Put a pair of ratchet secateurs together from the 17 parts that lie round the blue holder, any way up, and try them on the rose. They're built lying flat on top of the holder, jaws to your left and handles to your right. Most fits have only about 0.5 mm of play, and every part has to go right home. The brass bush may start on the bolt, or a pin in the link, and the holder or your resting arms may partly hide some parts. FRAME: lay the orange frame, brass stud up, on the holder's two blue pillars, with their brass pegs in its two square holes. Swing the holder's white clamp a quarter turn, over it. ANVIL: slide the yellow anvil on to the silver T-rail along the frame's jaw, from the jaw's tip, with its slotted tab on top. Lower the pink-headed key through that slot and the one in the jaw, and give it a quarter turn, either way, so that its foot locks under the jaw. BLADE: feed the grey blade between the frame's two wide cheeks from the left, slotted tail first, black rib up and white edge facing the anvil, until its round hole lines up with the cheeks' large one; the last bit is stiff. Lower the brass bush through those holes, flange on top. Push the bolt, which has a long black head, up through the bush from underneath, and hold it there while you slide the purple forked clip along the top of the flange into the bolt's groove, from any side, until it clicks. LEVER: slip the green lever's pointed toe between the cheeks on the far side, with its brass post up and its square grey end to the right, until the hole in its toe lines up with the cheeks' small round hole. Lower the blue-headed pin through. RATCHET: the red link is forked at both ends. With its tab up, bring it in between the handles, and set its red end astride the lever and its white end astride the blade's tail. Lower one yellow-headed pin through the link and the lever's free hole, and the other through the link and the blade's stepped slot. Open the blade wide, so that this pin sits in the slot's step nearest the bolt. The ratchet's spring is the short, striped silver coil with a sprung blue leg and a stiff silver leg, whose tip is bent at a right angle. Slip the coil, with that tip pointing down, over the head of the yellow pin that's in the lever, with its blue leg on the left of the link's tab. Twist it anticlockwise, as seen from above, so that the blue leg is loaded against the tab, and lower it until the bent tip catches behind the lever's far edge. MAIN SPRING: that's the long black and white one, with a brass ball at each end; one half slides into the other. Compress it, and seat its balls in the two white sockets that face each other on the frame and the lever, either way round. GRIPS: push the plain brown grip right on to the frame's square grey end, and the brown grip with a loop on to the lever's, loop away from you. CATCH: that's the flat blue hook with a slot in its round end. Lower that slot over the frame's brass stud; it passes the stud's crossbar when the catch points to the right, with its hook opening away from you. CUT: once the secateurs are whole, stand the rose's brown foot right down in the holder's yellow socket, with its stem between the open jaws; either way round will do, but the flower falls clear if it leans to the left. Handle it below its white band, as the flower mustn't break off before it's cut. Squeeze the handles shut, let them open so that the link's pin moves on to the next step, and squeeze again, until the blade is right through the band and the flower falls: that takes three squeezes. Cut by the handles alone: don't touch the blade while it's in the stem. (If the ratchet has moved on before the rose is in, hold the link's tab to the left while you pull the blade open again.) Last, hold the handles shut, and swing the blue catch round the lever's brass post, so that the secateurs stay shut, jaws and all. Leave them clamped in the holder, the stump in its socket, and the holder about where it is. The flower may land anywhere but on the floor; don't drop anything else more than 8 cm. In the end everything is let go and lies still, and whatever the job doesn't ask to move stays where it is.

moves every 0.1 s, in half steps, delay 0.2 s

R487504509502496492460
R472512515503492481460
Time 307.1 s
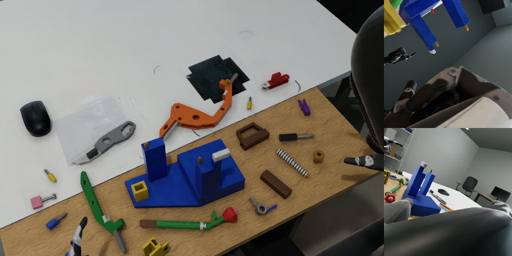C553 R585674377402484509516455588093e640696288 L468674318557488581427447543093e500697221

R445518533506484465467
R425522547508478453484
R413518557511474447495
R408516559513474446500
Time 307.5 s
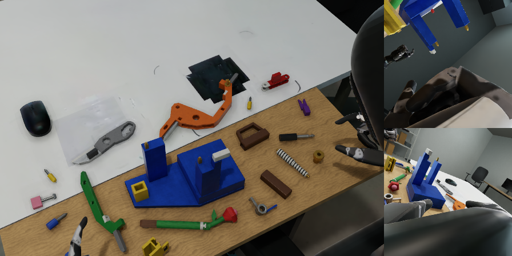C553 R578678381400501504503452588040e641696296 L468674318557488581427447543093e500697221

R407516561514472445500
R404514562514472445500
R405512564514474445500
R403510564514474445500
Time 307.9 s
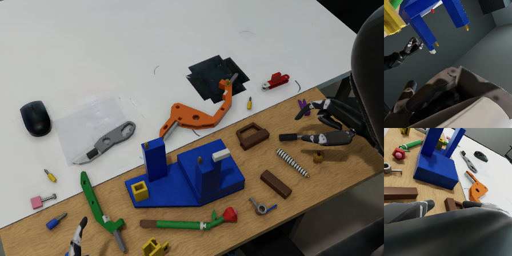C553 R561685392409539488469453583036e640693322 L468674318557488581427447543093e500697221

R405510564514474445500
R405510564514474445500
R404510566514474445500
R403510565514474445500
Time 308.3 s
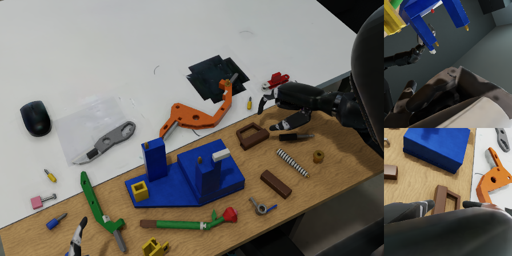C553 R546691401431569478442464573036e631685347 L468674318557488581427447543093e500697221

R405508560512476448500
R406508549510478453500
R430510532509484469500
R451514518506490479500
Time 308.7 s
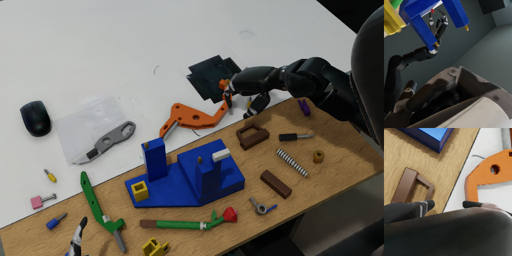C553 R530697413467591476421487560036e610669367 L468674318557488581427447543093e500697221

R475522505504496488500
R490528497
R499518497
R503512499
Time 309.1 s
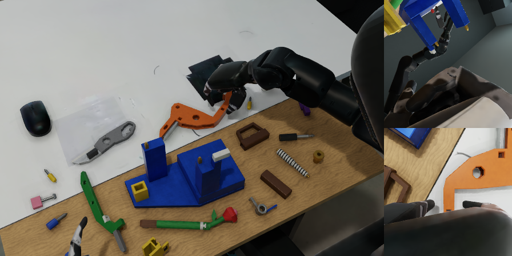C553 R519700418484596478415498553036e594660371 L468674318557488581427447543093e500697221

R504508500
R503506499
R503504499
R503504499
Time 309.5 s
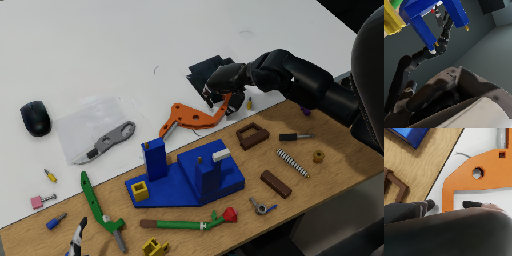C553 R519702418485596478415498553036e593661371 L468674318557488581427447543093e500697221

R503504499
R503504499
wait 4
R497510501
R497522501
R496528498
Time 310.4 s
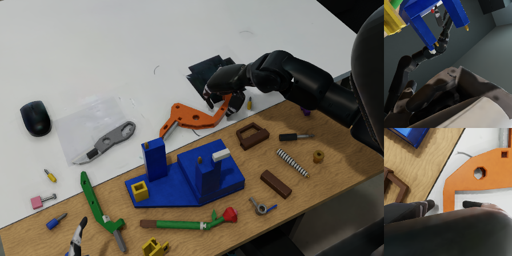C553 R519702418485596478415499553036e593661371 L468674318557488581427447543093e500697221

R497526496
R497522496
R498518499
R498512499
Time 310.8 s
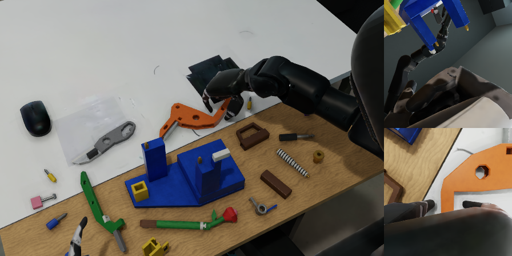C553 R518707418485596478415499553036e592662370 L468674318557488581427447543093e500697221

R498504499
R498500499
hold
hold
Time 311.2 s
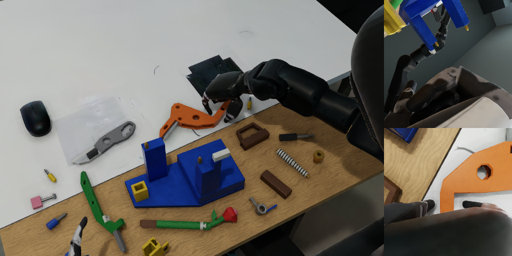C553 R518709418485596478415499553036e591663369 L468674318557488581427447543093e500697221

R501502498499498502466
R502504496499498502466
R504504497499500502488
R503502499500500500488
R504486500498500499488
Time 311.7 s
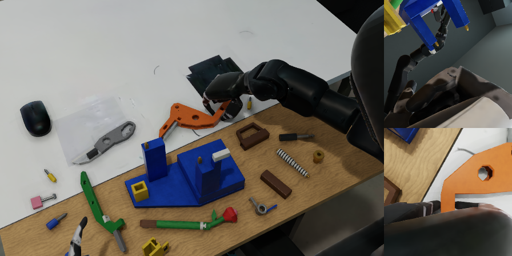C553 R518709418485596478415499552017e591663369 L468674318557488581427447543093e500697221

R504468500
R493450496
R484442496
R455446487504502504490
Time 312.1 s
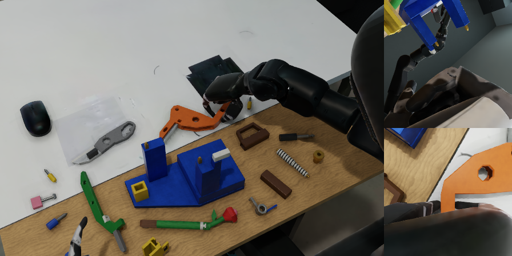C553 R518708415487596476414501551017e591663369 L468674318557488581427447543093e500697221

R432456475504502504490e462482501
R419478462e448488492
R412490452503498504490
R438506467
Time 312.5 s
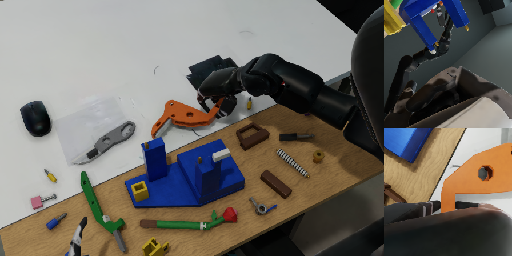C553 R513702413487596477416502555017e588661369 L468674318557488581427447543093e500697221

R465518485
R487522498
R498522504
R499512502
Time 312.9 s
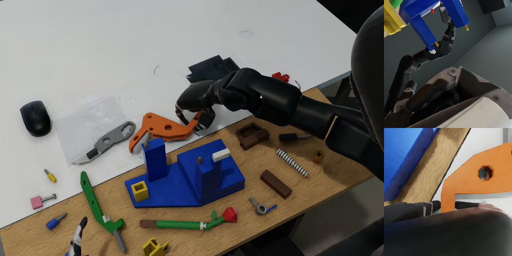C553 R502704406486596477415500553017e580662366 L468674318557488581427447543093e500697221

hold
R495494502
R495494502
R496494500
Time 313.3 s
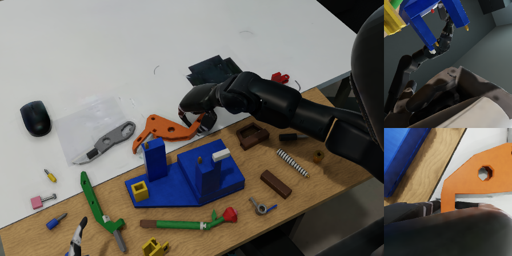C553 R503708407486596477416501554017e580663366 L468674318557488581427447543093e500697221

R497494501
R497494501
R497494501
R497496501
R499496502
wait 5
R497502501
R495504502
R496506503502500501490
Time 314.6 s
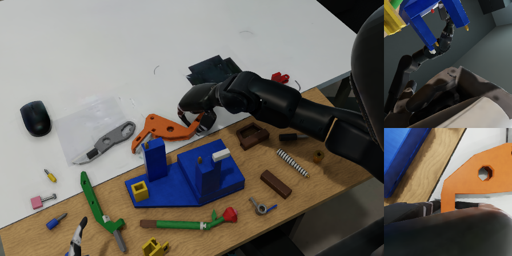C553 R503708407486596478416500554017e580663366 L468674318557488581427447543093e500697221

R496508500
R496508498
R499510497
R501506498
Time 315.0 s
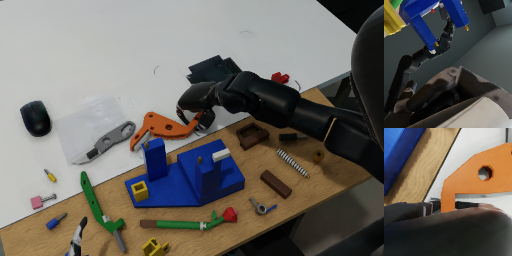C553 R502708408484596479416498554017e579662366 L468674318557488581427447543093e500697221

R501504498
R501504498
R501504498
R501504498
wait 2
R501502498500500500522
R500500500500500500522
R500500500500500500514
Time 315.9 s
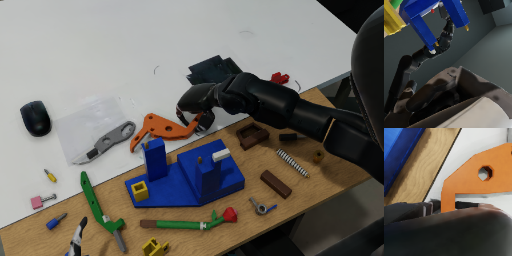C553 R502708408485596479416499554017e579663366 L468674318557488581427447543093e500697221

R500502500500500500505
R504492502
R504480502
R504468506
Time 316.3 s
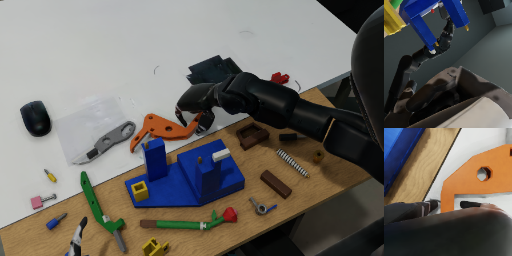C553 R501708408485597479416499554029e579662366 L468674318557488581427447543093e500697221

R504464509
R509470513
R508476511
R507488508
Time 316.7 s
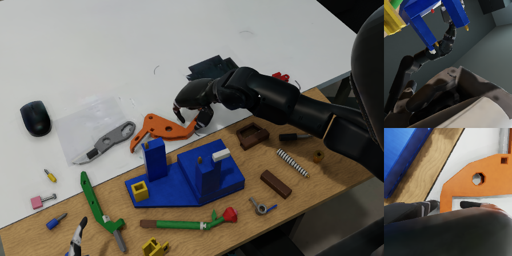C553 R500703408485597479415498552029e579661367 L468674318557488581427447543093e500697221

R505494507
R506500505
R504500504
R506500505
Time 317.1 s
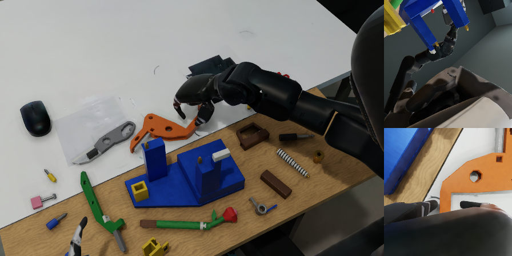C553 R501701408484597479415497553029e580660367 L468674318557488581427447543093e500697221

R505500503
R505500503
R504500502
hold
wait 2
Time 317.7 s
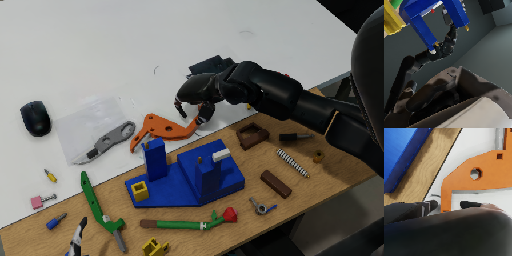C553 R501701409484597479415498553029e580660368 L468674318557488581427447543093e500697221

R513496496499502506500 L504488511495502506474
R528494489497506514500 L506474523491504513474
R556488481495510529500 L513448547483510530492
R586492471491516536500 L518432567477514542500
R606494468490520542500 L524428586477518551500
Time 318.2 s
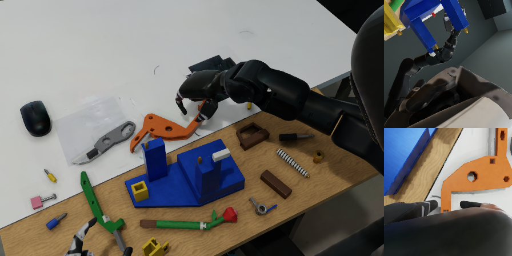C553 R501696408478596480416492554029e583661368 L468672319557492582428447545067e499697222

R610494463489520544500 L527436598476518553500
R612494460489518544500e612594406 L527446607477518551500
R612494460489520544500e597590390 L528450610479518552500
R608494458487520547500 L526456614479518550500e430454671
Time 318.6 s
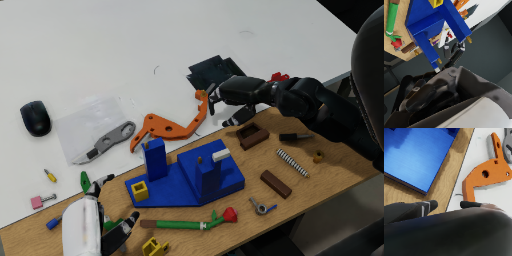C553 R518691402449583478428473564029e607676361 L471666334561527574448443564067e477694235

R605494456486520547500 L525460615480516548500e463454681
R607494460487520543500 L530464623481514542500
R607492460489520544500e559544368 L539470623479518541500
R607492460489522544500e547536365 L532478619478516545500e499424654
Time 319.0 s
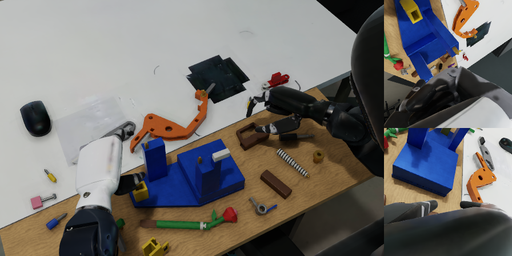C553 R539685394419556482452455575029e625691338 L476662357552564556478447582067e461684267

R604492458487522545500 L529486617476516548500e521426647
R600492456487520545500 L539504614473518545500
R601492459487522545500 L540518607471518546500
R595492462488522541500 L532536592471516548500
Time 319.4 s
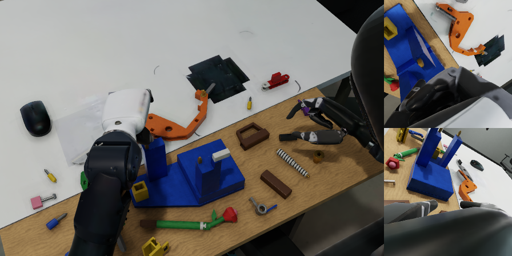C553 R559680387404526490478448582029e635697316 L481664379533588535502462592067e461671293

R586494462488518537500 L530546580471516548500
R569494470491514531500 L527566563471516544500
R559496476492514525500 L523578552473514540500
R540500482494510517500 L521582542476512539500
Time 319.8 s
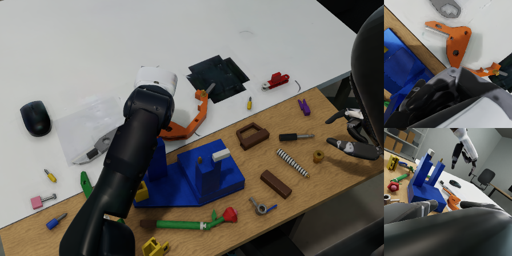C553 R576676381400497501502450587029e639697297 L485675395504599511521488597067e467658311

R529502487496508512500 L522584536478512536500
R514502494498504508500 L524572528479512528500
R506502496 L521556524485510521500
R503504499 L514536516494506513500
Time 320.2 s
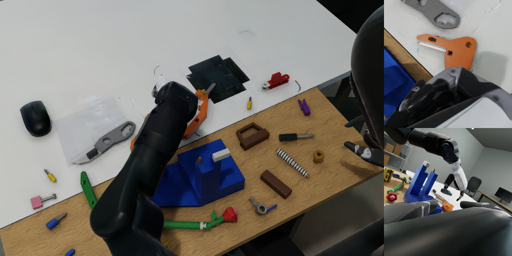C553 R584674377401485506512453588029e639697289 L486694402477597494528513595067e478654320

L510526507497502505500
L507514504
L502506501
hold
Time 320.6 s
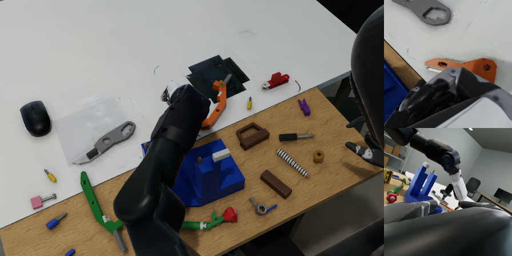C553 R584674377401485506513454588029e639697289 L488701404470595490530520593067e485654324

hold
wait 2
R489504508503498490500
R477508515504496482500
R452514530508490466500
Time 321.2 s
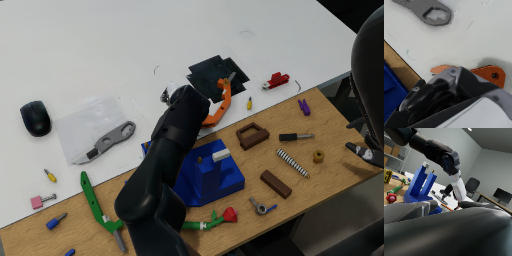C553 R584675377401485507513454588029e639697289 L488701404470595489530520593067e485654324

R433516540514484453500
R420514547517480448500
R418512553518480446500
R415510554519480445500
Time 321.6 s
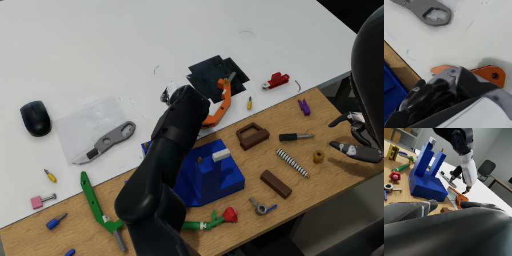C553 R576681383401510502497449586029e639697299 L488701404469595489530520593067e485654324

R415510554519480445500
R415508554519480445500
R414508555519480445500
R412506555521480445500
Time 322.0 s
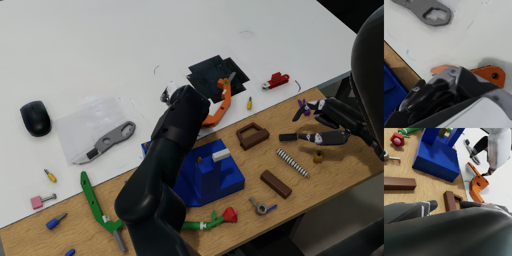C553 R560686392413549493465449579029e637694322 L488701404469595489530520593067e485654324

R411506556521480445500
R411508556519480445500
R412506559519482445500
R411504558518482446500
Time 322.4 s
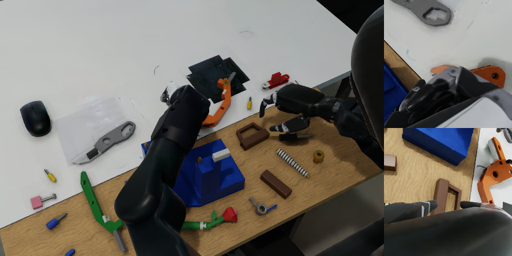C553 R544693401441580490437462567029e626686345 L488701404469595489530520593067e485654324

R407506556518480446500
R410506547518480451500
R418504544516484454500
R439510532512488468500
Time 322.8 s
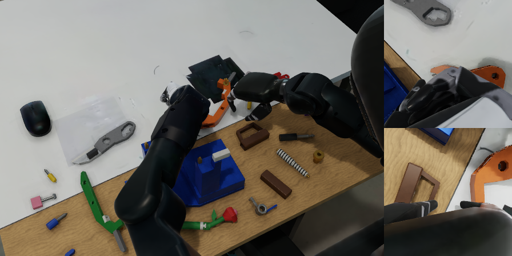C553 R532698411473596493420482557029e610675362 L488701404469595489530520593067e485654324

R456514521508492479500
R479516512505496489500
R493520505
R499512502
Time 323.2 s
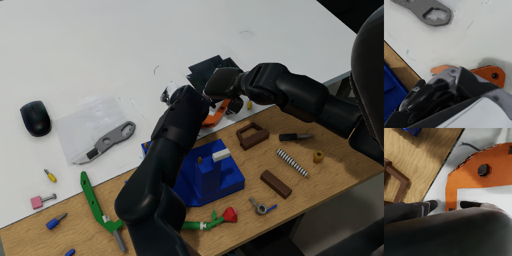C553 R519702418498600499413498549029e593665368 L488701404469595489530520593067e485654324

R500504500
hold
hold
hold
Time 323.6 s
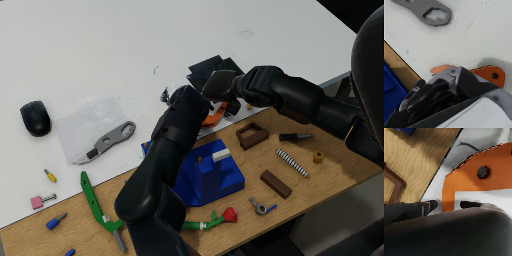C553 R518704418499600500413499549030e591665368 L488701404469595489530520593067e485654324

hold
R500508500
R502516501
R502522501
R503522499
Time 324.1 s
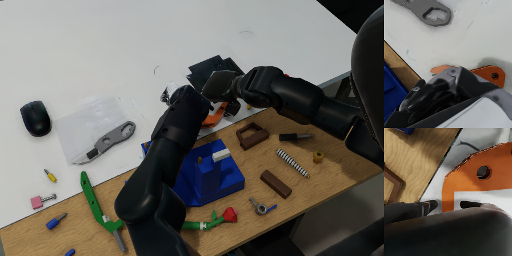C553 R518704418499600501413499549030e591665368 L488701404469595489530520593067e485654324

R501518498
R499516497
R500510500
R501506498
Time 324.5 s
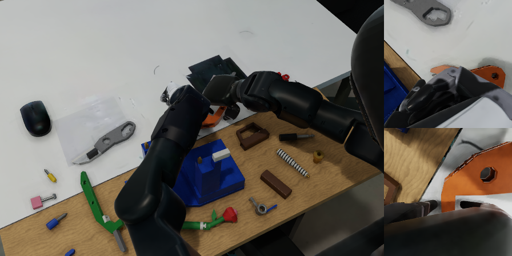C553 R518708418499600501413499549030e591667367 L488701404469595489530520593067e485654324

hold
hold
R502502501500502500468
R500502500500502500468
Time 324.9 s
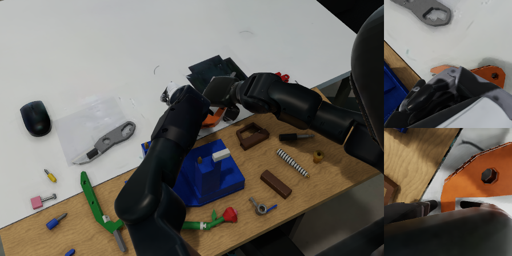C553 R518709418499600500413499549030e591667366 L488701404469595489530520593067e485654324

R500500500499500502488
R500500500499500502488
R500500500500500500488
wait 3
R500488500
R500474500
R496456500
R488440496
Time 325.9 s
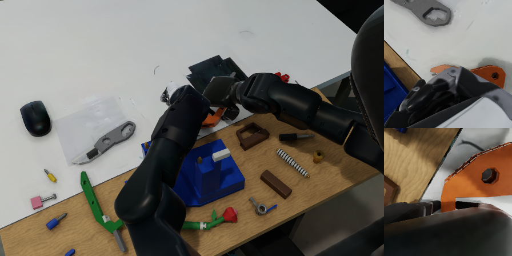C553 R518709418499600500413499549017e590667366 L488701404469595489530520593067e485654324

R474444494503502504490
R459450493506504505490
R462464495504502504490
R470470496504498506490 L502504496
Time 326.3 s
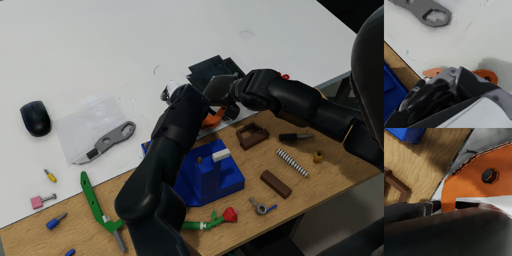C553 R519705415503600498414503551017e590666367 L488700405469594490530520593067e485653325

R478472500504496506490 L504504497
R479474501504496506490 L504504497
R479474501504498506490 L504504497
R481472502504498506490 L503504499
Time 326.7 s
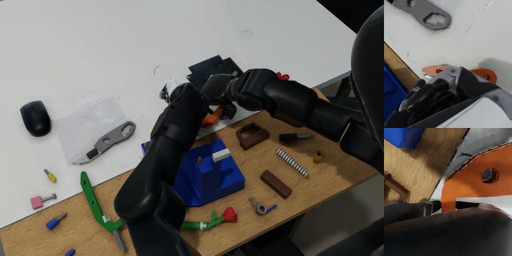C553 R517704414503600498415504552017e588665367 L487699405468594491529519594067e485653325

R481474502504498506490 L503504499
R483478503504498506490 L505504498
R487484503502498505490 L507502499
R493490501 L505502498
R497496501 L505502498
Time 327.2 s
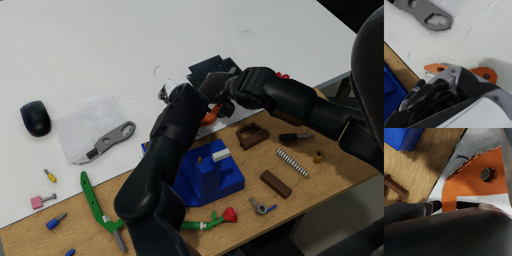C553 R516702415502600499414502551017e587665367 L487700405468594490529520594067e485653325

L504502500
L506502501
L505502498
L505502498
L504502500
L506502501
L505502498
L505502498
L506502501
L506502501
L505502498
L505502498
L505502498
L507502499
L506502501
L506502501
L505502498
L505502498
L504502500
R496484498 L507502499
R494468495501502498490 L505502498
R494472495 L504502500
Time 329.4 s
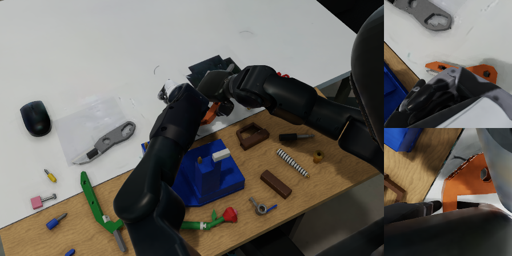C553 R515701415500600499414501551017e587664367 L487700405468594490529519594067e485653324

R490482497 L503504499
R492488498 L504504497
R492490498 L505504498
R494492499 L505506498
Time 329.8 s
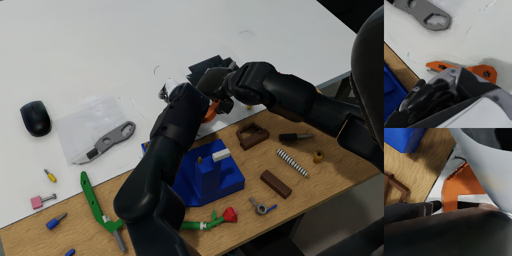C553 R515698414502600499414502552017e586663368 L487699405468594491529519594067e485653325

R494492499 L504506497
R494492499 L505504498
R494492499 L505504498
R494492499 L505504498
R494492499 L505504498
R494492499 L505504498
R494492499 L505506498
R494492499 L505506498
R494492499 L505504498
R494492499 L506504496
R494492499 L506504496
R495494497 L505506498
R494492499501500503523 L505506498
R494492499501500503523 L504506497
R495494497501500503514 L505506498
R515524496496502494500 L496494504
R523522503495504493500 L489490504
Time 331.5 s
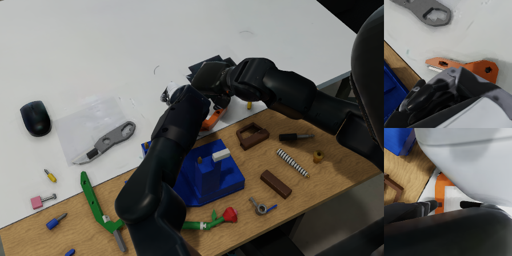C553 R512694415497600502414496551029e586662368 L488701404469594489530521593067e486653324

R522508509496502494500 L488490505
R521492515 L489492504
R522482518 L494494504
R521484520 L496494503
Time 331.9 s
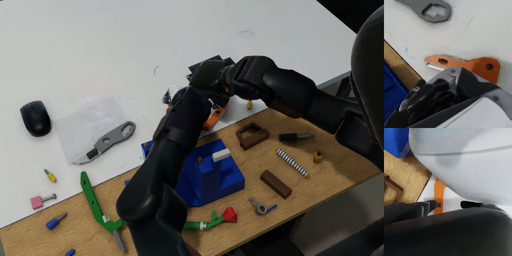C553 R511692414496600501413496550030e585661369 L489702404469594489530521593067e486654324

R517486520 L496498500
R513496513 L496500500
R512502508
R513504506
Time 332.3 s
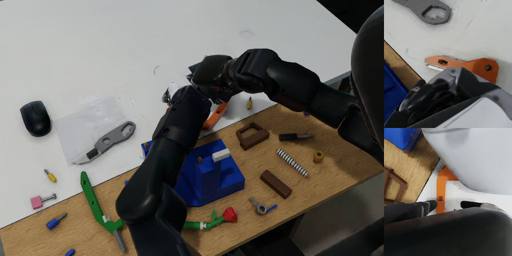C553 R513690416497600501413497549030e586659370 L489702404469594489530521593067e486654324

R513504506
R511504505
R511506505
R509504504
R507504504
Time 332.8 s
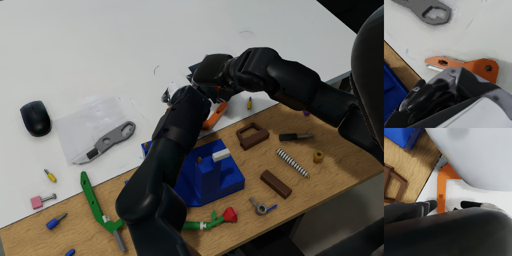C553 R513690417498600501413498550030e587659370 L489702404469594489530521593067e486654324

R504504502
hold
hold
hold
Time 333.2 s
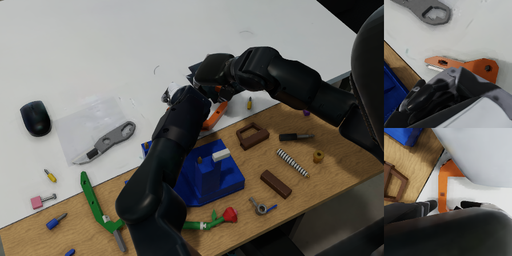C553 R514690417498600501413498550030e587659370 L489701404469594489530521593067e486654324

R504512502499502502500
R507526504
R511548505496502503500
R515568505494504504500
R512568495495504502500
R502556483
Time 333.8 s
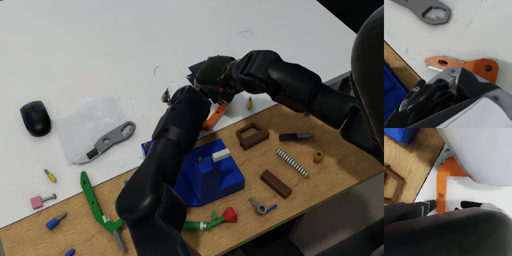C553 R515694419496600500414497551030e588661369 L489701404469594489530521593067e486654324

R494538481
R487528480
R493518487
R495510493
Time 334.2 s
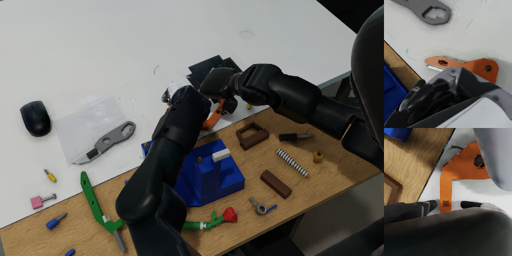C553 R516703418496600499415497553030e589665367 L489701404469594489530521593067e486654324

R497504496
R496502496
R496502496
R497502496
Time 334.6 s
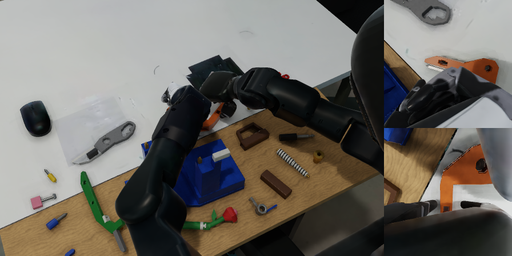C553 R516704417496600498415497553031e589666367 L489701404469594489530521593067e486654324

R497502496
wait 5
R497506496
R496512494
R494516490
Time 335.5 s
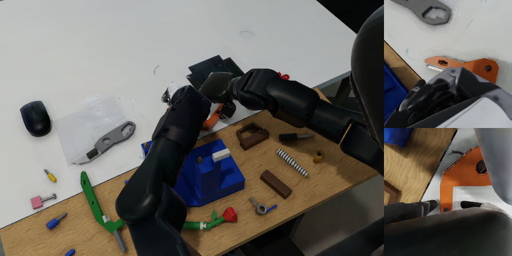C553 R516705417496600498415497553031e588666366 L489701404469594489530521593067e486654324

R494514490
R496514491
R496512491
R496508494
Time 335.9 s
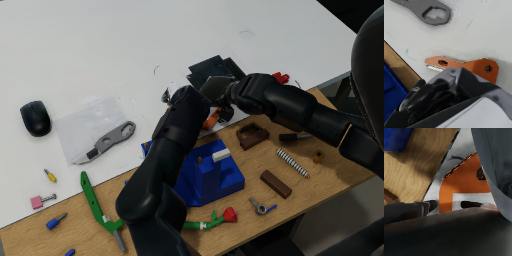C553 R515707415496600499415497553031e588668365 L488701404469594489530521593067e486654324

R499504497
hold
hold
hold
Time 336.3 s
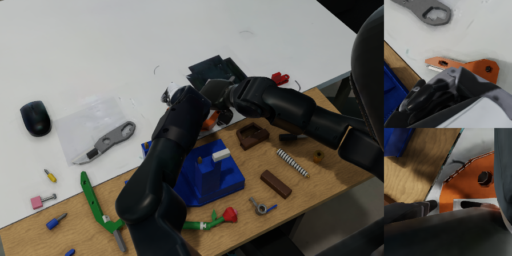C553 R514708414496600498415497553031e588668365 L488702404469594489530521593067e486654324

hold
R504504502500500500467
R505508503499500497467
R505506503499500497489
R505504503499500497488
R504488502499500497488
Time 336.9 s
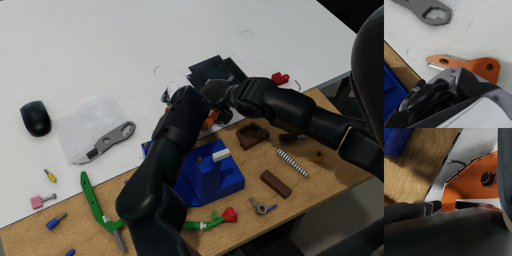C553 R514708414495600499415496553017e588669365 L488702404469594489530521593067e486654324

R504472502
R504476502
R504488502
R503492504
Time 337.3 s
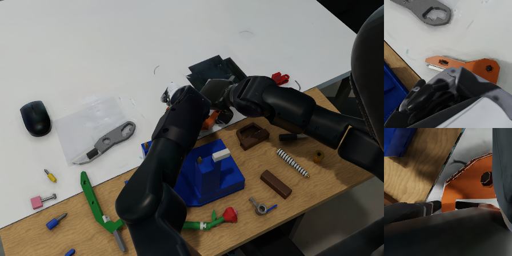C553 R515708414497600498415499553017e588668365 L488702404469594489530521593067e486654324

R501492503
R501494503
R501494503
R500494504
R501494503
R499496502
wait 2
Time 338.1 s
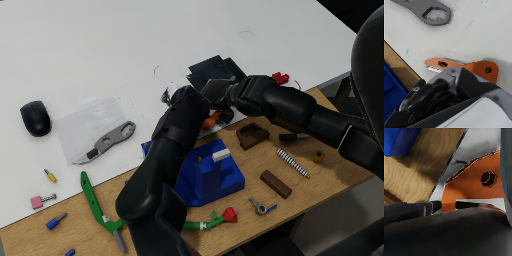C553 R515707414498600497415500552017e588668365 L488702404469594489530521593067e486654324

hold
hold
hold
R498484499
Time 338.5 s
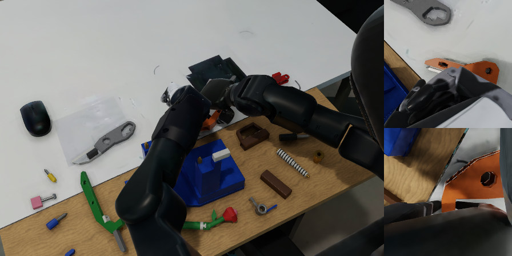C553 R515707414498600497415500553017e588668365 L488702404469594489530521593067e486654324

R496470498
R484438496
R476414495504502502490
R472428497506500505490
R470450501506496510490 L498508495
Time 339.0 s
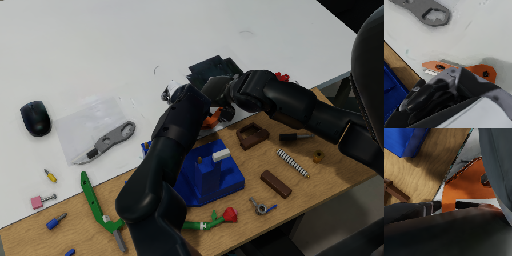C553 R517703413502600495416505554017e587666366 L488700405469595491530519593067e486653325

R475464501506496510490 L501514489
R480472504504498509490 L504514491
R481474502504498509490 L505512494
R482474504504498509490 L506506496
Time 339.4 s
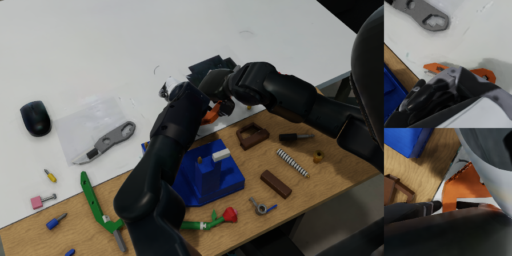C553 R516698413503600496416505554017e586664368 L487698406468595492530518594067e485653325

R485478504504498506490 L506504496
R489484504504498506490 L508504497
R492488503 L508504497
R493492501 L510506498
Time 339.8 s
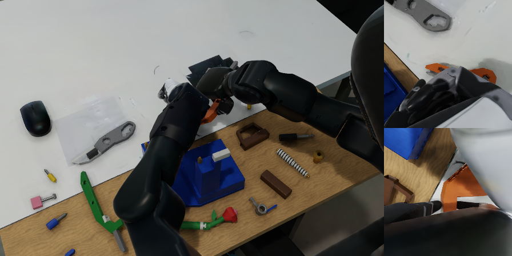C553 R515697413501600497416502554018e586663368 L487699406468594491529519594067e485653325

R496496500 L513506497
L514506498
L513506497
L514504498
R498500499 L496490496
R498504499 L477476493500500500500
R495510497 L453466481
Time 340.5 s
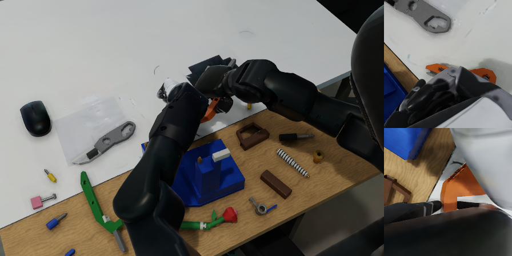C553 R514695413499600497415500553018e586663368 L486699406468594491529519594067e484653324

R497520496 L437460473
R496536489496504494490 L423464466
R495550484494504490490 L411466462
R489560477492502489490 L418474468e428480464
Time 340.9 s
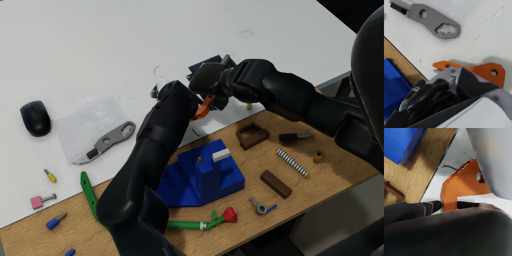C553 R510693413494600501415495552018e585663367 L481695401468594490531520593067e477652321

R484560474494502490490 L432480475e441476471
R485560472494502490490 L453478492504496504500
R487560473494500490490 L474478503505498503500
R495562475492500489490 L489482508
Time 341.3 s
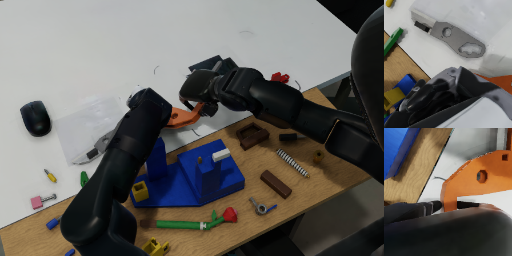C553 R504697411493600501416494553018e580664365 L469694394468594488529522593067e467651315

R502564479493502487490 L496484509
R513562484493502487490 L498484508
R521560486493502487490 L498484508
R525556490493502487490 L496488507e492482503
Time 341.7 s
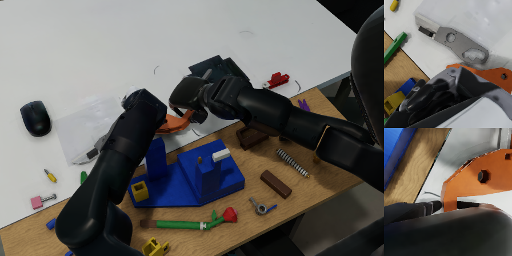C553 R498700408492600501415493553018e575665362 L467693394468594488529522593067e465650314

R525554490493502487490 L497492505e490482502
R525550490493502487490 L493492501
R526546488493502487490 L497494501
R526544488493502487490
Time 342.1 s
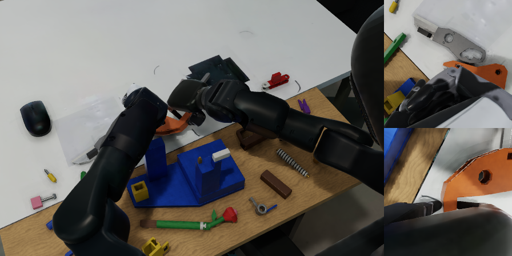C553 R497702408492600501415492553018e574665362 L468692394467594489529521593067e465648315

R528544489493502487490
R528544489493502487490
R528544489493502487490
R520534492496502491490
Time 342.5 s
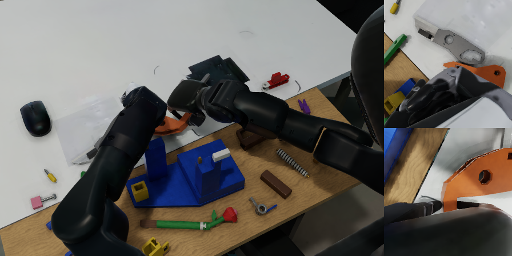C553 R497702408492600501415493553018e574665362 L467691395468594490529520594067e464648315

R514522494496500494490
R510514498
R507508499
R504504500
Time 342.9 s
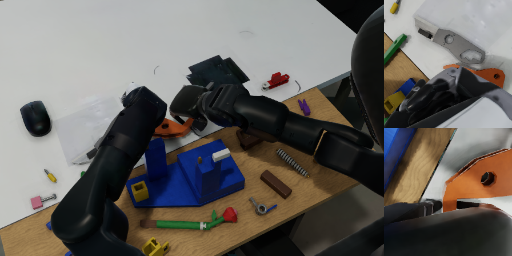C553 R499706407495600499415496553018e575666361 L467691395468594490529520594067e464648315

hold
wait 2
R500500500500500500523
R500498500500500500523
R499498502500500500514
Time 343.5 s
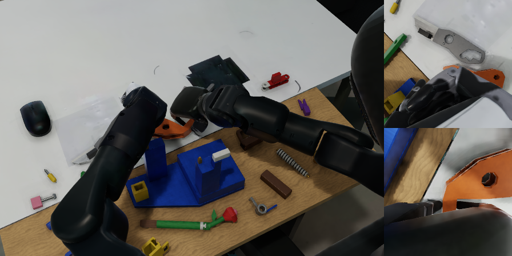C553 R500707407496600499415497553017e575666361 L467691395468594490529520594067e464648315

R496494503
R496482503
R495470502
R494462504
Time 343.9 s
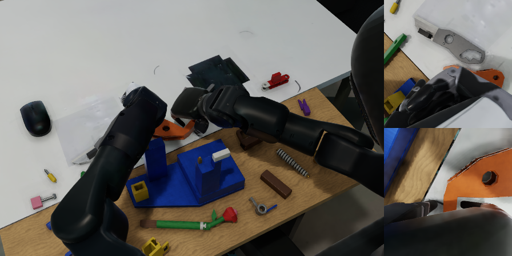C553 R500707407497600498415499553030e575666361 L467691395468594490529520594067e464648315

R494456504
R496458509
R494464508
R496476507
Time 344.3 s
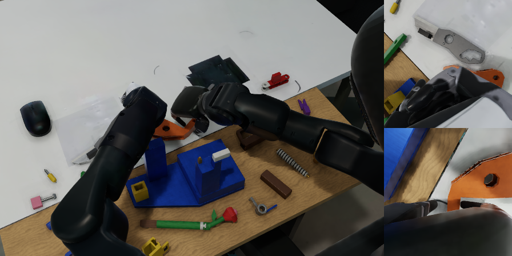C553 R501704406499600497415500552030e575666362 L467691395468594490529520594067e464648315

R495482506
R496488507
R497488505
R496488504
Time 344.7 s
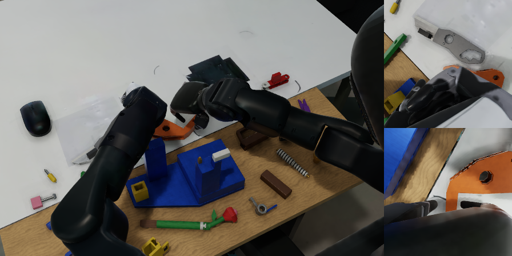C553 R500702406498600498415500552030e575664362 L467691395468594490529520594067e464648315

R497490505
R496492503
R499496502
hold
hold
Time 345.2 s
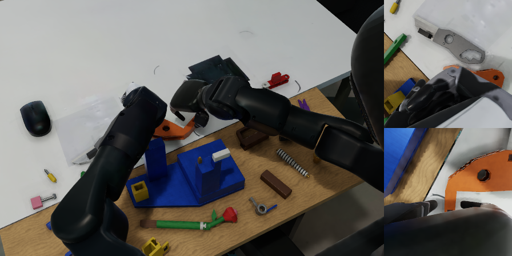C553 R500700407498600498415499552030e576664363 L467691395468594490529520594067e464648315

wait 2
R513496496499502506500
R527492491497506514500
R556486481494510530500 L512506508
R586494471487512540500 L526510515501502498500
R609496470485514548500 L557520529501506498500
R614496468484516550500e618602420 L581526538501508498500
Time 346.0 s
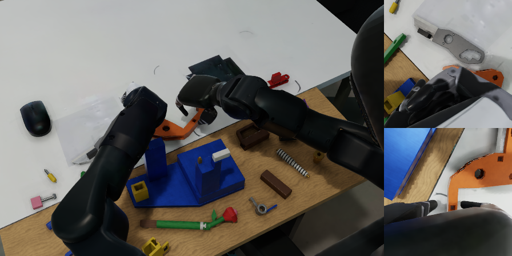C553 R502694405484599498417488555030e582668363 L467691395468594490529520594067e464648315

R616496464484518550500e604598400 L590530543499508497500
R612498460483518552500 L590530543499508497500
R608498458484516550500 L562532529500506500500
R611498461485516548500 L539534515
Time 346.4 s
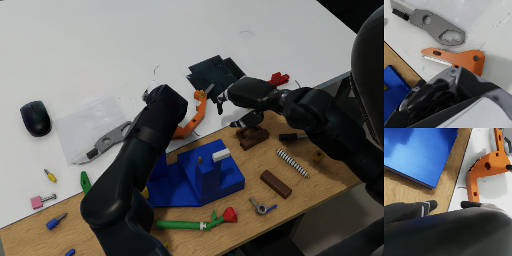C553 R522688400450586492432466564030e604685352 L478696401470595491532519593067e473649320

R614496465485518548500e568550373 L516532504
R613496462485518548500e556542369 L499530497
R608494462484520550500 L497520496
R606496459482518549500 L498512495
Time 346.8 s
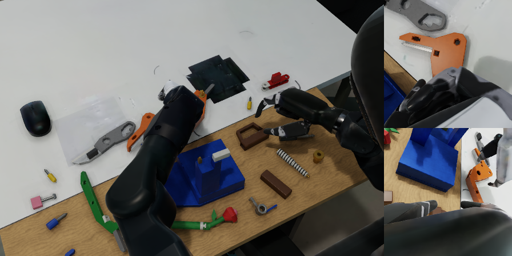C553 R544683392418557492457449574030e622696329 L486701406470595493534518592067e482650324

R604496458482516549500 L503504499
R604494462483518547500 Le496492503
R596496465484518546500 Le496492503
R588498468486516542500
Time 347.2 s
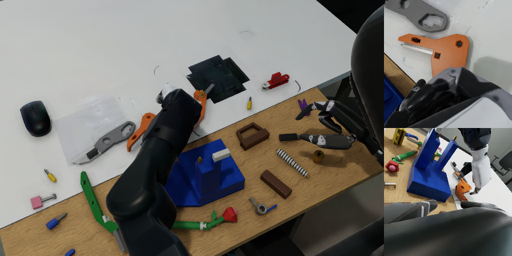C553 R561678386403526495481445581030e629700310 L485703405470595492533518592067e482651324

R572500473487512534500
R560504479487512527500
R542504483491508518500
R530506486494506513500
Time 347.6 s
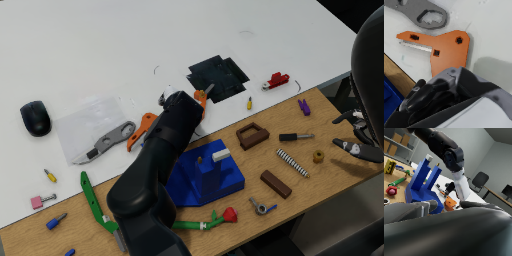C553 R577674379400495502505449586030e632700294 L486704405469595492534519592067e482651324

R515506492496504507500
R506508496
R503506499
R503504499
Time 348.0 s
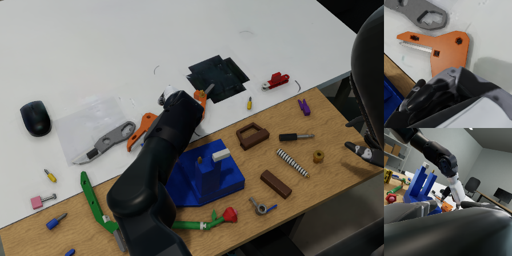C553 R583674377401485507513453587030e632699288 L486704405469595492534519592067e482651324

R503504499
R501504498
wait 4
L498506499
L496514498
L495518497
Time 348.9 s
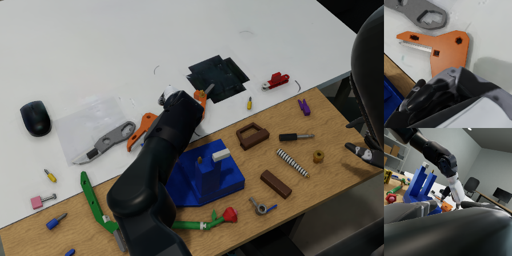C553 R584674377401484507514454588030e632699287 L486704405469595492534519592067e482651324

L496520496
L496520496
L498518495497500501500
L500512496
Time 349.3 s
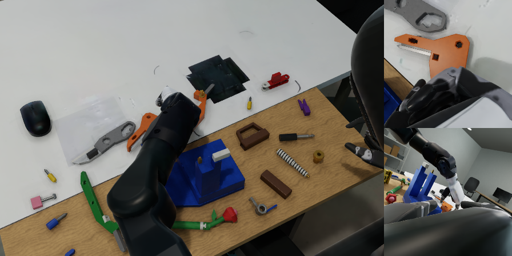C553 R584674377401484507514454588030e632699287 L485706405469595493534518592067e482651324

L503506499
L503504499
hold
hold
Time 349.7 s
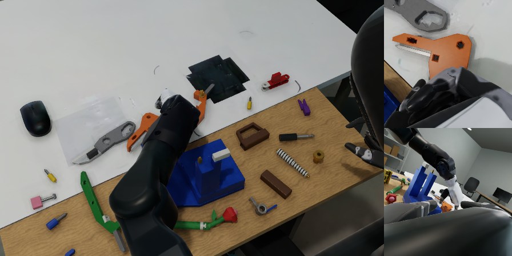C553 R584674377401484507514454588031e632699287 L484707405469595492533519592067e483652324

hold
L501504498499500502460
L501506498499500502460
L501506498499500502460
L502506496499500502460
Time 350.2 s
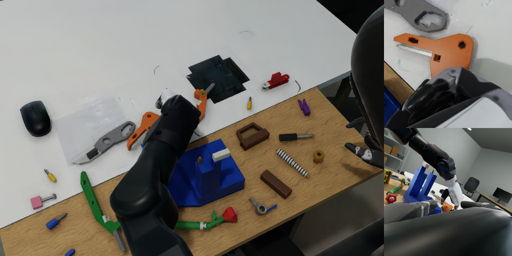C553 R584674377401484507514454588031e632699287 L484707405469595492533519592049e483652324

L502490496498500499460
L500476496
L496444494499502502490
L496418491500506500490
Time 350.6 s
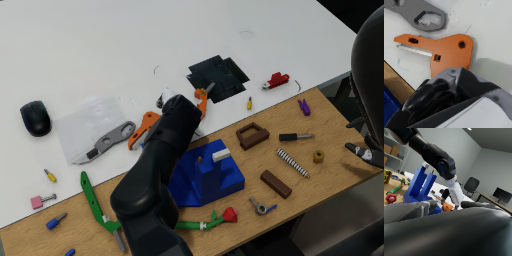C553 R584674377401484507514454588031e632699287 L485707405468595492534519592048e482651324

L491392491504512500490
L485382486504516502490
L483382480504518502490
L481380479506518501490
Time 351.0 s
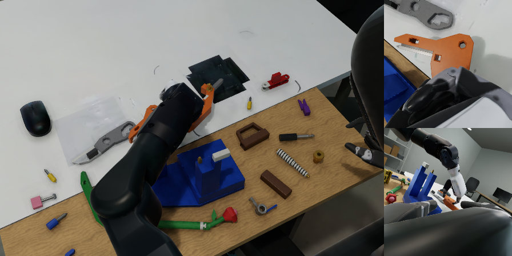C553 R584674377401484507514454588031e632699287 L487697402468594491539521590048e477648323

L483382476506518501490
L483384471504518500490e445414477
L486392462504520500490e441410471
L481392457507522504490
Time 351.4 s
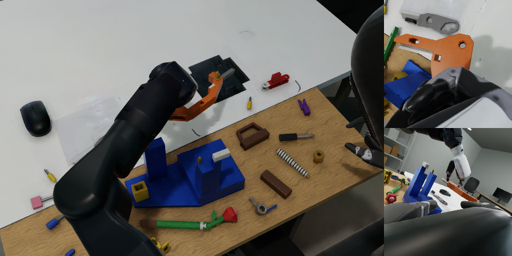C553 R584674377401484507514454588031e632699287 L487677396468595496552521583048e466638320

L482420451507518504490
L484452447504512502490
L487482427502514501490e444466443
L490494408503520499490e437470428
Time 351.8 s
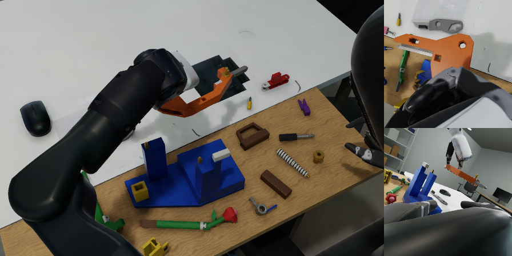C553 R584674377401484507514454588031e632699287 L487660386468595503566520573048e455624313

L485500410502518501490
L483506422503514499490
L488520452501508498490
L489530477
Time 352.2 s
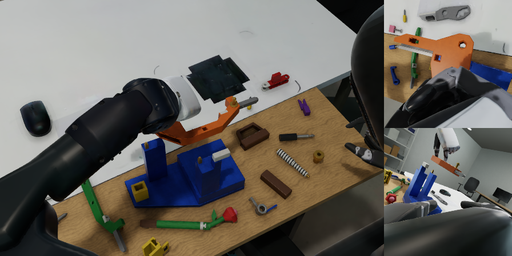C553 R584674377401484507514454588031e632699287 L488660370467594508575521562047e446621302

L492528494e493500487
L496524498e495494493
L496502503
L498492504
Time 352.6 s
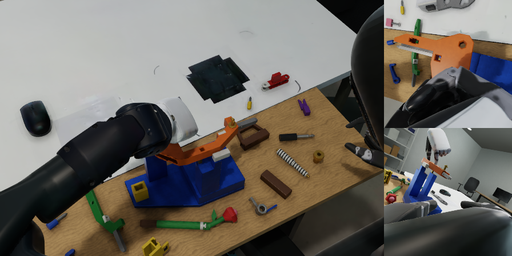C553 R584674377401484507514454588031e632699287 L487667365469595507577521560047e443623297

L498492504
L498492504
L498492504
L498492504
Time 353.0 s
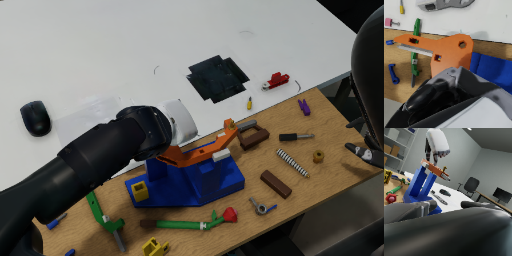C553 R584674377401484507514454588031e632699287 L487668365469595507577521560047e443623297

L498494504
L498494504
L499496502
hold
hold
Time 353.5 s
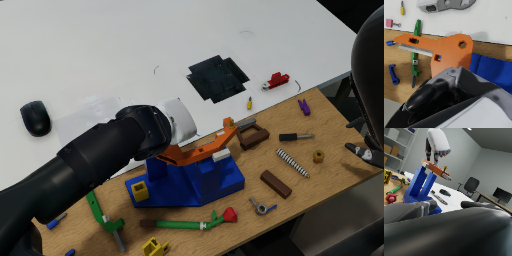C553 R584674377401484507514454588031e632699287 L487667365468595508577521561047e443623297

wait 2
L499498502506502501490
L497498501513502500490
L497502496509500500490
L498506495
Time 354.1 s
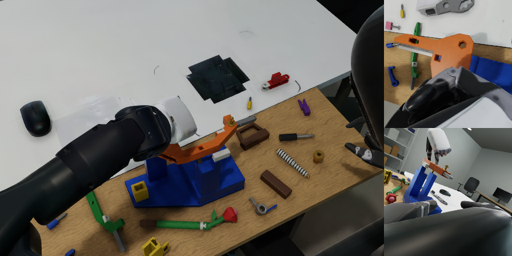C553 R584674377401484507514454588031e632699287 L487666366468594512577518561047e442623297

L499506497
hold
L498504499
L498504499
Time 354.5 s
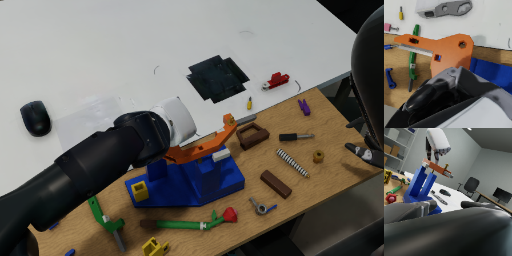C553 R584674377401484507514454588031e632699287 L486666365469594514577516561047e442624295

hold
L499510497
L499514497
L500514496497500501490
L500514496
L500512500
L500514500e501490503
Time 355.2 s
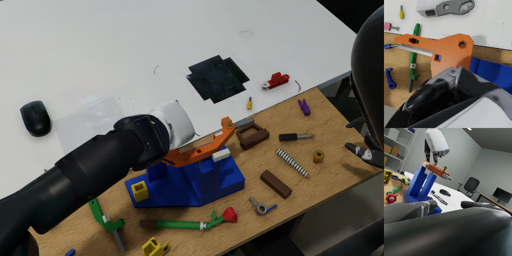C553 R584674377401484507514454588031e632699287 L486668365468594514577517562047e441625295

L503516499e501488503
L500506500
hold
hold
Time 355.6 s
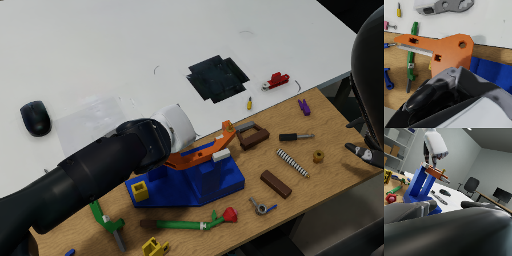C553 R584674377401484507514454588031e632699287 L486671365468594513577518561047e442624295

hold
L500506500
L500512500
L500510500
L503510499
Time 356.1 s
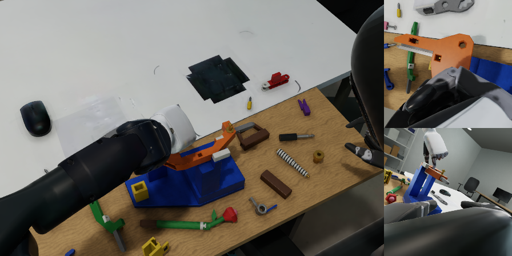C553 R584674377401484507514454588031e632699287 L486671365468594513577518561047e442624295

L503512499
L501508498
L501504498e500492500
Le499490502
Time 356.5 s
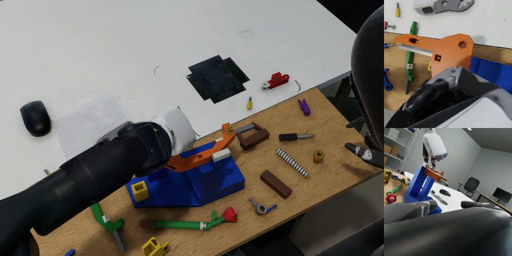C553 R584674377401484507514454588031e632699287 L486672365467594514577518561047e442625295

L500500500
hold
hold
hold
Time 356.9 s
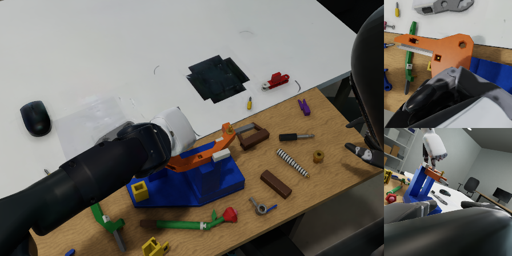C553 R584674377401484507514454588031e631699287 L486673365468594514577517561047e442624295

R485498495501502503467 L500500500500500500522
R470498489500502504467 L500500500500500500522
R437494478500504509494 L500500500500500500518
R409490468502506514500 L500500500500500500505
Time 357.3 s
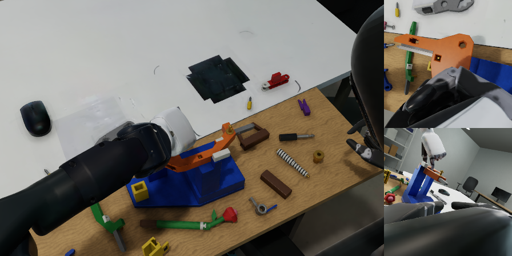C553 R584675377402484508515454588010e631699287 L486673365468594514577517561047e442624295

R393488460501506521500
R391486459500506522500
R391484459500506522500e417492456
R390484461498506521500e432486462
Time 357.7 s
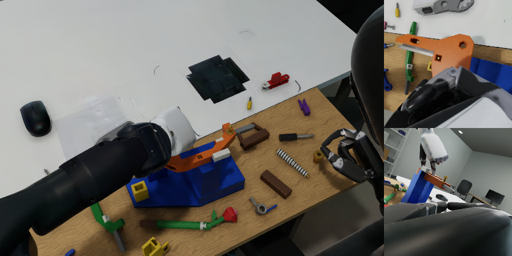C553 R569675372403479513521455587000e615701280 L486672365468594514577517561060e442624295

R388490455498502517500 L503486499e499480502
R431496472498502513500e461490480 L503486499e499480502
R472496488498500508500e504500500 L504486502e500488500
Re530508511 L502496501e500496500
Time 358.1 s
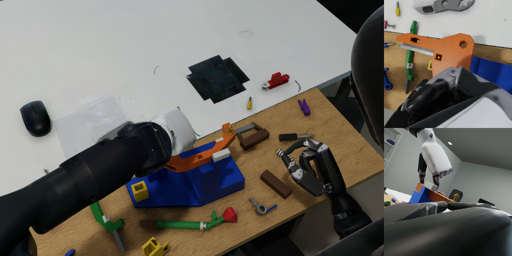C553 R546672364408465517532458585000e599699272 L486672365468594514577518561060e442623296

R458502486500502504500 L506484496
R457500483e491500500 L506484496e500490500
R472496488497498505500e509504509 L503490499e498494499
R495500497e530510517 Le499498497
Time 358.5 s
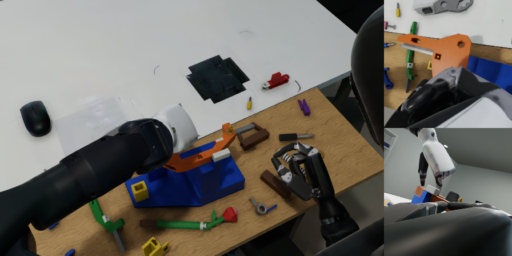C553 R543672363409464519535458584000e598699272 L487670365468594514577517561060e442621296

R465498489503500504500 L502478492502498496500
R462496487e495504511 L502476492e496488491
R473496491e509506518 L499484497e496492494
R492496498e525510521 Le499498497
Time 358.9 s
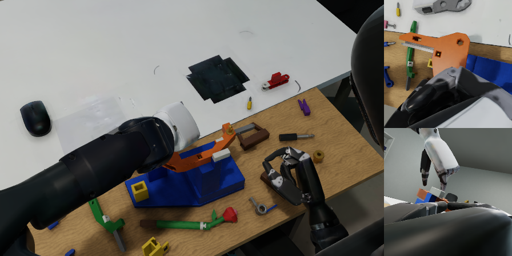C553 R537673360411460521537461584000e600699272 L488667365469594515577516561060e442620296

Re529510523 Le498500499
Re529508523 Le498500499
R498496499e528508525 Le498500499
R463496488501502503500 L504480493501498494500
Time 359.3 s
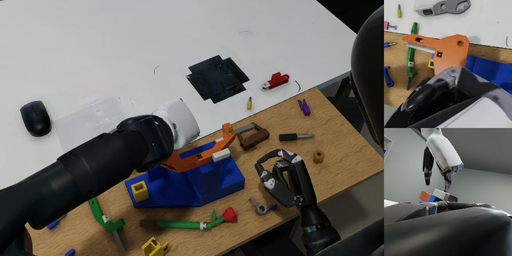C553 R535673360411460521537462584000e601700275 L488666365469594516577515562060e442619295

R463496488e493504519 L504478493501498494500e496490491
R475496492e509508527 L498484499e498492495
R471494499501500503500 L491498487506492483500
R454496502 L487500471511486465500
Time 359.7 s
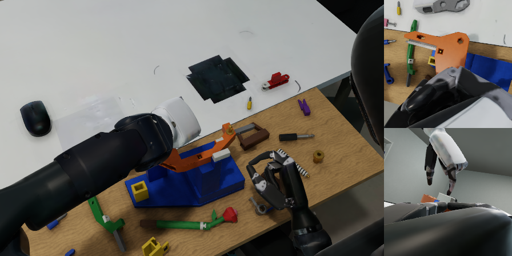C553 R530672358412458521538462584000e601701278 L489664364472595515577513562060e441619293

R452496503e487508545 L473510455513480453500
R462492504e498510553 L465522449511476447500
R479494501 L461528445510474445500
R493500501 L462530443509476446500
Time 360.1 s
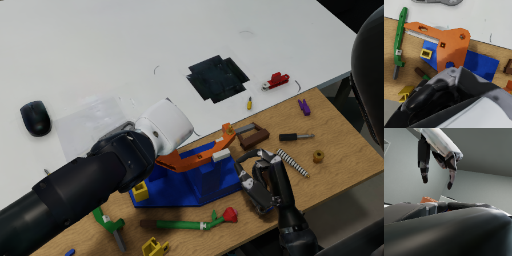C553 R523671359412457522539462584000e598702283 L488661360495597524572487568060e436623282

Re521506533 L462532441509476446500
R500504500e526506538 L464532442509474446500
L464536442509476446500
L469536442509476446500
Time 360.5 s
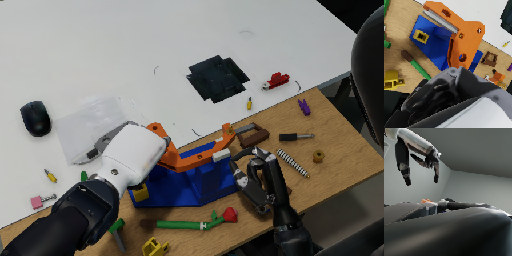C553 R522670359413456522540463584000e599703287 L484663352524591534554458573060e432632264

R503504499 L468538444507476445500
R502504501e517504529 L470538443507478445500e521548414
Re516504530 L472538444507478445500e524548420
L475540443508476444500
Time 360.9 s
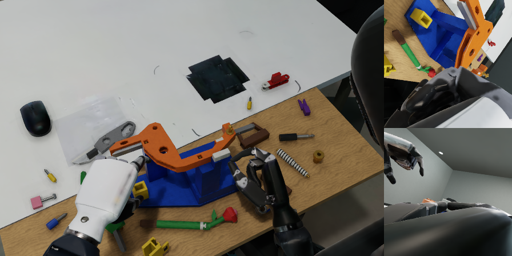C553 R522670359412457521539462584000e601703290 L479665343550571549522434572060e433640246

L477540444508478444500
L478534446510478445500
L479532449511478443500
Re510502521 L480532450511478443500
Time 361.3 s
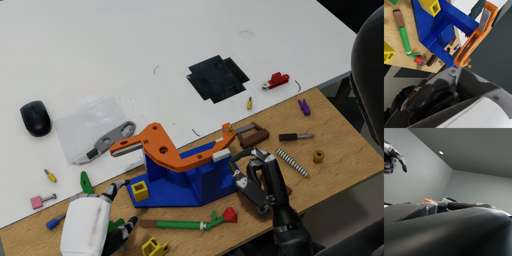C553 R521670359412457521539461584000e603704293 L473668332565539565481426564060e438649232

Re511502523 L481532453511480447500
L484528456511482452500
L487522464507484459500
L490518470505486467500e546548461
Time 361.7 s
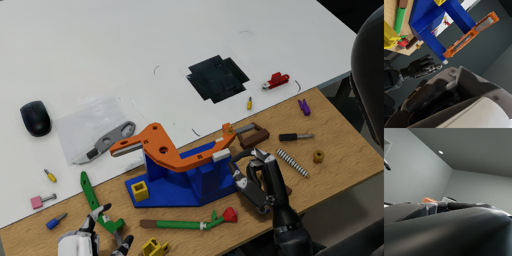C553 R521671359412457521539462584000e604704295 L470671325566511575450432554060e443656225

L492512480505490476500e547546463
L498518481503492481500
L502516487499496488500
L500506496
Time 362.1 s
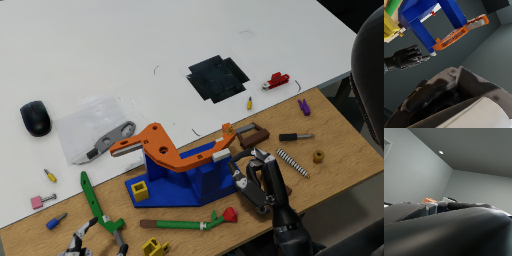C553 R521671359412457521539462584000e604704296 L467673319559491580431443544060e450663219

hold
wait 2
R496498503
R492498507
R488496510
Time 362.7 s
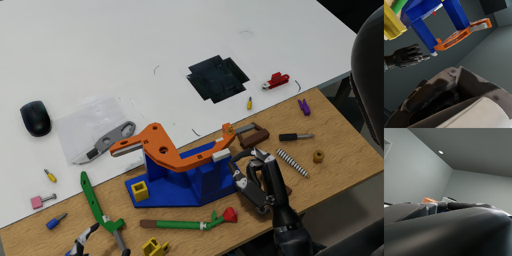C553 R521671359412457521539462584000e604704296 L467675318558489581428446544060e452665218

R486496511
R489498508
R495498511
R498498513
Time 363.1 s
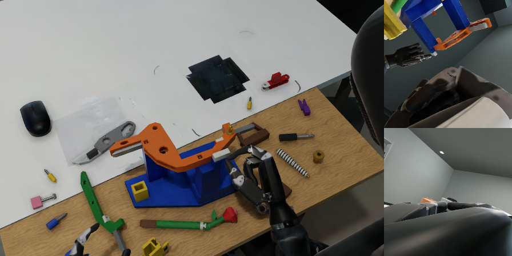C553 R520670360412457520538461584000e603704298 L467675318558489581428446544060e452665217

R499496515
R500496518e501500525
R501498516e502500523
R497496514
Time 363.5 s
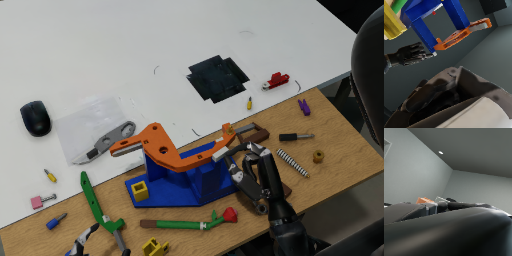C553 R519670362412457521539462584000e602704300 L467675318558489581428446544060e452665217

R496496513
R495496515
R494498517
R497498514
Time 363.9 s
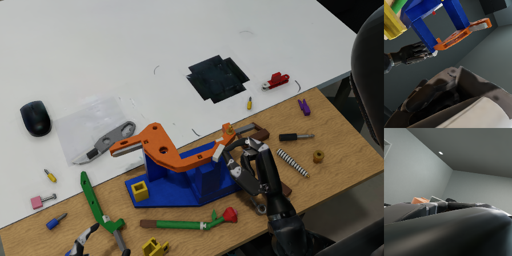C553 R519669364412457521538462584000e602704303 L467675318558489581428446544060e452665217

R495500511489494499500
R494502508479488496500
R493500505475482492500
R496498504471480490500e510500512
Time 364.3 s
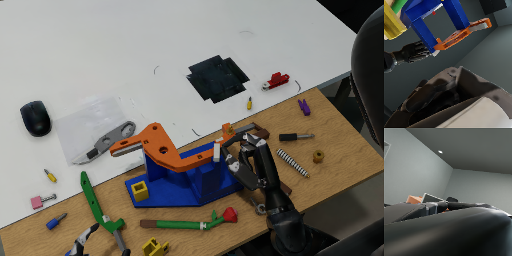C553 R518670367411459521536467587000e601704305 L467675318558489581428446544060e452665217

R494494504481486493500
R489488504490492497500
R489490504494494499500
R487494498
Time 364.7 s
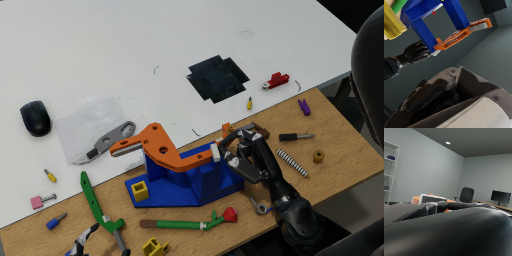C553 R516671368407467517525480595000e602703306 L467675318558489581428446544060e452665217

R487498496
R490498497
R494496499e487500489
R496496500e489500490
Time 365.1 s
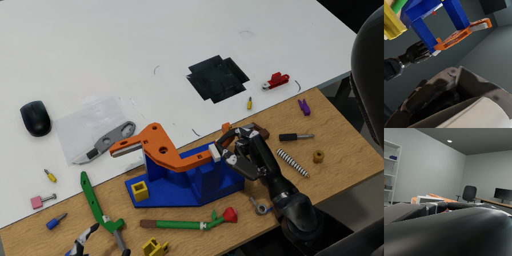C553 R515670369407468516523482596000e601703308 L467675318558489581428446544061e452665217

R500500500500500500500
hold
hold
hold
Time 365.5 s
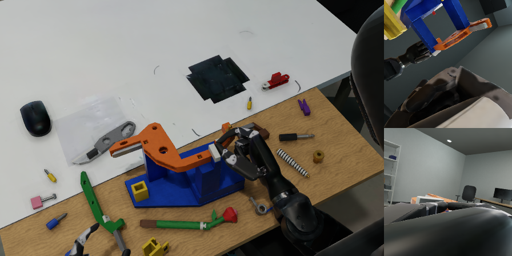C553 R515670369407468517523481595000e601703307 L467675318558489581428446544061e452665217

R513500500 L504502502498506508485
R528500503 L505504503496512516485
R555502503 L511510505491524531494
R577506503501502498500 L512510508487532543500e470462512
R599512507508502493500 L508510511485536548500e464454518
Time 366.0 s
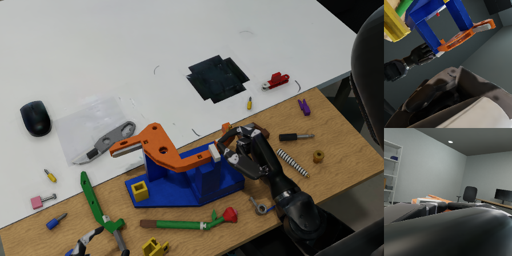C553 R517669369407468515522481596000e603703306 L468676318562494578434443549050e451663218

R608514512512500490500e600492478 L508510511486538551500
R616516518511500487500e606486479 L508508511488538552500
R618518519510502489500 L509506513488538552500
R618516519513502488500 L507502517488540555500
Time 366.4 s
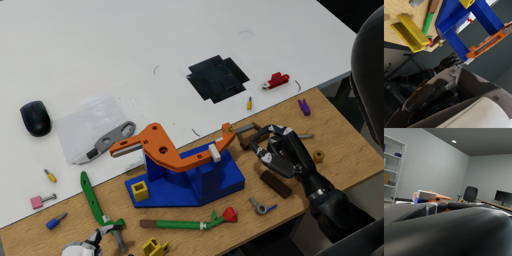C553 R534670370405470513521475595000e619702305 L472680319578524559469434568050e444655222

R616518518512502486500 L503494521490540555500
R614516517512502486500 L502488523493540555500
R614516517512500486500 L504490524494542553500e469418576
R606518515510500485500 L505490525494542553500e475424577
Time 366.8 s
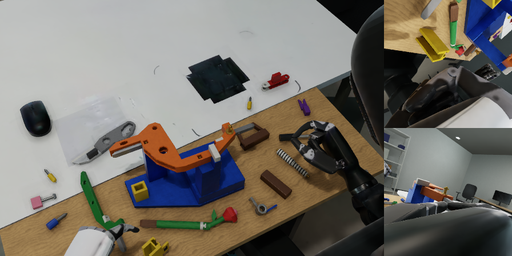C553 R553671373404474511519468593000e637698303 L475685320578552535506439579050e436642232

R599520516510502485500 L506484532495542555500
R581516512508502488500e554460482 L510486534496542554500
R569516510505502489500e540470482 L516494526493542550500
R550512507503502495500 L520498523493540546500
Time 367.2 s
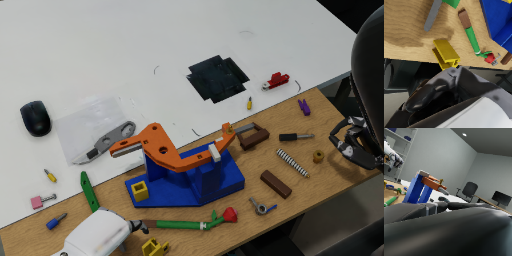C553 R575672376402480508516457589000e656688301 L477688322557582505551460576050e431628247

R538510505502502496500 L521496526495540542500
R519506503 L520508519495532533500
R508504502 L519514516498524526500
R504500500 L515520510500512513500
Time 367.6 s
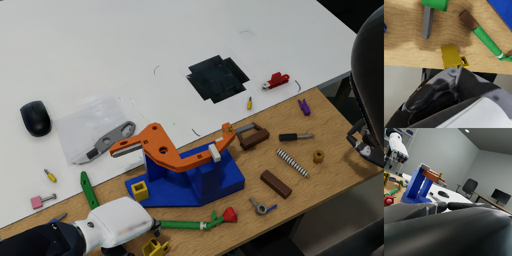C553 R583674378402483508515454588000e661684299 L479690324529594486577486563050e431622260

L511526501500506504500
Re496504491 L504518497e503496517
Re493506492 L502510496e503490513
hold
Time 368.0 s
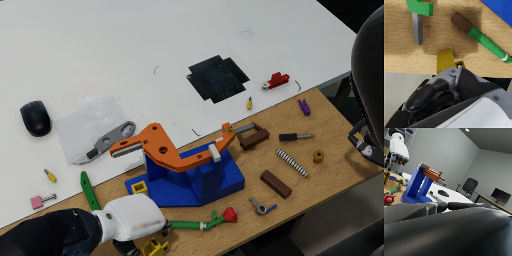C553 R584674378402483508515454588000e661684299 L482694325520596483583493556050e431621267

L500494509
L500498504
hold
hold
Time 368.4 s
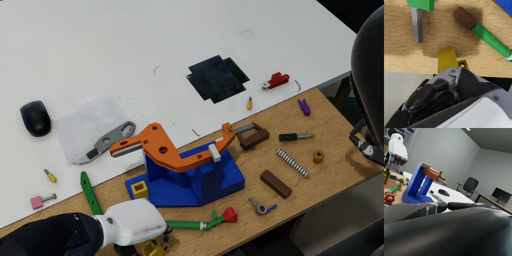C553 R584674378402484508515454588000e661684299 L482695324520596482583493556050e432620268

hold
hold
hold
L501508498
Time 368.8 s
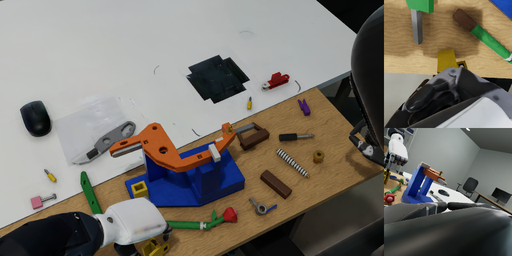C553 R584674378402484508515454588000e661684298 L482695324520596482583493556050e432620268

L504514497
L506518496
L507520495e504498518
L504520496497500496500e504492520
L504514497
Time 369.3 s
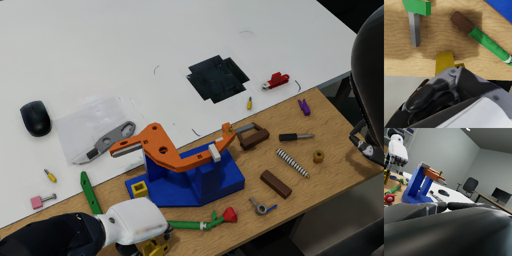C553 R584674378402484508515454588000e661684298 L483697325520597484583493556050e432621269

L502502505
hold
hold
hold
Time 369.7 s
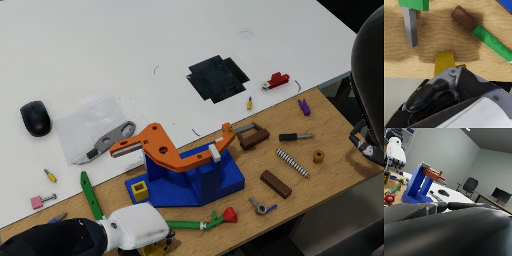C553 R584674378402484508515454588000e661684298 L483699324521596482583492556050e432621271

L500502500500500500460
L502502501499498502460
L500502500499498502479
L501502498500500500479
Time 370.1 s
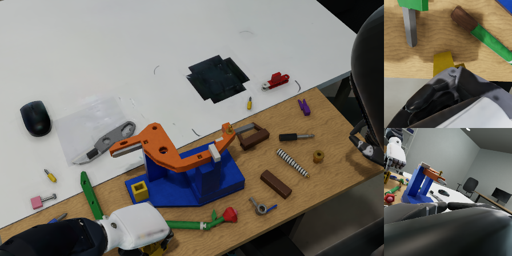C553 R584674378402484508515454588000e661684298 L483699324521596483583492556026e432621272

L499488497500500500479e502480505
L501470498e503464504
L493442505501494498490
L487418516504486496490
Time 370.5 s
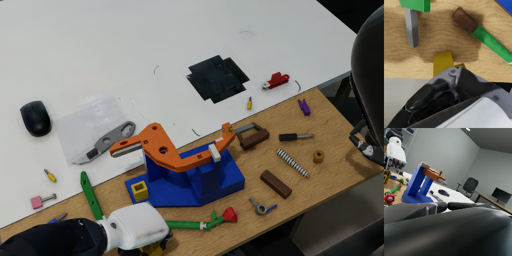C553 R584674378402484508515454588000e661684298 L483699324520596482583493556026e432619271

L466412523504468487490
L452412530504454478490
L443426530501450471490
L445436529497452465490
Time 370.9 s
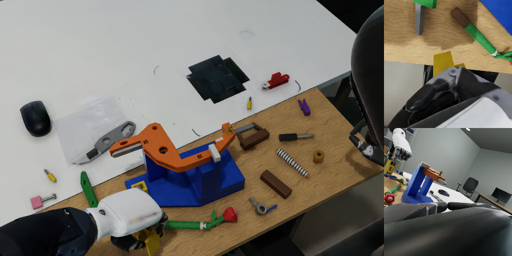C553 R584674378402484508515454588000e661684298 L482687326528595484576488564026e432612268

L445452529496456460490
L447464530495458457490
L445480529494462454490
L446502513488466447490e504690426
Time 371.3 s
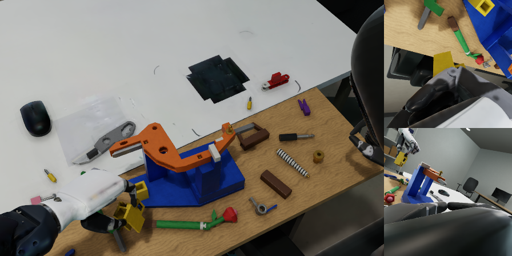C553 R584674378402484508515454588000e661684298 L472672333557582498543472586026e431611258

L437528504481462435490
L428532511481458421490
L425536512485458414490e538684472
L434546512487462413490
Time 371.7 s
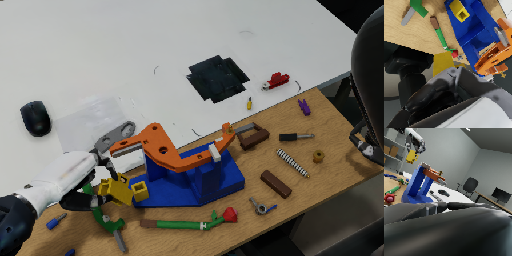C553 R584674378402484508515454588000e661684298 L466666340571570507525466591026e430626252

L451556513490470421490
L466548519495478435490
L470528525504480439490
L468516529507482441490e547584532
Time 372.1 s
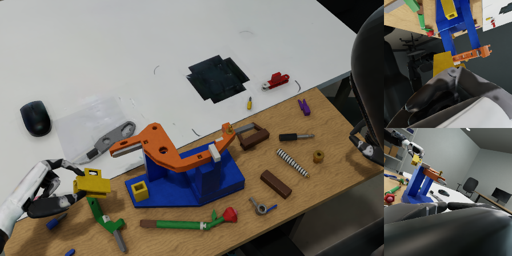C553 R584674378402484508515454588000e661684298 L451670344594522527480471594026e437654251

L475518528508484448490
L487522527510484453490
L509514522506490470490
L523508521504496482490e538548514
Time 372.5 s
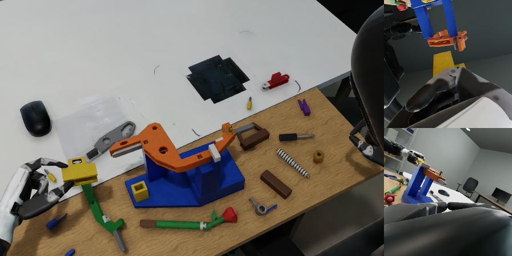C553 R584674378402484508515454588000e661684298 L444671349591486539459476588026e444667256

L527502513502500492490e535542511
L530502511
L524504505
L508502502
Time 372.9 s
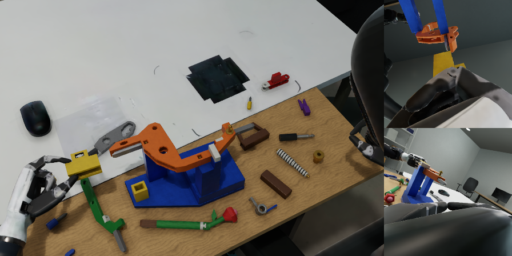C553 R584674378402484508515454588000e661684298 L446672353587476542453479585026e450674259

hold
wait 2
L506500501504494500490
L512498504506488501490
L513502502504492500490
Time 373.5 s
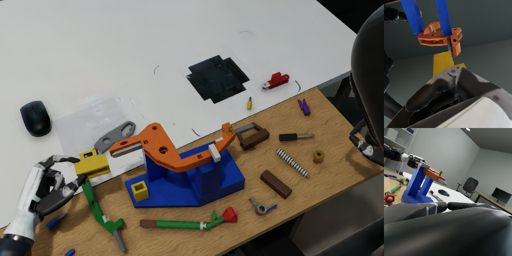C553 R584674378402484508515454588000e661684298 L448673353588475541454479586026e451676259

L510504498e521522502
Le518518504
L504500500
L507502499
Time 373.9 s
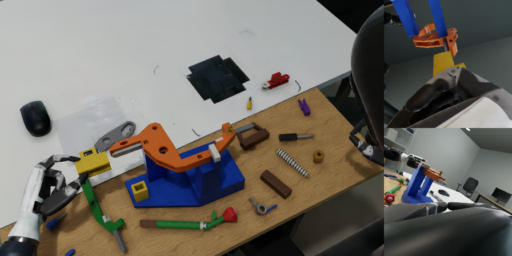C553 R584674378402484508515454588000e661684298 L449672354585475546449476582026e453679258

L504502500
hold
hold
hold
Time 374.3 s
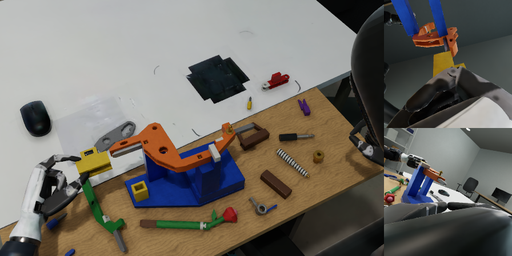C553 R584674378402484508515454588000e661684298 L449672354585474545449476582026e455680258

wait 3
L505502503
L511504505
L509502504
L507500504e521518511
L507500504e525522513
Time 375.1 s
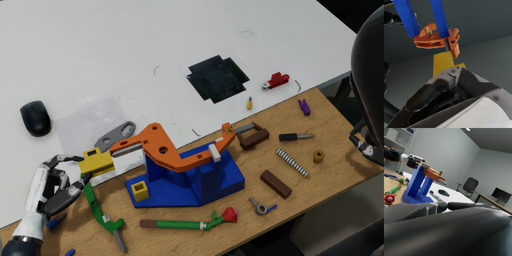C553 R584674378402484508515454588000e661684298 L451673354585474545449476583026e455681259

L515500505
L517504506
L510502503
L504500502
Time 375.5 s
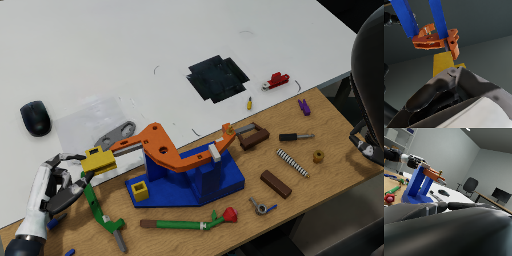C553 R584674378402484508515454588000e661684298 L452673355585474545449476582026e458683260

hold
hold
L505500503
L511500505
L511500505
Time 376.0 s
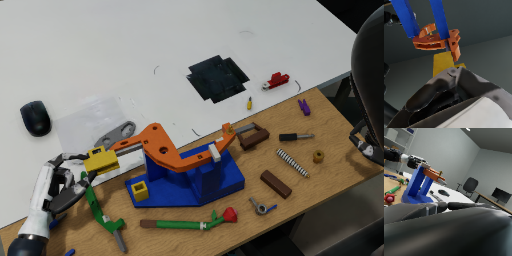C553 R584674378402484508515454588000e661684298 L453673355585474545449476583026e459684260

L513498506
L514498507e519514512
L513498506e522516513
L515500505
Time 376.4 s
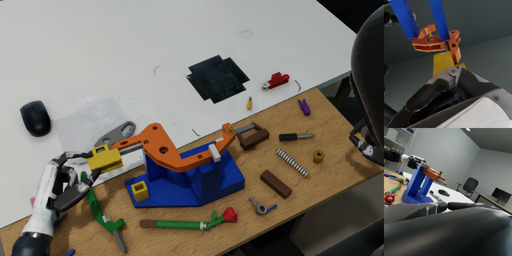C553 R584674378402484508515454588000e661684298 L455673356585474545449476583026e460684260

L517500506
L513500506
L511500505
L513500506
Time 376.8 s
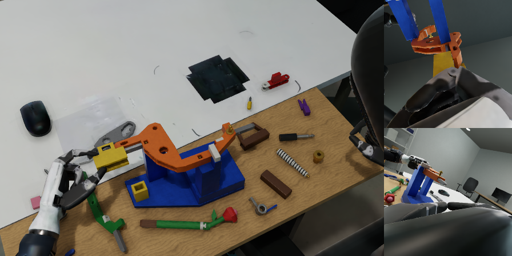C553 R584674378402484508515454588000e661684298 L457673357585474545449476583026e463687262

L511498505e516510508
L513500504e518512509
L515500505
L515500505
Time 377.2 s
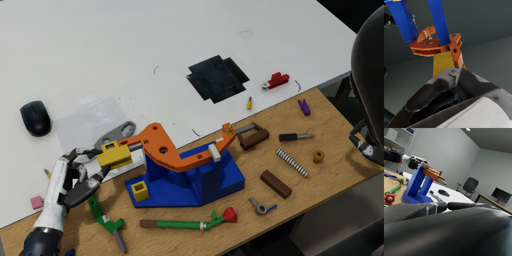C553 R584674378402484508515454588000e661684298 L459673358585474545449476583026e464688263

L513500506
L513500506
L511500505
L513500506
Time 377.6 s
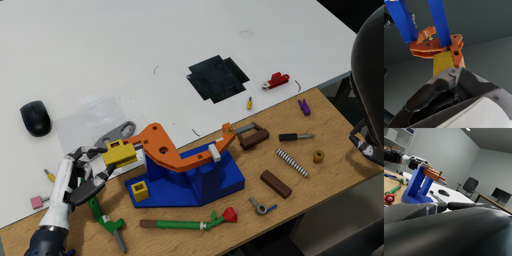C553 R584674378402484508515454588000e661684298 L461673359585474545449476583026e466689264

L514500507
L513500506
L511500505
L511500505e514508507
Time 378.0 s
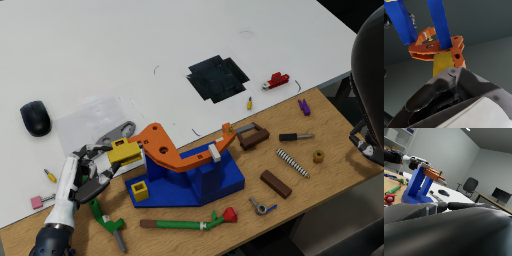C553 R584674378402484508515454588000e661684298 L464673360585474545449476583026e467690264

L512500504e516508508
L513500504
L509500504
L510500503
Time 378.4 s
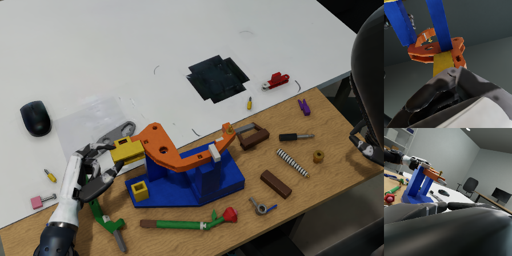C553 R584674378402484508515454588000e661684298 L465673361585474546449476582026e469691265

L510502503
L510502503
L510502503
L510502503
L510502503
L510502503
L504500502504506500490
L499500502510512503490
L499502502508506497490
L502500501504498491490
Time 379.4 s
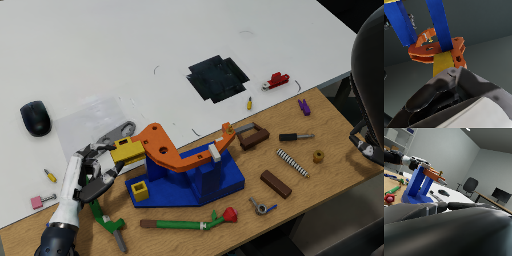C553 R584674378402484508515454588000e661684298 L465673361586473544450474582026e470691265

L504500502499492493490
L504500500492488498490
L504500500489496504490
L506502501489504508490e494496499
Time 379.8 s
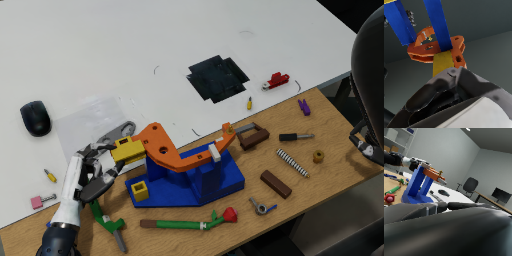C553 R584674378402484508515454588000e661684298 L465673361584470545448475582026e471691267

L504502502494508504490e492494512
L501502503501512498490
L502502501507508495490
L504504500510500494490
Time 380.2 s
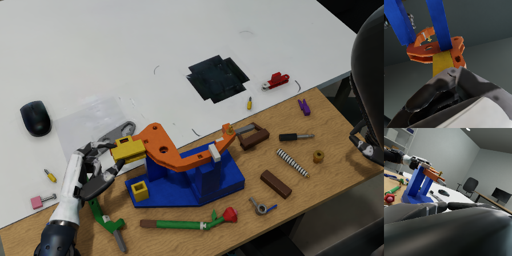C553 R584674378402484508515454588000e661684298 L465672362585474545449477583026e470691266

L506504501508492497490
L511504501504490502490
L510504503498498504490
L510504503493506501490
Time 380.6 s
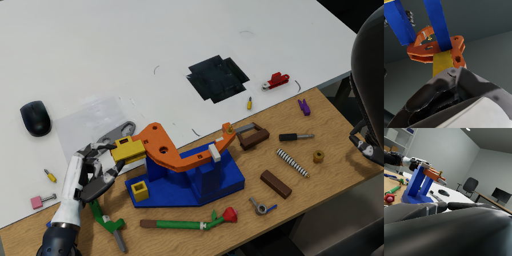C553 R584674378402484508515454588000e661684298 L465673361584470545448474581026e472692267

L507504504494506499490
L507504504496504500490
L508504502
L508504502
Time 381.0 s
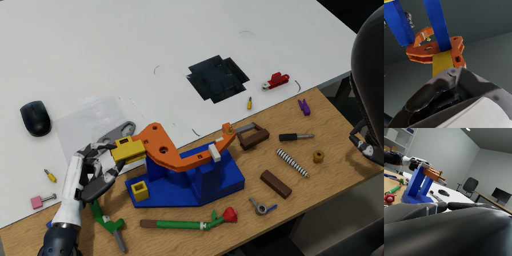C553 R584674378402484508515454588000e661684298 L465673362584471546447475581026e472692266

L508504502
L508504502
L506504501
L506504501
L503502499500502500522
L498498499500500500522
L499496497502500501517
L495496497502498501505
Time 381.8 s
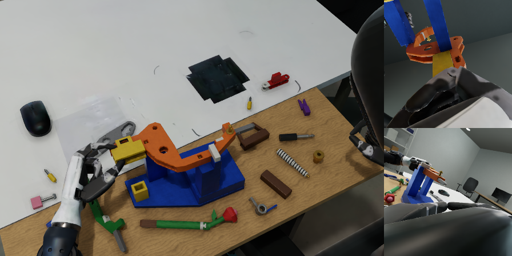C553 R584674378402484508515454588000e661684298 L466673362584472546448475582031e472692266

L481492488
L470486480
L450484471498498504500
L431486463496496509500
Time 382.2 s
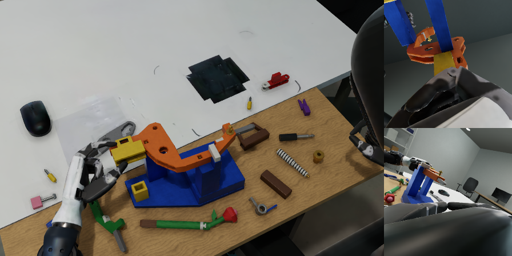C553 R584674378402484508515454588000e661684298 L466673361585472545449476582038e471692266

L420506471483494525500
L416526480474492538500
L409534486469494549500
L406534491465494552500
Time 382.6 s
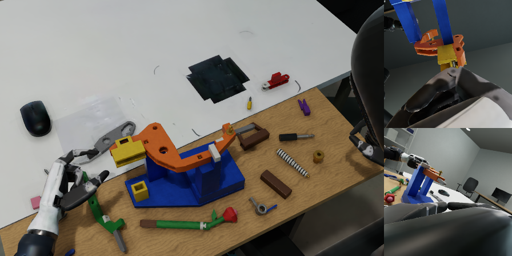C553 R584674378402484508515454588000e661684298 L456674356587484547451478584038e463687262

L403532492464492554500
L407528494466494555500
L409530495466494555500
L410528497467494553500
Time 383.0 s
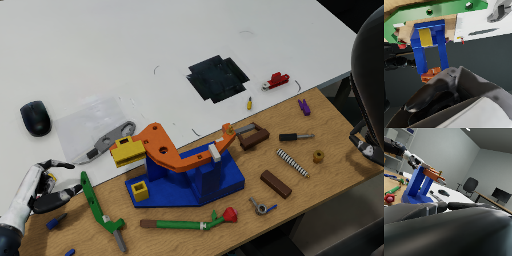C553 R584674378402484508515454588000e661684298 L441685354584527547456484588038e452676261

L411526500467494553500
L412528501467496553500
L422524504471496548500
L428522506474496543500
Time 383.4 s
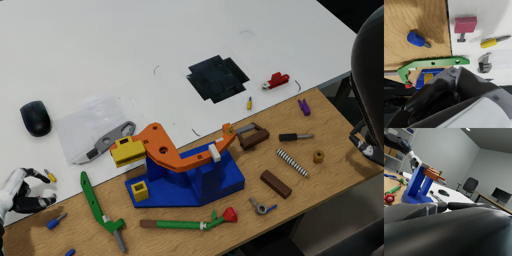C553 R584674378402484508515454588000e661684298 L425697353565567535458494591038e445667265

L451522509482496531500
L471520513490498520500
L494520513497500510500
L504520511
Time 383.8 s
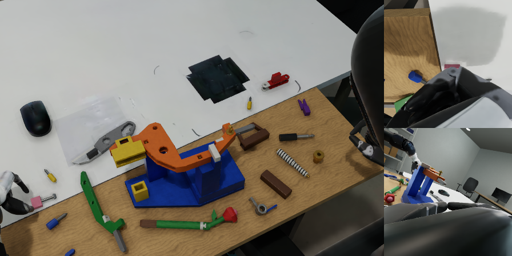C553 R584674378402484508515454588000e661684298 L413704352544587521457500590038e443661271

L504508506
hold
L495496502
L495494502
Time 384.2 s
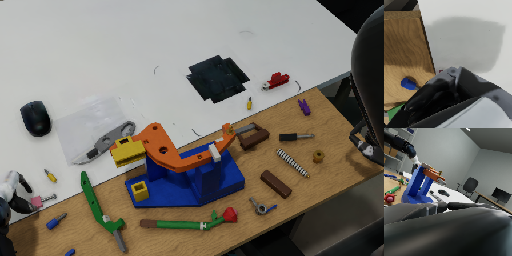C553 R584674378402484508515454588000e661684298 L414707354541589520457500590038e444662273

L495494502
L496496500
L496498500
hold
hold
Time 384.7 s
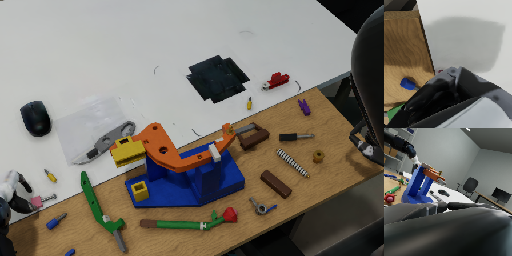C553 R584674378402484508515454588000e661684298 L414707354541589520457499590038e444662273

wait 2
L503506499
L504514500
L506516501
L507520499
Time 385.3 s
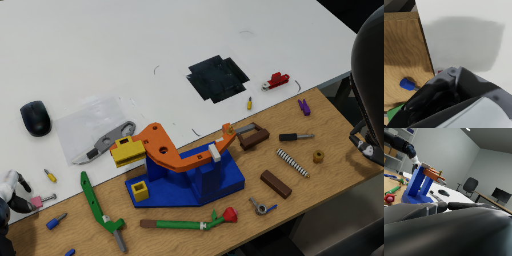C553 R584674378402484508515454588000e661684298 L413707354541589521457499590038e444662273

L507518499
L507518499
L506512501
L504508500
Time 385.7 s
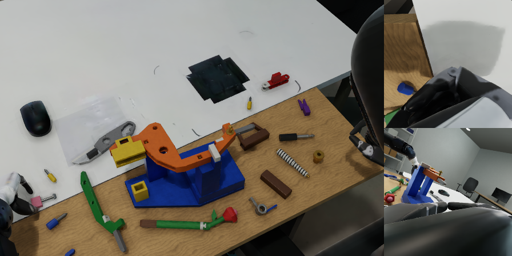C553 R584674378402484508515454588000e661684298 L414709354541589521457498590038e444663273

L503504499
L503504499
L503504499
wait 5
L500502500500500500460
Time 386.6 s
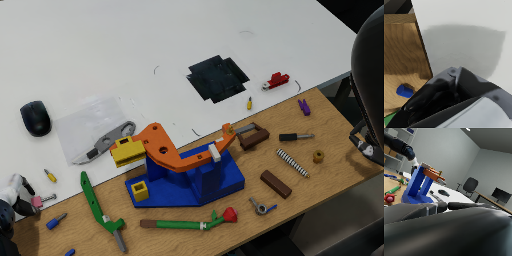C553 R584674378402484508515454588000e661684298 L414711354541589521457498590038e445664273

L501504498500500500460
L501504498500500500481
L501504498500500500481
L501488498500500500481
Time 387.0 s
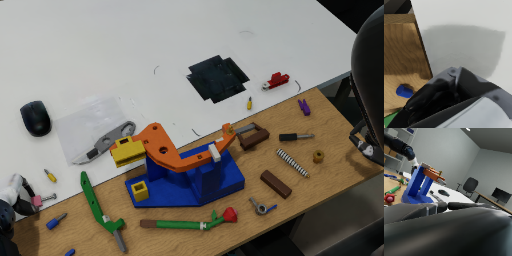C553 R584674378402484508515454588000e661684298 L414711354541589521457498590024e445664273

L501472498
L504438500504504509490
L504410500510508521490
L510400498517516538490
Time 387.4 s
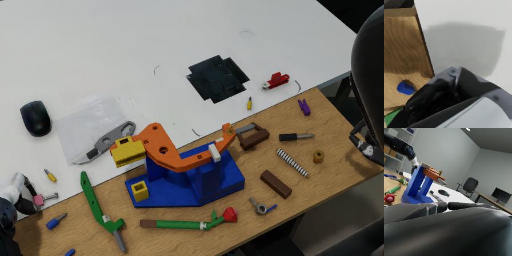C553 R584674378402484508515454588000e661684298 L416708355540589521458498591024e444664272

L513404496521518548490
L517412493521520551490
L520418492520522550490
L519418494520520550490
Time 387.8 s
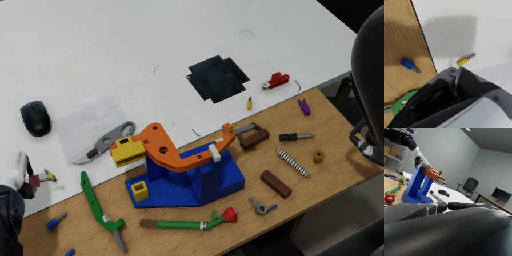C553 R584674378402484508515454588000e661684298 L419689356518594530472476593024e441661264

L519420494521520551490
L522422496522522549490
L522426496521522548490
L526428497521520551490
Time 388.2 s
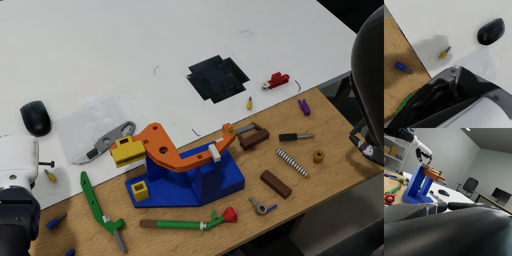C553 R584674378402484508515454588000e661684298 L423672357490589544498455589024e439659257

L530430499521520551490
L536440500520522550490
L536444500520522550490
L543454504521520548490
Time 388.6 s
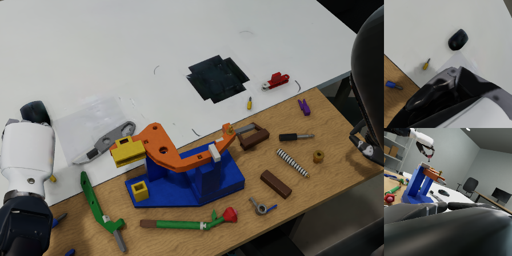C553 R584674378402484508515454588000e661684298 L429656357467572561530447579024e438657252

L549462504522520549490e506512496
L561480508521522547490
L567496509519520543490
L575508511519520543490
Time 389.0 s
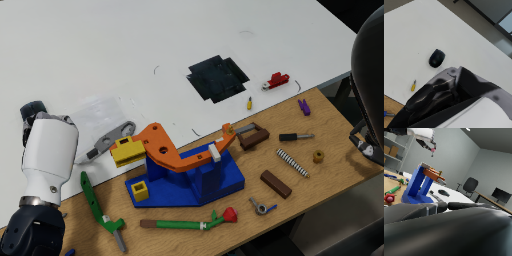C553 R584674378402484508515454588000e661684298 L436647358455549574557451567024e438656250

L579506512521522547490
L579512512520522546490
L574512512521522544490
L565514512520520541490e526540524
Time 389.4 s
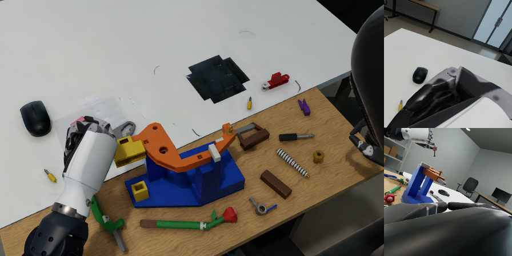C553 R584674378402484508515454588000e661684298 L454646360456518588583471548024e441662252

L558514513517518538490e528542525
L538524510513510520490
L520532505507504508490
L508532502
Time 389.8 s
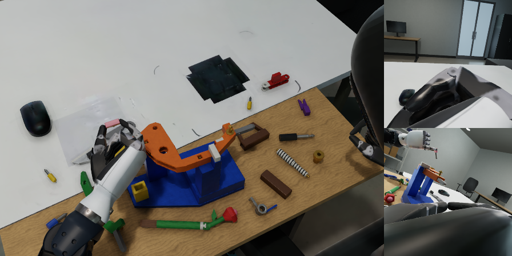C553 R584674378402484508515454588000e661684298 L466649362467494594594492533024e445668256

L504528502e525532499
L500514500e521526499
L499508502
L500502500
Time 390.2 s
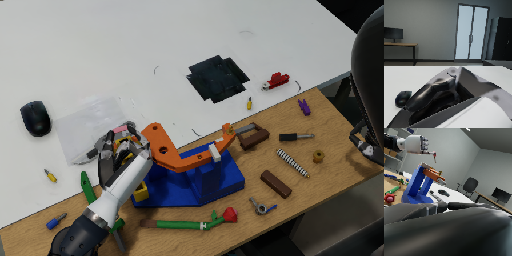C553 R584674378402484508515454588000e661684298 L468654363468491594595495531024e448673257

hold
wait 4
L497500505487498496490
L497500510473498491490
L498492508469498491490
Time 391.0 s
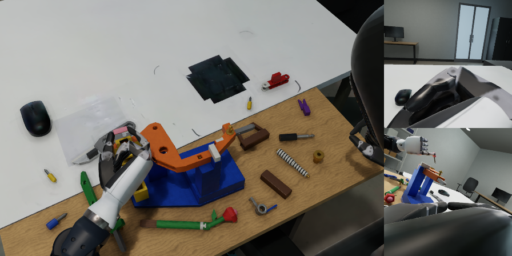C553 R584674378402484508515454588000e661684298 L468656363467494594594494532024e449674257

L498486508470496494490
L497486510471496495490
L499486511472496493490
L498486513470496492490
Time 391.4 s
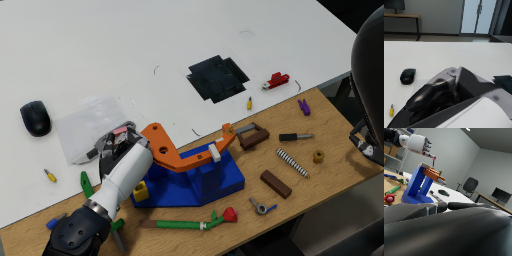C553 R584674378402484508515454588000e661684298 L468658365465520592593495536024e445668258

L499486511470496494490e462426530
L497484514471496495490e462416532
L491480513470496496490
L492480512485498499490
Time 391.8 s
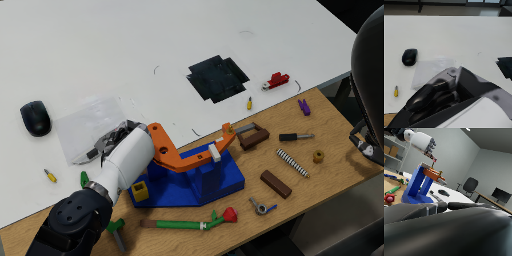C553 R584674378402484508515454588000e661684298 L468659367465541584592496540024e441661262

L496480507
L496492503
hold
hold
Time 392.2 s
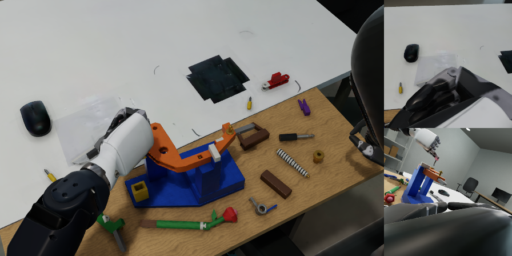C553 R584674378402484508515454588000e661684298 L468656369466551579591499540024e437652267

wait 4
L501506498
L501512498
L502512501
L502514501e489474499
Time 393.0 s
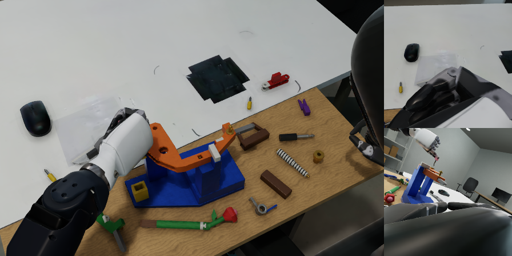C553 R584674378402484508515454588000e661684298 L468656369466552578591499541024e437652267

L502512501e487466498
L495508497
L496504498
L502502501
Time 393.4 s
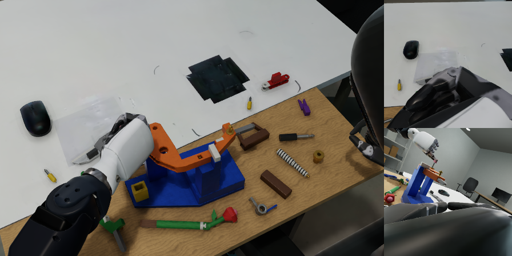C553 R584674378402484508515454588000e661684298 L468660368465552578591499541024e436649266

Le495484502
Le495484502
hold
L500496500
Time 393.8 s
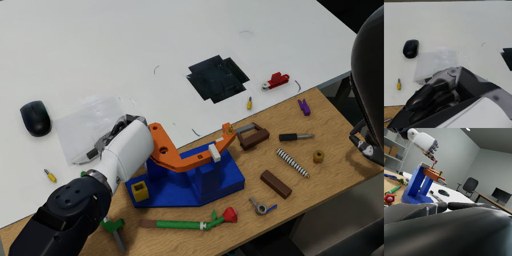C553 R584674378402484508515454588000e661684298 L468661368465552578591499541024e436648266

hold
hold
hold
hold
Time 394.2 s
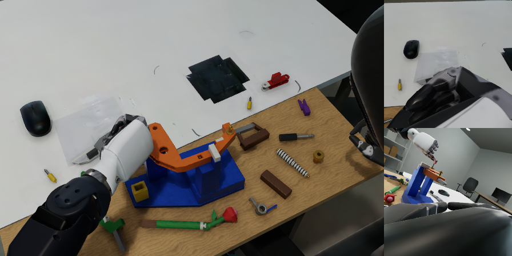C553 R584674378402484508515454588000e661684298 L467661368465552578591499541024e435647266

hold
L500506500
L498512499
L501512498
L501514498e495480502
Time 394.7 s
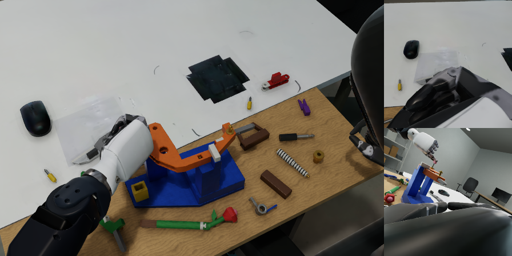C553 R584674378402484508515454588000e661684298 L467661369465552578591499541024e435647266

L500518500e494478504
L500516500
L500508500
L503512499
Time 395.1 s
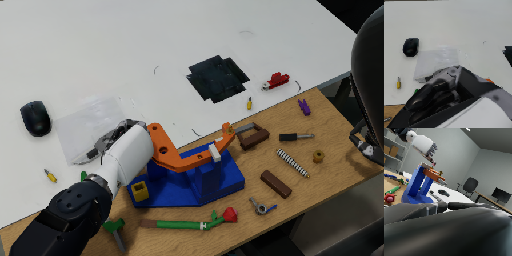C553 R584674378402484508515454588000e661684298 L467664368465552578591499541024e435645266

L503510499
L502512501e498492504
L500516500e498492504
L500514500
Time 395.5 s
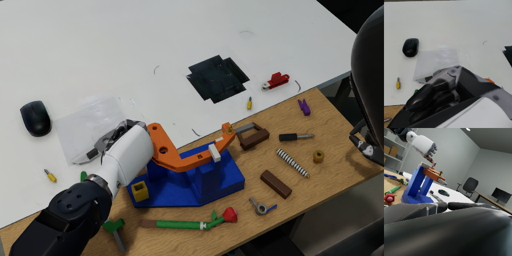C553 R584674378402484508515454588000e661684298 L467665368465552578591499541024e435645266

L502506501
L503506499
L503506499
L502504501
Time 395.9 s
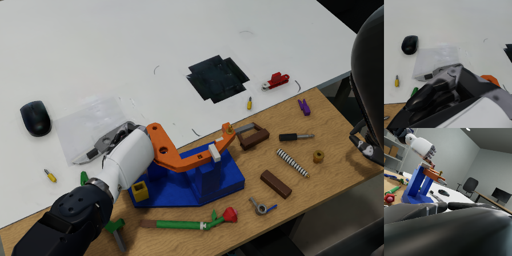C553 R584674378402484508515454588000e661684298 L467667368465552578591499541024e435644267

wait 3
L500506500
L500510500
L500510500
L500508500
L501506498
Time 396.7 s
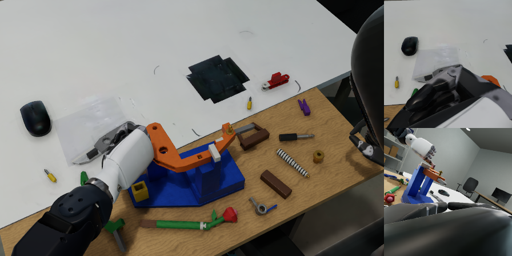C553 R584674378402484508515454588000e661684298 L467667369465551578591499541024e435645267

L500506500
L500506500
L500506500
L500504500
L500504500
L500504500500514500490
L498504499500528500490
L495504497497534501490
L494504499497534501490
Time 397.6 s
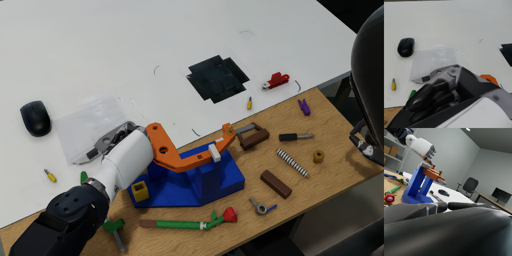C553 R584674378402484508515454588000e661684298 L467667369471551581594498534024e435644267

L494504499497534501490
L493504501498534504490
L495504502498534504490
L496502504497534501490
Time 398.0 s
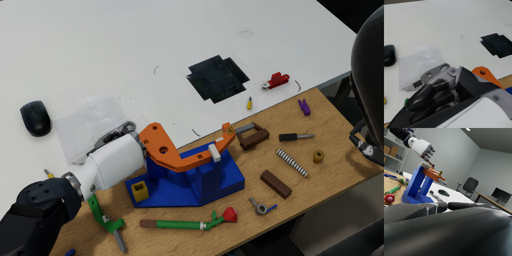C553 R584674378402484508515454588000e661684298 L467667369493551586600498509024e434642269

L496502504497520501490
L498502504
L502502501
hold
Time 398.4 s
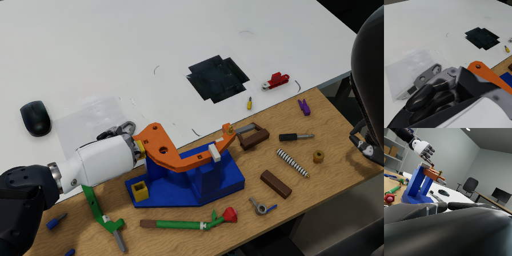C553 R584674378402484508515454588000e661684298 L467667369509551585600498491024e435640274

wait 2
L500500500500500500522
L499498497500500500522
L499498497500500500517
L498494499503500499505
L497486492
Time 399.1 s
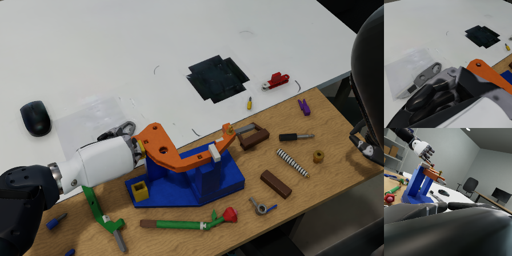C553 R584674378402484508515454588000e661684298 L467668369509552585600499490035e435640274

L496478485
L495470479
L492466476
L492468480
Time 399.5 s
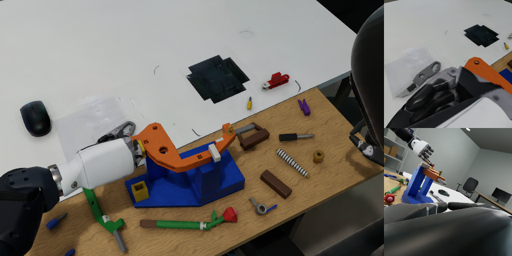C553 R584674378402484508515454588000e661684298 L467668367509552585599499490036e435640274

L492472485e491472482
L495480493e494478490
L495484497
L496480503
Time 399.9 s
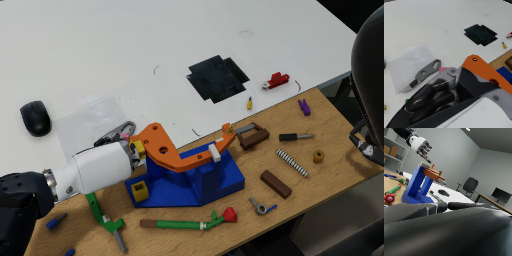C553 R584674378402484508515454588000e661684298 L466666363509554584600498490036e433637269

L499484502
L499484502
L499486502
L499488502
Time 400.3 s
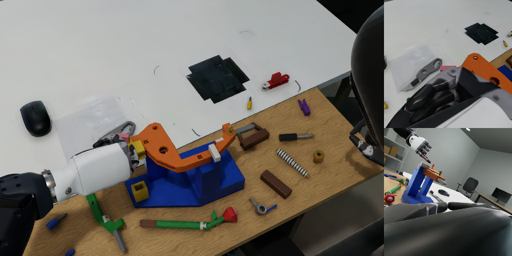C553 R584674378402484508515454588000e661684298 L466665363509554584600499490036e433636269

L500494500
hold
hold
hold
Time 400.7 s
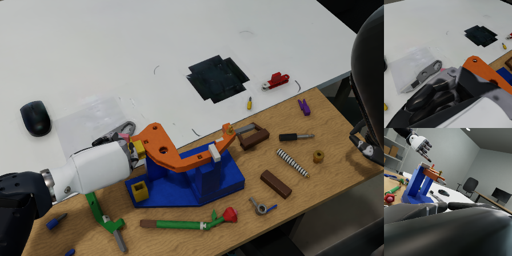C553 R584674378402484508515454588000e661684298 L466664363509553585600499490036e433635269

L499498502496492498488
L501498503494484495488
L504498502485472490495
L503498504480462486500
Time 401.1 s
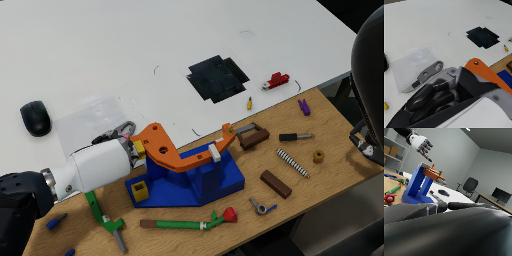C553 R584674378402484508515454588000e661684298 L466663364506553585600497495033e433635268

L506496501479458485500
L506498501477454484500
L511496501477454484500e497482505
L512496504477456484500e500482518
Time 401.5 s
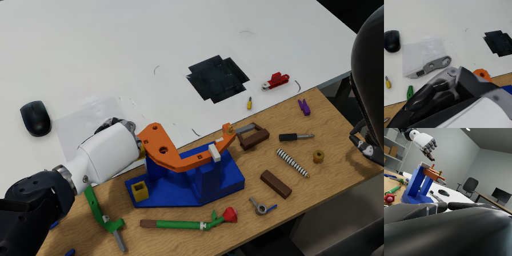C553 R584674378402484508515454588000e661684298 L465661366490562578597489521030e432634266

L513492506479456485500
L514484512481456484500
L523490512479458483500
L522488513481456484500
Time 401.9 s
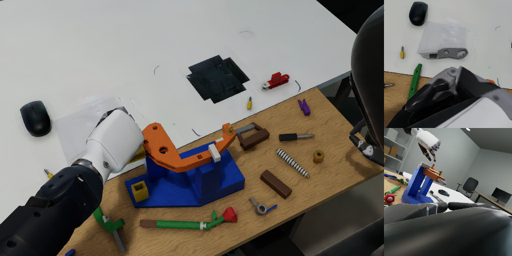C553 R584674378402484508515454588000e661684298 L464662365472578555577485561030e432632269

L526486515482458482500
L527488518480460481500
L526488520479458483500e539522587
L526486520481458484500e545524589
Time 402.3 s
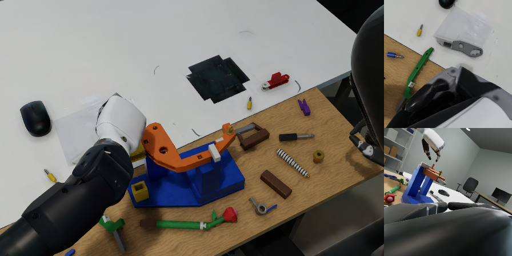C553 R584674378402484508515454588000e661684298 L464661366467589530548488587030e436632280

L530498520484464483500
L524502519485468486500
L516506517491480491500
L511516514496490496500
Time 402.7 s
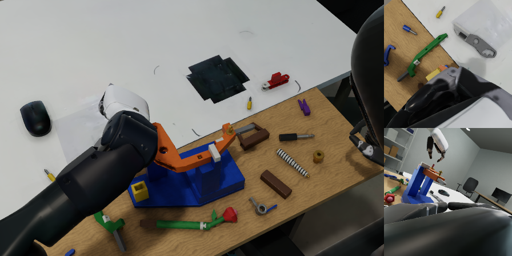C553 R584674378402484508515454588000e661684298 L466660367472596507518498598030e442634294

L504524506
L498524504
L500520500
L500512500
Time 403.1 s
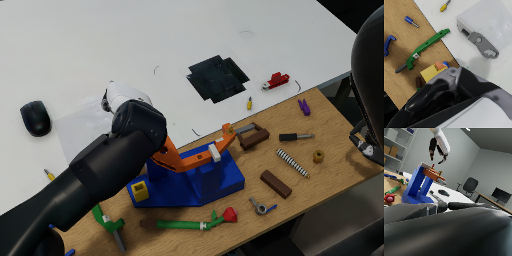C553 R584674378402484508515454588000e661684298 L467662369474597502511500599029e446636299

hold
hold
hold
L499508502
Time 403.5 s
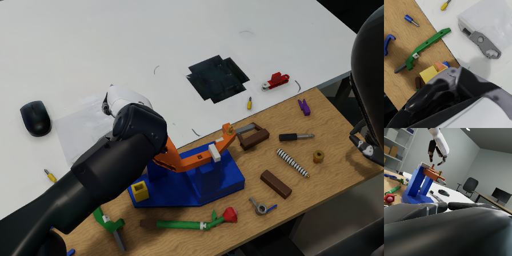C553 R584674378402484508515454588000e661684298 L467664369475597502511501599029e446637299

L498516499
L496520498
L496520498
L496516498e507534495
L496516498e507536495
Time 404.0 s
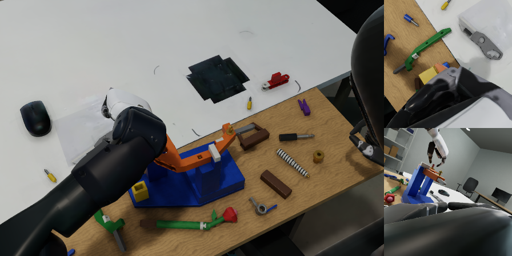C553 R584674378402484508515454588000e661684298 L467666369475597502510501599029e446639298

L503516499
L504514497
L501504498
L500502500
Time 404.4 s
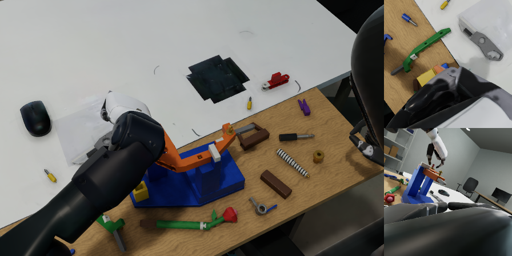C553 R584674378402484508515454588000e661684298 L466668369475597502510500599029e447643298

hold
hold
L500502500500500500474
L500502500502500501474
hold
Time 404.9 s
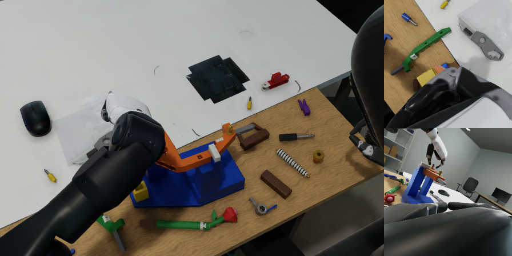C553 R584674378402484508515454588000e661684298 L466668369475597502510500599018e447644298

hold
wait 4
L500500500498516499497
L500500500498532499497
L496500498501536498497
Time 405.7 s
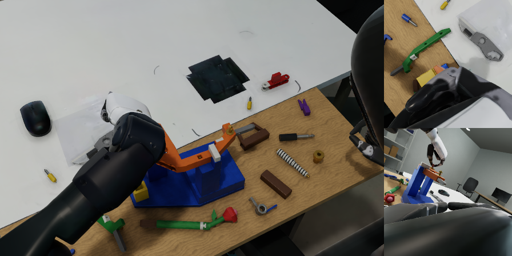C553 R584674378402484508515454588000e661684298 L466668369474597503513500599008e446644297

L492498498501536498497
L492500498499536497497
L490500497499534497497
L492500498501534498497
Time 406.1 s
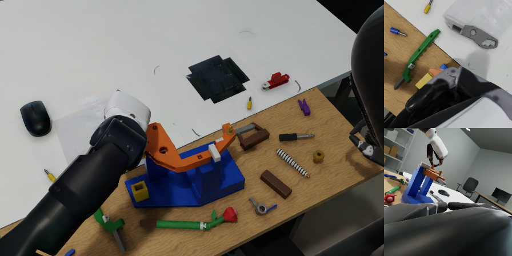C553 R584674378402484508515454588000e661684298 L467668370476596510539500592007e442642291

L489500499500534500497
L489500499498534499497
L491500500498534499497e484452487
L491500500500534500497e480398490
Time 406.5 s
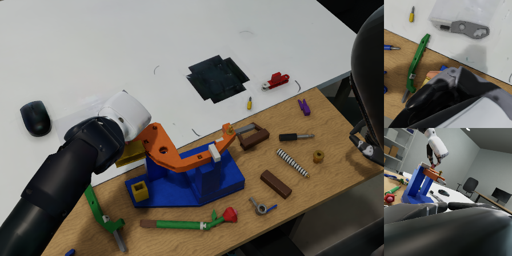C553 R584674378402484508515454588000e661684298 L467668370479596516563500578007e439638286

L489496499499536502497
L488494501497538505497
L490494502496538507497e535348546
L494494504498540508497
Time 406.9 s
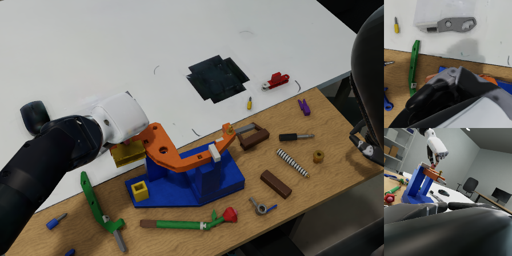C553 R584674378402484508515454588000e661684298 L467668371488597523581497558007e437620285

L494494504499544511498
L496494504496526512498e545438549
L497496505497508510498
L498498504
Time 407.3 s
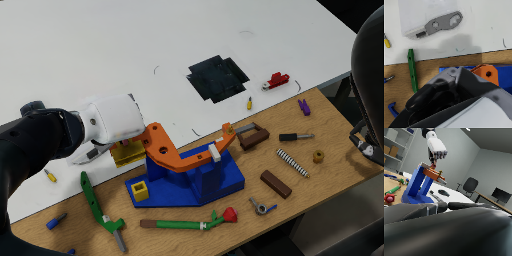C553 R584674378402484508515454588000e661684298 L467668370494597525593497535007e443600293

L496500503
L496500503
L495500502
L497500501
hold
L496500503
L497500501
L498500499500500500523
L501500498500500500523
L503488495500500500512
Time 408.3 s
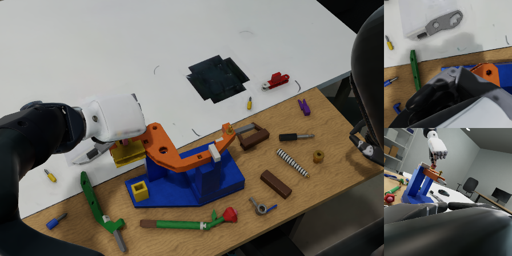C553 R584674378402484508515454588000e661684298 L467668371492597524594500533007e446597295

L512476495e516464504
L513466493e521452504
L517452497
L519456503504502496500
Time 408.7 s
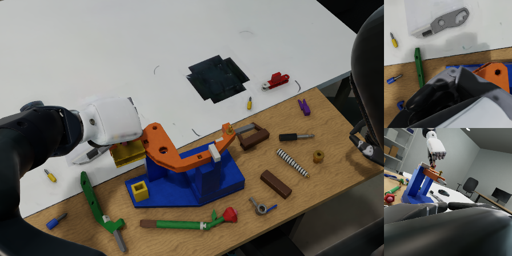C553 R584674378402484508515454588000e661684298 L465669369489597521594503535020e446595295

L516468499
L513482497e509482500
L511490496e510486503
L513490500
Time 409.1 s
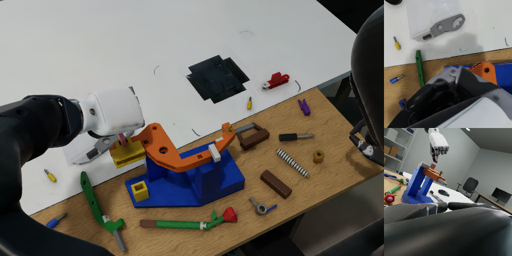C553 R584674378402484508515454588000e661684298 L466662369489597523594502535020e449590295

L517490502502504496500
L515492501
L515494501
L512496499
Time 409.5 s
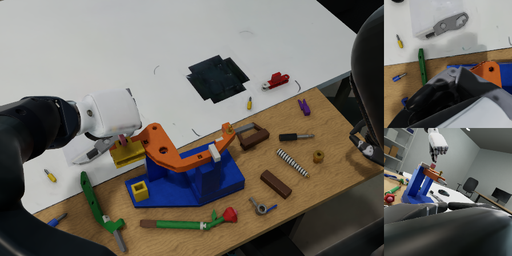C553 R584674378402484508515454588000e661684298 L465662369489597523594503535020e449588295

L507498499
hold
hold
hold
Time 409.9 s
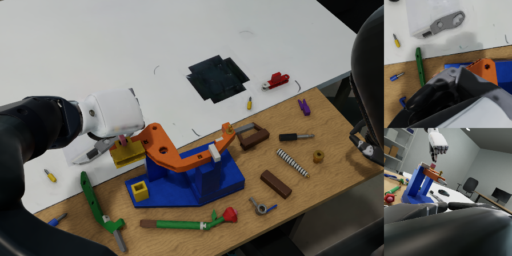C553 R584674378402484508515454588000e661684298 L467662368490597523594502534020e449588295

L489496508502498501522
L477492515504498502522
L451488531506494501512
L431490544508490502500
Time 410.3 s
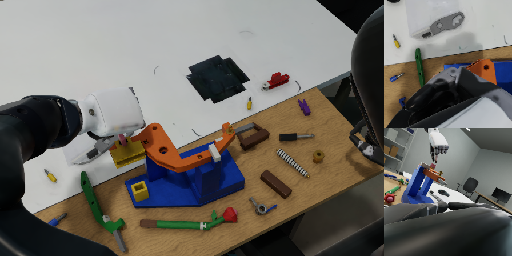C553 R584674378402484508515454588000e661684298 L466661369490597524594501534034e449588295

L433508540507486504500
L446528531504484502500
L460556522503482499500
L466576519504478497500
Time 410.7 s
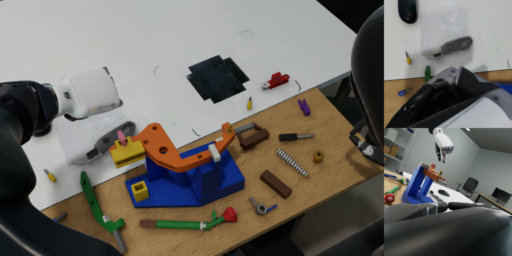C553 R584674378402484508515454588000e661684298 L455657377487594530592499540039e450591298

L470600510500472496500
L477614506496468494500
L481622502493466492500
L486624502490466493500e494590513
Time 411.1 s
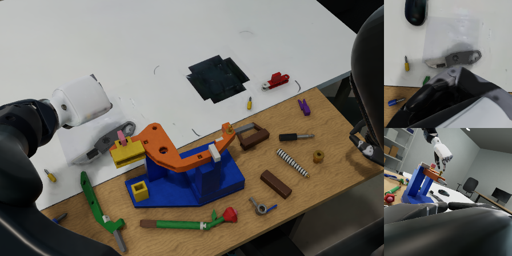C553 R584674378402484508515454588000e661684298 L447669383484593533582495556039e448602301

L488616501488466492500e500586513
L489610499489468490500
L492594498489478495500
L498578499493488496500
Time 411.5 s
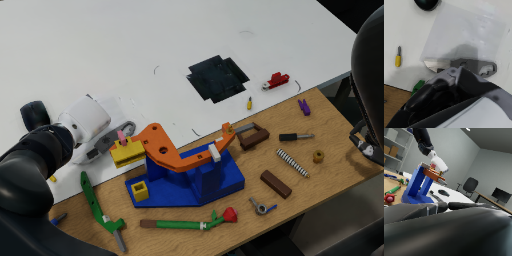C553 R584674378402484508515454588000e661684298 L443689385482595525566492575039e448616304

L500556500496496498500
L499542497
L501524498
L504514497
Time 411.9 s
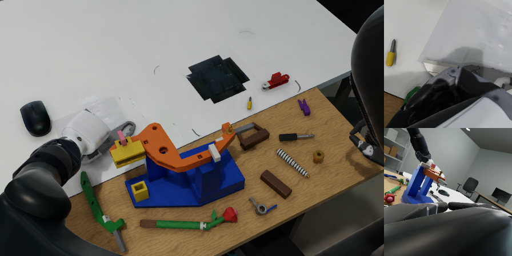C553 R584674378402484508515454588000e661684298 L442700386481596521559494580039e450625307

L504506497
L502504496
L499504497
L499504497
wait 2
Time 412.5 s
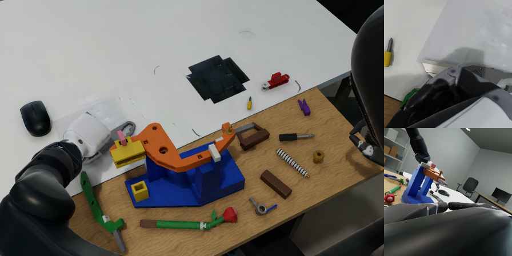C553 R584674378402484508515454588000e661684298 L442702386482596521559494580039e450627307

hold
L497506501
L496514503
L498518504
L501520503
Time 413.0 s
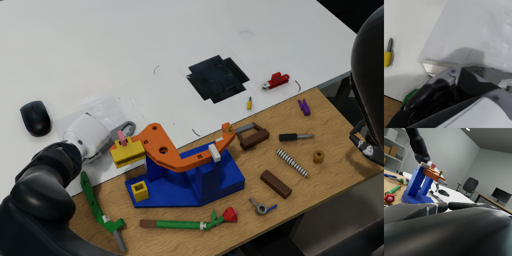C553 R584674378402484508515454588000e661684298 L441703386482596521559494581039e450628307

L503518504
L501518503499502497500
L504512502
L502506501
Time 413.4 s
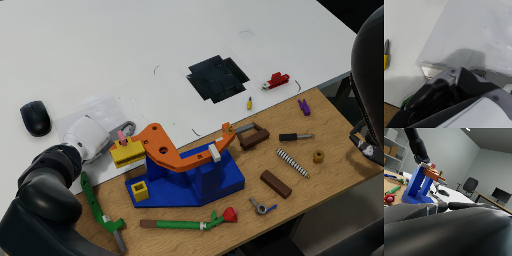C553 R584674378402484508515454588000e661684298 L441706386482596520559494581039e451631308

hold
hold
hold
L500500500499500502460
L500500500499502502460
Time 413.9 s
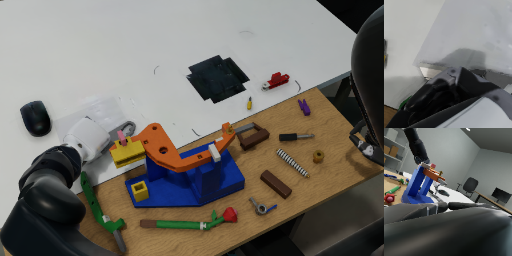C553 R584674378402484508515454588000e661684298 L441707387483596520559494580040e452633308

L500500500500502500480
L501500498500500500480
L500484500500500500480
L498468499
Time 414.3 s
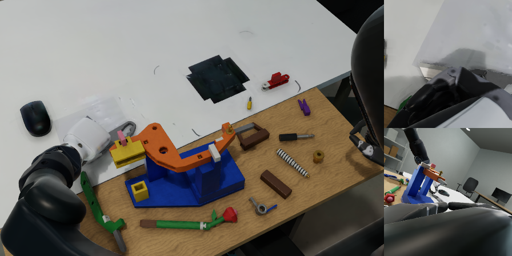C553 R584674378402484508515454588000e661684298 L441707387483596520560494580025e452632308

L497436496496496496490
L493404496494494490490
L493380496491490482490
L491372491489486477490
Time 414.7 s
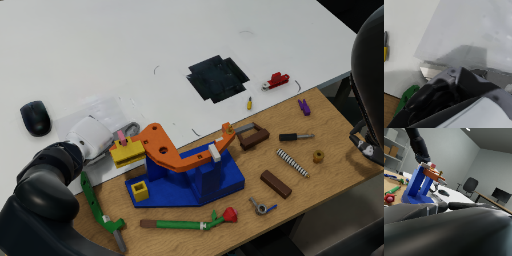C553 R584674378402484508515454588000e661684298 L444703384486598515560496580025e451627307

L496372485493484479490
L503374481497484483490
L501382471500486487490
L494386468504488488490
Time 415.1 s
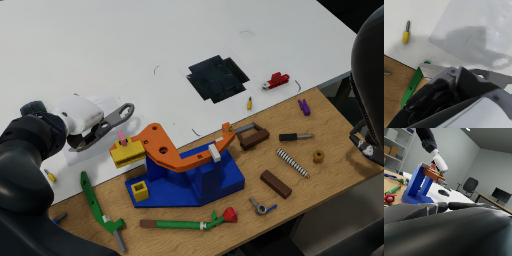C553 R584674378402484508515454588000e661684298 L444685382499600506552495585025e448613304

L501406462503492490490
L512424459501496489490e478460437
L516440445500504491490e473472428
L512448432504506493490
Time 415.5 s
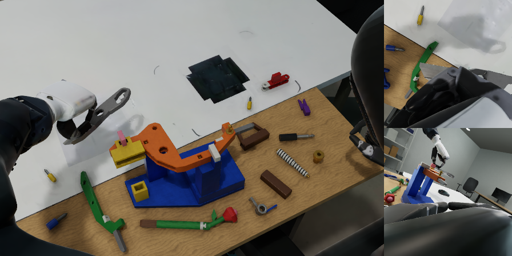C553 R584674378402484508515454588000e661684298 L447666374509600504546493589025e444598292

L503464410505508498490
L502472398505512503490
L506480394510506512490
L511488394513500518490
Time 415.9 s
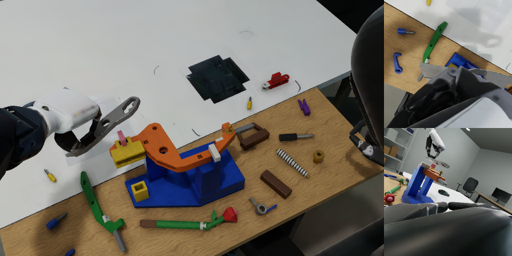C553 R584674378402484508515454588000e661684298 L452659360512599503552491585025e439593278

L521500394515496523490e482510379
L519510400519492530490e486522390
L521530419514492525490
L519548436507492521490
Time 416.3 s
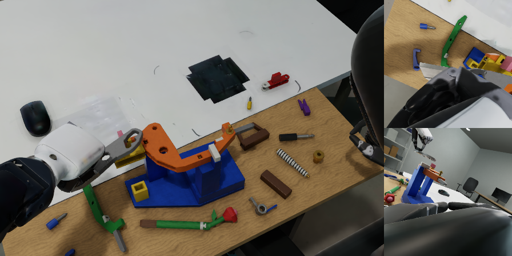C553 R584674378402484508515454588000e661684298 L454658343498599510555493583025e436592260

L518554469503496513490
L522554491498500504490
L519546503e487544525
L518536504e488546514
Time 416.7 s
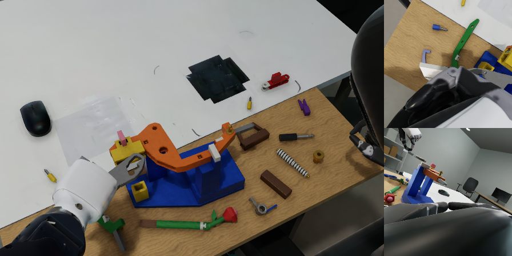C553 R584674378402484508515454588000e661684298 L457665331480596519551494586025e434597253

L508528497
L501522489
L499506497
hold
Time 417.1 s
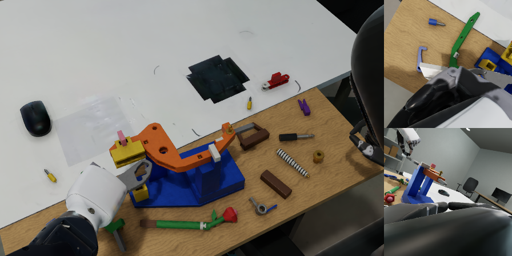C553 R584674378402484508515454588000e661684298 L460671332480596518552495585025e432603256

hold
L504496506503498499490
L506496510
L505498507503500499490
L505500503e496520494
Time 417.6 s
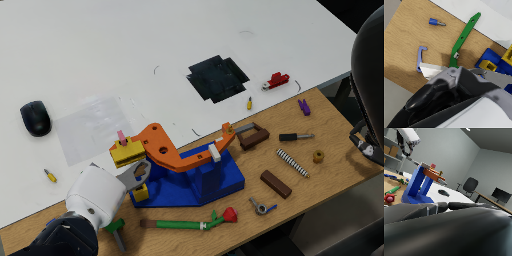C553 R584674378402484508515454588000e661684298 L460671333480596518551494586025e432603256

Le496518491
L500508496
L496508494
L497502496
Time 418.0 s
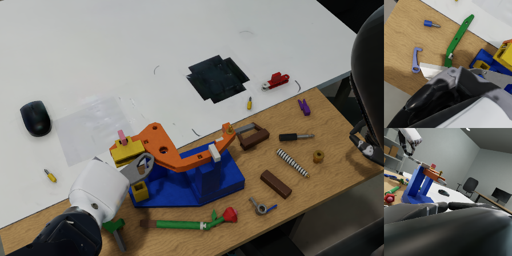C553 R584674378402484508515454588000e661684298 L461670335480596520551492585025e432605257

hold
hold
hold
hold
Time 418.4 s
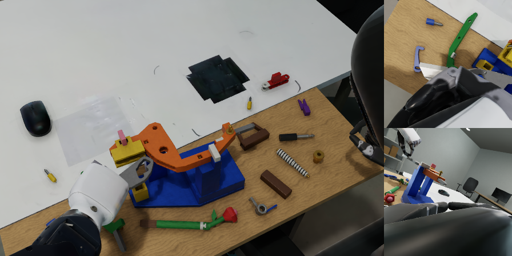C553 R584674378402484508515454588000e661684298 L461671334481596519551493586025e432605256

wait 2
L504502502
L510504503498498499490
L511504505
L513502506e496524504
L510502507e495528502
L512510504
L511508501
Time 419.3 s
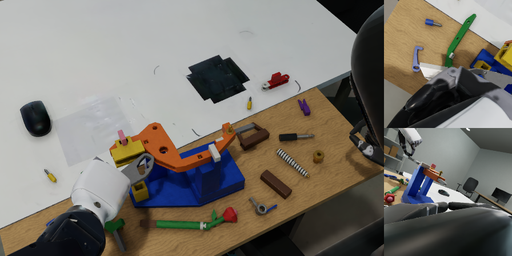C553 R584674378402484508515454588000e661684298 L461670335480596519549494587025e432607257

L510504503
L504500502
hold
hold
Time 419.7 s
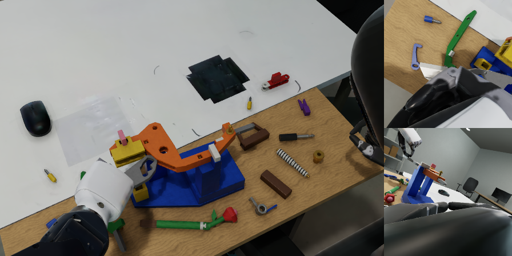C553 R584674378402484508515454588000e661684298 L463671335481596518550494586025e431609258

L505500507
L508500511
L510500512
L511500510e497530505
L513500511e497536505
L513506506
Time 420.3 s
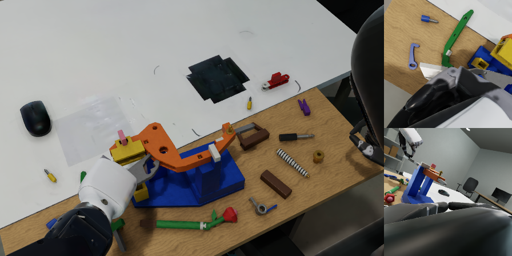C553 R584674378402484508515454588000e661684298 L464671336481596518550494586025e431610260

L513508506
L513504511
L510502512e498532508
L510500512e499540506
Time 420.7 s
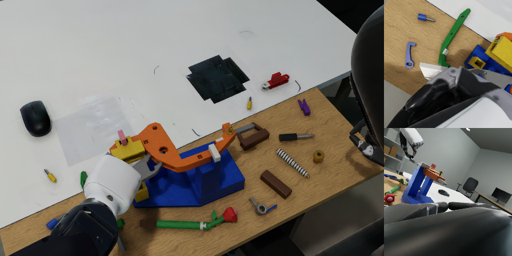C553 R584674378402484508515454588000e661684298 L466671338481596518550494586025e431615261

L513506509
L514508507
L513504509
L513502511e502536510
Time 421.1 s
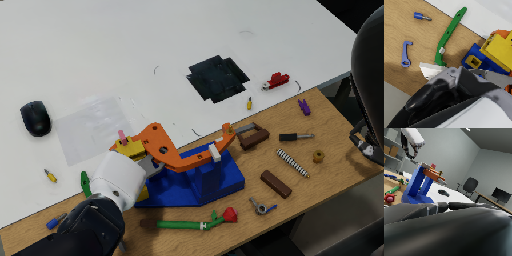C553 R584674378402484508515454588000e661684298 L468671340481596518550494586025e431620263

L511502510e503542508
L513506509
L513506509
L512504508
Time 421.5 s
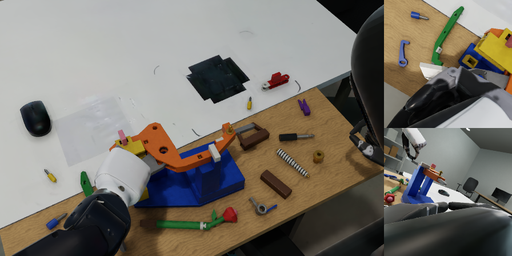C553 R584674378402484508515454588000e661684298 L470671342481596518550494586025e431625265

L511502510e505540512
L510502512e506546510
L514506512500502496490
L513506511499506497490
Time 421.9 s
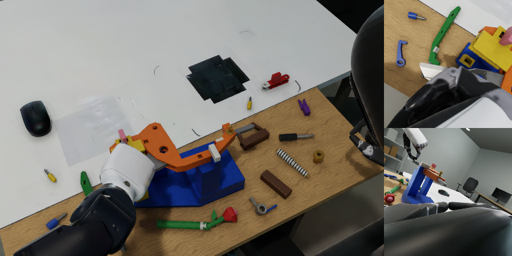C553 R584674378402484508515454588000e661684298 L471670343479596518551495586025e432628267

L510502512500508500490
L510502512500506500490e507532508
L512502513498508499490e507536508
L515506514499508497490
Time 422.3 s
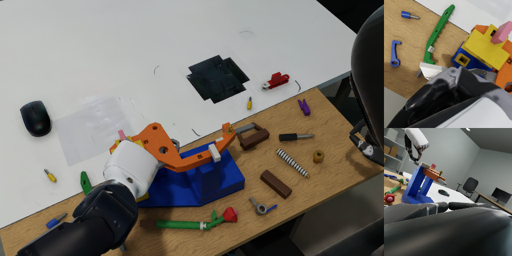C553 R584674378402484508515454588000e661684298 L472671346481596519552494585025e432632268

L511506510499508497490
L511504510501508498490
L510502512500508500490
L510502512498508499490
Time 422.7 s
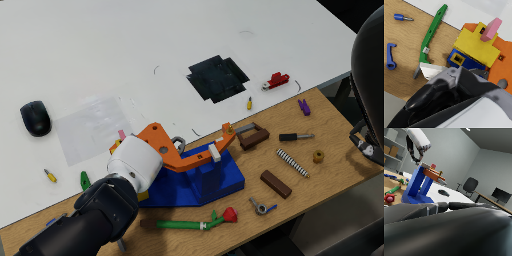C553 R584674378402484508515454588000e661684298 L474671348482596520557494582025e433636270

L512500513499508497490e504514509
L515500514501510498490e505516512
L514502512501508498490
L514502512499506497490
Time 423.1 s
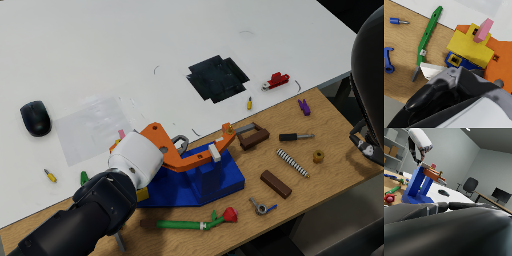C553 R584674378402484508515454588000e661684298 L474671350482596520560495580025e434637271

L516500513
L519500512501506498490
L519500512
L522500513
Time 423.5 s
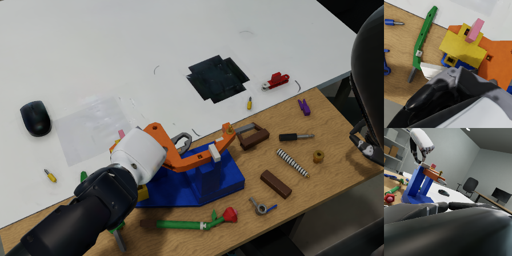C553 R584674378402484508515454588000e661684298 L476671352483596520562494578025e434638273

L520500510
L513500504
L512500504
L510500503
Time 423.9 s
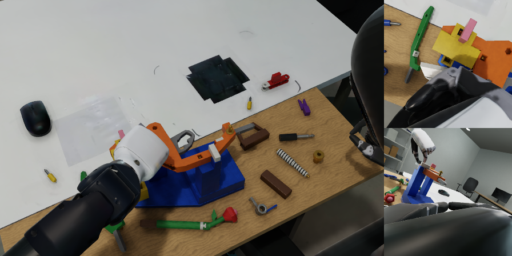C553 R584674378402484508515454588000e661684298 L477671354483596520563494578025e435638275

L510500503
L510500503
L508500502
L506500501
L506500501
L506500501
L504500500
L504500500
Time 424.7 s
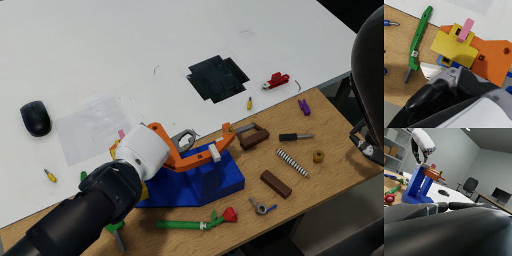C553 R584674378402484508515454588000e661684298 L477671355484596521563494577025e435638275

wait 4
L504498502
L504498504
L503498504
hold
hold
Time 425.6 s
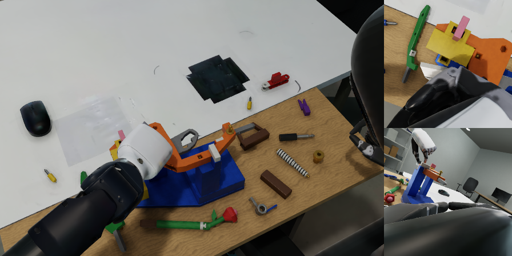C553 R584674378402484508515454588000e661684298 L478671355484596521564494577025e435639276

hold
R498508504498494490540 L498500499500498500516
R497514505497490483540 L498500499500500500516
R497524514496480467524 L500500500500500500512
R498532521496472453507 L496502500
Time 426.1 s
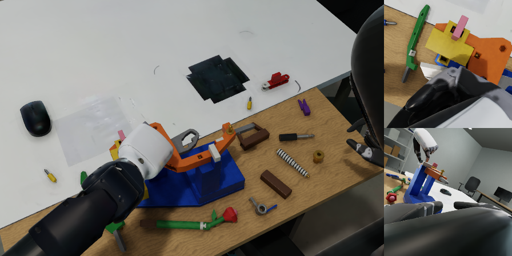C553 R584675378401487506512455589023e662683300 L479671355484596521564493577027e435639276

R499534529497468447500 L490486502
R496532531498466445500e530438597 L484470505
R496534531496466445500e517440600 L477452506504496496500
R495530533498468445500 L470440505507494490500
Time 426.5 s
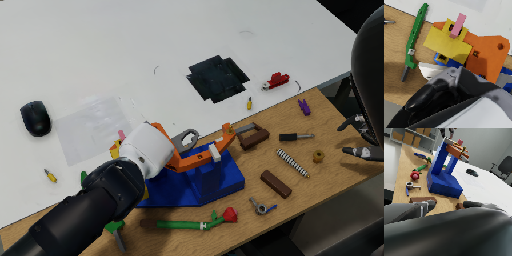C553 R583683381402517487481460590036e669673313 L479670355486597520565494576031e435638276

R494528535500468446500 L467466486511488474500
R492526534499466448500 L468490470516482459500
R491526536500468451500 L466520452513476451500
R489522535501472453500 L467538441511476447500
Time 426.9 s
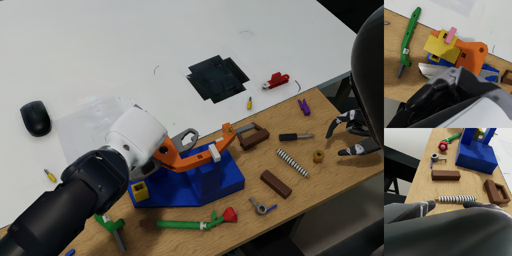C553 R582691384418546466452476584036e671663329 L478660356496596527563481576031e434634273

R483520525501480467500 L470540440510476445500
R479520514504486479500 L469544437510476445500e520558385
R483522503503492490500 L472544439510478445500e529560389
R483520494 L478552437507478441500
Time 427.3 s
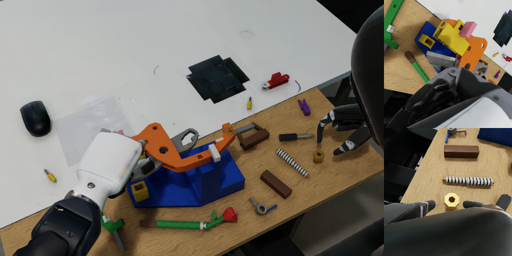C553 R580699388446569451431497572036e664657346 L475661348531584544536446576031e434644251

R489512495 L479554438507480441500
R495504497 L480548441509480442500
L479546443509478442500
L486544444512478441500
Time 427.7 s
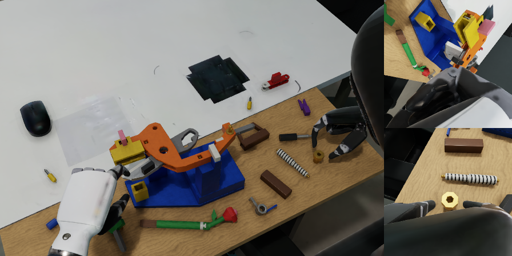C553 R578702387450570450429500570036e662658348 L472664338555559559502429570031e440654234

L487542445512480441500
L487542446512480441500
L487538451512480445500e569556447
L489534454511482447500e568552453
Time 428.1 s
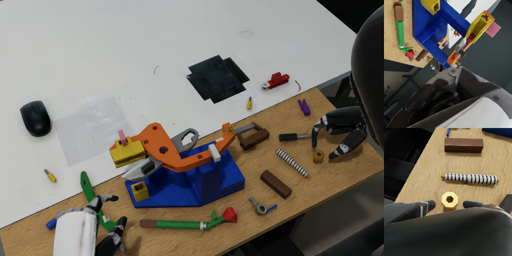C553 R579702387450570450429500570036e662658348 L470668329565526571464428559031e449663222

L493530461510484453500
L492526467507486463500
L494518477505490476500
L496514482504494484500
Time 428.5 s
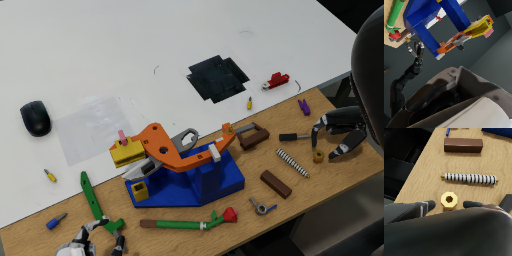C553 R578702388450571450429499570036e662658348 L468672322562500579438439549031e459671215

L496510489502496492500
L497508496
L496504498
L496502498
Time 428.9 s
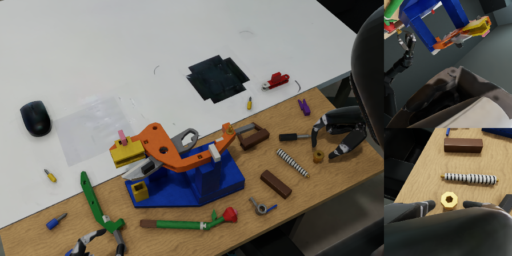C553 R578702388450571450429499570036e662659348 L468674319558488581428446543031e464674212

L496502498
L496502498
hold
R496508496
R493518492
R490520488
R490520488
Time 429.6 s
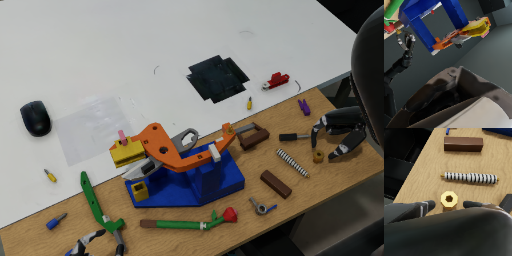C553 R578703387450571450429500570036e662659348 L468674319557488581428446543031e464675212

R495512493
R498506495
hold
hold
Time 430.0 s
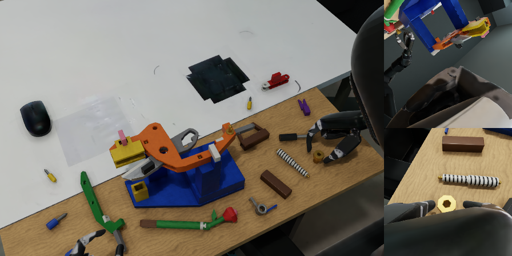C553 R576705386450571450428499570036e660661348 L467674318557488581428446543031e464674212

R503502499
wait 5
R502500501500502500462
R502500501497502501462
R502500501498500499483
R500500500500500500482
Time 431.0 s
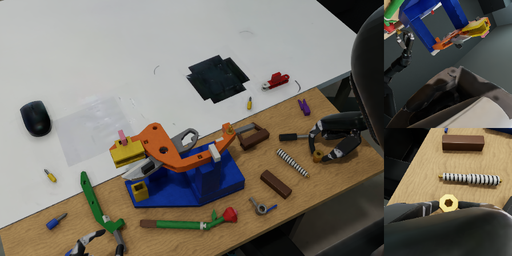C553 R576705386450571450429499571022e661661347 L467674318557488581428446543031e464674212

R500482500502500501482
R500468500
R492442498500496500490
R487422500500494500490
R466402501504490502490
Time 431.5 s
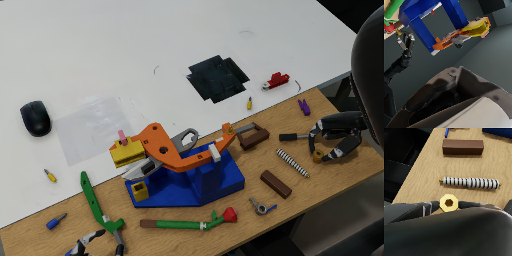C553 R576703385450570449429501571023e661660348 L467674318557488581428446543031e464674212

R451396500505486503490
R441392497505482503490
R437390496505480503490
R433392496505480503490
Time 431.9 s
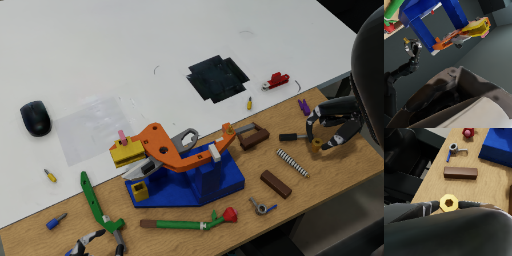C553 R570688383454569445425502566023e658654354 L467674318557488581428446543031e464674212

R429394494505480503490
R420402489504478504490
R411408485504476504490
R402420482504476504490
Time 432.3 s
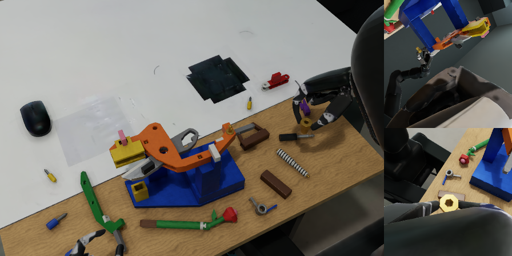C553 R559669382461570440417502556023e648647365 L467674318557488581428446543031e464674212

R395430481503478504490
R388452478503478504490e392460547
R385468476503478504490e392462538
R386480474502478501490
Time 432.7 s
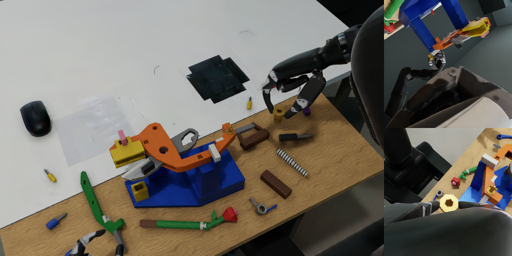C553 R544658379468570436411501545023e633643375 L467674318557488581428446543032e464674212

R383486471501478503490
R382492468501478503490
R384496469501478503490
R384498469499478502490
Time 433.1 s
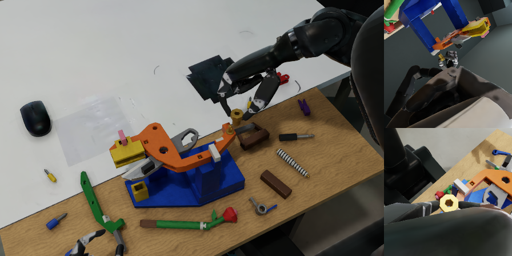C553 R520655374477570432405500531023e610638380 L467674318557488581428446543032e464674212

R385500470500478500490e379474487
R394504470500480500490e389474480
R406504473502482501490
R435514479500490500490
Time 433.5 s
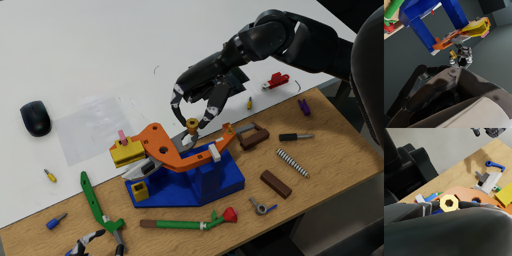C553 R500657370487570429402500518023e589637379 L467674318557488581428446543032e464674212

R461522485500494500490
R481524493
R494524499
R498514499
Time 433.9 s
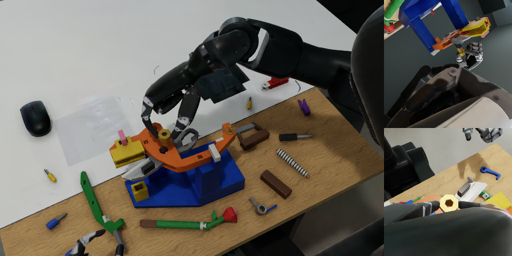C553 R489660366492570429401500511023e576635375 L467674318557488581428446543032e464674212

R499508497
hold
hold
hold
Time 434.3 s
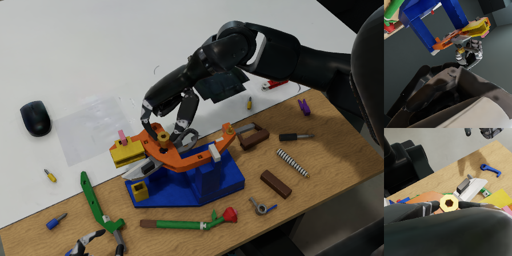C553 R488662366492570429401500511023e576636375 L467674318557488581428446543032e464674212

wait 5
R499508502
R499514502501500503490
R500516504
R501516503501500503490
R501516503
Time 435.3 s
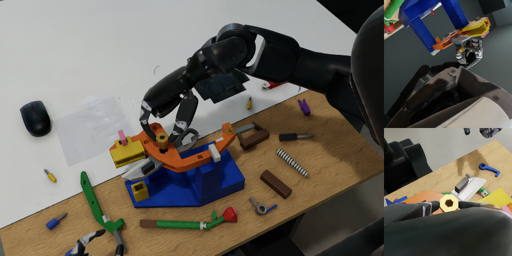C553 R488663366491570429401498510023e575637375 L467674318557488581428446543032e464674212

R502516501
R503514499
R501508498
R500504500
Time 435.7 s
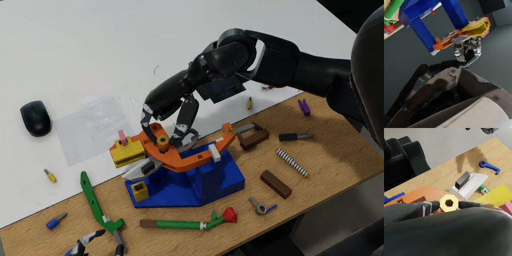C553 R488666367490570430401497510023e576639374 L467674318557488581428446543032e464674212

hold
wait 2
R498506499502502496490
R496512498506502492490
R498512499506502492490
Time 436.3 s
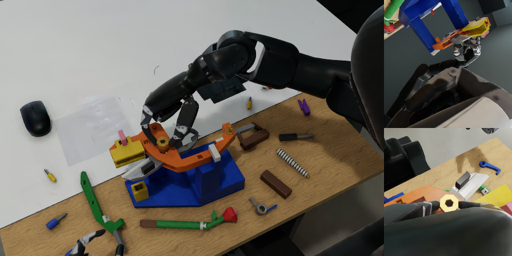C553 R488667367490570430401497510023e576640374 L467674318557488581428446543032e464674212

R500510500
R502510501
R502512501
R501512503
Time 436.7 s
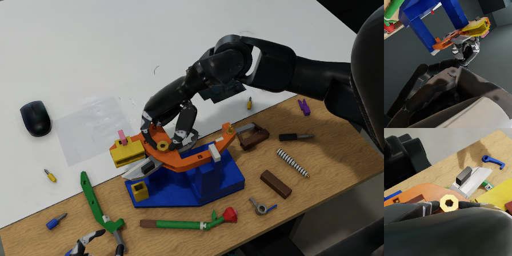C553 R488670366492572431401500512023e575640374 L467674318557488581428446543032e464674212

R499510502
R500508500
R500508500
R500500500
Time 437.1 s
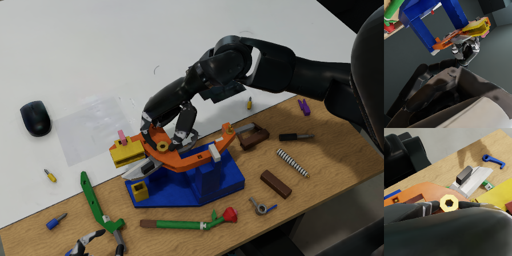C553 R487670366492573432401500511023e575640374 L467674318557488581428446543032e464674212

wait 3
R502500501500500500515 L500506504498502508500
R502500501500500500515 L498512508496504516500
R502500501500500500511 L493520514490506533500
L492524521487508547500
R503496517 L486528524488508555500
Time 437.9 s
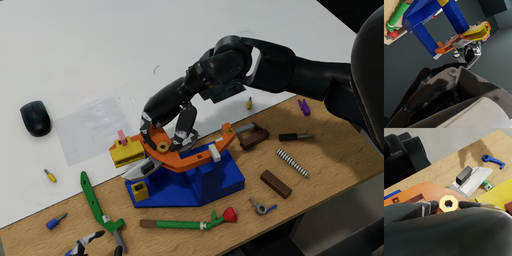C553 R487670366492573432401500511026e575640374 L467676319557492582430444544032e464674212

R504494531 L484530528488508556500
R510486552499504502500 L486530529486510555500
R515484563499506502500 L486528529488510556500
R530474546497514510500 L483528530487508558500
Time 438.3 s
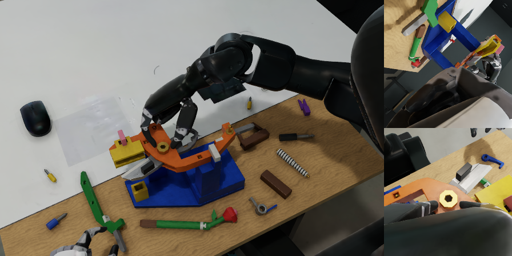C553 R488670369492572431401499511028e576640374 L464683323559525577460426554032e458671217

R547466530498520517500 L483528530487508558500e458470535
R579464517496528527500 L486526529488510556500e459468538
R605476510491534531500 L483522530488510559500
R622490507490536533500 L482522531488510559500
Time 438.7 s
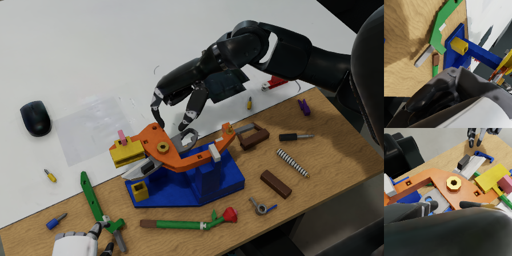C553 R493664376479571432403491521028e585641376 L462691328547555569495423564032e452668222

R627500505490538533500 L487526531488510556500
R627508501489538530500 L485526530489508553500
R628512499489536530500 L487522530491508549500
R625514500489536530500 L493526528494506535500
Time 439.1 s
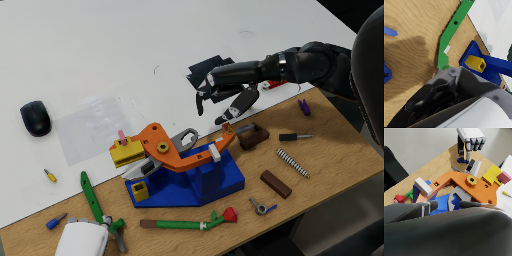C553 R513659378447558438416470545028e615653374 L459697333524576560529435570032e447665229

R625516500488536528500 L496528530496504522500
R624520497488536528500 L499526524497500510500
R624520497488536528500 L504520520
R623524495486536529500 L505510512
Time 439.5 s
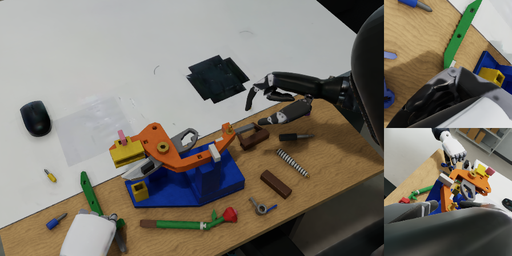C553 R536659379421539452439456565028e641665359 L457703337508583556545447572032e445665234

R622528494487538530500 L506504505
R620534493487538531500 L503500504
R618540492484538532500
R604552494485538530500
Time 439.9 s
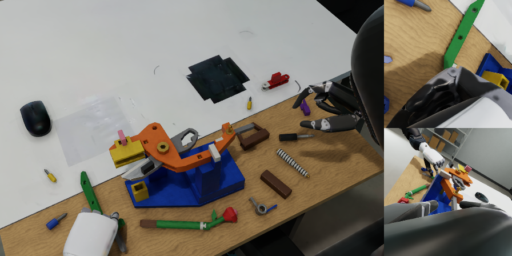C553 R558660379405516473468449580028e660672336 L457705338507583555544448573032e446667236

R591560496486538529500
R572558498487530525500
R557552497490526520500
R538538499493518514500e475530434
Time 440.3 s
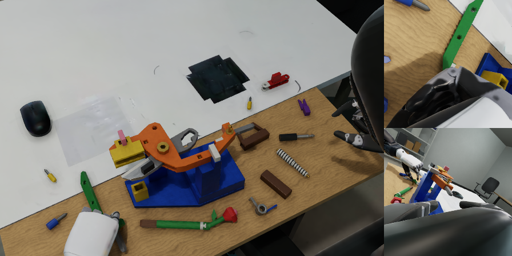C553 R577667378400494495499450587028e665678312 L457705338507583555545448572032e446667236

R528526498495512511500e476526450
R515510501499508506500
R508504502
hold
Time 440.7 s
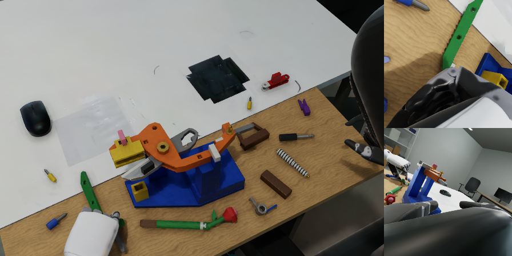C553 R584674378401484507513454588028e661683300 L457705339507583556545448572032e446667236

hold
R503496499
R503496499
hold
hold
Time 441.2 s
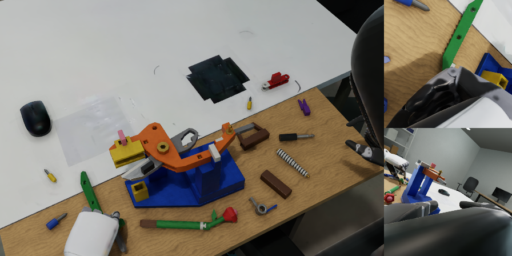C553 R584674378402484508515454588028e661684299 L457705339507583556545448572032e446667236

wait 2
L501506503
L502512505
L503516508
L503514508
L503512508
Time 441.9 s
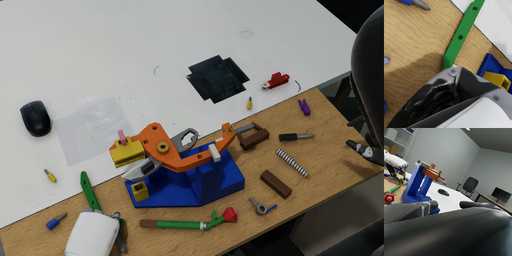C553 R584674378402484508515454588028e661684299 L457707339507583555545448573032e447668237

L503510508
L502506505
L502506501
L503506499
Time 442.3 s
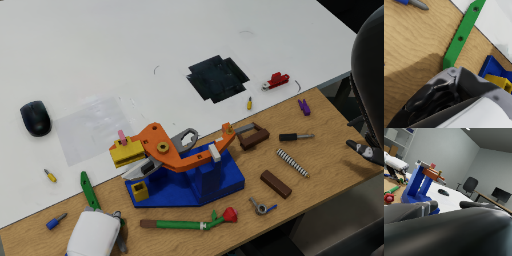C553 R584674378402484508515454588028e661684299 L457708341507582556545447572032e447670238

L503506499
L501506498
L503506499
L503506499
L503504499
L503502499500502500466
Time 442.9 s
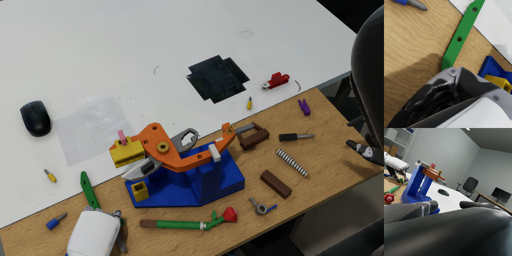C553 R584674378402484508515454588028e661684299 L457708341507582557545447572032e447670238

L501498498500502500466
L498496499500500500487
L498496499500500500487
L498478499500500500487
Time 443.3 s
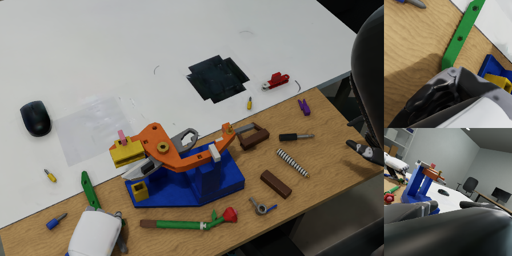C553 R584674378402484508515454588028e661684299 L458709341508582556545447572018e447670238

L498462499
L499444502502486501490
L499430506504472500490
L511450510505460498490
L520482510504454497490
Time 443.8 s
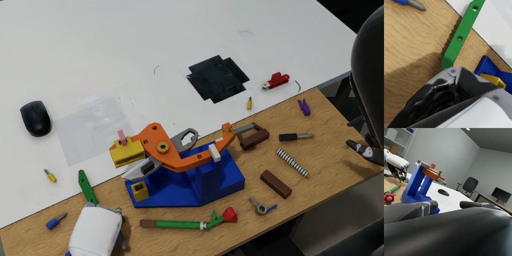C553 R584674378402484508515454588028e661684299 L458703341503583555541448575018e448670238

L528516507503468495490
L530532508504484493490e572574503
L512532504503492495490e565560495
L506530501504494493490
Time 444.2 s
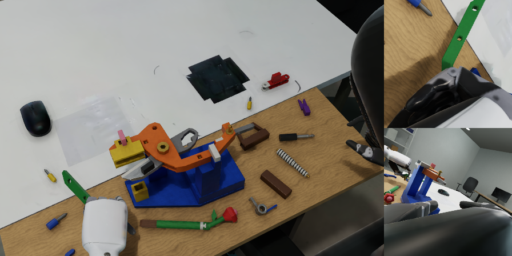C553 R584674378402484508515454588028e661684299 L459700343488582556521447582018e454677238

L505518498
hold
L496492500
L493488501
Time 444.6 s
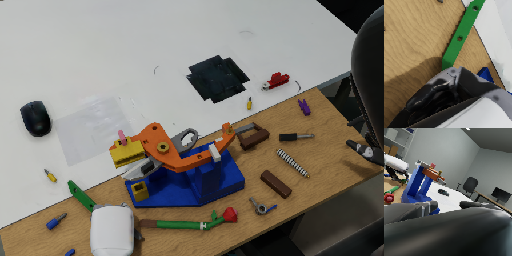C553 R584674378402484508515454588028e661684299 L461707343489583554516447584018e462685237

L493488501
L496492500
L497496501
hold
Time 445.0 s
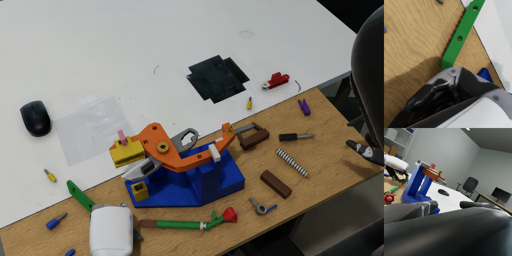C553 R584674378402484508515454588028e661684299 L461707343489583555516447583018e462685237

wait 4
L500506500
L499512502
L501514503e530522499
L502516501501498503490e537528498
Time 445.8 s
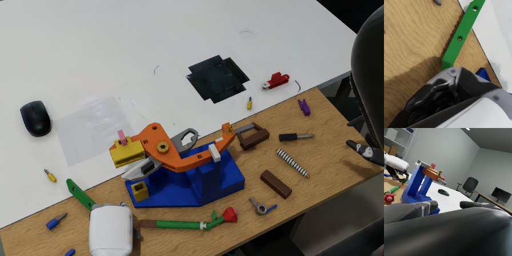C553 R584674378402484508515454588028e661684299 L460706343488582556516446582018e462685237

L506512501
L512512499
L504506500
L502504501
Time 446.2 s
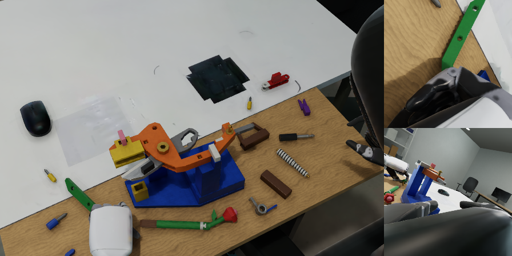C553 R584674378402484508515454588028e661684299 L460707343487581557517445582018e466688237

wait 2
L502502501498500499523
L500502500498500499523
L500500500501500498513
hold
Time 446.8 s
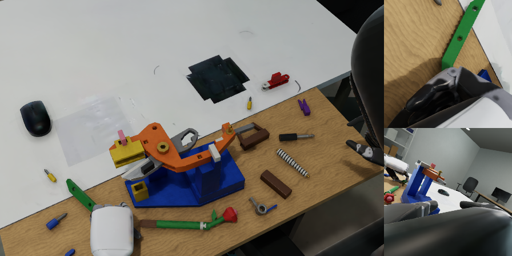C553 R584674378402484508515454588028e661684299 L460708343487581557517445582024e466688237

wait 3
L500502500
L500502500
L501492494
L504482488
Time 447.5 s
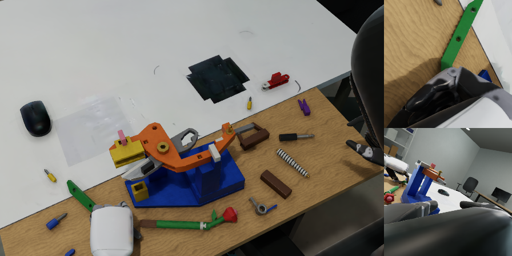C553 R584674378402484508515454588028e661684299 L460708343487581557517445582030e466688237

L504476482
L503476477e509500478
L499480479e512504481
L504490484
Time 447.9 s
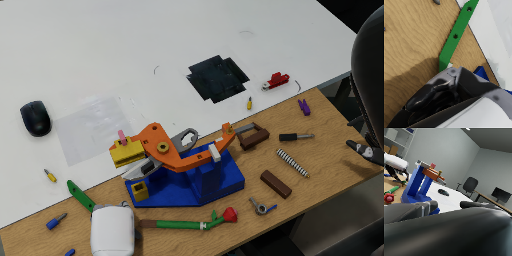C553 R584674378402484508515454588029e661684299 L461704342487581558517444581030e466688236

L504498491
L503502495
L502504496
L501502498
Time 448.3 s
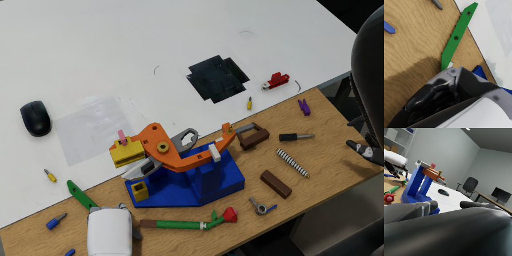C553 R584674378402484508515454588029e661684299 L461701340487581558516444582030e467688233

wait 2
R485500495502494496496 L503494495502502492500
R470498489506488492500 L504488491506502483500
R437494478515474483500 L501476480514502467500
R412490470522462478500 L503468472521502454500
R399484465530456477500 L500466464521502450500e518494455
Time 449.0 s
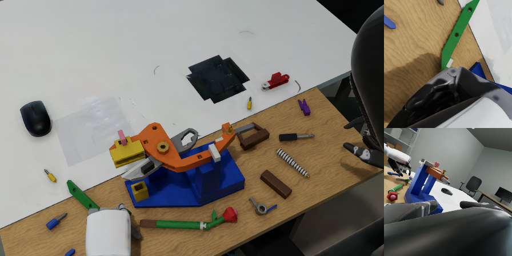C553 R581675376401488503509452587029e660684301 L462700339496580560511440580031e468687231

R396482466533456474500 L504468462522502446500
R396482466538456474500 L503468463523500445500
R398480467540456473500 L504470464521502445500
R400480468544458475500 L503470463521502445500
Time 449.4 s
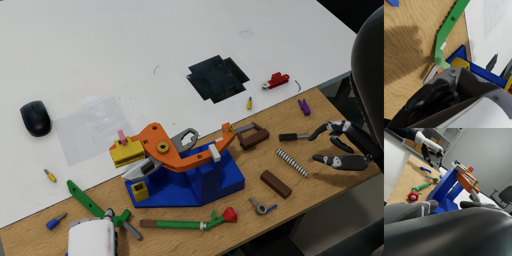C553 R562674369404508474475438575029e657684315 L463691333526564573489427568031e470686224

R401480471546460476500 L502468465521500444500
R403482470547462479500 L502470465521500444500
R405482471550464480500 L504468466523502445500
R406482469552466481500 L503472468520500447500
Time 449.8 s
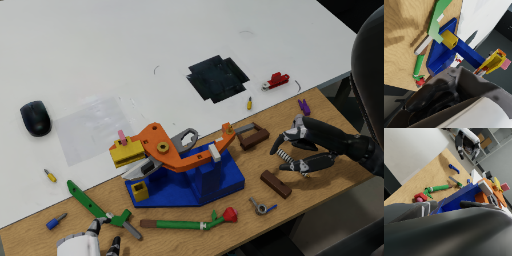C553 R545673362416533456447430548029e649684333 L465685327546540579464427558031e473686218

R404482468552466481500e411454607 L501474471518500451500e516496477
R409486468553468484500e410446600 L503476477516500459500e513496482
R413492472557470484500 L504482479513502466500
R416498471556472486500 L503486486510500476500
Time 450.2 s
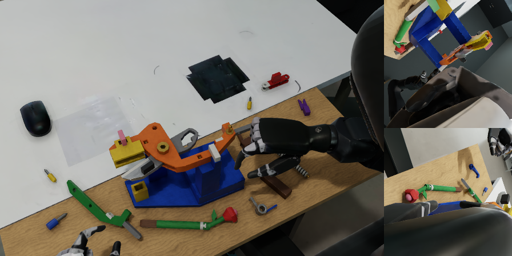C553 R525673354437564456428431504029e632678353 L466677321557504582436439547031e478686214

R418502468555472487500 L501492489505500485500
R422508468556474490500e404438557 L501496494504500491500
R425514467558476491500e405430551
R429518471562478493500
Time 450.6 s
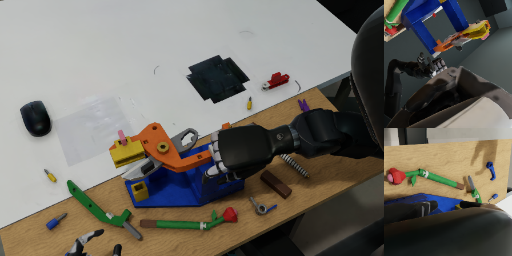C553 R510675349451584476423446467029e614670365 L467674319558491581429446545031e479685212

R430520470561478495500
R434530467559480494500e404454513
R436536466558482496500e407452507
R439538470561482499500
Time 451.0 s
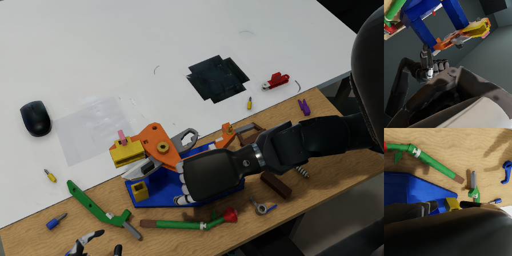C553 R497681344457590507427470439028e597662370 L467674318558490581428446544031e480686212

R441540471560482501500
R444546470559482503500e412476479
R445548468559482503500e411474476
R448544474558484504500 Le510506503
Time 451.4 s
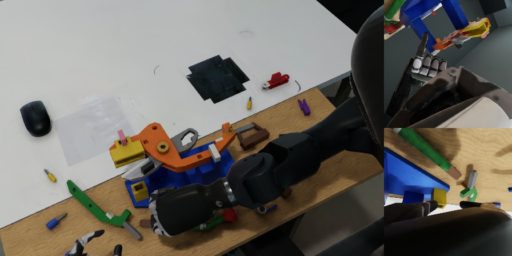C553 R487688340455582536433496426028e582657370 L467674318557489581428446544031e480686212

R450540475553486506500 Le510508503
R458540486536490504500
R464538496523492503500e457496474
R475530510513496502500e471492486
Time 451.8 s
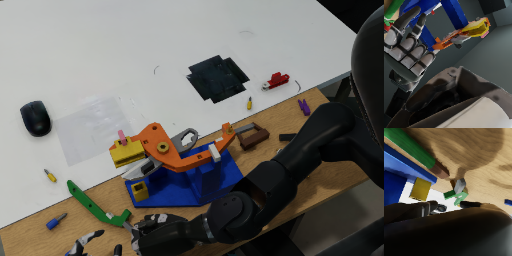C553 R476698335447558562441526424028e567656363 L467674318557489581428446543031e481686212

R482520513507498499500
R488506510
R496500504
hold
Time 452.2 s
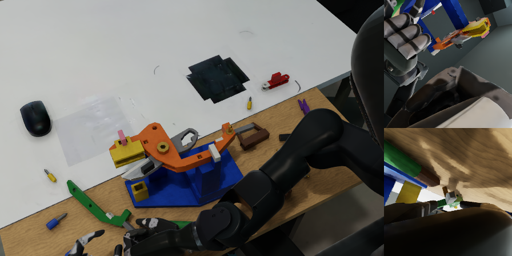C553 R472704337446553565442532425028e562656360 L467674318557489581428446544031e481686212

hold
R494502504
R490506506
R487510507
R488510505
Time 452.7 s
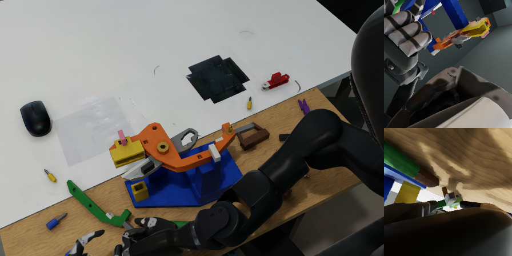C553 R471705337445553565442532425028e562656360 L467674318557489581428446544031e481686212

R490510506
R492510507
R496506504
hold
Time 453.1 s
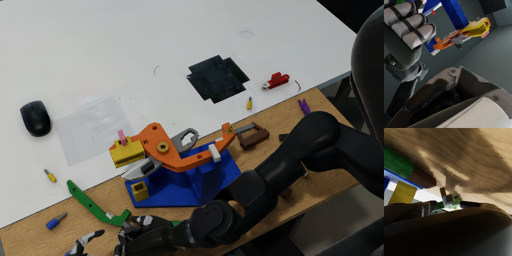C553 R468706339445552565442532425028e561656359 L467674318557489581428446544031e481687212

hold
hold
hold
R501500498502498501474
R501500498502498501474
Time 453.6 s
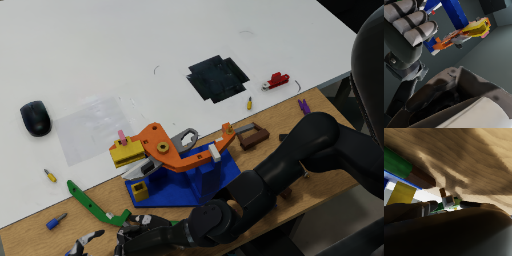C553 R468706339445552565442532425028e560656359 L467674318557489581428446544031e481687212

R501502498500500500494
R501500498500500500494
R501500498500500500494
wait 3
R503486499
R502468501
R508442497495500502494
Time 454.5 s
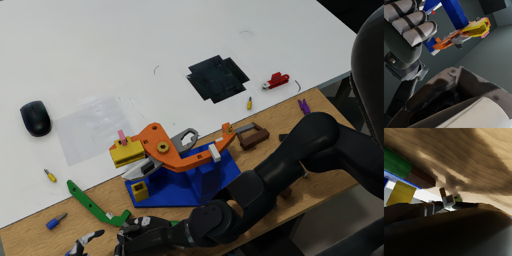C553 R468706339444552565442533425011e560656359 L467674318557489581428446544031e481687212

R513420497494500504494
R530408495473500504494
R545410487451498504494
R553404493445502508494
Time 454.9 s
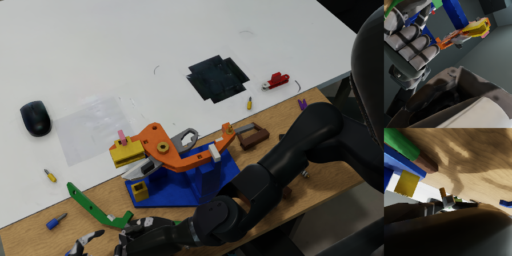C553 R471698335444557560443527422011e563652362 L467674318557489581428446544031e481687212

R557400497445506508494
R555394501445508508494
R551392505445508508494
R544390520445512508494
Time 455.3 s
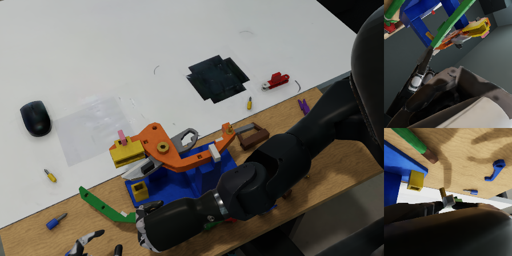C553 R481679331444575535442494419011e574647371 L467674318557489581428446544031e481687212

R540390527445514508494
R534394539445518508494
R530398544445518508494
R524406555445518508494
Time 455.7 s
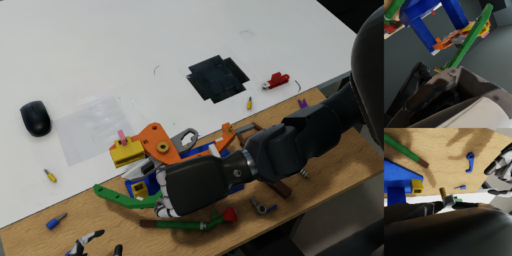C553 R490660332444582505437461433011e586644376 L467674318557489581428446544031e481687212

R521412560445518508494
R521422569443518507494
R519430574444518505494
R521440580444518505494e538526495
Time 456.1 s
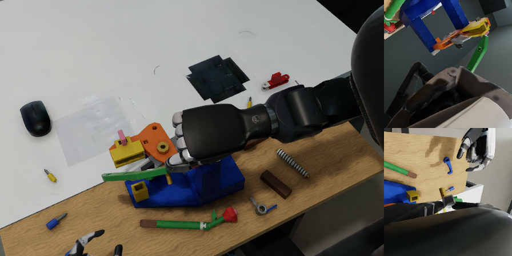C553 R495642340441577476433437461011e595644378 L467674318557489581428446544031e481687212

R522446582443518507494e535532493
R525456584442516509494
R527466585443514507494
R530474587442514509494
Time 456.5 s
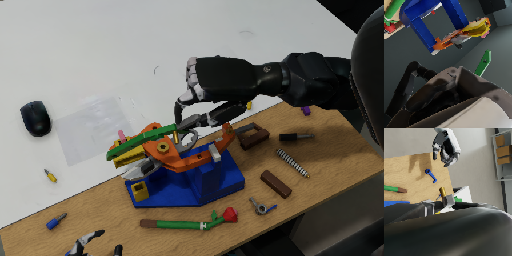C553 R498631353435560453433426497011e602648377 L467674318557489581428446544031e481687212

R532480588442514509494
R537494588440512508494
R538500589440512508494
R542512590442512509494
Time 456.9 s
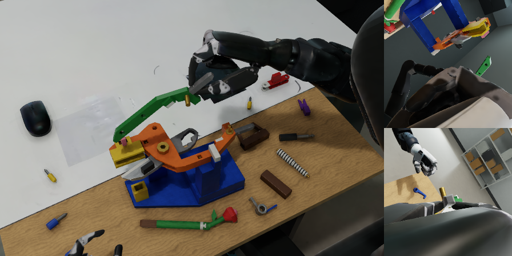C553 R504626369430533437437430533011e608654375 L467674318557489581428446544031e481687212

R546522588442512509494
R549536585440512508494
R549546580439512505494
R550562574440512504494
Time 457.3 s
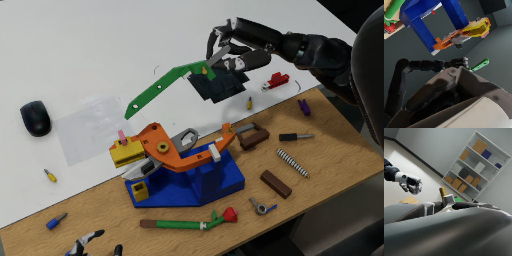C553 R511628385425500434444447564011e613662371 L467674318557489581428446544031e481687212

R552570566440510504494
R553584555438508503494
R551594546439508501494
R550602529441506497494
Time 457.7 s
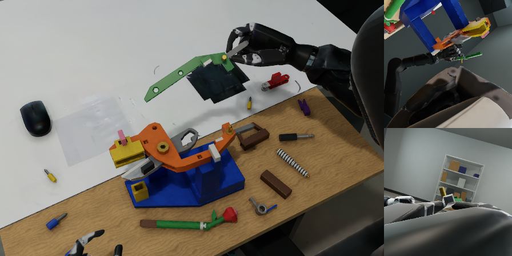C553 R521640399421472445450477584010e619670365 L467674318557489581428446544031e481687212

R547606519442504496494
R538600505449502495494
R530594499454502493494
R514576494473502496494e525506486
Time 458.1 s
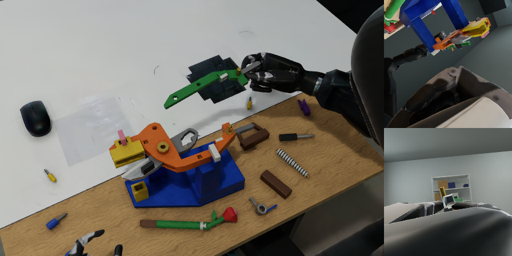C553 R530659404419455463453514587010e624677357 L467674318557489581428446544031e481687212

R504562493491502500494e514502494
R497548492
R497530501
R497510501
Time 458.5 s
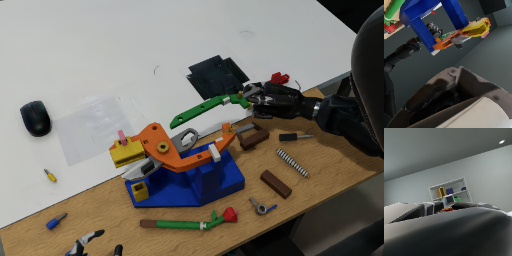C553 R532675402418451472454529584010e627680353 L467674318557489581428446544031e481687212

hold
R500496500
R500496500
R500496500
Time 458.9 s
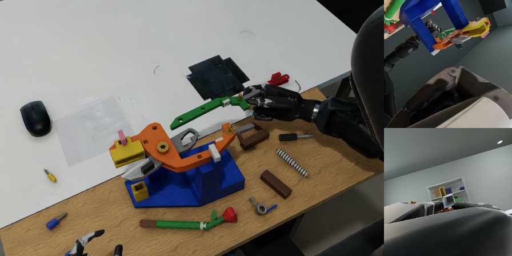C553 R532676403418451472454529584010e626681353 L467674318557489581428446544031e481687212

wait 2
R491498496
R484498492
R486498493497498501494
R487500494
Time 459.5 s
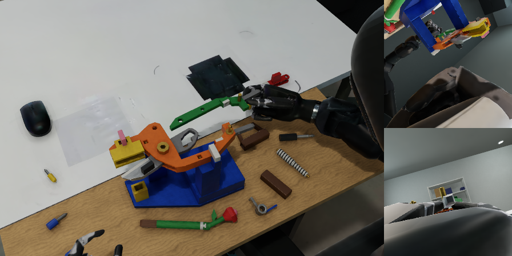C553 R531677402418450472454529584010e626681353 L467674318557489581428446544031e481687212

R487500496
R487500496e500492509
R487500494e502490510
R489496495
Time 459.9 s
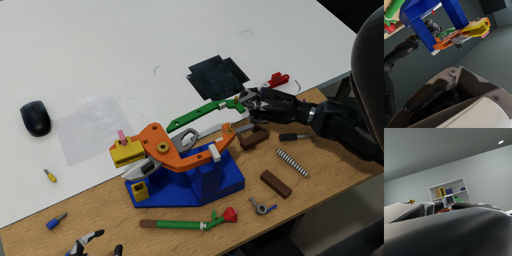C553 R529677401418450472454530584010e625682352 L467674318557489581428446544031e481687212

R487496494
R493496496
R493496496
R493496496
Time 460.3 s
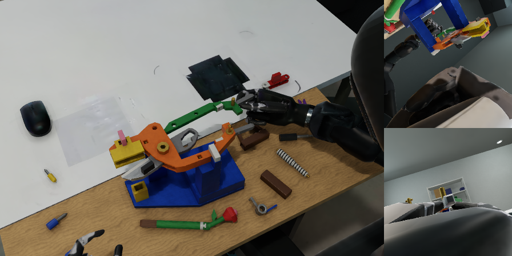C553 R528678401418450473454530584010e625681353 L467674318557489581428446544031e481687212

R493496496
R493496496
R494496495
R494496495
R494496495
R497498496
R502500501
R504502502
R506504505
R509500504
R509498504501502503494
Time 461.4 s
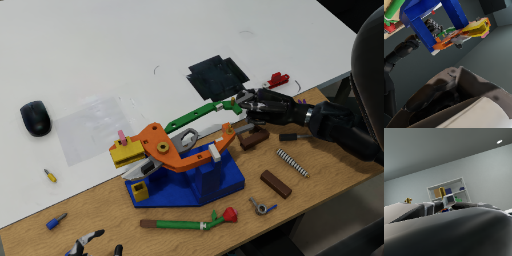C553 R528678401418450473454530584010e625681354 L467674318557489581428446544031e481687212

R509496504
R511496505e511492505
R509496504e510492507
R507500504
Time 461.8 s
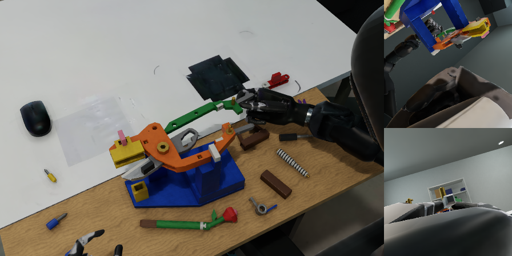C553 R528677401419449472453529584010e625681354 L467674318557489581428446544031e481687212

R504498504
R504498504
R504498504
R504498504
R505500503
R504500502
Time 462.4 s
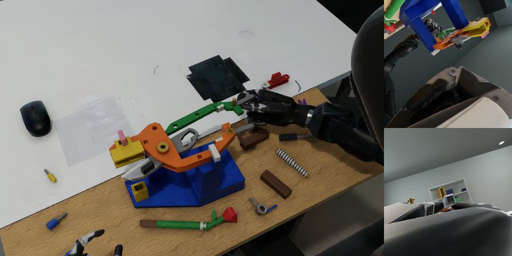C553 R528678400419449472453530583010e625680354 L467674318557489581428446544031e481687212

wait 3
R498496504
R496492507
R494494504
R491494500
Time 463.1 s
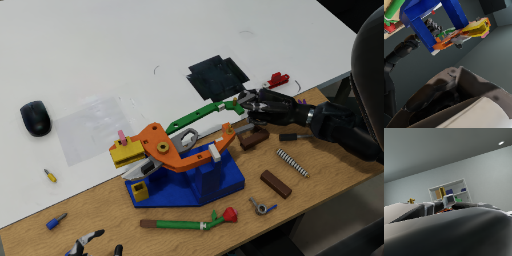C553 R529678400419449472453530583010e626680354 L467674318557489581428446544031e481687212

R488498496
R487498496
R490500497
R492500498
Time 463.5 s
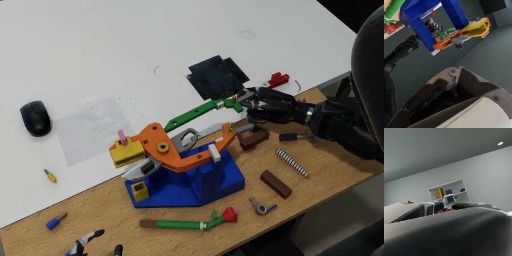C553 R528677401418449473454529584010e625680354 L467674318557489581428446544032e481687212

R495500497
R495500497
R495500497
R496502498
R496500498
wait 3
R493500496
R487500494
R489498495
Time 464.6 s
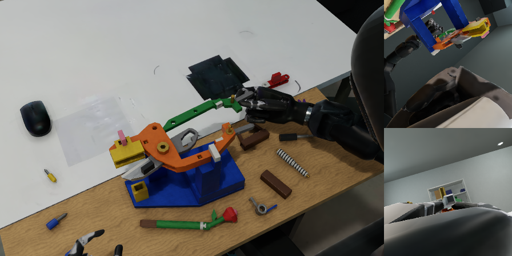C553 R527676401418449473454529584010e625680355 L467674318557489581428446544032e481687212

R487496494
R487498496500498500494
R488500496
R487500498500496500494
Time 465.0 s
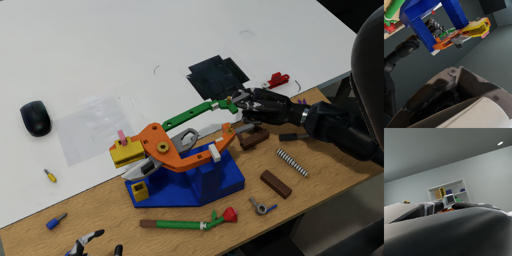C553 R525677400418449473454530584010e623680355 L467674318557489581428446544032e481687212

R487500500
R488498501
R487498498500496500494
R487500500
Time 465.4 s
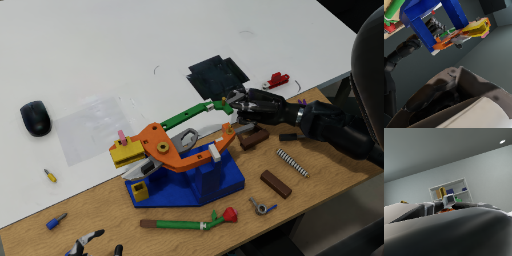C553 R522677399419449471452530583010e621680355 L467674318557489581428446544032e481687212

R488498501502496501494
R487498498
R487498498500498500494
R487498498e493492510
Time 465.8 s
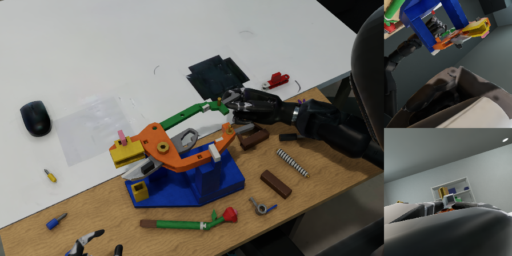C553 R520676399419449469451530582010e619680356 L467674318557489581428446544032e481687212

R487500498500498500494e493490510
R489498499
R495498502
hold
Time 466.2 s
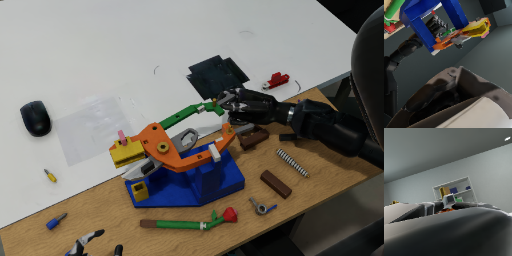C553 R518677399420449468449530581010e617679358 L467674318557489581428446544032e481687212

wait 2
R502498501499500502523 L488508505490498502500
R502500501499500502523 L477516511482498504500
R513508506500500500513 L453526521464498509500
R523518512 L434536530452496512500
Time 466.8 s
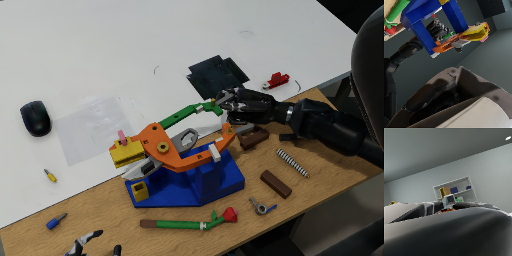C553 R517676399420449468449529581017e617678358 L465676319556493582427449545032e480686212

R544528515501502498500 L422532535447496516500
R558534518503504499500 L420532538445496517500
R572530507512512495500 L419528542446498518500
R579520495518520491500 L417526546446498518500
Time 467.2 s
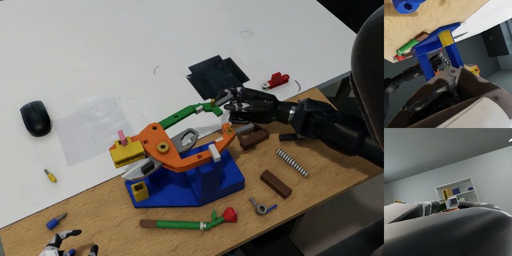C553 R520677399421448466447527581023e619679357 L452687323551526582426464557032e466678216

R593508475528526489500 L411528547445496517500
R604504462533530487500 L404518548445496521500
R611506457533532487500 L375506540443494530500
R610506454533532487500 L353504543441488533500
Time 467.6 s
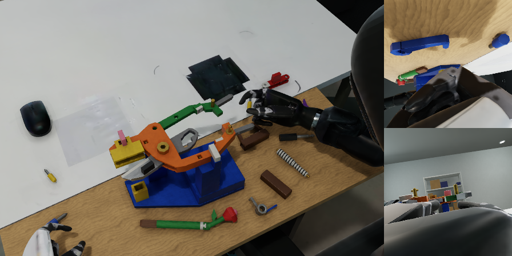C553 R534678398414457471461515591023e632680351 L444700330552555565428487568032e446662229

R608506453533532487500e591508402 L369506544452486530500
R609506452533532487500e580508393 L383502547462488528500
R608506453530534488500 L411490547477490524500
R606506453530532488500 L447478552496496518500e495444582
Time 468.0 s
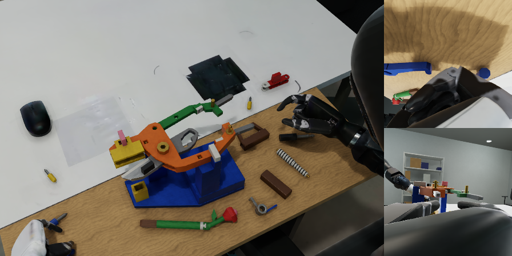C553 R554676391406470482484490598023e650680336 L434708333547574547428502570032e433640248

R598506455529530487500 L487472547507502508500
R591508461526528488500e536500393 L504484527505504503500
R574508468520522492500e520506402 L503494508
R563506473516520495500 Le499478520
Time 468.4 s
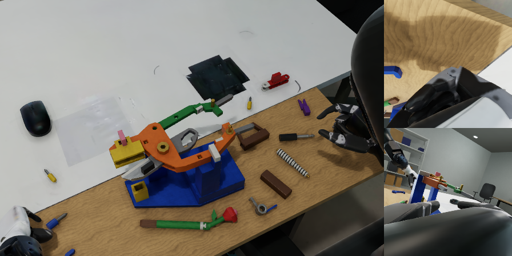C553 R570675384402478495502469595023e661680320 L425707338538581544426499567032e431630261

R542508479509514496500 Le500474522
R532506485506510496500 L498492508
R518504491504506497500 L500488513
R509504496e497504483
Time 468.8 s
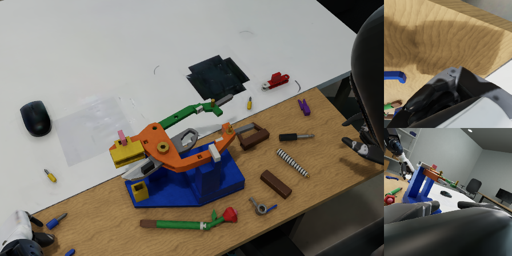C553 R583675379402483506513455589023e665680306 L425708338539581543426500568032e431628263

R504504497 L498506495
L497502496
R501504498
R501504498
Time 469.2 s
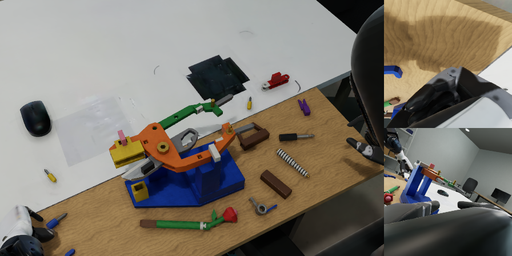C553 R585674379402483508515454588023e664680303 L425707339539581544427499568032e431628264

hold
hold
hold
hold
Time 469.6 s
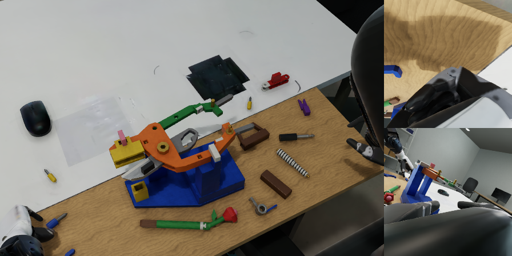C553 R585675379402483508515454588023e665680303 L425707339539581544426499568032e431627265

L501506503
L504512506
L508518506
L511520505e504496531
L509518504e505492534
L507508513
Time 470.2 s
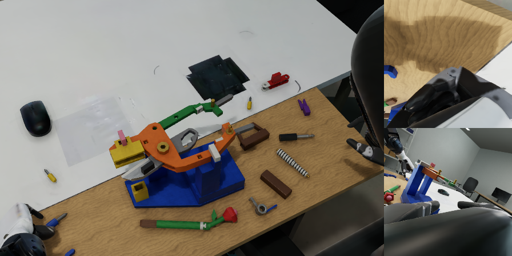C553 R585675379402484508515454588023e665680303 L425708340538581545426498567032e432628266

L508500515
L506502505
hold
hold
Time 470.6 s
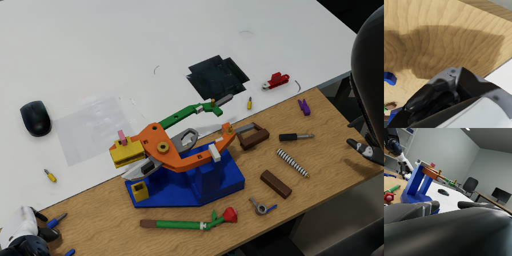C553 R585675379402484508515454588023e665680303 L426711341539581544426499568032e432628270

L502502501498498499466
L502502501498498499466
L504500502500500500492
L502500501500500500491e502492510
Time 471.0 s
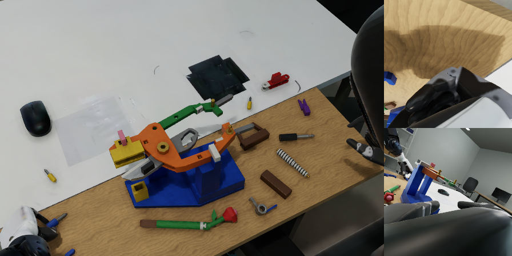C553 R585675379402484508515454588023e665680303 L427711341539581544426499567013e432627270

L500484500500500500491e500478509
L502468501
L505436507502508505491
L504412509501512512491
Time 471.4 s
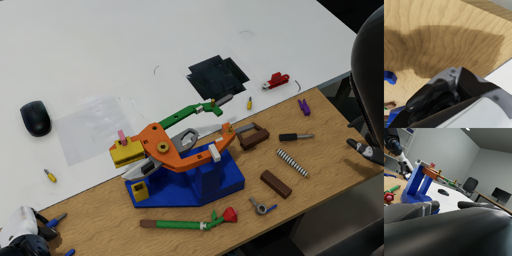C553 R585675379402484508515454588023e665680303 L426711340538581544426499567014e432626271

L512394517504522520491e504412497
L518384527504532527491e510406503
L522376536506538532491
L527370540509540531491
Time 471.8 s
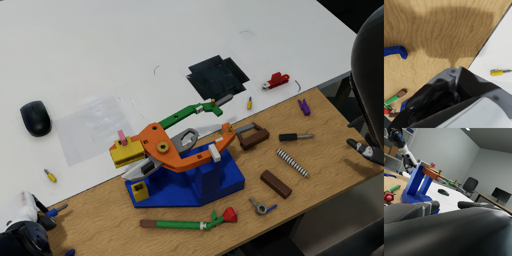C553 R585675379402484508515454588023e665680303 L429699341537585539432496573014e432616270

L529380532504540531491
L528384530504540533491e524412496
L533384537505542534491e528416503
L541384543507546535491
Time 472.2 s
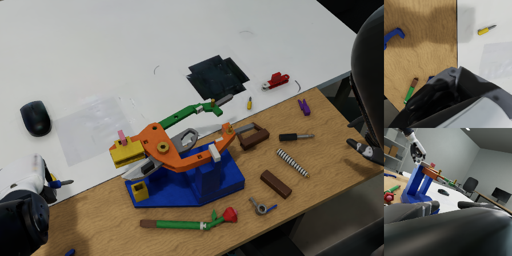C553 R585675379402484508515454588023e665680303 L435675347526592530462482590014e435599270

L555394550507548535491
L560410550504546536491
L568440552503544535491
L573460555502542532491e526478546
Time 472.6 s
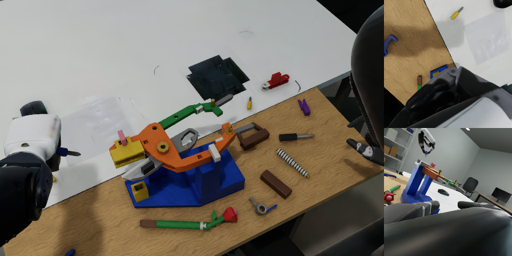C553 R585675379402484508515454588023e665680303 L442656354511596526496474596014e440586271

L583488557497542532491e525492562
L588502562499542533491
L591516563497544532491
L595520565496544534491
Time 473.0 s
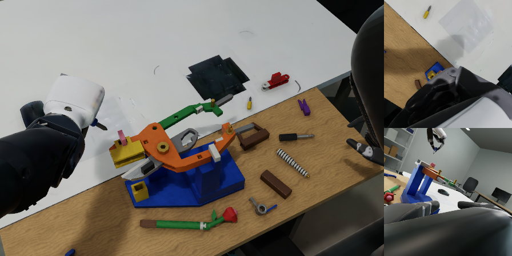C553 R585675379402484508515454588023e665680303 L456648365495596527531475592014e446581280

L587522559497542532491
L583526553497538528491e538516571
L553534533497524519491e516528548
L529544514496512507491
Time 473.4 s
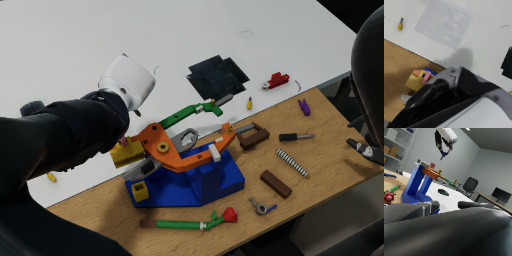C553 R585675379402484508515454588023e665680303 L473649378481593531560486579014e454580295

L505548498494504504491
L499538497
L499524497
L499512497e493512501
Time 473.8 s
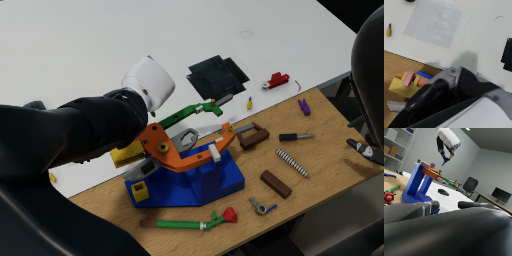C553 R585675379402484508515454588023e665680303 L478654382478592532567490574014e456584301

L498504499e492508498
L496504498
L493506496
L496504496
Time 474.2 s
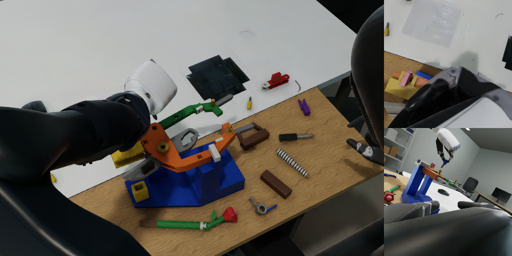C553 R585675379402484508515454588023e665680303 L479657382478592532568491573014e456586302

L499502497
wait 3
L504504496507498513491
L508506493514496525491
L516510490507500517491
L504526484507496508491
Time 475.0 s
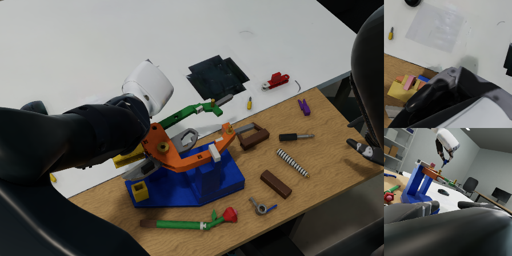C553 R585675379402484508515454588024e665680303 L478656382470588536567493574014e454588302

L487532482508492524491
L505526485505496512491
L512530486503498513491
L513516491513498524491e498574513
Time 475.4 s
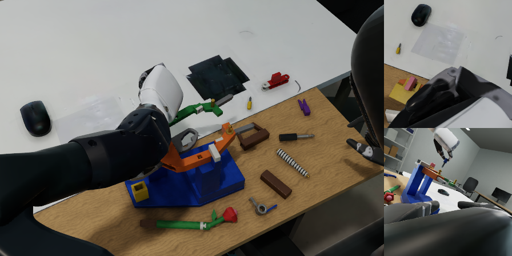C553 R585675379402484508515454588024e665680303 L479656381456580542566497575014e446605300

L517514493509500513491e500556509
L515526492
L506514496
L503504499
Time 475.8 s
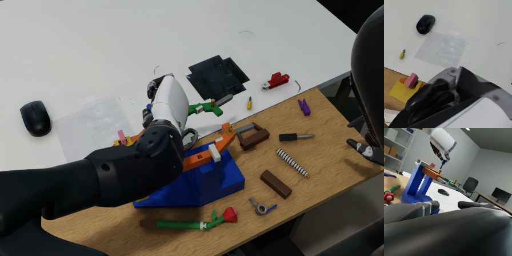C553 R585675379402484508515454588024e665680303 L480657380447571546565499576014e446615301

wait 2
L502504501
L500512500
L501512498
L503512499e493544492
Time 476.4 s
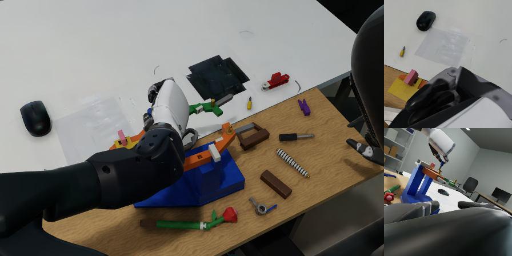C553 R585675379402484508515454588024e665680303 L480659379448572545565500576014e446616301

L502510501e492552489
L499520497
L496524496
L501512498e498528495
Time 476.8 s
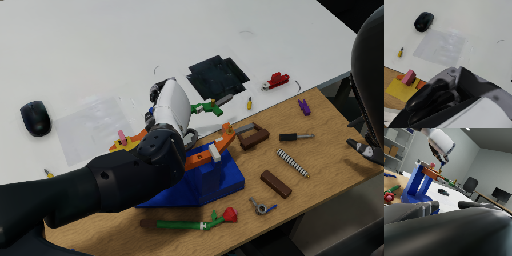C553 R585675379402484508515454588024e665680303 L481660379448572546566499575014e445622300

L500504500e500524496
L501508498
L498506499
L500504500
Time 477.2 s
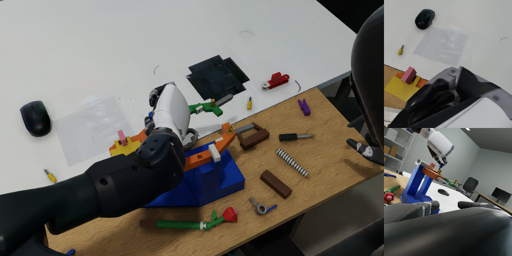C553 R585675379402484508515454588024e665680303 L481662379448572546566500576014e444626300

hold
L500508500
L500514500
L500518500
L498516499e500548491
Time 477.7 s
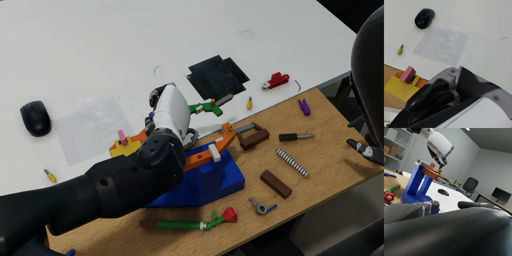C553 R585675379402484508515454588024e665680303 L481663379448572546566499576014e445627299

L498516499e500556487
L497524496
L499526497
L498518499
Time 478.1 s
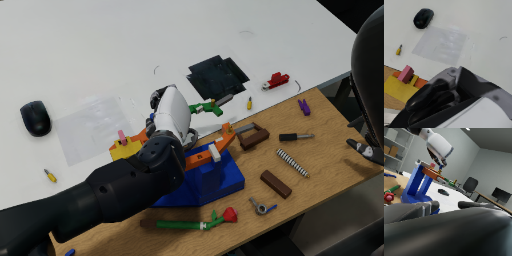C553 R585675379402484508515454588024e665680303 L481665379448572546566499575014e445633298

L498516499e504536493
L498514499e504540491
L497518496
L499514497
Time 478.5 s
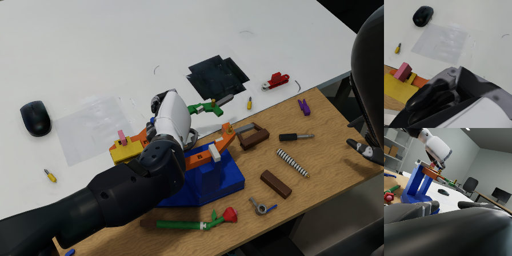C553 R585675379402484508515454588024e665680303 L481667379448572546566500575014e445638298

L498506499
L498506499
L498506499
L498506499
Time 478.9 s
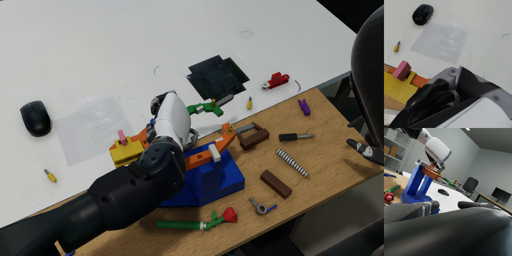C553 R585675379402484508515454588024e665680303 L481668379448572546566499575014e445640297

L498506499
L500500500
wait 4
R496508507497498492510 L500498500500500500523
R493514514496496482510 L501498498500500500523
R484526528492490467506 L501498498500500500513
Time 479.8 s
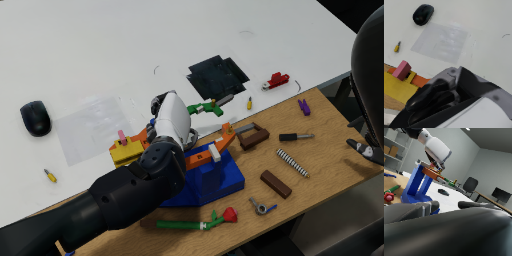C553 R585675379402484508515454588024e665680303 L481668379448572546565499576014e445640297

R476532539490484453500 L502496501
R471534548489482445500 L509484496e502510496
R470530552490482444500 L517470488e503506499
R470530552490482444500 L524456479504502493500
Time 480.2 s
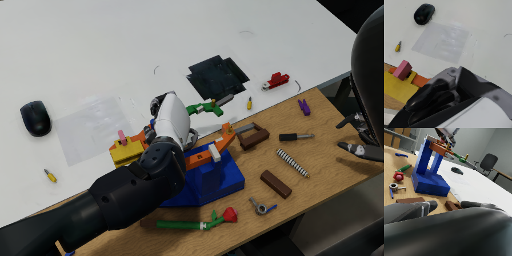C553 R582684384401511503498462592030e668675313 L481668379447572545565501576026e445640297

R468526555489480445500 L529450470505502489500
R465526556489480445500 L511458461509500473500
R466524564492482445500 L494472454513496460500
R465522561494484450500 L474488445513492451500e472562408
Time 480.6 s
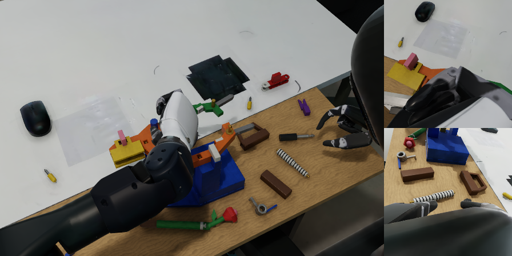C553 R576694392414548486473480594030e666665334 L485661374452575546565495576026e445642295

R465518561495484453500 L471504437512494445500e479582389
R479522555500488455500 L469514433512492441500
R485524553504492462500 L468522430508492439500
R486516542506494474500 L466520429509492442500e507574374
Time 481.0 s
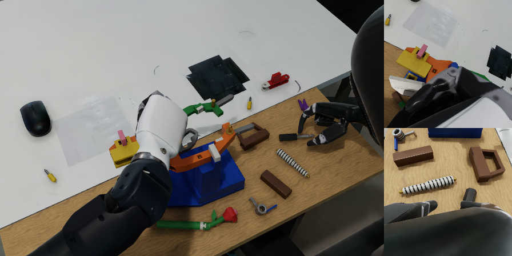C553 R570701396431566471460498591030e658652356 L484654367475580555559467574026e441649284

R486508529508496488500 L463516430511492443500e522580375
R491506509 L473526428508492439500
R494504499e484478514 L474532427505492440500
Re486470515 L472526430509492442500e554566384
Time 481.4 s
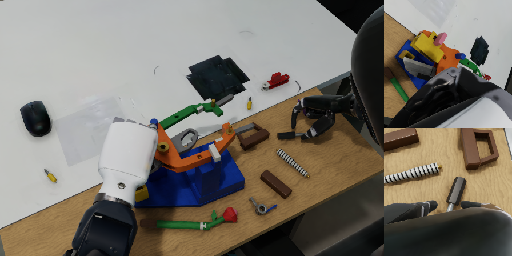C553 R567706403444577470456503590030e647637369 L478654353512576564533436569026e442663259

R499494506 L470528434509492442500e569570389
R498492508 L479540436509492437500
R499494506 L479546438509492437500
R503498504e488476510 L478546442511492438500
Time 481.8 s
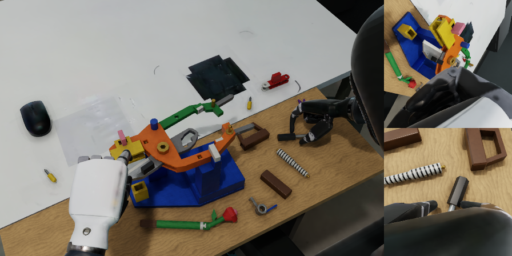C553 R567707401445577469456504590030e645635371 L474655341538558571503422562026e451674239

Re485472513 L479550445509492437500
R500496504 L479554447509490437500e589540435
R500496504 L481554448510490440500e589538444
L483552453511492443500
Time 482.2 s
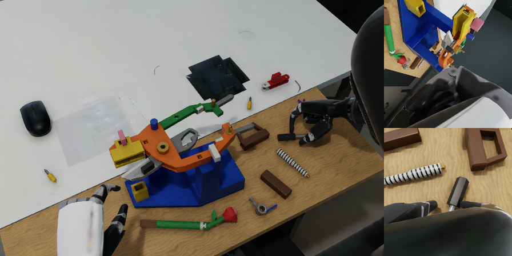C553 R566707402445577469455504589030e644633372 L471662331556531577468423555026e464681224

Re486476511 L481550457510492445500
Re483472512 L484542465507492454500
R500498504 L487534471506494465500
R496496503 L493522479505496476500
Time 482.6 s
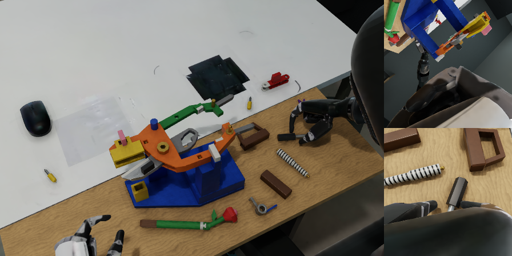C553 R567707401444577469456504590030e643631373 L468670322560502580439437548026e477686216

L494518486502496483500
Re487482507 L496508494502496492500
Re487484507 L497504496
hold
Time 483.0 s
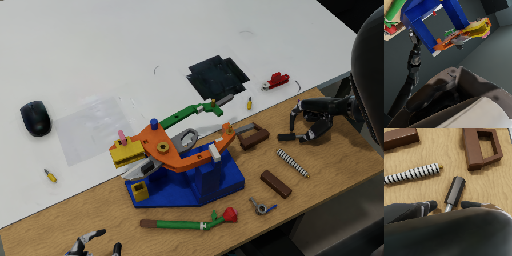C553 R567707402444577470456504590030e642629374 L467674319558490581429445544027e482687213

hold
hold
hold
hold
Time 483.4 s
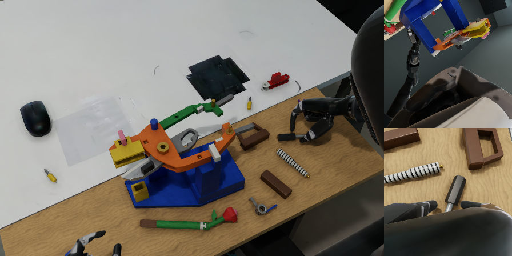C553 R567707402445578470456504590030e641627374 L467675319558489581428446544027e483688213

hold
hold
R496506500497500496500
R492512498494500495500
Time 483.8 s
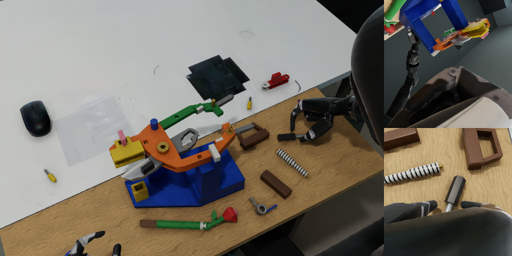C553 R567707402444577470456504590030e641627374 L467675319557489581428446543027e483688213

R487512498494500495500
R486514497494498495500e466490514
R487512498494498495500e463484515
R485508499496496494500
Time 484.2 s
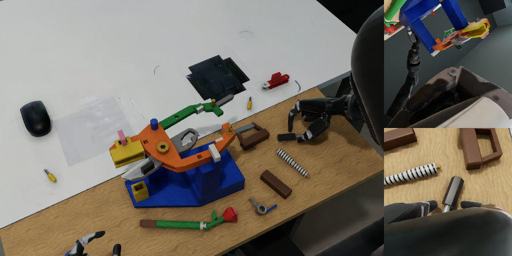C553 R566708402446578468457508590030e638627375 L467675319557489581428446543027e483688213

R487506498
R491504496
R498504495
R500504496
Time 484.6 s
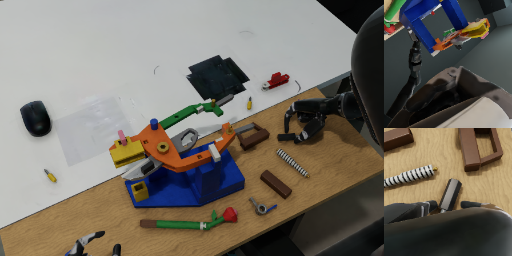C553 R564709403448578466456510589030e634625377 L467675319557489581428446543027e483688213

R500504496
R500504496
R500504496
R500504496
R500504496
hold
R500502496500500500467 L508492511500510500506
R501500494500500500467 L518484522502518501506
R501498498500500500485 L536468545505536503505
R503498499500500500486e487482504 L546454561507550504500
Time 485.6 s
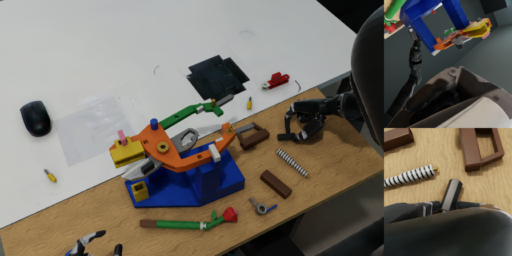C553 R564709403449579466456511589019e633625378 L468674319559488580429447545029e481688214

R503482499502502501486e488468505 L550442574509558509500
R503466499 L550436579511560510500e425496623
R492432498504498509490 L551432581511562510500e440500642
R487404500507498517490 L553428582514560507500
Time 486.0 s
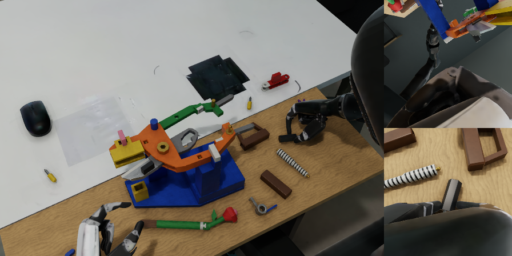C553 R564709402449578465457512590019e632623378 L477669328580486559444446563031e470686224

R482386496512498530490 L558428585515560505500
R475380487515498541490 L560428586513560504500
R474384480516498544490e549466473 L556428580513554504500e510482677
R475388479516498544490e544474475 L558430572514550503500e529478671
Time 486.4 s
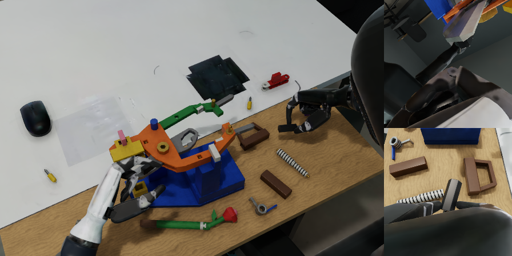C553 R561693398440572466454503589019e638615376 L489659344598488514481441579031e460685255

R471388477516496544490 L555444552512536499500
R472392475515496546490 L555456534507524499500
R464396469516496548490 L544474511504512500500
R461404462515496550490 L531490500e543522521
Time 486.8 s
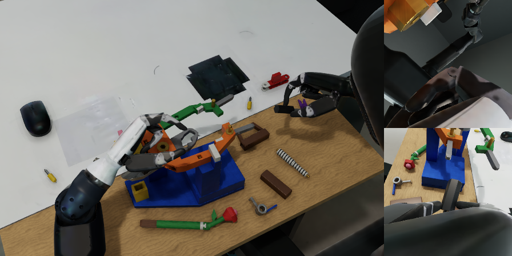C553 R555674395423557471454482587019e645611372 L498650355598489486504437577031e463682280

R453422452513496549490 L517498497e546526516
R444438447513496549490e479572516 L513498497
R430468434511492546490e460606522 L509502500
R428492433507494544490
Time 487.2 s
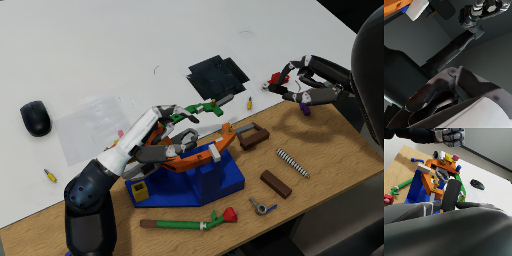C553 R545651388407527476465452581019e645616372 L503646356598489481507435576031e469683285

R422510428507494544490 Le521508511
R414516421509492545490e411664496 Le523510512
R414520426507492544490e411678471 L504500500
R422524437503496544490 L505502498
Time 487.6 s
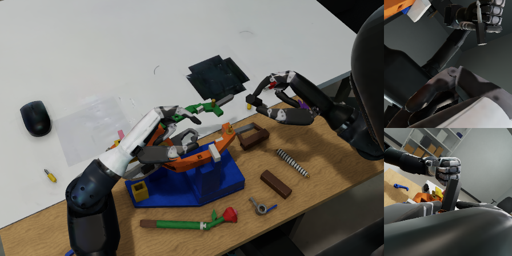C553 R530647374404500472479434572019e633637375 L503647356598489481508435576031e471684286

R436526448503498535490
R446518455501498530490e434606445
R464510473500500522490e458580450
R477510484499502515490 Le514504507
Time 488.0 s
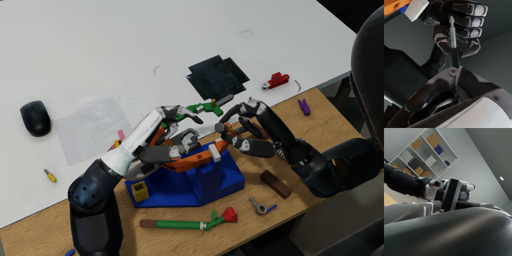C553 R516650362409477467495426567019e617664369 L504647356597489481508435576031e472685287

R490506493499502506490 Le514504507
Re499516488
R503496504e504510491
R504498504
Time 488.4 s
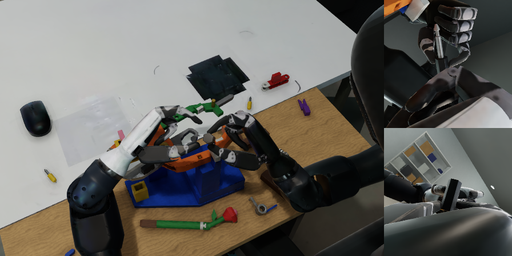C553 R511651358411470467501425566019e611673363 L504647356597489481508435576031e474686287

R505498503
R504498502
hold
hold
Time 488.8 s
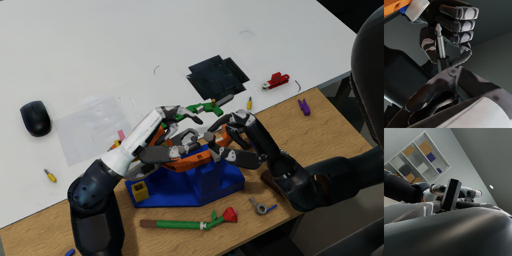C553 R511651359411469467501425567019e611674362 L504647356597489481508436576031e474686288

hold
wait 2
R500498500500492496490 L493498496501494507493
R500498500499486488490 L487494494502486514493
R503496504498474472490e540464522 L473486487503472526500
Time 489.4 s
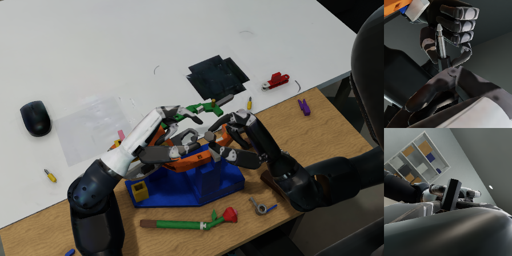C553 R511651358411469466501426567019e612674363 L504647355598490481508436576031e474686287

R505488503498462463490e548438538 L461482480504460536500
R511480510499460462490 L460482478506460537500
R508478511502458461490 L467486477505464534500
R504476509504460462490 L489494486503478521500
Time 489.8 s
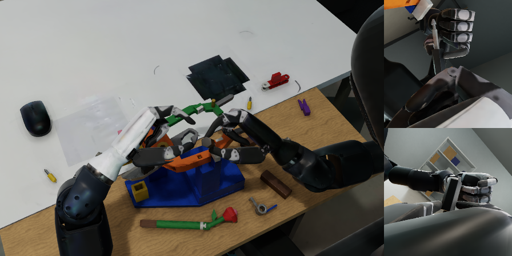C553 R511653357414483451475431568019e617669366 L501644354600506497506436576029e469685282

R503480508505462462490 L508500493501488512500
R502484510504470469490e499438524 L520504501500494504500
R499482511505476476490e496464513 L526506502
R497484510501484485490 L517502502
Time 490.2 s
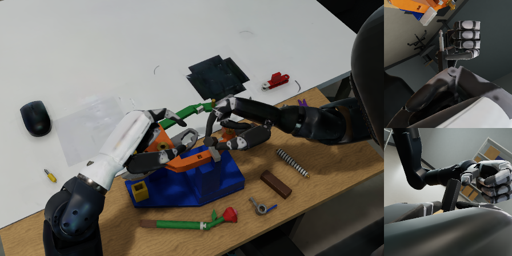C553 R511651357434505425435446554019e621649376 L498643352596522516503435576029e464684276

R498490513501490489490 L506500501
R498492508502496496490
R499494506e500502500
Re501508498
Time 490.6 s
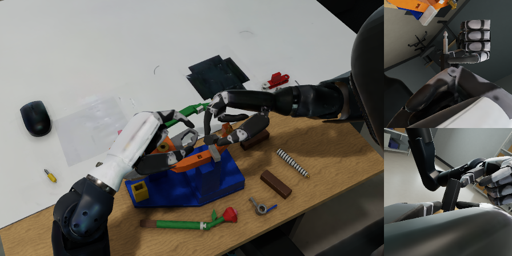C553 R511649358444512418424454545019e620644378 L501644352596523516503435576029e466685276

hold
R499504502
hold
hold
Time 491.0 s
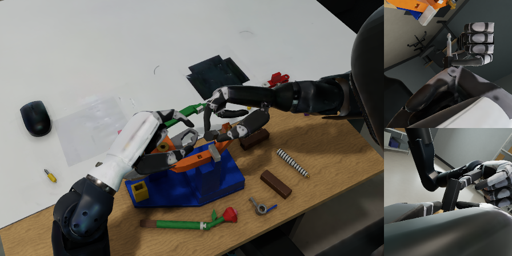C553 R511648358444512418424453545018e620643378 L501643352596523516502435576029e466685276

hold
hold
hold
hold
hold
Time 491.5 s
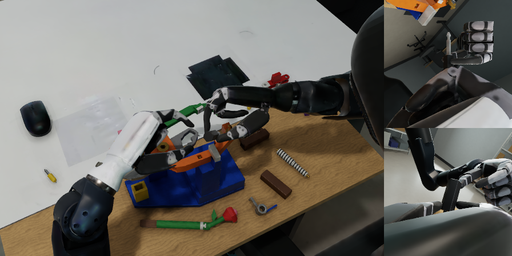C553 R511648358444513418424453545018e620643378 L501643352596522516502435576029e466685276

R499504502496496494490 L498496499502504505500
R500506504492494489490 L497490496501508512500
R496508512486490484490 L500486496503510517500
R496510513481486479490e480510499 L503480495505510521500
R493508514485488481490e479518498 L513490497504506515500
R492502512484492487490 L520498501501504507500
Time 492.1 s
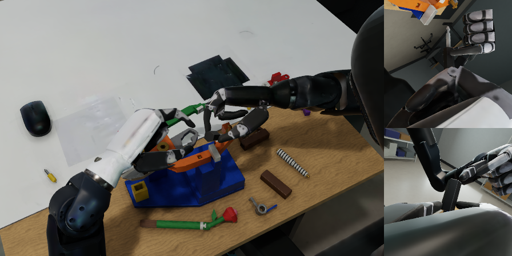C553 R512652360450512414417466544018e619643378 L501642351595529512510435575029e463683278

R494506508489494490490 L522506500
R496504504493494492490 L519506503
R496500500496496496490e490512497 L513504500
R496496500e495512497 L506500501
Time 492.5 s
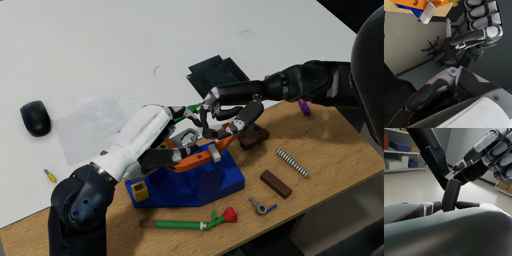C553 R511653362456508411412478541018e616645378 L504642351594534510516435574029e462681280

R496494498
hold
hold
hold
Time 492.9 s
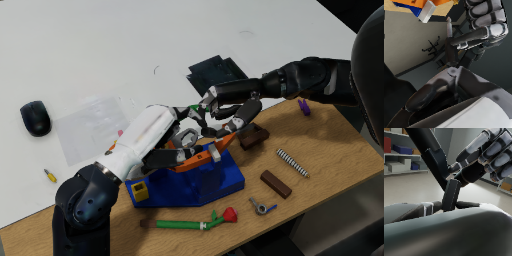C553 R511652363457507410411479541018e615645378 L505642351594534509516435574029e463681280

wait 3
R501500498508500506490 L495504506494502504500
R501498498517502511490 L490506511487504507500
R502494496530502517490 L481512524476508517500
R503490495542502523490e512522490 L472514533466512523500
R505488494549502527490e513530488 L465510538462514526500
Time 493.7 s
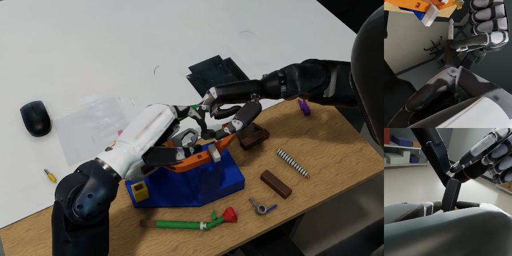C553 R510654362456514411412472539018e615646378 L505644353593537505519441578029e461679282

R505488494547502530490 L464504540462514528500
R505490489547500530490 L471502537466512523500e454394547
R505490489548502529490 L478498531472512520500e462400539
R506490492548502529490e513526487 L487500518485506517500
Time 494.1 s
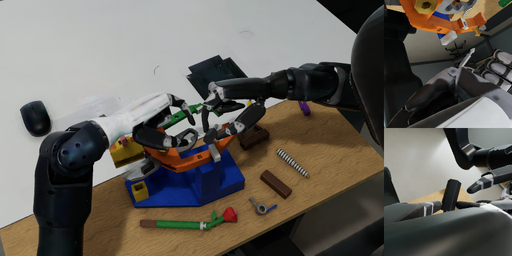C553 R511652362450537422420445524018e617650376 L500650359585550483535470589029e454665291

R507490490548500529490e512528486 L504500506496502509500
R507490495547502530490 L515506496
R506490487548500529490 L516514495e486486488
R506490487548500529490 L509510496e480478486
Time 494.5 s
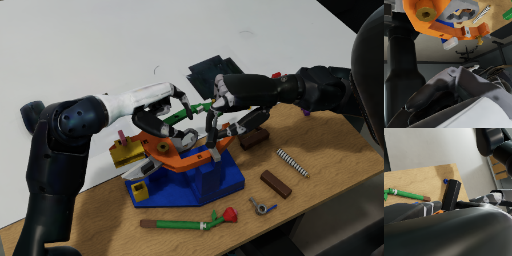C553 R512651361440553441434425500018e619654374 L499651363580555475541481589029e450654296

R506490487548500529490 L496502494
R506492487548500529490e515490501 L489492499
R506492487548500529490e517482506 L496494498
R508498488550502525490 L499496497
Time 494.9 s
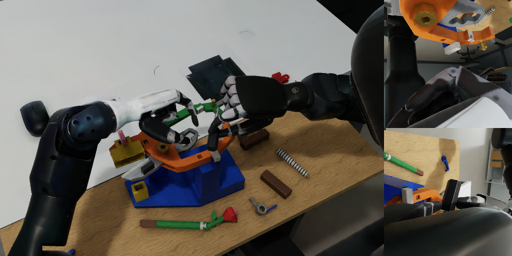C553 R512649360427558463450418471018e621657372 L501654362579555474541483590029e448652294

R507492495552502526490 L498496499e489482495
R506490492551502528490e510490503 Le489480495
R506494492549502527490e512486504 L496498500
R507498490550500525490
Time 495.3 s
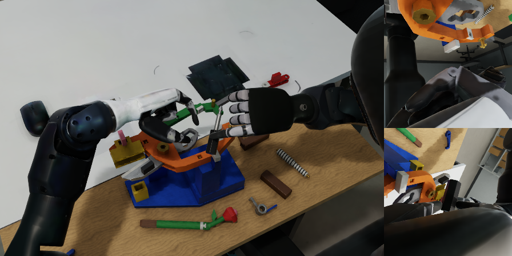C553 R513648358416552486465427442018e622657372 L501653362580554474541483589029e447651294

R506494492551500528490
R506494492551502528490
R506496492549502527490
R506496492547500526490
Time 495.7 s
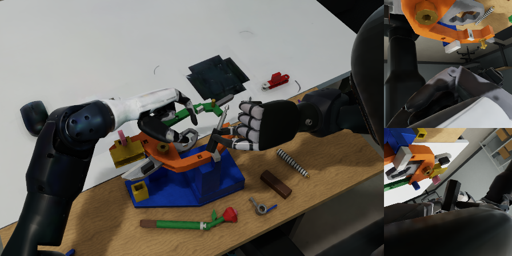C553 R514647357408538503475446420018e623656372 L500653362579555474541483589029e447650293

R504496491547500526490
R504498493546502525490 Le493488496
R503498495542502523490 Le493488496
R502498496535500520490
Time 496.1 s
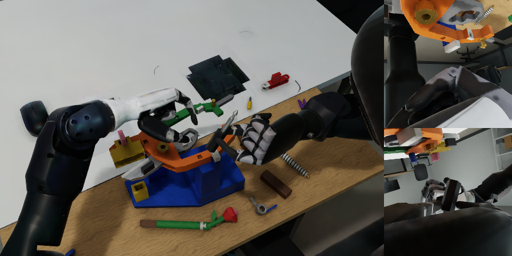C553 R515646355402513516482479404018e624659371 L501653362580555474541482589029e446650293

R502498496528500516490e493530483
R501498498519502512490e494534481
R501498498510502507490
hold
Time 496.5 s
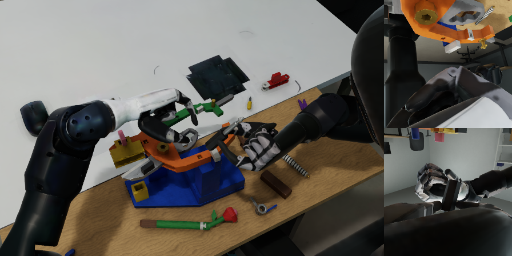C553 R516646354402496518482501402018e623662369 L500653362579555474541483589029e446649293

Re498510495
Re498508495
hold
hold
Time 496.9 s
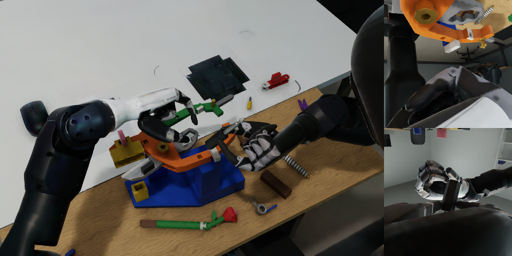C553 R516646354402493518481504402018e622665368 L500653362579555474541483589029e446648293

hold
R500502500493502501490 L500500500500500500509
R499502502483504503490 L500500500500500500509
R500502500462510504490
R499502502449514504490e500564451
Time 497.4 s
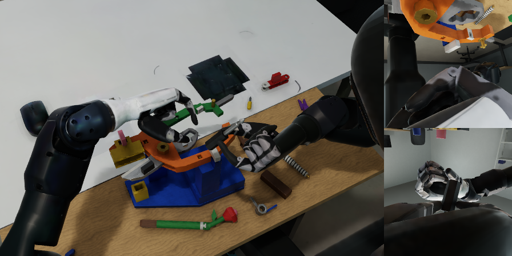C553 R516646354402493519481502402018e622666367 L500653362579555474541483589029e445648293

R500506496445514504490e498572441
R500506496440514504490
R500506496439512501490
R500504496440512499490
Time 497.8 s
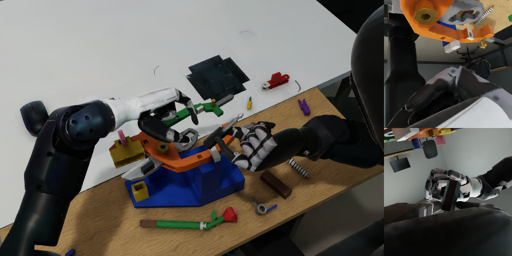C553 R515646355405500530472468409018e622676359 L500653362579555474541483589030e445648293

R500502496440510499490
R501500494440508499490
R500500496441508497490
R501500494441506497490
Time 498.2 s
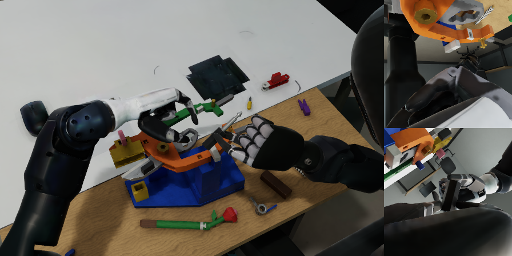C553 R515646356408516535464434434018e621684351 L500653362579555474541483589030e445648293

R499498493441502497490
R498496495441500497490
R500492500442500496490
R500492500442498496490
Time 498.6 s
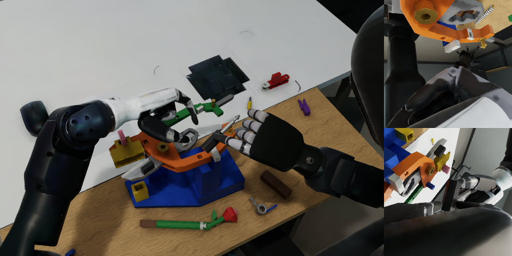C553 R514648356410534527458414469018e617690344 L500653362579555474541483589030e445648293

R500490500443494498490e457516479
R497490501445492499490e451516478
R498488504445492499490
R500490504443490498490
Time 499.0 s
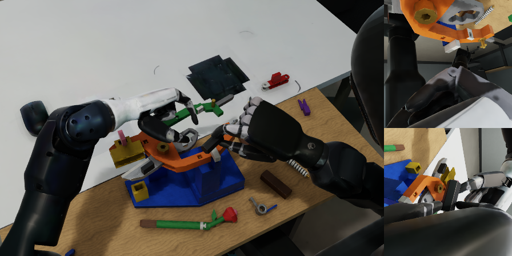C553 R514649357412547506454412506018e610692342 L500653362579555474541483589030e445648293

R499488506445486499490
R499488506446484500490e447506485
R497492510448482501490e443508476 L499500497500496491500
R496490509445480506490 L499498493502490483500
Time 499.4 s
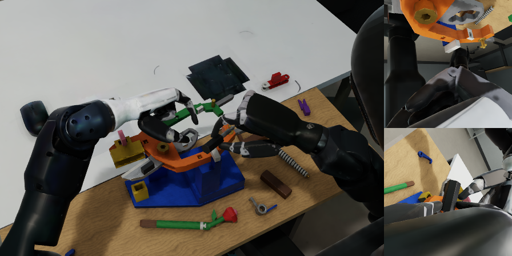C553 R514649357414546477448423537018e604693341 L500653362579555474541483589030e445649292

R496496512445478506490 L496500487503482468500
R497498514448476505490e464500491 L493504479503476454500
R496500513450474506490e462500487 L491510473501472449500
R495496511449474513490 L492516471500470446500
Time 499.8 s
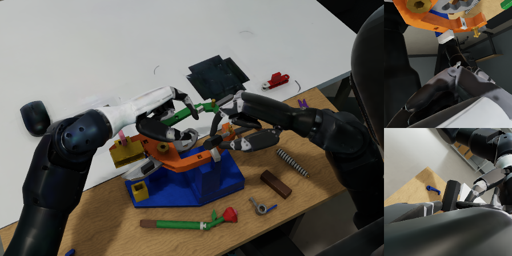C553 R513650357420530448442440554018e596693338 L501649361589542483530472591030e446654288

R496498509451472513490 L495516470499472444500
R496502509450470515490 L496516471500472442500
R496502509455470518490 L502516474500474446500e547580432
R494504508460472518490 L505514476499478453500e550570440
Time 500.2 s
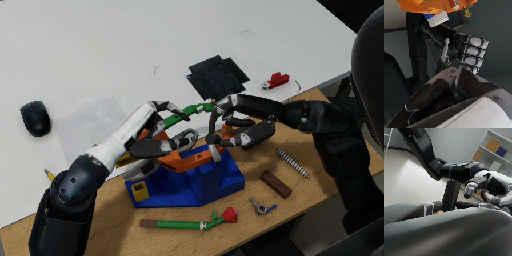C553 R513650358433501426433456560018e591694336 L499647357600506504498462593030e449670274

R495502506468478515490 L517510484501486467500
R495502506475482514490e497498505 L526504493500490478500
R496498503483488512490e506498510 L530500499499496488500
R495504502490492506490 L529496501
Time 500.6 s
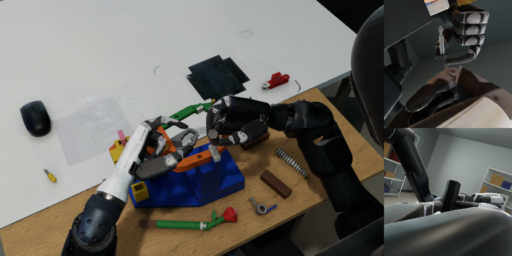C553 R512651358450472418427463557018e587693334 L500648354596479518475465590030e457682265

R500502504496496503490 L517498502e497496505
R500500504 L509500500e493494501
hold
hold
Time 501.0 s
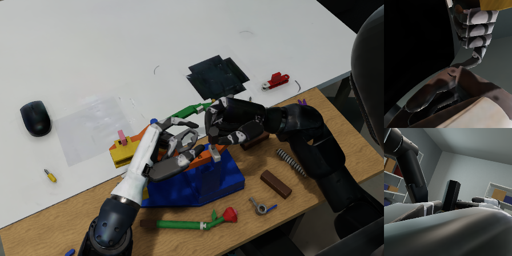C553 R512650358456464418426463556018e587693335 L505648354595475519473467590030e460684265

hold
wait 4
L510494503500500504500
L521490504503502508500
L527488504504502506500
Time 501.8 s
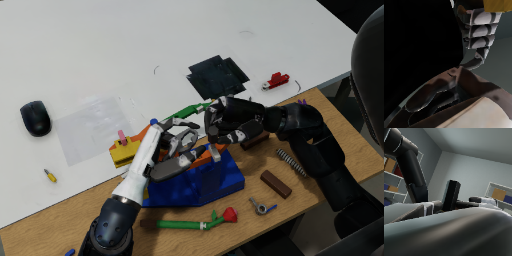C553 R511650359455464418426463556018e587693335 L505648354595475519473466590030e460684265

L527494504
L525496504e490488511
L522498504e486484511
L511500501
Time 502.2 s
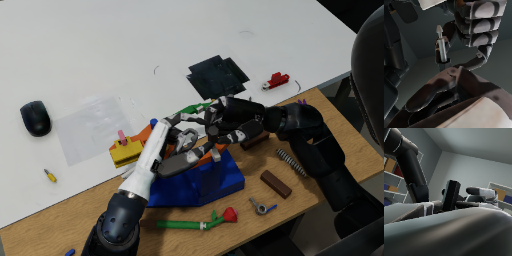C553 R511650359455464418426463556018e587693335 L509646355596478519474464590030e459683268

hold
hold
hold
hold
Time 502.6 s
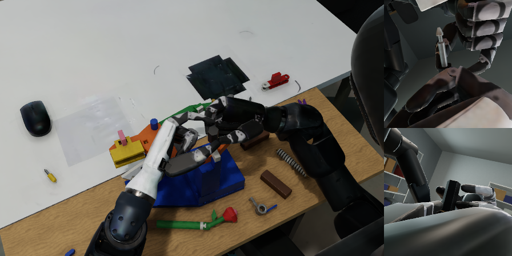C553 R511650359455464418426463556018e587693335 L511646355596478519475464590030e458681269

L500500500500500500467
L500498500500500500467
L500500500499500502489
L500500500499500502489e485484499
L500498500500500500489e485486499
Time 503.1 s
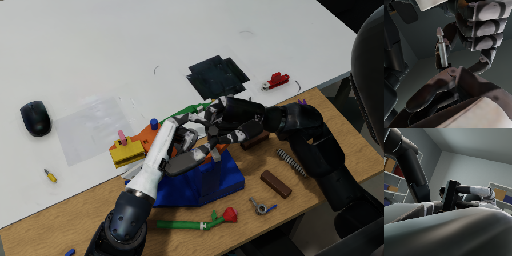C553 R511650359455464418426463556018e587693335 L511646355596478518475464590016e458681269

hold
hold
hold
R500500500500500500523
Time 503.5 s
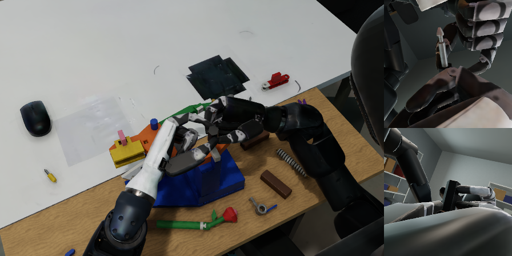C553 R512650359455464418426463556018e587693335 L511646355596479519475464590016e456680269

R500500500500500500523
R500500500500500500514
hold
R504490506e514496516
R506480514e519490525
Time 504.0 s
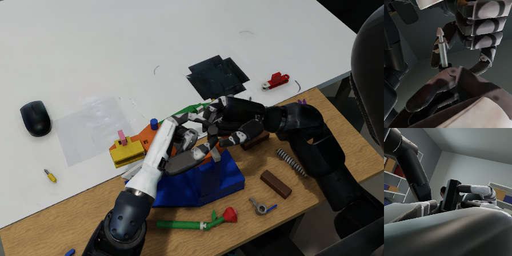C553 R512650359455464418426463556030e587693336 L511645355596479519475464590016e456679269

R510474521
R511470523
R508472520
R506476514
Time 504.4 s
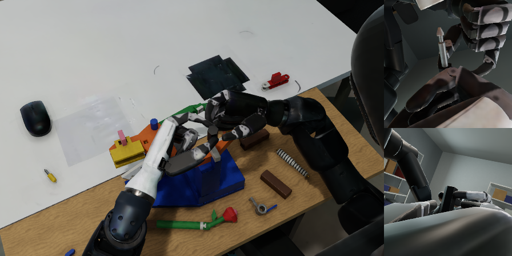C553 R513648361456464418425464556030e589692339 L511645355596479519475464590016e456679269

R503486508
R501494503e511496510
Re511498505
hold
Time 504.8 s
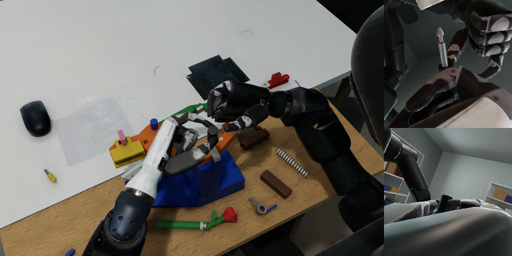C553 R514645363456465417425464555030e589690342 L511645355596479519475464590016e456679269

hold
hold
R508506506510502498496 L489504490500494500490
R516514513518504496500 L479508480501490503490
R530528529536506491500 L457518461501478507490
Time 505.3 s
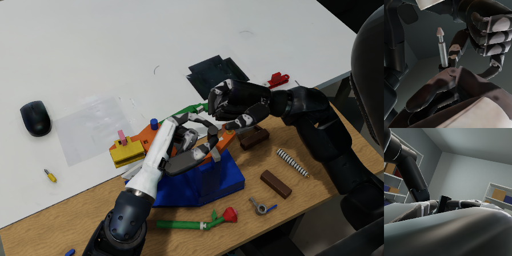C553 R514644364456465418426463556031e591689344 L511645355596479519474464590016e456679268

R541538538550508485500 L436528448503466508490
R548544546556512481500 L425536436502462510490
R550544547560512483500e577462552 L422542432499462511490e492486373
R552544548560510483500e578462546 L421542429499460511490e499480372
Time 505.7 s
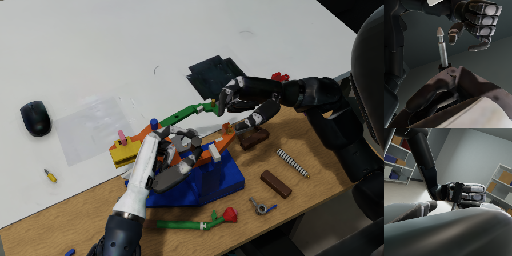C553 R520650368450491414425453548031e598686349 L502646348592481534461459583016e454679256

R552548548559510480500 L422544428499460511490
R553546546559512480500 L422544428498460508490
R551546541559512480500 L422546428496460507490
R549540536555518479500e609448523 L430542434496464507490
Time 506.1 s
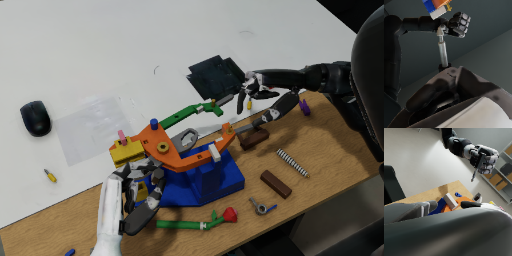C553 R530658377445533423423445532031e612680357 L486651336580484557443453567016e455677234

R530520517531512487500e596450523 L462532459496480504490
R527520504511502487500 L488520483495494502490
R508510502 L500508496
R500506500
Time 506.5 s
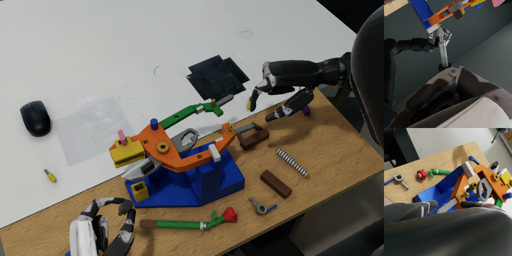C553 R537663383444560443419445521030e626673361 L476657326569487572433451556016e460675219

hold
hold
R506508505508500497500 L489504490501494503490
R513514511516502495500 L477508479503488504490
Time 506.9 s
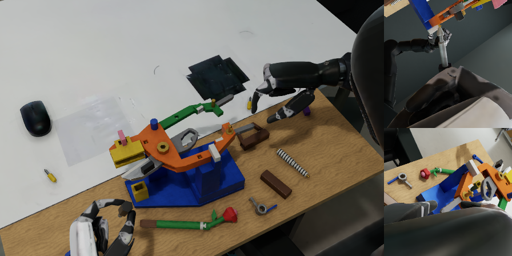C553 R537663382445561443418447521030e627672361 L476657326569488572433451556016e460675218

R532528525532504489500 L466514470503482504490
R546540534547504483500e606324546 L459520466500478504490
R565548544557504475500e580368524 L468518470499482502490
R564542546561506477500 L478516478499488502490
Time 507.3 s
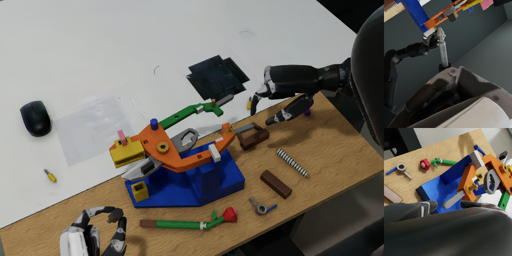C553 R538668384444568452418445518030e637661365 L471657322563488577431447548016e462674214

R554536540555508483500 L490510488499494502490
R547540532552508486500 L496506496
R549548531551508483500e536480482
R551546532551508483500e535478484
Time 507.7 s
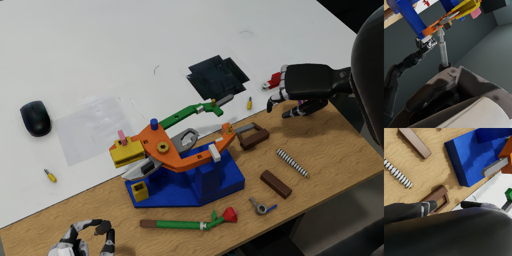C553 R548674393453587485412453501030e648646366 L467659319558489581428446544016e464673210

R553546533551508483500
R549546531550508485500
R551552528550508485500
R549554527550508485500
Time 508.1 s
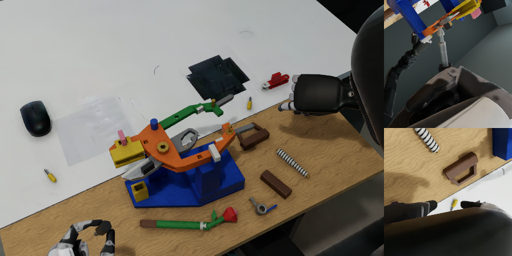C553 R556682401463590524407465489030e654644363 L467660318558489581428446544016e464673210

R549556527547508486500
R548558529546508485500
R545560527543510486500 Le509508500
R541556525539508488500 Le509508500
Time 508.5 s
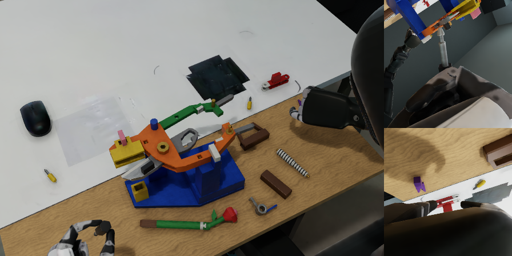C553 R567691409476573564403483483030e657650358 L467660318557489581428446543016e465674210

R531550522530508490500
R527544522524508492500e492562462
R513532518515504496500e491560464
R512532513504504500500
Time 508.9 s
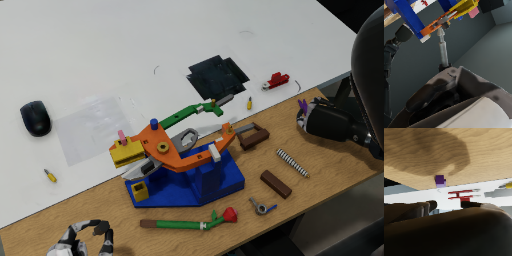C553 R574700414484554583401497484030e657657353 L467659318557488582428445542016e466674210

R505518507
R501506503
R497496501
hold
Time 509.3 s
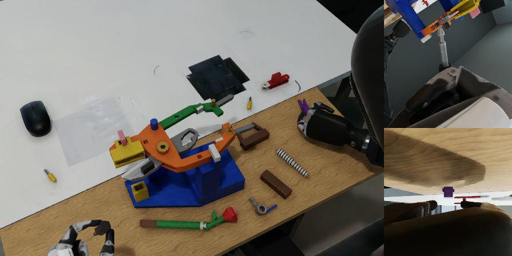C553 R576705416487551585401499485030e656664350 L467659318557489581428446543016e466674210

hold
R496504512
R494512521499502502500
R494516526
R493514523e479534489
R492508521e480534486
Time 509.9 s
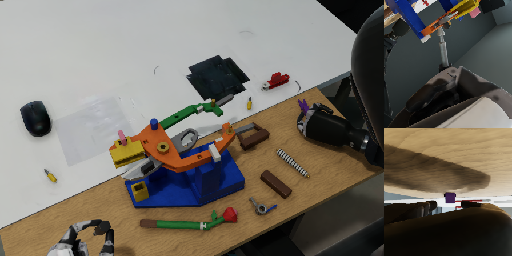C553 R576707418488551585401500486030e654666349 L467659318557489581428446543016e466674210

R496510516
R502514505
R500508500
hold
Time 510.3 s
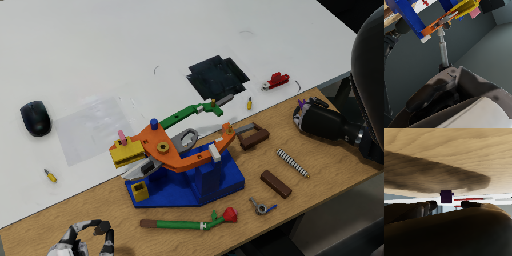C553 R575707422487550586401498486030e651670349 L467659318557489581428446543016e466674210

hold
R501506498
R504508497
R504506497
Re500510491
Re497508492
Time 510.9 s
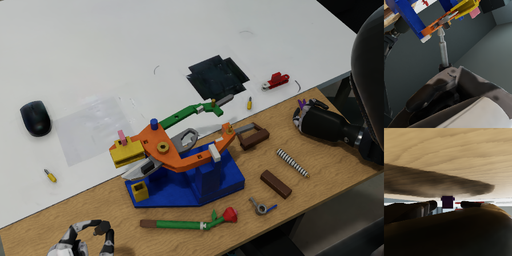C553 R575709422487550585401498486030e651671348 L467659318557489581428446543016e466674210

hold
hold
hold
hold
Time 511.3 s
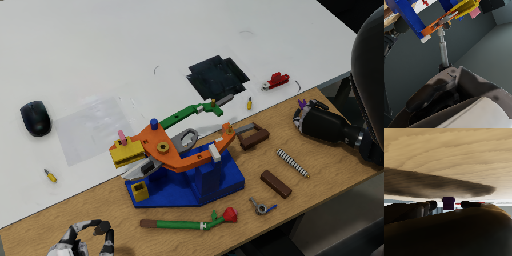C553 R575709422487550586401498486030e651672347 L467659318557489581428446543016e466674210

R498502499500500500471 L503492504503500508490
R498504499501500498471 L505488507505500516490
R500502500501500498493 L513482518512500535490
R502502501500500500493 L521478526516502548490
R502484501500500500493e504506488 L530486535521504553490
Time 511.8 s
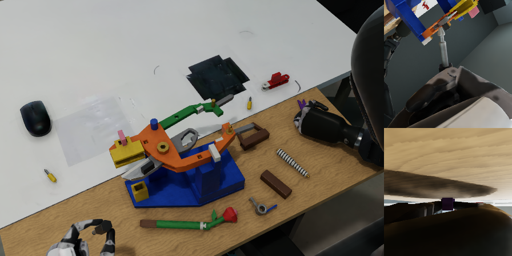C553 R575709422487550586401498486012e651672347 L468659319557493582433438542016e466675211

R502468501e511500492 L536498540521502555490
R498436495 L538508544520502555490
R489410490502496501493 L540508545522502554490
R487390489504490500493 L540514540522502554490
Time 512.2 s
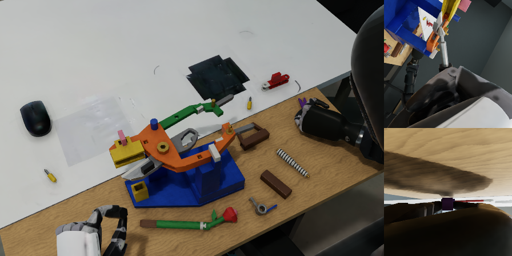C553 R574706421487551585401499486012e652672346 L473659325558508581465413534016e465680219

R482384487504488500493 L539520538522504554490e476504553
R475378483504488500493 L537528529522504554490e468492547
R473376482506488501493 L534530526521502557490
R467386477506486501493 L530534521521502557490
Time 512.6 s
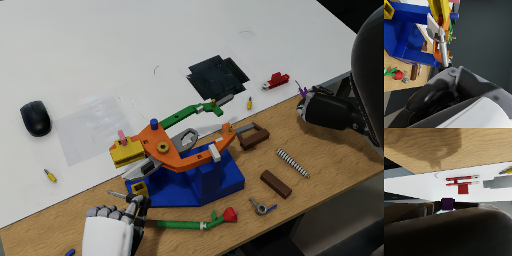C553 R571690417482553583402498480012e657664349 L482664332554519582503402521016e464684229

R461398471506486501493 L531540518519502556490e476490535
R448412461504486500493e494442539 L532546516520502555490e475486532
R438420454504486500493e485444544 L530546511520504559490
R428432444506484501493 L521548513520504559490
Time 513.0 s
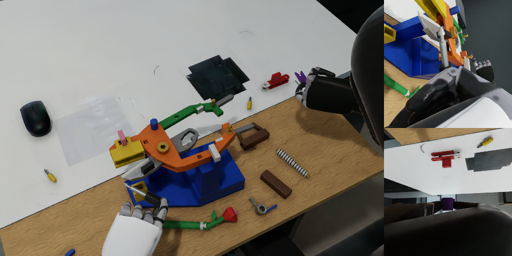C553 R565671411475553581404498472012e658654354 L489673336544529585543410508016e461683236

R420442436506482501493 L521548513519504556490
R415458428504482502493e446486545 L514546516520502555490
R409468423503482504493e436490548 L512544517520502555490
R406474424503482504493 L501544521519502556490
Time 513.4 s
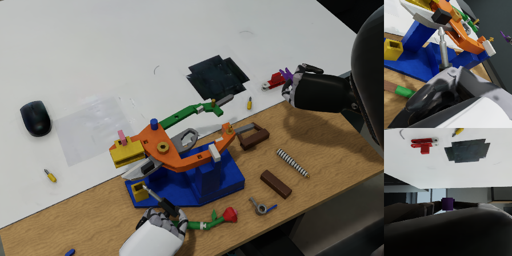C553 R554661402470551581406500465012e654649361 L492682338532534588574433499016e458682240

R405480421501482503493 L494542521519504556490e479484534
R404488419501484503493 L482540527519504556490e477482538
R405490417501484503493e399506537 L471540530518504558490
R403492416501482503493e395496535 L467534535516502553490
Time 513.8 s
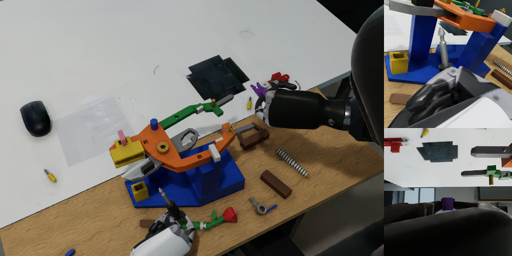C553 R536658387462551577410500456012e638651369 L493694341519532593596473490016e457682246

R404490419503482504493 L472530533516502548490
R407494418501482503493 L479516537513502533490
R407500418501482503493e387504511 L485504539508500520490
R413508423501484503493e396496506 L495492538504500509490
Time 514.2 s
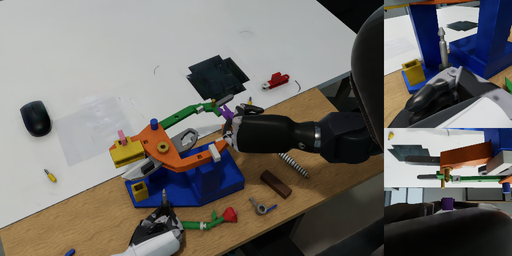C553 R521658374456551574414499449012e622653374 L488701346509527596599509488016e454680251

R420514431502486501493 L500488531e487486534
R436518444502488501493 L502492519e487484522
R449520454500490500493 L500492509
R464518469500494500493e457484501 L496494504
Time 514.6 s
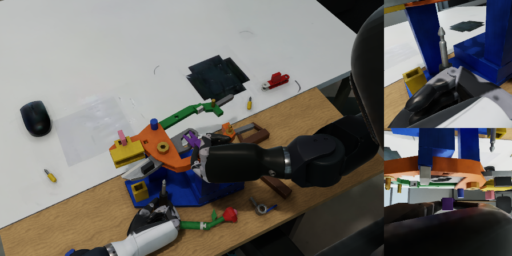C553 R506661359448551569420499440012e603655375 L486701352507525597598517489016e453679257

R475512479e467472508 L497496501
R487500491
R492494498
R497496501
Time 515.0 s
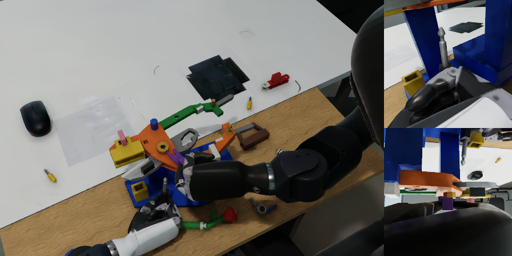C553 R498665352445551566423498437012e594655374 L487701354507525597598518488016e452678258

R499496502
hold
R499496502
hold
hold
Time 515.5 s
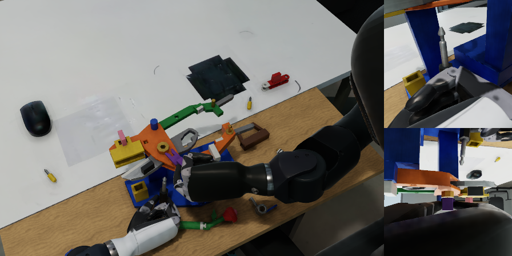C553 R497665352445551566423499437012e593654374 L486701354507525597598517488016e452677258

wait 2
R497504505501498503493 L500498509
R495506511504498504493 L500494518
R496510513505500503493 L500490531501500498490
R497512510504502502493 L503486539
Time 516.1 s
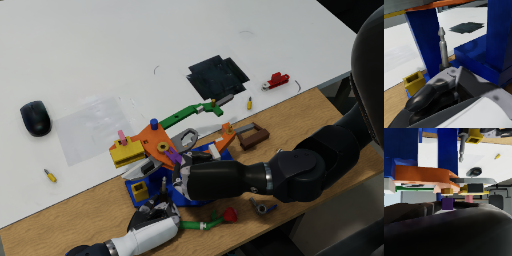C553 R497664352443548567423498436012e593654374 L486700354507525597598518489016e452677259

R500510504e501494503 L504486538500502496490
R502510501e500490504 L506486532
R502506501 L505492525
L506492519
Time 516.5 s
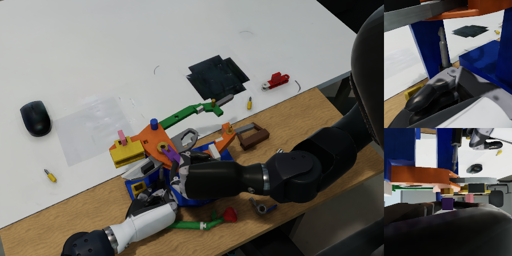C553 R496665353443546568423498436012e593654374 L485698361506524597598516490016e452677264

L506496510
L504498504
Le496494504
L504502500
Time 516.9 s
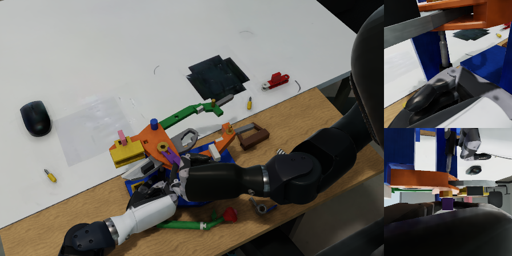C553 R496666353442546568423498436012e593653374 L485697364507524597598516489016e453676268

hold
hold
hold
hold
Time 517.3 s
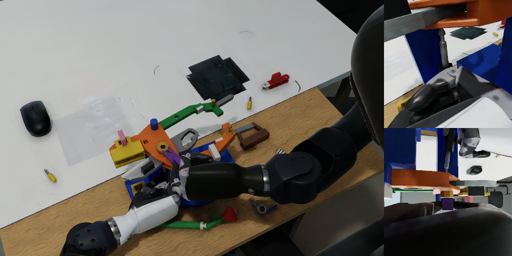C553 R496666353443546568423498436012e593653374 L486698364508525596598515488016e453676268

hold
R497500505
R497500510
R498500508 L498496499502500496490
R498502504 L497492501
L501492503505500494490
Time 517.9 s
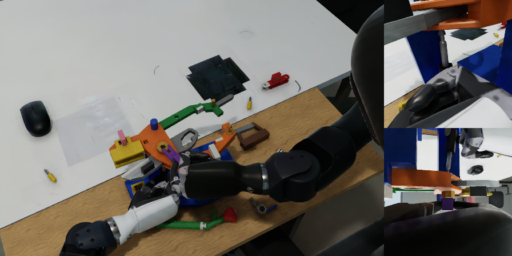C553 R496666355443546568423498437012e593653375 L486697364508524597598515488016e453676268

L504490504510500494490
L504490506510500494490
L507488508511500492490
L505488507510500494490
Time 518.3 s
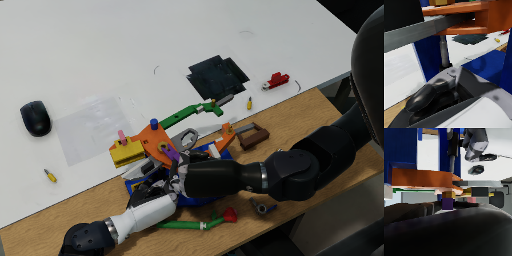C553 R496666355443546568423499437012e593653375 L485696364508520598599513489016e453677269

L505488507510500494490
L504492504504500496490
L504494502
hold
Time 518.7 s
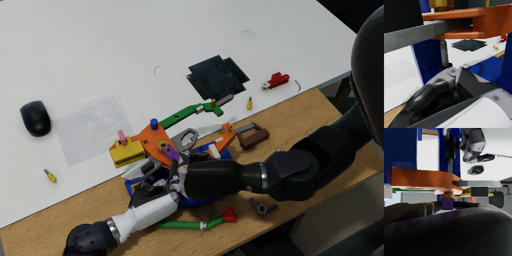C553 R496666355443546568423498437012e593653375 L486694365509514599599511490016e455678270

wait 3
L499496502
L498496504
L497496501
L498498499
hold
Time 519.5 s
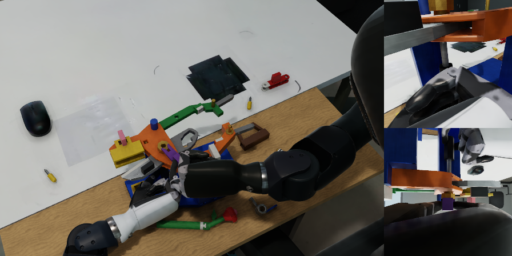C553 R496666355443546568423498437012e593653375 L487694366509514599599510489016e456679270

L498498499
L498498499
L498500499
L501500498e508508497
L501500498
L502500501
L502502501
L503502504
L503500504
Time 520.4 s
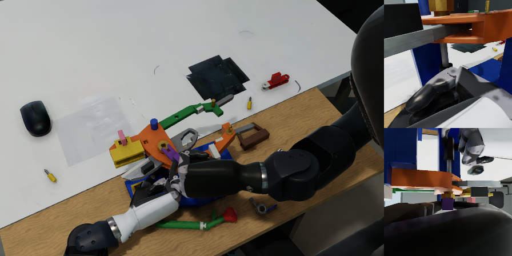C553 R496666355443546568423498437012e593653375 L487694366509514599599510490016e456680270

hold
L499500502
hold
L496500503
L498500499
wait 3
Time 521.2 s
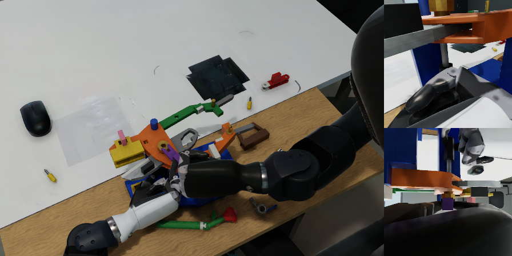C553 R496666355443546568423498437012e593653375 L487694366509514599599510489016e456680270

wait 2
L501500503503502499490
L500500504
L499500502
L496498498
L497498496
L498498495
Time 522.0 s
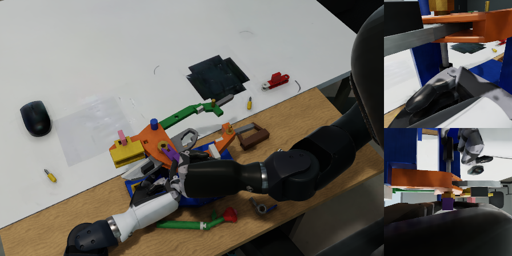C553 R496666355443546568423498437012e593653375 L487694366510513599599509489016e457680270

L498498495
L498500495
L502500496
L504500497
L503500499
L502502501
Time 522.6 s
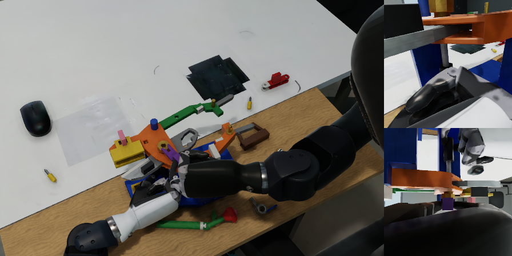C553 R496666355443546568423498437012e593653375 L487693366510513599599509489016e457680270

L503504504
L503504504
L501502503
L499502502
L497504501
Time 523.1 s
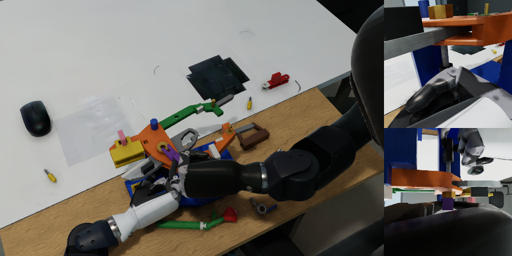C553 R496666355443546568423498437012e593653375 L487693366510512599599509489016e457680270

L496502500
L496502498
L500504496
L502504496
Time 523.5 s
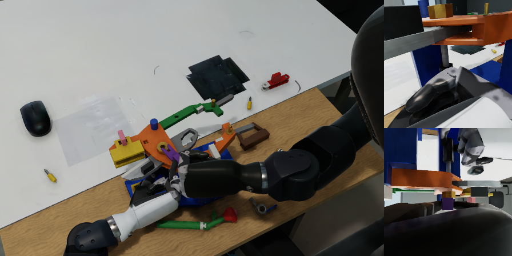C553 R496666355443546568423498437012e593653375 L487693366510512599599509489016e457680270

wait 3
L500496500
L500490500
L497488501
L498486499
L498484499
L498486499
L497486501
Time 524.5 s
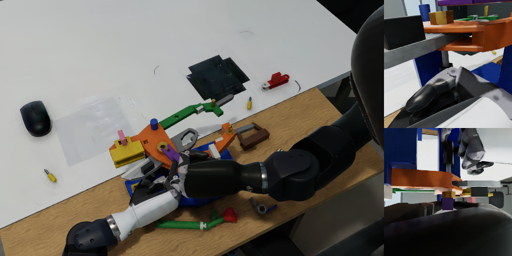C553 R496666355443546568423498437012e593653375 L487692366510513599599509489016e456679270

L497486501
L497486501
L498486499
L498484499
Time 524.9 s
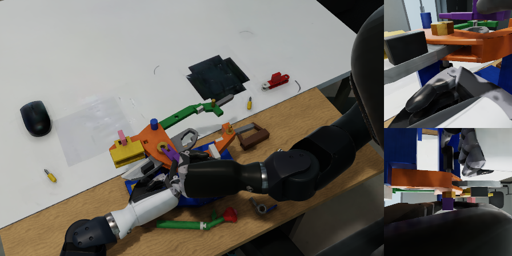C553 R496666355443546568423498437012e593653375 L487689366510513599599509489016e455678269

L497486501
L497486501
L497484501
L497486501
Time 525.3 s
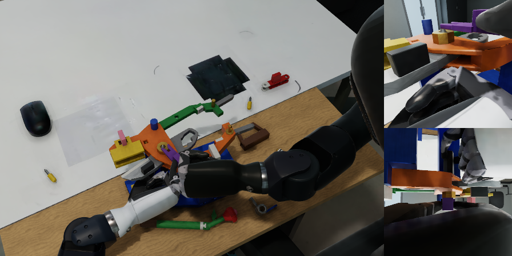C553 R496666355443546568423498437012e593653375 L487687366510513599599509489016e454677269

L497490501
L497490501
L497492501
L497494501
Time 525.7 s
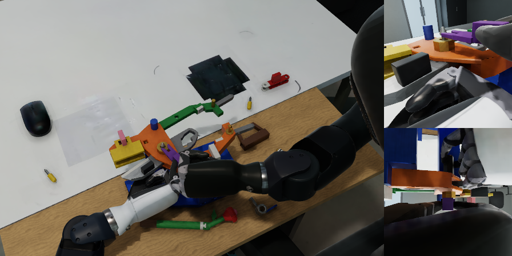C553 R496666355443546568423498437012e593653375 L487685366510513599599509489016e453677269

L497496501
L497496501
L497496501
L497496501
L497496501
hold
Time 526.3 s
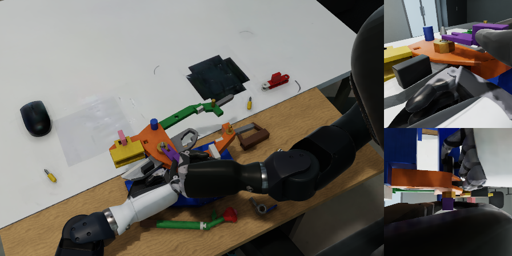C553 R496666355443546568423498437012e593653375 L487685366510513599599509489016e453676269

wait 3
R497500501499498497493
R496500503496496498493
R496502503
R502510505
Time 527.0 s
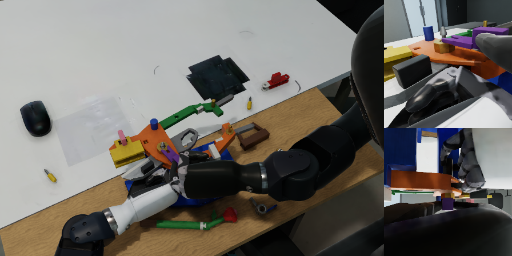C553 R495667355443547567424498436012e593653375 L487685366510513599599509489016e453676269

R502512501
R502510501
R500506500
R500506500
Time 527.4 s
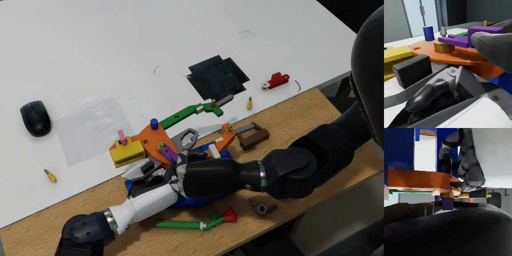C553 R495666355442547567424498435012e593653375 L487685366510513599599509489016e453676269

hold
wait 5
R498500504
R494498508
R490496511
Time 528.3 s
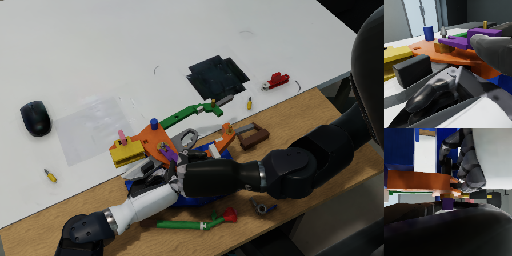C553 R495667355442547567424498435012e594653375 L487685366510513599599509489016e453676269

R489494513
R493498510
R492500512
R491500513
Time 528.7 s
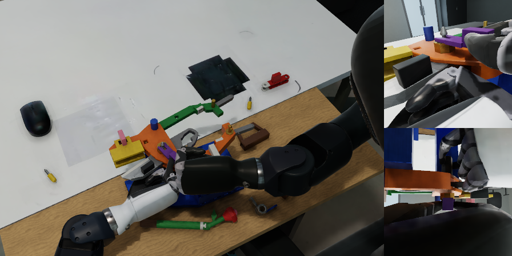C553 R494667357442547566424497435012e593653375 L487685366510513599599509489016e453676269

R491498513
R492498512
R494498508
R496500509
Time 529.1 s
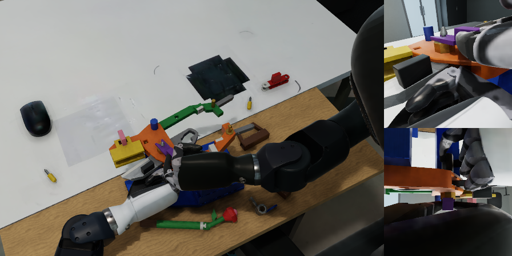C553 R492667359442547566424497435012e593652375 L487685366510513599599509489016e453676269

R500500500500500500493
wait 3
R500498500500500500523
R502498501500500500523
R502498501500500500513
hold
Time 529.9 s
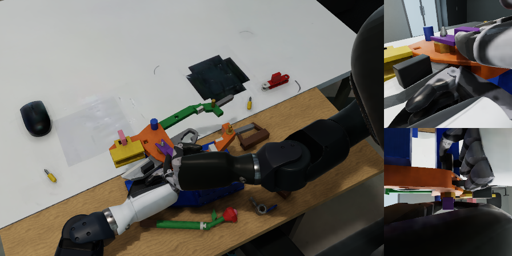C553 R492667359442547566424497435019e593652375 L487685366510513599599509489016e453676269

R506492492
R512484486
R514478480
R515474479
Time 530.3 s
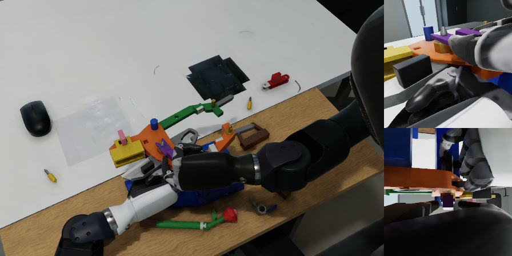C553 R493667358442548566424497435025e593652375 L487685366510513599599509489016e453676269

R514478485
R512480490
R505488498
R502492501
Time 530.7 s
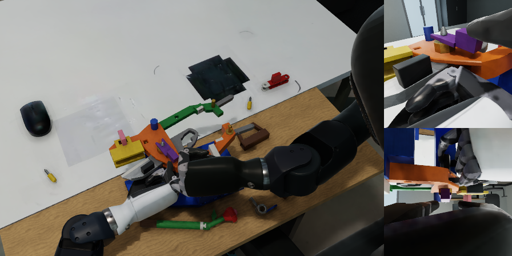C553 R495664354441549565425497434025e593651376 L487685366510513599599509489016e453676269

R501494503
R501494503
R502496501
hold
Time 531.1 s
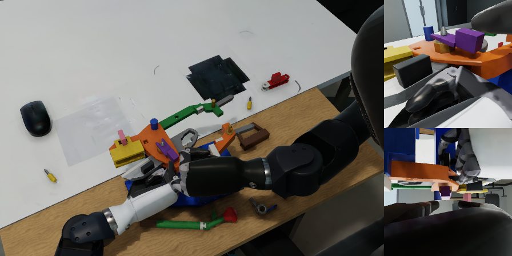C553 R496663353441548565425497434025e593650376 L487685366510513599599509489016e453676269

hold
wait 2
L500502500500500500523
L501502498500500500523
L501502498500500500513
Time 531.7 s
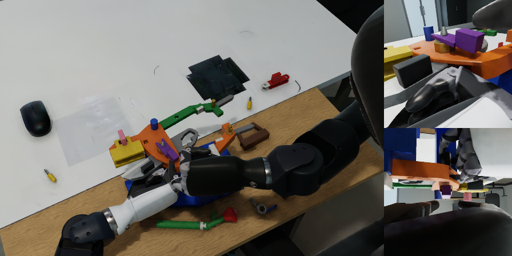C553 R496663354441548565425497434025e593650376 L487685366510513599599509489016e453676269

L513520491496504500500
L513516479496504500500
L510504467
L506500456496504500500
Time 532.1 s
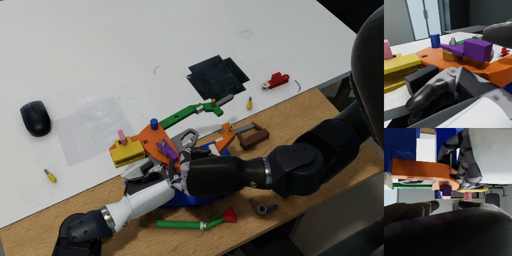C553 R496663354441548565425497434025e593650376 L485682366508510599599509491028e452676268

L500502451493502501500
L500506460495502502500
L501508467
L504512479
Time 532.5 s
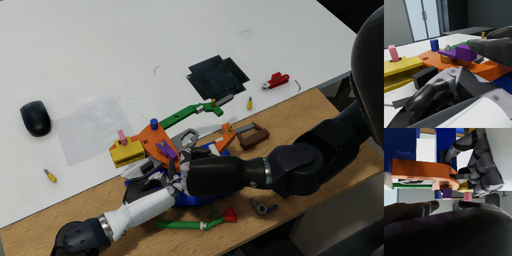C553 R496663354441548565425497434025e593650376 L486679361509510599599509490028e450674263

L506514487
L508514493
L507514495
L507512495
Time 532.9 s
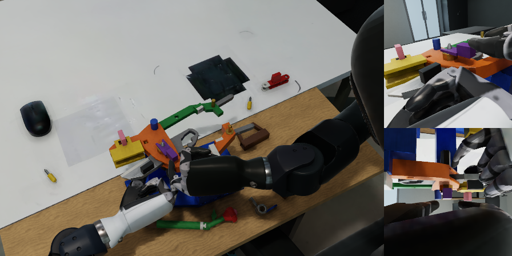C553 R496663354441548565425497434025e593650376 L485678357509510599599510490028e449674260

L510512494
L507510495
L506508496
L503506499
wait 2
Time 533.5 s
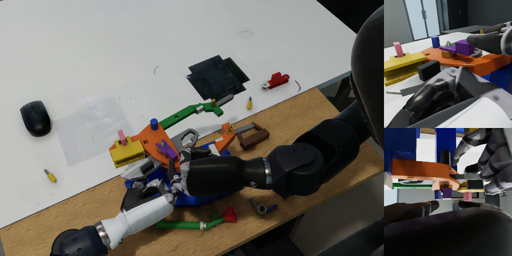C553 R496663354441548565425497434025e593650376 L485679357509511599599510489028e449674259

hold
R507494513497506501500 L500500496497496492500
R515486523492512503500 L497498492497492483500
R531476549484524505500 L493498483495486466500
R545468567476534508500 L488498479493482452500
R553470582473540509500 L491502473489480445500e548550448
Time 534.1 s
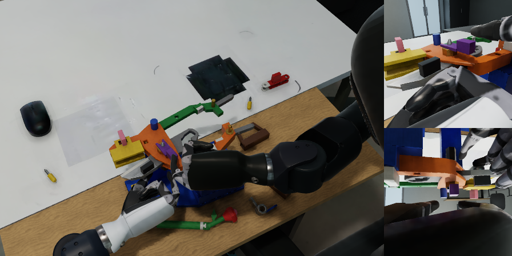C553 R498660357445550567421495439025e595649376 L485679356507512599600501492028e451675257

R558480585473540509500 L490506470487480442500e556554445
R561488589473540509500 L493506470486480439500
R562492591473540509500 L493510470485482441500
R563496594473540509500e544520493 L491504469485484441500
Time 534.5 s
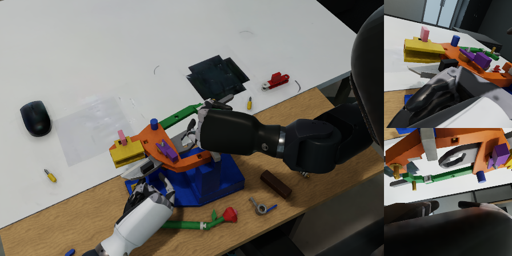C553 R508655373460560570409481464025e602649377 L481678351500518598593464507028e458683249

R563498594475540510500e538524490 L491504469485484441500
R564504595473542509500 L491502469485486441500e548526453
R564506592472542506500 L491502469483488440500
R563502594474542507500 L489500468485490441500
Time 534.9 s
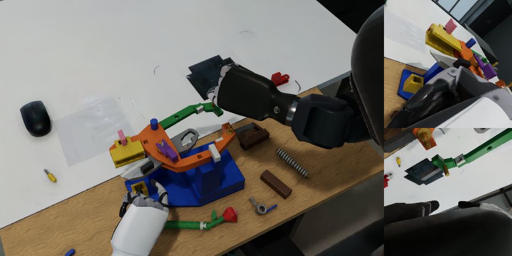C553 R519653390474570566405471493025e610651377 L479678346499528596569431521028e465688240

R563502594473542509500e515514492 L489502468485492441500
R563510594473542509500e509522491 L487502469485494441500
R562518591470542510500 L487500467487496442500
R559528588469544509500 L487500467487498442500
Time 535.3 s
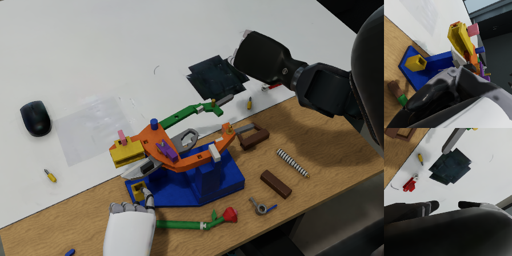C553 R532653409488581558409468526025e614651376 L476677340508537592533412533028e472690232

R559532588469546509500 L486500466487498440500
R555544583469546509500e474520494 L483500467491500442500
R549552576468546511500e462526492 L484498465493502443500
R533570559470544512500 L484500465493506443500
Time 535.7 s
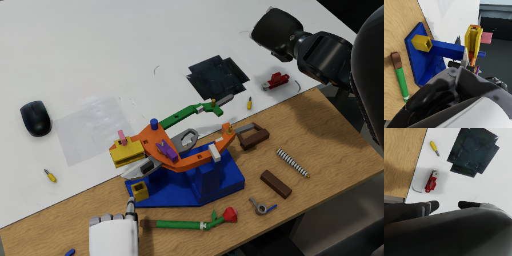C553 R545659428499591541424472559025e614652376 L474677335524537589493409540029e475690225

R531586549469542509500 L482500464496508442500
R521596538469538509500 L480500463499508444500
R517600533471538508500e437532482 L480500463503510445500e508486466
R513596529476536508500e434530480 L480502463505510449500
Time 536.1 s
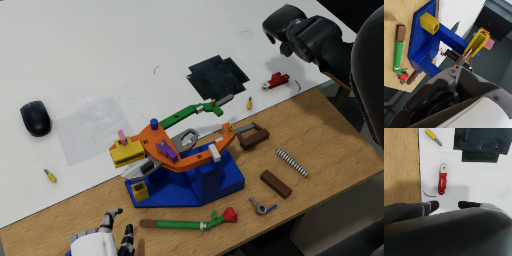C553 R554672440503598522448483584025e606656374 L471676328543524587457421543029e476688219

R504596518475530510500 L479506467506508452500
R501580512481522506500 L483506471506508461500
R501566507487514503500 L485504477507506468500
R492542503495506502500e467514486 L487502485506504479500
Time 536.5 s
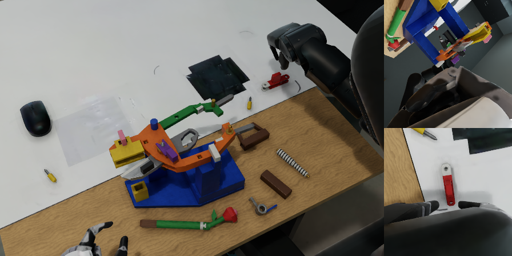C553 R559691446502600505470496595025e597660372 L469674322555501583435438544029e478686214

R489530499e472520484 L490504488504502487500
R487520494 L494502495501500494500
R492512494 L496504498
R496506496
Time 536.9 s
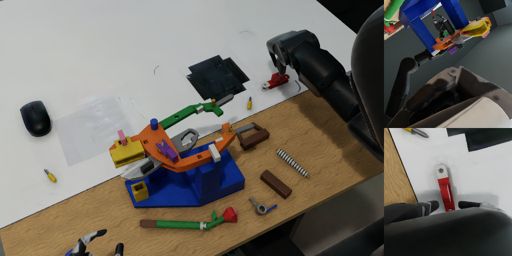C553 R559697448500600502474498597025e592661370 L468674319557488581428446543029e478685212

R496506496
R497506496
R496506498
R496504498
hold
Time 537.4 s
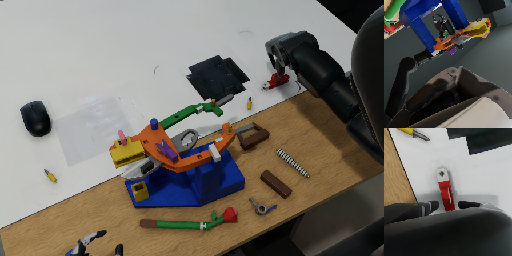C553 R558698448500600501474499597025e591662370 L467675319557489581428446543029e478685212

hold
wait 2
R500508500
R500516500
R504520497
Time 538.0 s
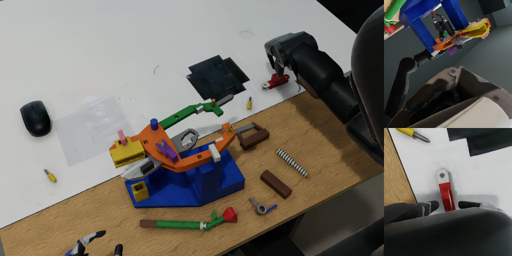C553 R558698448500600502474498597025e591662370 L467675319557489581428446543029e478685212

R504522497
R503518499e488516487
R502518496e487516487
R495514493
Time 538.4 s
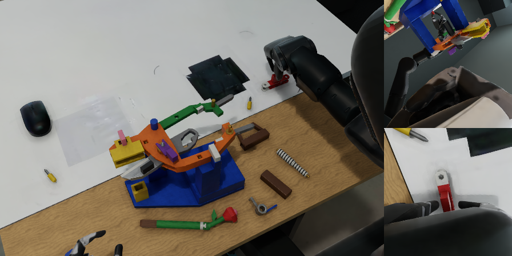C553 R558701448500600502474498596025e590663369 L467675319557489581428446543029e478685212

R496510494
hold
hold
hold
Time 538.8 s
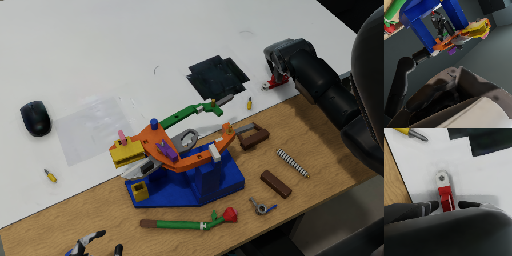C553 R558702447500600502474498597025e589664367 L467675319557489581428446543029e478685212

R503504499499500502473
R503506499499500502473
R503504499499500502495
R504504497500500500495
R504488497500500500495
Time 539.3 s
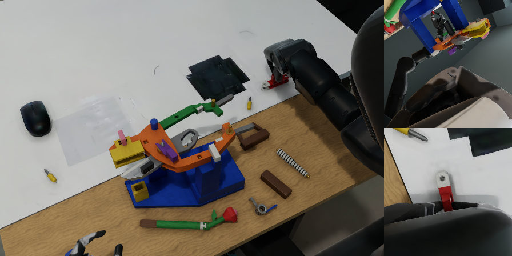C553 R558703447499600502474498597010e589665367 L467675319557489581428446543029e478685212

R503472499
R499438497500494500495
R494408495502488501495e504484511
R493388496504482502495e510478516
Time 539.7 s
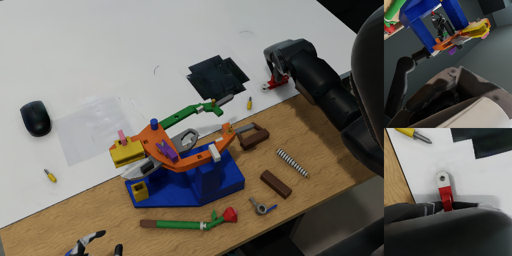C553 R557701446499600500473500596010e589665367 L467675319557489581428446543029e478685212

R484380492504476504495
R486378488505472503495
R488378487505472503495
R483384480505470503495
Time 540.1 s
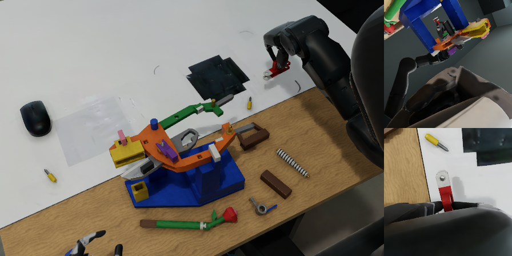C553 R555686443500600498461502592010e591662369 L467675319557489581428446543029e478685212

R478390473506470501495
R494400472512472490495
R479410458509468496495
R462428443506466496495
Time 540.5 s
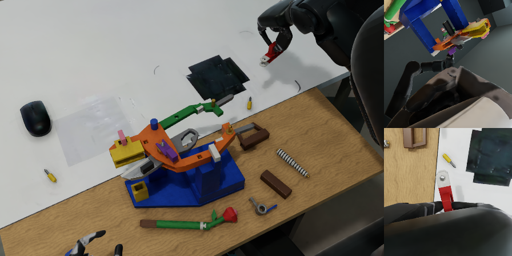C553 R549665435497600497439500580010e601649377 L467675319557489581428446543029e478685212

R453442432505466498495e516438513
R448458425505468498495
R446468424505468498495
R437482415502468501495
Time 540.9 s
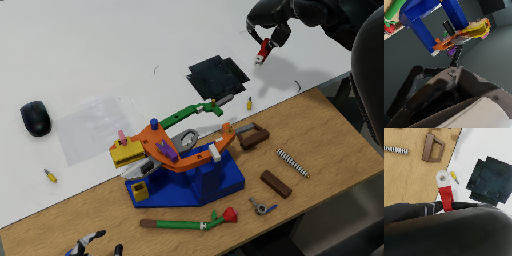C553 R540653423498600498422500563010e605637381 L467675319557489581428446543029e478685212

R436492414502470501495
R434498409503468499495e474478503
R432500408500466500495e470474501
R435500411503466499495
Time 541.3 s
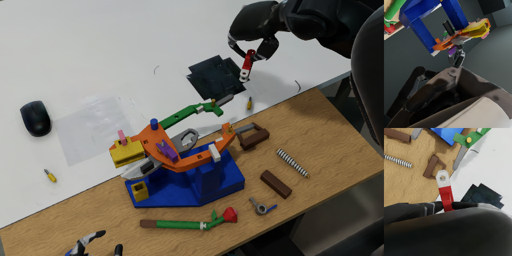C553 R529651407498600499411499546010e602634381 L467675319557489581428446543029e478685212

R435504411503466499495
R437520415502466501495
R445530423502468501495e470492496
R462540445500478500495e485490499
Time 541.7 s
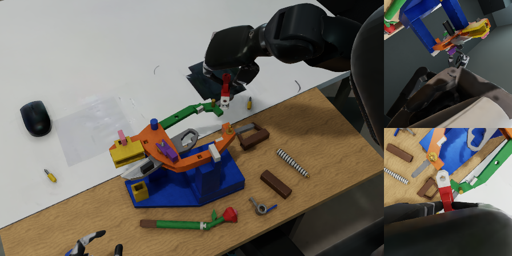C553 R516652390498600499403499526010e596632381 L467675319557489581427446543029e478685212

R479540467502486496495
R490532484501492498495
R496528491
R501518498
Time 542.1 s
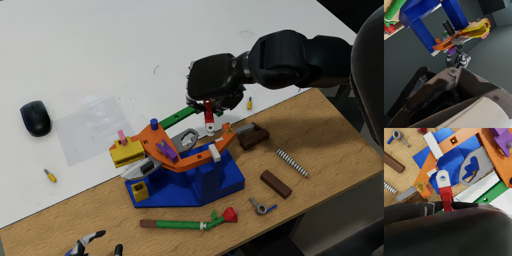C553 R509659381498600500401498512010e592633380 L467675319557489581427446543029e478685212

R502510496
hold
hold
hold
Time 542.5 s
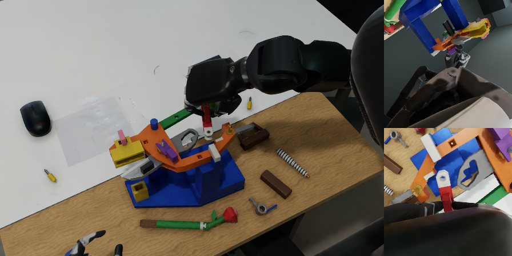C553 R509661380498600500401498511010e592634380 L467675319557489581427446543029e478685212

R498506499
R498512499497498501495
R498524499497496501495
R500534500497496501495
R499532502498484499495
R496524503498472499495
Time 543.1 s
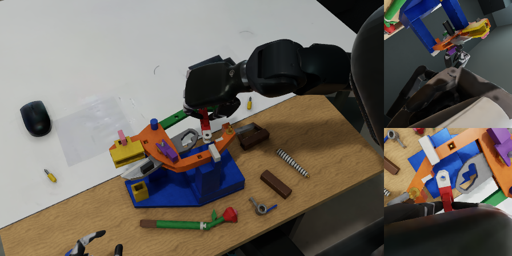C553 R508664379497600499400497508010e592636380 L467675319557489581427446543029e478685212

R496510507498468499495e513484504
R497504510498468499495e510476507
R502500514501476498495
R500500513501484498495
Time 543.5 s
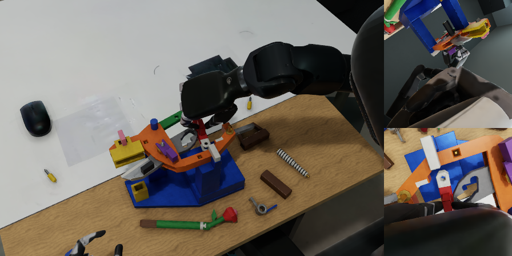C553 R506668378497600497401496486010e594638380 L467675319557489581427446543029e478685212

R501498507500492500495
R499494506e503482504
R501494503e503484504
R502494505
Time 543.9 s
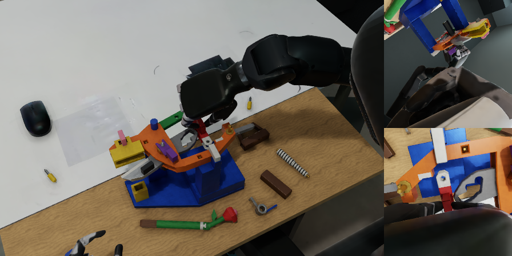C553 R506669379498600497403497476010e594636380 L467675319557489581427446543029e478685212

R502494505
R502494505
R501496503
hold
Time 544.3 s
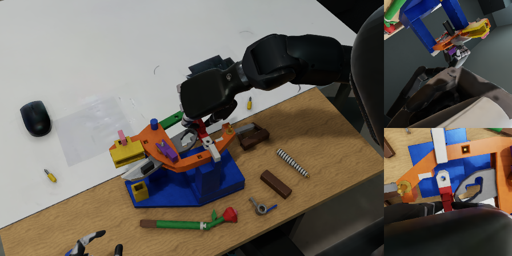C553 R506669379498600497403497475010e595634380 L467675319557489581427446543029e478685212

hold
hold
R502500505499498502495
R505500512499496506495
R504500515500494504495
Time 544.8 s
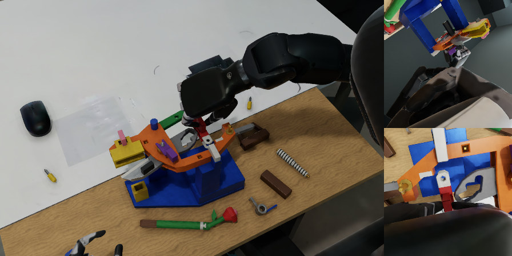C553 R506669379498600497403497475010e595634380 L467675319557489581427446543029e478685212

R500500513500492500495e503470504
R496500513500490500495e496462504
R498498517503488499495
R499498515503494499495
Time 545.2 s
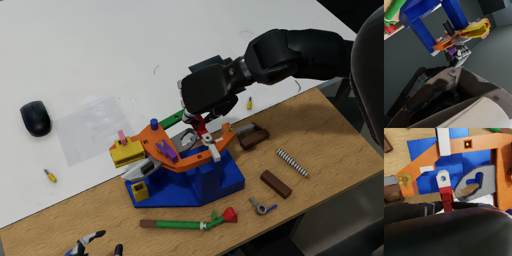C553 R506668381494600495404493471010e596632381 L467675319557489581427446543029e478685212

R501494516
R502496510
R502496510
R500496509
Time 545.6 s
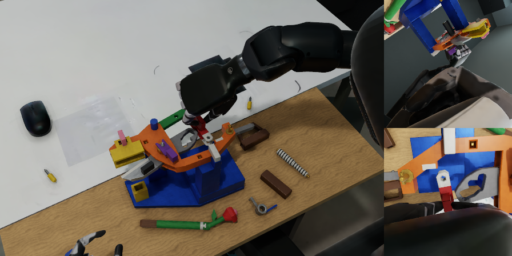C553 R505669381496600495407494465010e596625382 L467675319557489581427446543029e478685212

R500496509
R500496509
R500496509
R503500504
R504504500
R505504498
R504504496e506478501
R506504492498506499495e506474501
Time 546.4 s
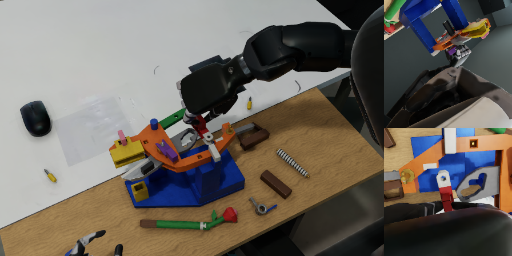C553 R506669381496600496406494466010e596624382 L467675319557489581427446543029e478685212

R506498492501510498495
R506500487500512500495
R507500481500512500495
R508504484
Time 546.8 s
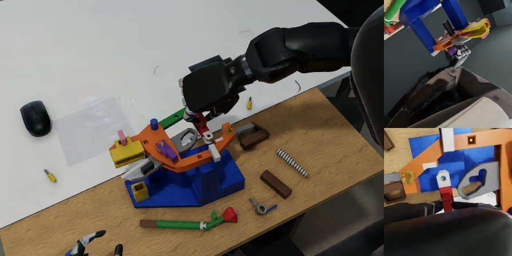C553 R506668382494600496404493473010e597621382 L467675319557489581427446543029e478685212

R506506487
R503506490
R503508490
R503508490
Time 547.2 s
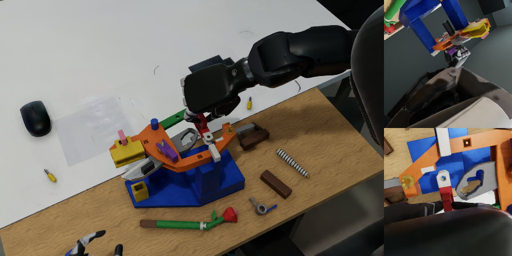C553 R507668381493600498403493477010e598621382 L467675319557489581427446543029e478685212

R503506490
R504506493
R503504495
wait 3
R496502500
R490504502
R487502503
R487502504
R488502505
R487502507e487486498
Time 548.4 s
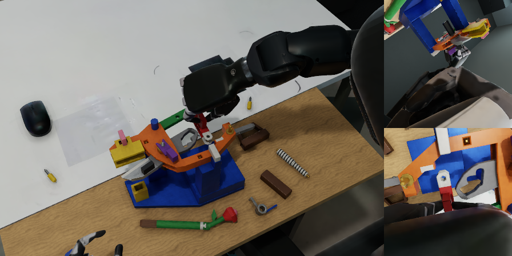C553 R506668382494600497403494477010e597621382 L467675319557489581427446543029e478685212

R491502504e489486499
R495500502
R496500498
R496500498
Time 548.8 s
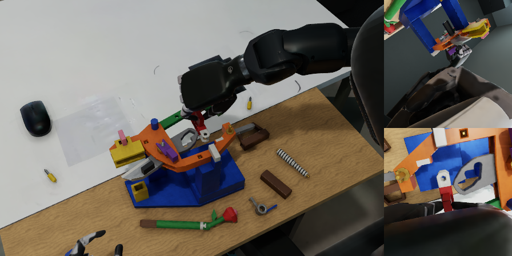C553 R505668383494600497403493478010e596620382 L467675319557489581427446543029e478685212

R497500496
R497500496
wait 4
R501500503499484497495
R503498508497470496495
R501498512499482497495
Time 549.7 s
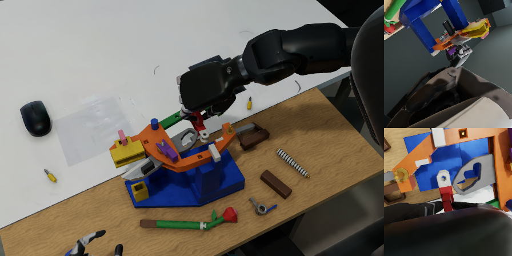C553 R505668383494600497403494477010e596619382 L467675319557489581427446543029e478685212

R501498512
hold
hold
hold
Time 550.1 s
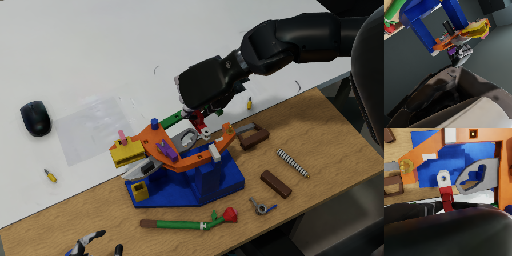C553 R505668384496600495406495465010e594615381 L467675319557489581427446543029e478685212

hold
R496502496498504499495
R493502492496508498495
R491502491498508499495
R490502493500506500495
R493502492500506500495e490484497
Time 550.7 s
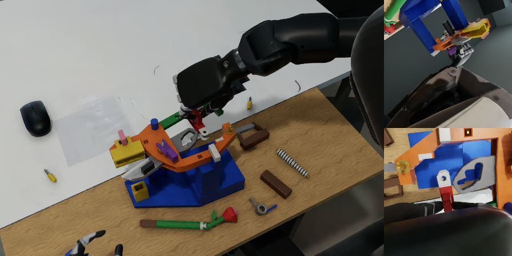C553 R504668384496600494405495468010e593615381 L467675319557489581427446543029e478685212

R491502491498506499495e488482496
R496500494
R498500495
R498500495
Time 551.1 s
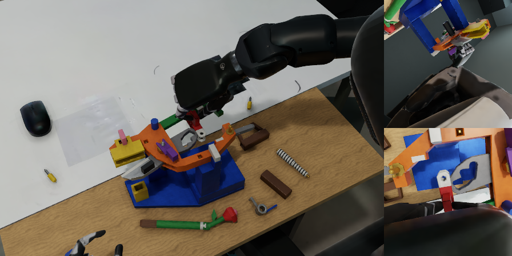C553 R503668383497600494404495474010e592613381 L467675319557489581427446543030e478685212

R498500495
R498500495
R500502496
R499502497
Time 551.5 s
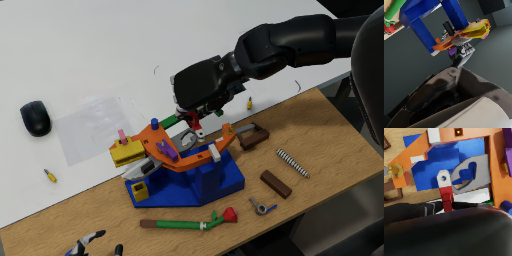C553 R502668383497600494404496474010e591613381 L467675319557489581427446543030e478685212

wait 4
R495500497502504501495
R489500495502508501495
R487500491500510500495
R488500492501510498495
R488500492503510499495
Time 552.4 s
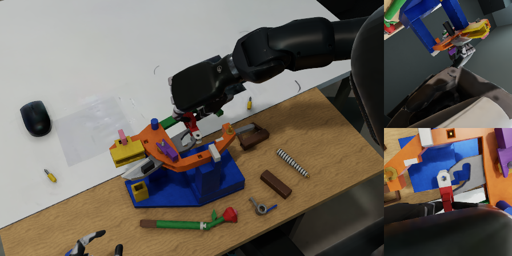C553 R501668382496600495403495477010e590613380 L467675319557489581427446543030e478685212

R487498491502510501495
R487500491500510500495
R488500492500508500495
R487500491500508500495
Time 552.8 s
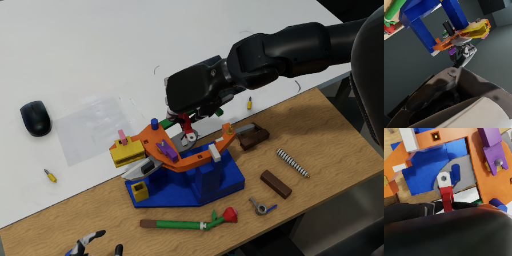C553 R498668381495600496401495485010e588613380 L467675319557489581427446543030e478685212

R486500493500510500495
R490500493500506500495
R496500496
hold
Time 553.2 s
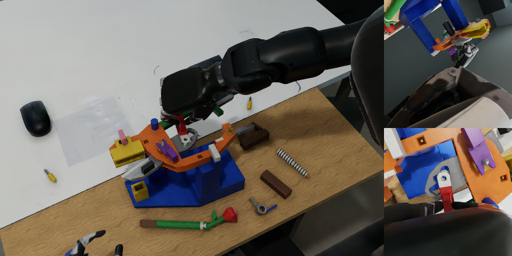C553 R496668380495600496400495492010e585613379 L467675319557489581427446543030e478685212

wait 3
R502500501500500500523 L495504506498500508500
R502498501500500500523 L489506513496502516500
R502484501500500500513 L477514524494502535500
R501468503 L470516534493502550500
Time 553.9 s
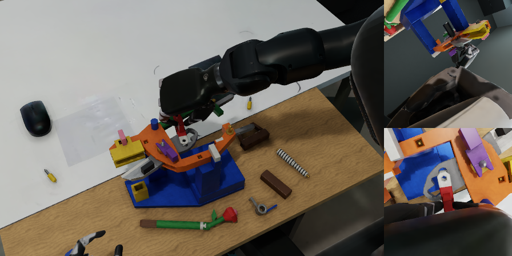C553 R495668379495600496400495492016e585613379 L467676319557491582429445544030e477684212

R506448505501502503500 L461518543492502556500
R510434507499502506500 L462516546491504558500
R530444511494510517500 L459514547490504560500
R550462512490516524500 L461514547490504560500e428466547
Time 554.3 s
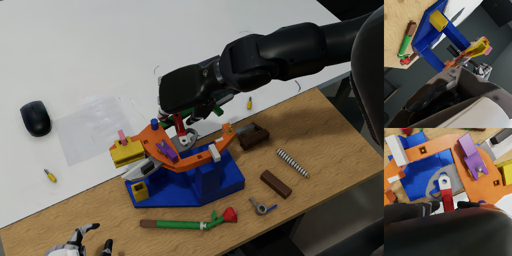C553 R496665378496600494400496491023e585611379 L462680324557512581447430548030e472684217

R582480510481522533500 L460514549490504560500e426458546
R605494510473528540500 L456512547491504563500
R619502512470532543500e669584497 L452508547494502562500
R622508512468532542500e667590478 L458510548493502559500e446462549
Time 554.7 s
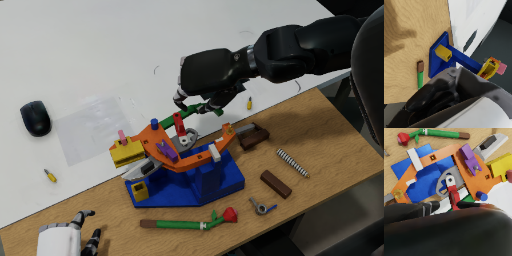C553 R505654377475596486403475502023e602612381 L454687333546545576486419557030e459678226

R619512508468532542500 L462512550491504558500e446456549
R621516509468532542500 L458508548491504563500
R622520507469532540500 L453504550494502562500
R623524508470532538500 L460508549493504559500e464464554
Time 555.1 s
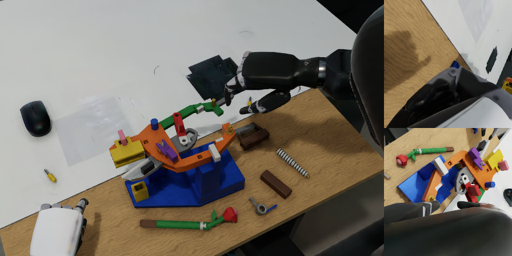C553 R525652378442578475419448528023e631626377 L447692341524566571521425563030e451673235

R622530503470530538500 L462512550492504556500e466462555
R619538504467532539500 L459506551493504559500
R614550501465532538500 L460502549495502555500
R610558499466530537500 L468506547495502551500
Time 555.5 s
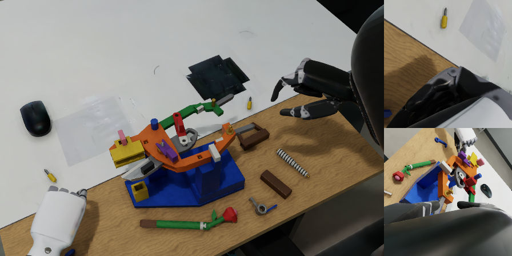C553 R543652378419553475443435550023e653634366 L440697348500576565547442567030e445668243

R606568497466530537500 L476508539495502542500
R603576500466532537500e548560412 L482506536496502531500e491486540
R591580496467528535500e538572411 L487502527498502521500e491486531
R581578494468526533500 L487498521498502517500
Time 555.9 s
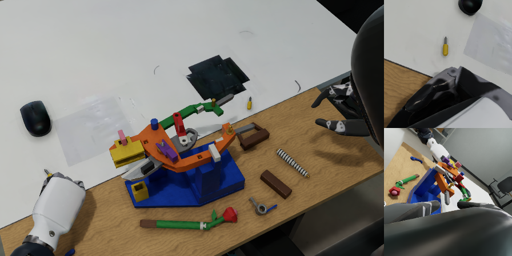C553 R565658378402515486480436574023e668643349 L432699356471573562566468568030e443665252

R567566495475522528500 L494496513500500509500
R555552496480518521500e511558425 L499496506
R539536497487514516500e508550430
R530528497490512511500
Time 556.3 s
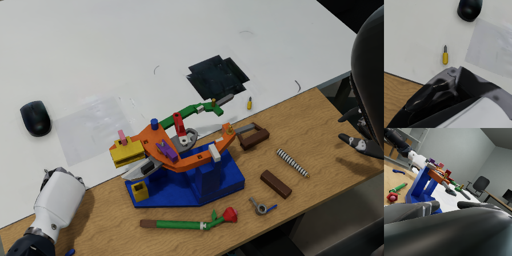C553 R580670378400491501506449586023e673654336 L430699359465571561569475568030e442663256

R517518497494506504500
R509506500e502508483
R504500500e502506487
R504502500
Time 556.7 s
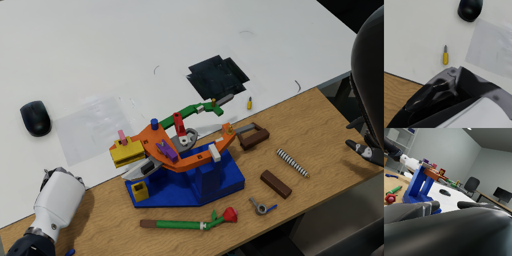C553 R584674378401484507514455588023e674660328 L430699359465571561568475569030e442664256

R504504500
hold
hold
hold
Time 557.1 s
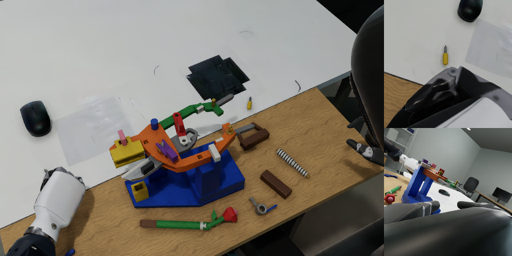C553 R584674378402484508514454588023e674661327 L430699359464571561568475569030e442664256

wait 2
L494504508499500511500
L488508514496502521500
L479518528495502533500
L469520540493502546500
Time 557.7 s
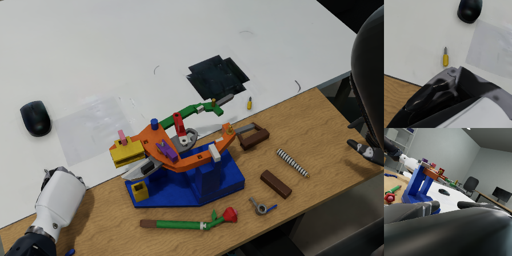C553 R585674378402484508514455588023e674661327 L429700360461569561570480568030e442664257

L474528543494502530500
L479528541499502511500
L487524531
L493522523
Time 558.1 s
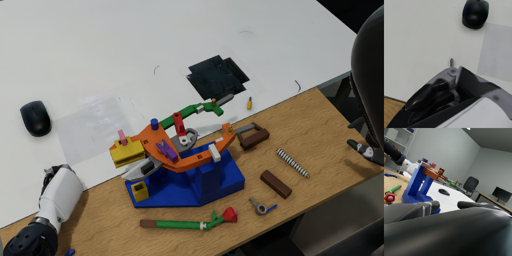C553 R585674378402484508514455588023e674661327 L423706365446561557573500569030e443664265

L497516519
L497514514
L500508509
L502502505
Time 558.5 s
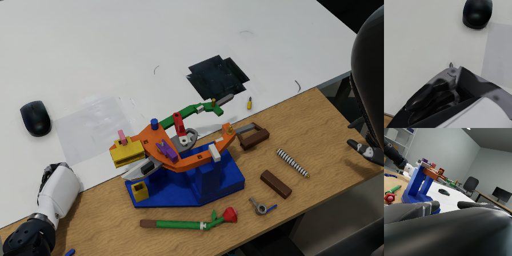C553 R585674378402484508514455588023e674661327 L420710369445561557573501569030e446666272

L504502502
hold
hold
hold
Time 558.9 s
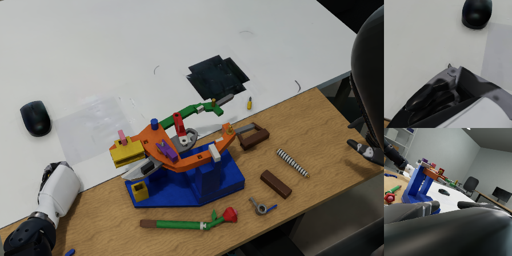C553 R585674378402484508514455588023e674661327 L420710370445561558573500569030e447666273

L503502499500500500468
L503502499500500500468
L503502499500500500495
L500500500500500500495
L500482500500500500495
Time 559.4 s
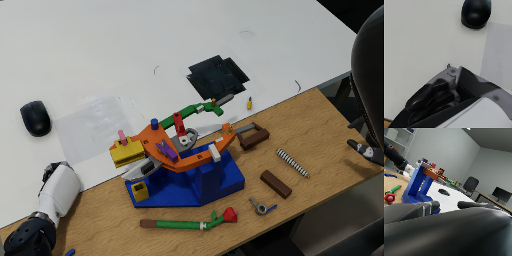C553 R585674378402484508514455588023e674661327 L420710370446561558573500568010e446666273

L500466500
L504434500496498494495
L503410499492494489495
L514384507490492484495
L522378509485490477495
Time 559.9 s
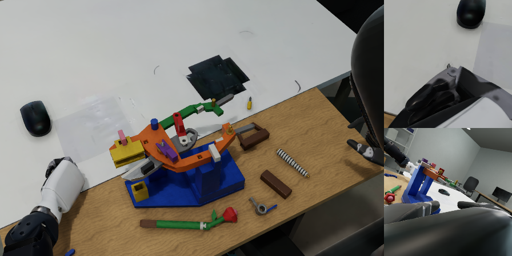C553 R585674378402484508514455588023e674661327 L424705370448565555573500568010e444663271

L531374513485490472495
L532370516485490472495e468400524
L538372517483492471495e470374534
L535366520482490473495
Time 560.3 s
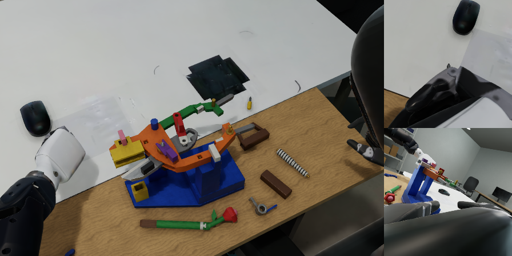C553 R585674378402484508514455588023e674661327 L430686371460582541567495574010e438651271

L538360526483488471495
L554368527482490469495e504378551
L568386529482490469495
L577398534482490469495
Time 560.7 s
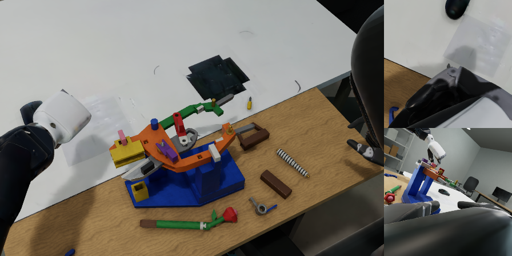C553 R585674378402484508514455588023e674661327 L440667373481595523558493581010e435630279

L594434536480492468495
L603462536482494469495
L615484535480494468495
L618496532478494464495
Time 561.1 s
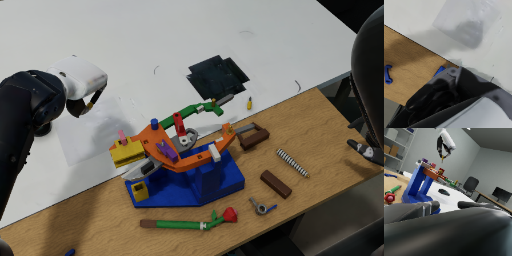C553 R585674378402484508514455588023e674661327 L455653377503600507549493587010e439618290

L623502532476494463495
L623504532478494464495
L615508529479494467495
L605514523479496470495
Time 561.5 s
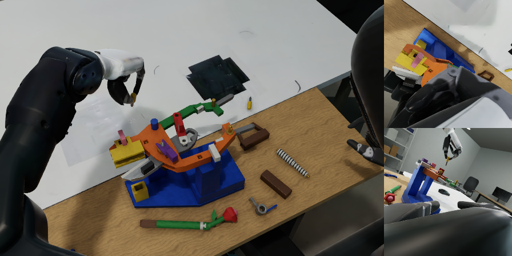C553 R585674378402484508514455588023e674661327 L475653383528596492540496592010e446618302

L573522514486498479495
L547530508493500487495
L523530503496500494495
L507532499
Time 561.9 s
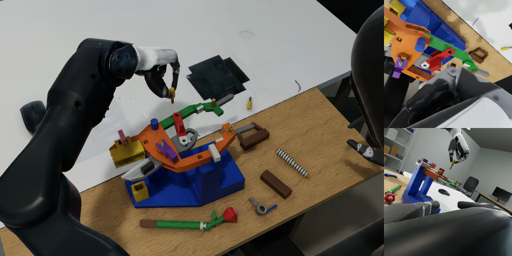C553 R585674378402484508514455588023e674661327 L491655387543589484536499593010e453621310

L501518498
L498508499
hold
hold
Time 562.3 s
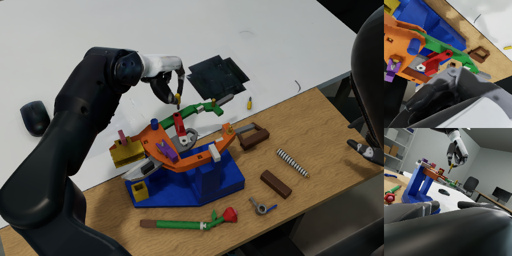C553 R585674378402484508514455588023e674661327 L494660387546587482536500593010e454624311

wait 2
L498512499497500501495
L496520498496500500495
L497520496493500501495
L499518497
L503516499
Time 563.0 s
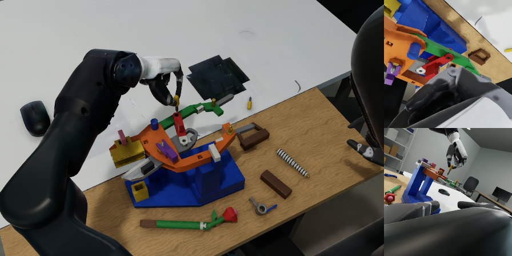C553 R585674378402484508514455588023e674661327 L493662387546587481535502594010e454625311

L501512498
L501512498
L500510500
L502512501
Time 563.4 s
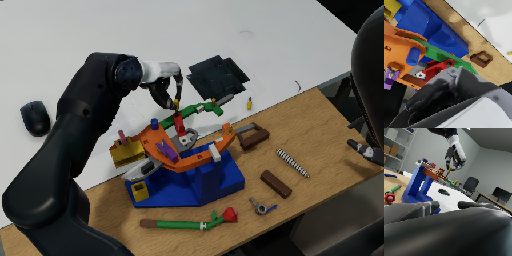C553 R585674378402484508514455588023e674661327 L493664387546586480535503593010e454626312

L503514499
L503510499
L501504498
hold
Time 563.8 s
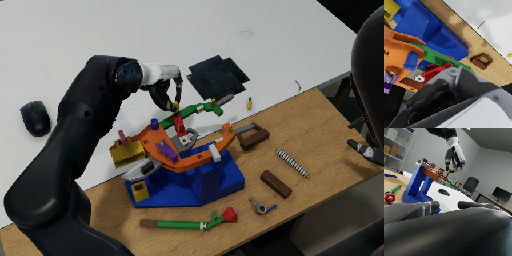C553 R585674378402484508514455588023e674661327 L493666387546586480535503594010e455627312

hold
L500508500498502499495
L500514500
L500518500
L498512499496500498495
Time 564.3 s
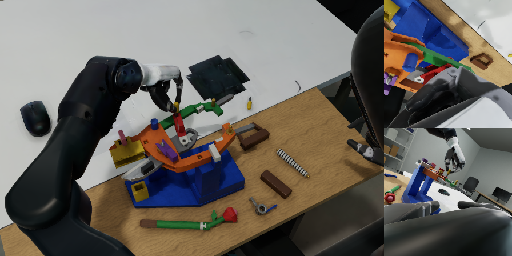C553 R585674378402484508514455588023e674661327 L493667387546586479536503593010e455628312

L500512500
L500512500
L500514500498502499495
L500512500
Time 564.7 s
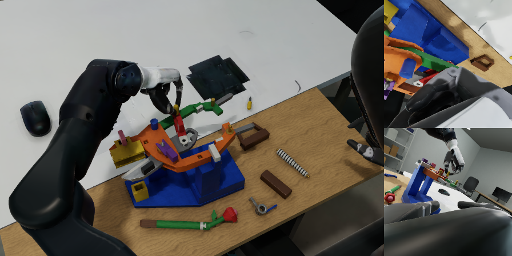C553 R585674378402484508514455588023e674661327 L493669388546586478536504593010e455629312

L500508500
L500506500
L500506500
L498506499
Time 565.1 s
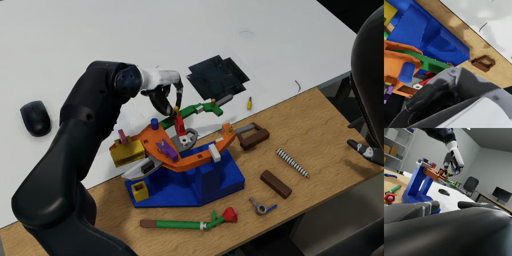C553 R585674378402484508514455588023e674661327 L493670388547585477537504593010e456630313

L499504497
L499504497
L501504498
L498504499
L500500500
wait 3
L500500500500500500523
L500498500500500500523
L496488500500500500512
L491474504
L485466508
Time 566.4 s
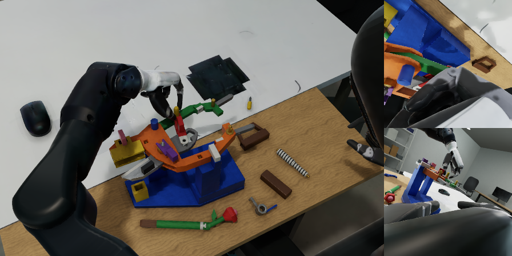C553 R585674378402484508514455588023e674661327 L493671388547585477537505593021e456630313

L486460511
L491462509
L495468506
L498478504
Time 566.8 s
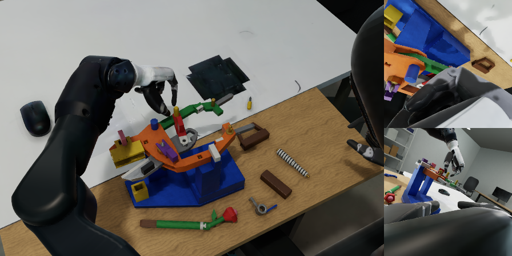C553 R585674378402484508514455588023e674661327 L489668389546586476536506593022e456628313

L501484503
L502488501
L502488501
L502490501
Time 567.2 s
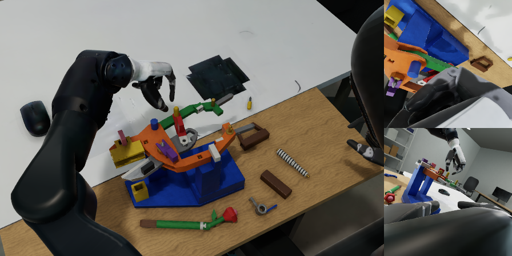C553 R585674378402484508514455588023e674661327 L489666389546586477536506593022e457627314

L502490501
L502492501
L500496500
hold
hold
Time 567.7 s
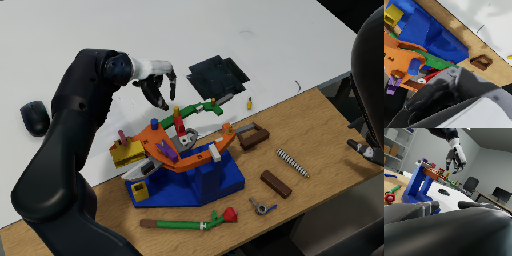C553 R585674378402484508514455588024e674661327 L489665389547585477537505593022e457626314

hold
R493502505505500494500 L496490487505496494500
R488506510509500487500 L493482474510490489500
R476512521519498471500e491512504 L475474447519478480500
R467514530527498460500e487512513 L461474422525470472500
R465512538530502457500 L445488399529466470500
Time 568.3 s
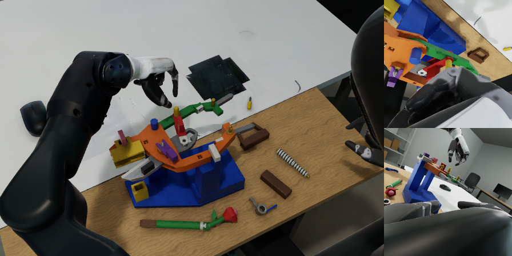C553 R584676378401489508513453587024e674661327 L491661388550584481535500594022e454626311

R459514538531500455500 L437504388527462469500
R456510538532498453500 L439520380525464468500
R454510538532496453500 L442526379522464469500
R453508537533496456500 L444532378521464468500
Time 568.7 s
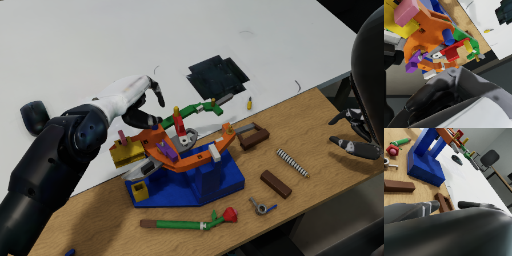C553 R577681386403524510491434574024e671662332 L485653371570569516510469594022e437636282

R454508538534496454500 L449536378521466468500
R453508537532496453500 L453544378519466467500
R451506536532496453500e455518540 L457550380519464467500
R450506538533496456500e451532531 L461560385518464464500
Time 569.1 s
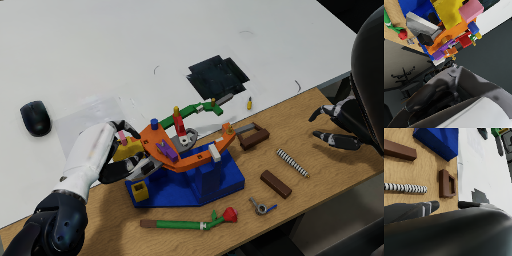C553 R569686393417554517464427558024e665662341 L477652350577544546480449583022e435646251

R450510538529500459500 L464572388519464462500
R450510538530500457500 L471586405518466464500
R448510537530498457500 L478594420515468465500
R446510536530498457500 L485588441513474469500
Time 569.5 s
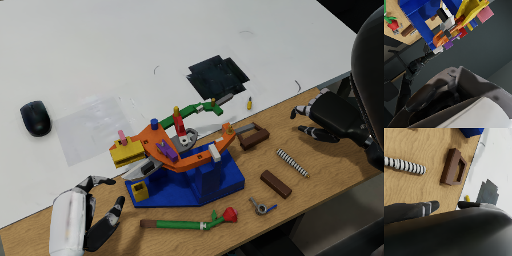C553 R561690399441575530437434541024e656665348 L470658331572514569451440563022e442653226

R446512536529498454500e428520538 L493576456513478475500
R448508532527496460500e430522528 L496554473509484482500
R451510527524498465500 L498538481507488486500
R461508525521498470500 L499520488504494493500
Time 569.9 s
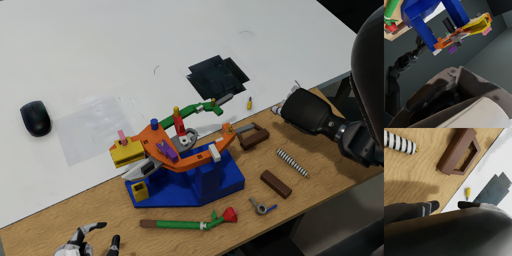C553 R554694406469583547416452527024e645668355 L467671320561494579432445548022e453665216

R462508517517496475500 L500510496
R473504513513498482500e462526496 Le512508495
R478500509508498488500e469534487 Le512508495
R485500504 L501504498
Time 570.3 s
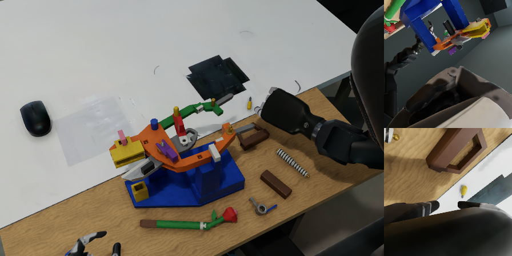C553 R548696410484580558409466522024e636670359 L467674319558489581428447544023e457669215

R496506500 L502504496
R499504497
hold
hold
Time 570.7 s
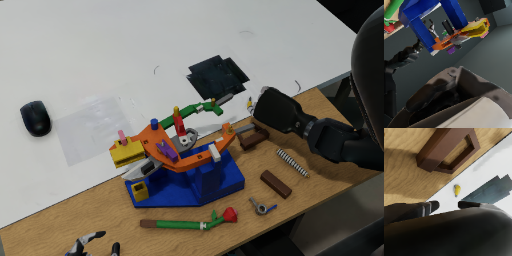C553 R545696411487579561407470519024e632673358 L467674319557489581428447544023e458670214

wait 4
R495504506504500491500
R489508513510500485500
R475514523519500471500
R462516530527498460500e434502521
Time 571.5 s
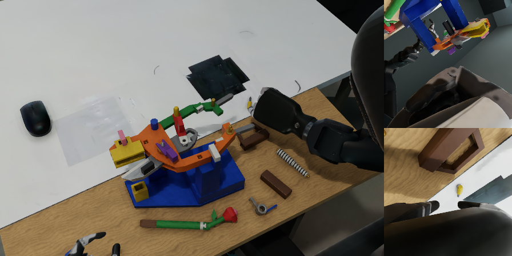C553 R545697412491578562406473520024e630674358 L467674318557489581428447544023e458670214

R455520531525496459500e428502520
R457522532522498464500
R475526532514498480500
R487528530505498494500
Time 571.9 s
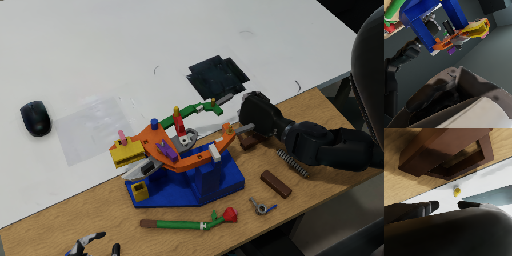C553 R540702418510566574401497517024e621674361 L467674318557489581428447544023e458670214

R500526527
R504520522
R499514515
R498512513
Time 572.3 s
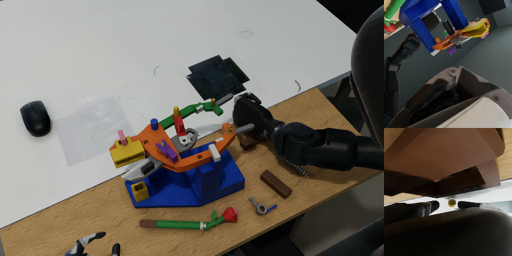C553 R539709423515562577401503517024e615675362 L467674318557489581428447544023e458670214

R498508508
R500506504
hold
hold
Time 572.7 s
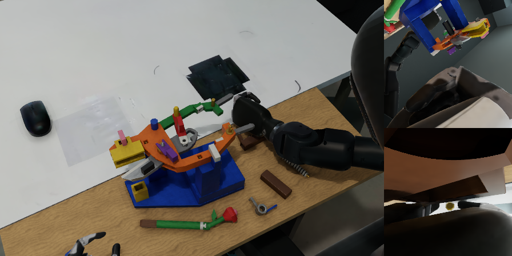C553 R539710425514562578401502517024e614675361 L467674318557489581428447544023e458670214

hold
R500502500499500497474
R500504500499500497474
R498502499498500499495
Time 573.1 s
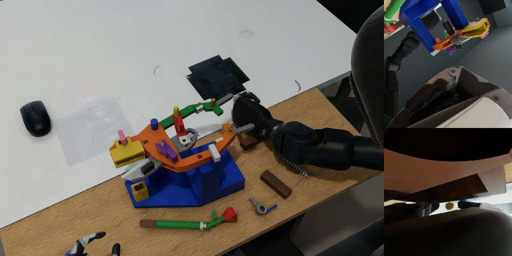C553 R539710425514561578401502517017e614675361 L467674318557489581428447544023e458670214

R499502497498500499495
R499486497500500500495
R499470497
R500434500495500502495
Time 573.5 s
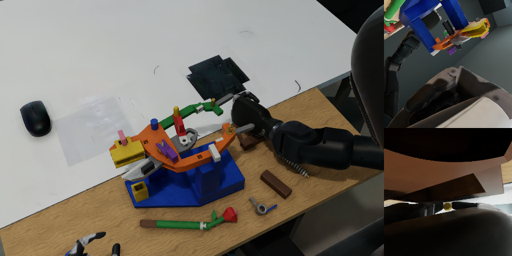C553 R538710425515562577401503517010e614674362 L467674318557489581428447544023e458670214

R500402504489500504495
R499372515486500506495
R498362517482498509495
R498358517480498508495
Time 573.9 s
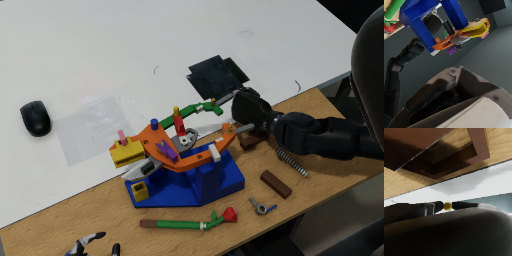C553 R538702422515570570401505516010e616669366 L467674318557489581428447544023e458670214

R501358516479500507495e506390555
R496356513478502509495e501380552
R496352513479502507495
R484362496473500509495
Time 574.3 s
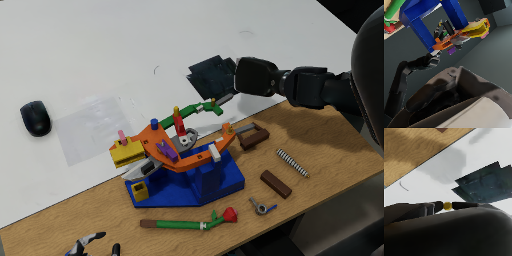C553 R537681422511585552401504514010e617654374 L467674318557489581428447544023e458670214

R476374486469502509495
R463396471469502509495e468404520
R455414460470500510495e466410514
R450432448472500506495
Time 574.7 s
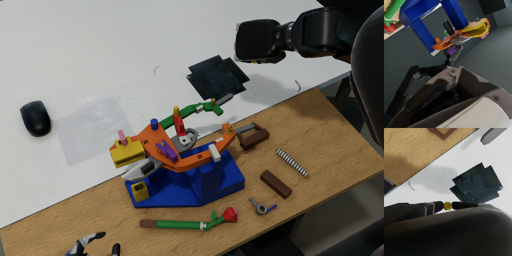C553 R534660418507596528401504512010e613637380 L467674318557489581428447544023e458670214

R445446439470502505495
R433464424470500507495
R426476416469498509495e449466499
R428484412467498508495e452468498
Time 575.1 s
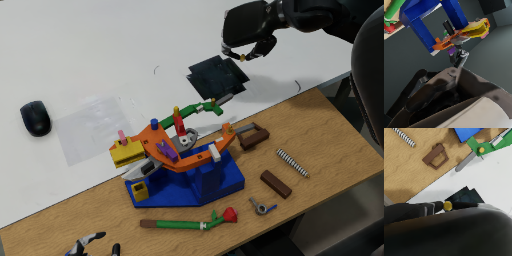C553 R525650407504600505401503513010e605625382 L467674318557489581428447544023e458670214

R435488420473498504495
R432492417470498505495
R428498411468498506495
R430504411468498506495e447502489
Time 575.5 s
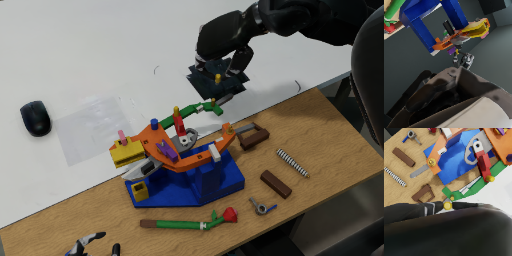C553 R512649390499598481401501512010e595622381 L467674318557489581428447544023e458670214

R432506412465498507495e450504488
R456516445473500504495
R474528467478498504495
R488540487485500504495
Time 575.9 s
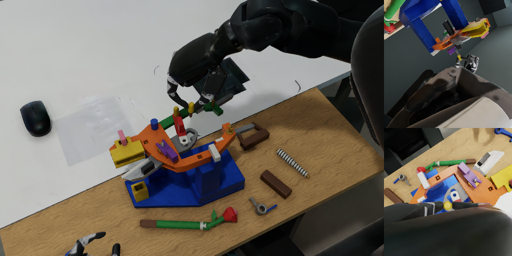C553 R500650374496591459401500511010e586624380 L467674318557489581428447544023e458670214

R497550496491502500495
R501542498
R501532498
R500518500
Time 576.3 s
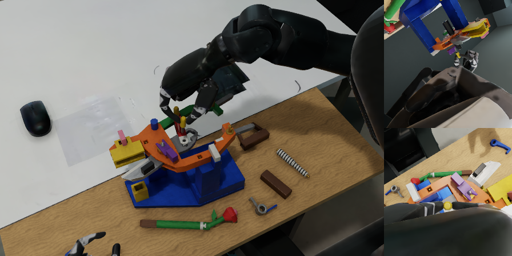C553 R497656371494587450401499511010e584630379 L467674318557489581428447544023e458670214

R500508500
hold
hold
hold
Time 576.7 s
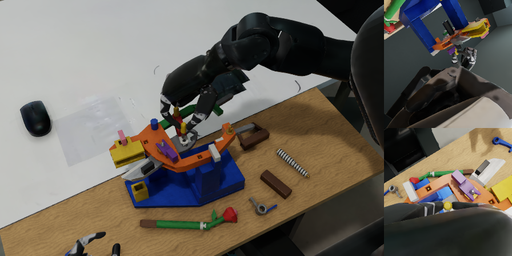C553 R497659371494586450401500511010e584632378 L467674318557489581428447544023e458670214

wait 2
R502506501496500494495
R501514503493500487495
R499516502494500490495
R500514500
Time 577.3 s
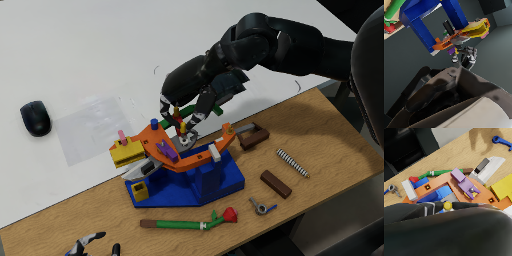C553 R497661372496586449401502511010e584632378 L467674318557489581428447544023e458670214

R501510498
R502510501
R500510500e502490501
R501512498e504492502
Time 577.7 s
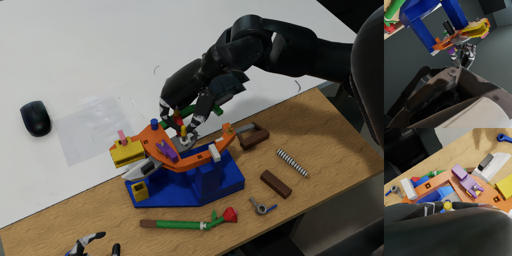C553 R497663372498585448401505511010e582633378 L467674318557489581428447544023e458670214

R504512502
R502504501
R502500501
hold
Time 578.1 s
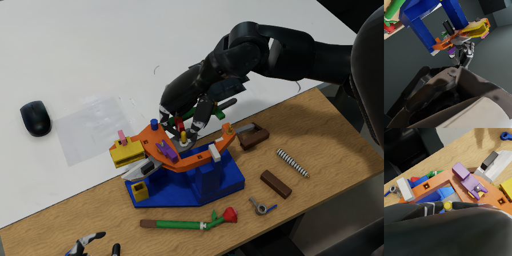C553 R497666371500585447401506510010e582633378 L467674318557489581428447544023e458670214

hold
R501498503
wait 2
R501504503
R499510502498502499495
R499512502
R499512502
R502514501497502496495
R500514500
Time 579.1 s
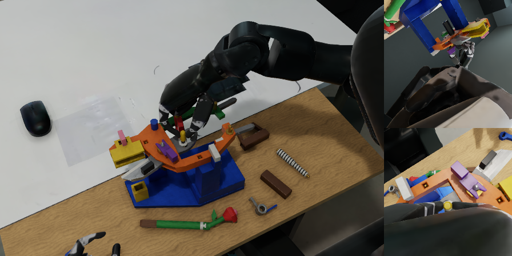C553 R497667371499585447401506511010e582633378 L467674318557489581428447544023e458670214

R501512503
R501510498
R501506498
R499506497
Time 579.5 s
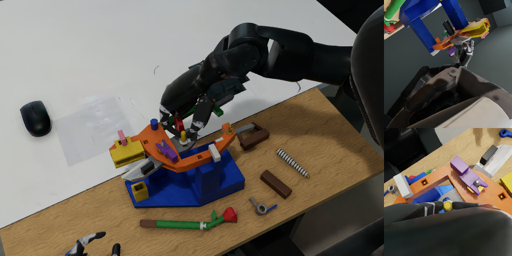C553 R497668372499584446401507512010e582634378 L467674318557489581428447544023e458670214

R499504497
R500504496
R501504498
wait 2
R500500500500500500522
R499498502500500500522
R499486506500500500513
R499476511500500500505
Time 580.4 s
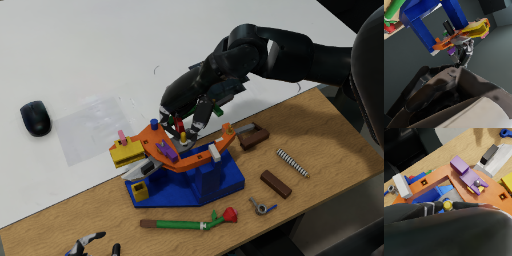C553 R497669372499584446401507512012e582634378 L467674318557489581428447544023e458670214

R498464517
R497458519
R496460516
R498468513
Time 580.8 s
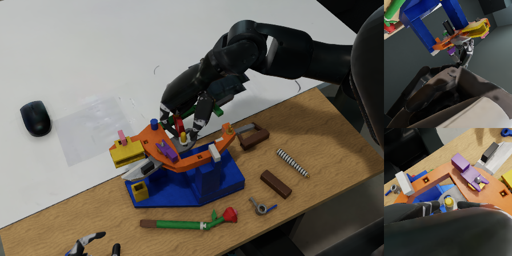C553 R497667373501584445401509512022e581633378 L467674318557489581428447544023e458670214

R498478508
R499486506
R500488504
R500490504
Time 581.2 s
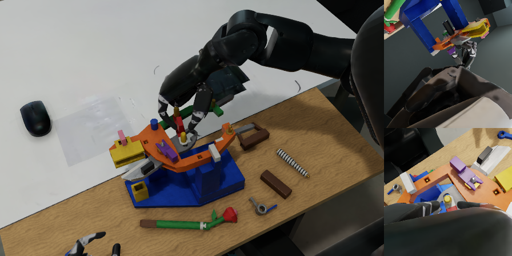C553 R497664374500584445401508512023e581630378 L467674318557489581428447544023e458670214

R498490504
R498490504
R499492502
R502496501
hold
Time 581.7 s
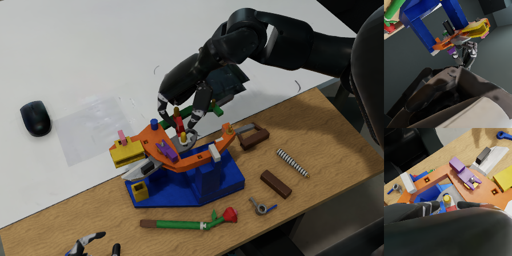C553 R497663375500584446401508512023e580630378 L467674318557489581428447544023e458670214

hold
R517498502498506508500 L502498510497506505475
R534496504497512514500 L504496520492512512475
R571496506493526528500 L503488539486522524500
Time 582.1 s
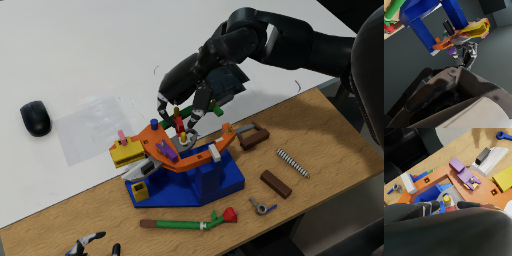C553 R497662375499584446401507512023e583630378 L467674319558489581428447544015e457669215

R601502508488536537500 L502478555480532535500
R627510510486540542500 L499468564478538540500
R631514510486542542500 L496462570479540543500
R633522506484542541500 L496458572480540544500e441446582
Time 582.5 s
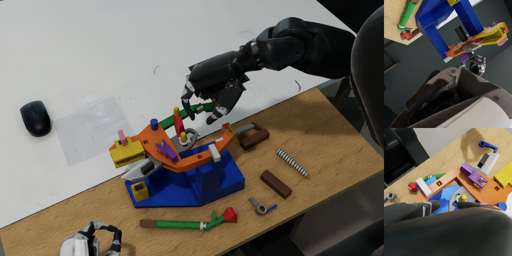C553 R509657375471578445406485529023e603638379 L470675326572509569446444563000e450663221

R632524504484540541500 L496456576483538543500e452452592
R633528502482542540500 L497456577484538541500
R631532501481542538500 L501454579481540542500
R629540497480542539500 L502450581484540541500
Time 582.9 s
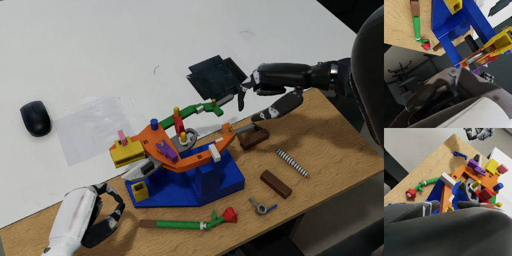C553 R529656377437560451423462552023e633653371 L471673336581538545478447582000e440655234

R627544496482542540500 L505446583487540540500
R626558494479542541500e597552332 L514452579487536534500
R623568495477544542500e571550326 L519456574490532529500e508474623
R612576495477542538500 L523478547496520516500e513498578
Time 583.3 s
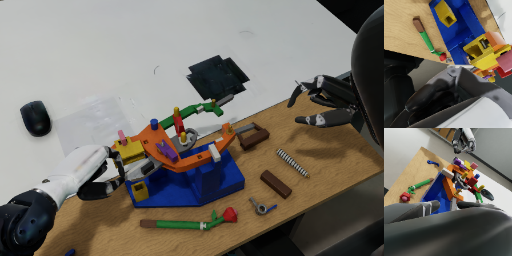C553 R555657379408527471461446575023e658667343 L470670349573568510519466592000e434645258

R600580496479540537500 L530502526504508504500
R582566496482534531500 L525520508
R569558496485528526500 L518526500
R548538497491520518500 L511516501
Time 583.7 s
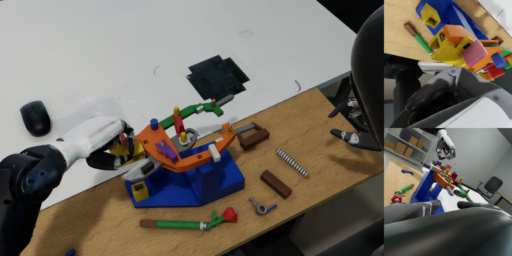C553 R573665378400499491493447585023e667675317 L473666357566575500533471590000e435643271

R534530499492514512500 L504508500
R517516497496508507500e487516469
R508508497e490512479
R503504499
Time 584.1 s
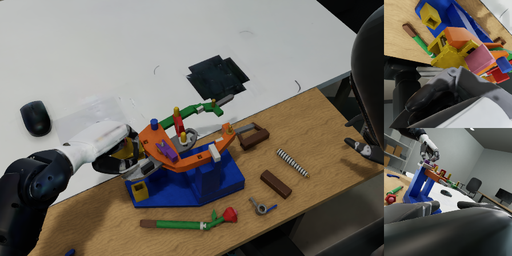C553 R583673378401485505512454588023e665680304 L475669357566575499533471590000e436645271

R501504498
R501502498
R499502497
hold
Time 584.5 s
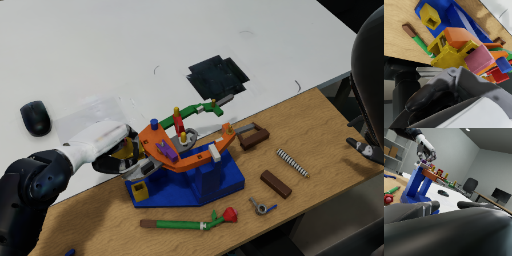C553 R584674379402483508515454588023e664681302 L475669357566575500533471590000e436645271

hold
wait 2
L504504500
L507508499
L510510498
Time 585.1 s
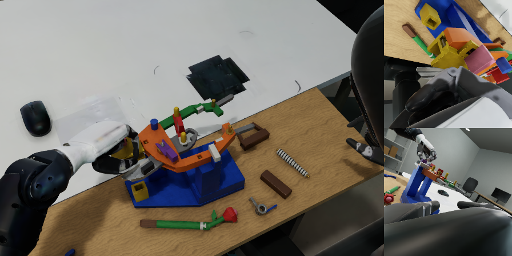C553 R584674378402483508515454588023e663681302 L475669357566575500533471590000e436645271

L511510496
L512508495
L507506495
L508502493
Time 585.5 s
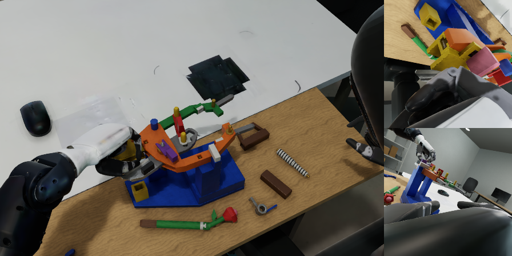C553 R584674378402483508515454588023e663681302 L476671357566575500533471590000e436646271

L510500489
L509498491
L509498491e503512495
L512498490e504514493
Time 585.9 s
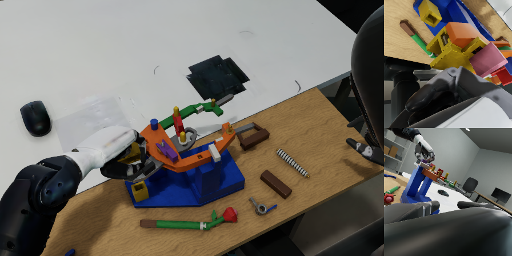C553 R584674378402483508515454588023e663681302 L478672356566575500533471590000e436647270

L512502490
L512504490
L512504490
L509502491
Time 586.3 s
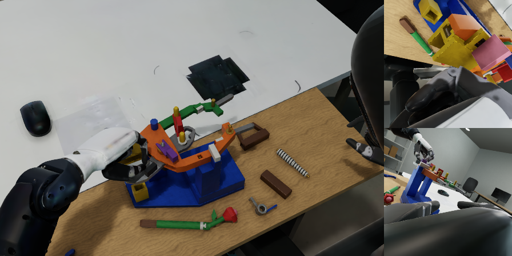C553 R584674378402483508515454588023e663681302 L479671355566575501532470590000e436648269

L505502494
L502502496
L502502496
L502502496
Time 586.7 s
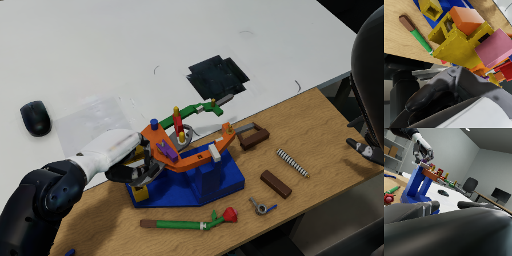C553 R584674378402483508515454588023e663681302 L481671354566575501532470590000e436649269

L502502496
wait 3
R496504496507496495514 L491494504
R488508492515492487514 L480488508
R479514487529486479508 L473474504501498498500
R472518484540480473500 L468458502503494495500
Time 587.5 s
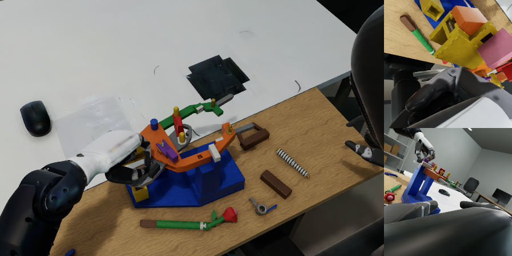C553 R584674377401486506512451586031e664681303 L480672353566575499533471590000e436649268

R468518484546478474500 L471470486511484487500
R468520484551476470500e539408647 L476488472516476481500
R466520483555472470500 L479512449517468470500
R466516487556476477500 L476526437518462464500e521558377
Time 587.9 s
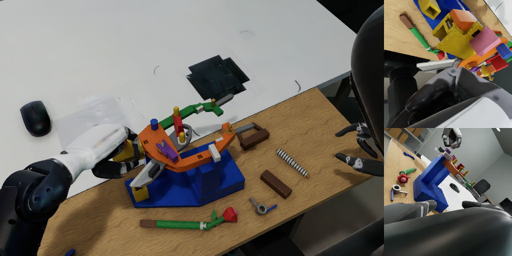C553 R578679373400503494494428569034e668674315 L476665353571570508526464590000e436648264

R467516490557478479500 L476534428517460462500e533562371
R469512491557480484500 L479544427515462461500
R470510494555480487500 L483546427515462461500
R470510492555478489500e475486559 L484540429517460462500
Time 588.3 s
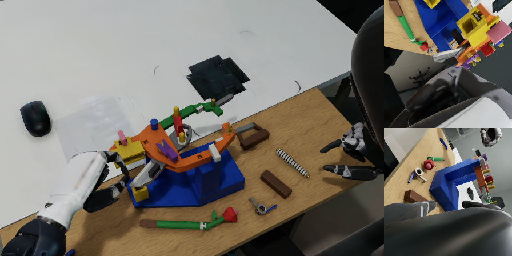C553 R571683368405525483470410532034e667668331 L473665343580547537494446584000e439657243

R470510492555476492500e472480564 L488538429518462460500
R469510491558476491500 L490538430518464460500
R470508496559476494500 L489534437517464462500
R471506495558474496500 L490530444516466463500e596562438
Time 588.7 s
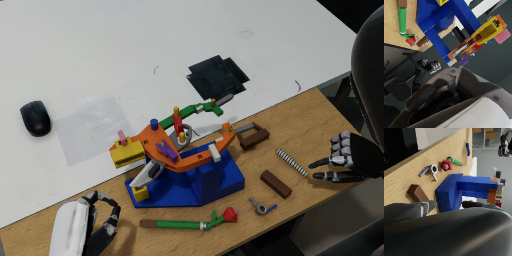C553 R566686363410540481461408490034e662667340 L469669331575520563459440568000e450667225

R470508494556476495500e469474558 L494524454515472470500e588554454
R467504490555474496500e467468562 L496520462513476475500
R470506487556470495500 L496516473509484482500
R472504493558470496500 L494508481506488487500
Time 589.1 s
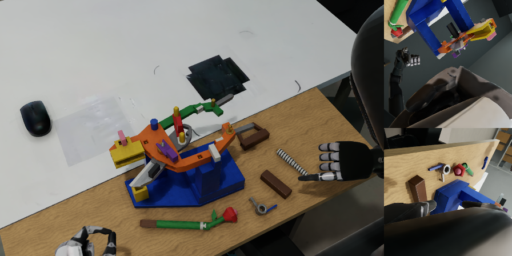C553 R561689361415550485461420453034e657665347 L467673322564499576437443552000e464676214

R471504495555468496500 L493504492503492495500
R470504492553466497500e454458560 L495502497
R469504491553464497500e452454561 L496500500
R469504491554464496500 L495498502
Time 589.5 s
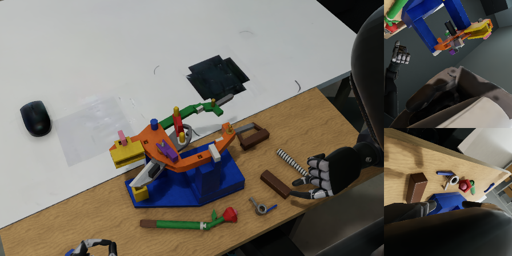C553 R556694356422561489474452416034e650660357 L468675318558490581428447545000e471679211

R469502491555464494500 L493498501
R465502489552464495500 L496498500e511508501
R466502487548464493500e441448551 Le511508501
R467502486544466493500e437442551
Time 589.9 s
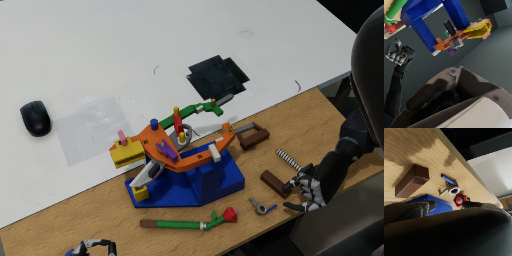C553 R552697354427568494493483402034e643654366 L467675318558489581428447544000e471679211

R469506491537470494500
R467512495529478496500
R472518497514488498500
R478516496e461484516
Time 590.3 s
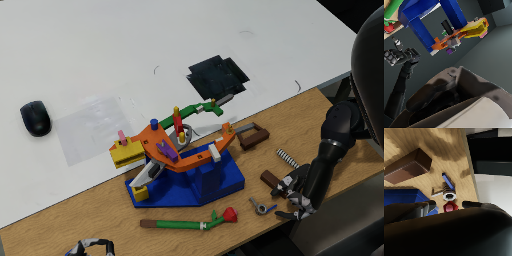C553 R547701351432573500516515402034e632646374 L467674318557489582427446543000e472680211

R487510498e473480513
R496502504
R497496505
R496496504
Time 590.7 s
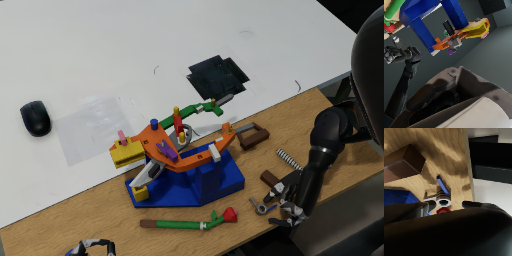C553 R544705349433574499521518404034e626645376 L467674318557489581428447544000e472680211

R496496504
R496496503
hold
hold
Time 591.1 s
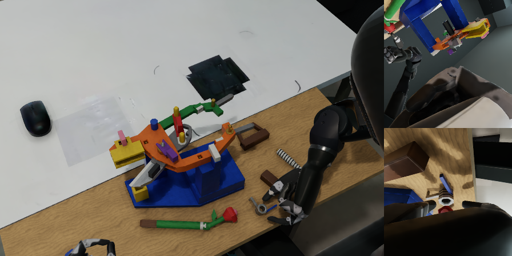C553 R544704350433574500521519404034e626644376 L467674318557489581428447544000e472680211

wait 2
R496506500
R492510503
R490514502
R491516500e479494505
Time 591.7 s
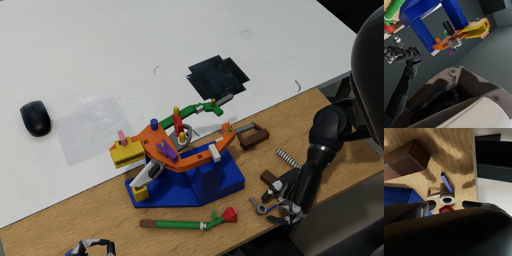C553 R543704350432573500521519404034e625644377 L467674318557489581428447544000e472680211

R492514498e479490507
R493512501
R495506502
hold
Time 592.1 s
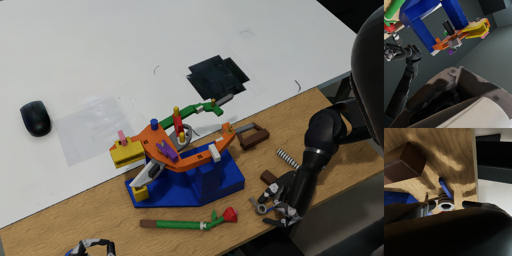C553 R541707350432574500521519404034e622644377 L467674318557489581428447544000e472680211

hold
hold
R499500502501500498464
R501498503501500498464
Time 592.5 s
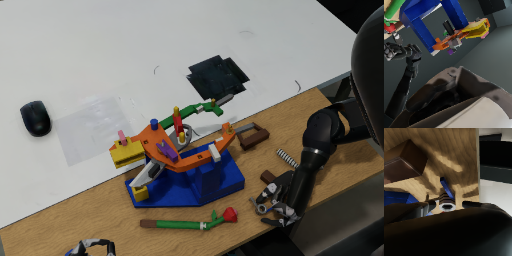C553 R541707350432574500521519404034e621644377 L467674318557489581428447544000e472680211

R499498502500500500485
R502500501500502500485
R502484501500502500485e496474509
R502470501e496460512
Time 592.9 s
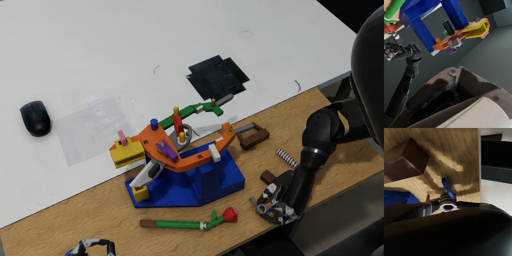C553 R540707350432574500521519404020e621644378 L467674318557489581428447544000e472680211

R496438504501506498490
R492414512499518497490
R484396519495532497490
R479392523491544496490
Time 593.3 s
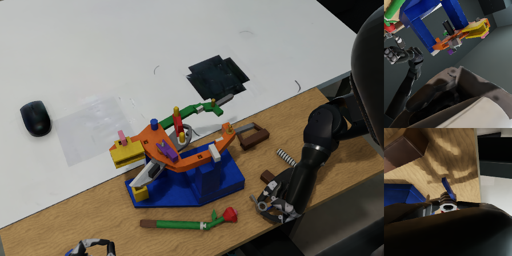C553 R540701350434575502516516403020e621637379 L467674318557489581428447544000e472680211

R479392525490550493490
R477392524492552494490
R475394523492552494490e504412500
R473396522492552494490e492406498
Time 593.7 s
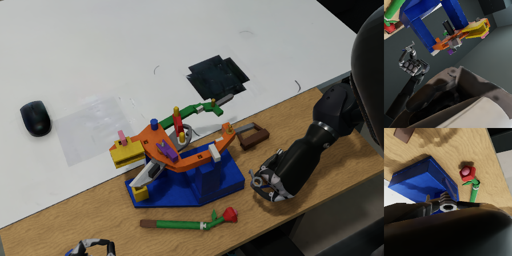C553 R534681354442579516483507402020e625625380 L467674318557489581428447544000e472680211

R469400527494552495490
R464404527494552495490
R458414530492552494490e457428496
R449420530493550496490e444432496
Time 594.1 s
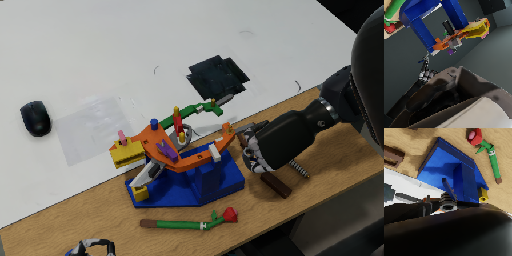C553 R528663360458586530444501417020e623611380 L467674318557489581428447544000e472680211

R439442532493548496490
R435462537491546496490
R426482546491548496490
R417490550489550495490
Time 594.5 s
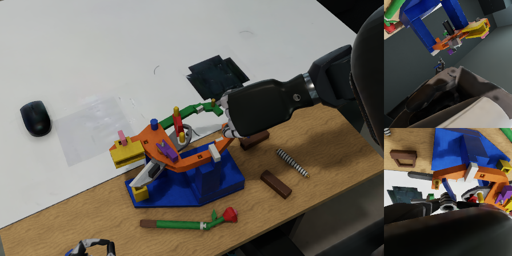C553 R521652367473590535419499441020e615601380 L467674318557489581428447544000e472680211

R413500548487552494490
R413502548487552494490e383524488
R421508541487546494490e392532484
R428514533487542496490
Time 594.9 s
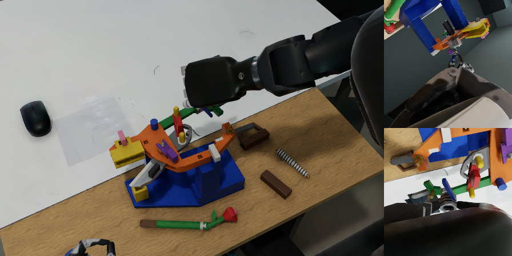C553 R505651381494594534402501481020e594601379 L467674318557489581428447544000e472680211

R453528519491526496490
R472534506496512498490
R489534499e486540502
R500534500e497544505
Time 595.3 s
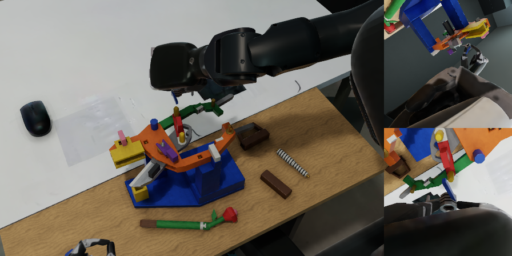C553 R493652388504596529400502506020e577605376 L467674318557489581428447544000e472680211

R502526496
R501514498
R499504497
hold
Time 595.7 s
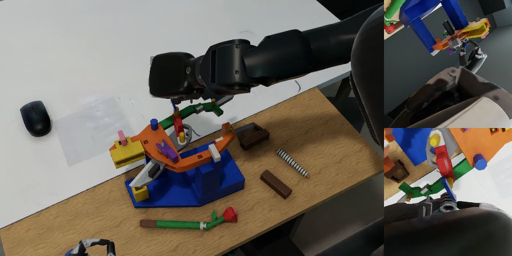C553 R493657388506596528400504508020e576610376 L467674318557489581428447544000e472680211

hold
R501506498514504503490
R501512498528510503490
R502520487530510502490
R499518484531508500490e474592494
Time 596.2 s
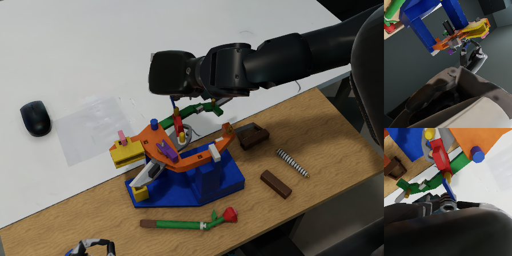C553 R493657390504594535401500512020e575612376 L467674318557489581428447544000e472680211

R498524481513504502490
R499530479
R502512492
hold
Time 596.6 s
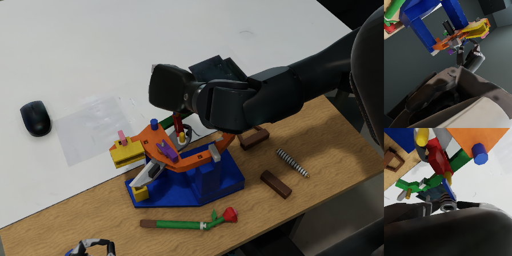C553 R493660389507586551402498517020e571622375 L467674318557489581428447544000e472680211

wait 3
R499504502
R499512502
R501512503
R502514501e504546497
R500514500e502556496
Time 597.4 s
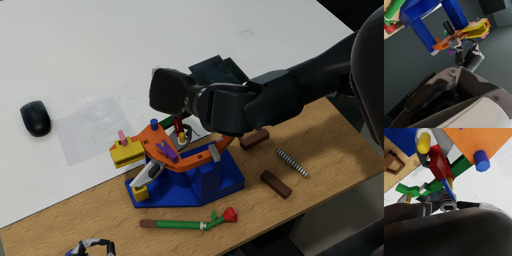C553 R493661388507586550401498517020e572624375 L467674318557489581428447544000e472680211

R502528492494502499490
R503526495
R501514498
R500508500e501518498
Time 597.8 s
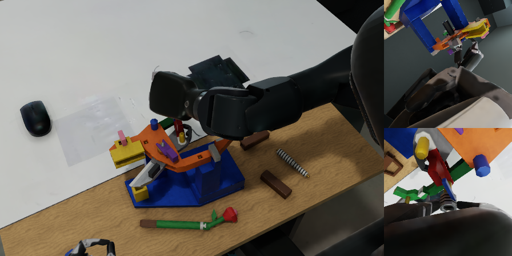C553 R493662388505586551401497516020e572630374 L467674318557489581428447544000e472680211

R500504500e501516498
R501508498
R500506500
R500504500
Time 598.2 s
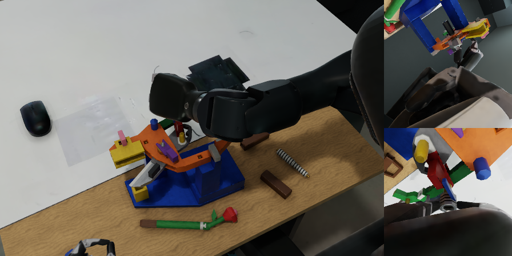C553 R493663388506586550401497516020e572632374 L467674318557489581428447544000e472680211

hold
hold
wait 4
R502506501498498499490
R500510500498496499490
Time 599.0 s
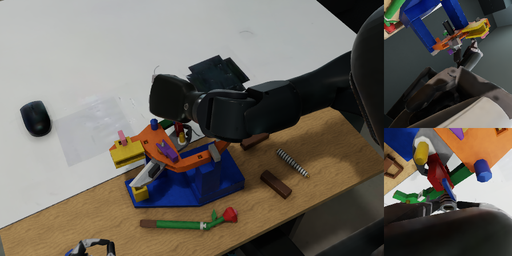C553 R493664388506586550401497516020e572633374 L467674318557489581428447544000e472680211

R501508503499482502490
R501504503499470502490e545522513
R505502503499466502490e552520517
R507502504497466501490
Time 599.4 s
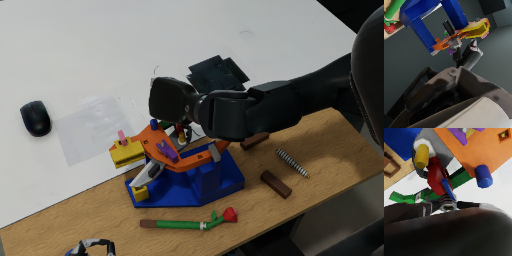C553 R492666387504586550401498511020e573634374 L467674318557489581428447544000e472680211

R504500504497466501490
R505498507499466502490
R504496509499466502490
R504494509500468500490
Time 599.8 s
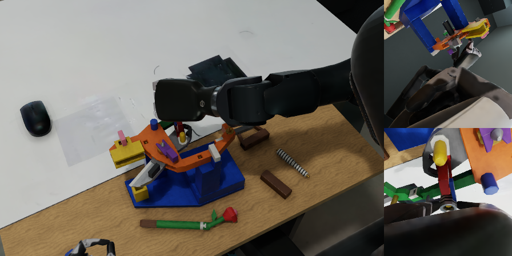C553 R493666387491587549401498485020e582635377 L467674318557489581428447544000e472680211

R504492509500468500490
R504494506500466500490
R503496508500466500490e522450509
R503494508502466501490e516442508
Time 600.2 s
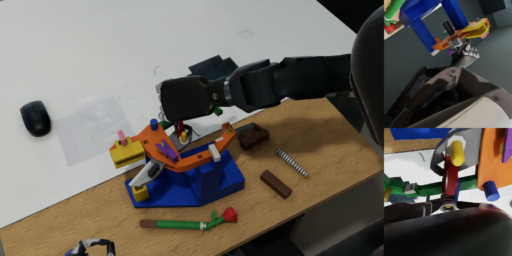C553 R493666387478587544409498458020e590632380 L467674318557489581428447544000e472680211

R504494506503466499490
R502494505503466499490
R502494505502482501490
R502494505
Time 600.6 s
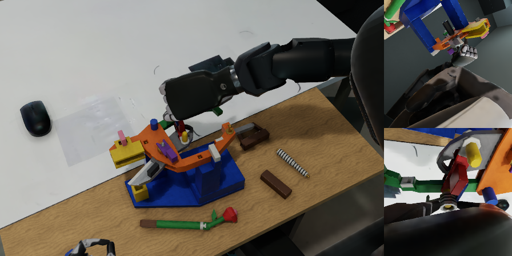C553 R493666387467587536422496437021e592625381 L467674318557489581428447544000e472680211

R501496503
R500496500
R500496500
R500496500
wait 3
R500504500
R500510500497500501490
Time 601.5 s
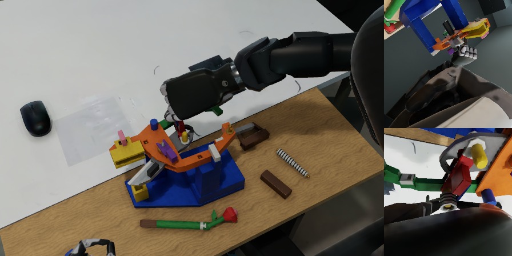C553 R492666387465587535426497433021e592623381 L467674318557489581428447544000e472680211

R501516498
R500514500e496480500
R499514502496502503490e494472499
R503518504
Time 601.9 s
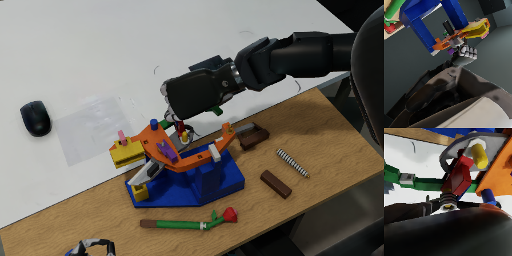C553 R492666387464587534426496433021e592623381 L467674318557489581428447544000e472680211

R504514502499502497490
R502514501
R502514501e492486498
R500510500e492484498
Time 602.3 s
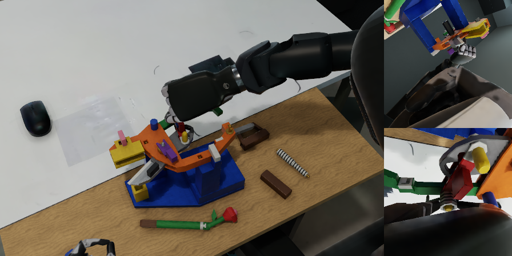C553 R493668387463587534426494433021e592620381 L467674318557489581428447544000e472680211

R502508501
R501506498
R500508500
R502508501
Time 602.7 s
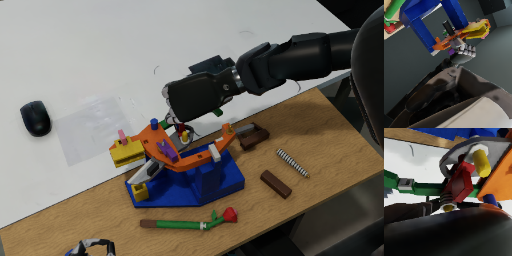C553 R493669387463587534425494434021e591618381 L467674318557489581428447544000e472680211

R501506498
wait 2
R501500498500500500523
R501498498500500500523
R501496498500500500514
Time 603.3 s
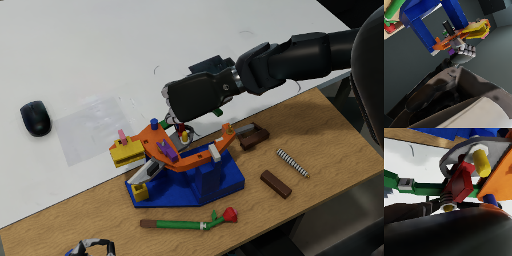C553 R493669387464587534425494434021e591617381 L467674318557489581428447544000e472680211

Re493470496
R504488500e496460496
R512482499
R510468494
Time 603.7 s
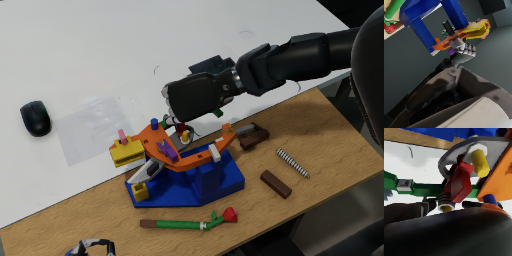C553 R493669387464587533425493435033e591616381 L467674318557489581428447544000e472680211

R511464492
R510464498e509458496
R508470502e504458496
R504478504
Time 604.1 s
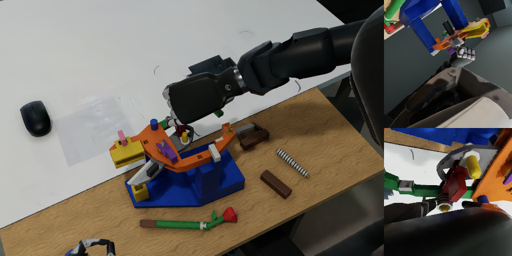C553 R494666384465588532425495434033e590611380 L467674318557489581428447544000e472680211

R502484505
R502490505
R502490505
R502490505
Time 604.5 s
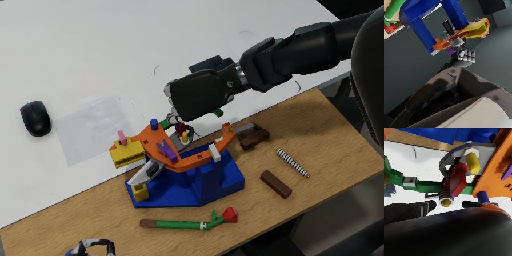C553 R495664384465588533425496434033e590607380 L467674318557489581428447544000e472680211

R502490505
R501492503
R500496500
hold
hold
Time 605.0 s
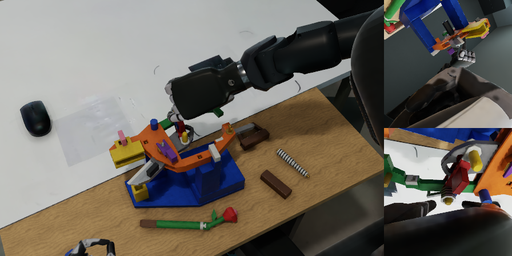C553 R495663385465587534425495434034e591606380 L467674318557489581428447544000e472680211

hold
R509498500493500505496
R516498499487500513500
R538498504476504526500
R558504504468506533500
R583510508465516538500
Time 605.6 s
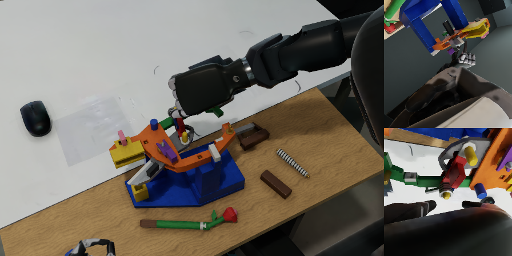C553 R496660384457586528427485434034e596608380 L467674318557489581428447544000e472680211

R594512509466524541500
R606514502474528538500
R614518499481530533500
R616522495493528523500
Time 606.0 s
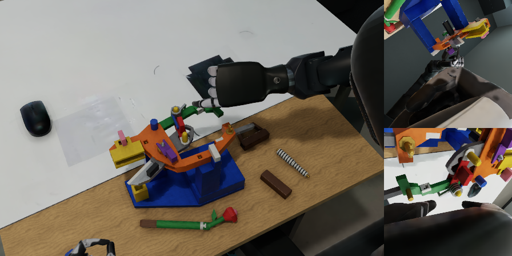C553 R510658385435574518430452447034e615619381 L467674318557489581428447544000e472680211

R614524496499526515500e618566456
R603540495506520505500e605564452
R597560502510518498500
R587584501513512487500
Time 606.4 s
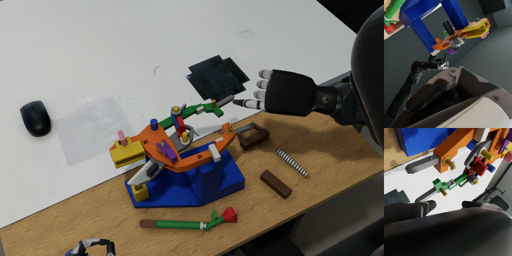C553 R530658385426561529433439459034e636629376 L467674318557489581428447544000e472680211

R580594497517504479500e559538458
R569600501520496470500e546528465
R563608504517494462500
R557606506513488455500
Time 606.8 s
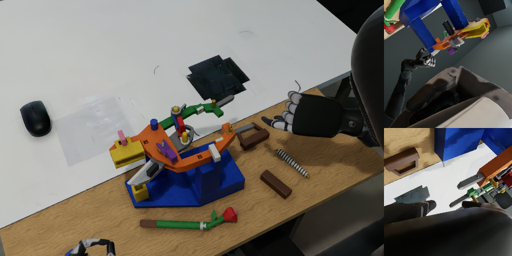C553 R544671383432562539427450453034e648637369 L467674318557489581428447544000e472680211

R550600503511480452500e506496496
R542586505504480451500e496494504
R531568509499484457500
R516554513499488470500
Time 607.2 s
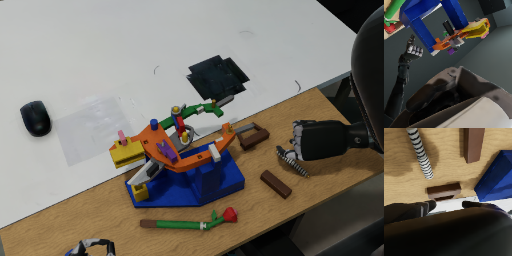C553 R554691382448576539422477442034e652637366 L467674318557489581428447544000e472680211

R502546514498490481500
R494538508498494490500
R488530505
R493518501
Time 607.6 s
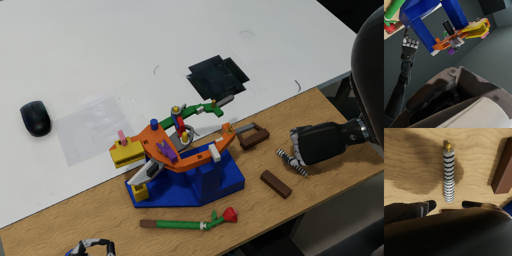C553 R559702385464586535424494436033e649636369 L467674318557489581428447544000e472680211

R497510496
R499506497
R499506497
R499506497
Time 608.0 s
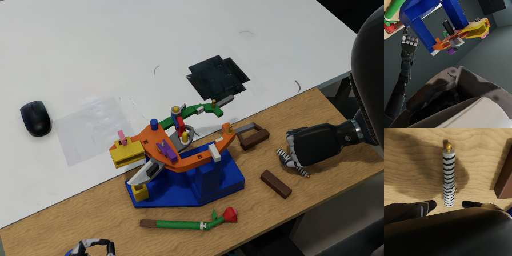C553 R558705386464587534424494435033e647638369 L467674318557489581428447544000e472680211

R499504497
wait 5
R499508502
R498514504
R496516504
R496518503
R498516504
R499516502
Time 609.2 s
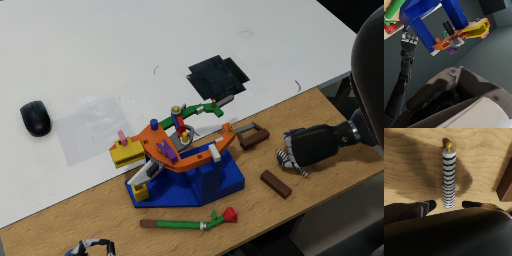C553 R557707387464586535424495435033e645640370 L467674318557489581428447544000e472680211

R499510502
R501504498
hold
hold
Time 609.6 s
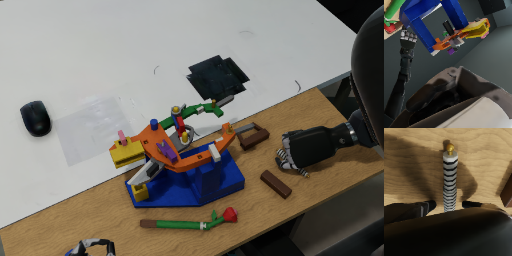C553 R557709387464587535424495435033e644641370 L467674318557489581428447544000e472680211

R503502499500500500468
R504504497500500500468
R504502497500500500490
R503502499501500498490
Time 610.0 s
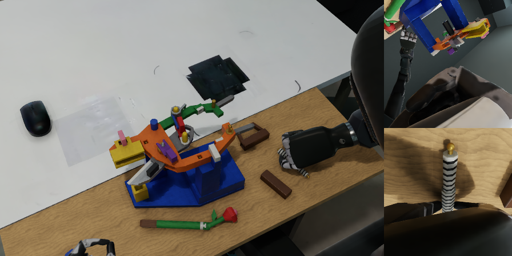C553 R557709387464586535424495435014e644641370 L467674318557489581428447544000e472680211

R503486499499500497490
R503468499
R496434498501500503490
R494404508504502504490
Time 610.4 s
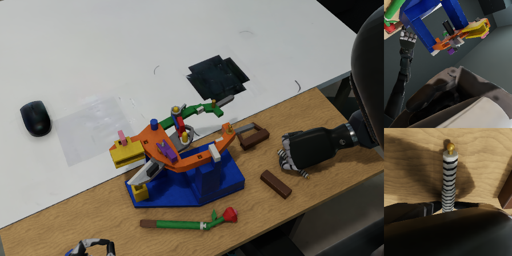C553 R557709386464587533425494434014e645640370 L467674318557489581428447544000e472680211

R486382511507504508490
R483376512511504510490
R480376508511504510490
R480378508510504512490
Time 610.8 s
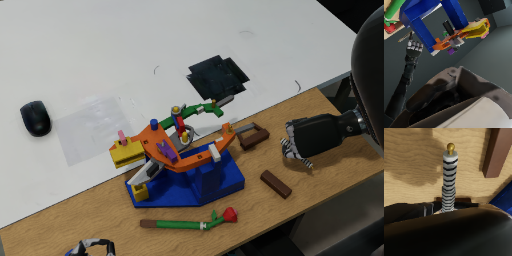C553 R555693385462586535424493436014e648632370 L467674318557489581428447544000e472680211

R471378508512502513490
R467382508512504513490
R450392506512504513490
R436404506512504513490
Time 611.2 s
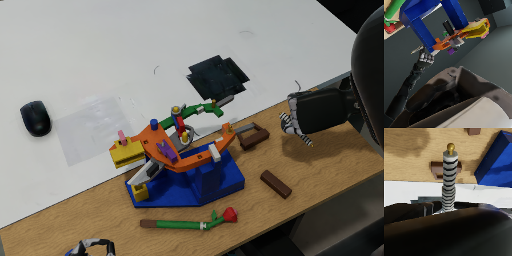C553 R552674386458582539423490437014e650623369 L467674318557489581428447544000e472680211

R418428504511502514490
R400446499511500514490e425498538
R391472499507500513490e408512541
R385486498507500513490
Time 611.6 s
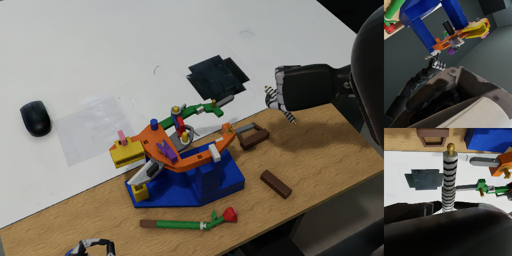C553 R539656389453575548420488441014e643619373 L467674318557489581428447544000e472680211

R384504500505502512490
R383514497505502512490
R399530496506502510490
R418544495504500509490
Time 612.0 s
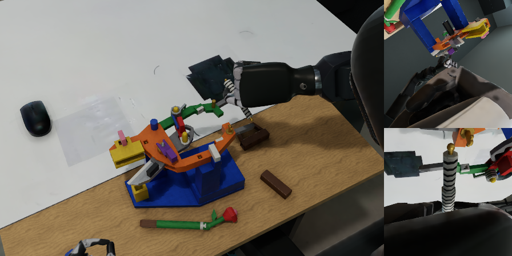C553 R521653390449569552420485442014e628623379 L467674318557489581428447544000e472680211

R451556496
R477566497
R493554496e491548491
R498538499e497540492
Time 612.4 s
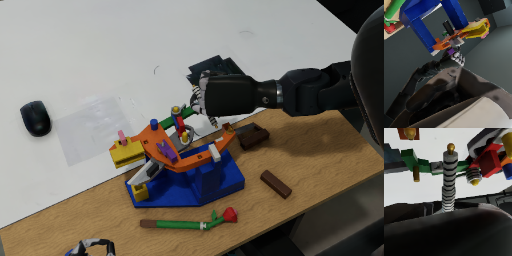C553 R505659391446562556420483442014e612632381 L467674318557489581428447544000e472680211

R501522498
R500508500
hold
hold
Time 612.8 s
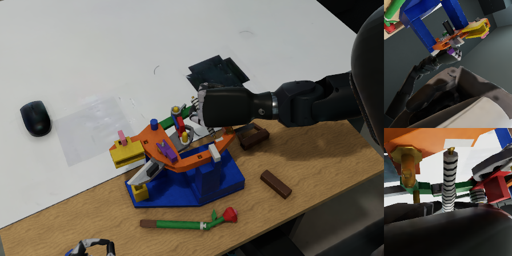C553 R504668390446564555420483442014e612639380 L467674318557489581428447544000e472680211

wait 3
R505502503494506499490
R509504504487512498490
R513506506486514497490
R511504505487510498490
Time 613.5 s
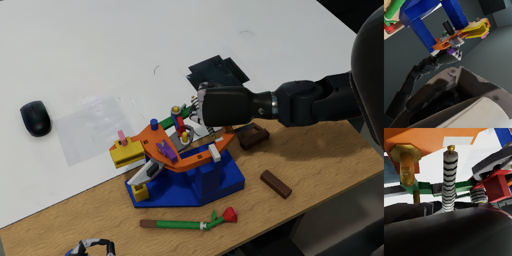C553 R504668391447564555420482443014e611639380 L467674318557489581428447544000e472680211

R507502504494506499490
R505502503
R504502502
R503502504
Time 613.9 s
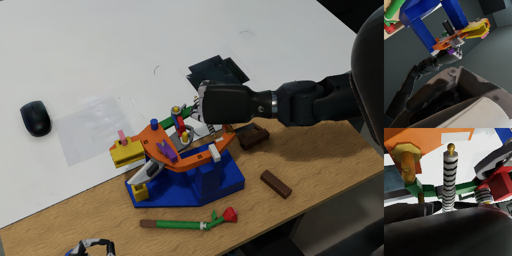C553 R505668391451569554416479450014e612640380 L467674318557489581428447544000e472680211

R503500504
R503500504
R503500504
hold
R504500496
R507498490499502502490
R507498490
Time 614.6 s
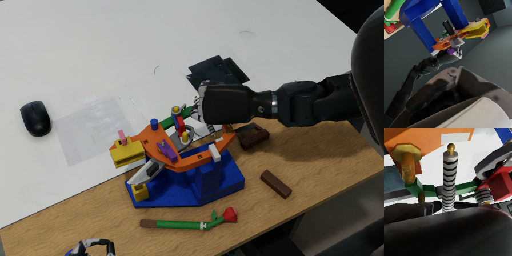C553 R506668391451569554416479451014e612640380 L467674318557489581428447544000e472680211

R507498490
R507498490
R505498489
R505498489
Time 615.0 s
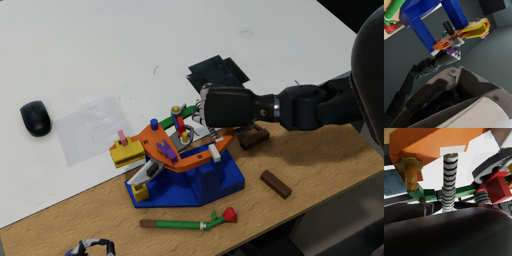C553 R507669389452569553415478452014e613641380 L467674318557489581428447544000e472680211

R504498493
R501498494
R500498496
hold
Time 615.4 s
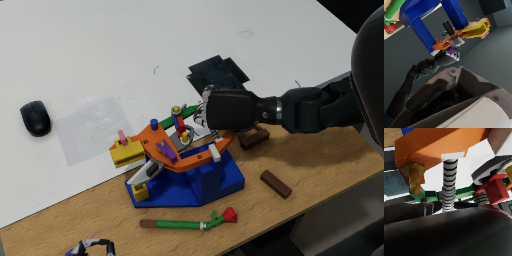C553 R508668388452569553415478452014e613641379 L467674318557489581428447544000e472680211

R500498496
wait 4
R501498494503502495490
R504498488506506487490
R500496487506504487490
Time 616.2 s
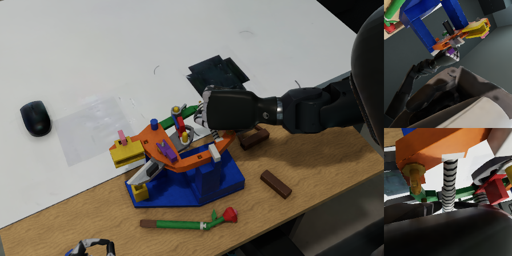C553 R508668388452569554415478452014e613641379 L467674318557489581428447544000e472680211

R501498485509502487490
R503498486509504487490
R503500486506502487490
R498498490504500493490
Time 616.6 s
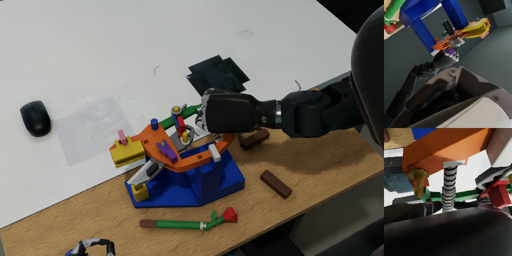C553 R509669387461571559411488456014e612639380 L467674318557489581428447544000e472680211

R498498495
hold
hold
hold
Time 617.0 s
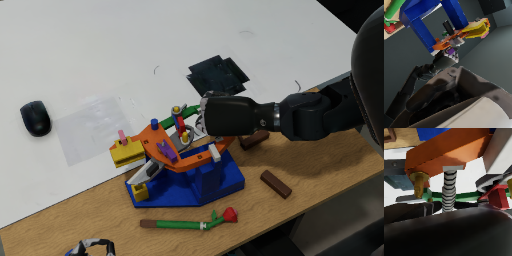C553 R510669386465571561410492457014e610637381 L467674318557489581428447544000e472680211

hold
R497504501491498496490
R498508504480498490490
R498510508479500489490
R498508508479502492490
R497504505487502496490
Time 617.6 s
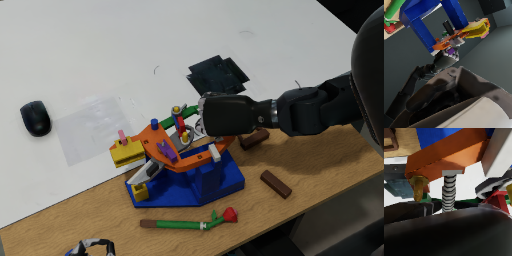C553 R510670385468576556410493457014e609636381 L467674318557489581428447544000e472680211

R497504505487500496490
R496508503481500493490
R497504505489500495490
R496498507
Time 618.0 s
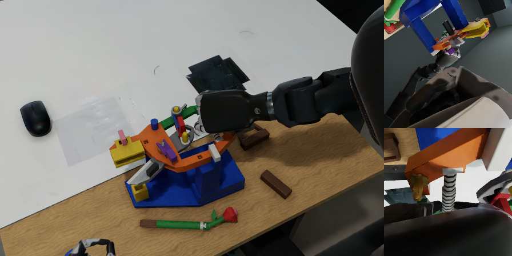C553 R510672386472584546409493458014e608634381 L467674318557489581428447544000e472680211

R498498504
hold
hold
hold
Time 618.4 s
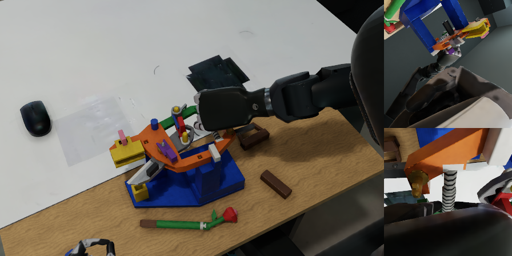C553 R509673386474587542409493458014e608633381 L467674318557489581428447544000e472680211

R498500504
R496500504
R496500509
R495500511
R495500511
R495500511e493484501
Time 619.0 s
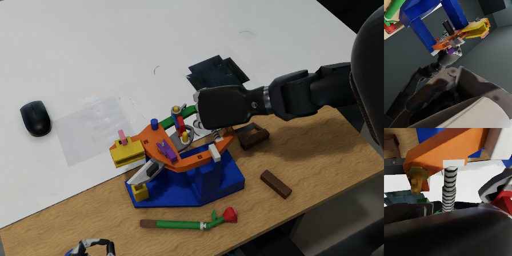C553 R509673387474587542409493458014e607633381 L467674318557489581428447544000e472680211

R493500510e492482503
R494500513
R497500510
R498500508
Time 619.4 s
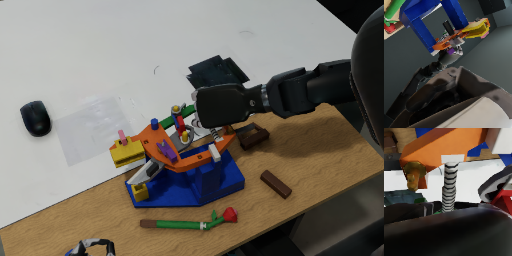C553 R508673388474587541410493457014e607631382 L467674318557489581428447544000e472680211

R498500508
R499500506
R499500506
R499500506
R499500506
R500500504
R499498502
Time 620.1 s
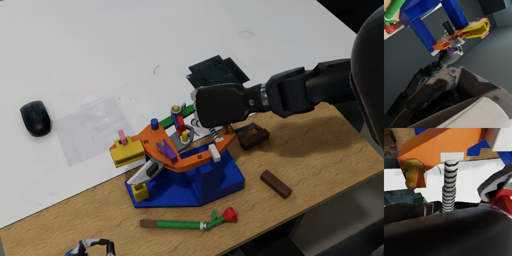C553 R508673388473587541410493457014e606631382 L467674318557489581428447544000e472680211

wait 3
R500498500500500500516
R503500499500500500516
R503500499500500500512
R503500495500498500505
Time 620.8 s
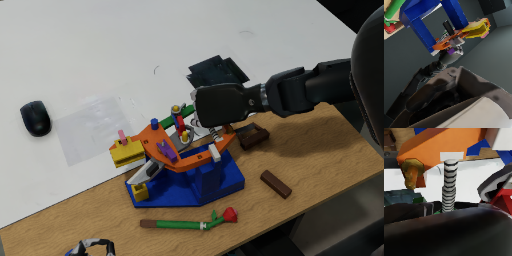C553 R508673389473587541410492457017e606631382 L467674318557489581428447544000e472680211

R504490491
R506482487
R506474483e505470503
R508468484e508466502
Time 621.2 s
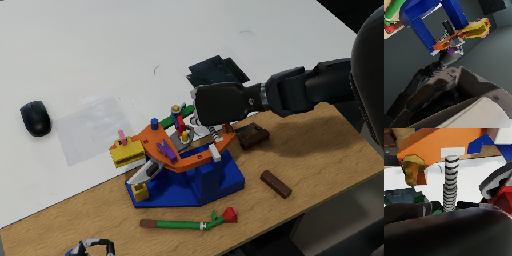C553 R508673389474587542409493458021e606630382 L467674318557489581428447544000e472680211

R510470489
R509478491
R506490492
R504496496
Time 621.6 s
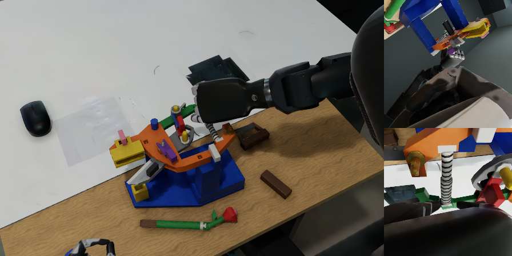C553 R508667387473587541410492458021e607626382 L467674318557489581428447544000e472680211

R504500496
R504500496
R504500496
R503500495
R503500495
hold
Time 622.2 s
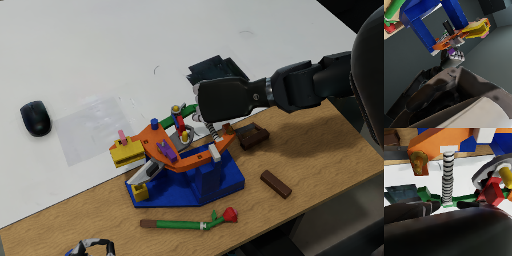C553 R509667386473587542410492458021e607625382 L467674318557489581428447544000e472680211

hold
hold
hold
R510490494502498501515
R521480488504496502515
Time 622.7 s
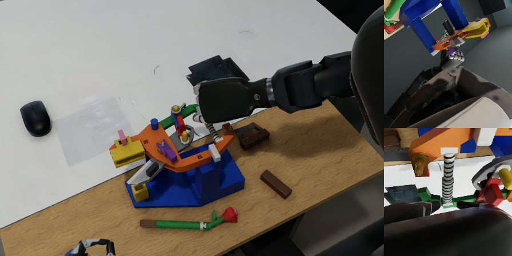C553 R509667386473587541410492457021e608625382 L467674318557489581428447544000e472680211

R545468478511494505509
R563462469514492507500
R584472457516492508500
R595484453516494508500
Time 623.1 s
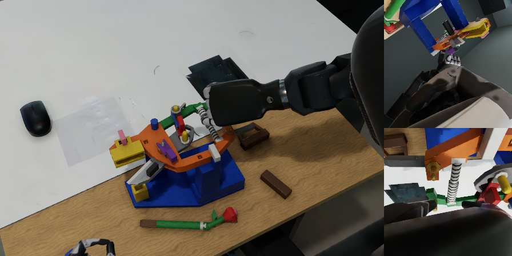C553 R513664383471585543411493454033e612623382 L467674318557489581428447544000e472680211

R603500446513492506500
R605508447513492506500
R601526450513492506500e606536457
R596542452513492506500e606546450
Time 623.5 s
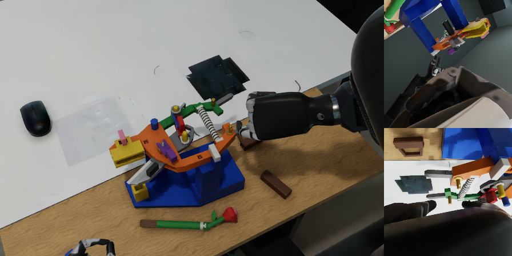C553 R531657372460575552416493446033e631621378 L467674318557489581428447544000e472680211

R587570456508494506500
R578586461508494506500
R563610469505494503500
R553624475504494500500
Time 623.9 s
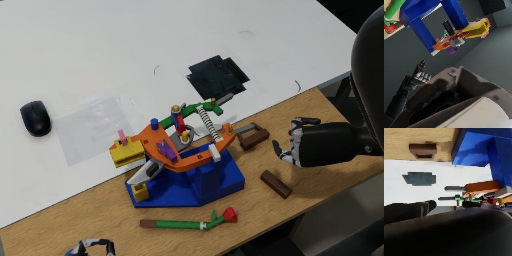C553 R547662364450563559421495439033e649629370 L467674318557489581428447544000e472680211

R542630483506496501500e540594442
R533632483505496503500e531602437
R526626484503498504500
R521616486504496504500
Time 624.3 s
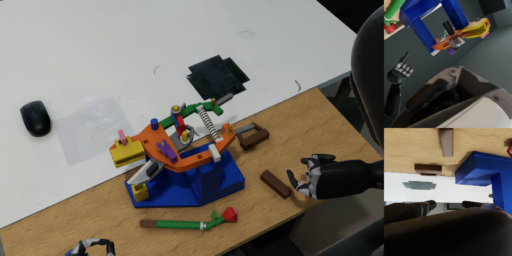C553 R555679360444556561425499433034e658640361 L467674318557489581428447544000e472680211

R507590495
R499572502500500500500e499568457
R488544505e501558458
R489532508
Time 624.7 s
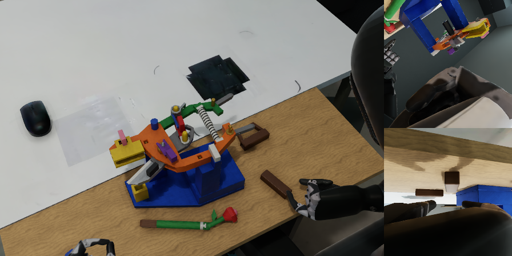C553 R558701359440550562428500431034e659655353 L467674318557489581428447544000e472680211

R492516503
R496506500
R498504499
R499504497
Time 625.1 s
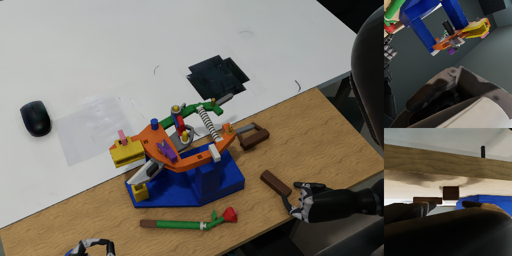C553 R556705361440550563428500431034e659662349 L467674318557489581428447544000e472680211

R499504497
hold
hold
hold
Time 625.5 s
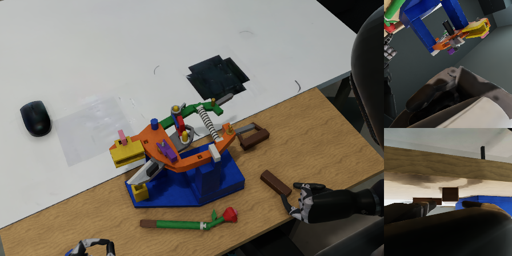C553 R556706360440550562428499431034e658662349 L467674318557489581428447544000e472680211

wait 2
R496504504
R491510509
R490512511
R488510510e497528479
R490506511e500530473
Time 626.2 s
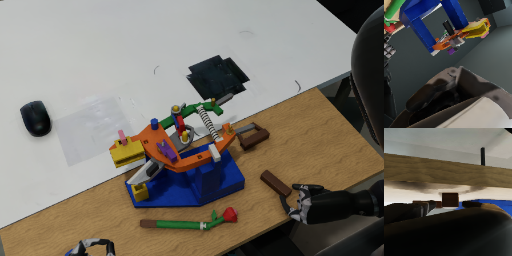C553 R556708361441551562428500431034e658664348 L467674318557489581428447544000e472680211

R493508510
R499510502
R500504500
hold
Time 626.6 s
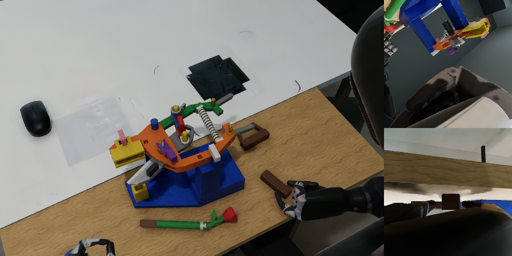C553 R554708363440550562428499431034e657668346 L467674318557489581428447544000e472680211

hold
R501502498500500500464
R501502498500500500464
R501502498500500500483
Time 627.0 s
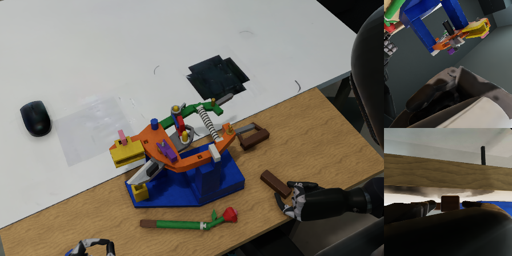C553 R554709363440550562428499431034e657668345 L467674318557489581428447544000e472680211

R501502498500500500483e504516478
R501486498500500500483e511510479
R501468498
R501452503494516508490
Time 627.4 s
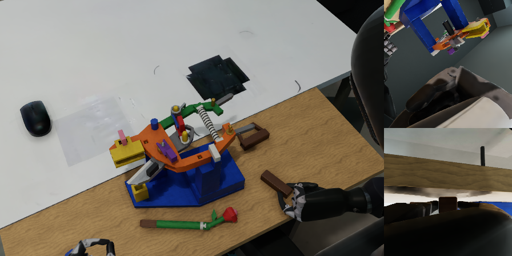C553 R554709363440550562428500431021e657669344 L467674318557489581428447544000e472680211

R502442510487534516490
R504456509479542521490
R504472506471544526490e495556428
R499478506465542530490e487564424
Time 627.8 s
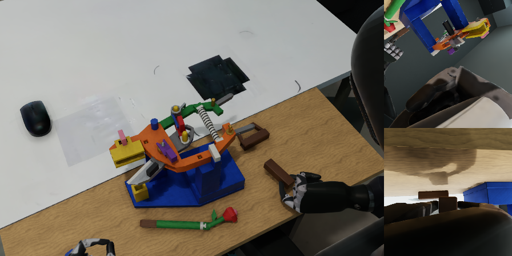C553 R554701365445550567420494440021e659670341 L467674318557489581428447544000e472680211

R501482507460542531490
R502480510457534532490
R499478511455530536490
R501476516454524535490e477538453
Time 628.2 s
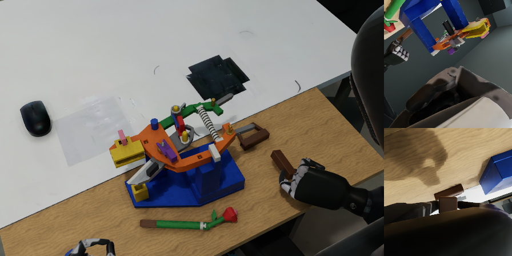C553 R555697368457557570410468470021e657679329 L467674318557489581428447544000e472680211

R499476515452520534490e475536452
R503474517454516535490
R502474519453512537490
R504476522452508534490
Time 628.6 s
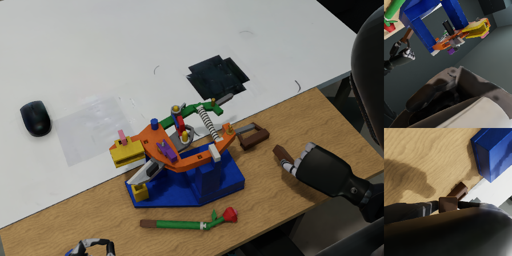C553 R555693372452570553420440505021e653686321 L467674318557489581428447544000e472680211

R502474523454504533490e487512491
R504472524454500533490e487510494
R504474527452500534490
R506478528454498530490
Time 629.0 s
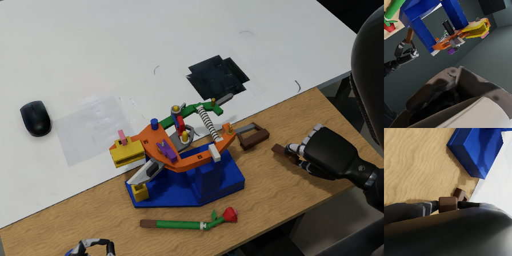C553 R555689375435571528437430533021e651687320 L467674318557489581428447544000e472680211

R504480527454496530490
R505476530454496529490
R504478531453494528490
R505478530453492528490
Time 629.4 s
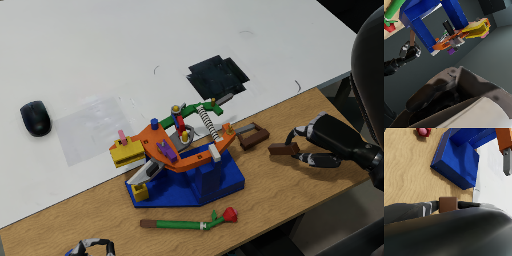C553 R556686378419558500453434558021e650688322 L467674318557489581428447544000e472680211

R505480530454492526490
R504480529454492526490
R502480528453490528490
R502480528453490528490
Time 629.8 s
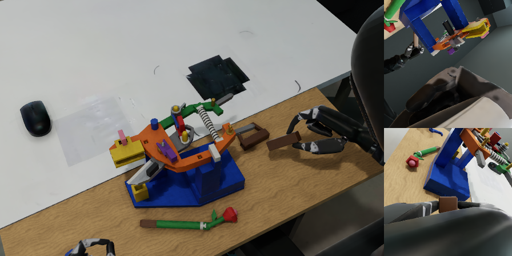C553 R556683383409535477461451578021e650686326 L467674318557489581428447544000e472680211

R502480528453490528490
R499480524454490530490e470510516
R499480524453492532490e465514512
R496480522453492537490
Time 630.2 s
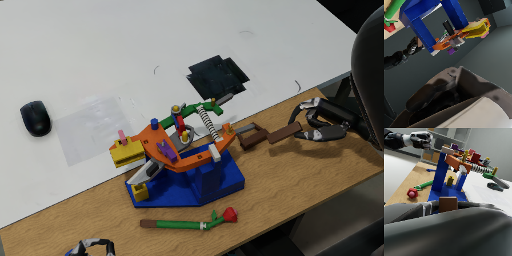C553 R558680387407505463463474589021e647686330 L467674318557489581428447544000e472680211

R496482522456492538490
R493484519462494537490
R492486516467496535490
R484490505479496525490
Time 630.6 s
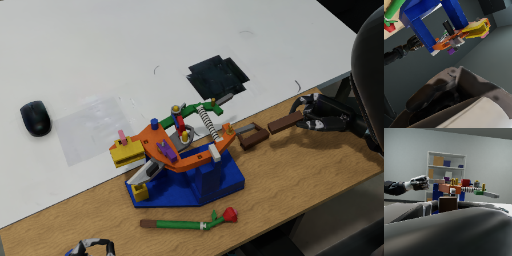C553 R558677391413469462462494592021e641689331 L467674318557489581428447544000e472680211

R475494496487498516490
R471492490494498508490
R470492487
R483494494
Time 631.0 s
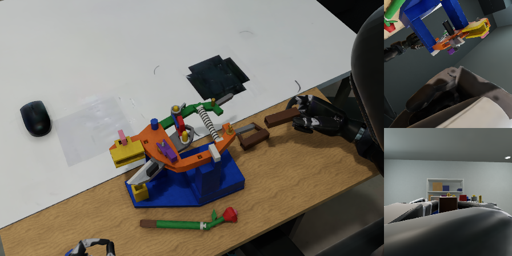C553 R556676392419452466461501592021e635692330 L467674318557489581428447544000e472680211

R489492495
R495494497
R496496498
R496496498
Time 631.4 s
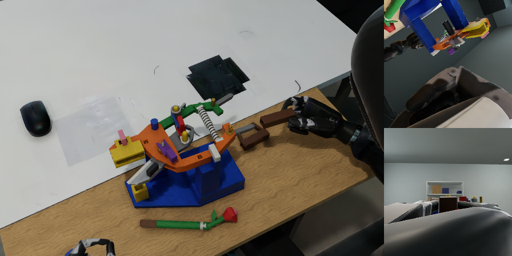C553 R553676391420449467461502592021e633693330 L467674318557489581428447544000e472680211

R496496498
R496496498
R496498498
hold
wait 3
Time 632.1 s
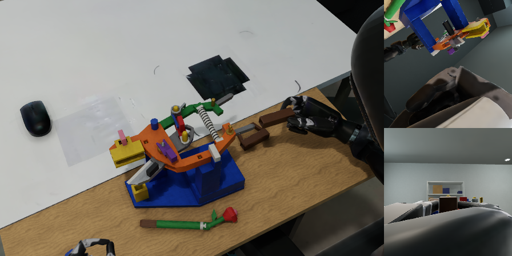C553 R552676391420449467461502592021e632693330 L467674318557489581428447544000e472680211

R494500499500496500490
R488502496500494500490
R486500497500492500490
R487502498499492502490
R493502501
hold
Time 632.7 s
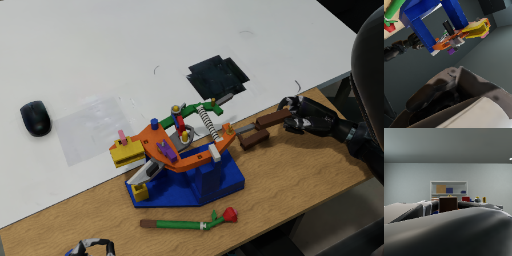C553 R550675390421450464458501591021e632693331 L467674318557489581428447544000e472680211

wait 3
R496500498
R491502496
R489500495
R491498496
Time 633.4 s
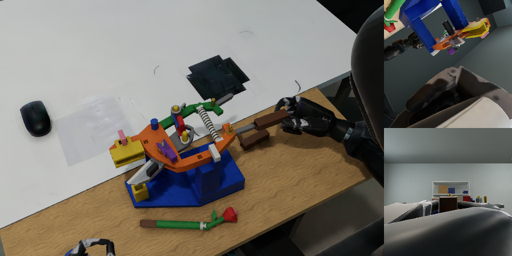C553 R549676390422449462456502590021e630693332 L467674318557489581428447544000e472680211

R490498497
R490498497
R493498496
hold
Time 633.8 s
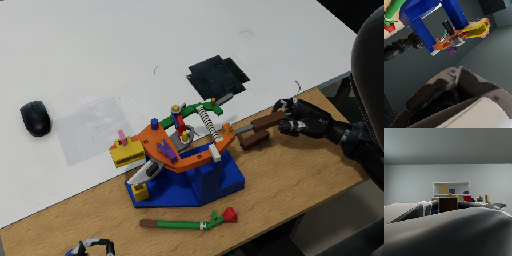C553 R547676389423449462455502589021e629694332 L467674318557489581428447544000e472680211

hold
hold
hold
R495500497
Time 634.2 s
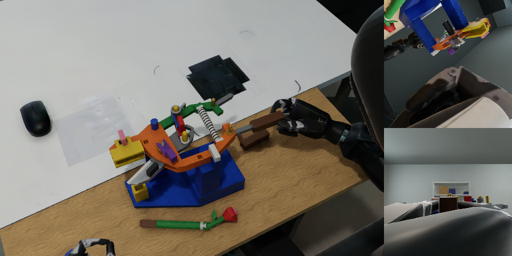C553 R547676389423449462455502589021e629694332 L467674318557489581428447544000e472680211

R489500495
R487500494
R487500494
R487500494
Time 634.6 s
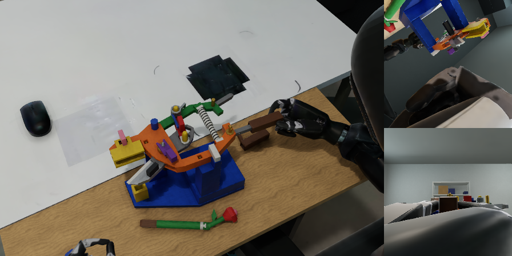C553 R546676388423449463456502590021e628694332 L467674318557489581428447544000e472680211

R487500494
R487500494
R486500493
R486500493
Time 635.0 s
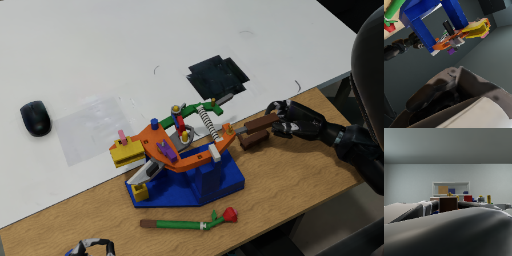C553 R543676387423449463456502590021e627695331 L467674318557489581428447544000e472680211

R486500493
R486500493
R487500494
R486502493
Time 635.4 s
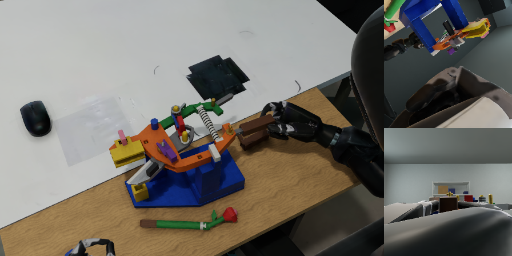C553 R541676386423449463456502590021e626695331 L467674318557489581428447544000e472680211

R484500492
R486500493
R486500493
R485500490
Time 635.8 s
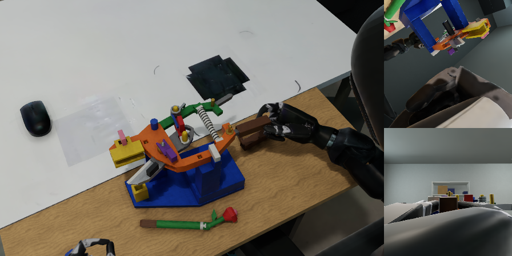C553 R539676386422449463456502590021e624696330 L467674318557489581428447544000e472680211

R483500489
R485500490
R488500492
R490500493
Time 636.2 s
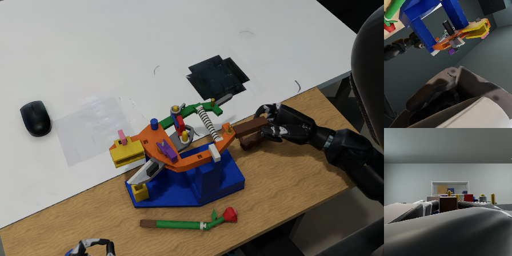C553 R537676385422449463456502590021e623696330 L467674318557489581428447544000e472680211

R490500493
R490500493
R490500493
R490500493
R490500493
R490500493
R497500496500498500540
R502500501500500500540
R502500501500500500540
R502500501500500500520
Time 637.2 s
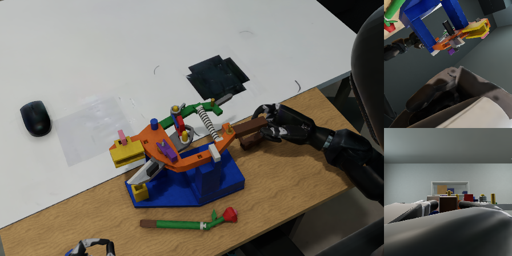C553 R537676385422449463456502590026e623696330 L467674318557489581428447544000e472680211

R504484502500500500510
R505466503
R510444507504500497500
R514430516506500492500
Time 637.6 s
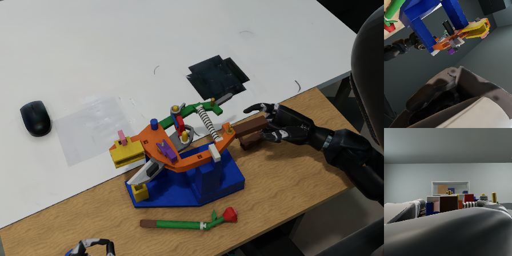C553 R536675384422449463456503590065e624696331 L467674318557489581428447544000e472680211

R521442538516498477500
R525460553524496465500e565420597
R531478567530498457500e572398606
R533494572532496449500
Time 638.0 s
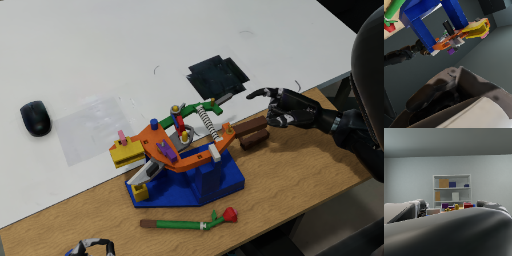C553 R538665388419458460454503589066e628690339 L467674318557489581428447544000e472680211

R528522561529496450500
R521538548530496453500
R514566534529496450500e524430546
R513582529529496445500e517434542
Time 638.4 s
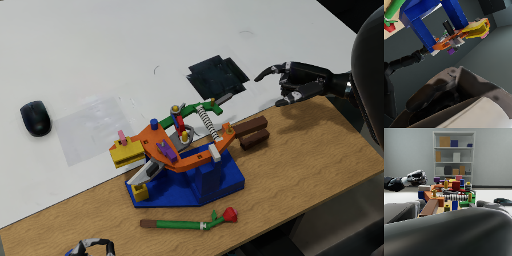C553 R544667400412496453453499588066e638673355 L467674318557489581428447544000e472680211

R515592528532496445500
R513590527531496446500
R508592520528496449500
R507586517527496451500
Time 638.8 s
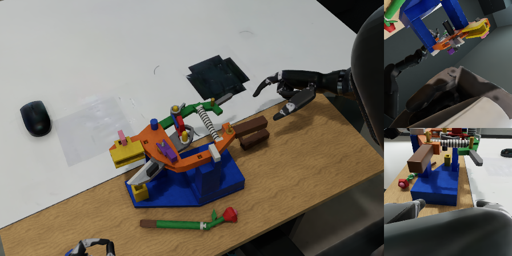C553 R545684404420538453449499586066e639664362 L467674318557489581428447544000e472680211

R498570508518496464500e472486520
R488556501511496479500
R485542495505498489500
R484530492
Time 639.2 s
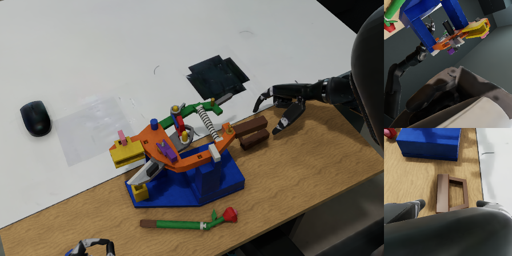C553 R547701407437567460447501585066e635660366 L467674318557489581428447544000e472680211

R491514496
R500508500
R504504502
R504502502
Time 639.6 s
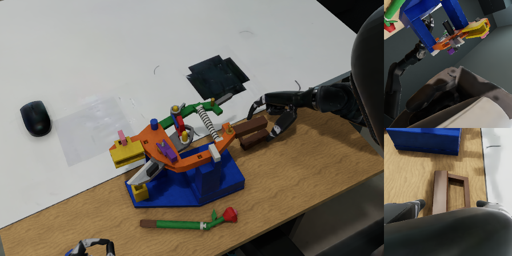C553 R544705405439569461446501584066e632662366 L467674318557489581428447544000e472680211

R504502502
R504502502
hold
R498508499
R491516496
R488520492
R487518491496498498500
R492512494
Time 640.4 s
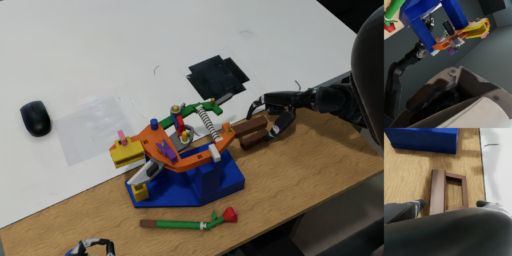C553 R544706406439569462447500585066e631662366 L467674318557489581428447544000e472680211

R496504498
R499500497
hold
hold
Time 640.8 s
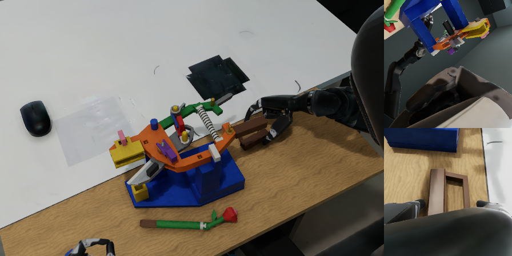C553 R542708405440569461447502585066e630664366 L467674318557489581428447544000e472680211

R498500499500500500460
R498500499500500500460
R499500497500500500460
R498500499500500500460
R500486500500500500460
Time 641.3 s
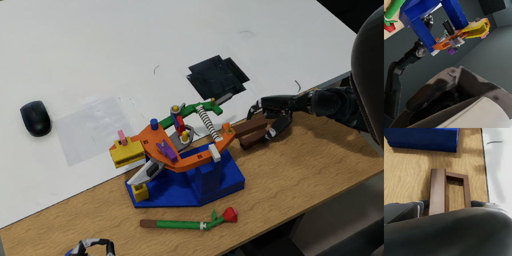C553 R542708405440569461447502585052e630664366 L467674318557489581428447544000e472680211

R500472500
R499446506
R497424514502498501490
R497408541506494501490
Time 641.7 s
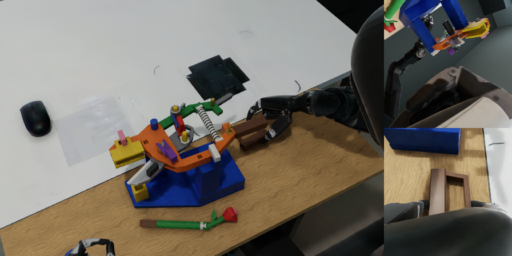C553 R542707404440569460447503585052e630662367 L467674318557489581428447544000e472680211

R497400564509492500490e488438532
R492400570507492504490e477448529
R488404572506492505490
R490414564505492503490
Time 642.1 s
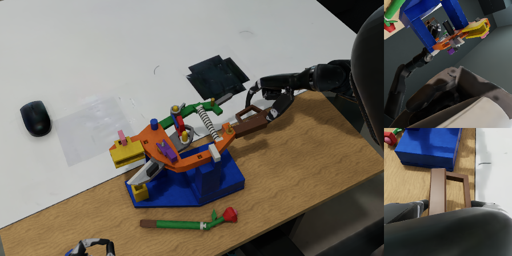C553 R541692409442569456442503581052e629651373 L467674318557489581428447544000e472680211

R487418558505494503490
R479444528504496504490
R473466504
R471486486
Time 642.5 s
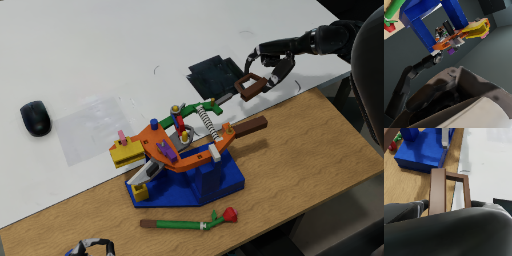C553 R539678421443570456438500579052e624642377 L467674318557489581428447544000e472680211

R474494480
R484496487
R493494496
R497494501
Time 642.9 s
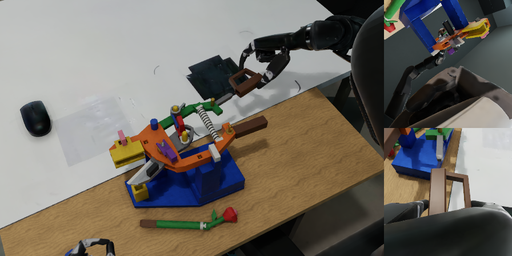C553 R536676420443569456438499578052e622641378 L467674318557489581428447544000e472680211

R497494501
R498496499
R498496499
hold
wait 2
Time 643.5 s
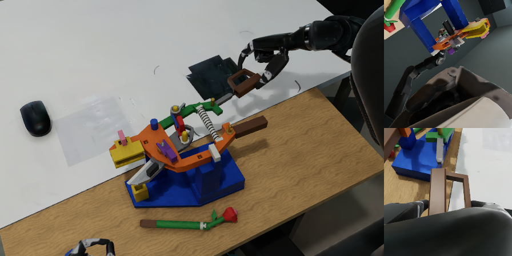C553 R535675419443569456438499578052e621641378 L467674318557489581428447544000e472680211

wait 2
R496502496497502501490
R491504491
R490506488
R488506487
R487504489
R487502489
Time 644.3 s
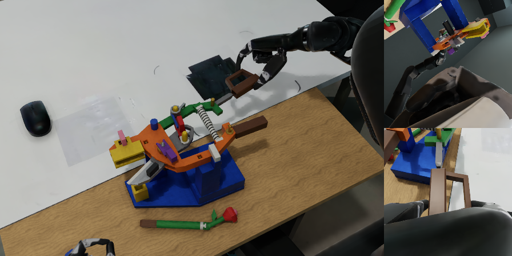C553 R534675418442569456439499579052e621641378 L467674318557489581428447544000e472680211

R487500489
R492500494
R495500497e501492503
Re502492501
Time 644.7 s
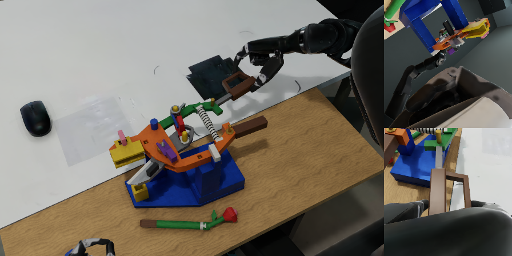C553 R532675417442568456439500579052e620642378 L467674318557489581428447544000e472680211

hold
hold
hold
R497500496
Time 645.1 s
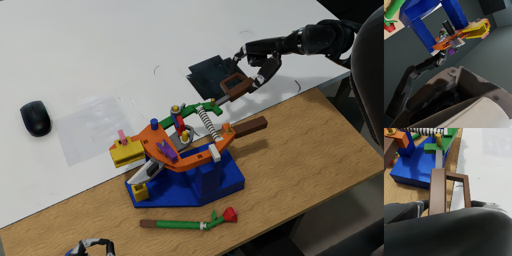C553 R531675416442568455438500579052e619641379 L467674318557489581428447544000e472680211

R492500494
R490500493
R488500492
R486500488
R486500488
R486500488e496486504
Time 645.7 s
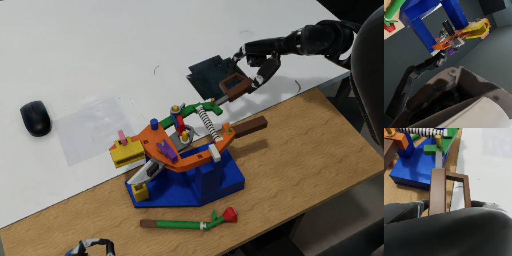C553 R530675415442568456439500579052e619641379 L467674318557489581428447544000e472680211

R487500489e497482505
R492498494
R490498493
R489500490
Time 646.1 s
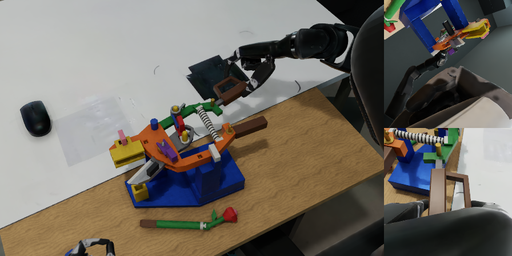C553 R527675413442568455438500579052e618640379 L467674318557489581428447544000e472680211

R489500490
R487498489e496484504
R484498487e493480505
R487496491
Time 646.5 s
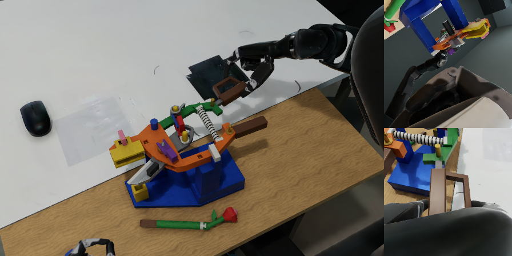C553 R526675412442568456439500580052e617639379 L467674318557489581428447544000e472680211

R488496492
R486496488
R484496487
R481496484e491478504
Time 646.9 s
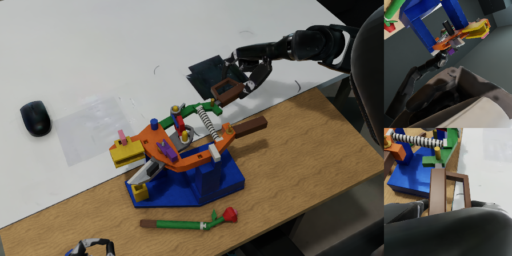C553 R526675412442569456440501580052e617636380 L467674318557489581428447544000e472680211

R500500500500500500490
R500500500500500500490
hold
hold
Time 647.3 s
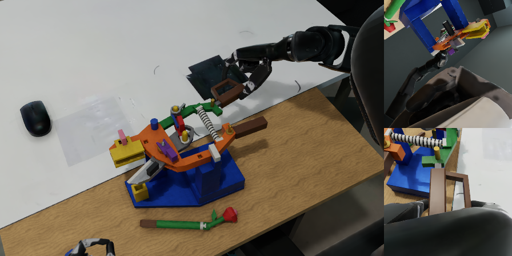C553 R526675411442569456441501580052e617634380 L467674318557489581428447544000e472680211

hold
R497500496500502496490
R496500496500504491490
R494496495499502497490
R494498495497502505490
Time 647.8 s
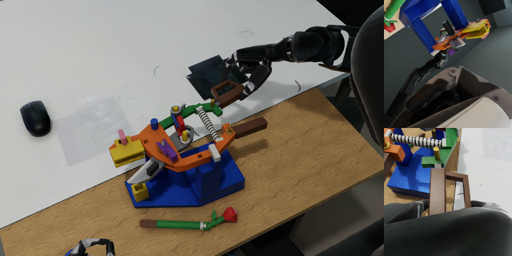C553 R526676411442569456442503581052e617632381 L467674318557489581428447544000e472680211

R494502495497496510490
R489500495501490512490e500488500
R487496494506490505490e492472503
R490492493511492496490
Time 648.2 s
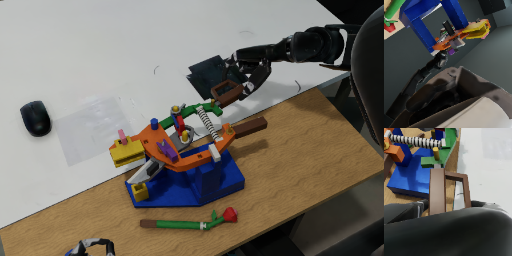C553 R525676411441568456442502581052e616628381 L467674318557489581428447544000e472680211

R491490491507500495490
R492494489504508496490
R490500488496506500490e490476502
R491504487487502504490e488478501
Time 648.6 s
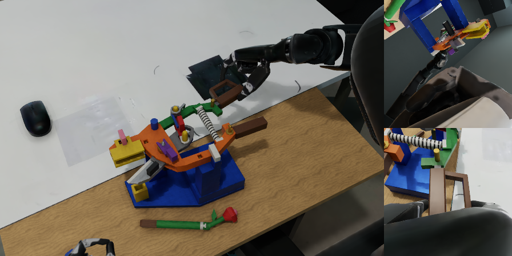C553 R525676411442570459441499581052e616624382 L467674318557489581428447544000e472680211

R487502489490494502490
R485500490493486501490
R485496490500492500490
R486494488507500499490
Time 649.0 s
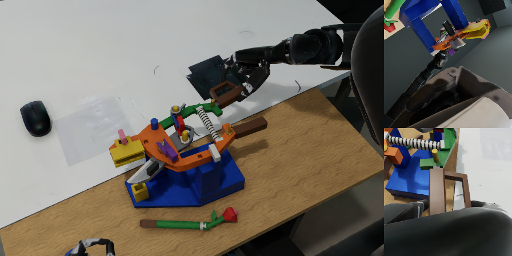C553 R524676411441568456442503582052e615621382 L467674318557489581428447544000e472680211

R487496485506498501490e488476501
R492498489e491480500
R493496492
R493498492
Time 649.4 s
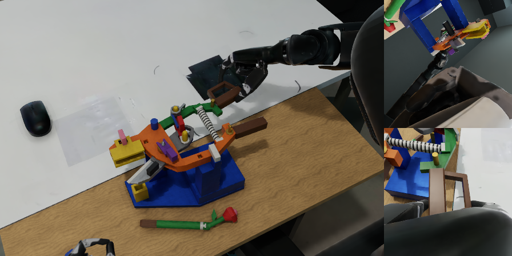C553 R523676410441569457442502582052e613619382 L467674318557489581428447544000e472680211

R493498492
R493498492
R493498492
R495498493
R495500493
R494498495
R497500496500500500523 L498504499498502508540
R500500500500500500523 L496508498496504518540
R500500500500500500518 L492518498488508537524
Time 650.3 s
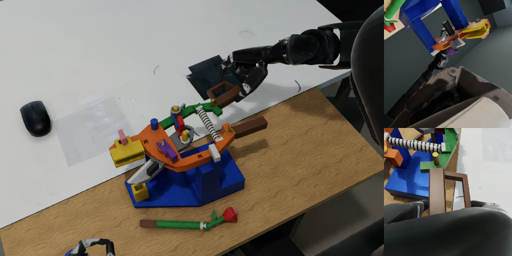C553 R523676410442569457442501581052e613618382 L467674318557489581428446544007e472680211

R508502511500504500505e496480498 L487522498483510552507
R514504516e496474498 L482526496480510557500
R515504519504504496500 L482524496481512560500
R513502518504504497500 L482524496480512562500
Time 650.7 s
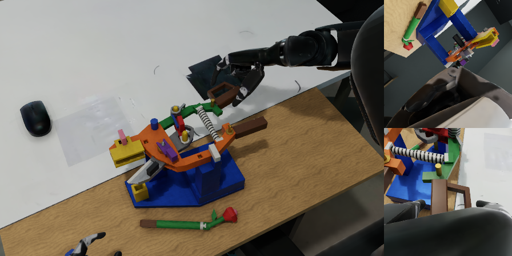C553 R521675407441567455439501580065e611617382 L466679318561512578446434552036e468676210

R513502515 L481524497480512562500
R521492517e504474497 L481524497481512560500e444438505
R523480521e506464496 L479524496481512560500e442432509
R532460525504504502500 L482520496480514562500
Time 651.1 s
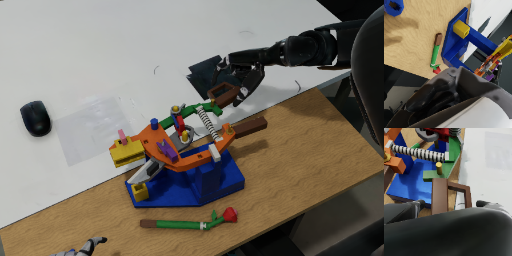C553 R521675407442568455439501579065e611615382 L464684317556543571477426563036e461670210

R540448527504506504500 L481518497480512562500
R552464508504510513500 L483520498481512560500
R558484487504512522500 L484522496481512560500e466454514
R579502463504518533500 L486520497483512556500e467458517
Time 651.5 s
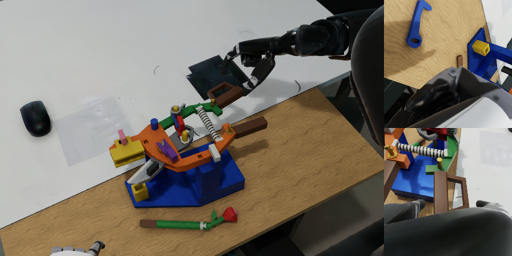C553 R526670411441568457441499581065e614610381 L460690316536573559513434574036e452660211

R603522451504522538500 L487516498484514555500
R614532443502524541500 L486510502487510545500
R614534441502526541500 L490508502489508535500
R614538438502526541500 L494504504494504526500
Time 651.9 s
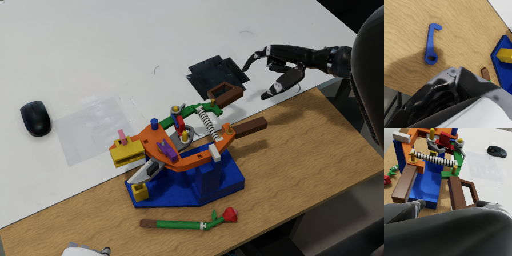C553 R539665404419551470454478586065e635614376 L457696315504589545544458579036e447653214

R612540437500524540500 L496502503496504518500
R611546439498524539500 L499500502498502508500
R611546439498526539500
R603548442496524536500e580606411
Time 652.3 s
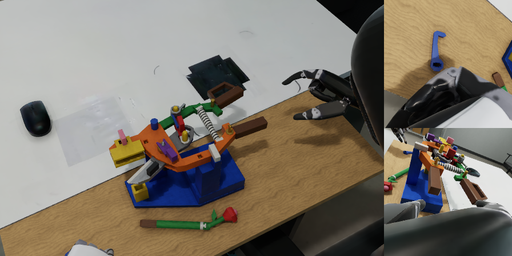C553 R558667393404523486478459588065e652625367 L456697315491591540552470580036e446652216

R595546445495522533500e588622377
R588540454496522530500
R585540455496522530500 Le494490504
R572540464494520521500e546580389 Le494490504
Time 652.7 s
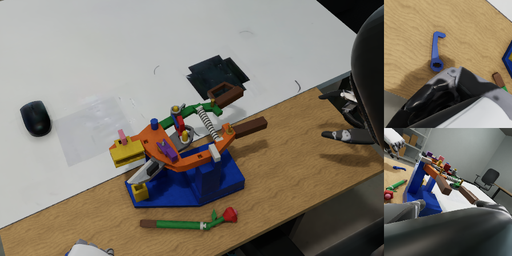C553 R573669384400498498499453588065e664641354 L456697315491591540552470580036e446652216

R553536475492516512500e529554419
R528524485495508506500
R510514494
R504508497
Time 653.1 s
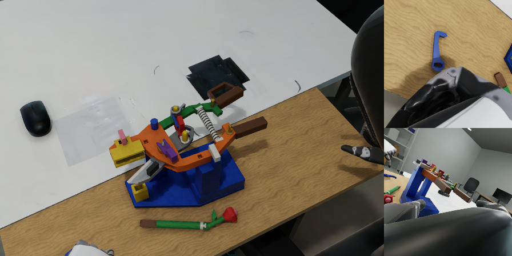C553 R583672379401484507514453587065e672654338 L456697315490591539552471580036e445651216

R503504499
R503504499
R503504499
R503504499
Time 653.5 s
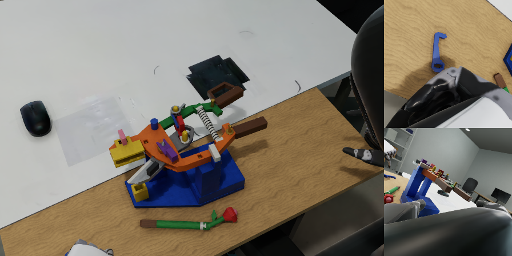C553 R584674378402483508515454588065e672655337 L455697315490591540552471580036e445651216

hold
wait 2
L496506500498502508500
L494510499497504514500
L491516500490506529500
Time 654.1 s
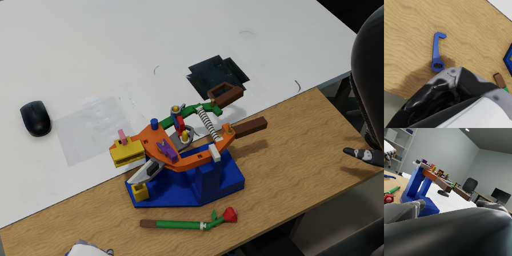C553 R584674378402483508515454588065e672655336 L455697315489591540553471580037e445651217

L487524498487506540500
L489526504487508538500
L490532506489508535500
L490534511495504520500
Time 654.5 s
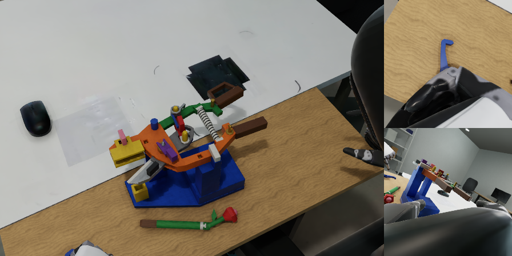C553 R584674378402483508515454588065e672655336 L453700314471589534560489579037e444651218

L491536513
L490534511e499514515
L496528509e497508514
L493516510
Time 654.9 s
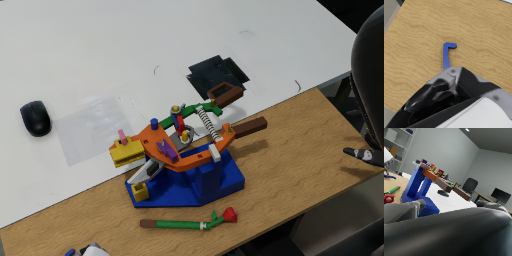C553 R584674378402483508515454588065e672655336 L451707315461586532563500577037e444655221

L491512509
L496508504
L499506502
hold
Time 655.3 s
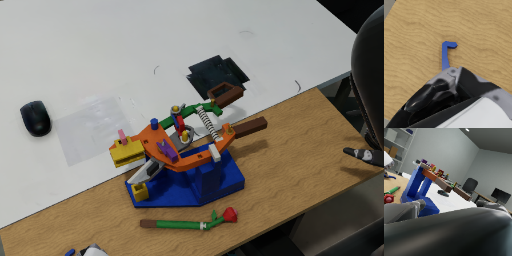C553 R584674378402483508515454588065e672655336 L450710317461586532563500577037e444656223

hold
hold
R486496497501496498460 L500504500500500500461
R471490495503490499460 L500506500500500500461
R444478492506482501484 L500504500500500500482
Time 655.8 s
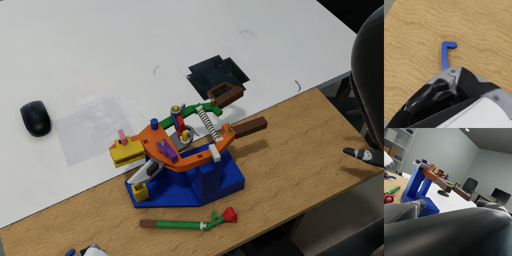C553 R584674378402483508515454588066e672655336 L450710317461586532563500577037e444657223

R419468488508474502500e475538505 L501504498498500499482
R403460485510468503500e464548509 L501488498498500499482
R403456488511470505500 L500472500
R401458488509470504500 L503438504500500491490
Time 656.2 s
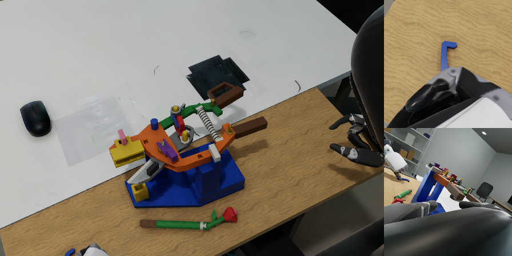C553 R573672376401486493500452587028e668658339 L450711317461586532563499577023e444656223

R397454487512468504500 L505410507500500482490
R395454486512466504500 L506392514500500469490e464412509
R395454486512468504500e421530550 L512390517499500457490e464408513
R395454486512468504500e414532547 L509382522499502453490
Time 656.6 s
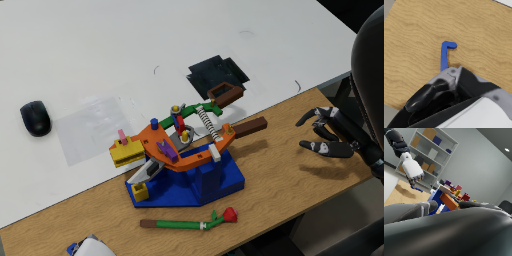C553 R554665372406486471482447583028e659664347 L453700317474592530562492578023e441650224

R395454486511468505500 L513382524500502451490
R403456488511472505500 L509384527500498451490
R409456486511474505500 L513388527501498449490
R426466479507480504500 L518394527502498447490
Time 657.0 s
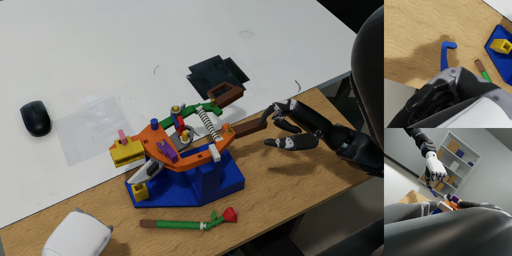C553 R535659369414488450465442574028e644668356 L459681320512596527555471578023e436636226

R440474477505488503500e439522510 L522398527502498447490e489468521
R458486477502494501500e459530493 L526408529500500446490e490480524
R470488483 L528412530499502448490
R487494489 L537422534500500446490
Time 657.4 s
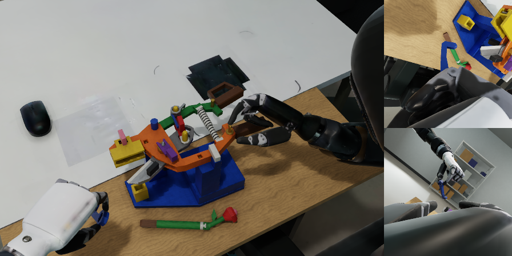C553 R521654365421490440457439566028e632670361 L464662325550583526537452580023e434631230

R494496495 L547432535499500444490
R497498496 L557454538499502444490
Re496514491 L564468541500502446490e505578547
Re495516488 L578484546499504444490e514604556
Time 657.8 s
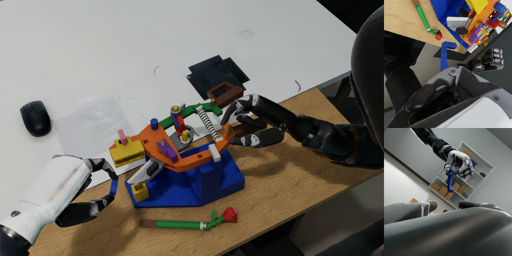C553 R519654364421489440457439567028e628672361 L471648331577557526515443581023e433633236

L589496546499504439490
L594508549496504436490
L594504549498504436490
L588506548499504439490
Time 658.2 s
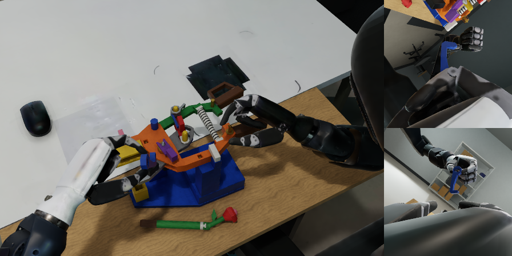C553 R519654364421489440458439567028e628674359 L484644341593525527492443582023e436649246

L583506544499504444490e574618566
Re497514487 L569504537499504453490e574602553
Re496516487 L559502529501504458490
L540500522500502469490
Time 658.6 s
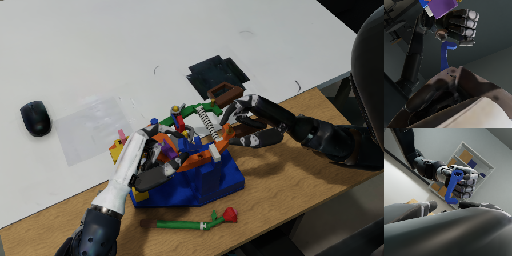C553 R519654364421490440457439566028e628674359 L500646350596490525473451583023e445668258

L528500516500500478490
L514500507499500488490
L504500502
hold
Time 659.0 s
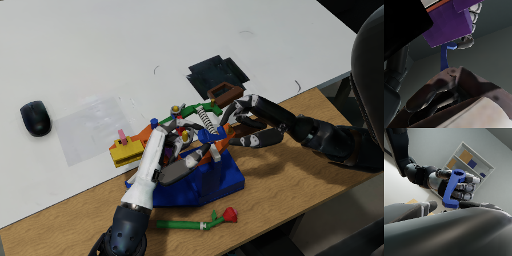C553 R519654364421489440457439567028e628676358 L507646354593473524466456583023e454679264

hold
hold
R495496493504498500500
R490494484507496499500
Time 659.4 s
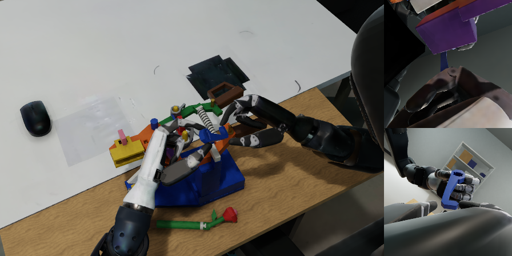C553 R519653364421489440457439567028e628676358 L507646354593472524465457583023e455679264

R483492480
R481492479
R481492479
R485494486e481512493
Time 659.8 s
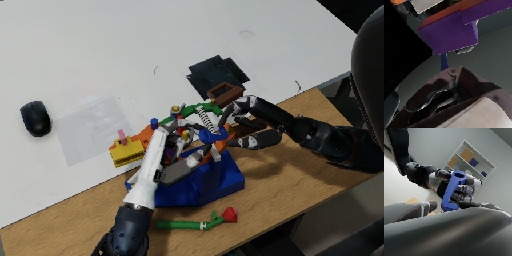C553 R518653363421491440457438565028e627676358 L507647354593471524465457583023e455679264

R490496493e487510494
R495494497
hold
hold
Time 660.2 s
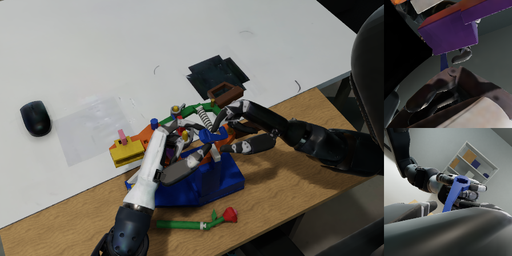C553 R514653360422491438456437564028e623678357 L507646354593471524465457583023e455679264

hold
R502500501500500500473
R502500501500500500473
R503502499500500500495
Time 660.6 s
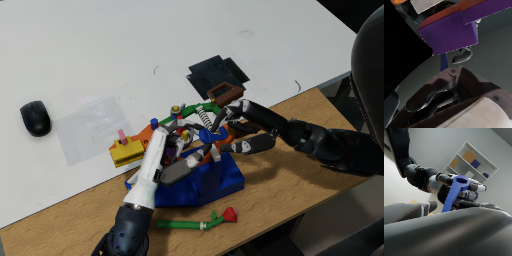C553 R514652360422491438456437564019e623678357 L507646354593471524465457583023e455679264

R502502501500500500495
R502500501500500500495
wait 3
L500500500500500500523
L500500500500500500523
L500500500500500500513
hold
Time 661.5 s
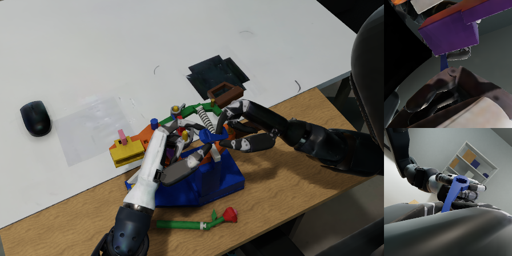C553 R514652360422491438456437564009e623678357 L507646354593471524465457583028e455679264

L490504497
L479506494
L467510490
L458514490
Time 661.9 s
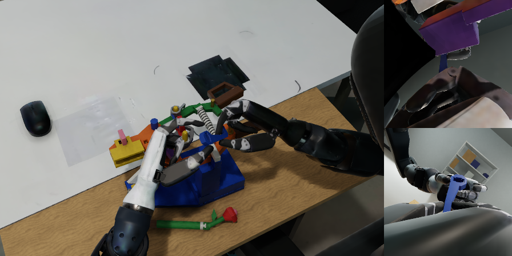C553 R514652360422491438456437564009e623678357 L507647354593471524465458583035e455679264

L469516491
L477512493e506510483
L489506495e510512489
L496506498
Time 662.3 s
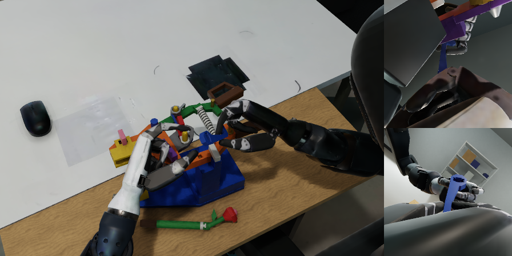C553 R514652360422491438456437564009e623678357 L501648352592471525464458583035e453678260

L505506498
L504504500
L503504499
L503504499
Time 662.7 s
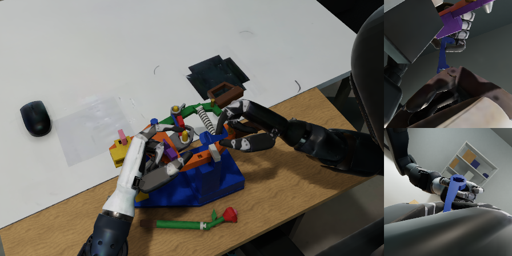C553 R514652360422491438456437564009e623678357 L499648352592471525464457583035e454679259

hold
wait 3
R505502507500502491496 L490498488501494503500
R513504515499504484496 L480494477501490503500
R526506533496506469496 L455490451499478506500
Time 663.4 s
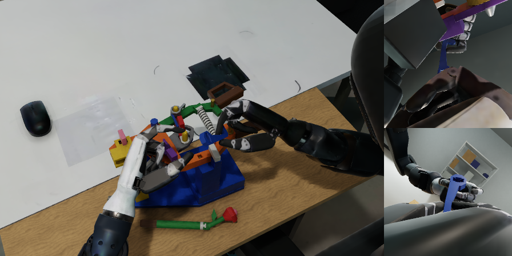C553 R514653359422492438455438564009e624677358 L499649352592471525464458583035e454679257

R537508547495508457496 L433490433497468510500
R544502555498510450496 L424498420498464513500e492474377
R545498558497510447496 L421510416496462513500e503472374
R545496558497508447496 L432530426493464510500
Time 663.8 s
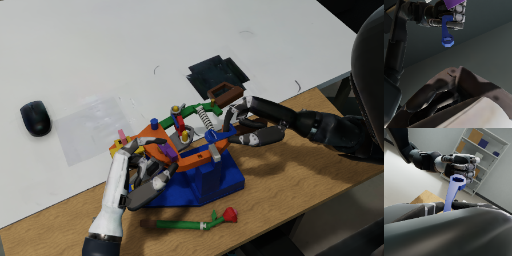C553 R519657365420507441444455570009e630669362 L490645342588474539453455576035e452677245

R544496560499508448496 L443546436493468510500
R538496557501508453496e521332553 L450568444493468510500
R535498555504508457496e508326542 L454586448494464508500
R523504547507508472496 L460596455495464506500e581540436
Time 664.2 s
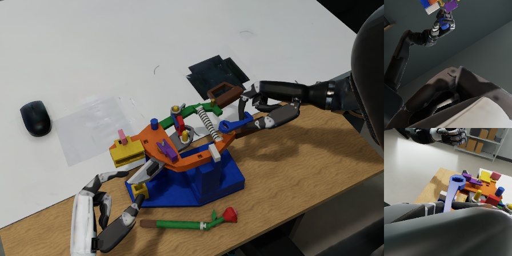C553 R528659373425532442435484574009e637649371 L477650329579481559441451564035e455674225

R509508531508504488496 L468596462496468504500e589548451
R502516514 L475580470497474501500
R502524505e496480504 L479566474498478499500
R501516503e495470506 L482544482500484500500
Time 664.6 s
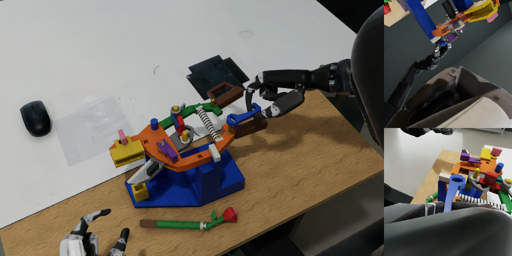C553 R532660380430544445435492576009e637630375 L471664322567488573433447552035e466678215

R502506505 L488530487500488500500
R499490511 L492512494502492501500
R500492509 L496502498
R500496509 L498498499
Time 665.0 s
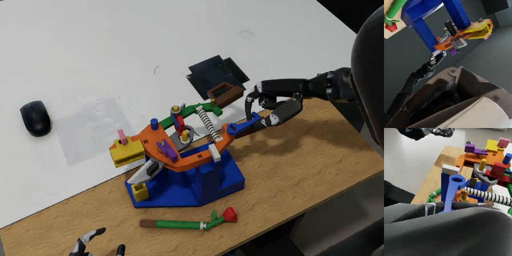C553 R532666378431545443435495575008e637628376 L468675319558489581428447545035e475682211

R499496506 L496496498
R499496506 L496496498
L496496498
hold
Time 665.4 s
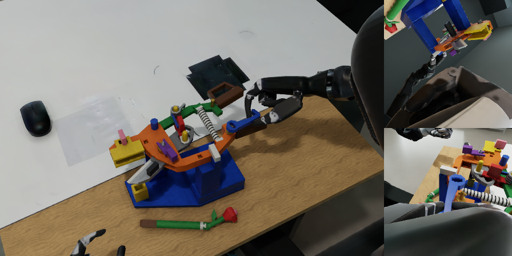C553 R532665379431545444435494576008e636628376 L468675319557489581428447544035e476683211

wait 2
R502502501500510500496
R503504504499518502496
R501502498497520501496
R498500499496520503496e491480504
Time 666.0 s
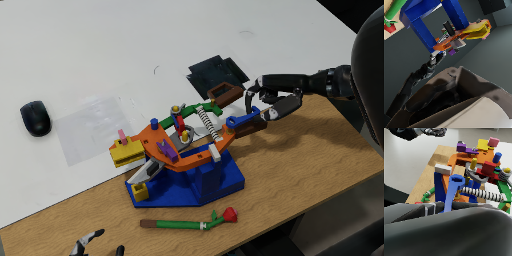C553 R532664382427545449440493580008e636627376 L467675318557489581428446543035e476683211

R498502495500510500496e493482505
R498496495
R499496497
hold
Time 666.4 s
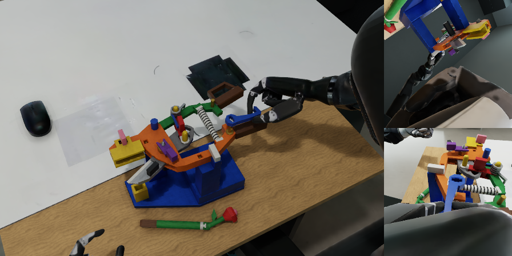C553 R532665382421544456449494586008e636626377 L467675318557489581428446543035e476683211

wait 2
R500508496
R501514494
R499518493
R498512495e491478504
R500514496e488472505
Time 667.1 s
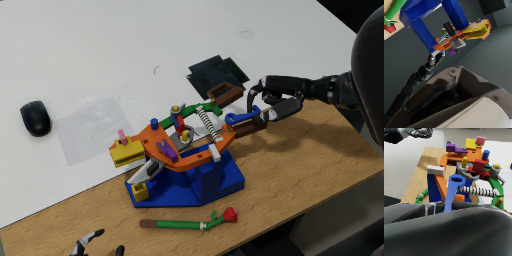C553 R532665382421544457449493586008e635625377 L467675318557489581428446543035e476683211

R500510500
R497508501
R498514499
R499510502e489484504
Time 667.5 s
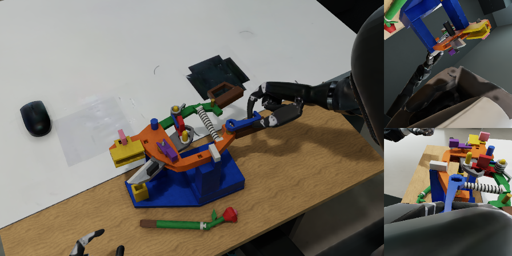C553 R532668381422544456449494586008e634623377 L467675318557489581428446543035e476683211

R499506502e489482504
R499504502
R500504500
R500506500
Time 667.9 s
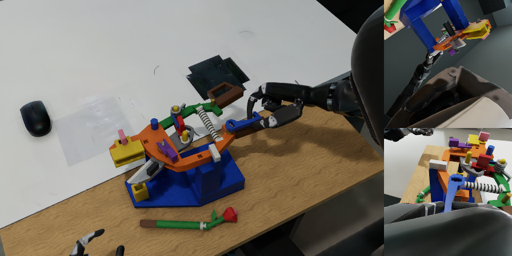C553 R532668381421543456449493586008e634621378 L467675318557489581428446543035e476683211

R500506500
R500506500
R500504500
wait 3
R500508500
R501514498
R500508500
R498508499e487478504
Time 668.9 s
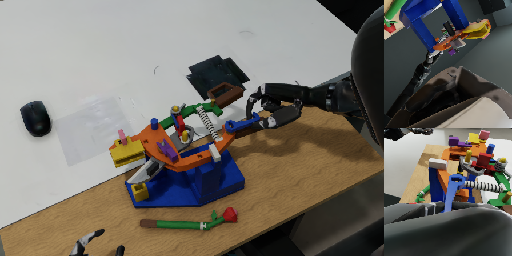C553 R532669381421544456449493586008e633621378 L467675318557489581428446543036e476683211

R499508497500502500496e481474506
R501510498
R499502497
hold
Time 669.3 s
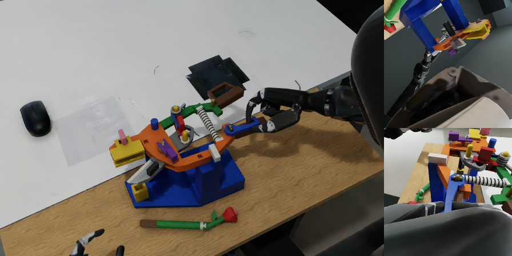C553 R532672380421544457450494586008e631619378 L467675318557489581428446543036e476683211

Re495490502
Re495490502
hold
hold
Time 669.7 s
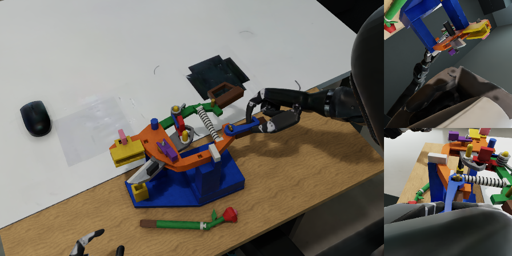C553 R532672380421544457450494586008e630618379 L467675318557489581428446543036e476683211

hold
R498498499500500500514 L497496514498500508462
R498500499500500500514 L494494526494500517462
R500486500500500500510 L487486554492498534494
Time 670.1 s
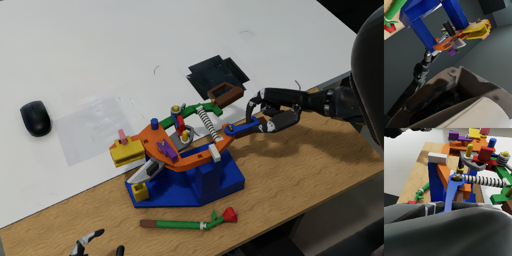C553 R532672381421544457450494586008e630617379 L467675318557489582428446543023e475683212

R500472500e496464498 L483476574489498548500
R505452503501502503500e505450494 L480466589490498555500
R510434503504500506500 L480462593490500560500
R525448504509506513500 L480462598490500560500
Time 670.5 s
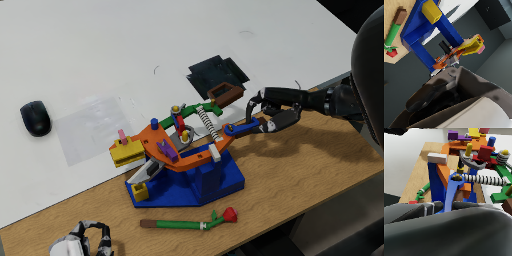C553 R533671380422545457450496587013e630615379 L463675328553511584441434546000e469683220

R537474503509510518500 L478460598490498560500
R568502494509518527500 L480464593491498554500
R596522492510524534500 L486466587492500547500
R615542488507528535500 L495484569496500530500
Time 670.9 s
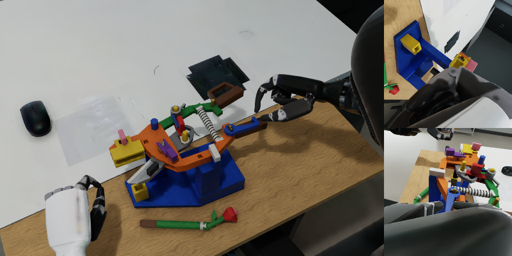C553 R536662381417541462454487588013e634610377 L459672344543537582467421552000e459681234

R617550489505530534500 L504498551500500513500e506512555
R615554488504530533500 L509510536e518522536
R615554488504530531500e597612408 L516516526
R608552494504528529500e602620385 L511510514
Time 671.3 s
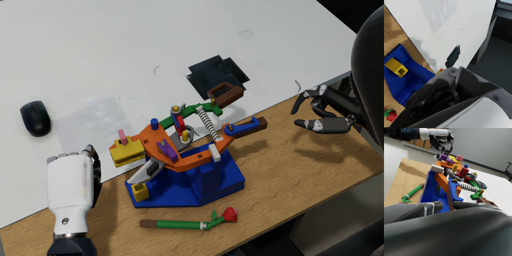C553 R556664380403515482478464591013e651625368 L457669357531549581486418555000e454679248

R611544493506530532500 L506502505
R606544493507528530500 L504500502
R600544492504528527500
R579542490499522520500
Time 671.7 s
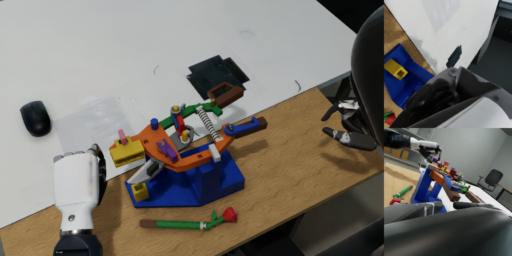C553 R571668379400497496498456590013e665641354 L458672359532549581485419556000e456681250

R554534491496516512500
R525516495499508506500 Le507508504
R510504498 Le507508504
R502496501
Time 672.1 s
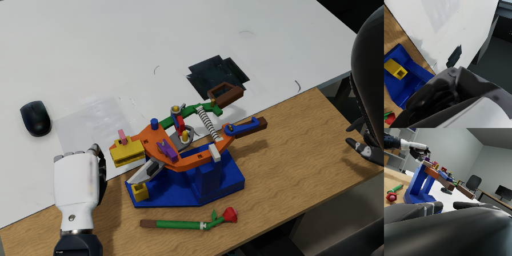C553 R584675378401486507513455589013e672653339 L458672360532549581485418556000e456681250

R500494500
R500494500
R500494500
R500496500
hold
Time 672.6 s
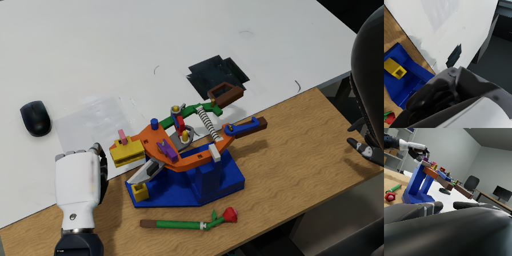C553 R584675378401485508514455588013e672654337 L459671360533549581485418556000e457682251

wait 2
L503502504
L504506506
L506508510
L506508510
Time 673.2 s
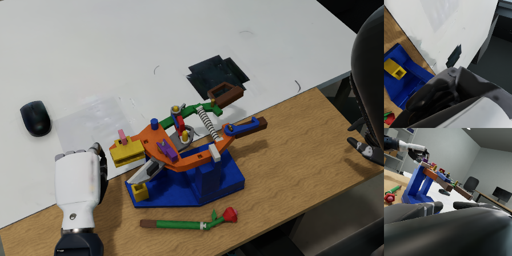C553 R584674378402484508514455588013e672654337 L459672360532549581485418556000e457682251

L512506508
L516500508
L516498508
L514498507
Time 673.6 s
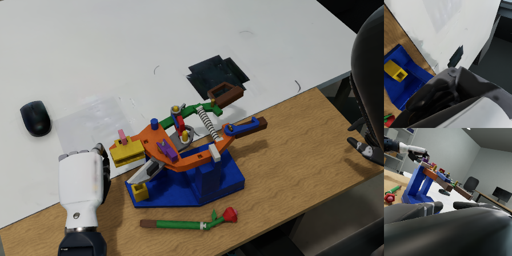C553 R584674378402484508514455588013e672654337 L459674361532550580485419557000e458683252

L509498504
L506498501
L504498500
L504498500
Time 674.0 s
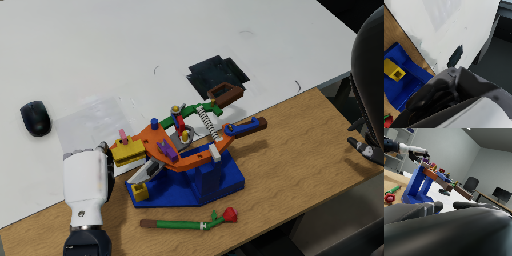C553 R584674378402484508514455588013e672654337 L461674362532550581485419556000e459684253

L504498500
L504498500
L504498502e508506502
hold
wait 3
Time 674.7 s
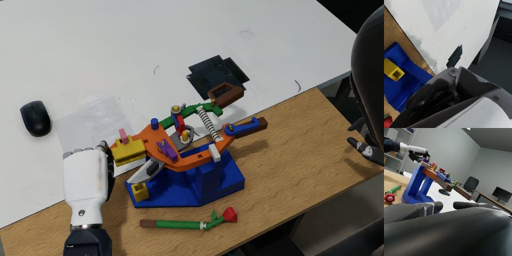C553 R584674378402484508514455588013e672654337 L461674363532550581485419556000e460685254

L494500495
L487498491
L484488483
L482480478
L481482479
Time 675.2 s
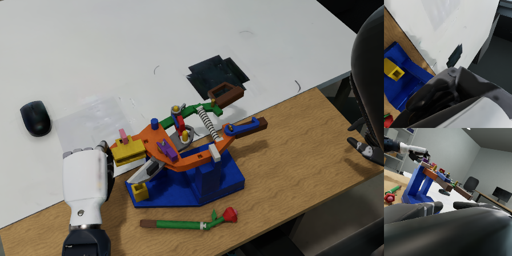C553 R584674378402484508514455588013e672654337 L461673362533549581485418556000e459685253

L484490483
L487498489
L489500495
L490502497
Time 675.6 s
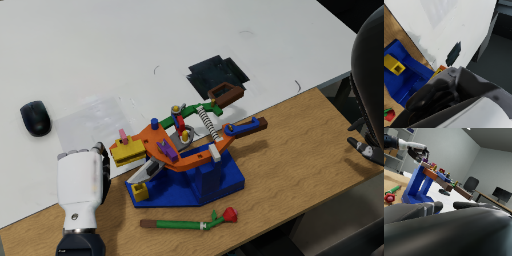C553 R584674378402484508514455588013e672654337 L460670359533549581486418555000e458683251

L490500497
L490500497
L490500497
L494502499
L496502500
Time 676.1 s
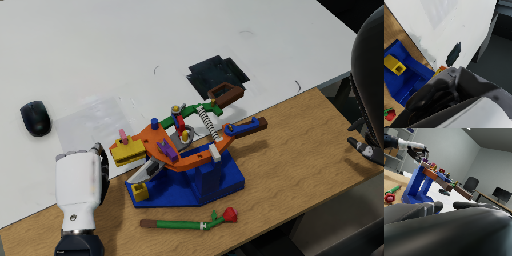C553 R584674378402484508514455588013e672654337 L460670359533549581486418556000e457683250

hold
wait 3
R489500495508496497519 L503500486502502492500
R480498490518494496519 L506502470504502482500
R462496483535490493510 L512510436509502464500
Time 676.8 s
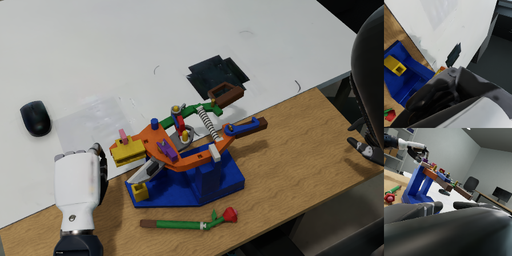C553 R584674378401484507514454588017e672655337 L459670358533549581485418556000e458683249

R448496479547486490500e479558479 L517514412514504449500
R438492480552484490500e471566477 L518526397513504442500
R439492483554486491500 L520532394510504440500
R439498479555486489500 L519530395509504442500
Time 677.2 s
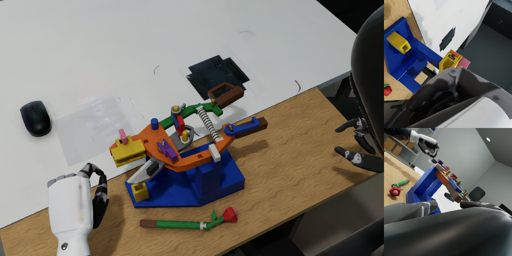C553 R577673374401489495504434575029e669660337 L460669348545534583468420550000e462685240

R435494479555484487500 L518528402510504445500
R432488479556484490500e457528528 L514526418507502454500
R432488479558484491500e454524533 L510522431505500462500
R432490479556484490500 L507514450504500473500
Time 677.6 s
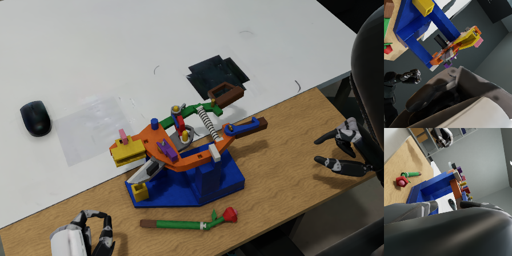C553 R564673366402505481488409539029e662668338 L465672328558502582438436546000e473686221

R431490481556482490500 L506510465503498481500
R430488479558482491500 L502506483501498489500
R428490478559482489500 L501502494
R431492477557482488500e445472569
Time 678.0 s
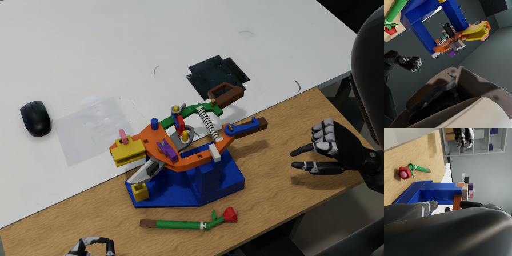C553 R553672361405520474478402503029e655671344 L467675319558491581429445545000e478685213

R431494477558480491500e444464572
R436502475559478489500 Le513508502
R437508478559480489500 Le513508502
R439514479559480489500
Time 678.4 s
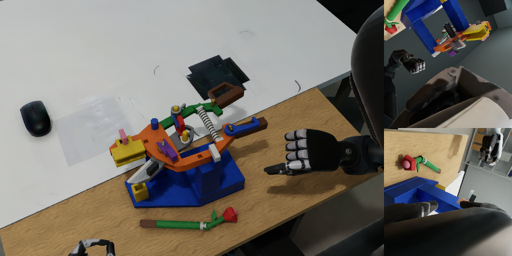C553 R539673354413542476472415456029e644667357 L466675319557490581428447544000e479685212

R440518477558480491500e433456558
R442524478556480490500e431450557
R446530478560480487500
R446534478559480489500
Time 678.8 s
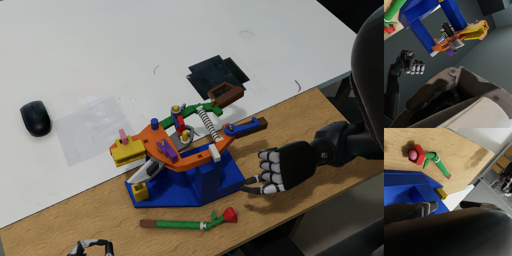C553 R529678350419556484473438426029e634663365 L466674318556489582427447543000e480686212

R449538477556478490500
R450542475557478488500e412454537
R448544474557480488500e404446535
R452540476556478490500
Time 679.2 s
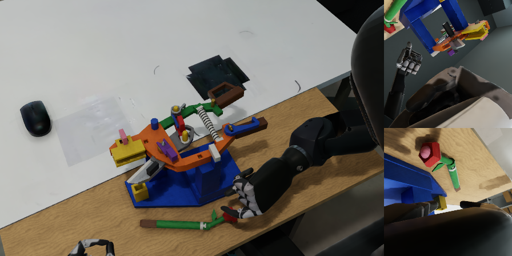C553 R519690345427568502480482404029e619656373 L467675319557489582427447544000e481686212

R453538474552478490500
R459536479538484492500
R461534485525488495500e422470504
R470528496513494497500e440470504 Le510506503
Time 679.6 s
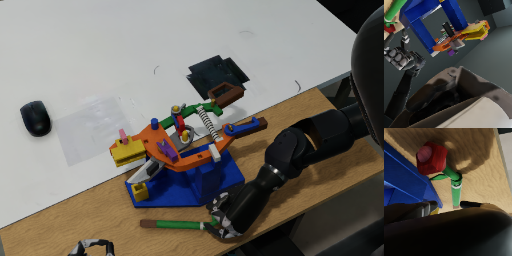C553 R510700341431570519493519402029e603650377 L466675319557489582427447543000e481686212

R478520504507498499500 Le510508503
R488508505
R496502500
hold
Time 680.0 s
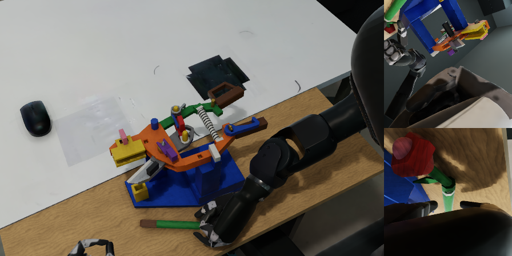C553 R505705340432570522497528404029e593647377 L466675319557489582427447543000e482687213

hold
R495504502
R489510504
R489514504
R489512504e479490498
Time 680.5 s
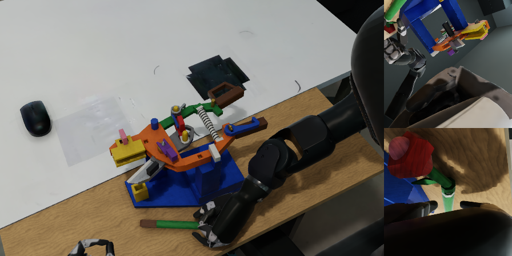C553 R505706340432570523496528404029e593647377 L466675319557489582427447543000e482687213

R490512502e478486500
R492510503
R492504503
hold
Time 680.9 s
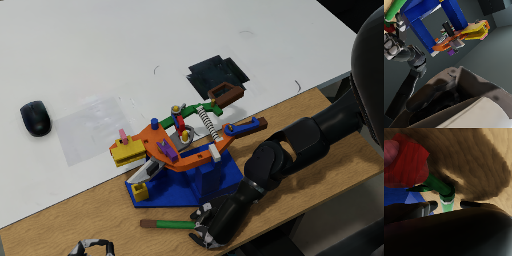C553 R503709341432569522496527404029e590647376 L466675319557489582427447543000e482687213

hold
hold
hold
R502506501500500500469 L505488507503496508535
R502510501500500500469 L509478513507492517535
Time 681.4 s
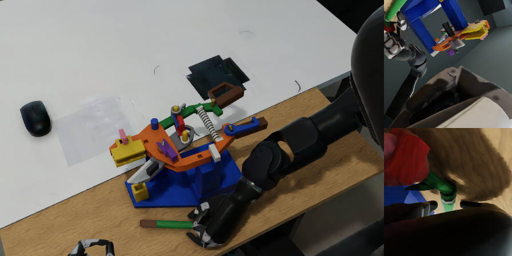C553 R502709341431569523496528404029e589647376 L466675319557489582427447543000e482687213

R502506501500500500489 L517452529514486530519
R501502503500500500489 L520434541521478539500
R501486503500500500489 L528416547527476545500
R501470503e496466509 L529414550529476546500
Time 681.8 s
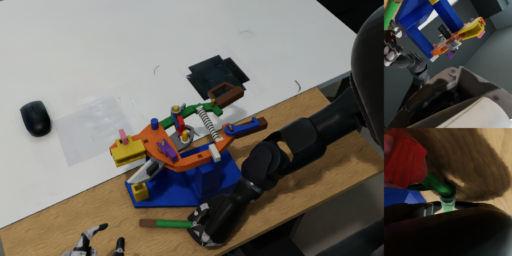C553 R501709342431569523496528404016e588646376 L469670322552496585435434537029e485690217

R508444502488502501490e512454517 L528410552530476546500
R513418500478502504490 L528410552528476547500
R523412507462506508490 L530410553528476547500e495520600
R530414506448508510490 L530408553530478548500
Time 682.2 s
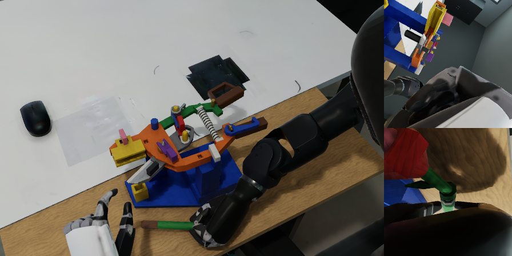C553 R503704340433572518496521402015e589643377 L473656331537498593458410515029e488697231

R535424506445508508490 L529414550527480545500
R539434506443508507490 L527418549524480541500
R538438504443510507490 L521438547519486530500
R540440504443510507490 L518452545515494519500
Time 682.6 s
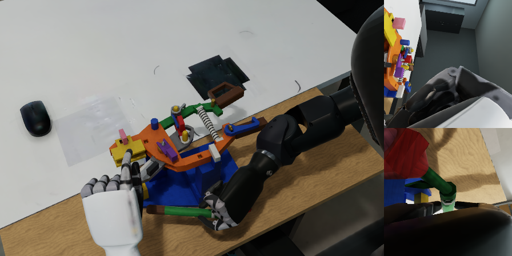C553 R508687339430571494493485401015e599640379 L478641341522494597491401496029e487700248

R540442500441508506490 L513472538509498509500
R540442500441508506490 L510482530
R536444500442506504490 L505488516
R534446499442504504490 L502492505
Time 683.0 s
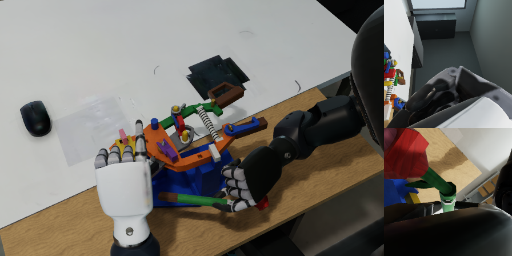C553 R514674339426560470489445417015e609645379 L481634349518490598503401489029e485699260

R530446499441504506490e542544479 L502496501
R526448497441504506490e541550476
R519450498439506505490
R514452498440504504490
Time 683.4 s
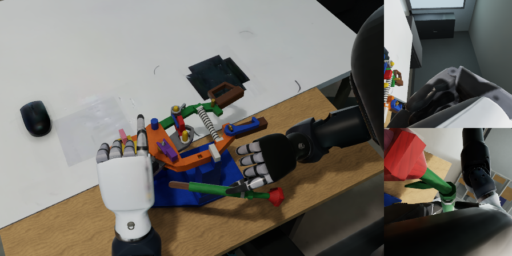C553 R519664339424544453489419442015e616650376 L481633350518489598503401488029e485699262

R504454497441502506490
R496454498441502506490e503560468
R479458496439500505490e486570462
R469462500438500507490
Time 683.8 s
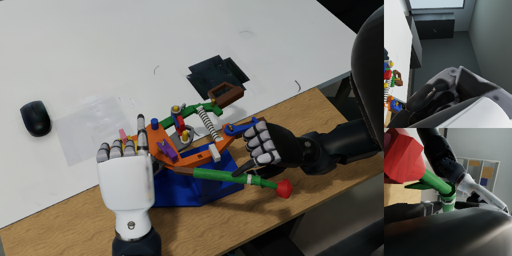C553 R521655341420519443490402482015e620657372 L481633350518488598503401488029e485699262

R458464504440498508490
R453464505440498508490
R456460507440498508490e453568447
R463456511440498508490e458570441
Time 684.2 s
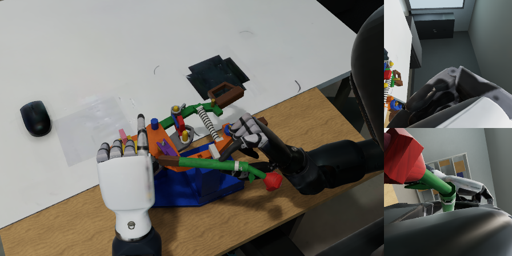C553 R514646343420487441494405530015e614670365 L481633350518488598503401488029e485699262

R479448519437500509490
R487446521440498508490
R499440520441496511490
R504436522442496513490e465540449
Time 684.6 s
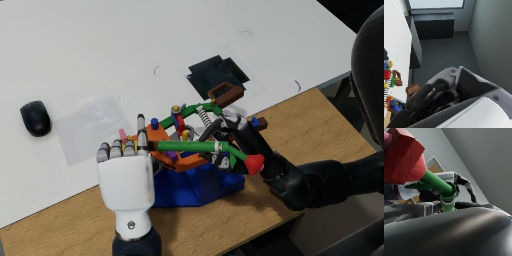C553 R506640348421461453496426568015e605681356 L481632350518488598503401487030e485699263

R496444521444494514490e453544438
R490454524441494515490
R477472520445494515490 L501504503
R470482516450494515490 L501504503
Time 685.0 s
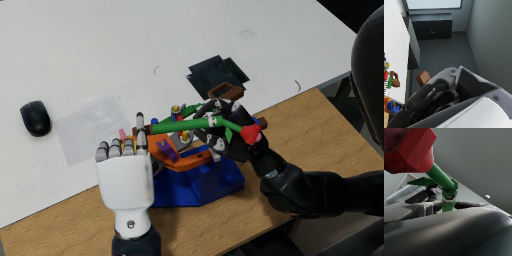C553 R504633353423443472495461592015e598688347 L481631350518486597503401486030e485699263

R467492513458494513490 L504504502
R469498509468494511490e445516444
R476500508476496508490e462514454
R486506511479500505490 L496496498
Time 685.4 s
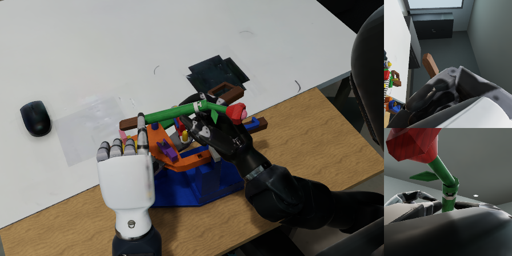C553 R499632357428431489495490599015e587691340 L481632350518487598503401487030e485699263

R496504507490502502490 L496496498
R502500505
R504500506
R504500506
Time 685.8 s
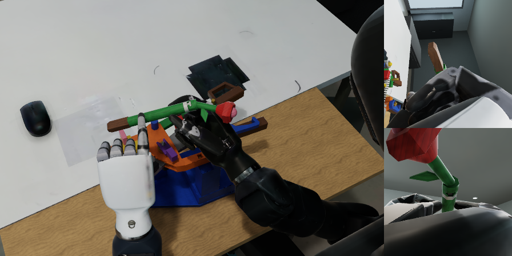C553 R494631356432427494491501600015e581692334 L481632350518488598503401487030e485699263

R504500504
R504498504
R503500504
hold
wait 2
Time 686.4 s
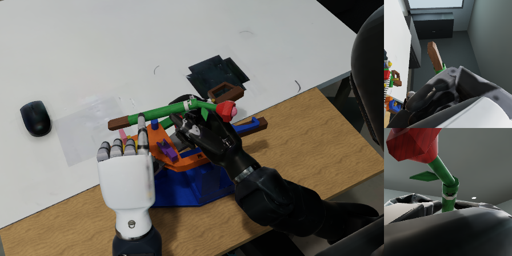C553 R495631357432427495492501600015e581692333 L481632350518488598503401487030e486699263

L502502501504498493500
L504506502509496487500
L507510504516494477500
L508514506520494470500
L512512513516496472500
L510508516511496479500
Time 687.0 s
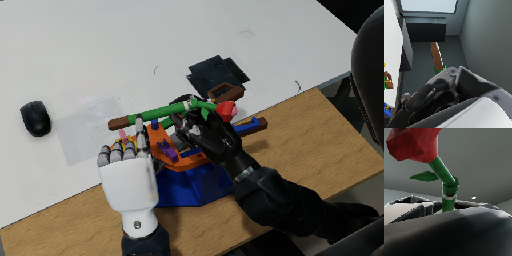C553 R495631357432427495492501600015e581692333 L481633350513478597494402479030e492701265

L507500517508498488500
L506496519504500496500
L504494518
L504490515
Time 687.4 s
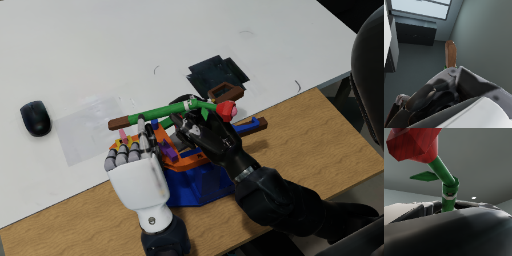C553 R495631357432427495492501600015e581692333 L482635353508471595482405473030e502702269

L503492508
L503496504
hold
hold
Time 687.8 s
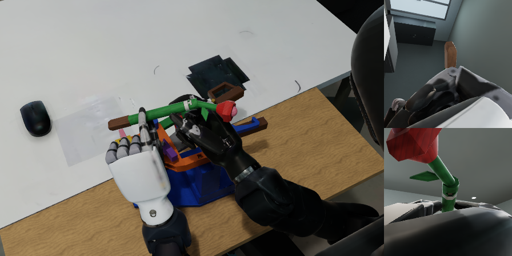C553 R495631357432427495492501600015e581692333 L482634355508471595482406472030e502701272

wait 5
L500498500500500500468
L499496502500500500468
L501498503500500500490
L502498501500500500490
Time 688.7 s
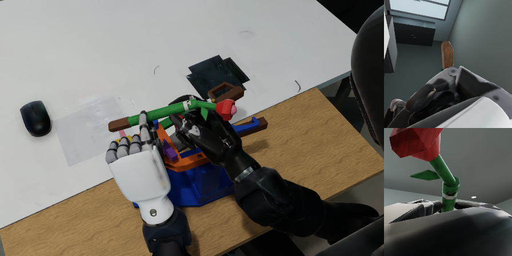C553 R494632357431428495492501600015e581692333 L482634355507470595482406472015e502701272

L500498500500500500490
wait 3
R500500500500500500523
R500498500502500501523
R500500500500500500514
hold
R511506501
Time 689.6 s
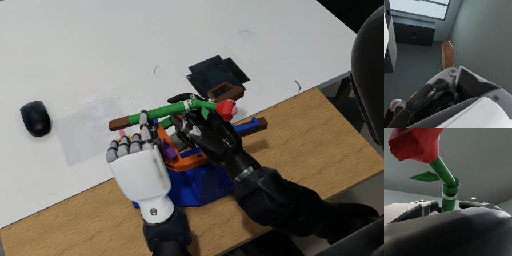C553 R495631357432427496492501600027e581692333 L483633356508470595483406472015e502701273

R521514502
R530520504
R535524506
R530522504
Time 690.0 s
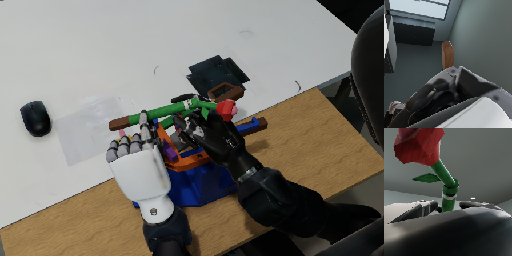C553 R496632357432427496492502600028e582693333 L483633356508470595483406472015e502701273

R521518502
R513510500
R507504499
hold
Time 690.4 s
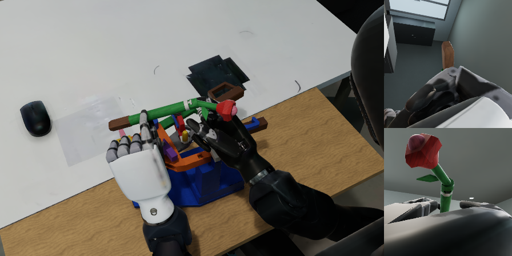C553 R502636359432427497494502600028e589695332 L483633356508470595483406472015e502701273

hold
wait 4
R507498513503500499500
R513496527504502496500
R532492556507506490500
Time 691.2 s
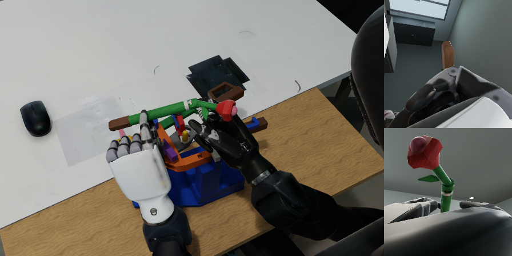C553 R502636359431427497493502600028e590695333 L483633356508470595483406472015e502701273

R547488577511510487500
R557482591514512485500 L498506499494506495490
R561484593515512483500 L495514497487510489490
R568492588518514482500 L487524491478518482490
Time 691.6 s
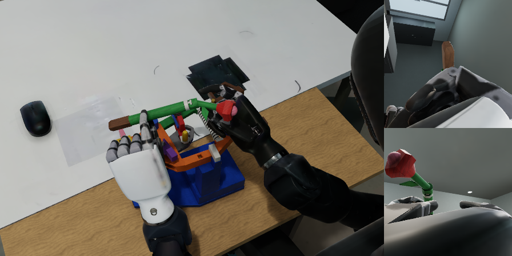C553 R509637369426433497496500600028e598692340 L483634356508471595482405473015e502701272

R572502579518514482500e595454556 L479538489468524475490
R574520557513512482500e603460536 L472544484465526471490
R577530543514512480500 L470546483466528470490
R582548523513510482500 L470546483464528469490e475500465
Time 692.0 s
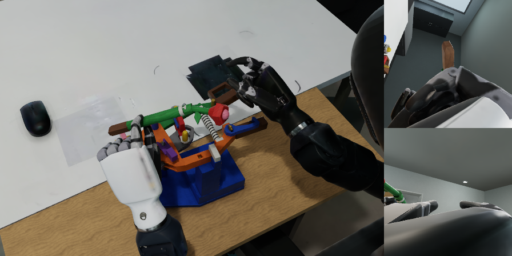C553 R520636383420440496501492600028e611687349 L481638356518484597467406490015e500702268

R592562517512512481500 L470546485463528471490e473498473
R597568512510512480500 L471544486467530468490
R597566508510512480500 L469544487469530469490
R597564506510512480500 L465546485469528469490
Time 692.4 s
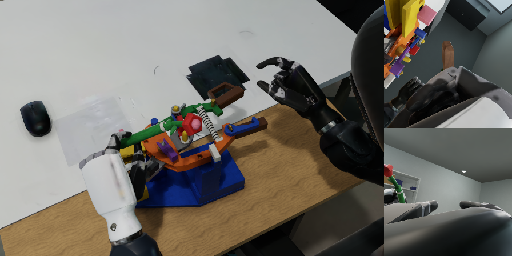C553 R535643388413450496506481598028e630682350 L476648354537502593447419524015e495702262

R598564504510512480500 L464546487470528467490e462488492
R600566505510512480500 L463550488471530463490e468488497
R600568505508512479500 L462548490476530459490
R598568500508514479500e567484424 L462552490478530460490
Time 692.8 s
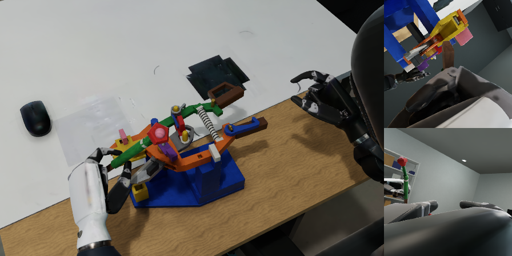C553 R555654388408461498510471595028e651678339 L471660351562509578437447556015e485699257

R598568495511514479500e556490419 L456554489480528459490
R590564485507514481500 L458558490486528457490
R580562475507512481500 L460558491489526454490
R557548466505510485500 L463554493495522457490
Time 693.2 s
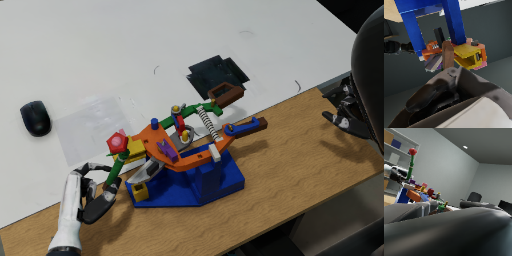C553 R573665387404472502513461591028e664674327 L465671348580497560441477577015e479697257

R541538462504510487500e516506428 L467546495498518463490
R525524468504506493500e506514438 L489528504501512476490
R518516478501506498500 L505512512502504487490
R508510488 L521498513
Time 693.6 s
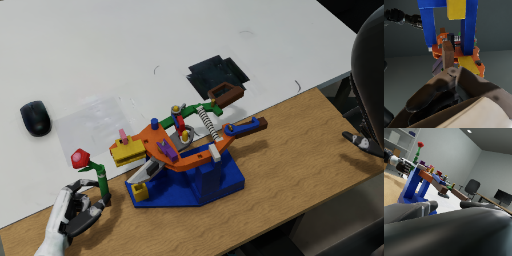C553 R583672382402483506513455588028e670672316 L460682347584476548450496586015e475695258

R503502495 L523496512e505502498
L516498508e500500496
L504500502
L496498500
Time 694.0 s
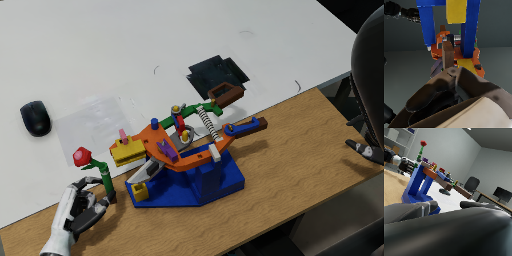C553 R584675379401484507514455588029e670673312 L462682349584472546451496587015e476695260

hold
hold
hold
hold
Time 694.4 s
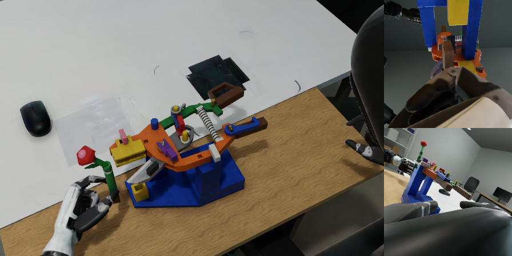C553 R584674379402484507514455588029e670673311 L464683349585472545452496587015e476695260

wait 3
L507500504500496500490
L513498509498490499490
L530500515498490499490
L545504522498492499490
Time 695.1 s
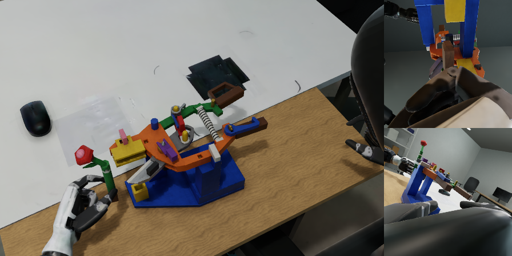C553 R584674379402484507514455588029e670673311 L463681350583472548449496586015e477696259

L547504526
L545502527e518506509
L535502524e507502508
L528500521
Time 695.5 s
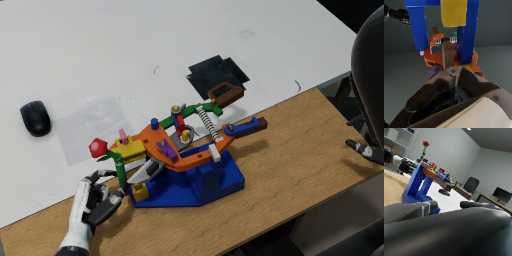C553 R584674379402484507514455588029e670673311 L470682354580472553444497583015e482698260

L518498518
L511500514
L508500511
L505500507
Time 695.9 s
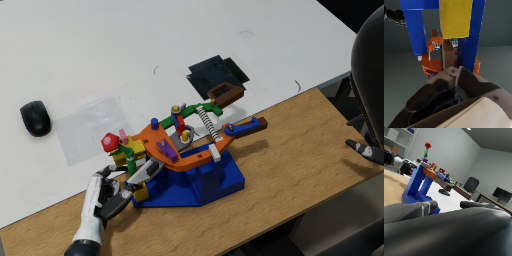C553 R584674379402484507514455588029e670673311 L474682357580472553444497583015e483698261

L503502504
L503502504
L504502502
L504502502
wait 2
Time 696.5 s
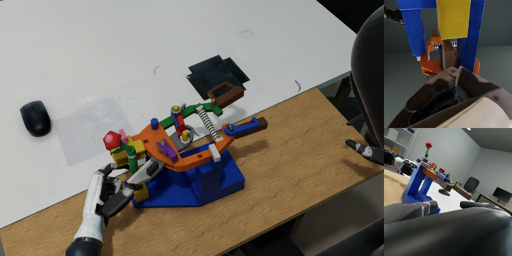C553 R584674379402484507514455588029e670673311 L474682357580472553444497583015e484698262

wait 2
L501506503
L499510506498496499490
L500510504
L501510503
L500512500
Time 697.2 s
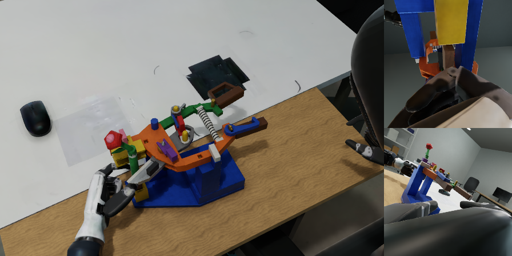C553 R584674379402484507514455588029e670673311 L474683358580472554443498582015e484699262

L501514498e492498489
L501512498e490498488
L497510496
L496508496
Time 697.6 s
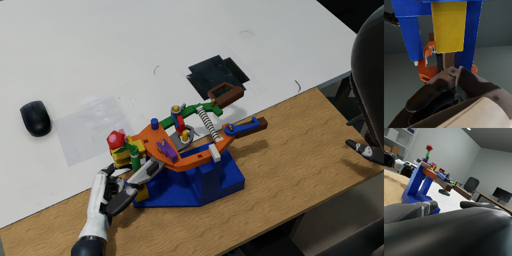C553 R584674379402484507514455588029e670673311 L475684359579472554443497582015e485699262

L497504496
L499504497
hold
hold
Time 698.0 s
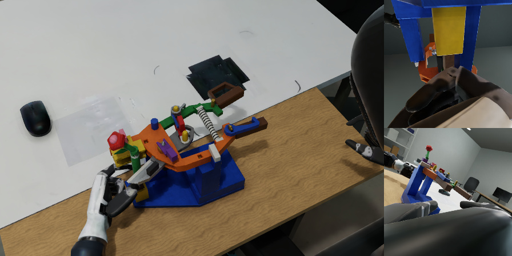C553 R584674379402484507514455588029e670673311 L475685359579472554443497582015e484698262

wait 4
L500500500500504500490
L501502503501506498490
L501506503498498499490
L501512503496488503490
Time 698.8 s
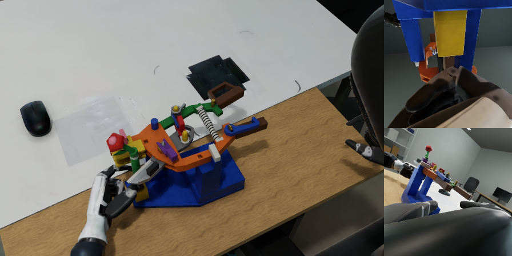C553 R584674379402484507514455588029e670673311 L475686359580472554444498583015e484699261

L501512503498488504490
L502512501500490500490
L499512502501498498490
L499512502501506498490e484494501
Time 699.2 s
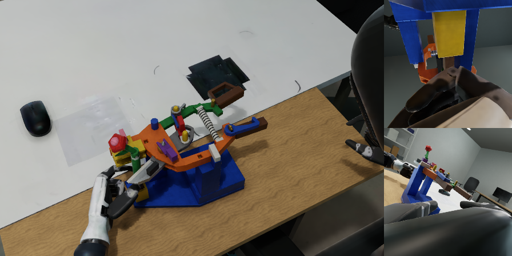C553 R584674379402484507514455588029e670673311 L475686359578473556441496580015e485699261

L499510502499514497490e469488504
L498512499496518498490
L502510501495514502490
L501508503496508504490
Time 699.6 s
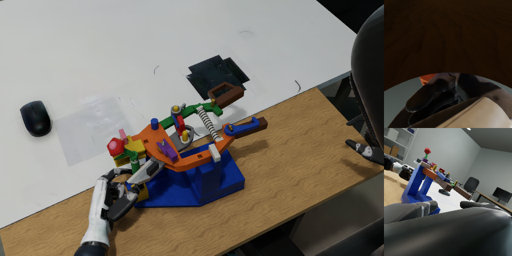C553 R584674379402484507514455588029e670673311 L475689359579471554443498582015e484699261

L501508503498500504490
L502512501499492502490
L502514501500486500490
L499516502501482498490
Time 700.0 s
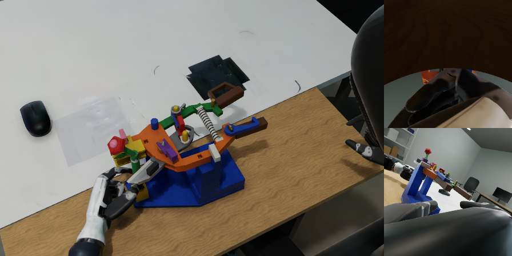C553 R584674379402484507514455588029e670673311 L475689359582472551447498585015e481697262

L502516501499488497490
L502518501495494497490
L502518501496504500490
L502520501496512500490
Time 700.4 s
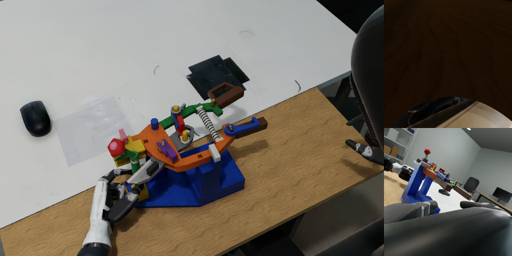C553 R584674379402484507514455588029e670673311 L475689359577471557440496580015e485699260

L501520503496508500490
L501512503
L502504501
L502504501
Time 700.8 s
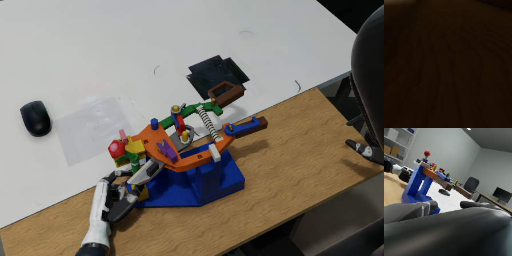C553 R584674379402484507514455588029e670673311 L475692359579471555442497582015e484699261

L502504501
L502504501
L502504501
hold
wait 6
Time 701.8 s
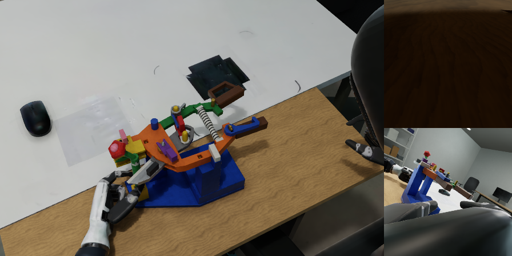C553 R584674379402484507514455588029e670673312 L475692359579472554443497582015e484699261

R488500510497494496540 L500500500500500500523
R475498519494488490540 L498496499500500500523
R448494537490476484520 L498496499500500500513
R426484550488464479506e479476608 L498488499
R412476564490458475500e464472630 L485488490
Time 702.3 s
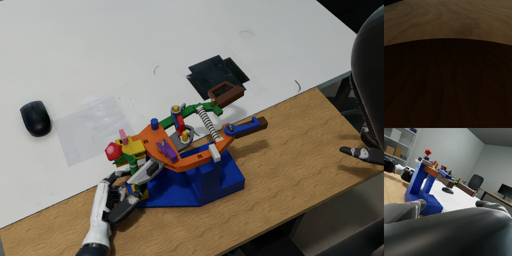C553 R581676381401488503508459591065e669672316 L475693359579473555443499582027e484698261

R411472572488458474500 L470488479
R407470574490458475500 L455488464504498502500
R406466576490458475500 L445486453504494504500
R403466577489460477500 L462474434510484516500
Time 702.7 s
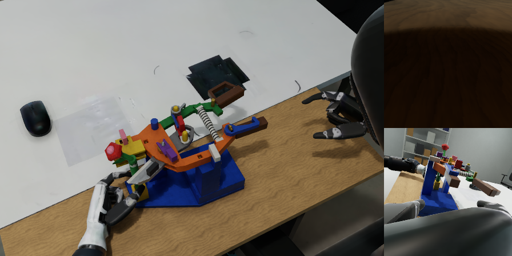C553 R567676389402501478479472594067e665668335 L474693358580473554444499583027e483698260

R403464579489460477500 L481464421516476526500
R397464576488460479500 L498458405519470534500
R394464574487460478500 L504460394519466534500
R399464568487464480500 L509458393519466534500
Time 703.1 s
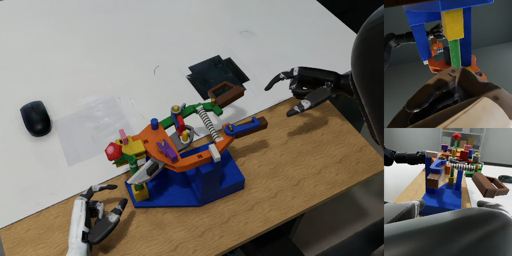C553 R549675403417516446445494583067e644658362 L466687346576479561435483574027e483698248

R402462558489468486500 L510464400518466531500
R420476534496478491500 L508470417514472525500
R435490514496486494500 L508476430513478520500
R456502498499494497500 L505480449509484513500
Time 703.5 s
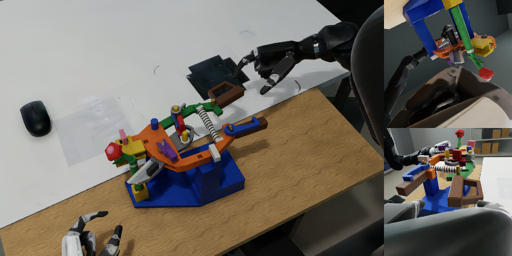C553 R533673413435519426427510567067e614649377 L466678328565488575428457555028e495700232

R473508491 L504484466507488508500
R493508492 L503490481504494504500
R502508496 L500492491
R504504502 L500492496
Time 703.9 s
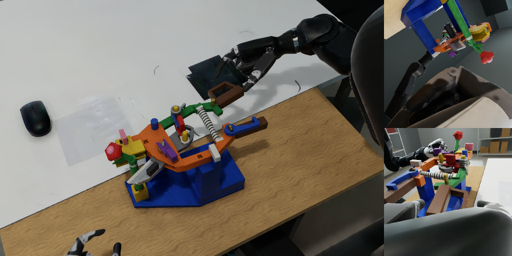C553 R525672413439519423423512563067e601646378 L467675319558490581428448545028e502699226

R503502504 L499492497
R503502504 L499492497
L499492497
L499494497
L499496497
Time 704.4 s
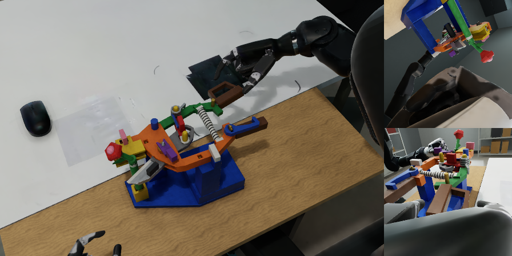C553 R524673412440519422423512563067e601647378 L467675319558490581428448545028e503699225

hold
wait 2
R497506496
R496510491
R494512490
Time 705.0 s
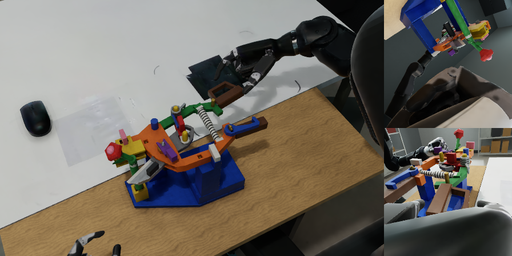C553 R524673412440519422423512563067e601647378 L467675319557490581428447544028e503699225

R496514489
R497514492
R496514491
R498510495
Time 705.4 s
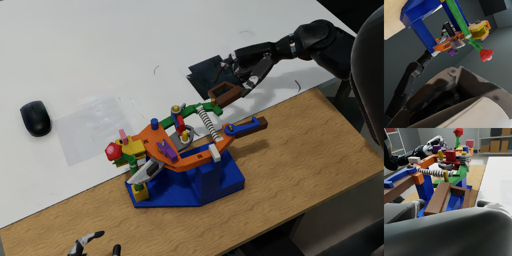C553 R523675411440519423423512563067e602648378 L467675319557490581428447544028e503699225

R500506496
hold
hold
hold
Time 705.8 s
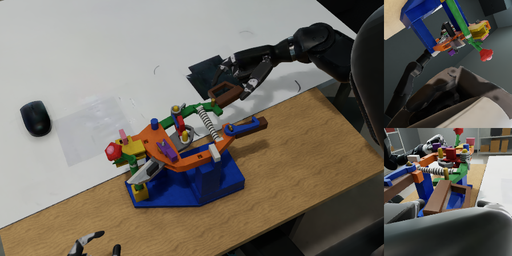C553 R523676410440519423423512563067e602649377 L467675319557490581428447544028e503699225

hold
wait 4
R501498503500500500460
R501498503500500500460
R499496502500500500460
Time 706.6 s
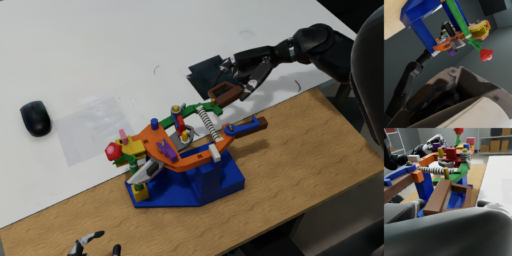C553 R523676410440519423423512563061e603649377 L467675319557490581428447544028e503699225

R500496500500500500460
R502498501500500500460
hold
hold
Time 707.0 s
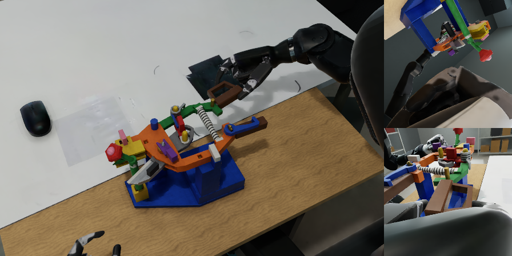C553 R523677410440519423423512563055e604650377 L467675319557490581428447544028e503699225

hold
R508498488500508500490
R515498474500516500490
R526504466500518500490
R529506463498518499490
R527506460498518499490
R525506459498518499490
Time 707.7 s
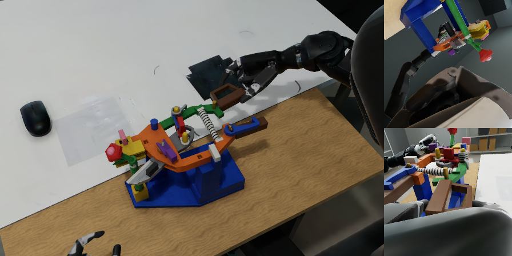C553 R525676407432520429430513570054e614652376 L467675319557490581428447544028e503699225

R521506463498516499490
R517506466498512499490
R512506472498508499490e537488494
R510504476497508501490e531480500
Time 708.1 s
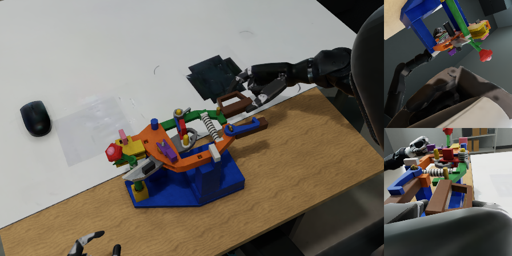C553 R529676401423520440441513580054e627655372 L467675319557490581428447544028e503699225

R510504485
R506504492
R497500510499490497490
R488498523501482498490
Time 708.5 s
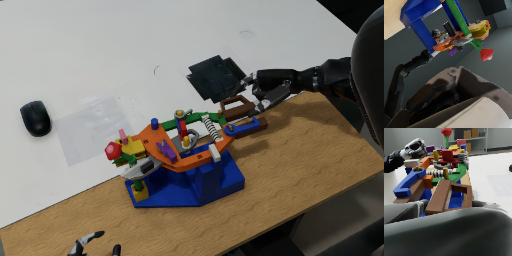C553 R530676398419519445446512583054e631654371 L467675319557490581428447544028e503699225

R483500530500476500490
R480498535500478500490
R479498532498478499490
R478498531500480500490
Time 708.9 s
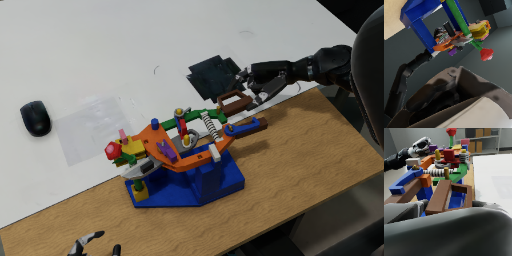C553 R528676403426519436437512576054e625652374 L467675319557490581428447544028e503699225

R479498525500480500490
R479498521500484500490
R481496515500486500490
R486496511500488500490
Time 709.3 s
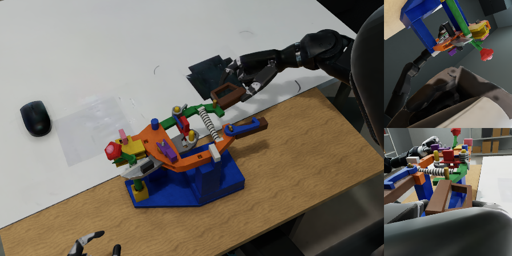C553 R525676409435518426427512567054e611649377 L467675319557490581428447544028e503699225

R491498504501494498490
R496500500
R507502486501506498490
R518506473501516498490
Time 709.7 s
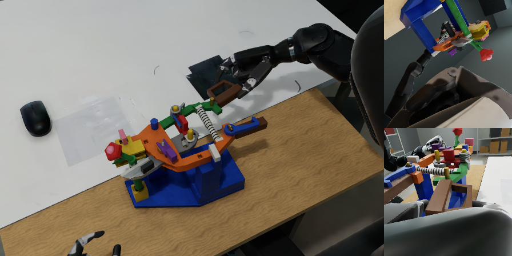C553 R523676410439518423424513563054e604648378 L467675319557490581428447544028e503699225

R527504464500518500490
R532508462498518499490
R528508462498520499490
R525506459498518499490
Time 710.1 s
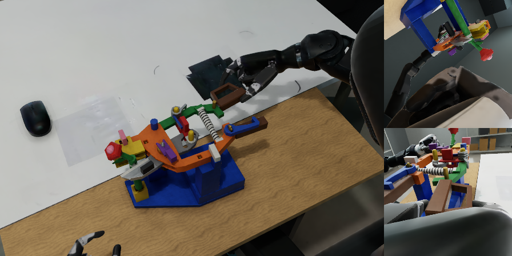C553 R525676408433521429430513570054e614649377 L467675319557490581428447544028e503699225

R521506462498516499490
R518506464498512499490
R513504469498508499490
R511504474497506501490e529484496
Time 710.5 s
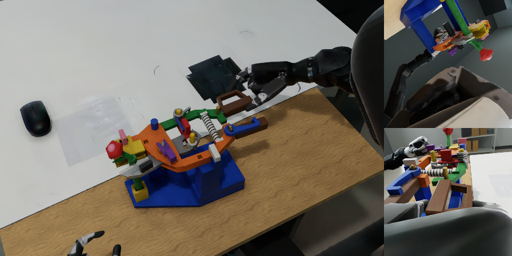C553 R529676401422520441442512580054e628652373 L467675319557490581428447544028e503699225

R506504483e517482502
R505504489
R497502505499490497490
R487498521498482499490
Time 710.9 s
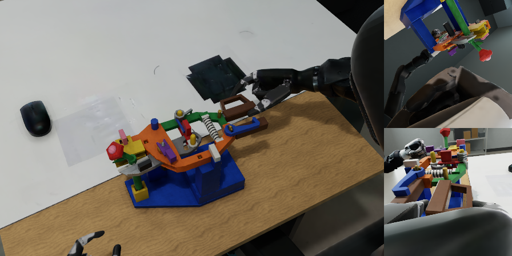C553 R530676399419519445446512583054e632651372 L467675319557490581428447544028e503699225

R483500530498478499490
R480498530500478500490
R479498530500478500490
R479498530500478500490
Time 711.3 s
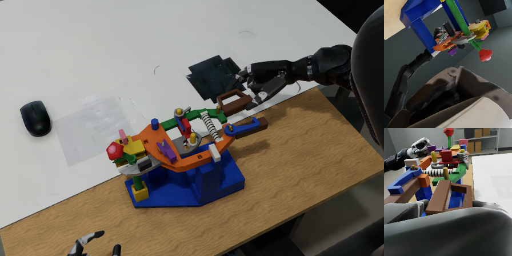C553 R528676403425519436437513577054e625649375 L467675319557490581428447544028e503699225

R479498525500480500490
R480498521500482500490
R483498516500486500490
R486498511500488500490
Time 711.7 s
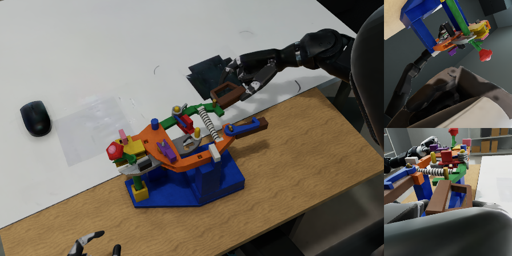C553 R525676409435519427428513568054e611647378 L467675319557490581428447544028e503699225

R493498505500494500490
R496500498
R508502484501506498490
R518504473501514498490
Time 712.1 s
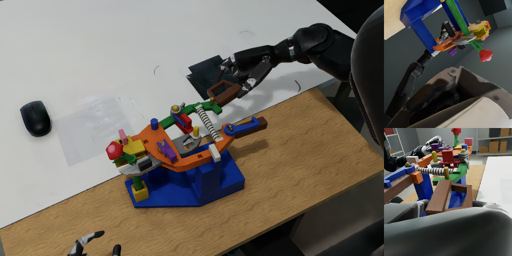C553 R523676411439518423424513564054e604647378 L467675319557490581428447544028e503699225

R525504463502518501490
R529508461500518500490
R528508462498518499490
R521506466498514499490
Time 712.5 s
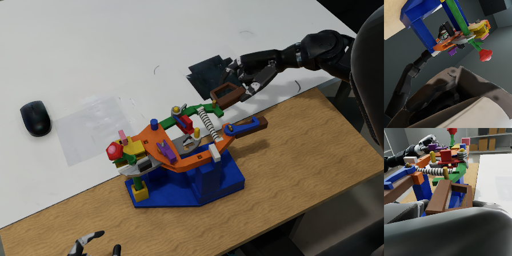C553 R525676408432520429430512570054e615647377 L467675319557490581428447544028e503699225

R517506470498510499490
R513504478498508499490
R511504479497508501490
R509504478497508501490
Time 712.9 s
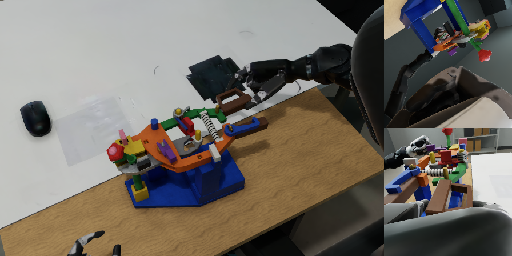C553 R528676403424521439440512579054e627649375 L467675319557490581428447544028e503699225

R507504481
R506502483498504499490e516486499
R504502482498506499490e518482500
R504504487
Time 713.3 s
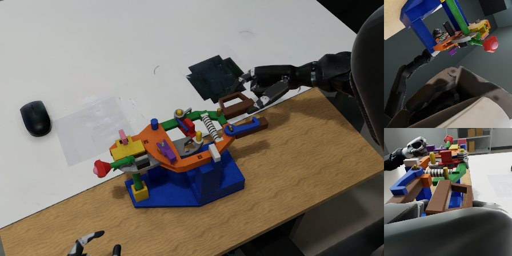C553 R530676400420520443444512582054e631650373 L467675319557490581428447544028e503699225

R503504490
R501504494
R501502494
R501502494
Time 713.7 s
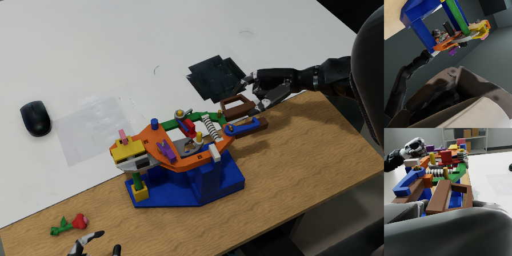C553 R530676399419520445446512583054e632648373 L467675319557490581428447544028e503699225

R501502494
R501502494
R500502496
R500500496
hold
L511492510498504508469
L521484517495510515469
L539468533489520530495
L555456550485528544500
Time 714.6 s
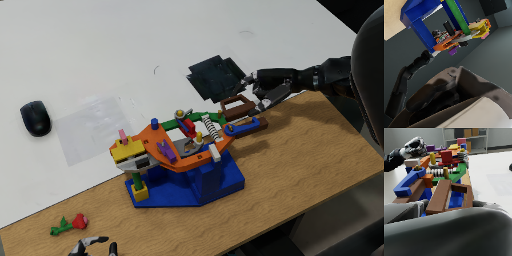C553 R530676398419520445446512583054e632648373 L468674319558491581429446545004e501699226

L564446556485532553500
L564444559486534555500
L565448562486534555500
L564452563488534556500
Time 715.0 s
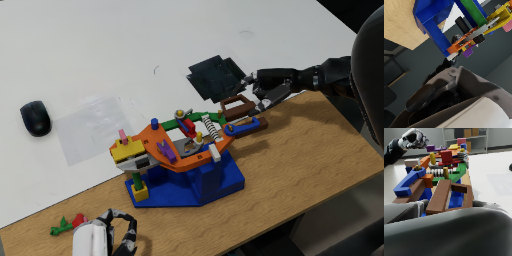C553 R530676398419520445446512583054e633648373 L479668328571519568455437563000e488697232

L567458567488536556500
L568462570488534556500
L569466572489534557500
L572468574490534555500
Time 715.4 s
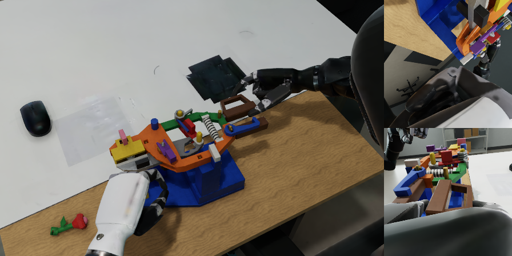C553 R530676398419520445446512583054e633648373 L492663340572553545495439579000e469691251

L572472576490534555500
L572472579491534554500
L577472579489536553500e503394665
L581474579490536551500
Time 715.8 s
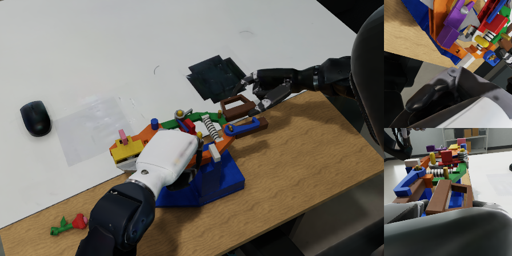C553 R530676398419520445446512583054e633648373 L506663352554581521535455582000e459677280

L582476577490534551500
L583480575488534552500e547364635
L581488567489532548500e553366614
L569488563492528543500
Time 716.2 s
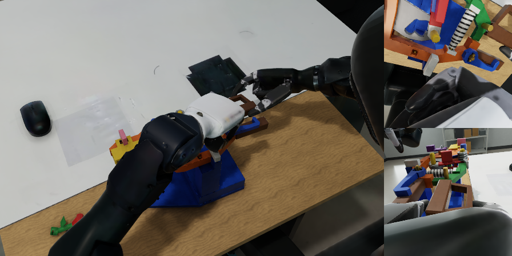C553 R530676398419520445446512583054e633648373 L518663364529596502562479576000e461661305

L547498541498518526500
L530514515499510511500e518464522
L511528501e492478503
L495526502
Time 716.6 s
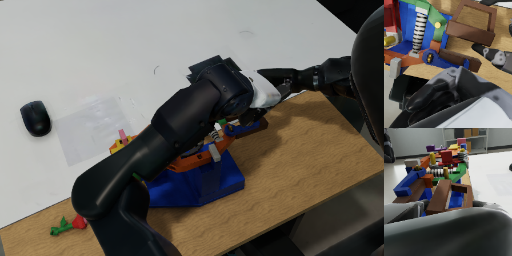C553 R530676398419520445446512583054e633648373 L530663376502600492577504564000e472641322

L492512503
L497504501
hold
hold
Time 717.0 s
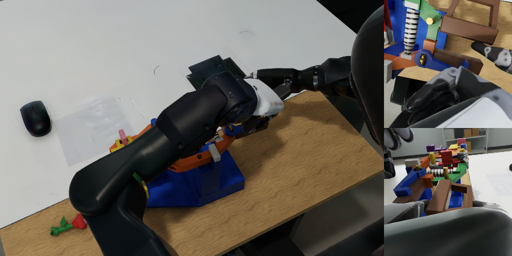C553 R530676398419520445446512583054e633648373 L532668375500600491578506562000e471640322

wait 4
L498504504
L496510504
L496514504
L496514503e490488497
L498508508e493480501
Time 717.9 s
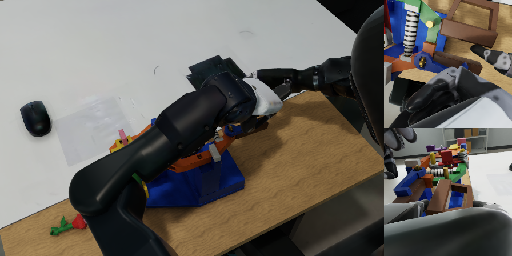C553 R530676398419520445446512583054e633648373 L532669376500600492578505563000e471640322

L496502513
L500492518
L504496513
L505496507
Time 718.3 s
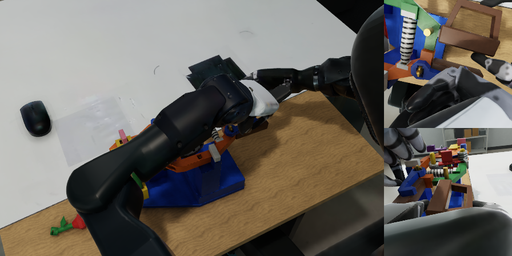C553 R530676398419520445446512583054e633648373 L530671378499600492577506563000e470638322

L507498508
L505498512
L503498513e504486506
L503498513e504484506
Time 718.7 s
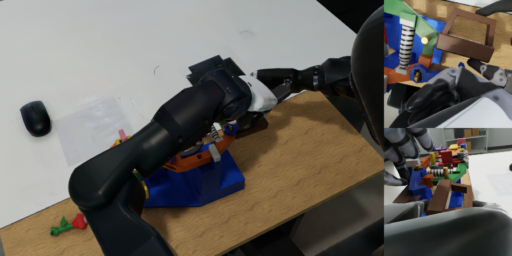C553 R530676398419520445446512583054e633648373 L530671380499600492577506564000e471637323

L502496510
L500496509
L498498508
L495500511
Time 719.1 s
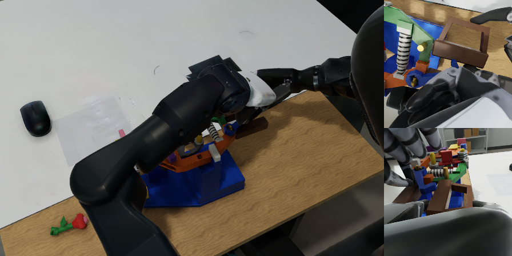C553 R530676398419520445446512583054e633648373 L530671383499600492577506564000e472635324

L495500511
L498500508
L497500505
L495500506
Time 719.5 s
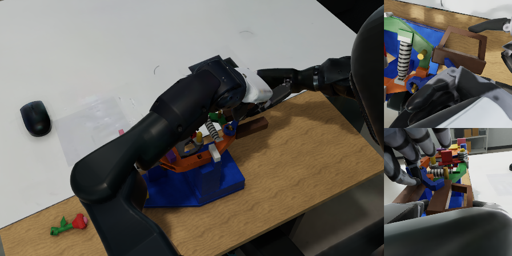C553 R530676398419520445446512583054e633648373 L528671385499600492577506563000e472635324

L492500507
L489500508
L493500505e494484499
L492500503502504514500e502470505
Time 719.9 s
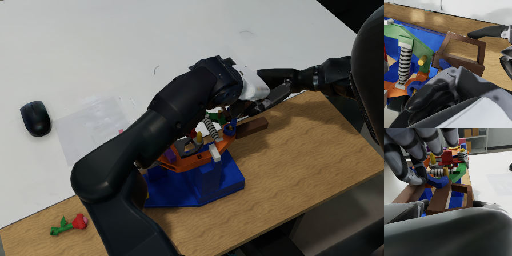C553 R530676398419520445446512583054e633648373 L527671387499600492577506563000e472634324

L485498504504506529500
L494494504504506520500
L498494504503508521500
L495500502503510530500
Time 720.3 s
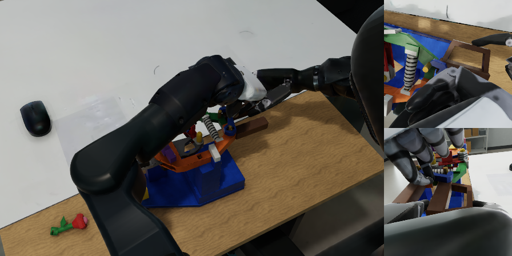C553 R530676398419520445446512583054e633648373 L524671388490599493578512562000e473630325

L494496504503508521500
L494494504502504510500e503470504
L489496504e496474500
L487494500
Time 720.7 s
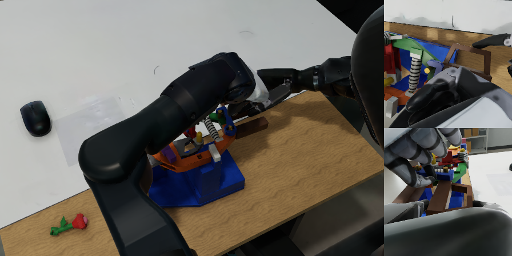C553 R530676398419520445446512583054e633648373 L523672388475597495578523558000e475626327

L487494498
L493496496
L495498497
hold
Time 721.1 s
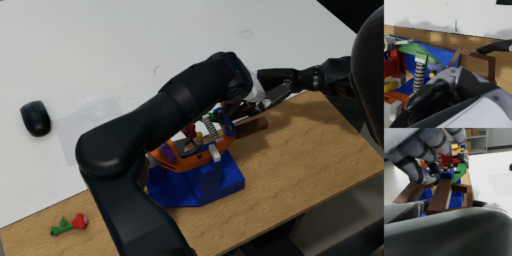C553 R530676398419520445446512583054e633648373 L521671388474596496578524558000e474624327

hold
hold
hold
hold
hold
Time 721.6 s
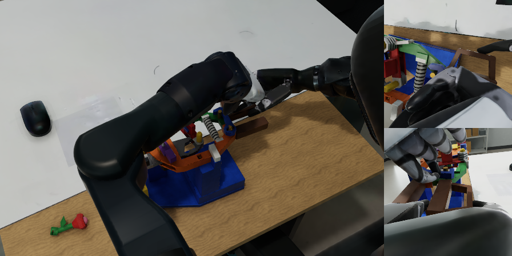C553 R530676398419520445446512583054e633648373 L521671388474597496578523558000e474623326

R496498504499496502490 L507490504
R493498510499492502490 L513482506
R493498510500492500490 L517482506
R494498508 L518482504
R495496506 L515482501
R498498508502498501490e494482508 L513482502e507472504
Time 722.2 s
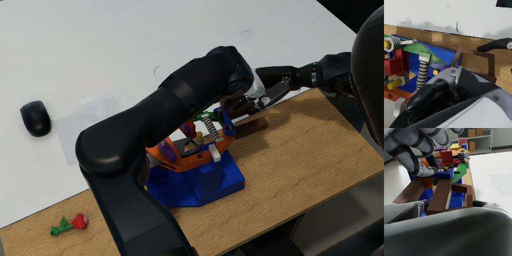C553 R530676399421520442443514581054e631647374 L521668389474596495577524559000e475621327

R500500509e494480508 L511484501e505470503
R500502509 L509480504
R497500510502498501490 L509478504
R498500508 L507488504
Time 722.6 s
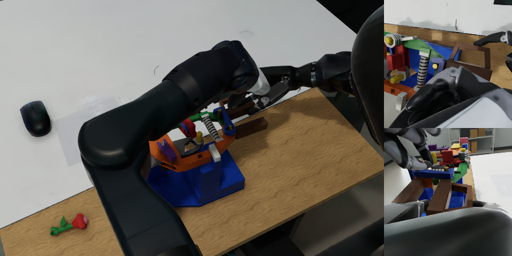C553 R530676400422519440442514580054e630645375 L523666388473596495578525558000e476618328

R499500506 L506494501
R499500506 L506498501
R499500506 L506500501
R499498506 L506500501
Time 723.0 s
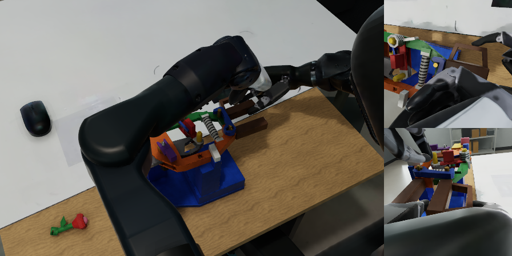C553 R530676400423519439441513580054e630645375 L523664389473596495578524558000e477616328

R499498506 L506500501
R499500506 L504500500
R499500506
R499500506
R499500502500500500523 L496494491502498492540
R498500499500500500523 L488488483505494485540
R500500500500500500516 L468478466511484470540
R499498511502504501505 L447476449513476460540
R498498513 L428482437514472453540
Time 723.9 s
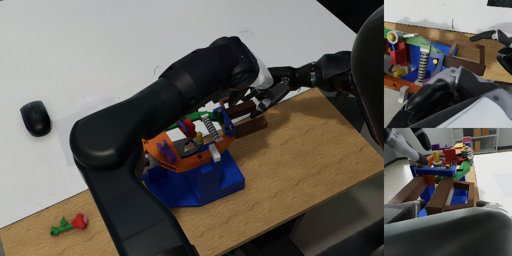C553 R530677399424519438440514579066e630645375 L524660387481598499578516561038e472617325

R498498513 L419492428515472452529
R498498513 L416502422513470451514
R500498509e498488504 L415510420512470450506
R501484507e502478505 L414516417512470450500e428608352
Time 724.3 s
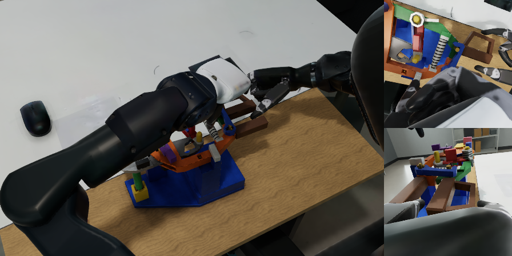C553 R530677398424519438440514579067e630644375 L515654376514598511567482572087e453626309

R502466505 L415522415512470450500e447614342
R509446509504502502500 L420532413510470449500
R515438505504504504500 L421538411507470450500
R535458497511514510500 L421536411507470450500
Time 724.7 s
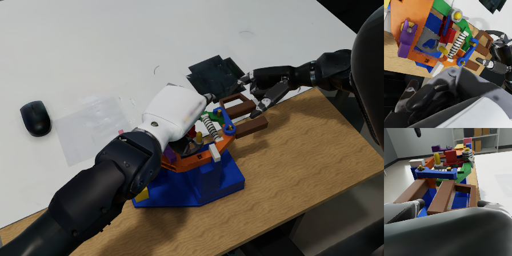C553 R530675398424519438440515578067e631642376 L502652362545584529542451577089e440644283

R554482487515520514500 L424536411507470450500e516576325
R584508470519528521500 L428542411507470450500e536570330
R606528459520534523500 L434548413506470447500
R616536451520536523500 L440558414504472448500
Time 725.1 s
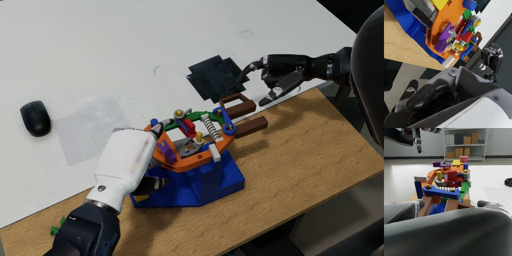C553 R535664398416517448448500585067e640639372 L488652347564559549507432573089e439658253

R619540450518538522500 L440556419505472449500
R617538449517538524500 L444564425506472447500
R615542448515538523500 L447568431507472445500
R606542453513536524500 L460574442508474448500
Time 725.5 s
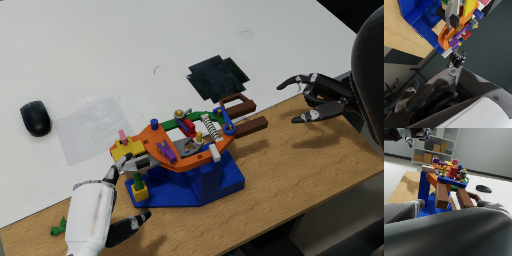C553 R556667390404507474473474593067e660645357 L477656332570529565471428563089e449666227

R600542456512534521500e549560393 L466574452507476454500e592558445
R583536463509530518500e538562396 L476566463506480461500
R571534470503526517500 L481556470506482465500
R553528479501518512500 L488540479505486476500
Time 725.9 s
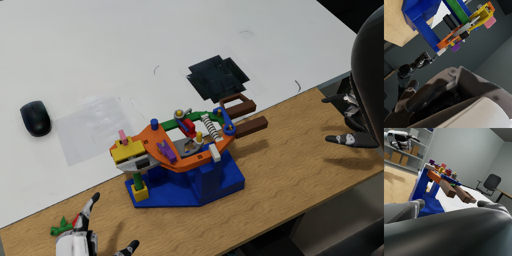C553 R575670382400493496499457590067e671652341 L470667322565502576441438552089e463675214

R536520487501514507500e510538436 L492528485504490484500
R519510494500508504500e504530453 L497514492502496492500
R511508496498506504500 L499506497
R504506500
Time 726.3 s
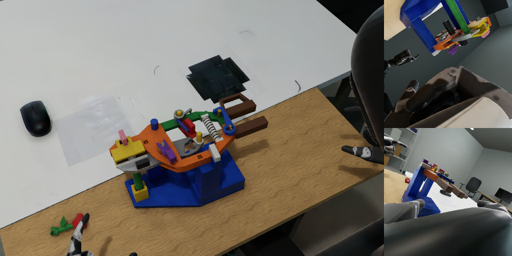C553 R583673379401485506513454588067e674659329 L467674319558490581429445544089e471680212

R504502502
hold
hold
hold
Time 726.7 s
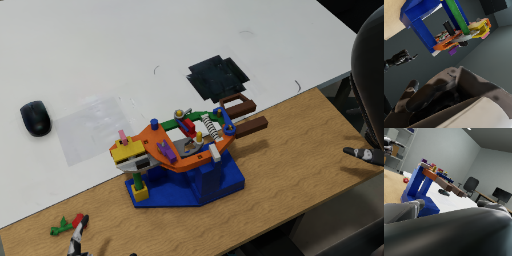C553 R584673378402485508514454588067e674661326 L467674319558490581428446544089e472680211

hold
hold
R487502507499498502460
R474500516499498502460
R447498534499496502460
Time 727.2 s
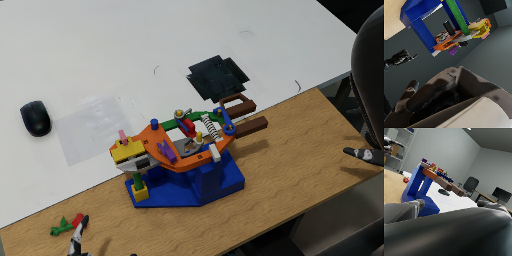C553 R584674378402485508514454588058e673662326 L467674319558490581428446544089e472680211

R425494547501494503473e444558528
R410490555502494505491e428568533
R407488561500496509500
R404486562501494507500
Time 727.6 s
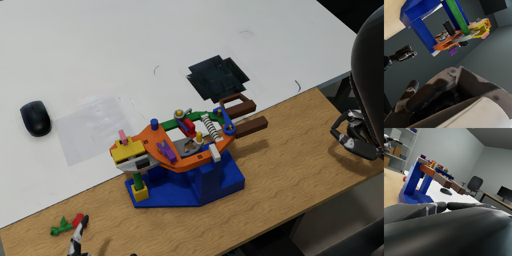C553 R574676384401485505511456589000e666668331 L467674319558490581428446544089e472680211

R403484561502494505500
R406486554502494505500e410540547
R410488547502494505500e411536538
R424492531
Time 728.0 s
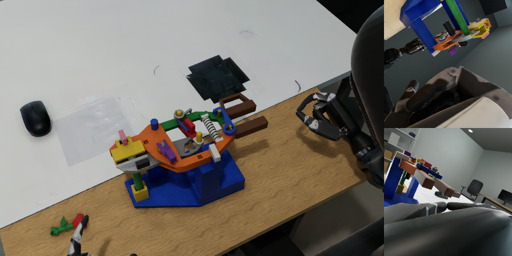C553 R557676396402482502510457590000e652677339 L467674319558490581428446544089e472680211

R435490519
R452494507
R463496502
R481498502
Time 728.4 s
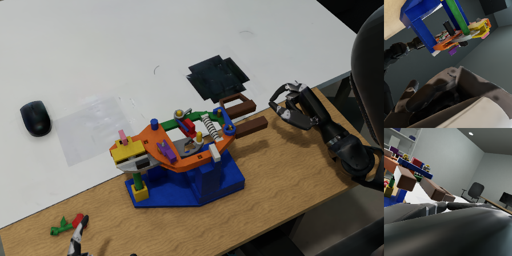C553 R544675401402480501510458590000e639683344 L467674319558490581428446544089e472680211

R491496500e491508496
R497496501e496506496
hold
hold
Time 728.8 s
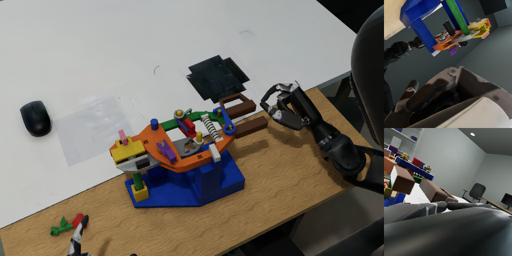C553 R541675401402480500509457590000e636684345 L467674319558490581428446544089e472680211

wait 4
R494500499
R488502501
R485502499
R486502497
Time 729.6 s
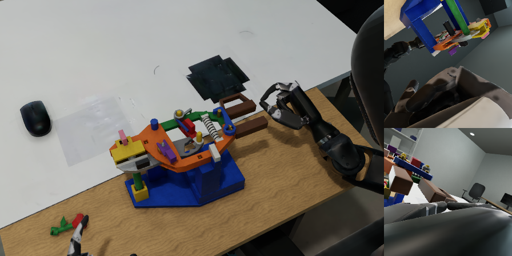C553 R540675401402480500509457590000e635684344 L467674319558490581428446544089e472680211

R485498495
R485496495
R486496493
R486496493
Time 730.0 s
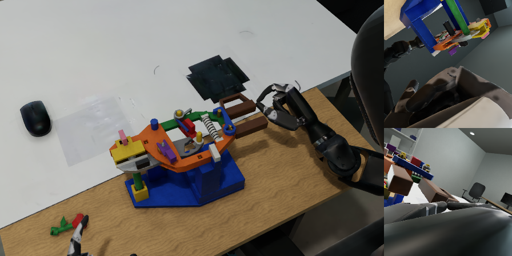C553 R538676401402481501509457590000e633685344 L467674319558490581428446544089e472680211

R491498496
R493496496e492508494
R496496496
R496498496
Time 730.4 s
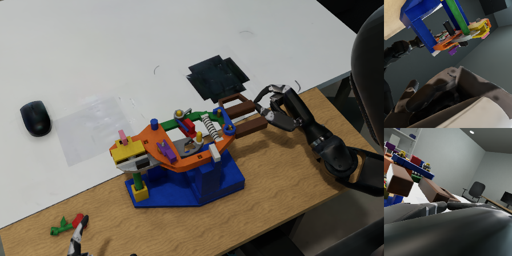C553 R537676401402481501509458590000e632686344 L467674319558490581428446544089e472680211

R497500496
R496498496
R497500496
R497500496
R497500496
R497500496
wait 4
R508500502
R516502504
R529500505
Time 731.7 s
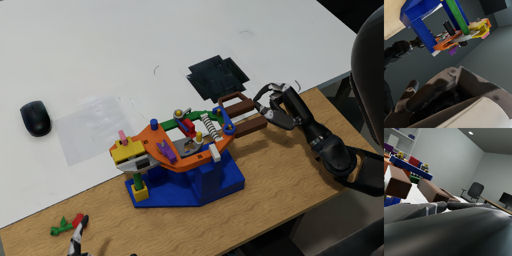C553 R536675401402480502510457590000e631686344 L467674319558490581428446544089e472680211

R538500508
R538500508
R536504513
R525504513
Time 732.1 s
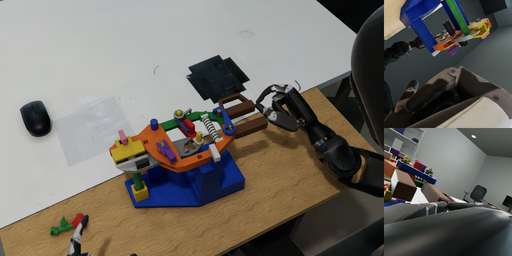C553 R538675399402479498508457590000e633686343 L467674319558490581428446544089e472680211

R518502513
R514500512
R514500512
R513500513
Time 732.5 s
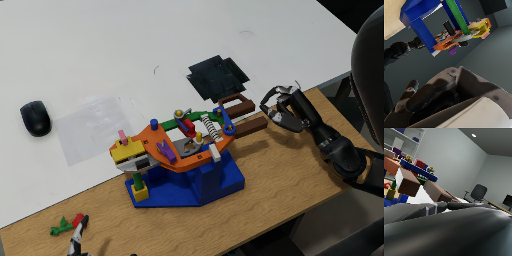C553 R540675399402480499507457590000e635685343 L467674319558490581428446544089e472680211

R510500512
R505500507
R503500504
hold
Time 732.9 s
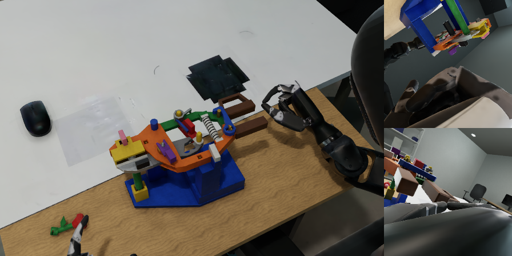C553 R541675400402480499508457590000e636685343 L467674319558490581428446544089e472680211

hold
R514500494500500500540
R525498486501500498540
R552502472501504498540
R572500462501506498540
R588508454500506496540
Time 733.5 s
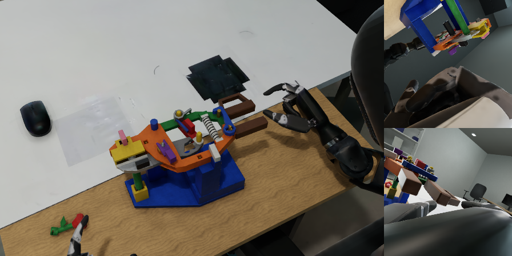C553 R544675399402480499508457590032e638684342 L467674319558490581428446544089e472680211

R594508451501506494530
R595508449500506496515e580478424
R595506449500504496506e576476419
R589508453498506495500
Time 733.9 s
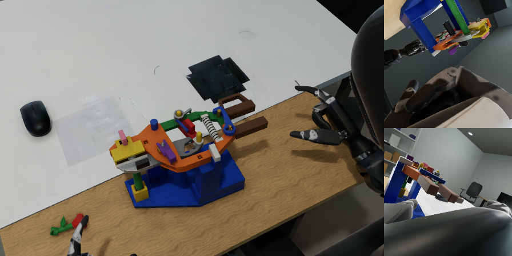C553 R561674391402481503512456589087e654681332 L467674319558490581428446544089e472680211

R582510456498506495500
R566508462498504495500
R555508470498504495500
R538504477e522488460
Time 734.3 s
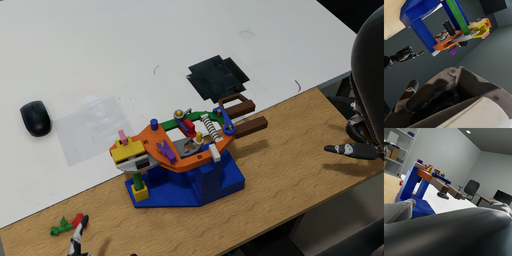C553 R575673383402482506514455588089e665676320 L467674319558490581428446544089e472680211

R526504484e512496463
R513504491
R504504493
R499502497
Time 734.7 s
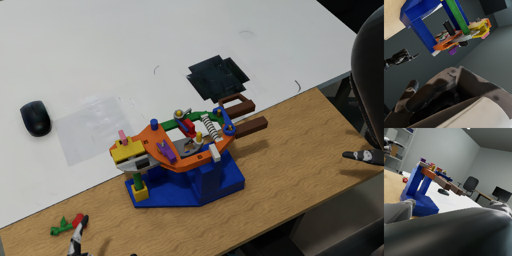C553 R585674379402484508515455588089e671671313 L467674319558490581428446544089e472680211

hold
hold
hold
hold
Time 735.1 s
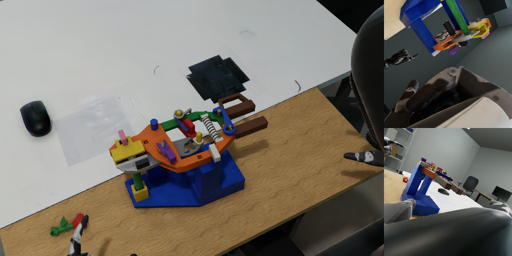C553 R585674379402484508515455588089e671671312 L467674319558490581428446544089e472680211

hold
hold
hold
hold
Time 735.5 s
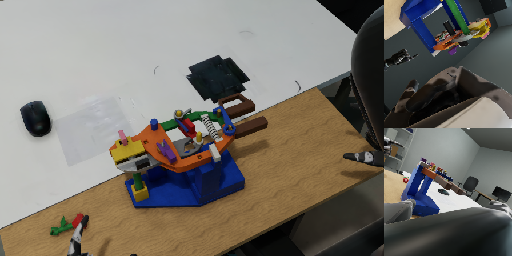C553 R585674379402484508515455588089e671671312 L467674319558490581428446544089e472680211

hold
hold
hold
hold
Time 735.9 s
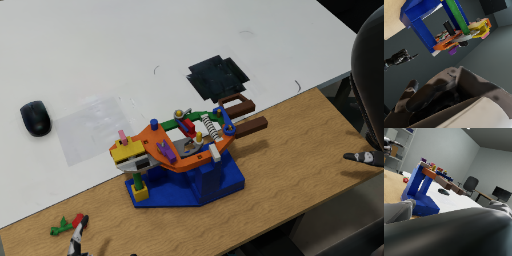C553 R585674379402484508515455588089e671672312 L467674319558490581428446544089e472680211

hold
hold
hold
hold
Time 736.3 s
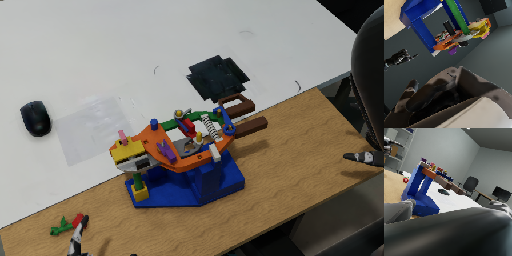C553 R585674379402484508515455588089e671672312 L467674319558490581428446544089e472680211

done
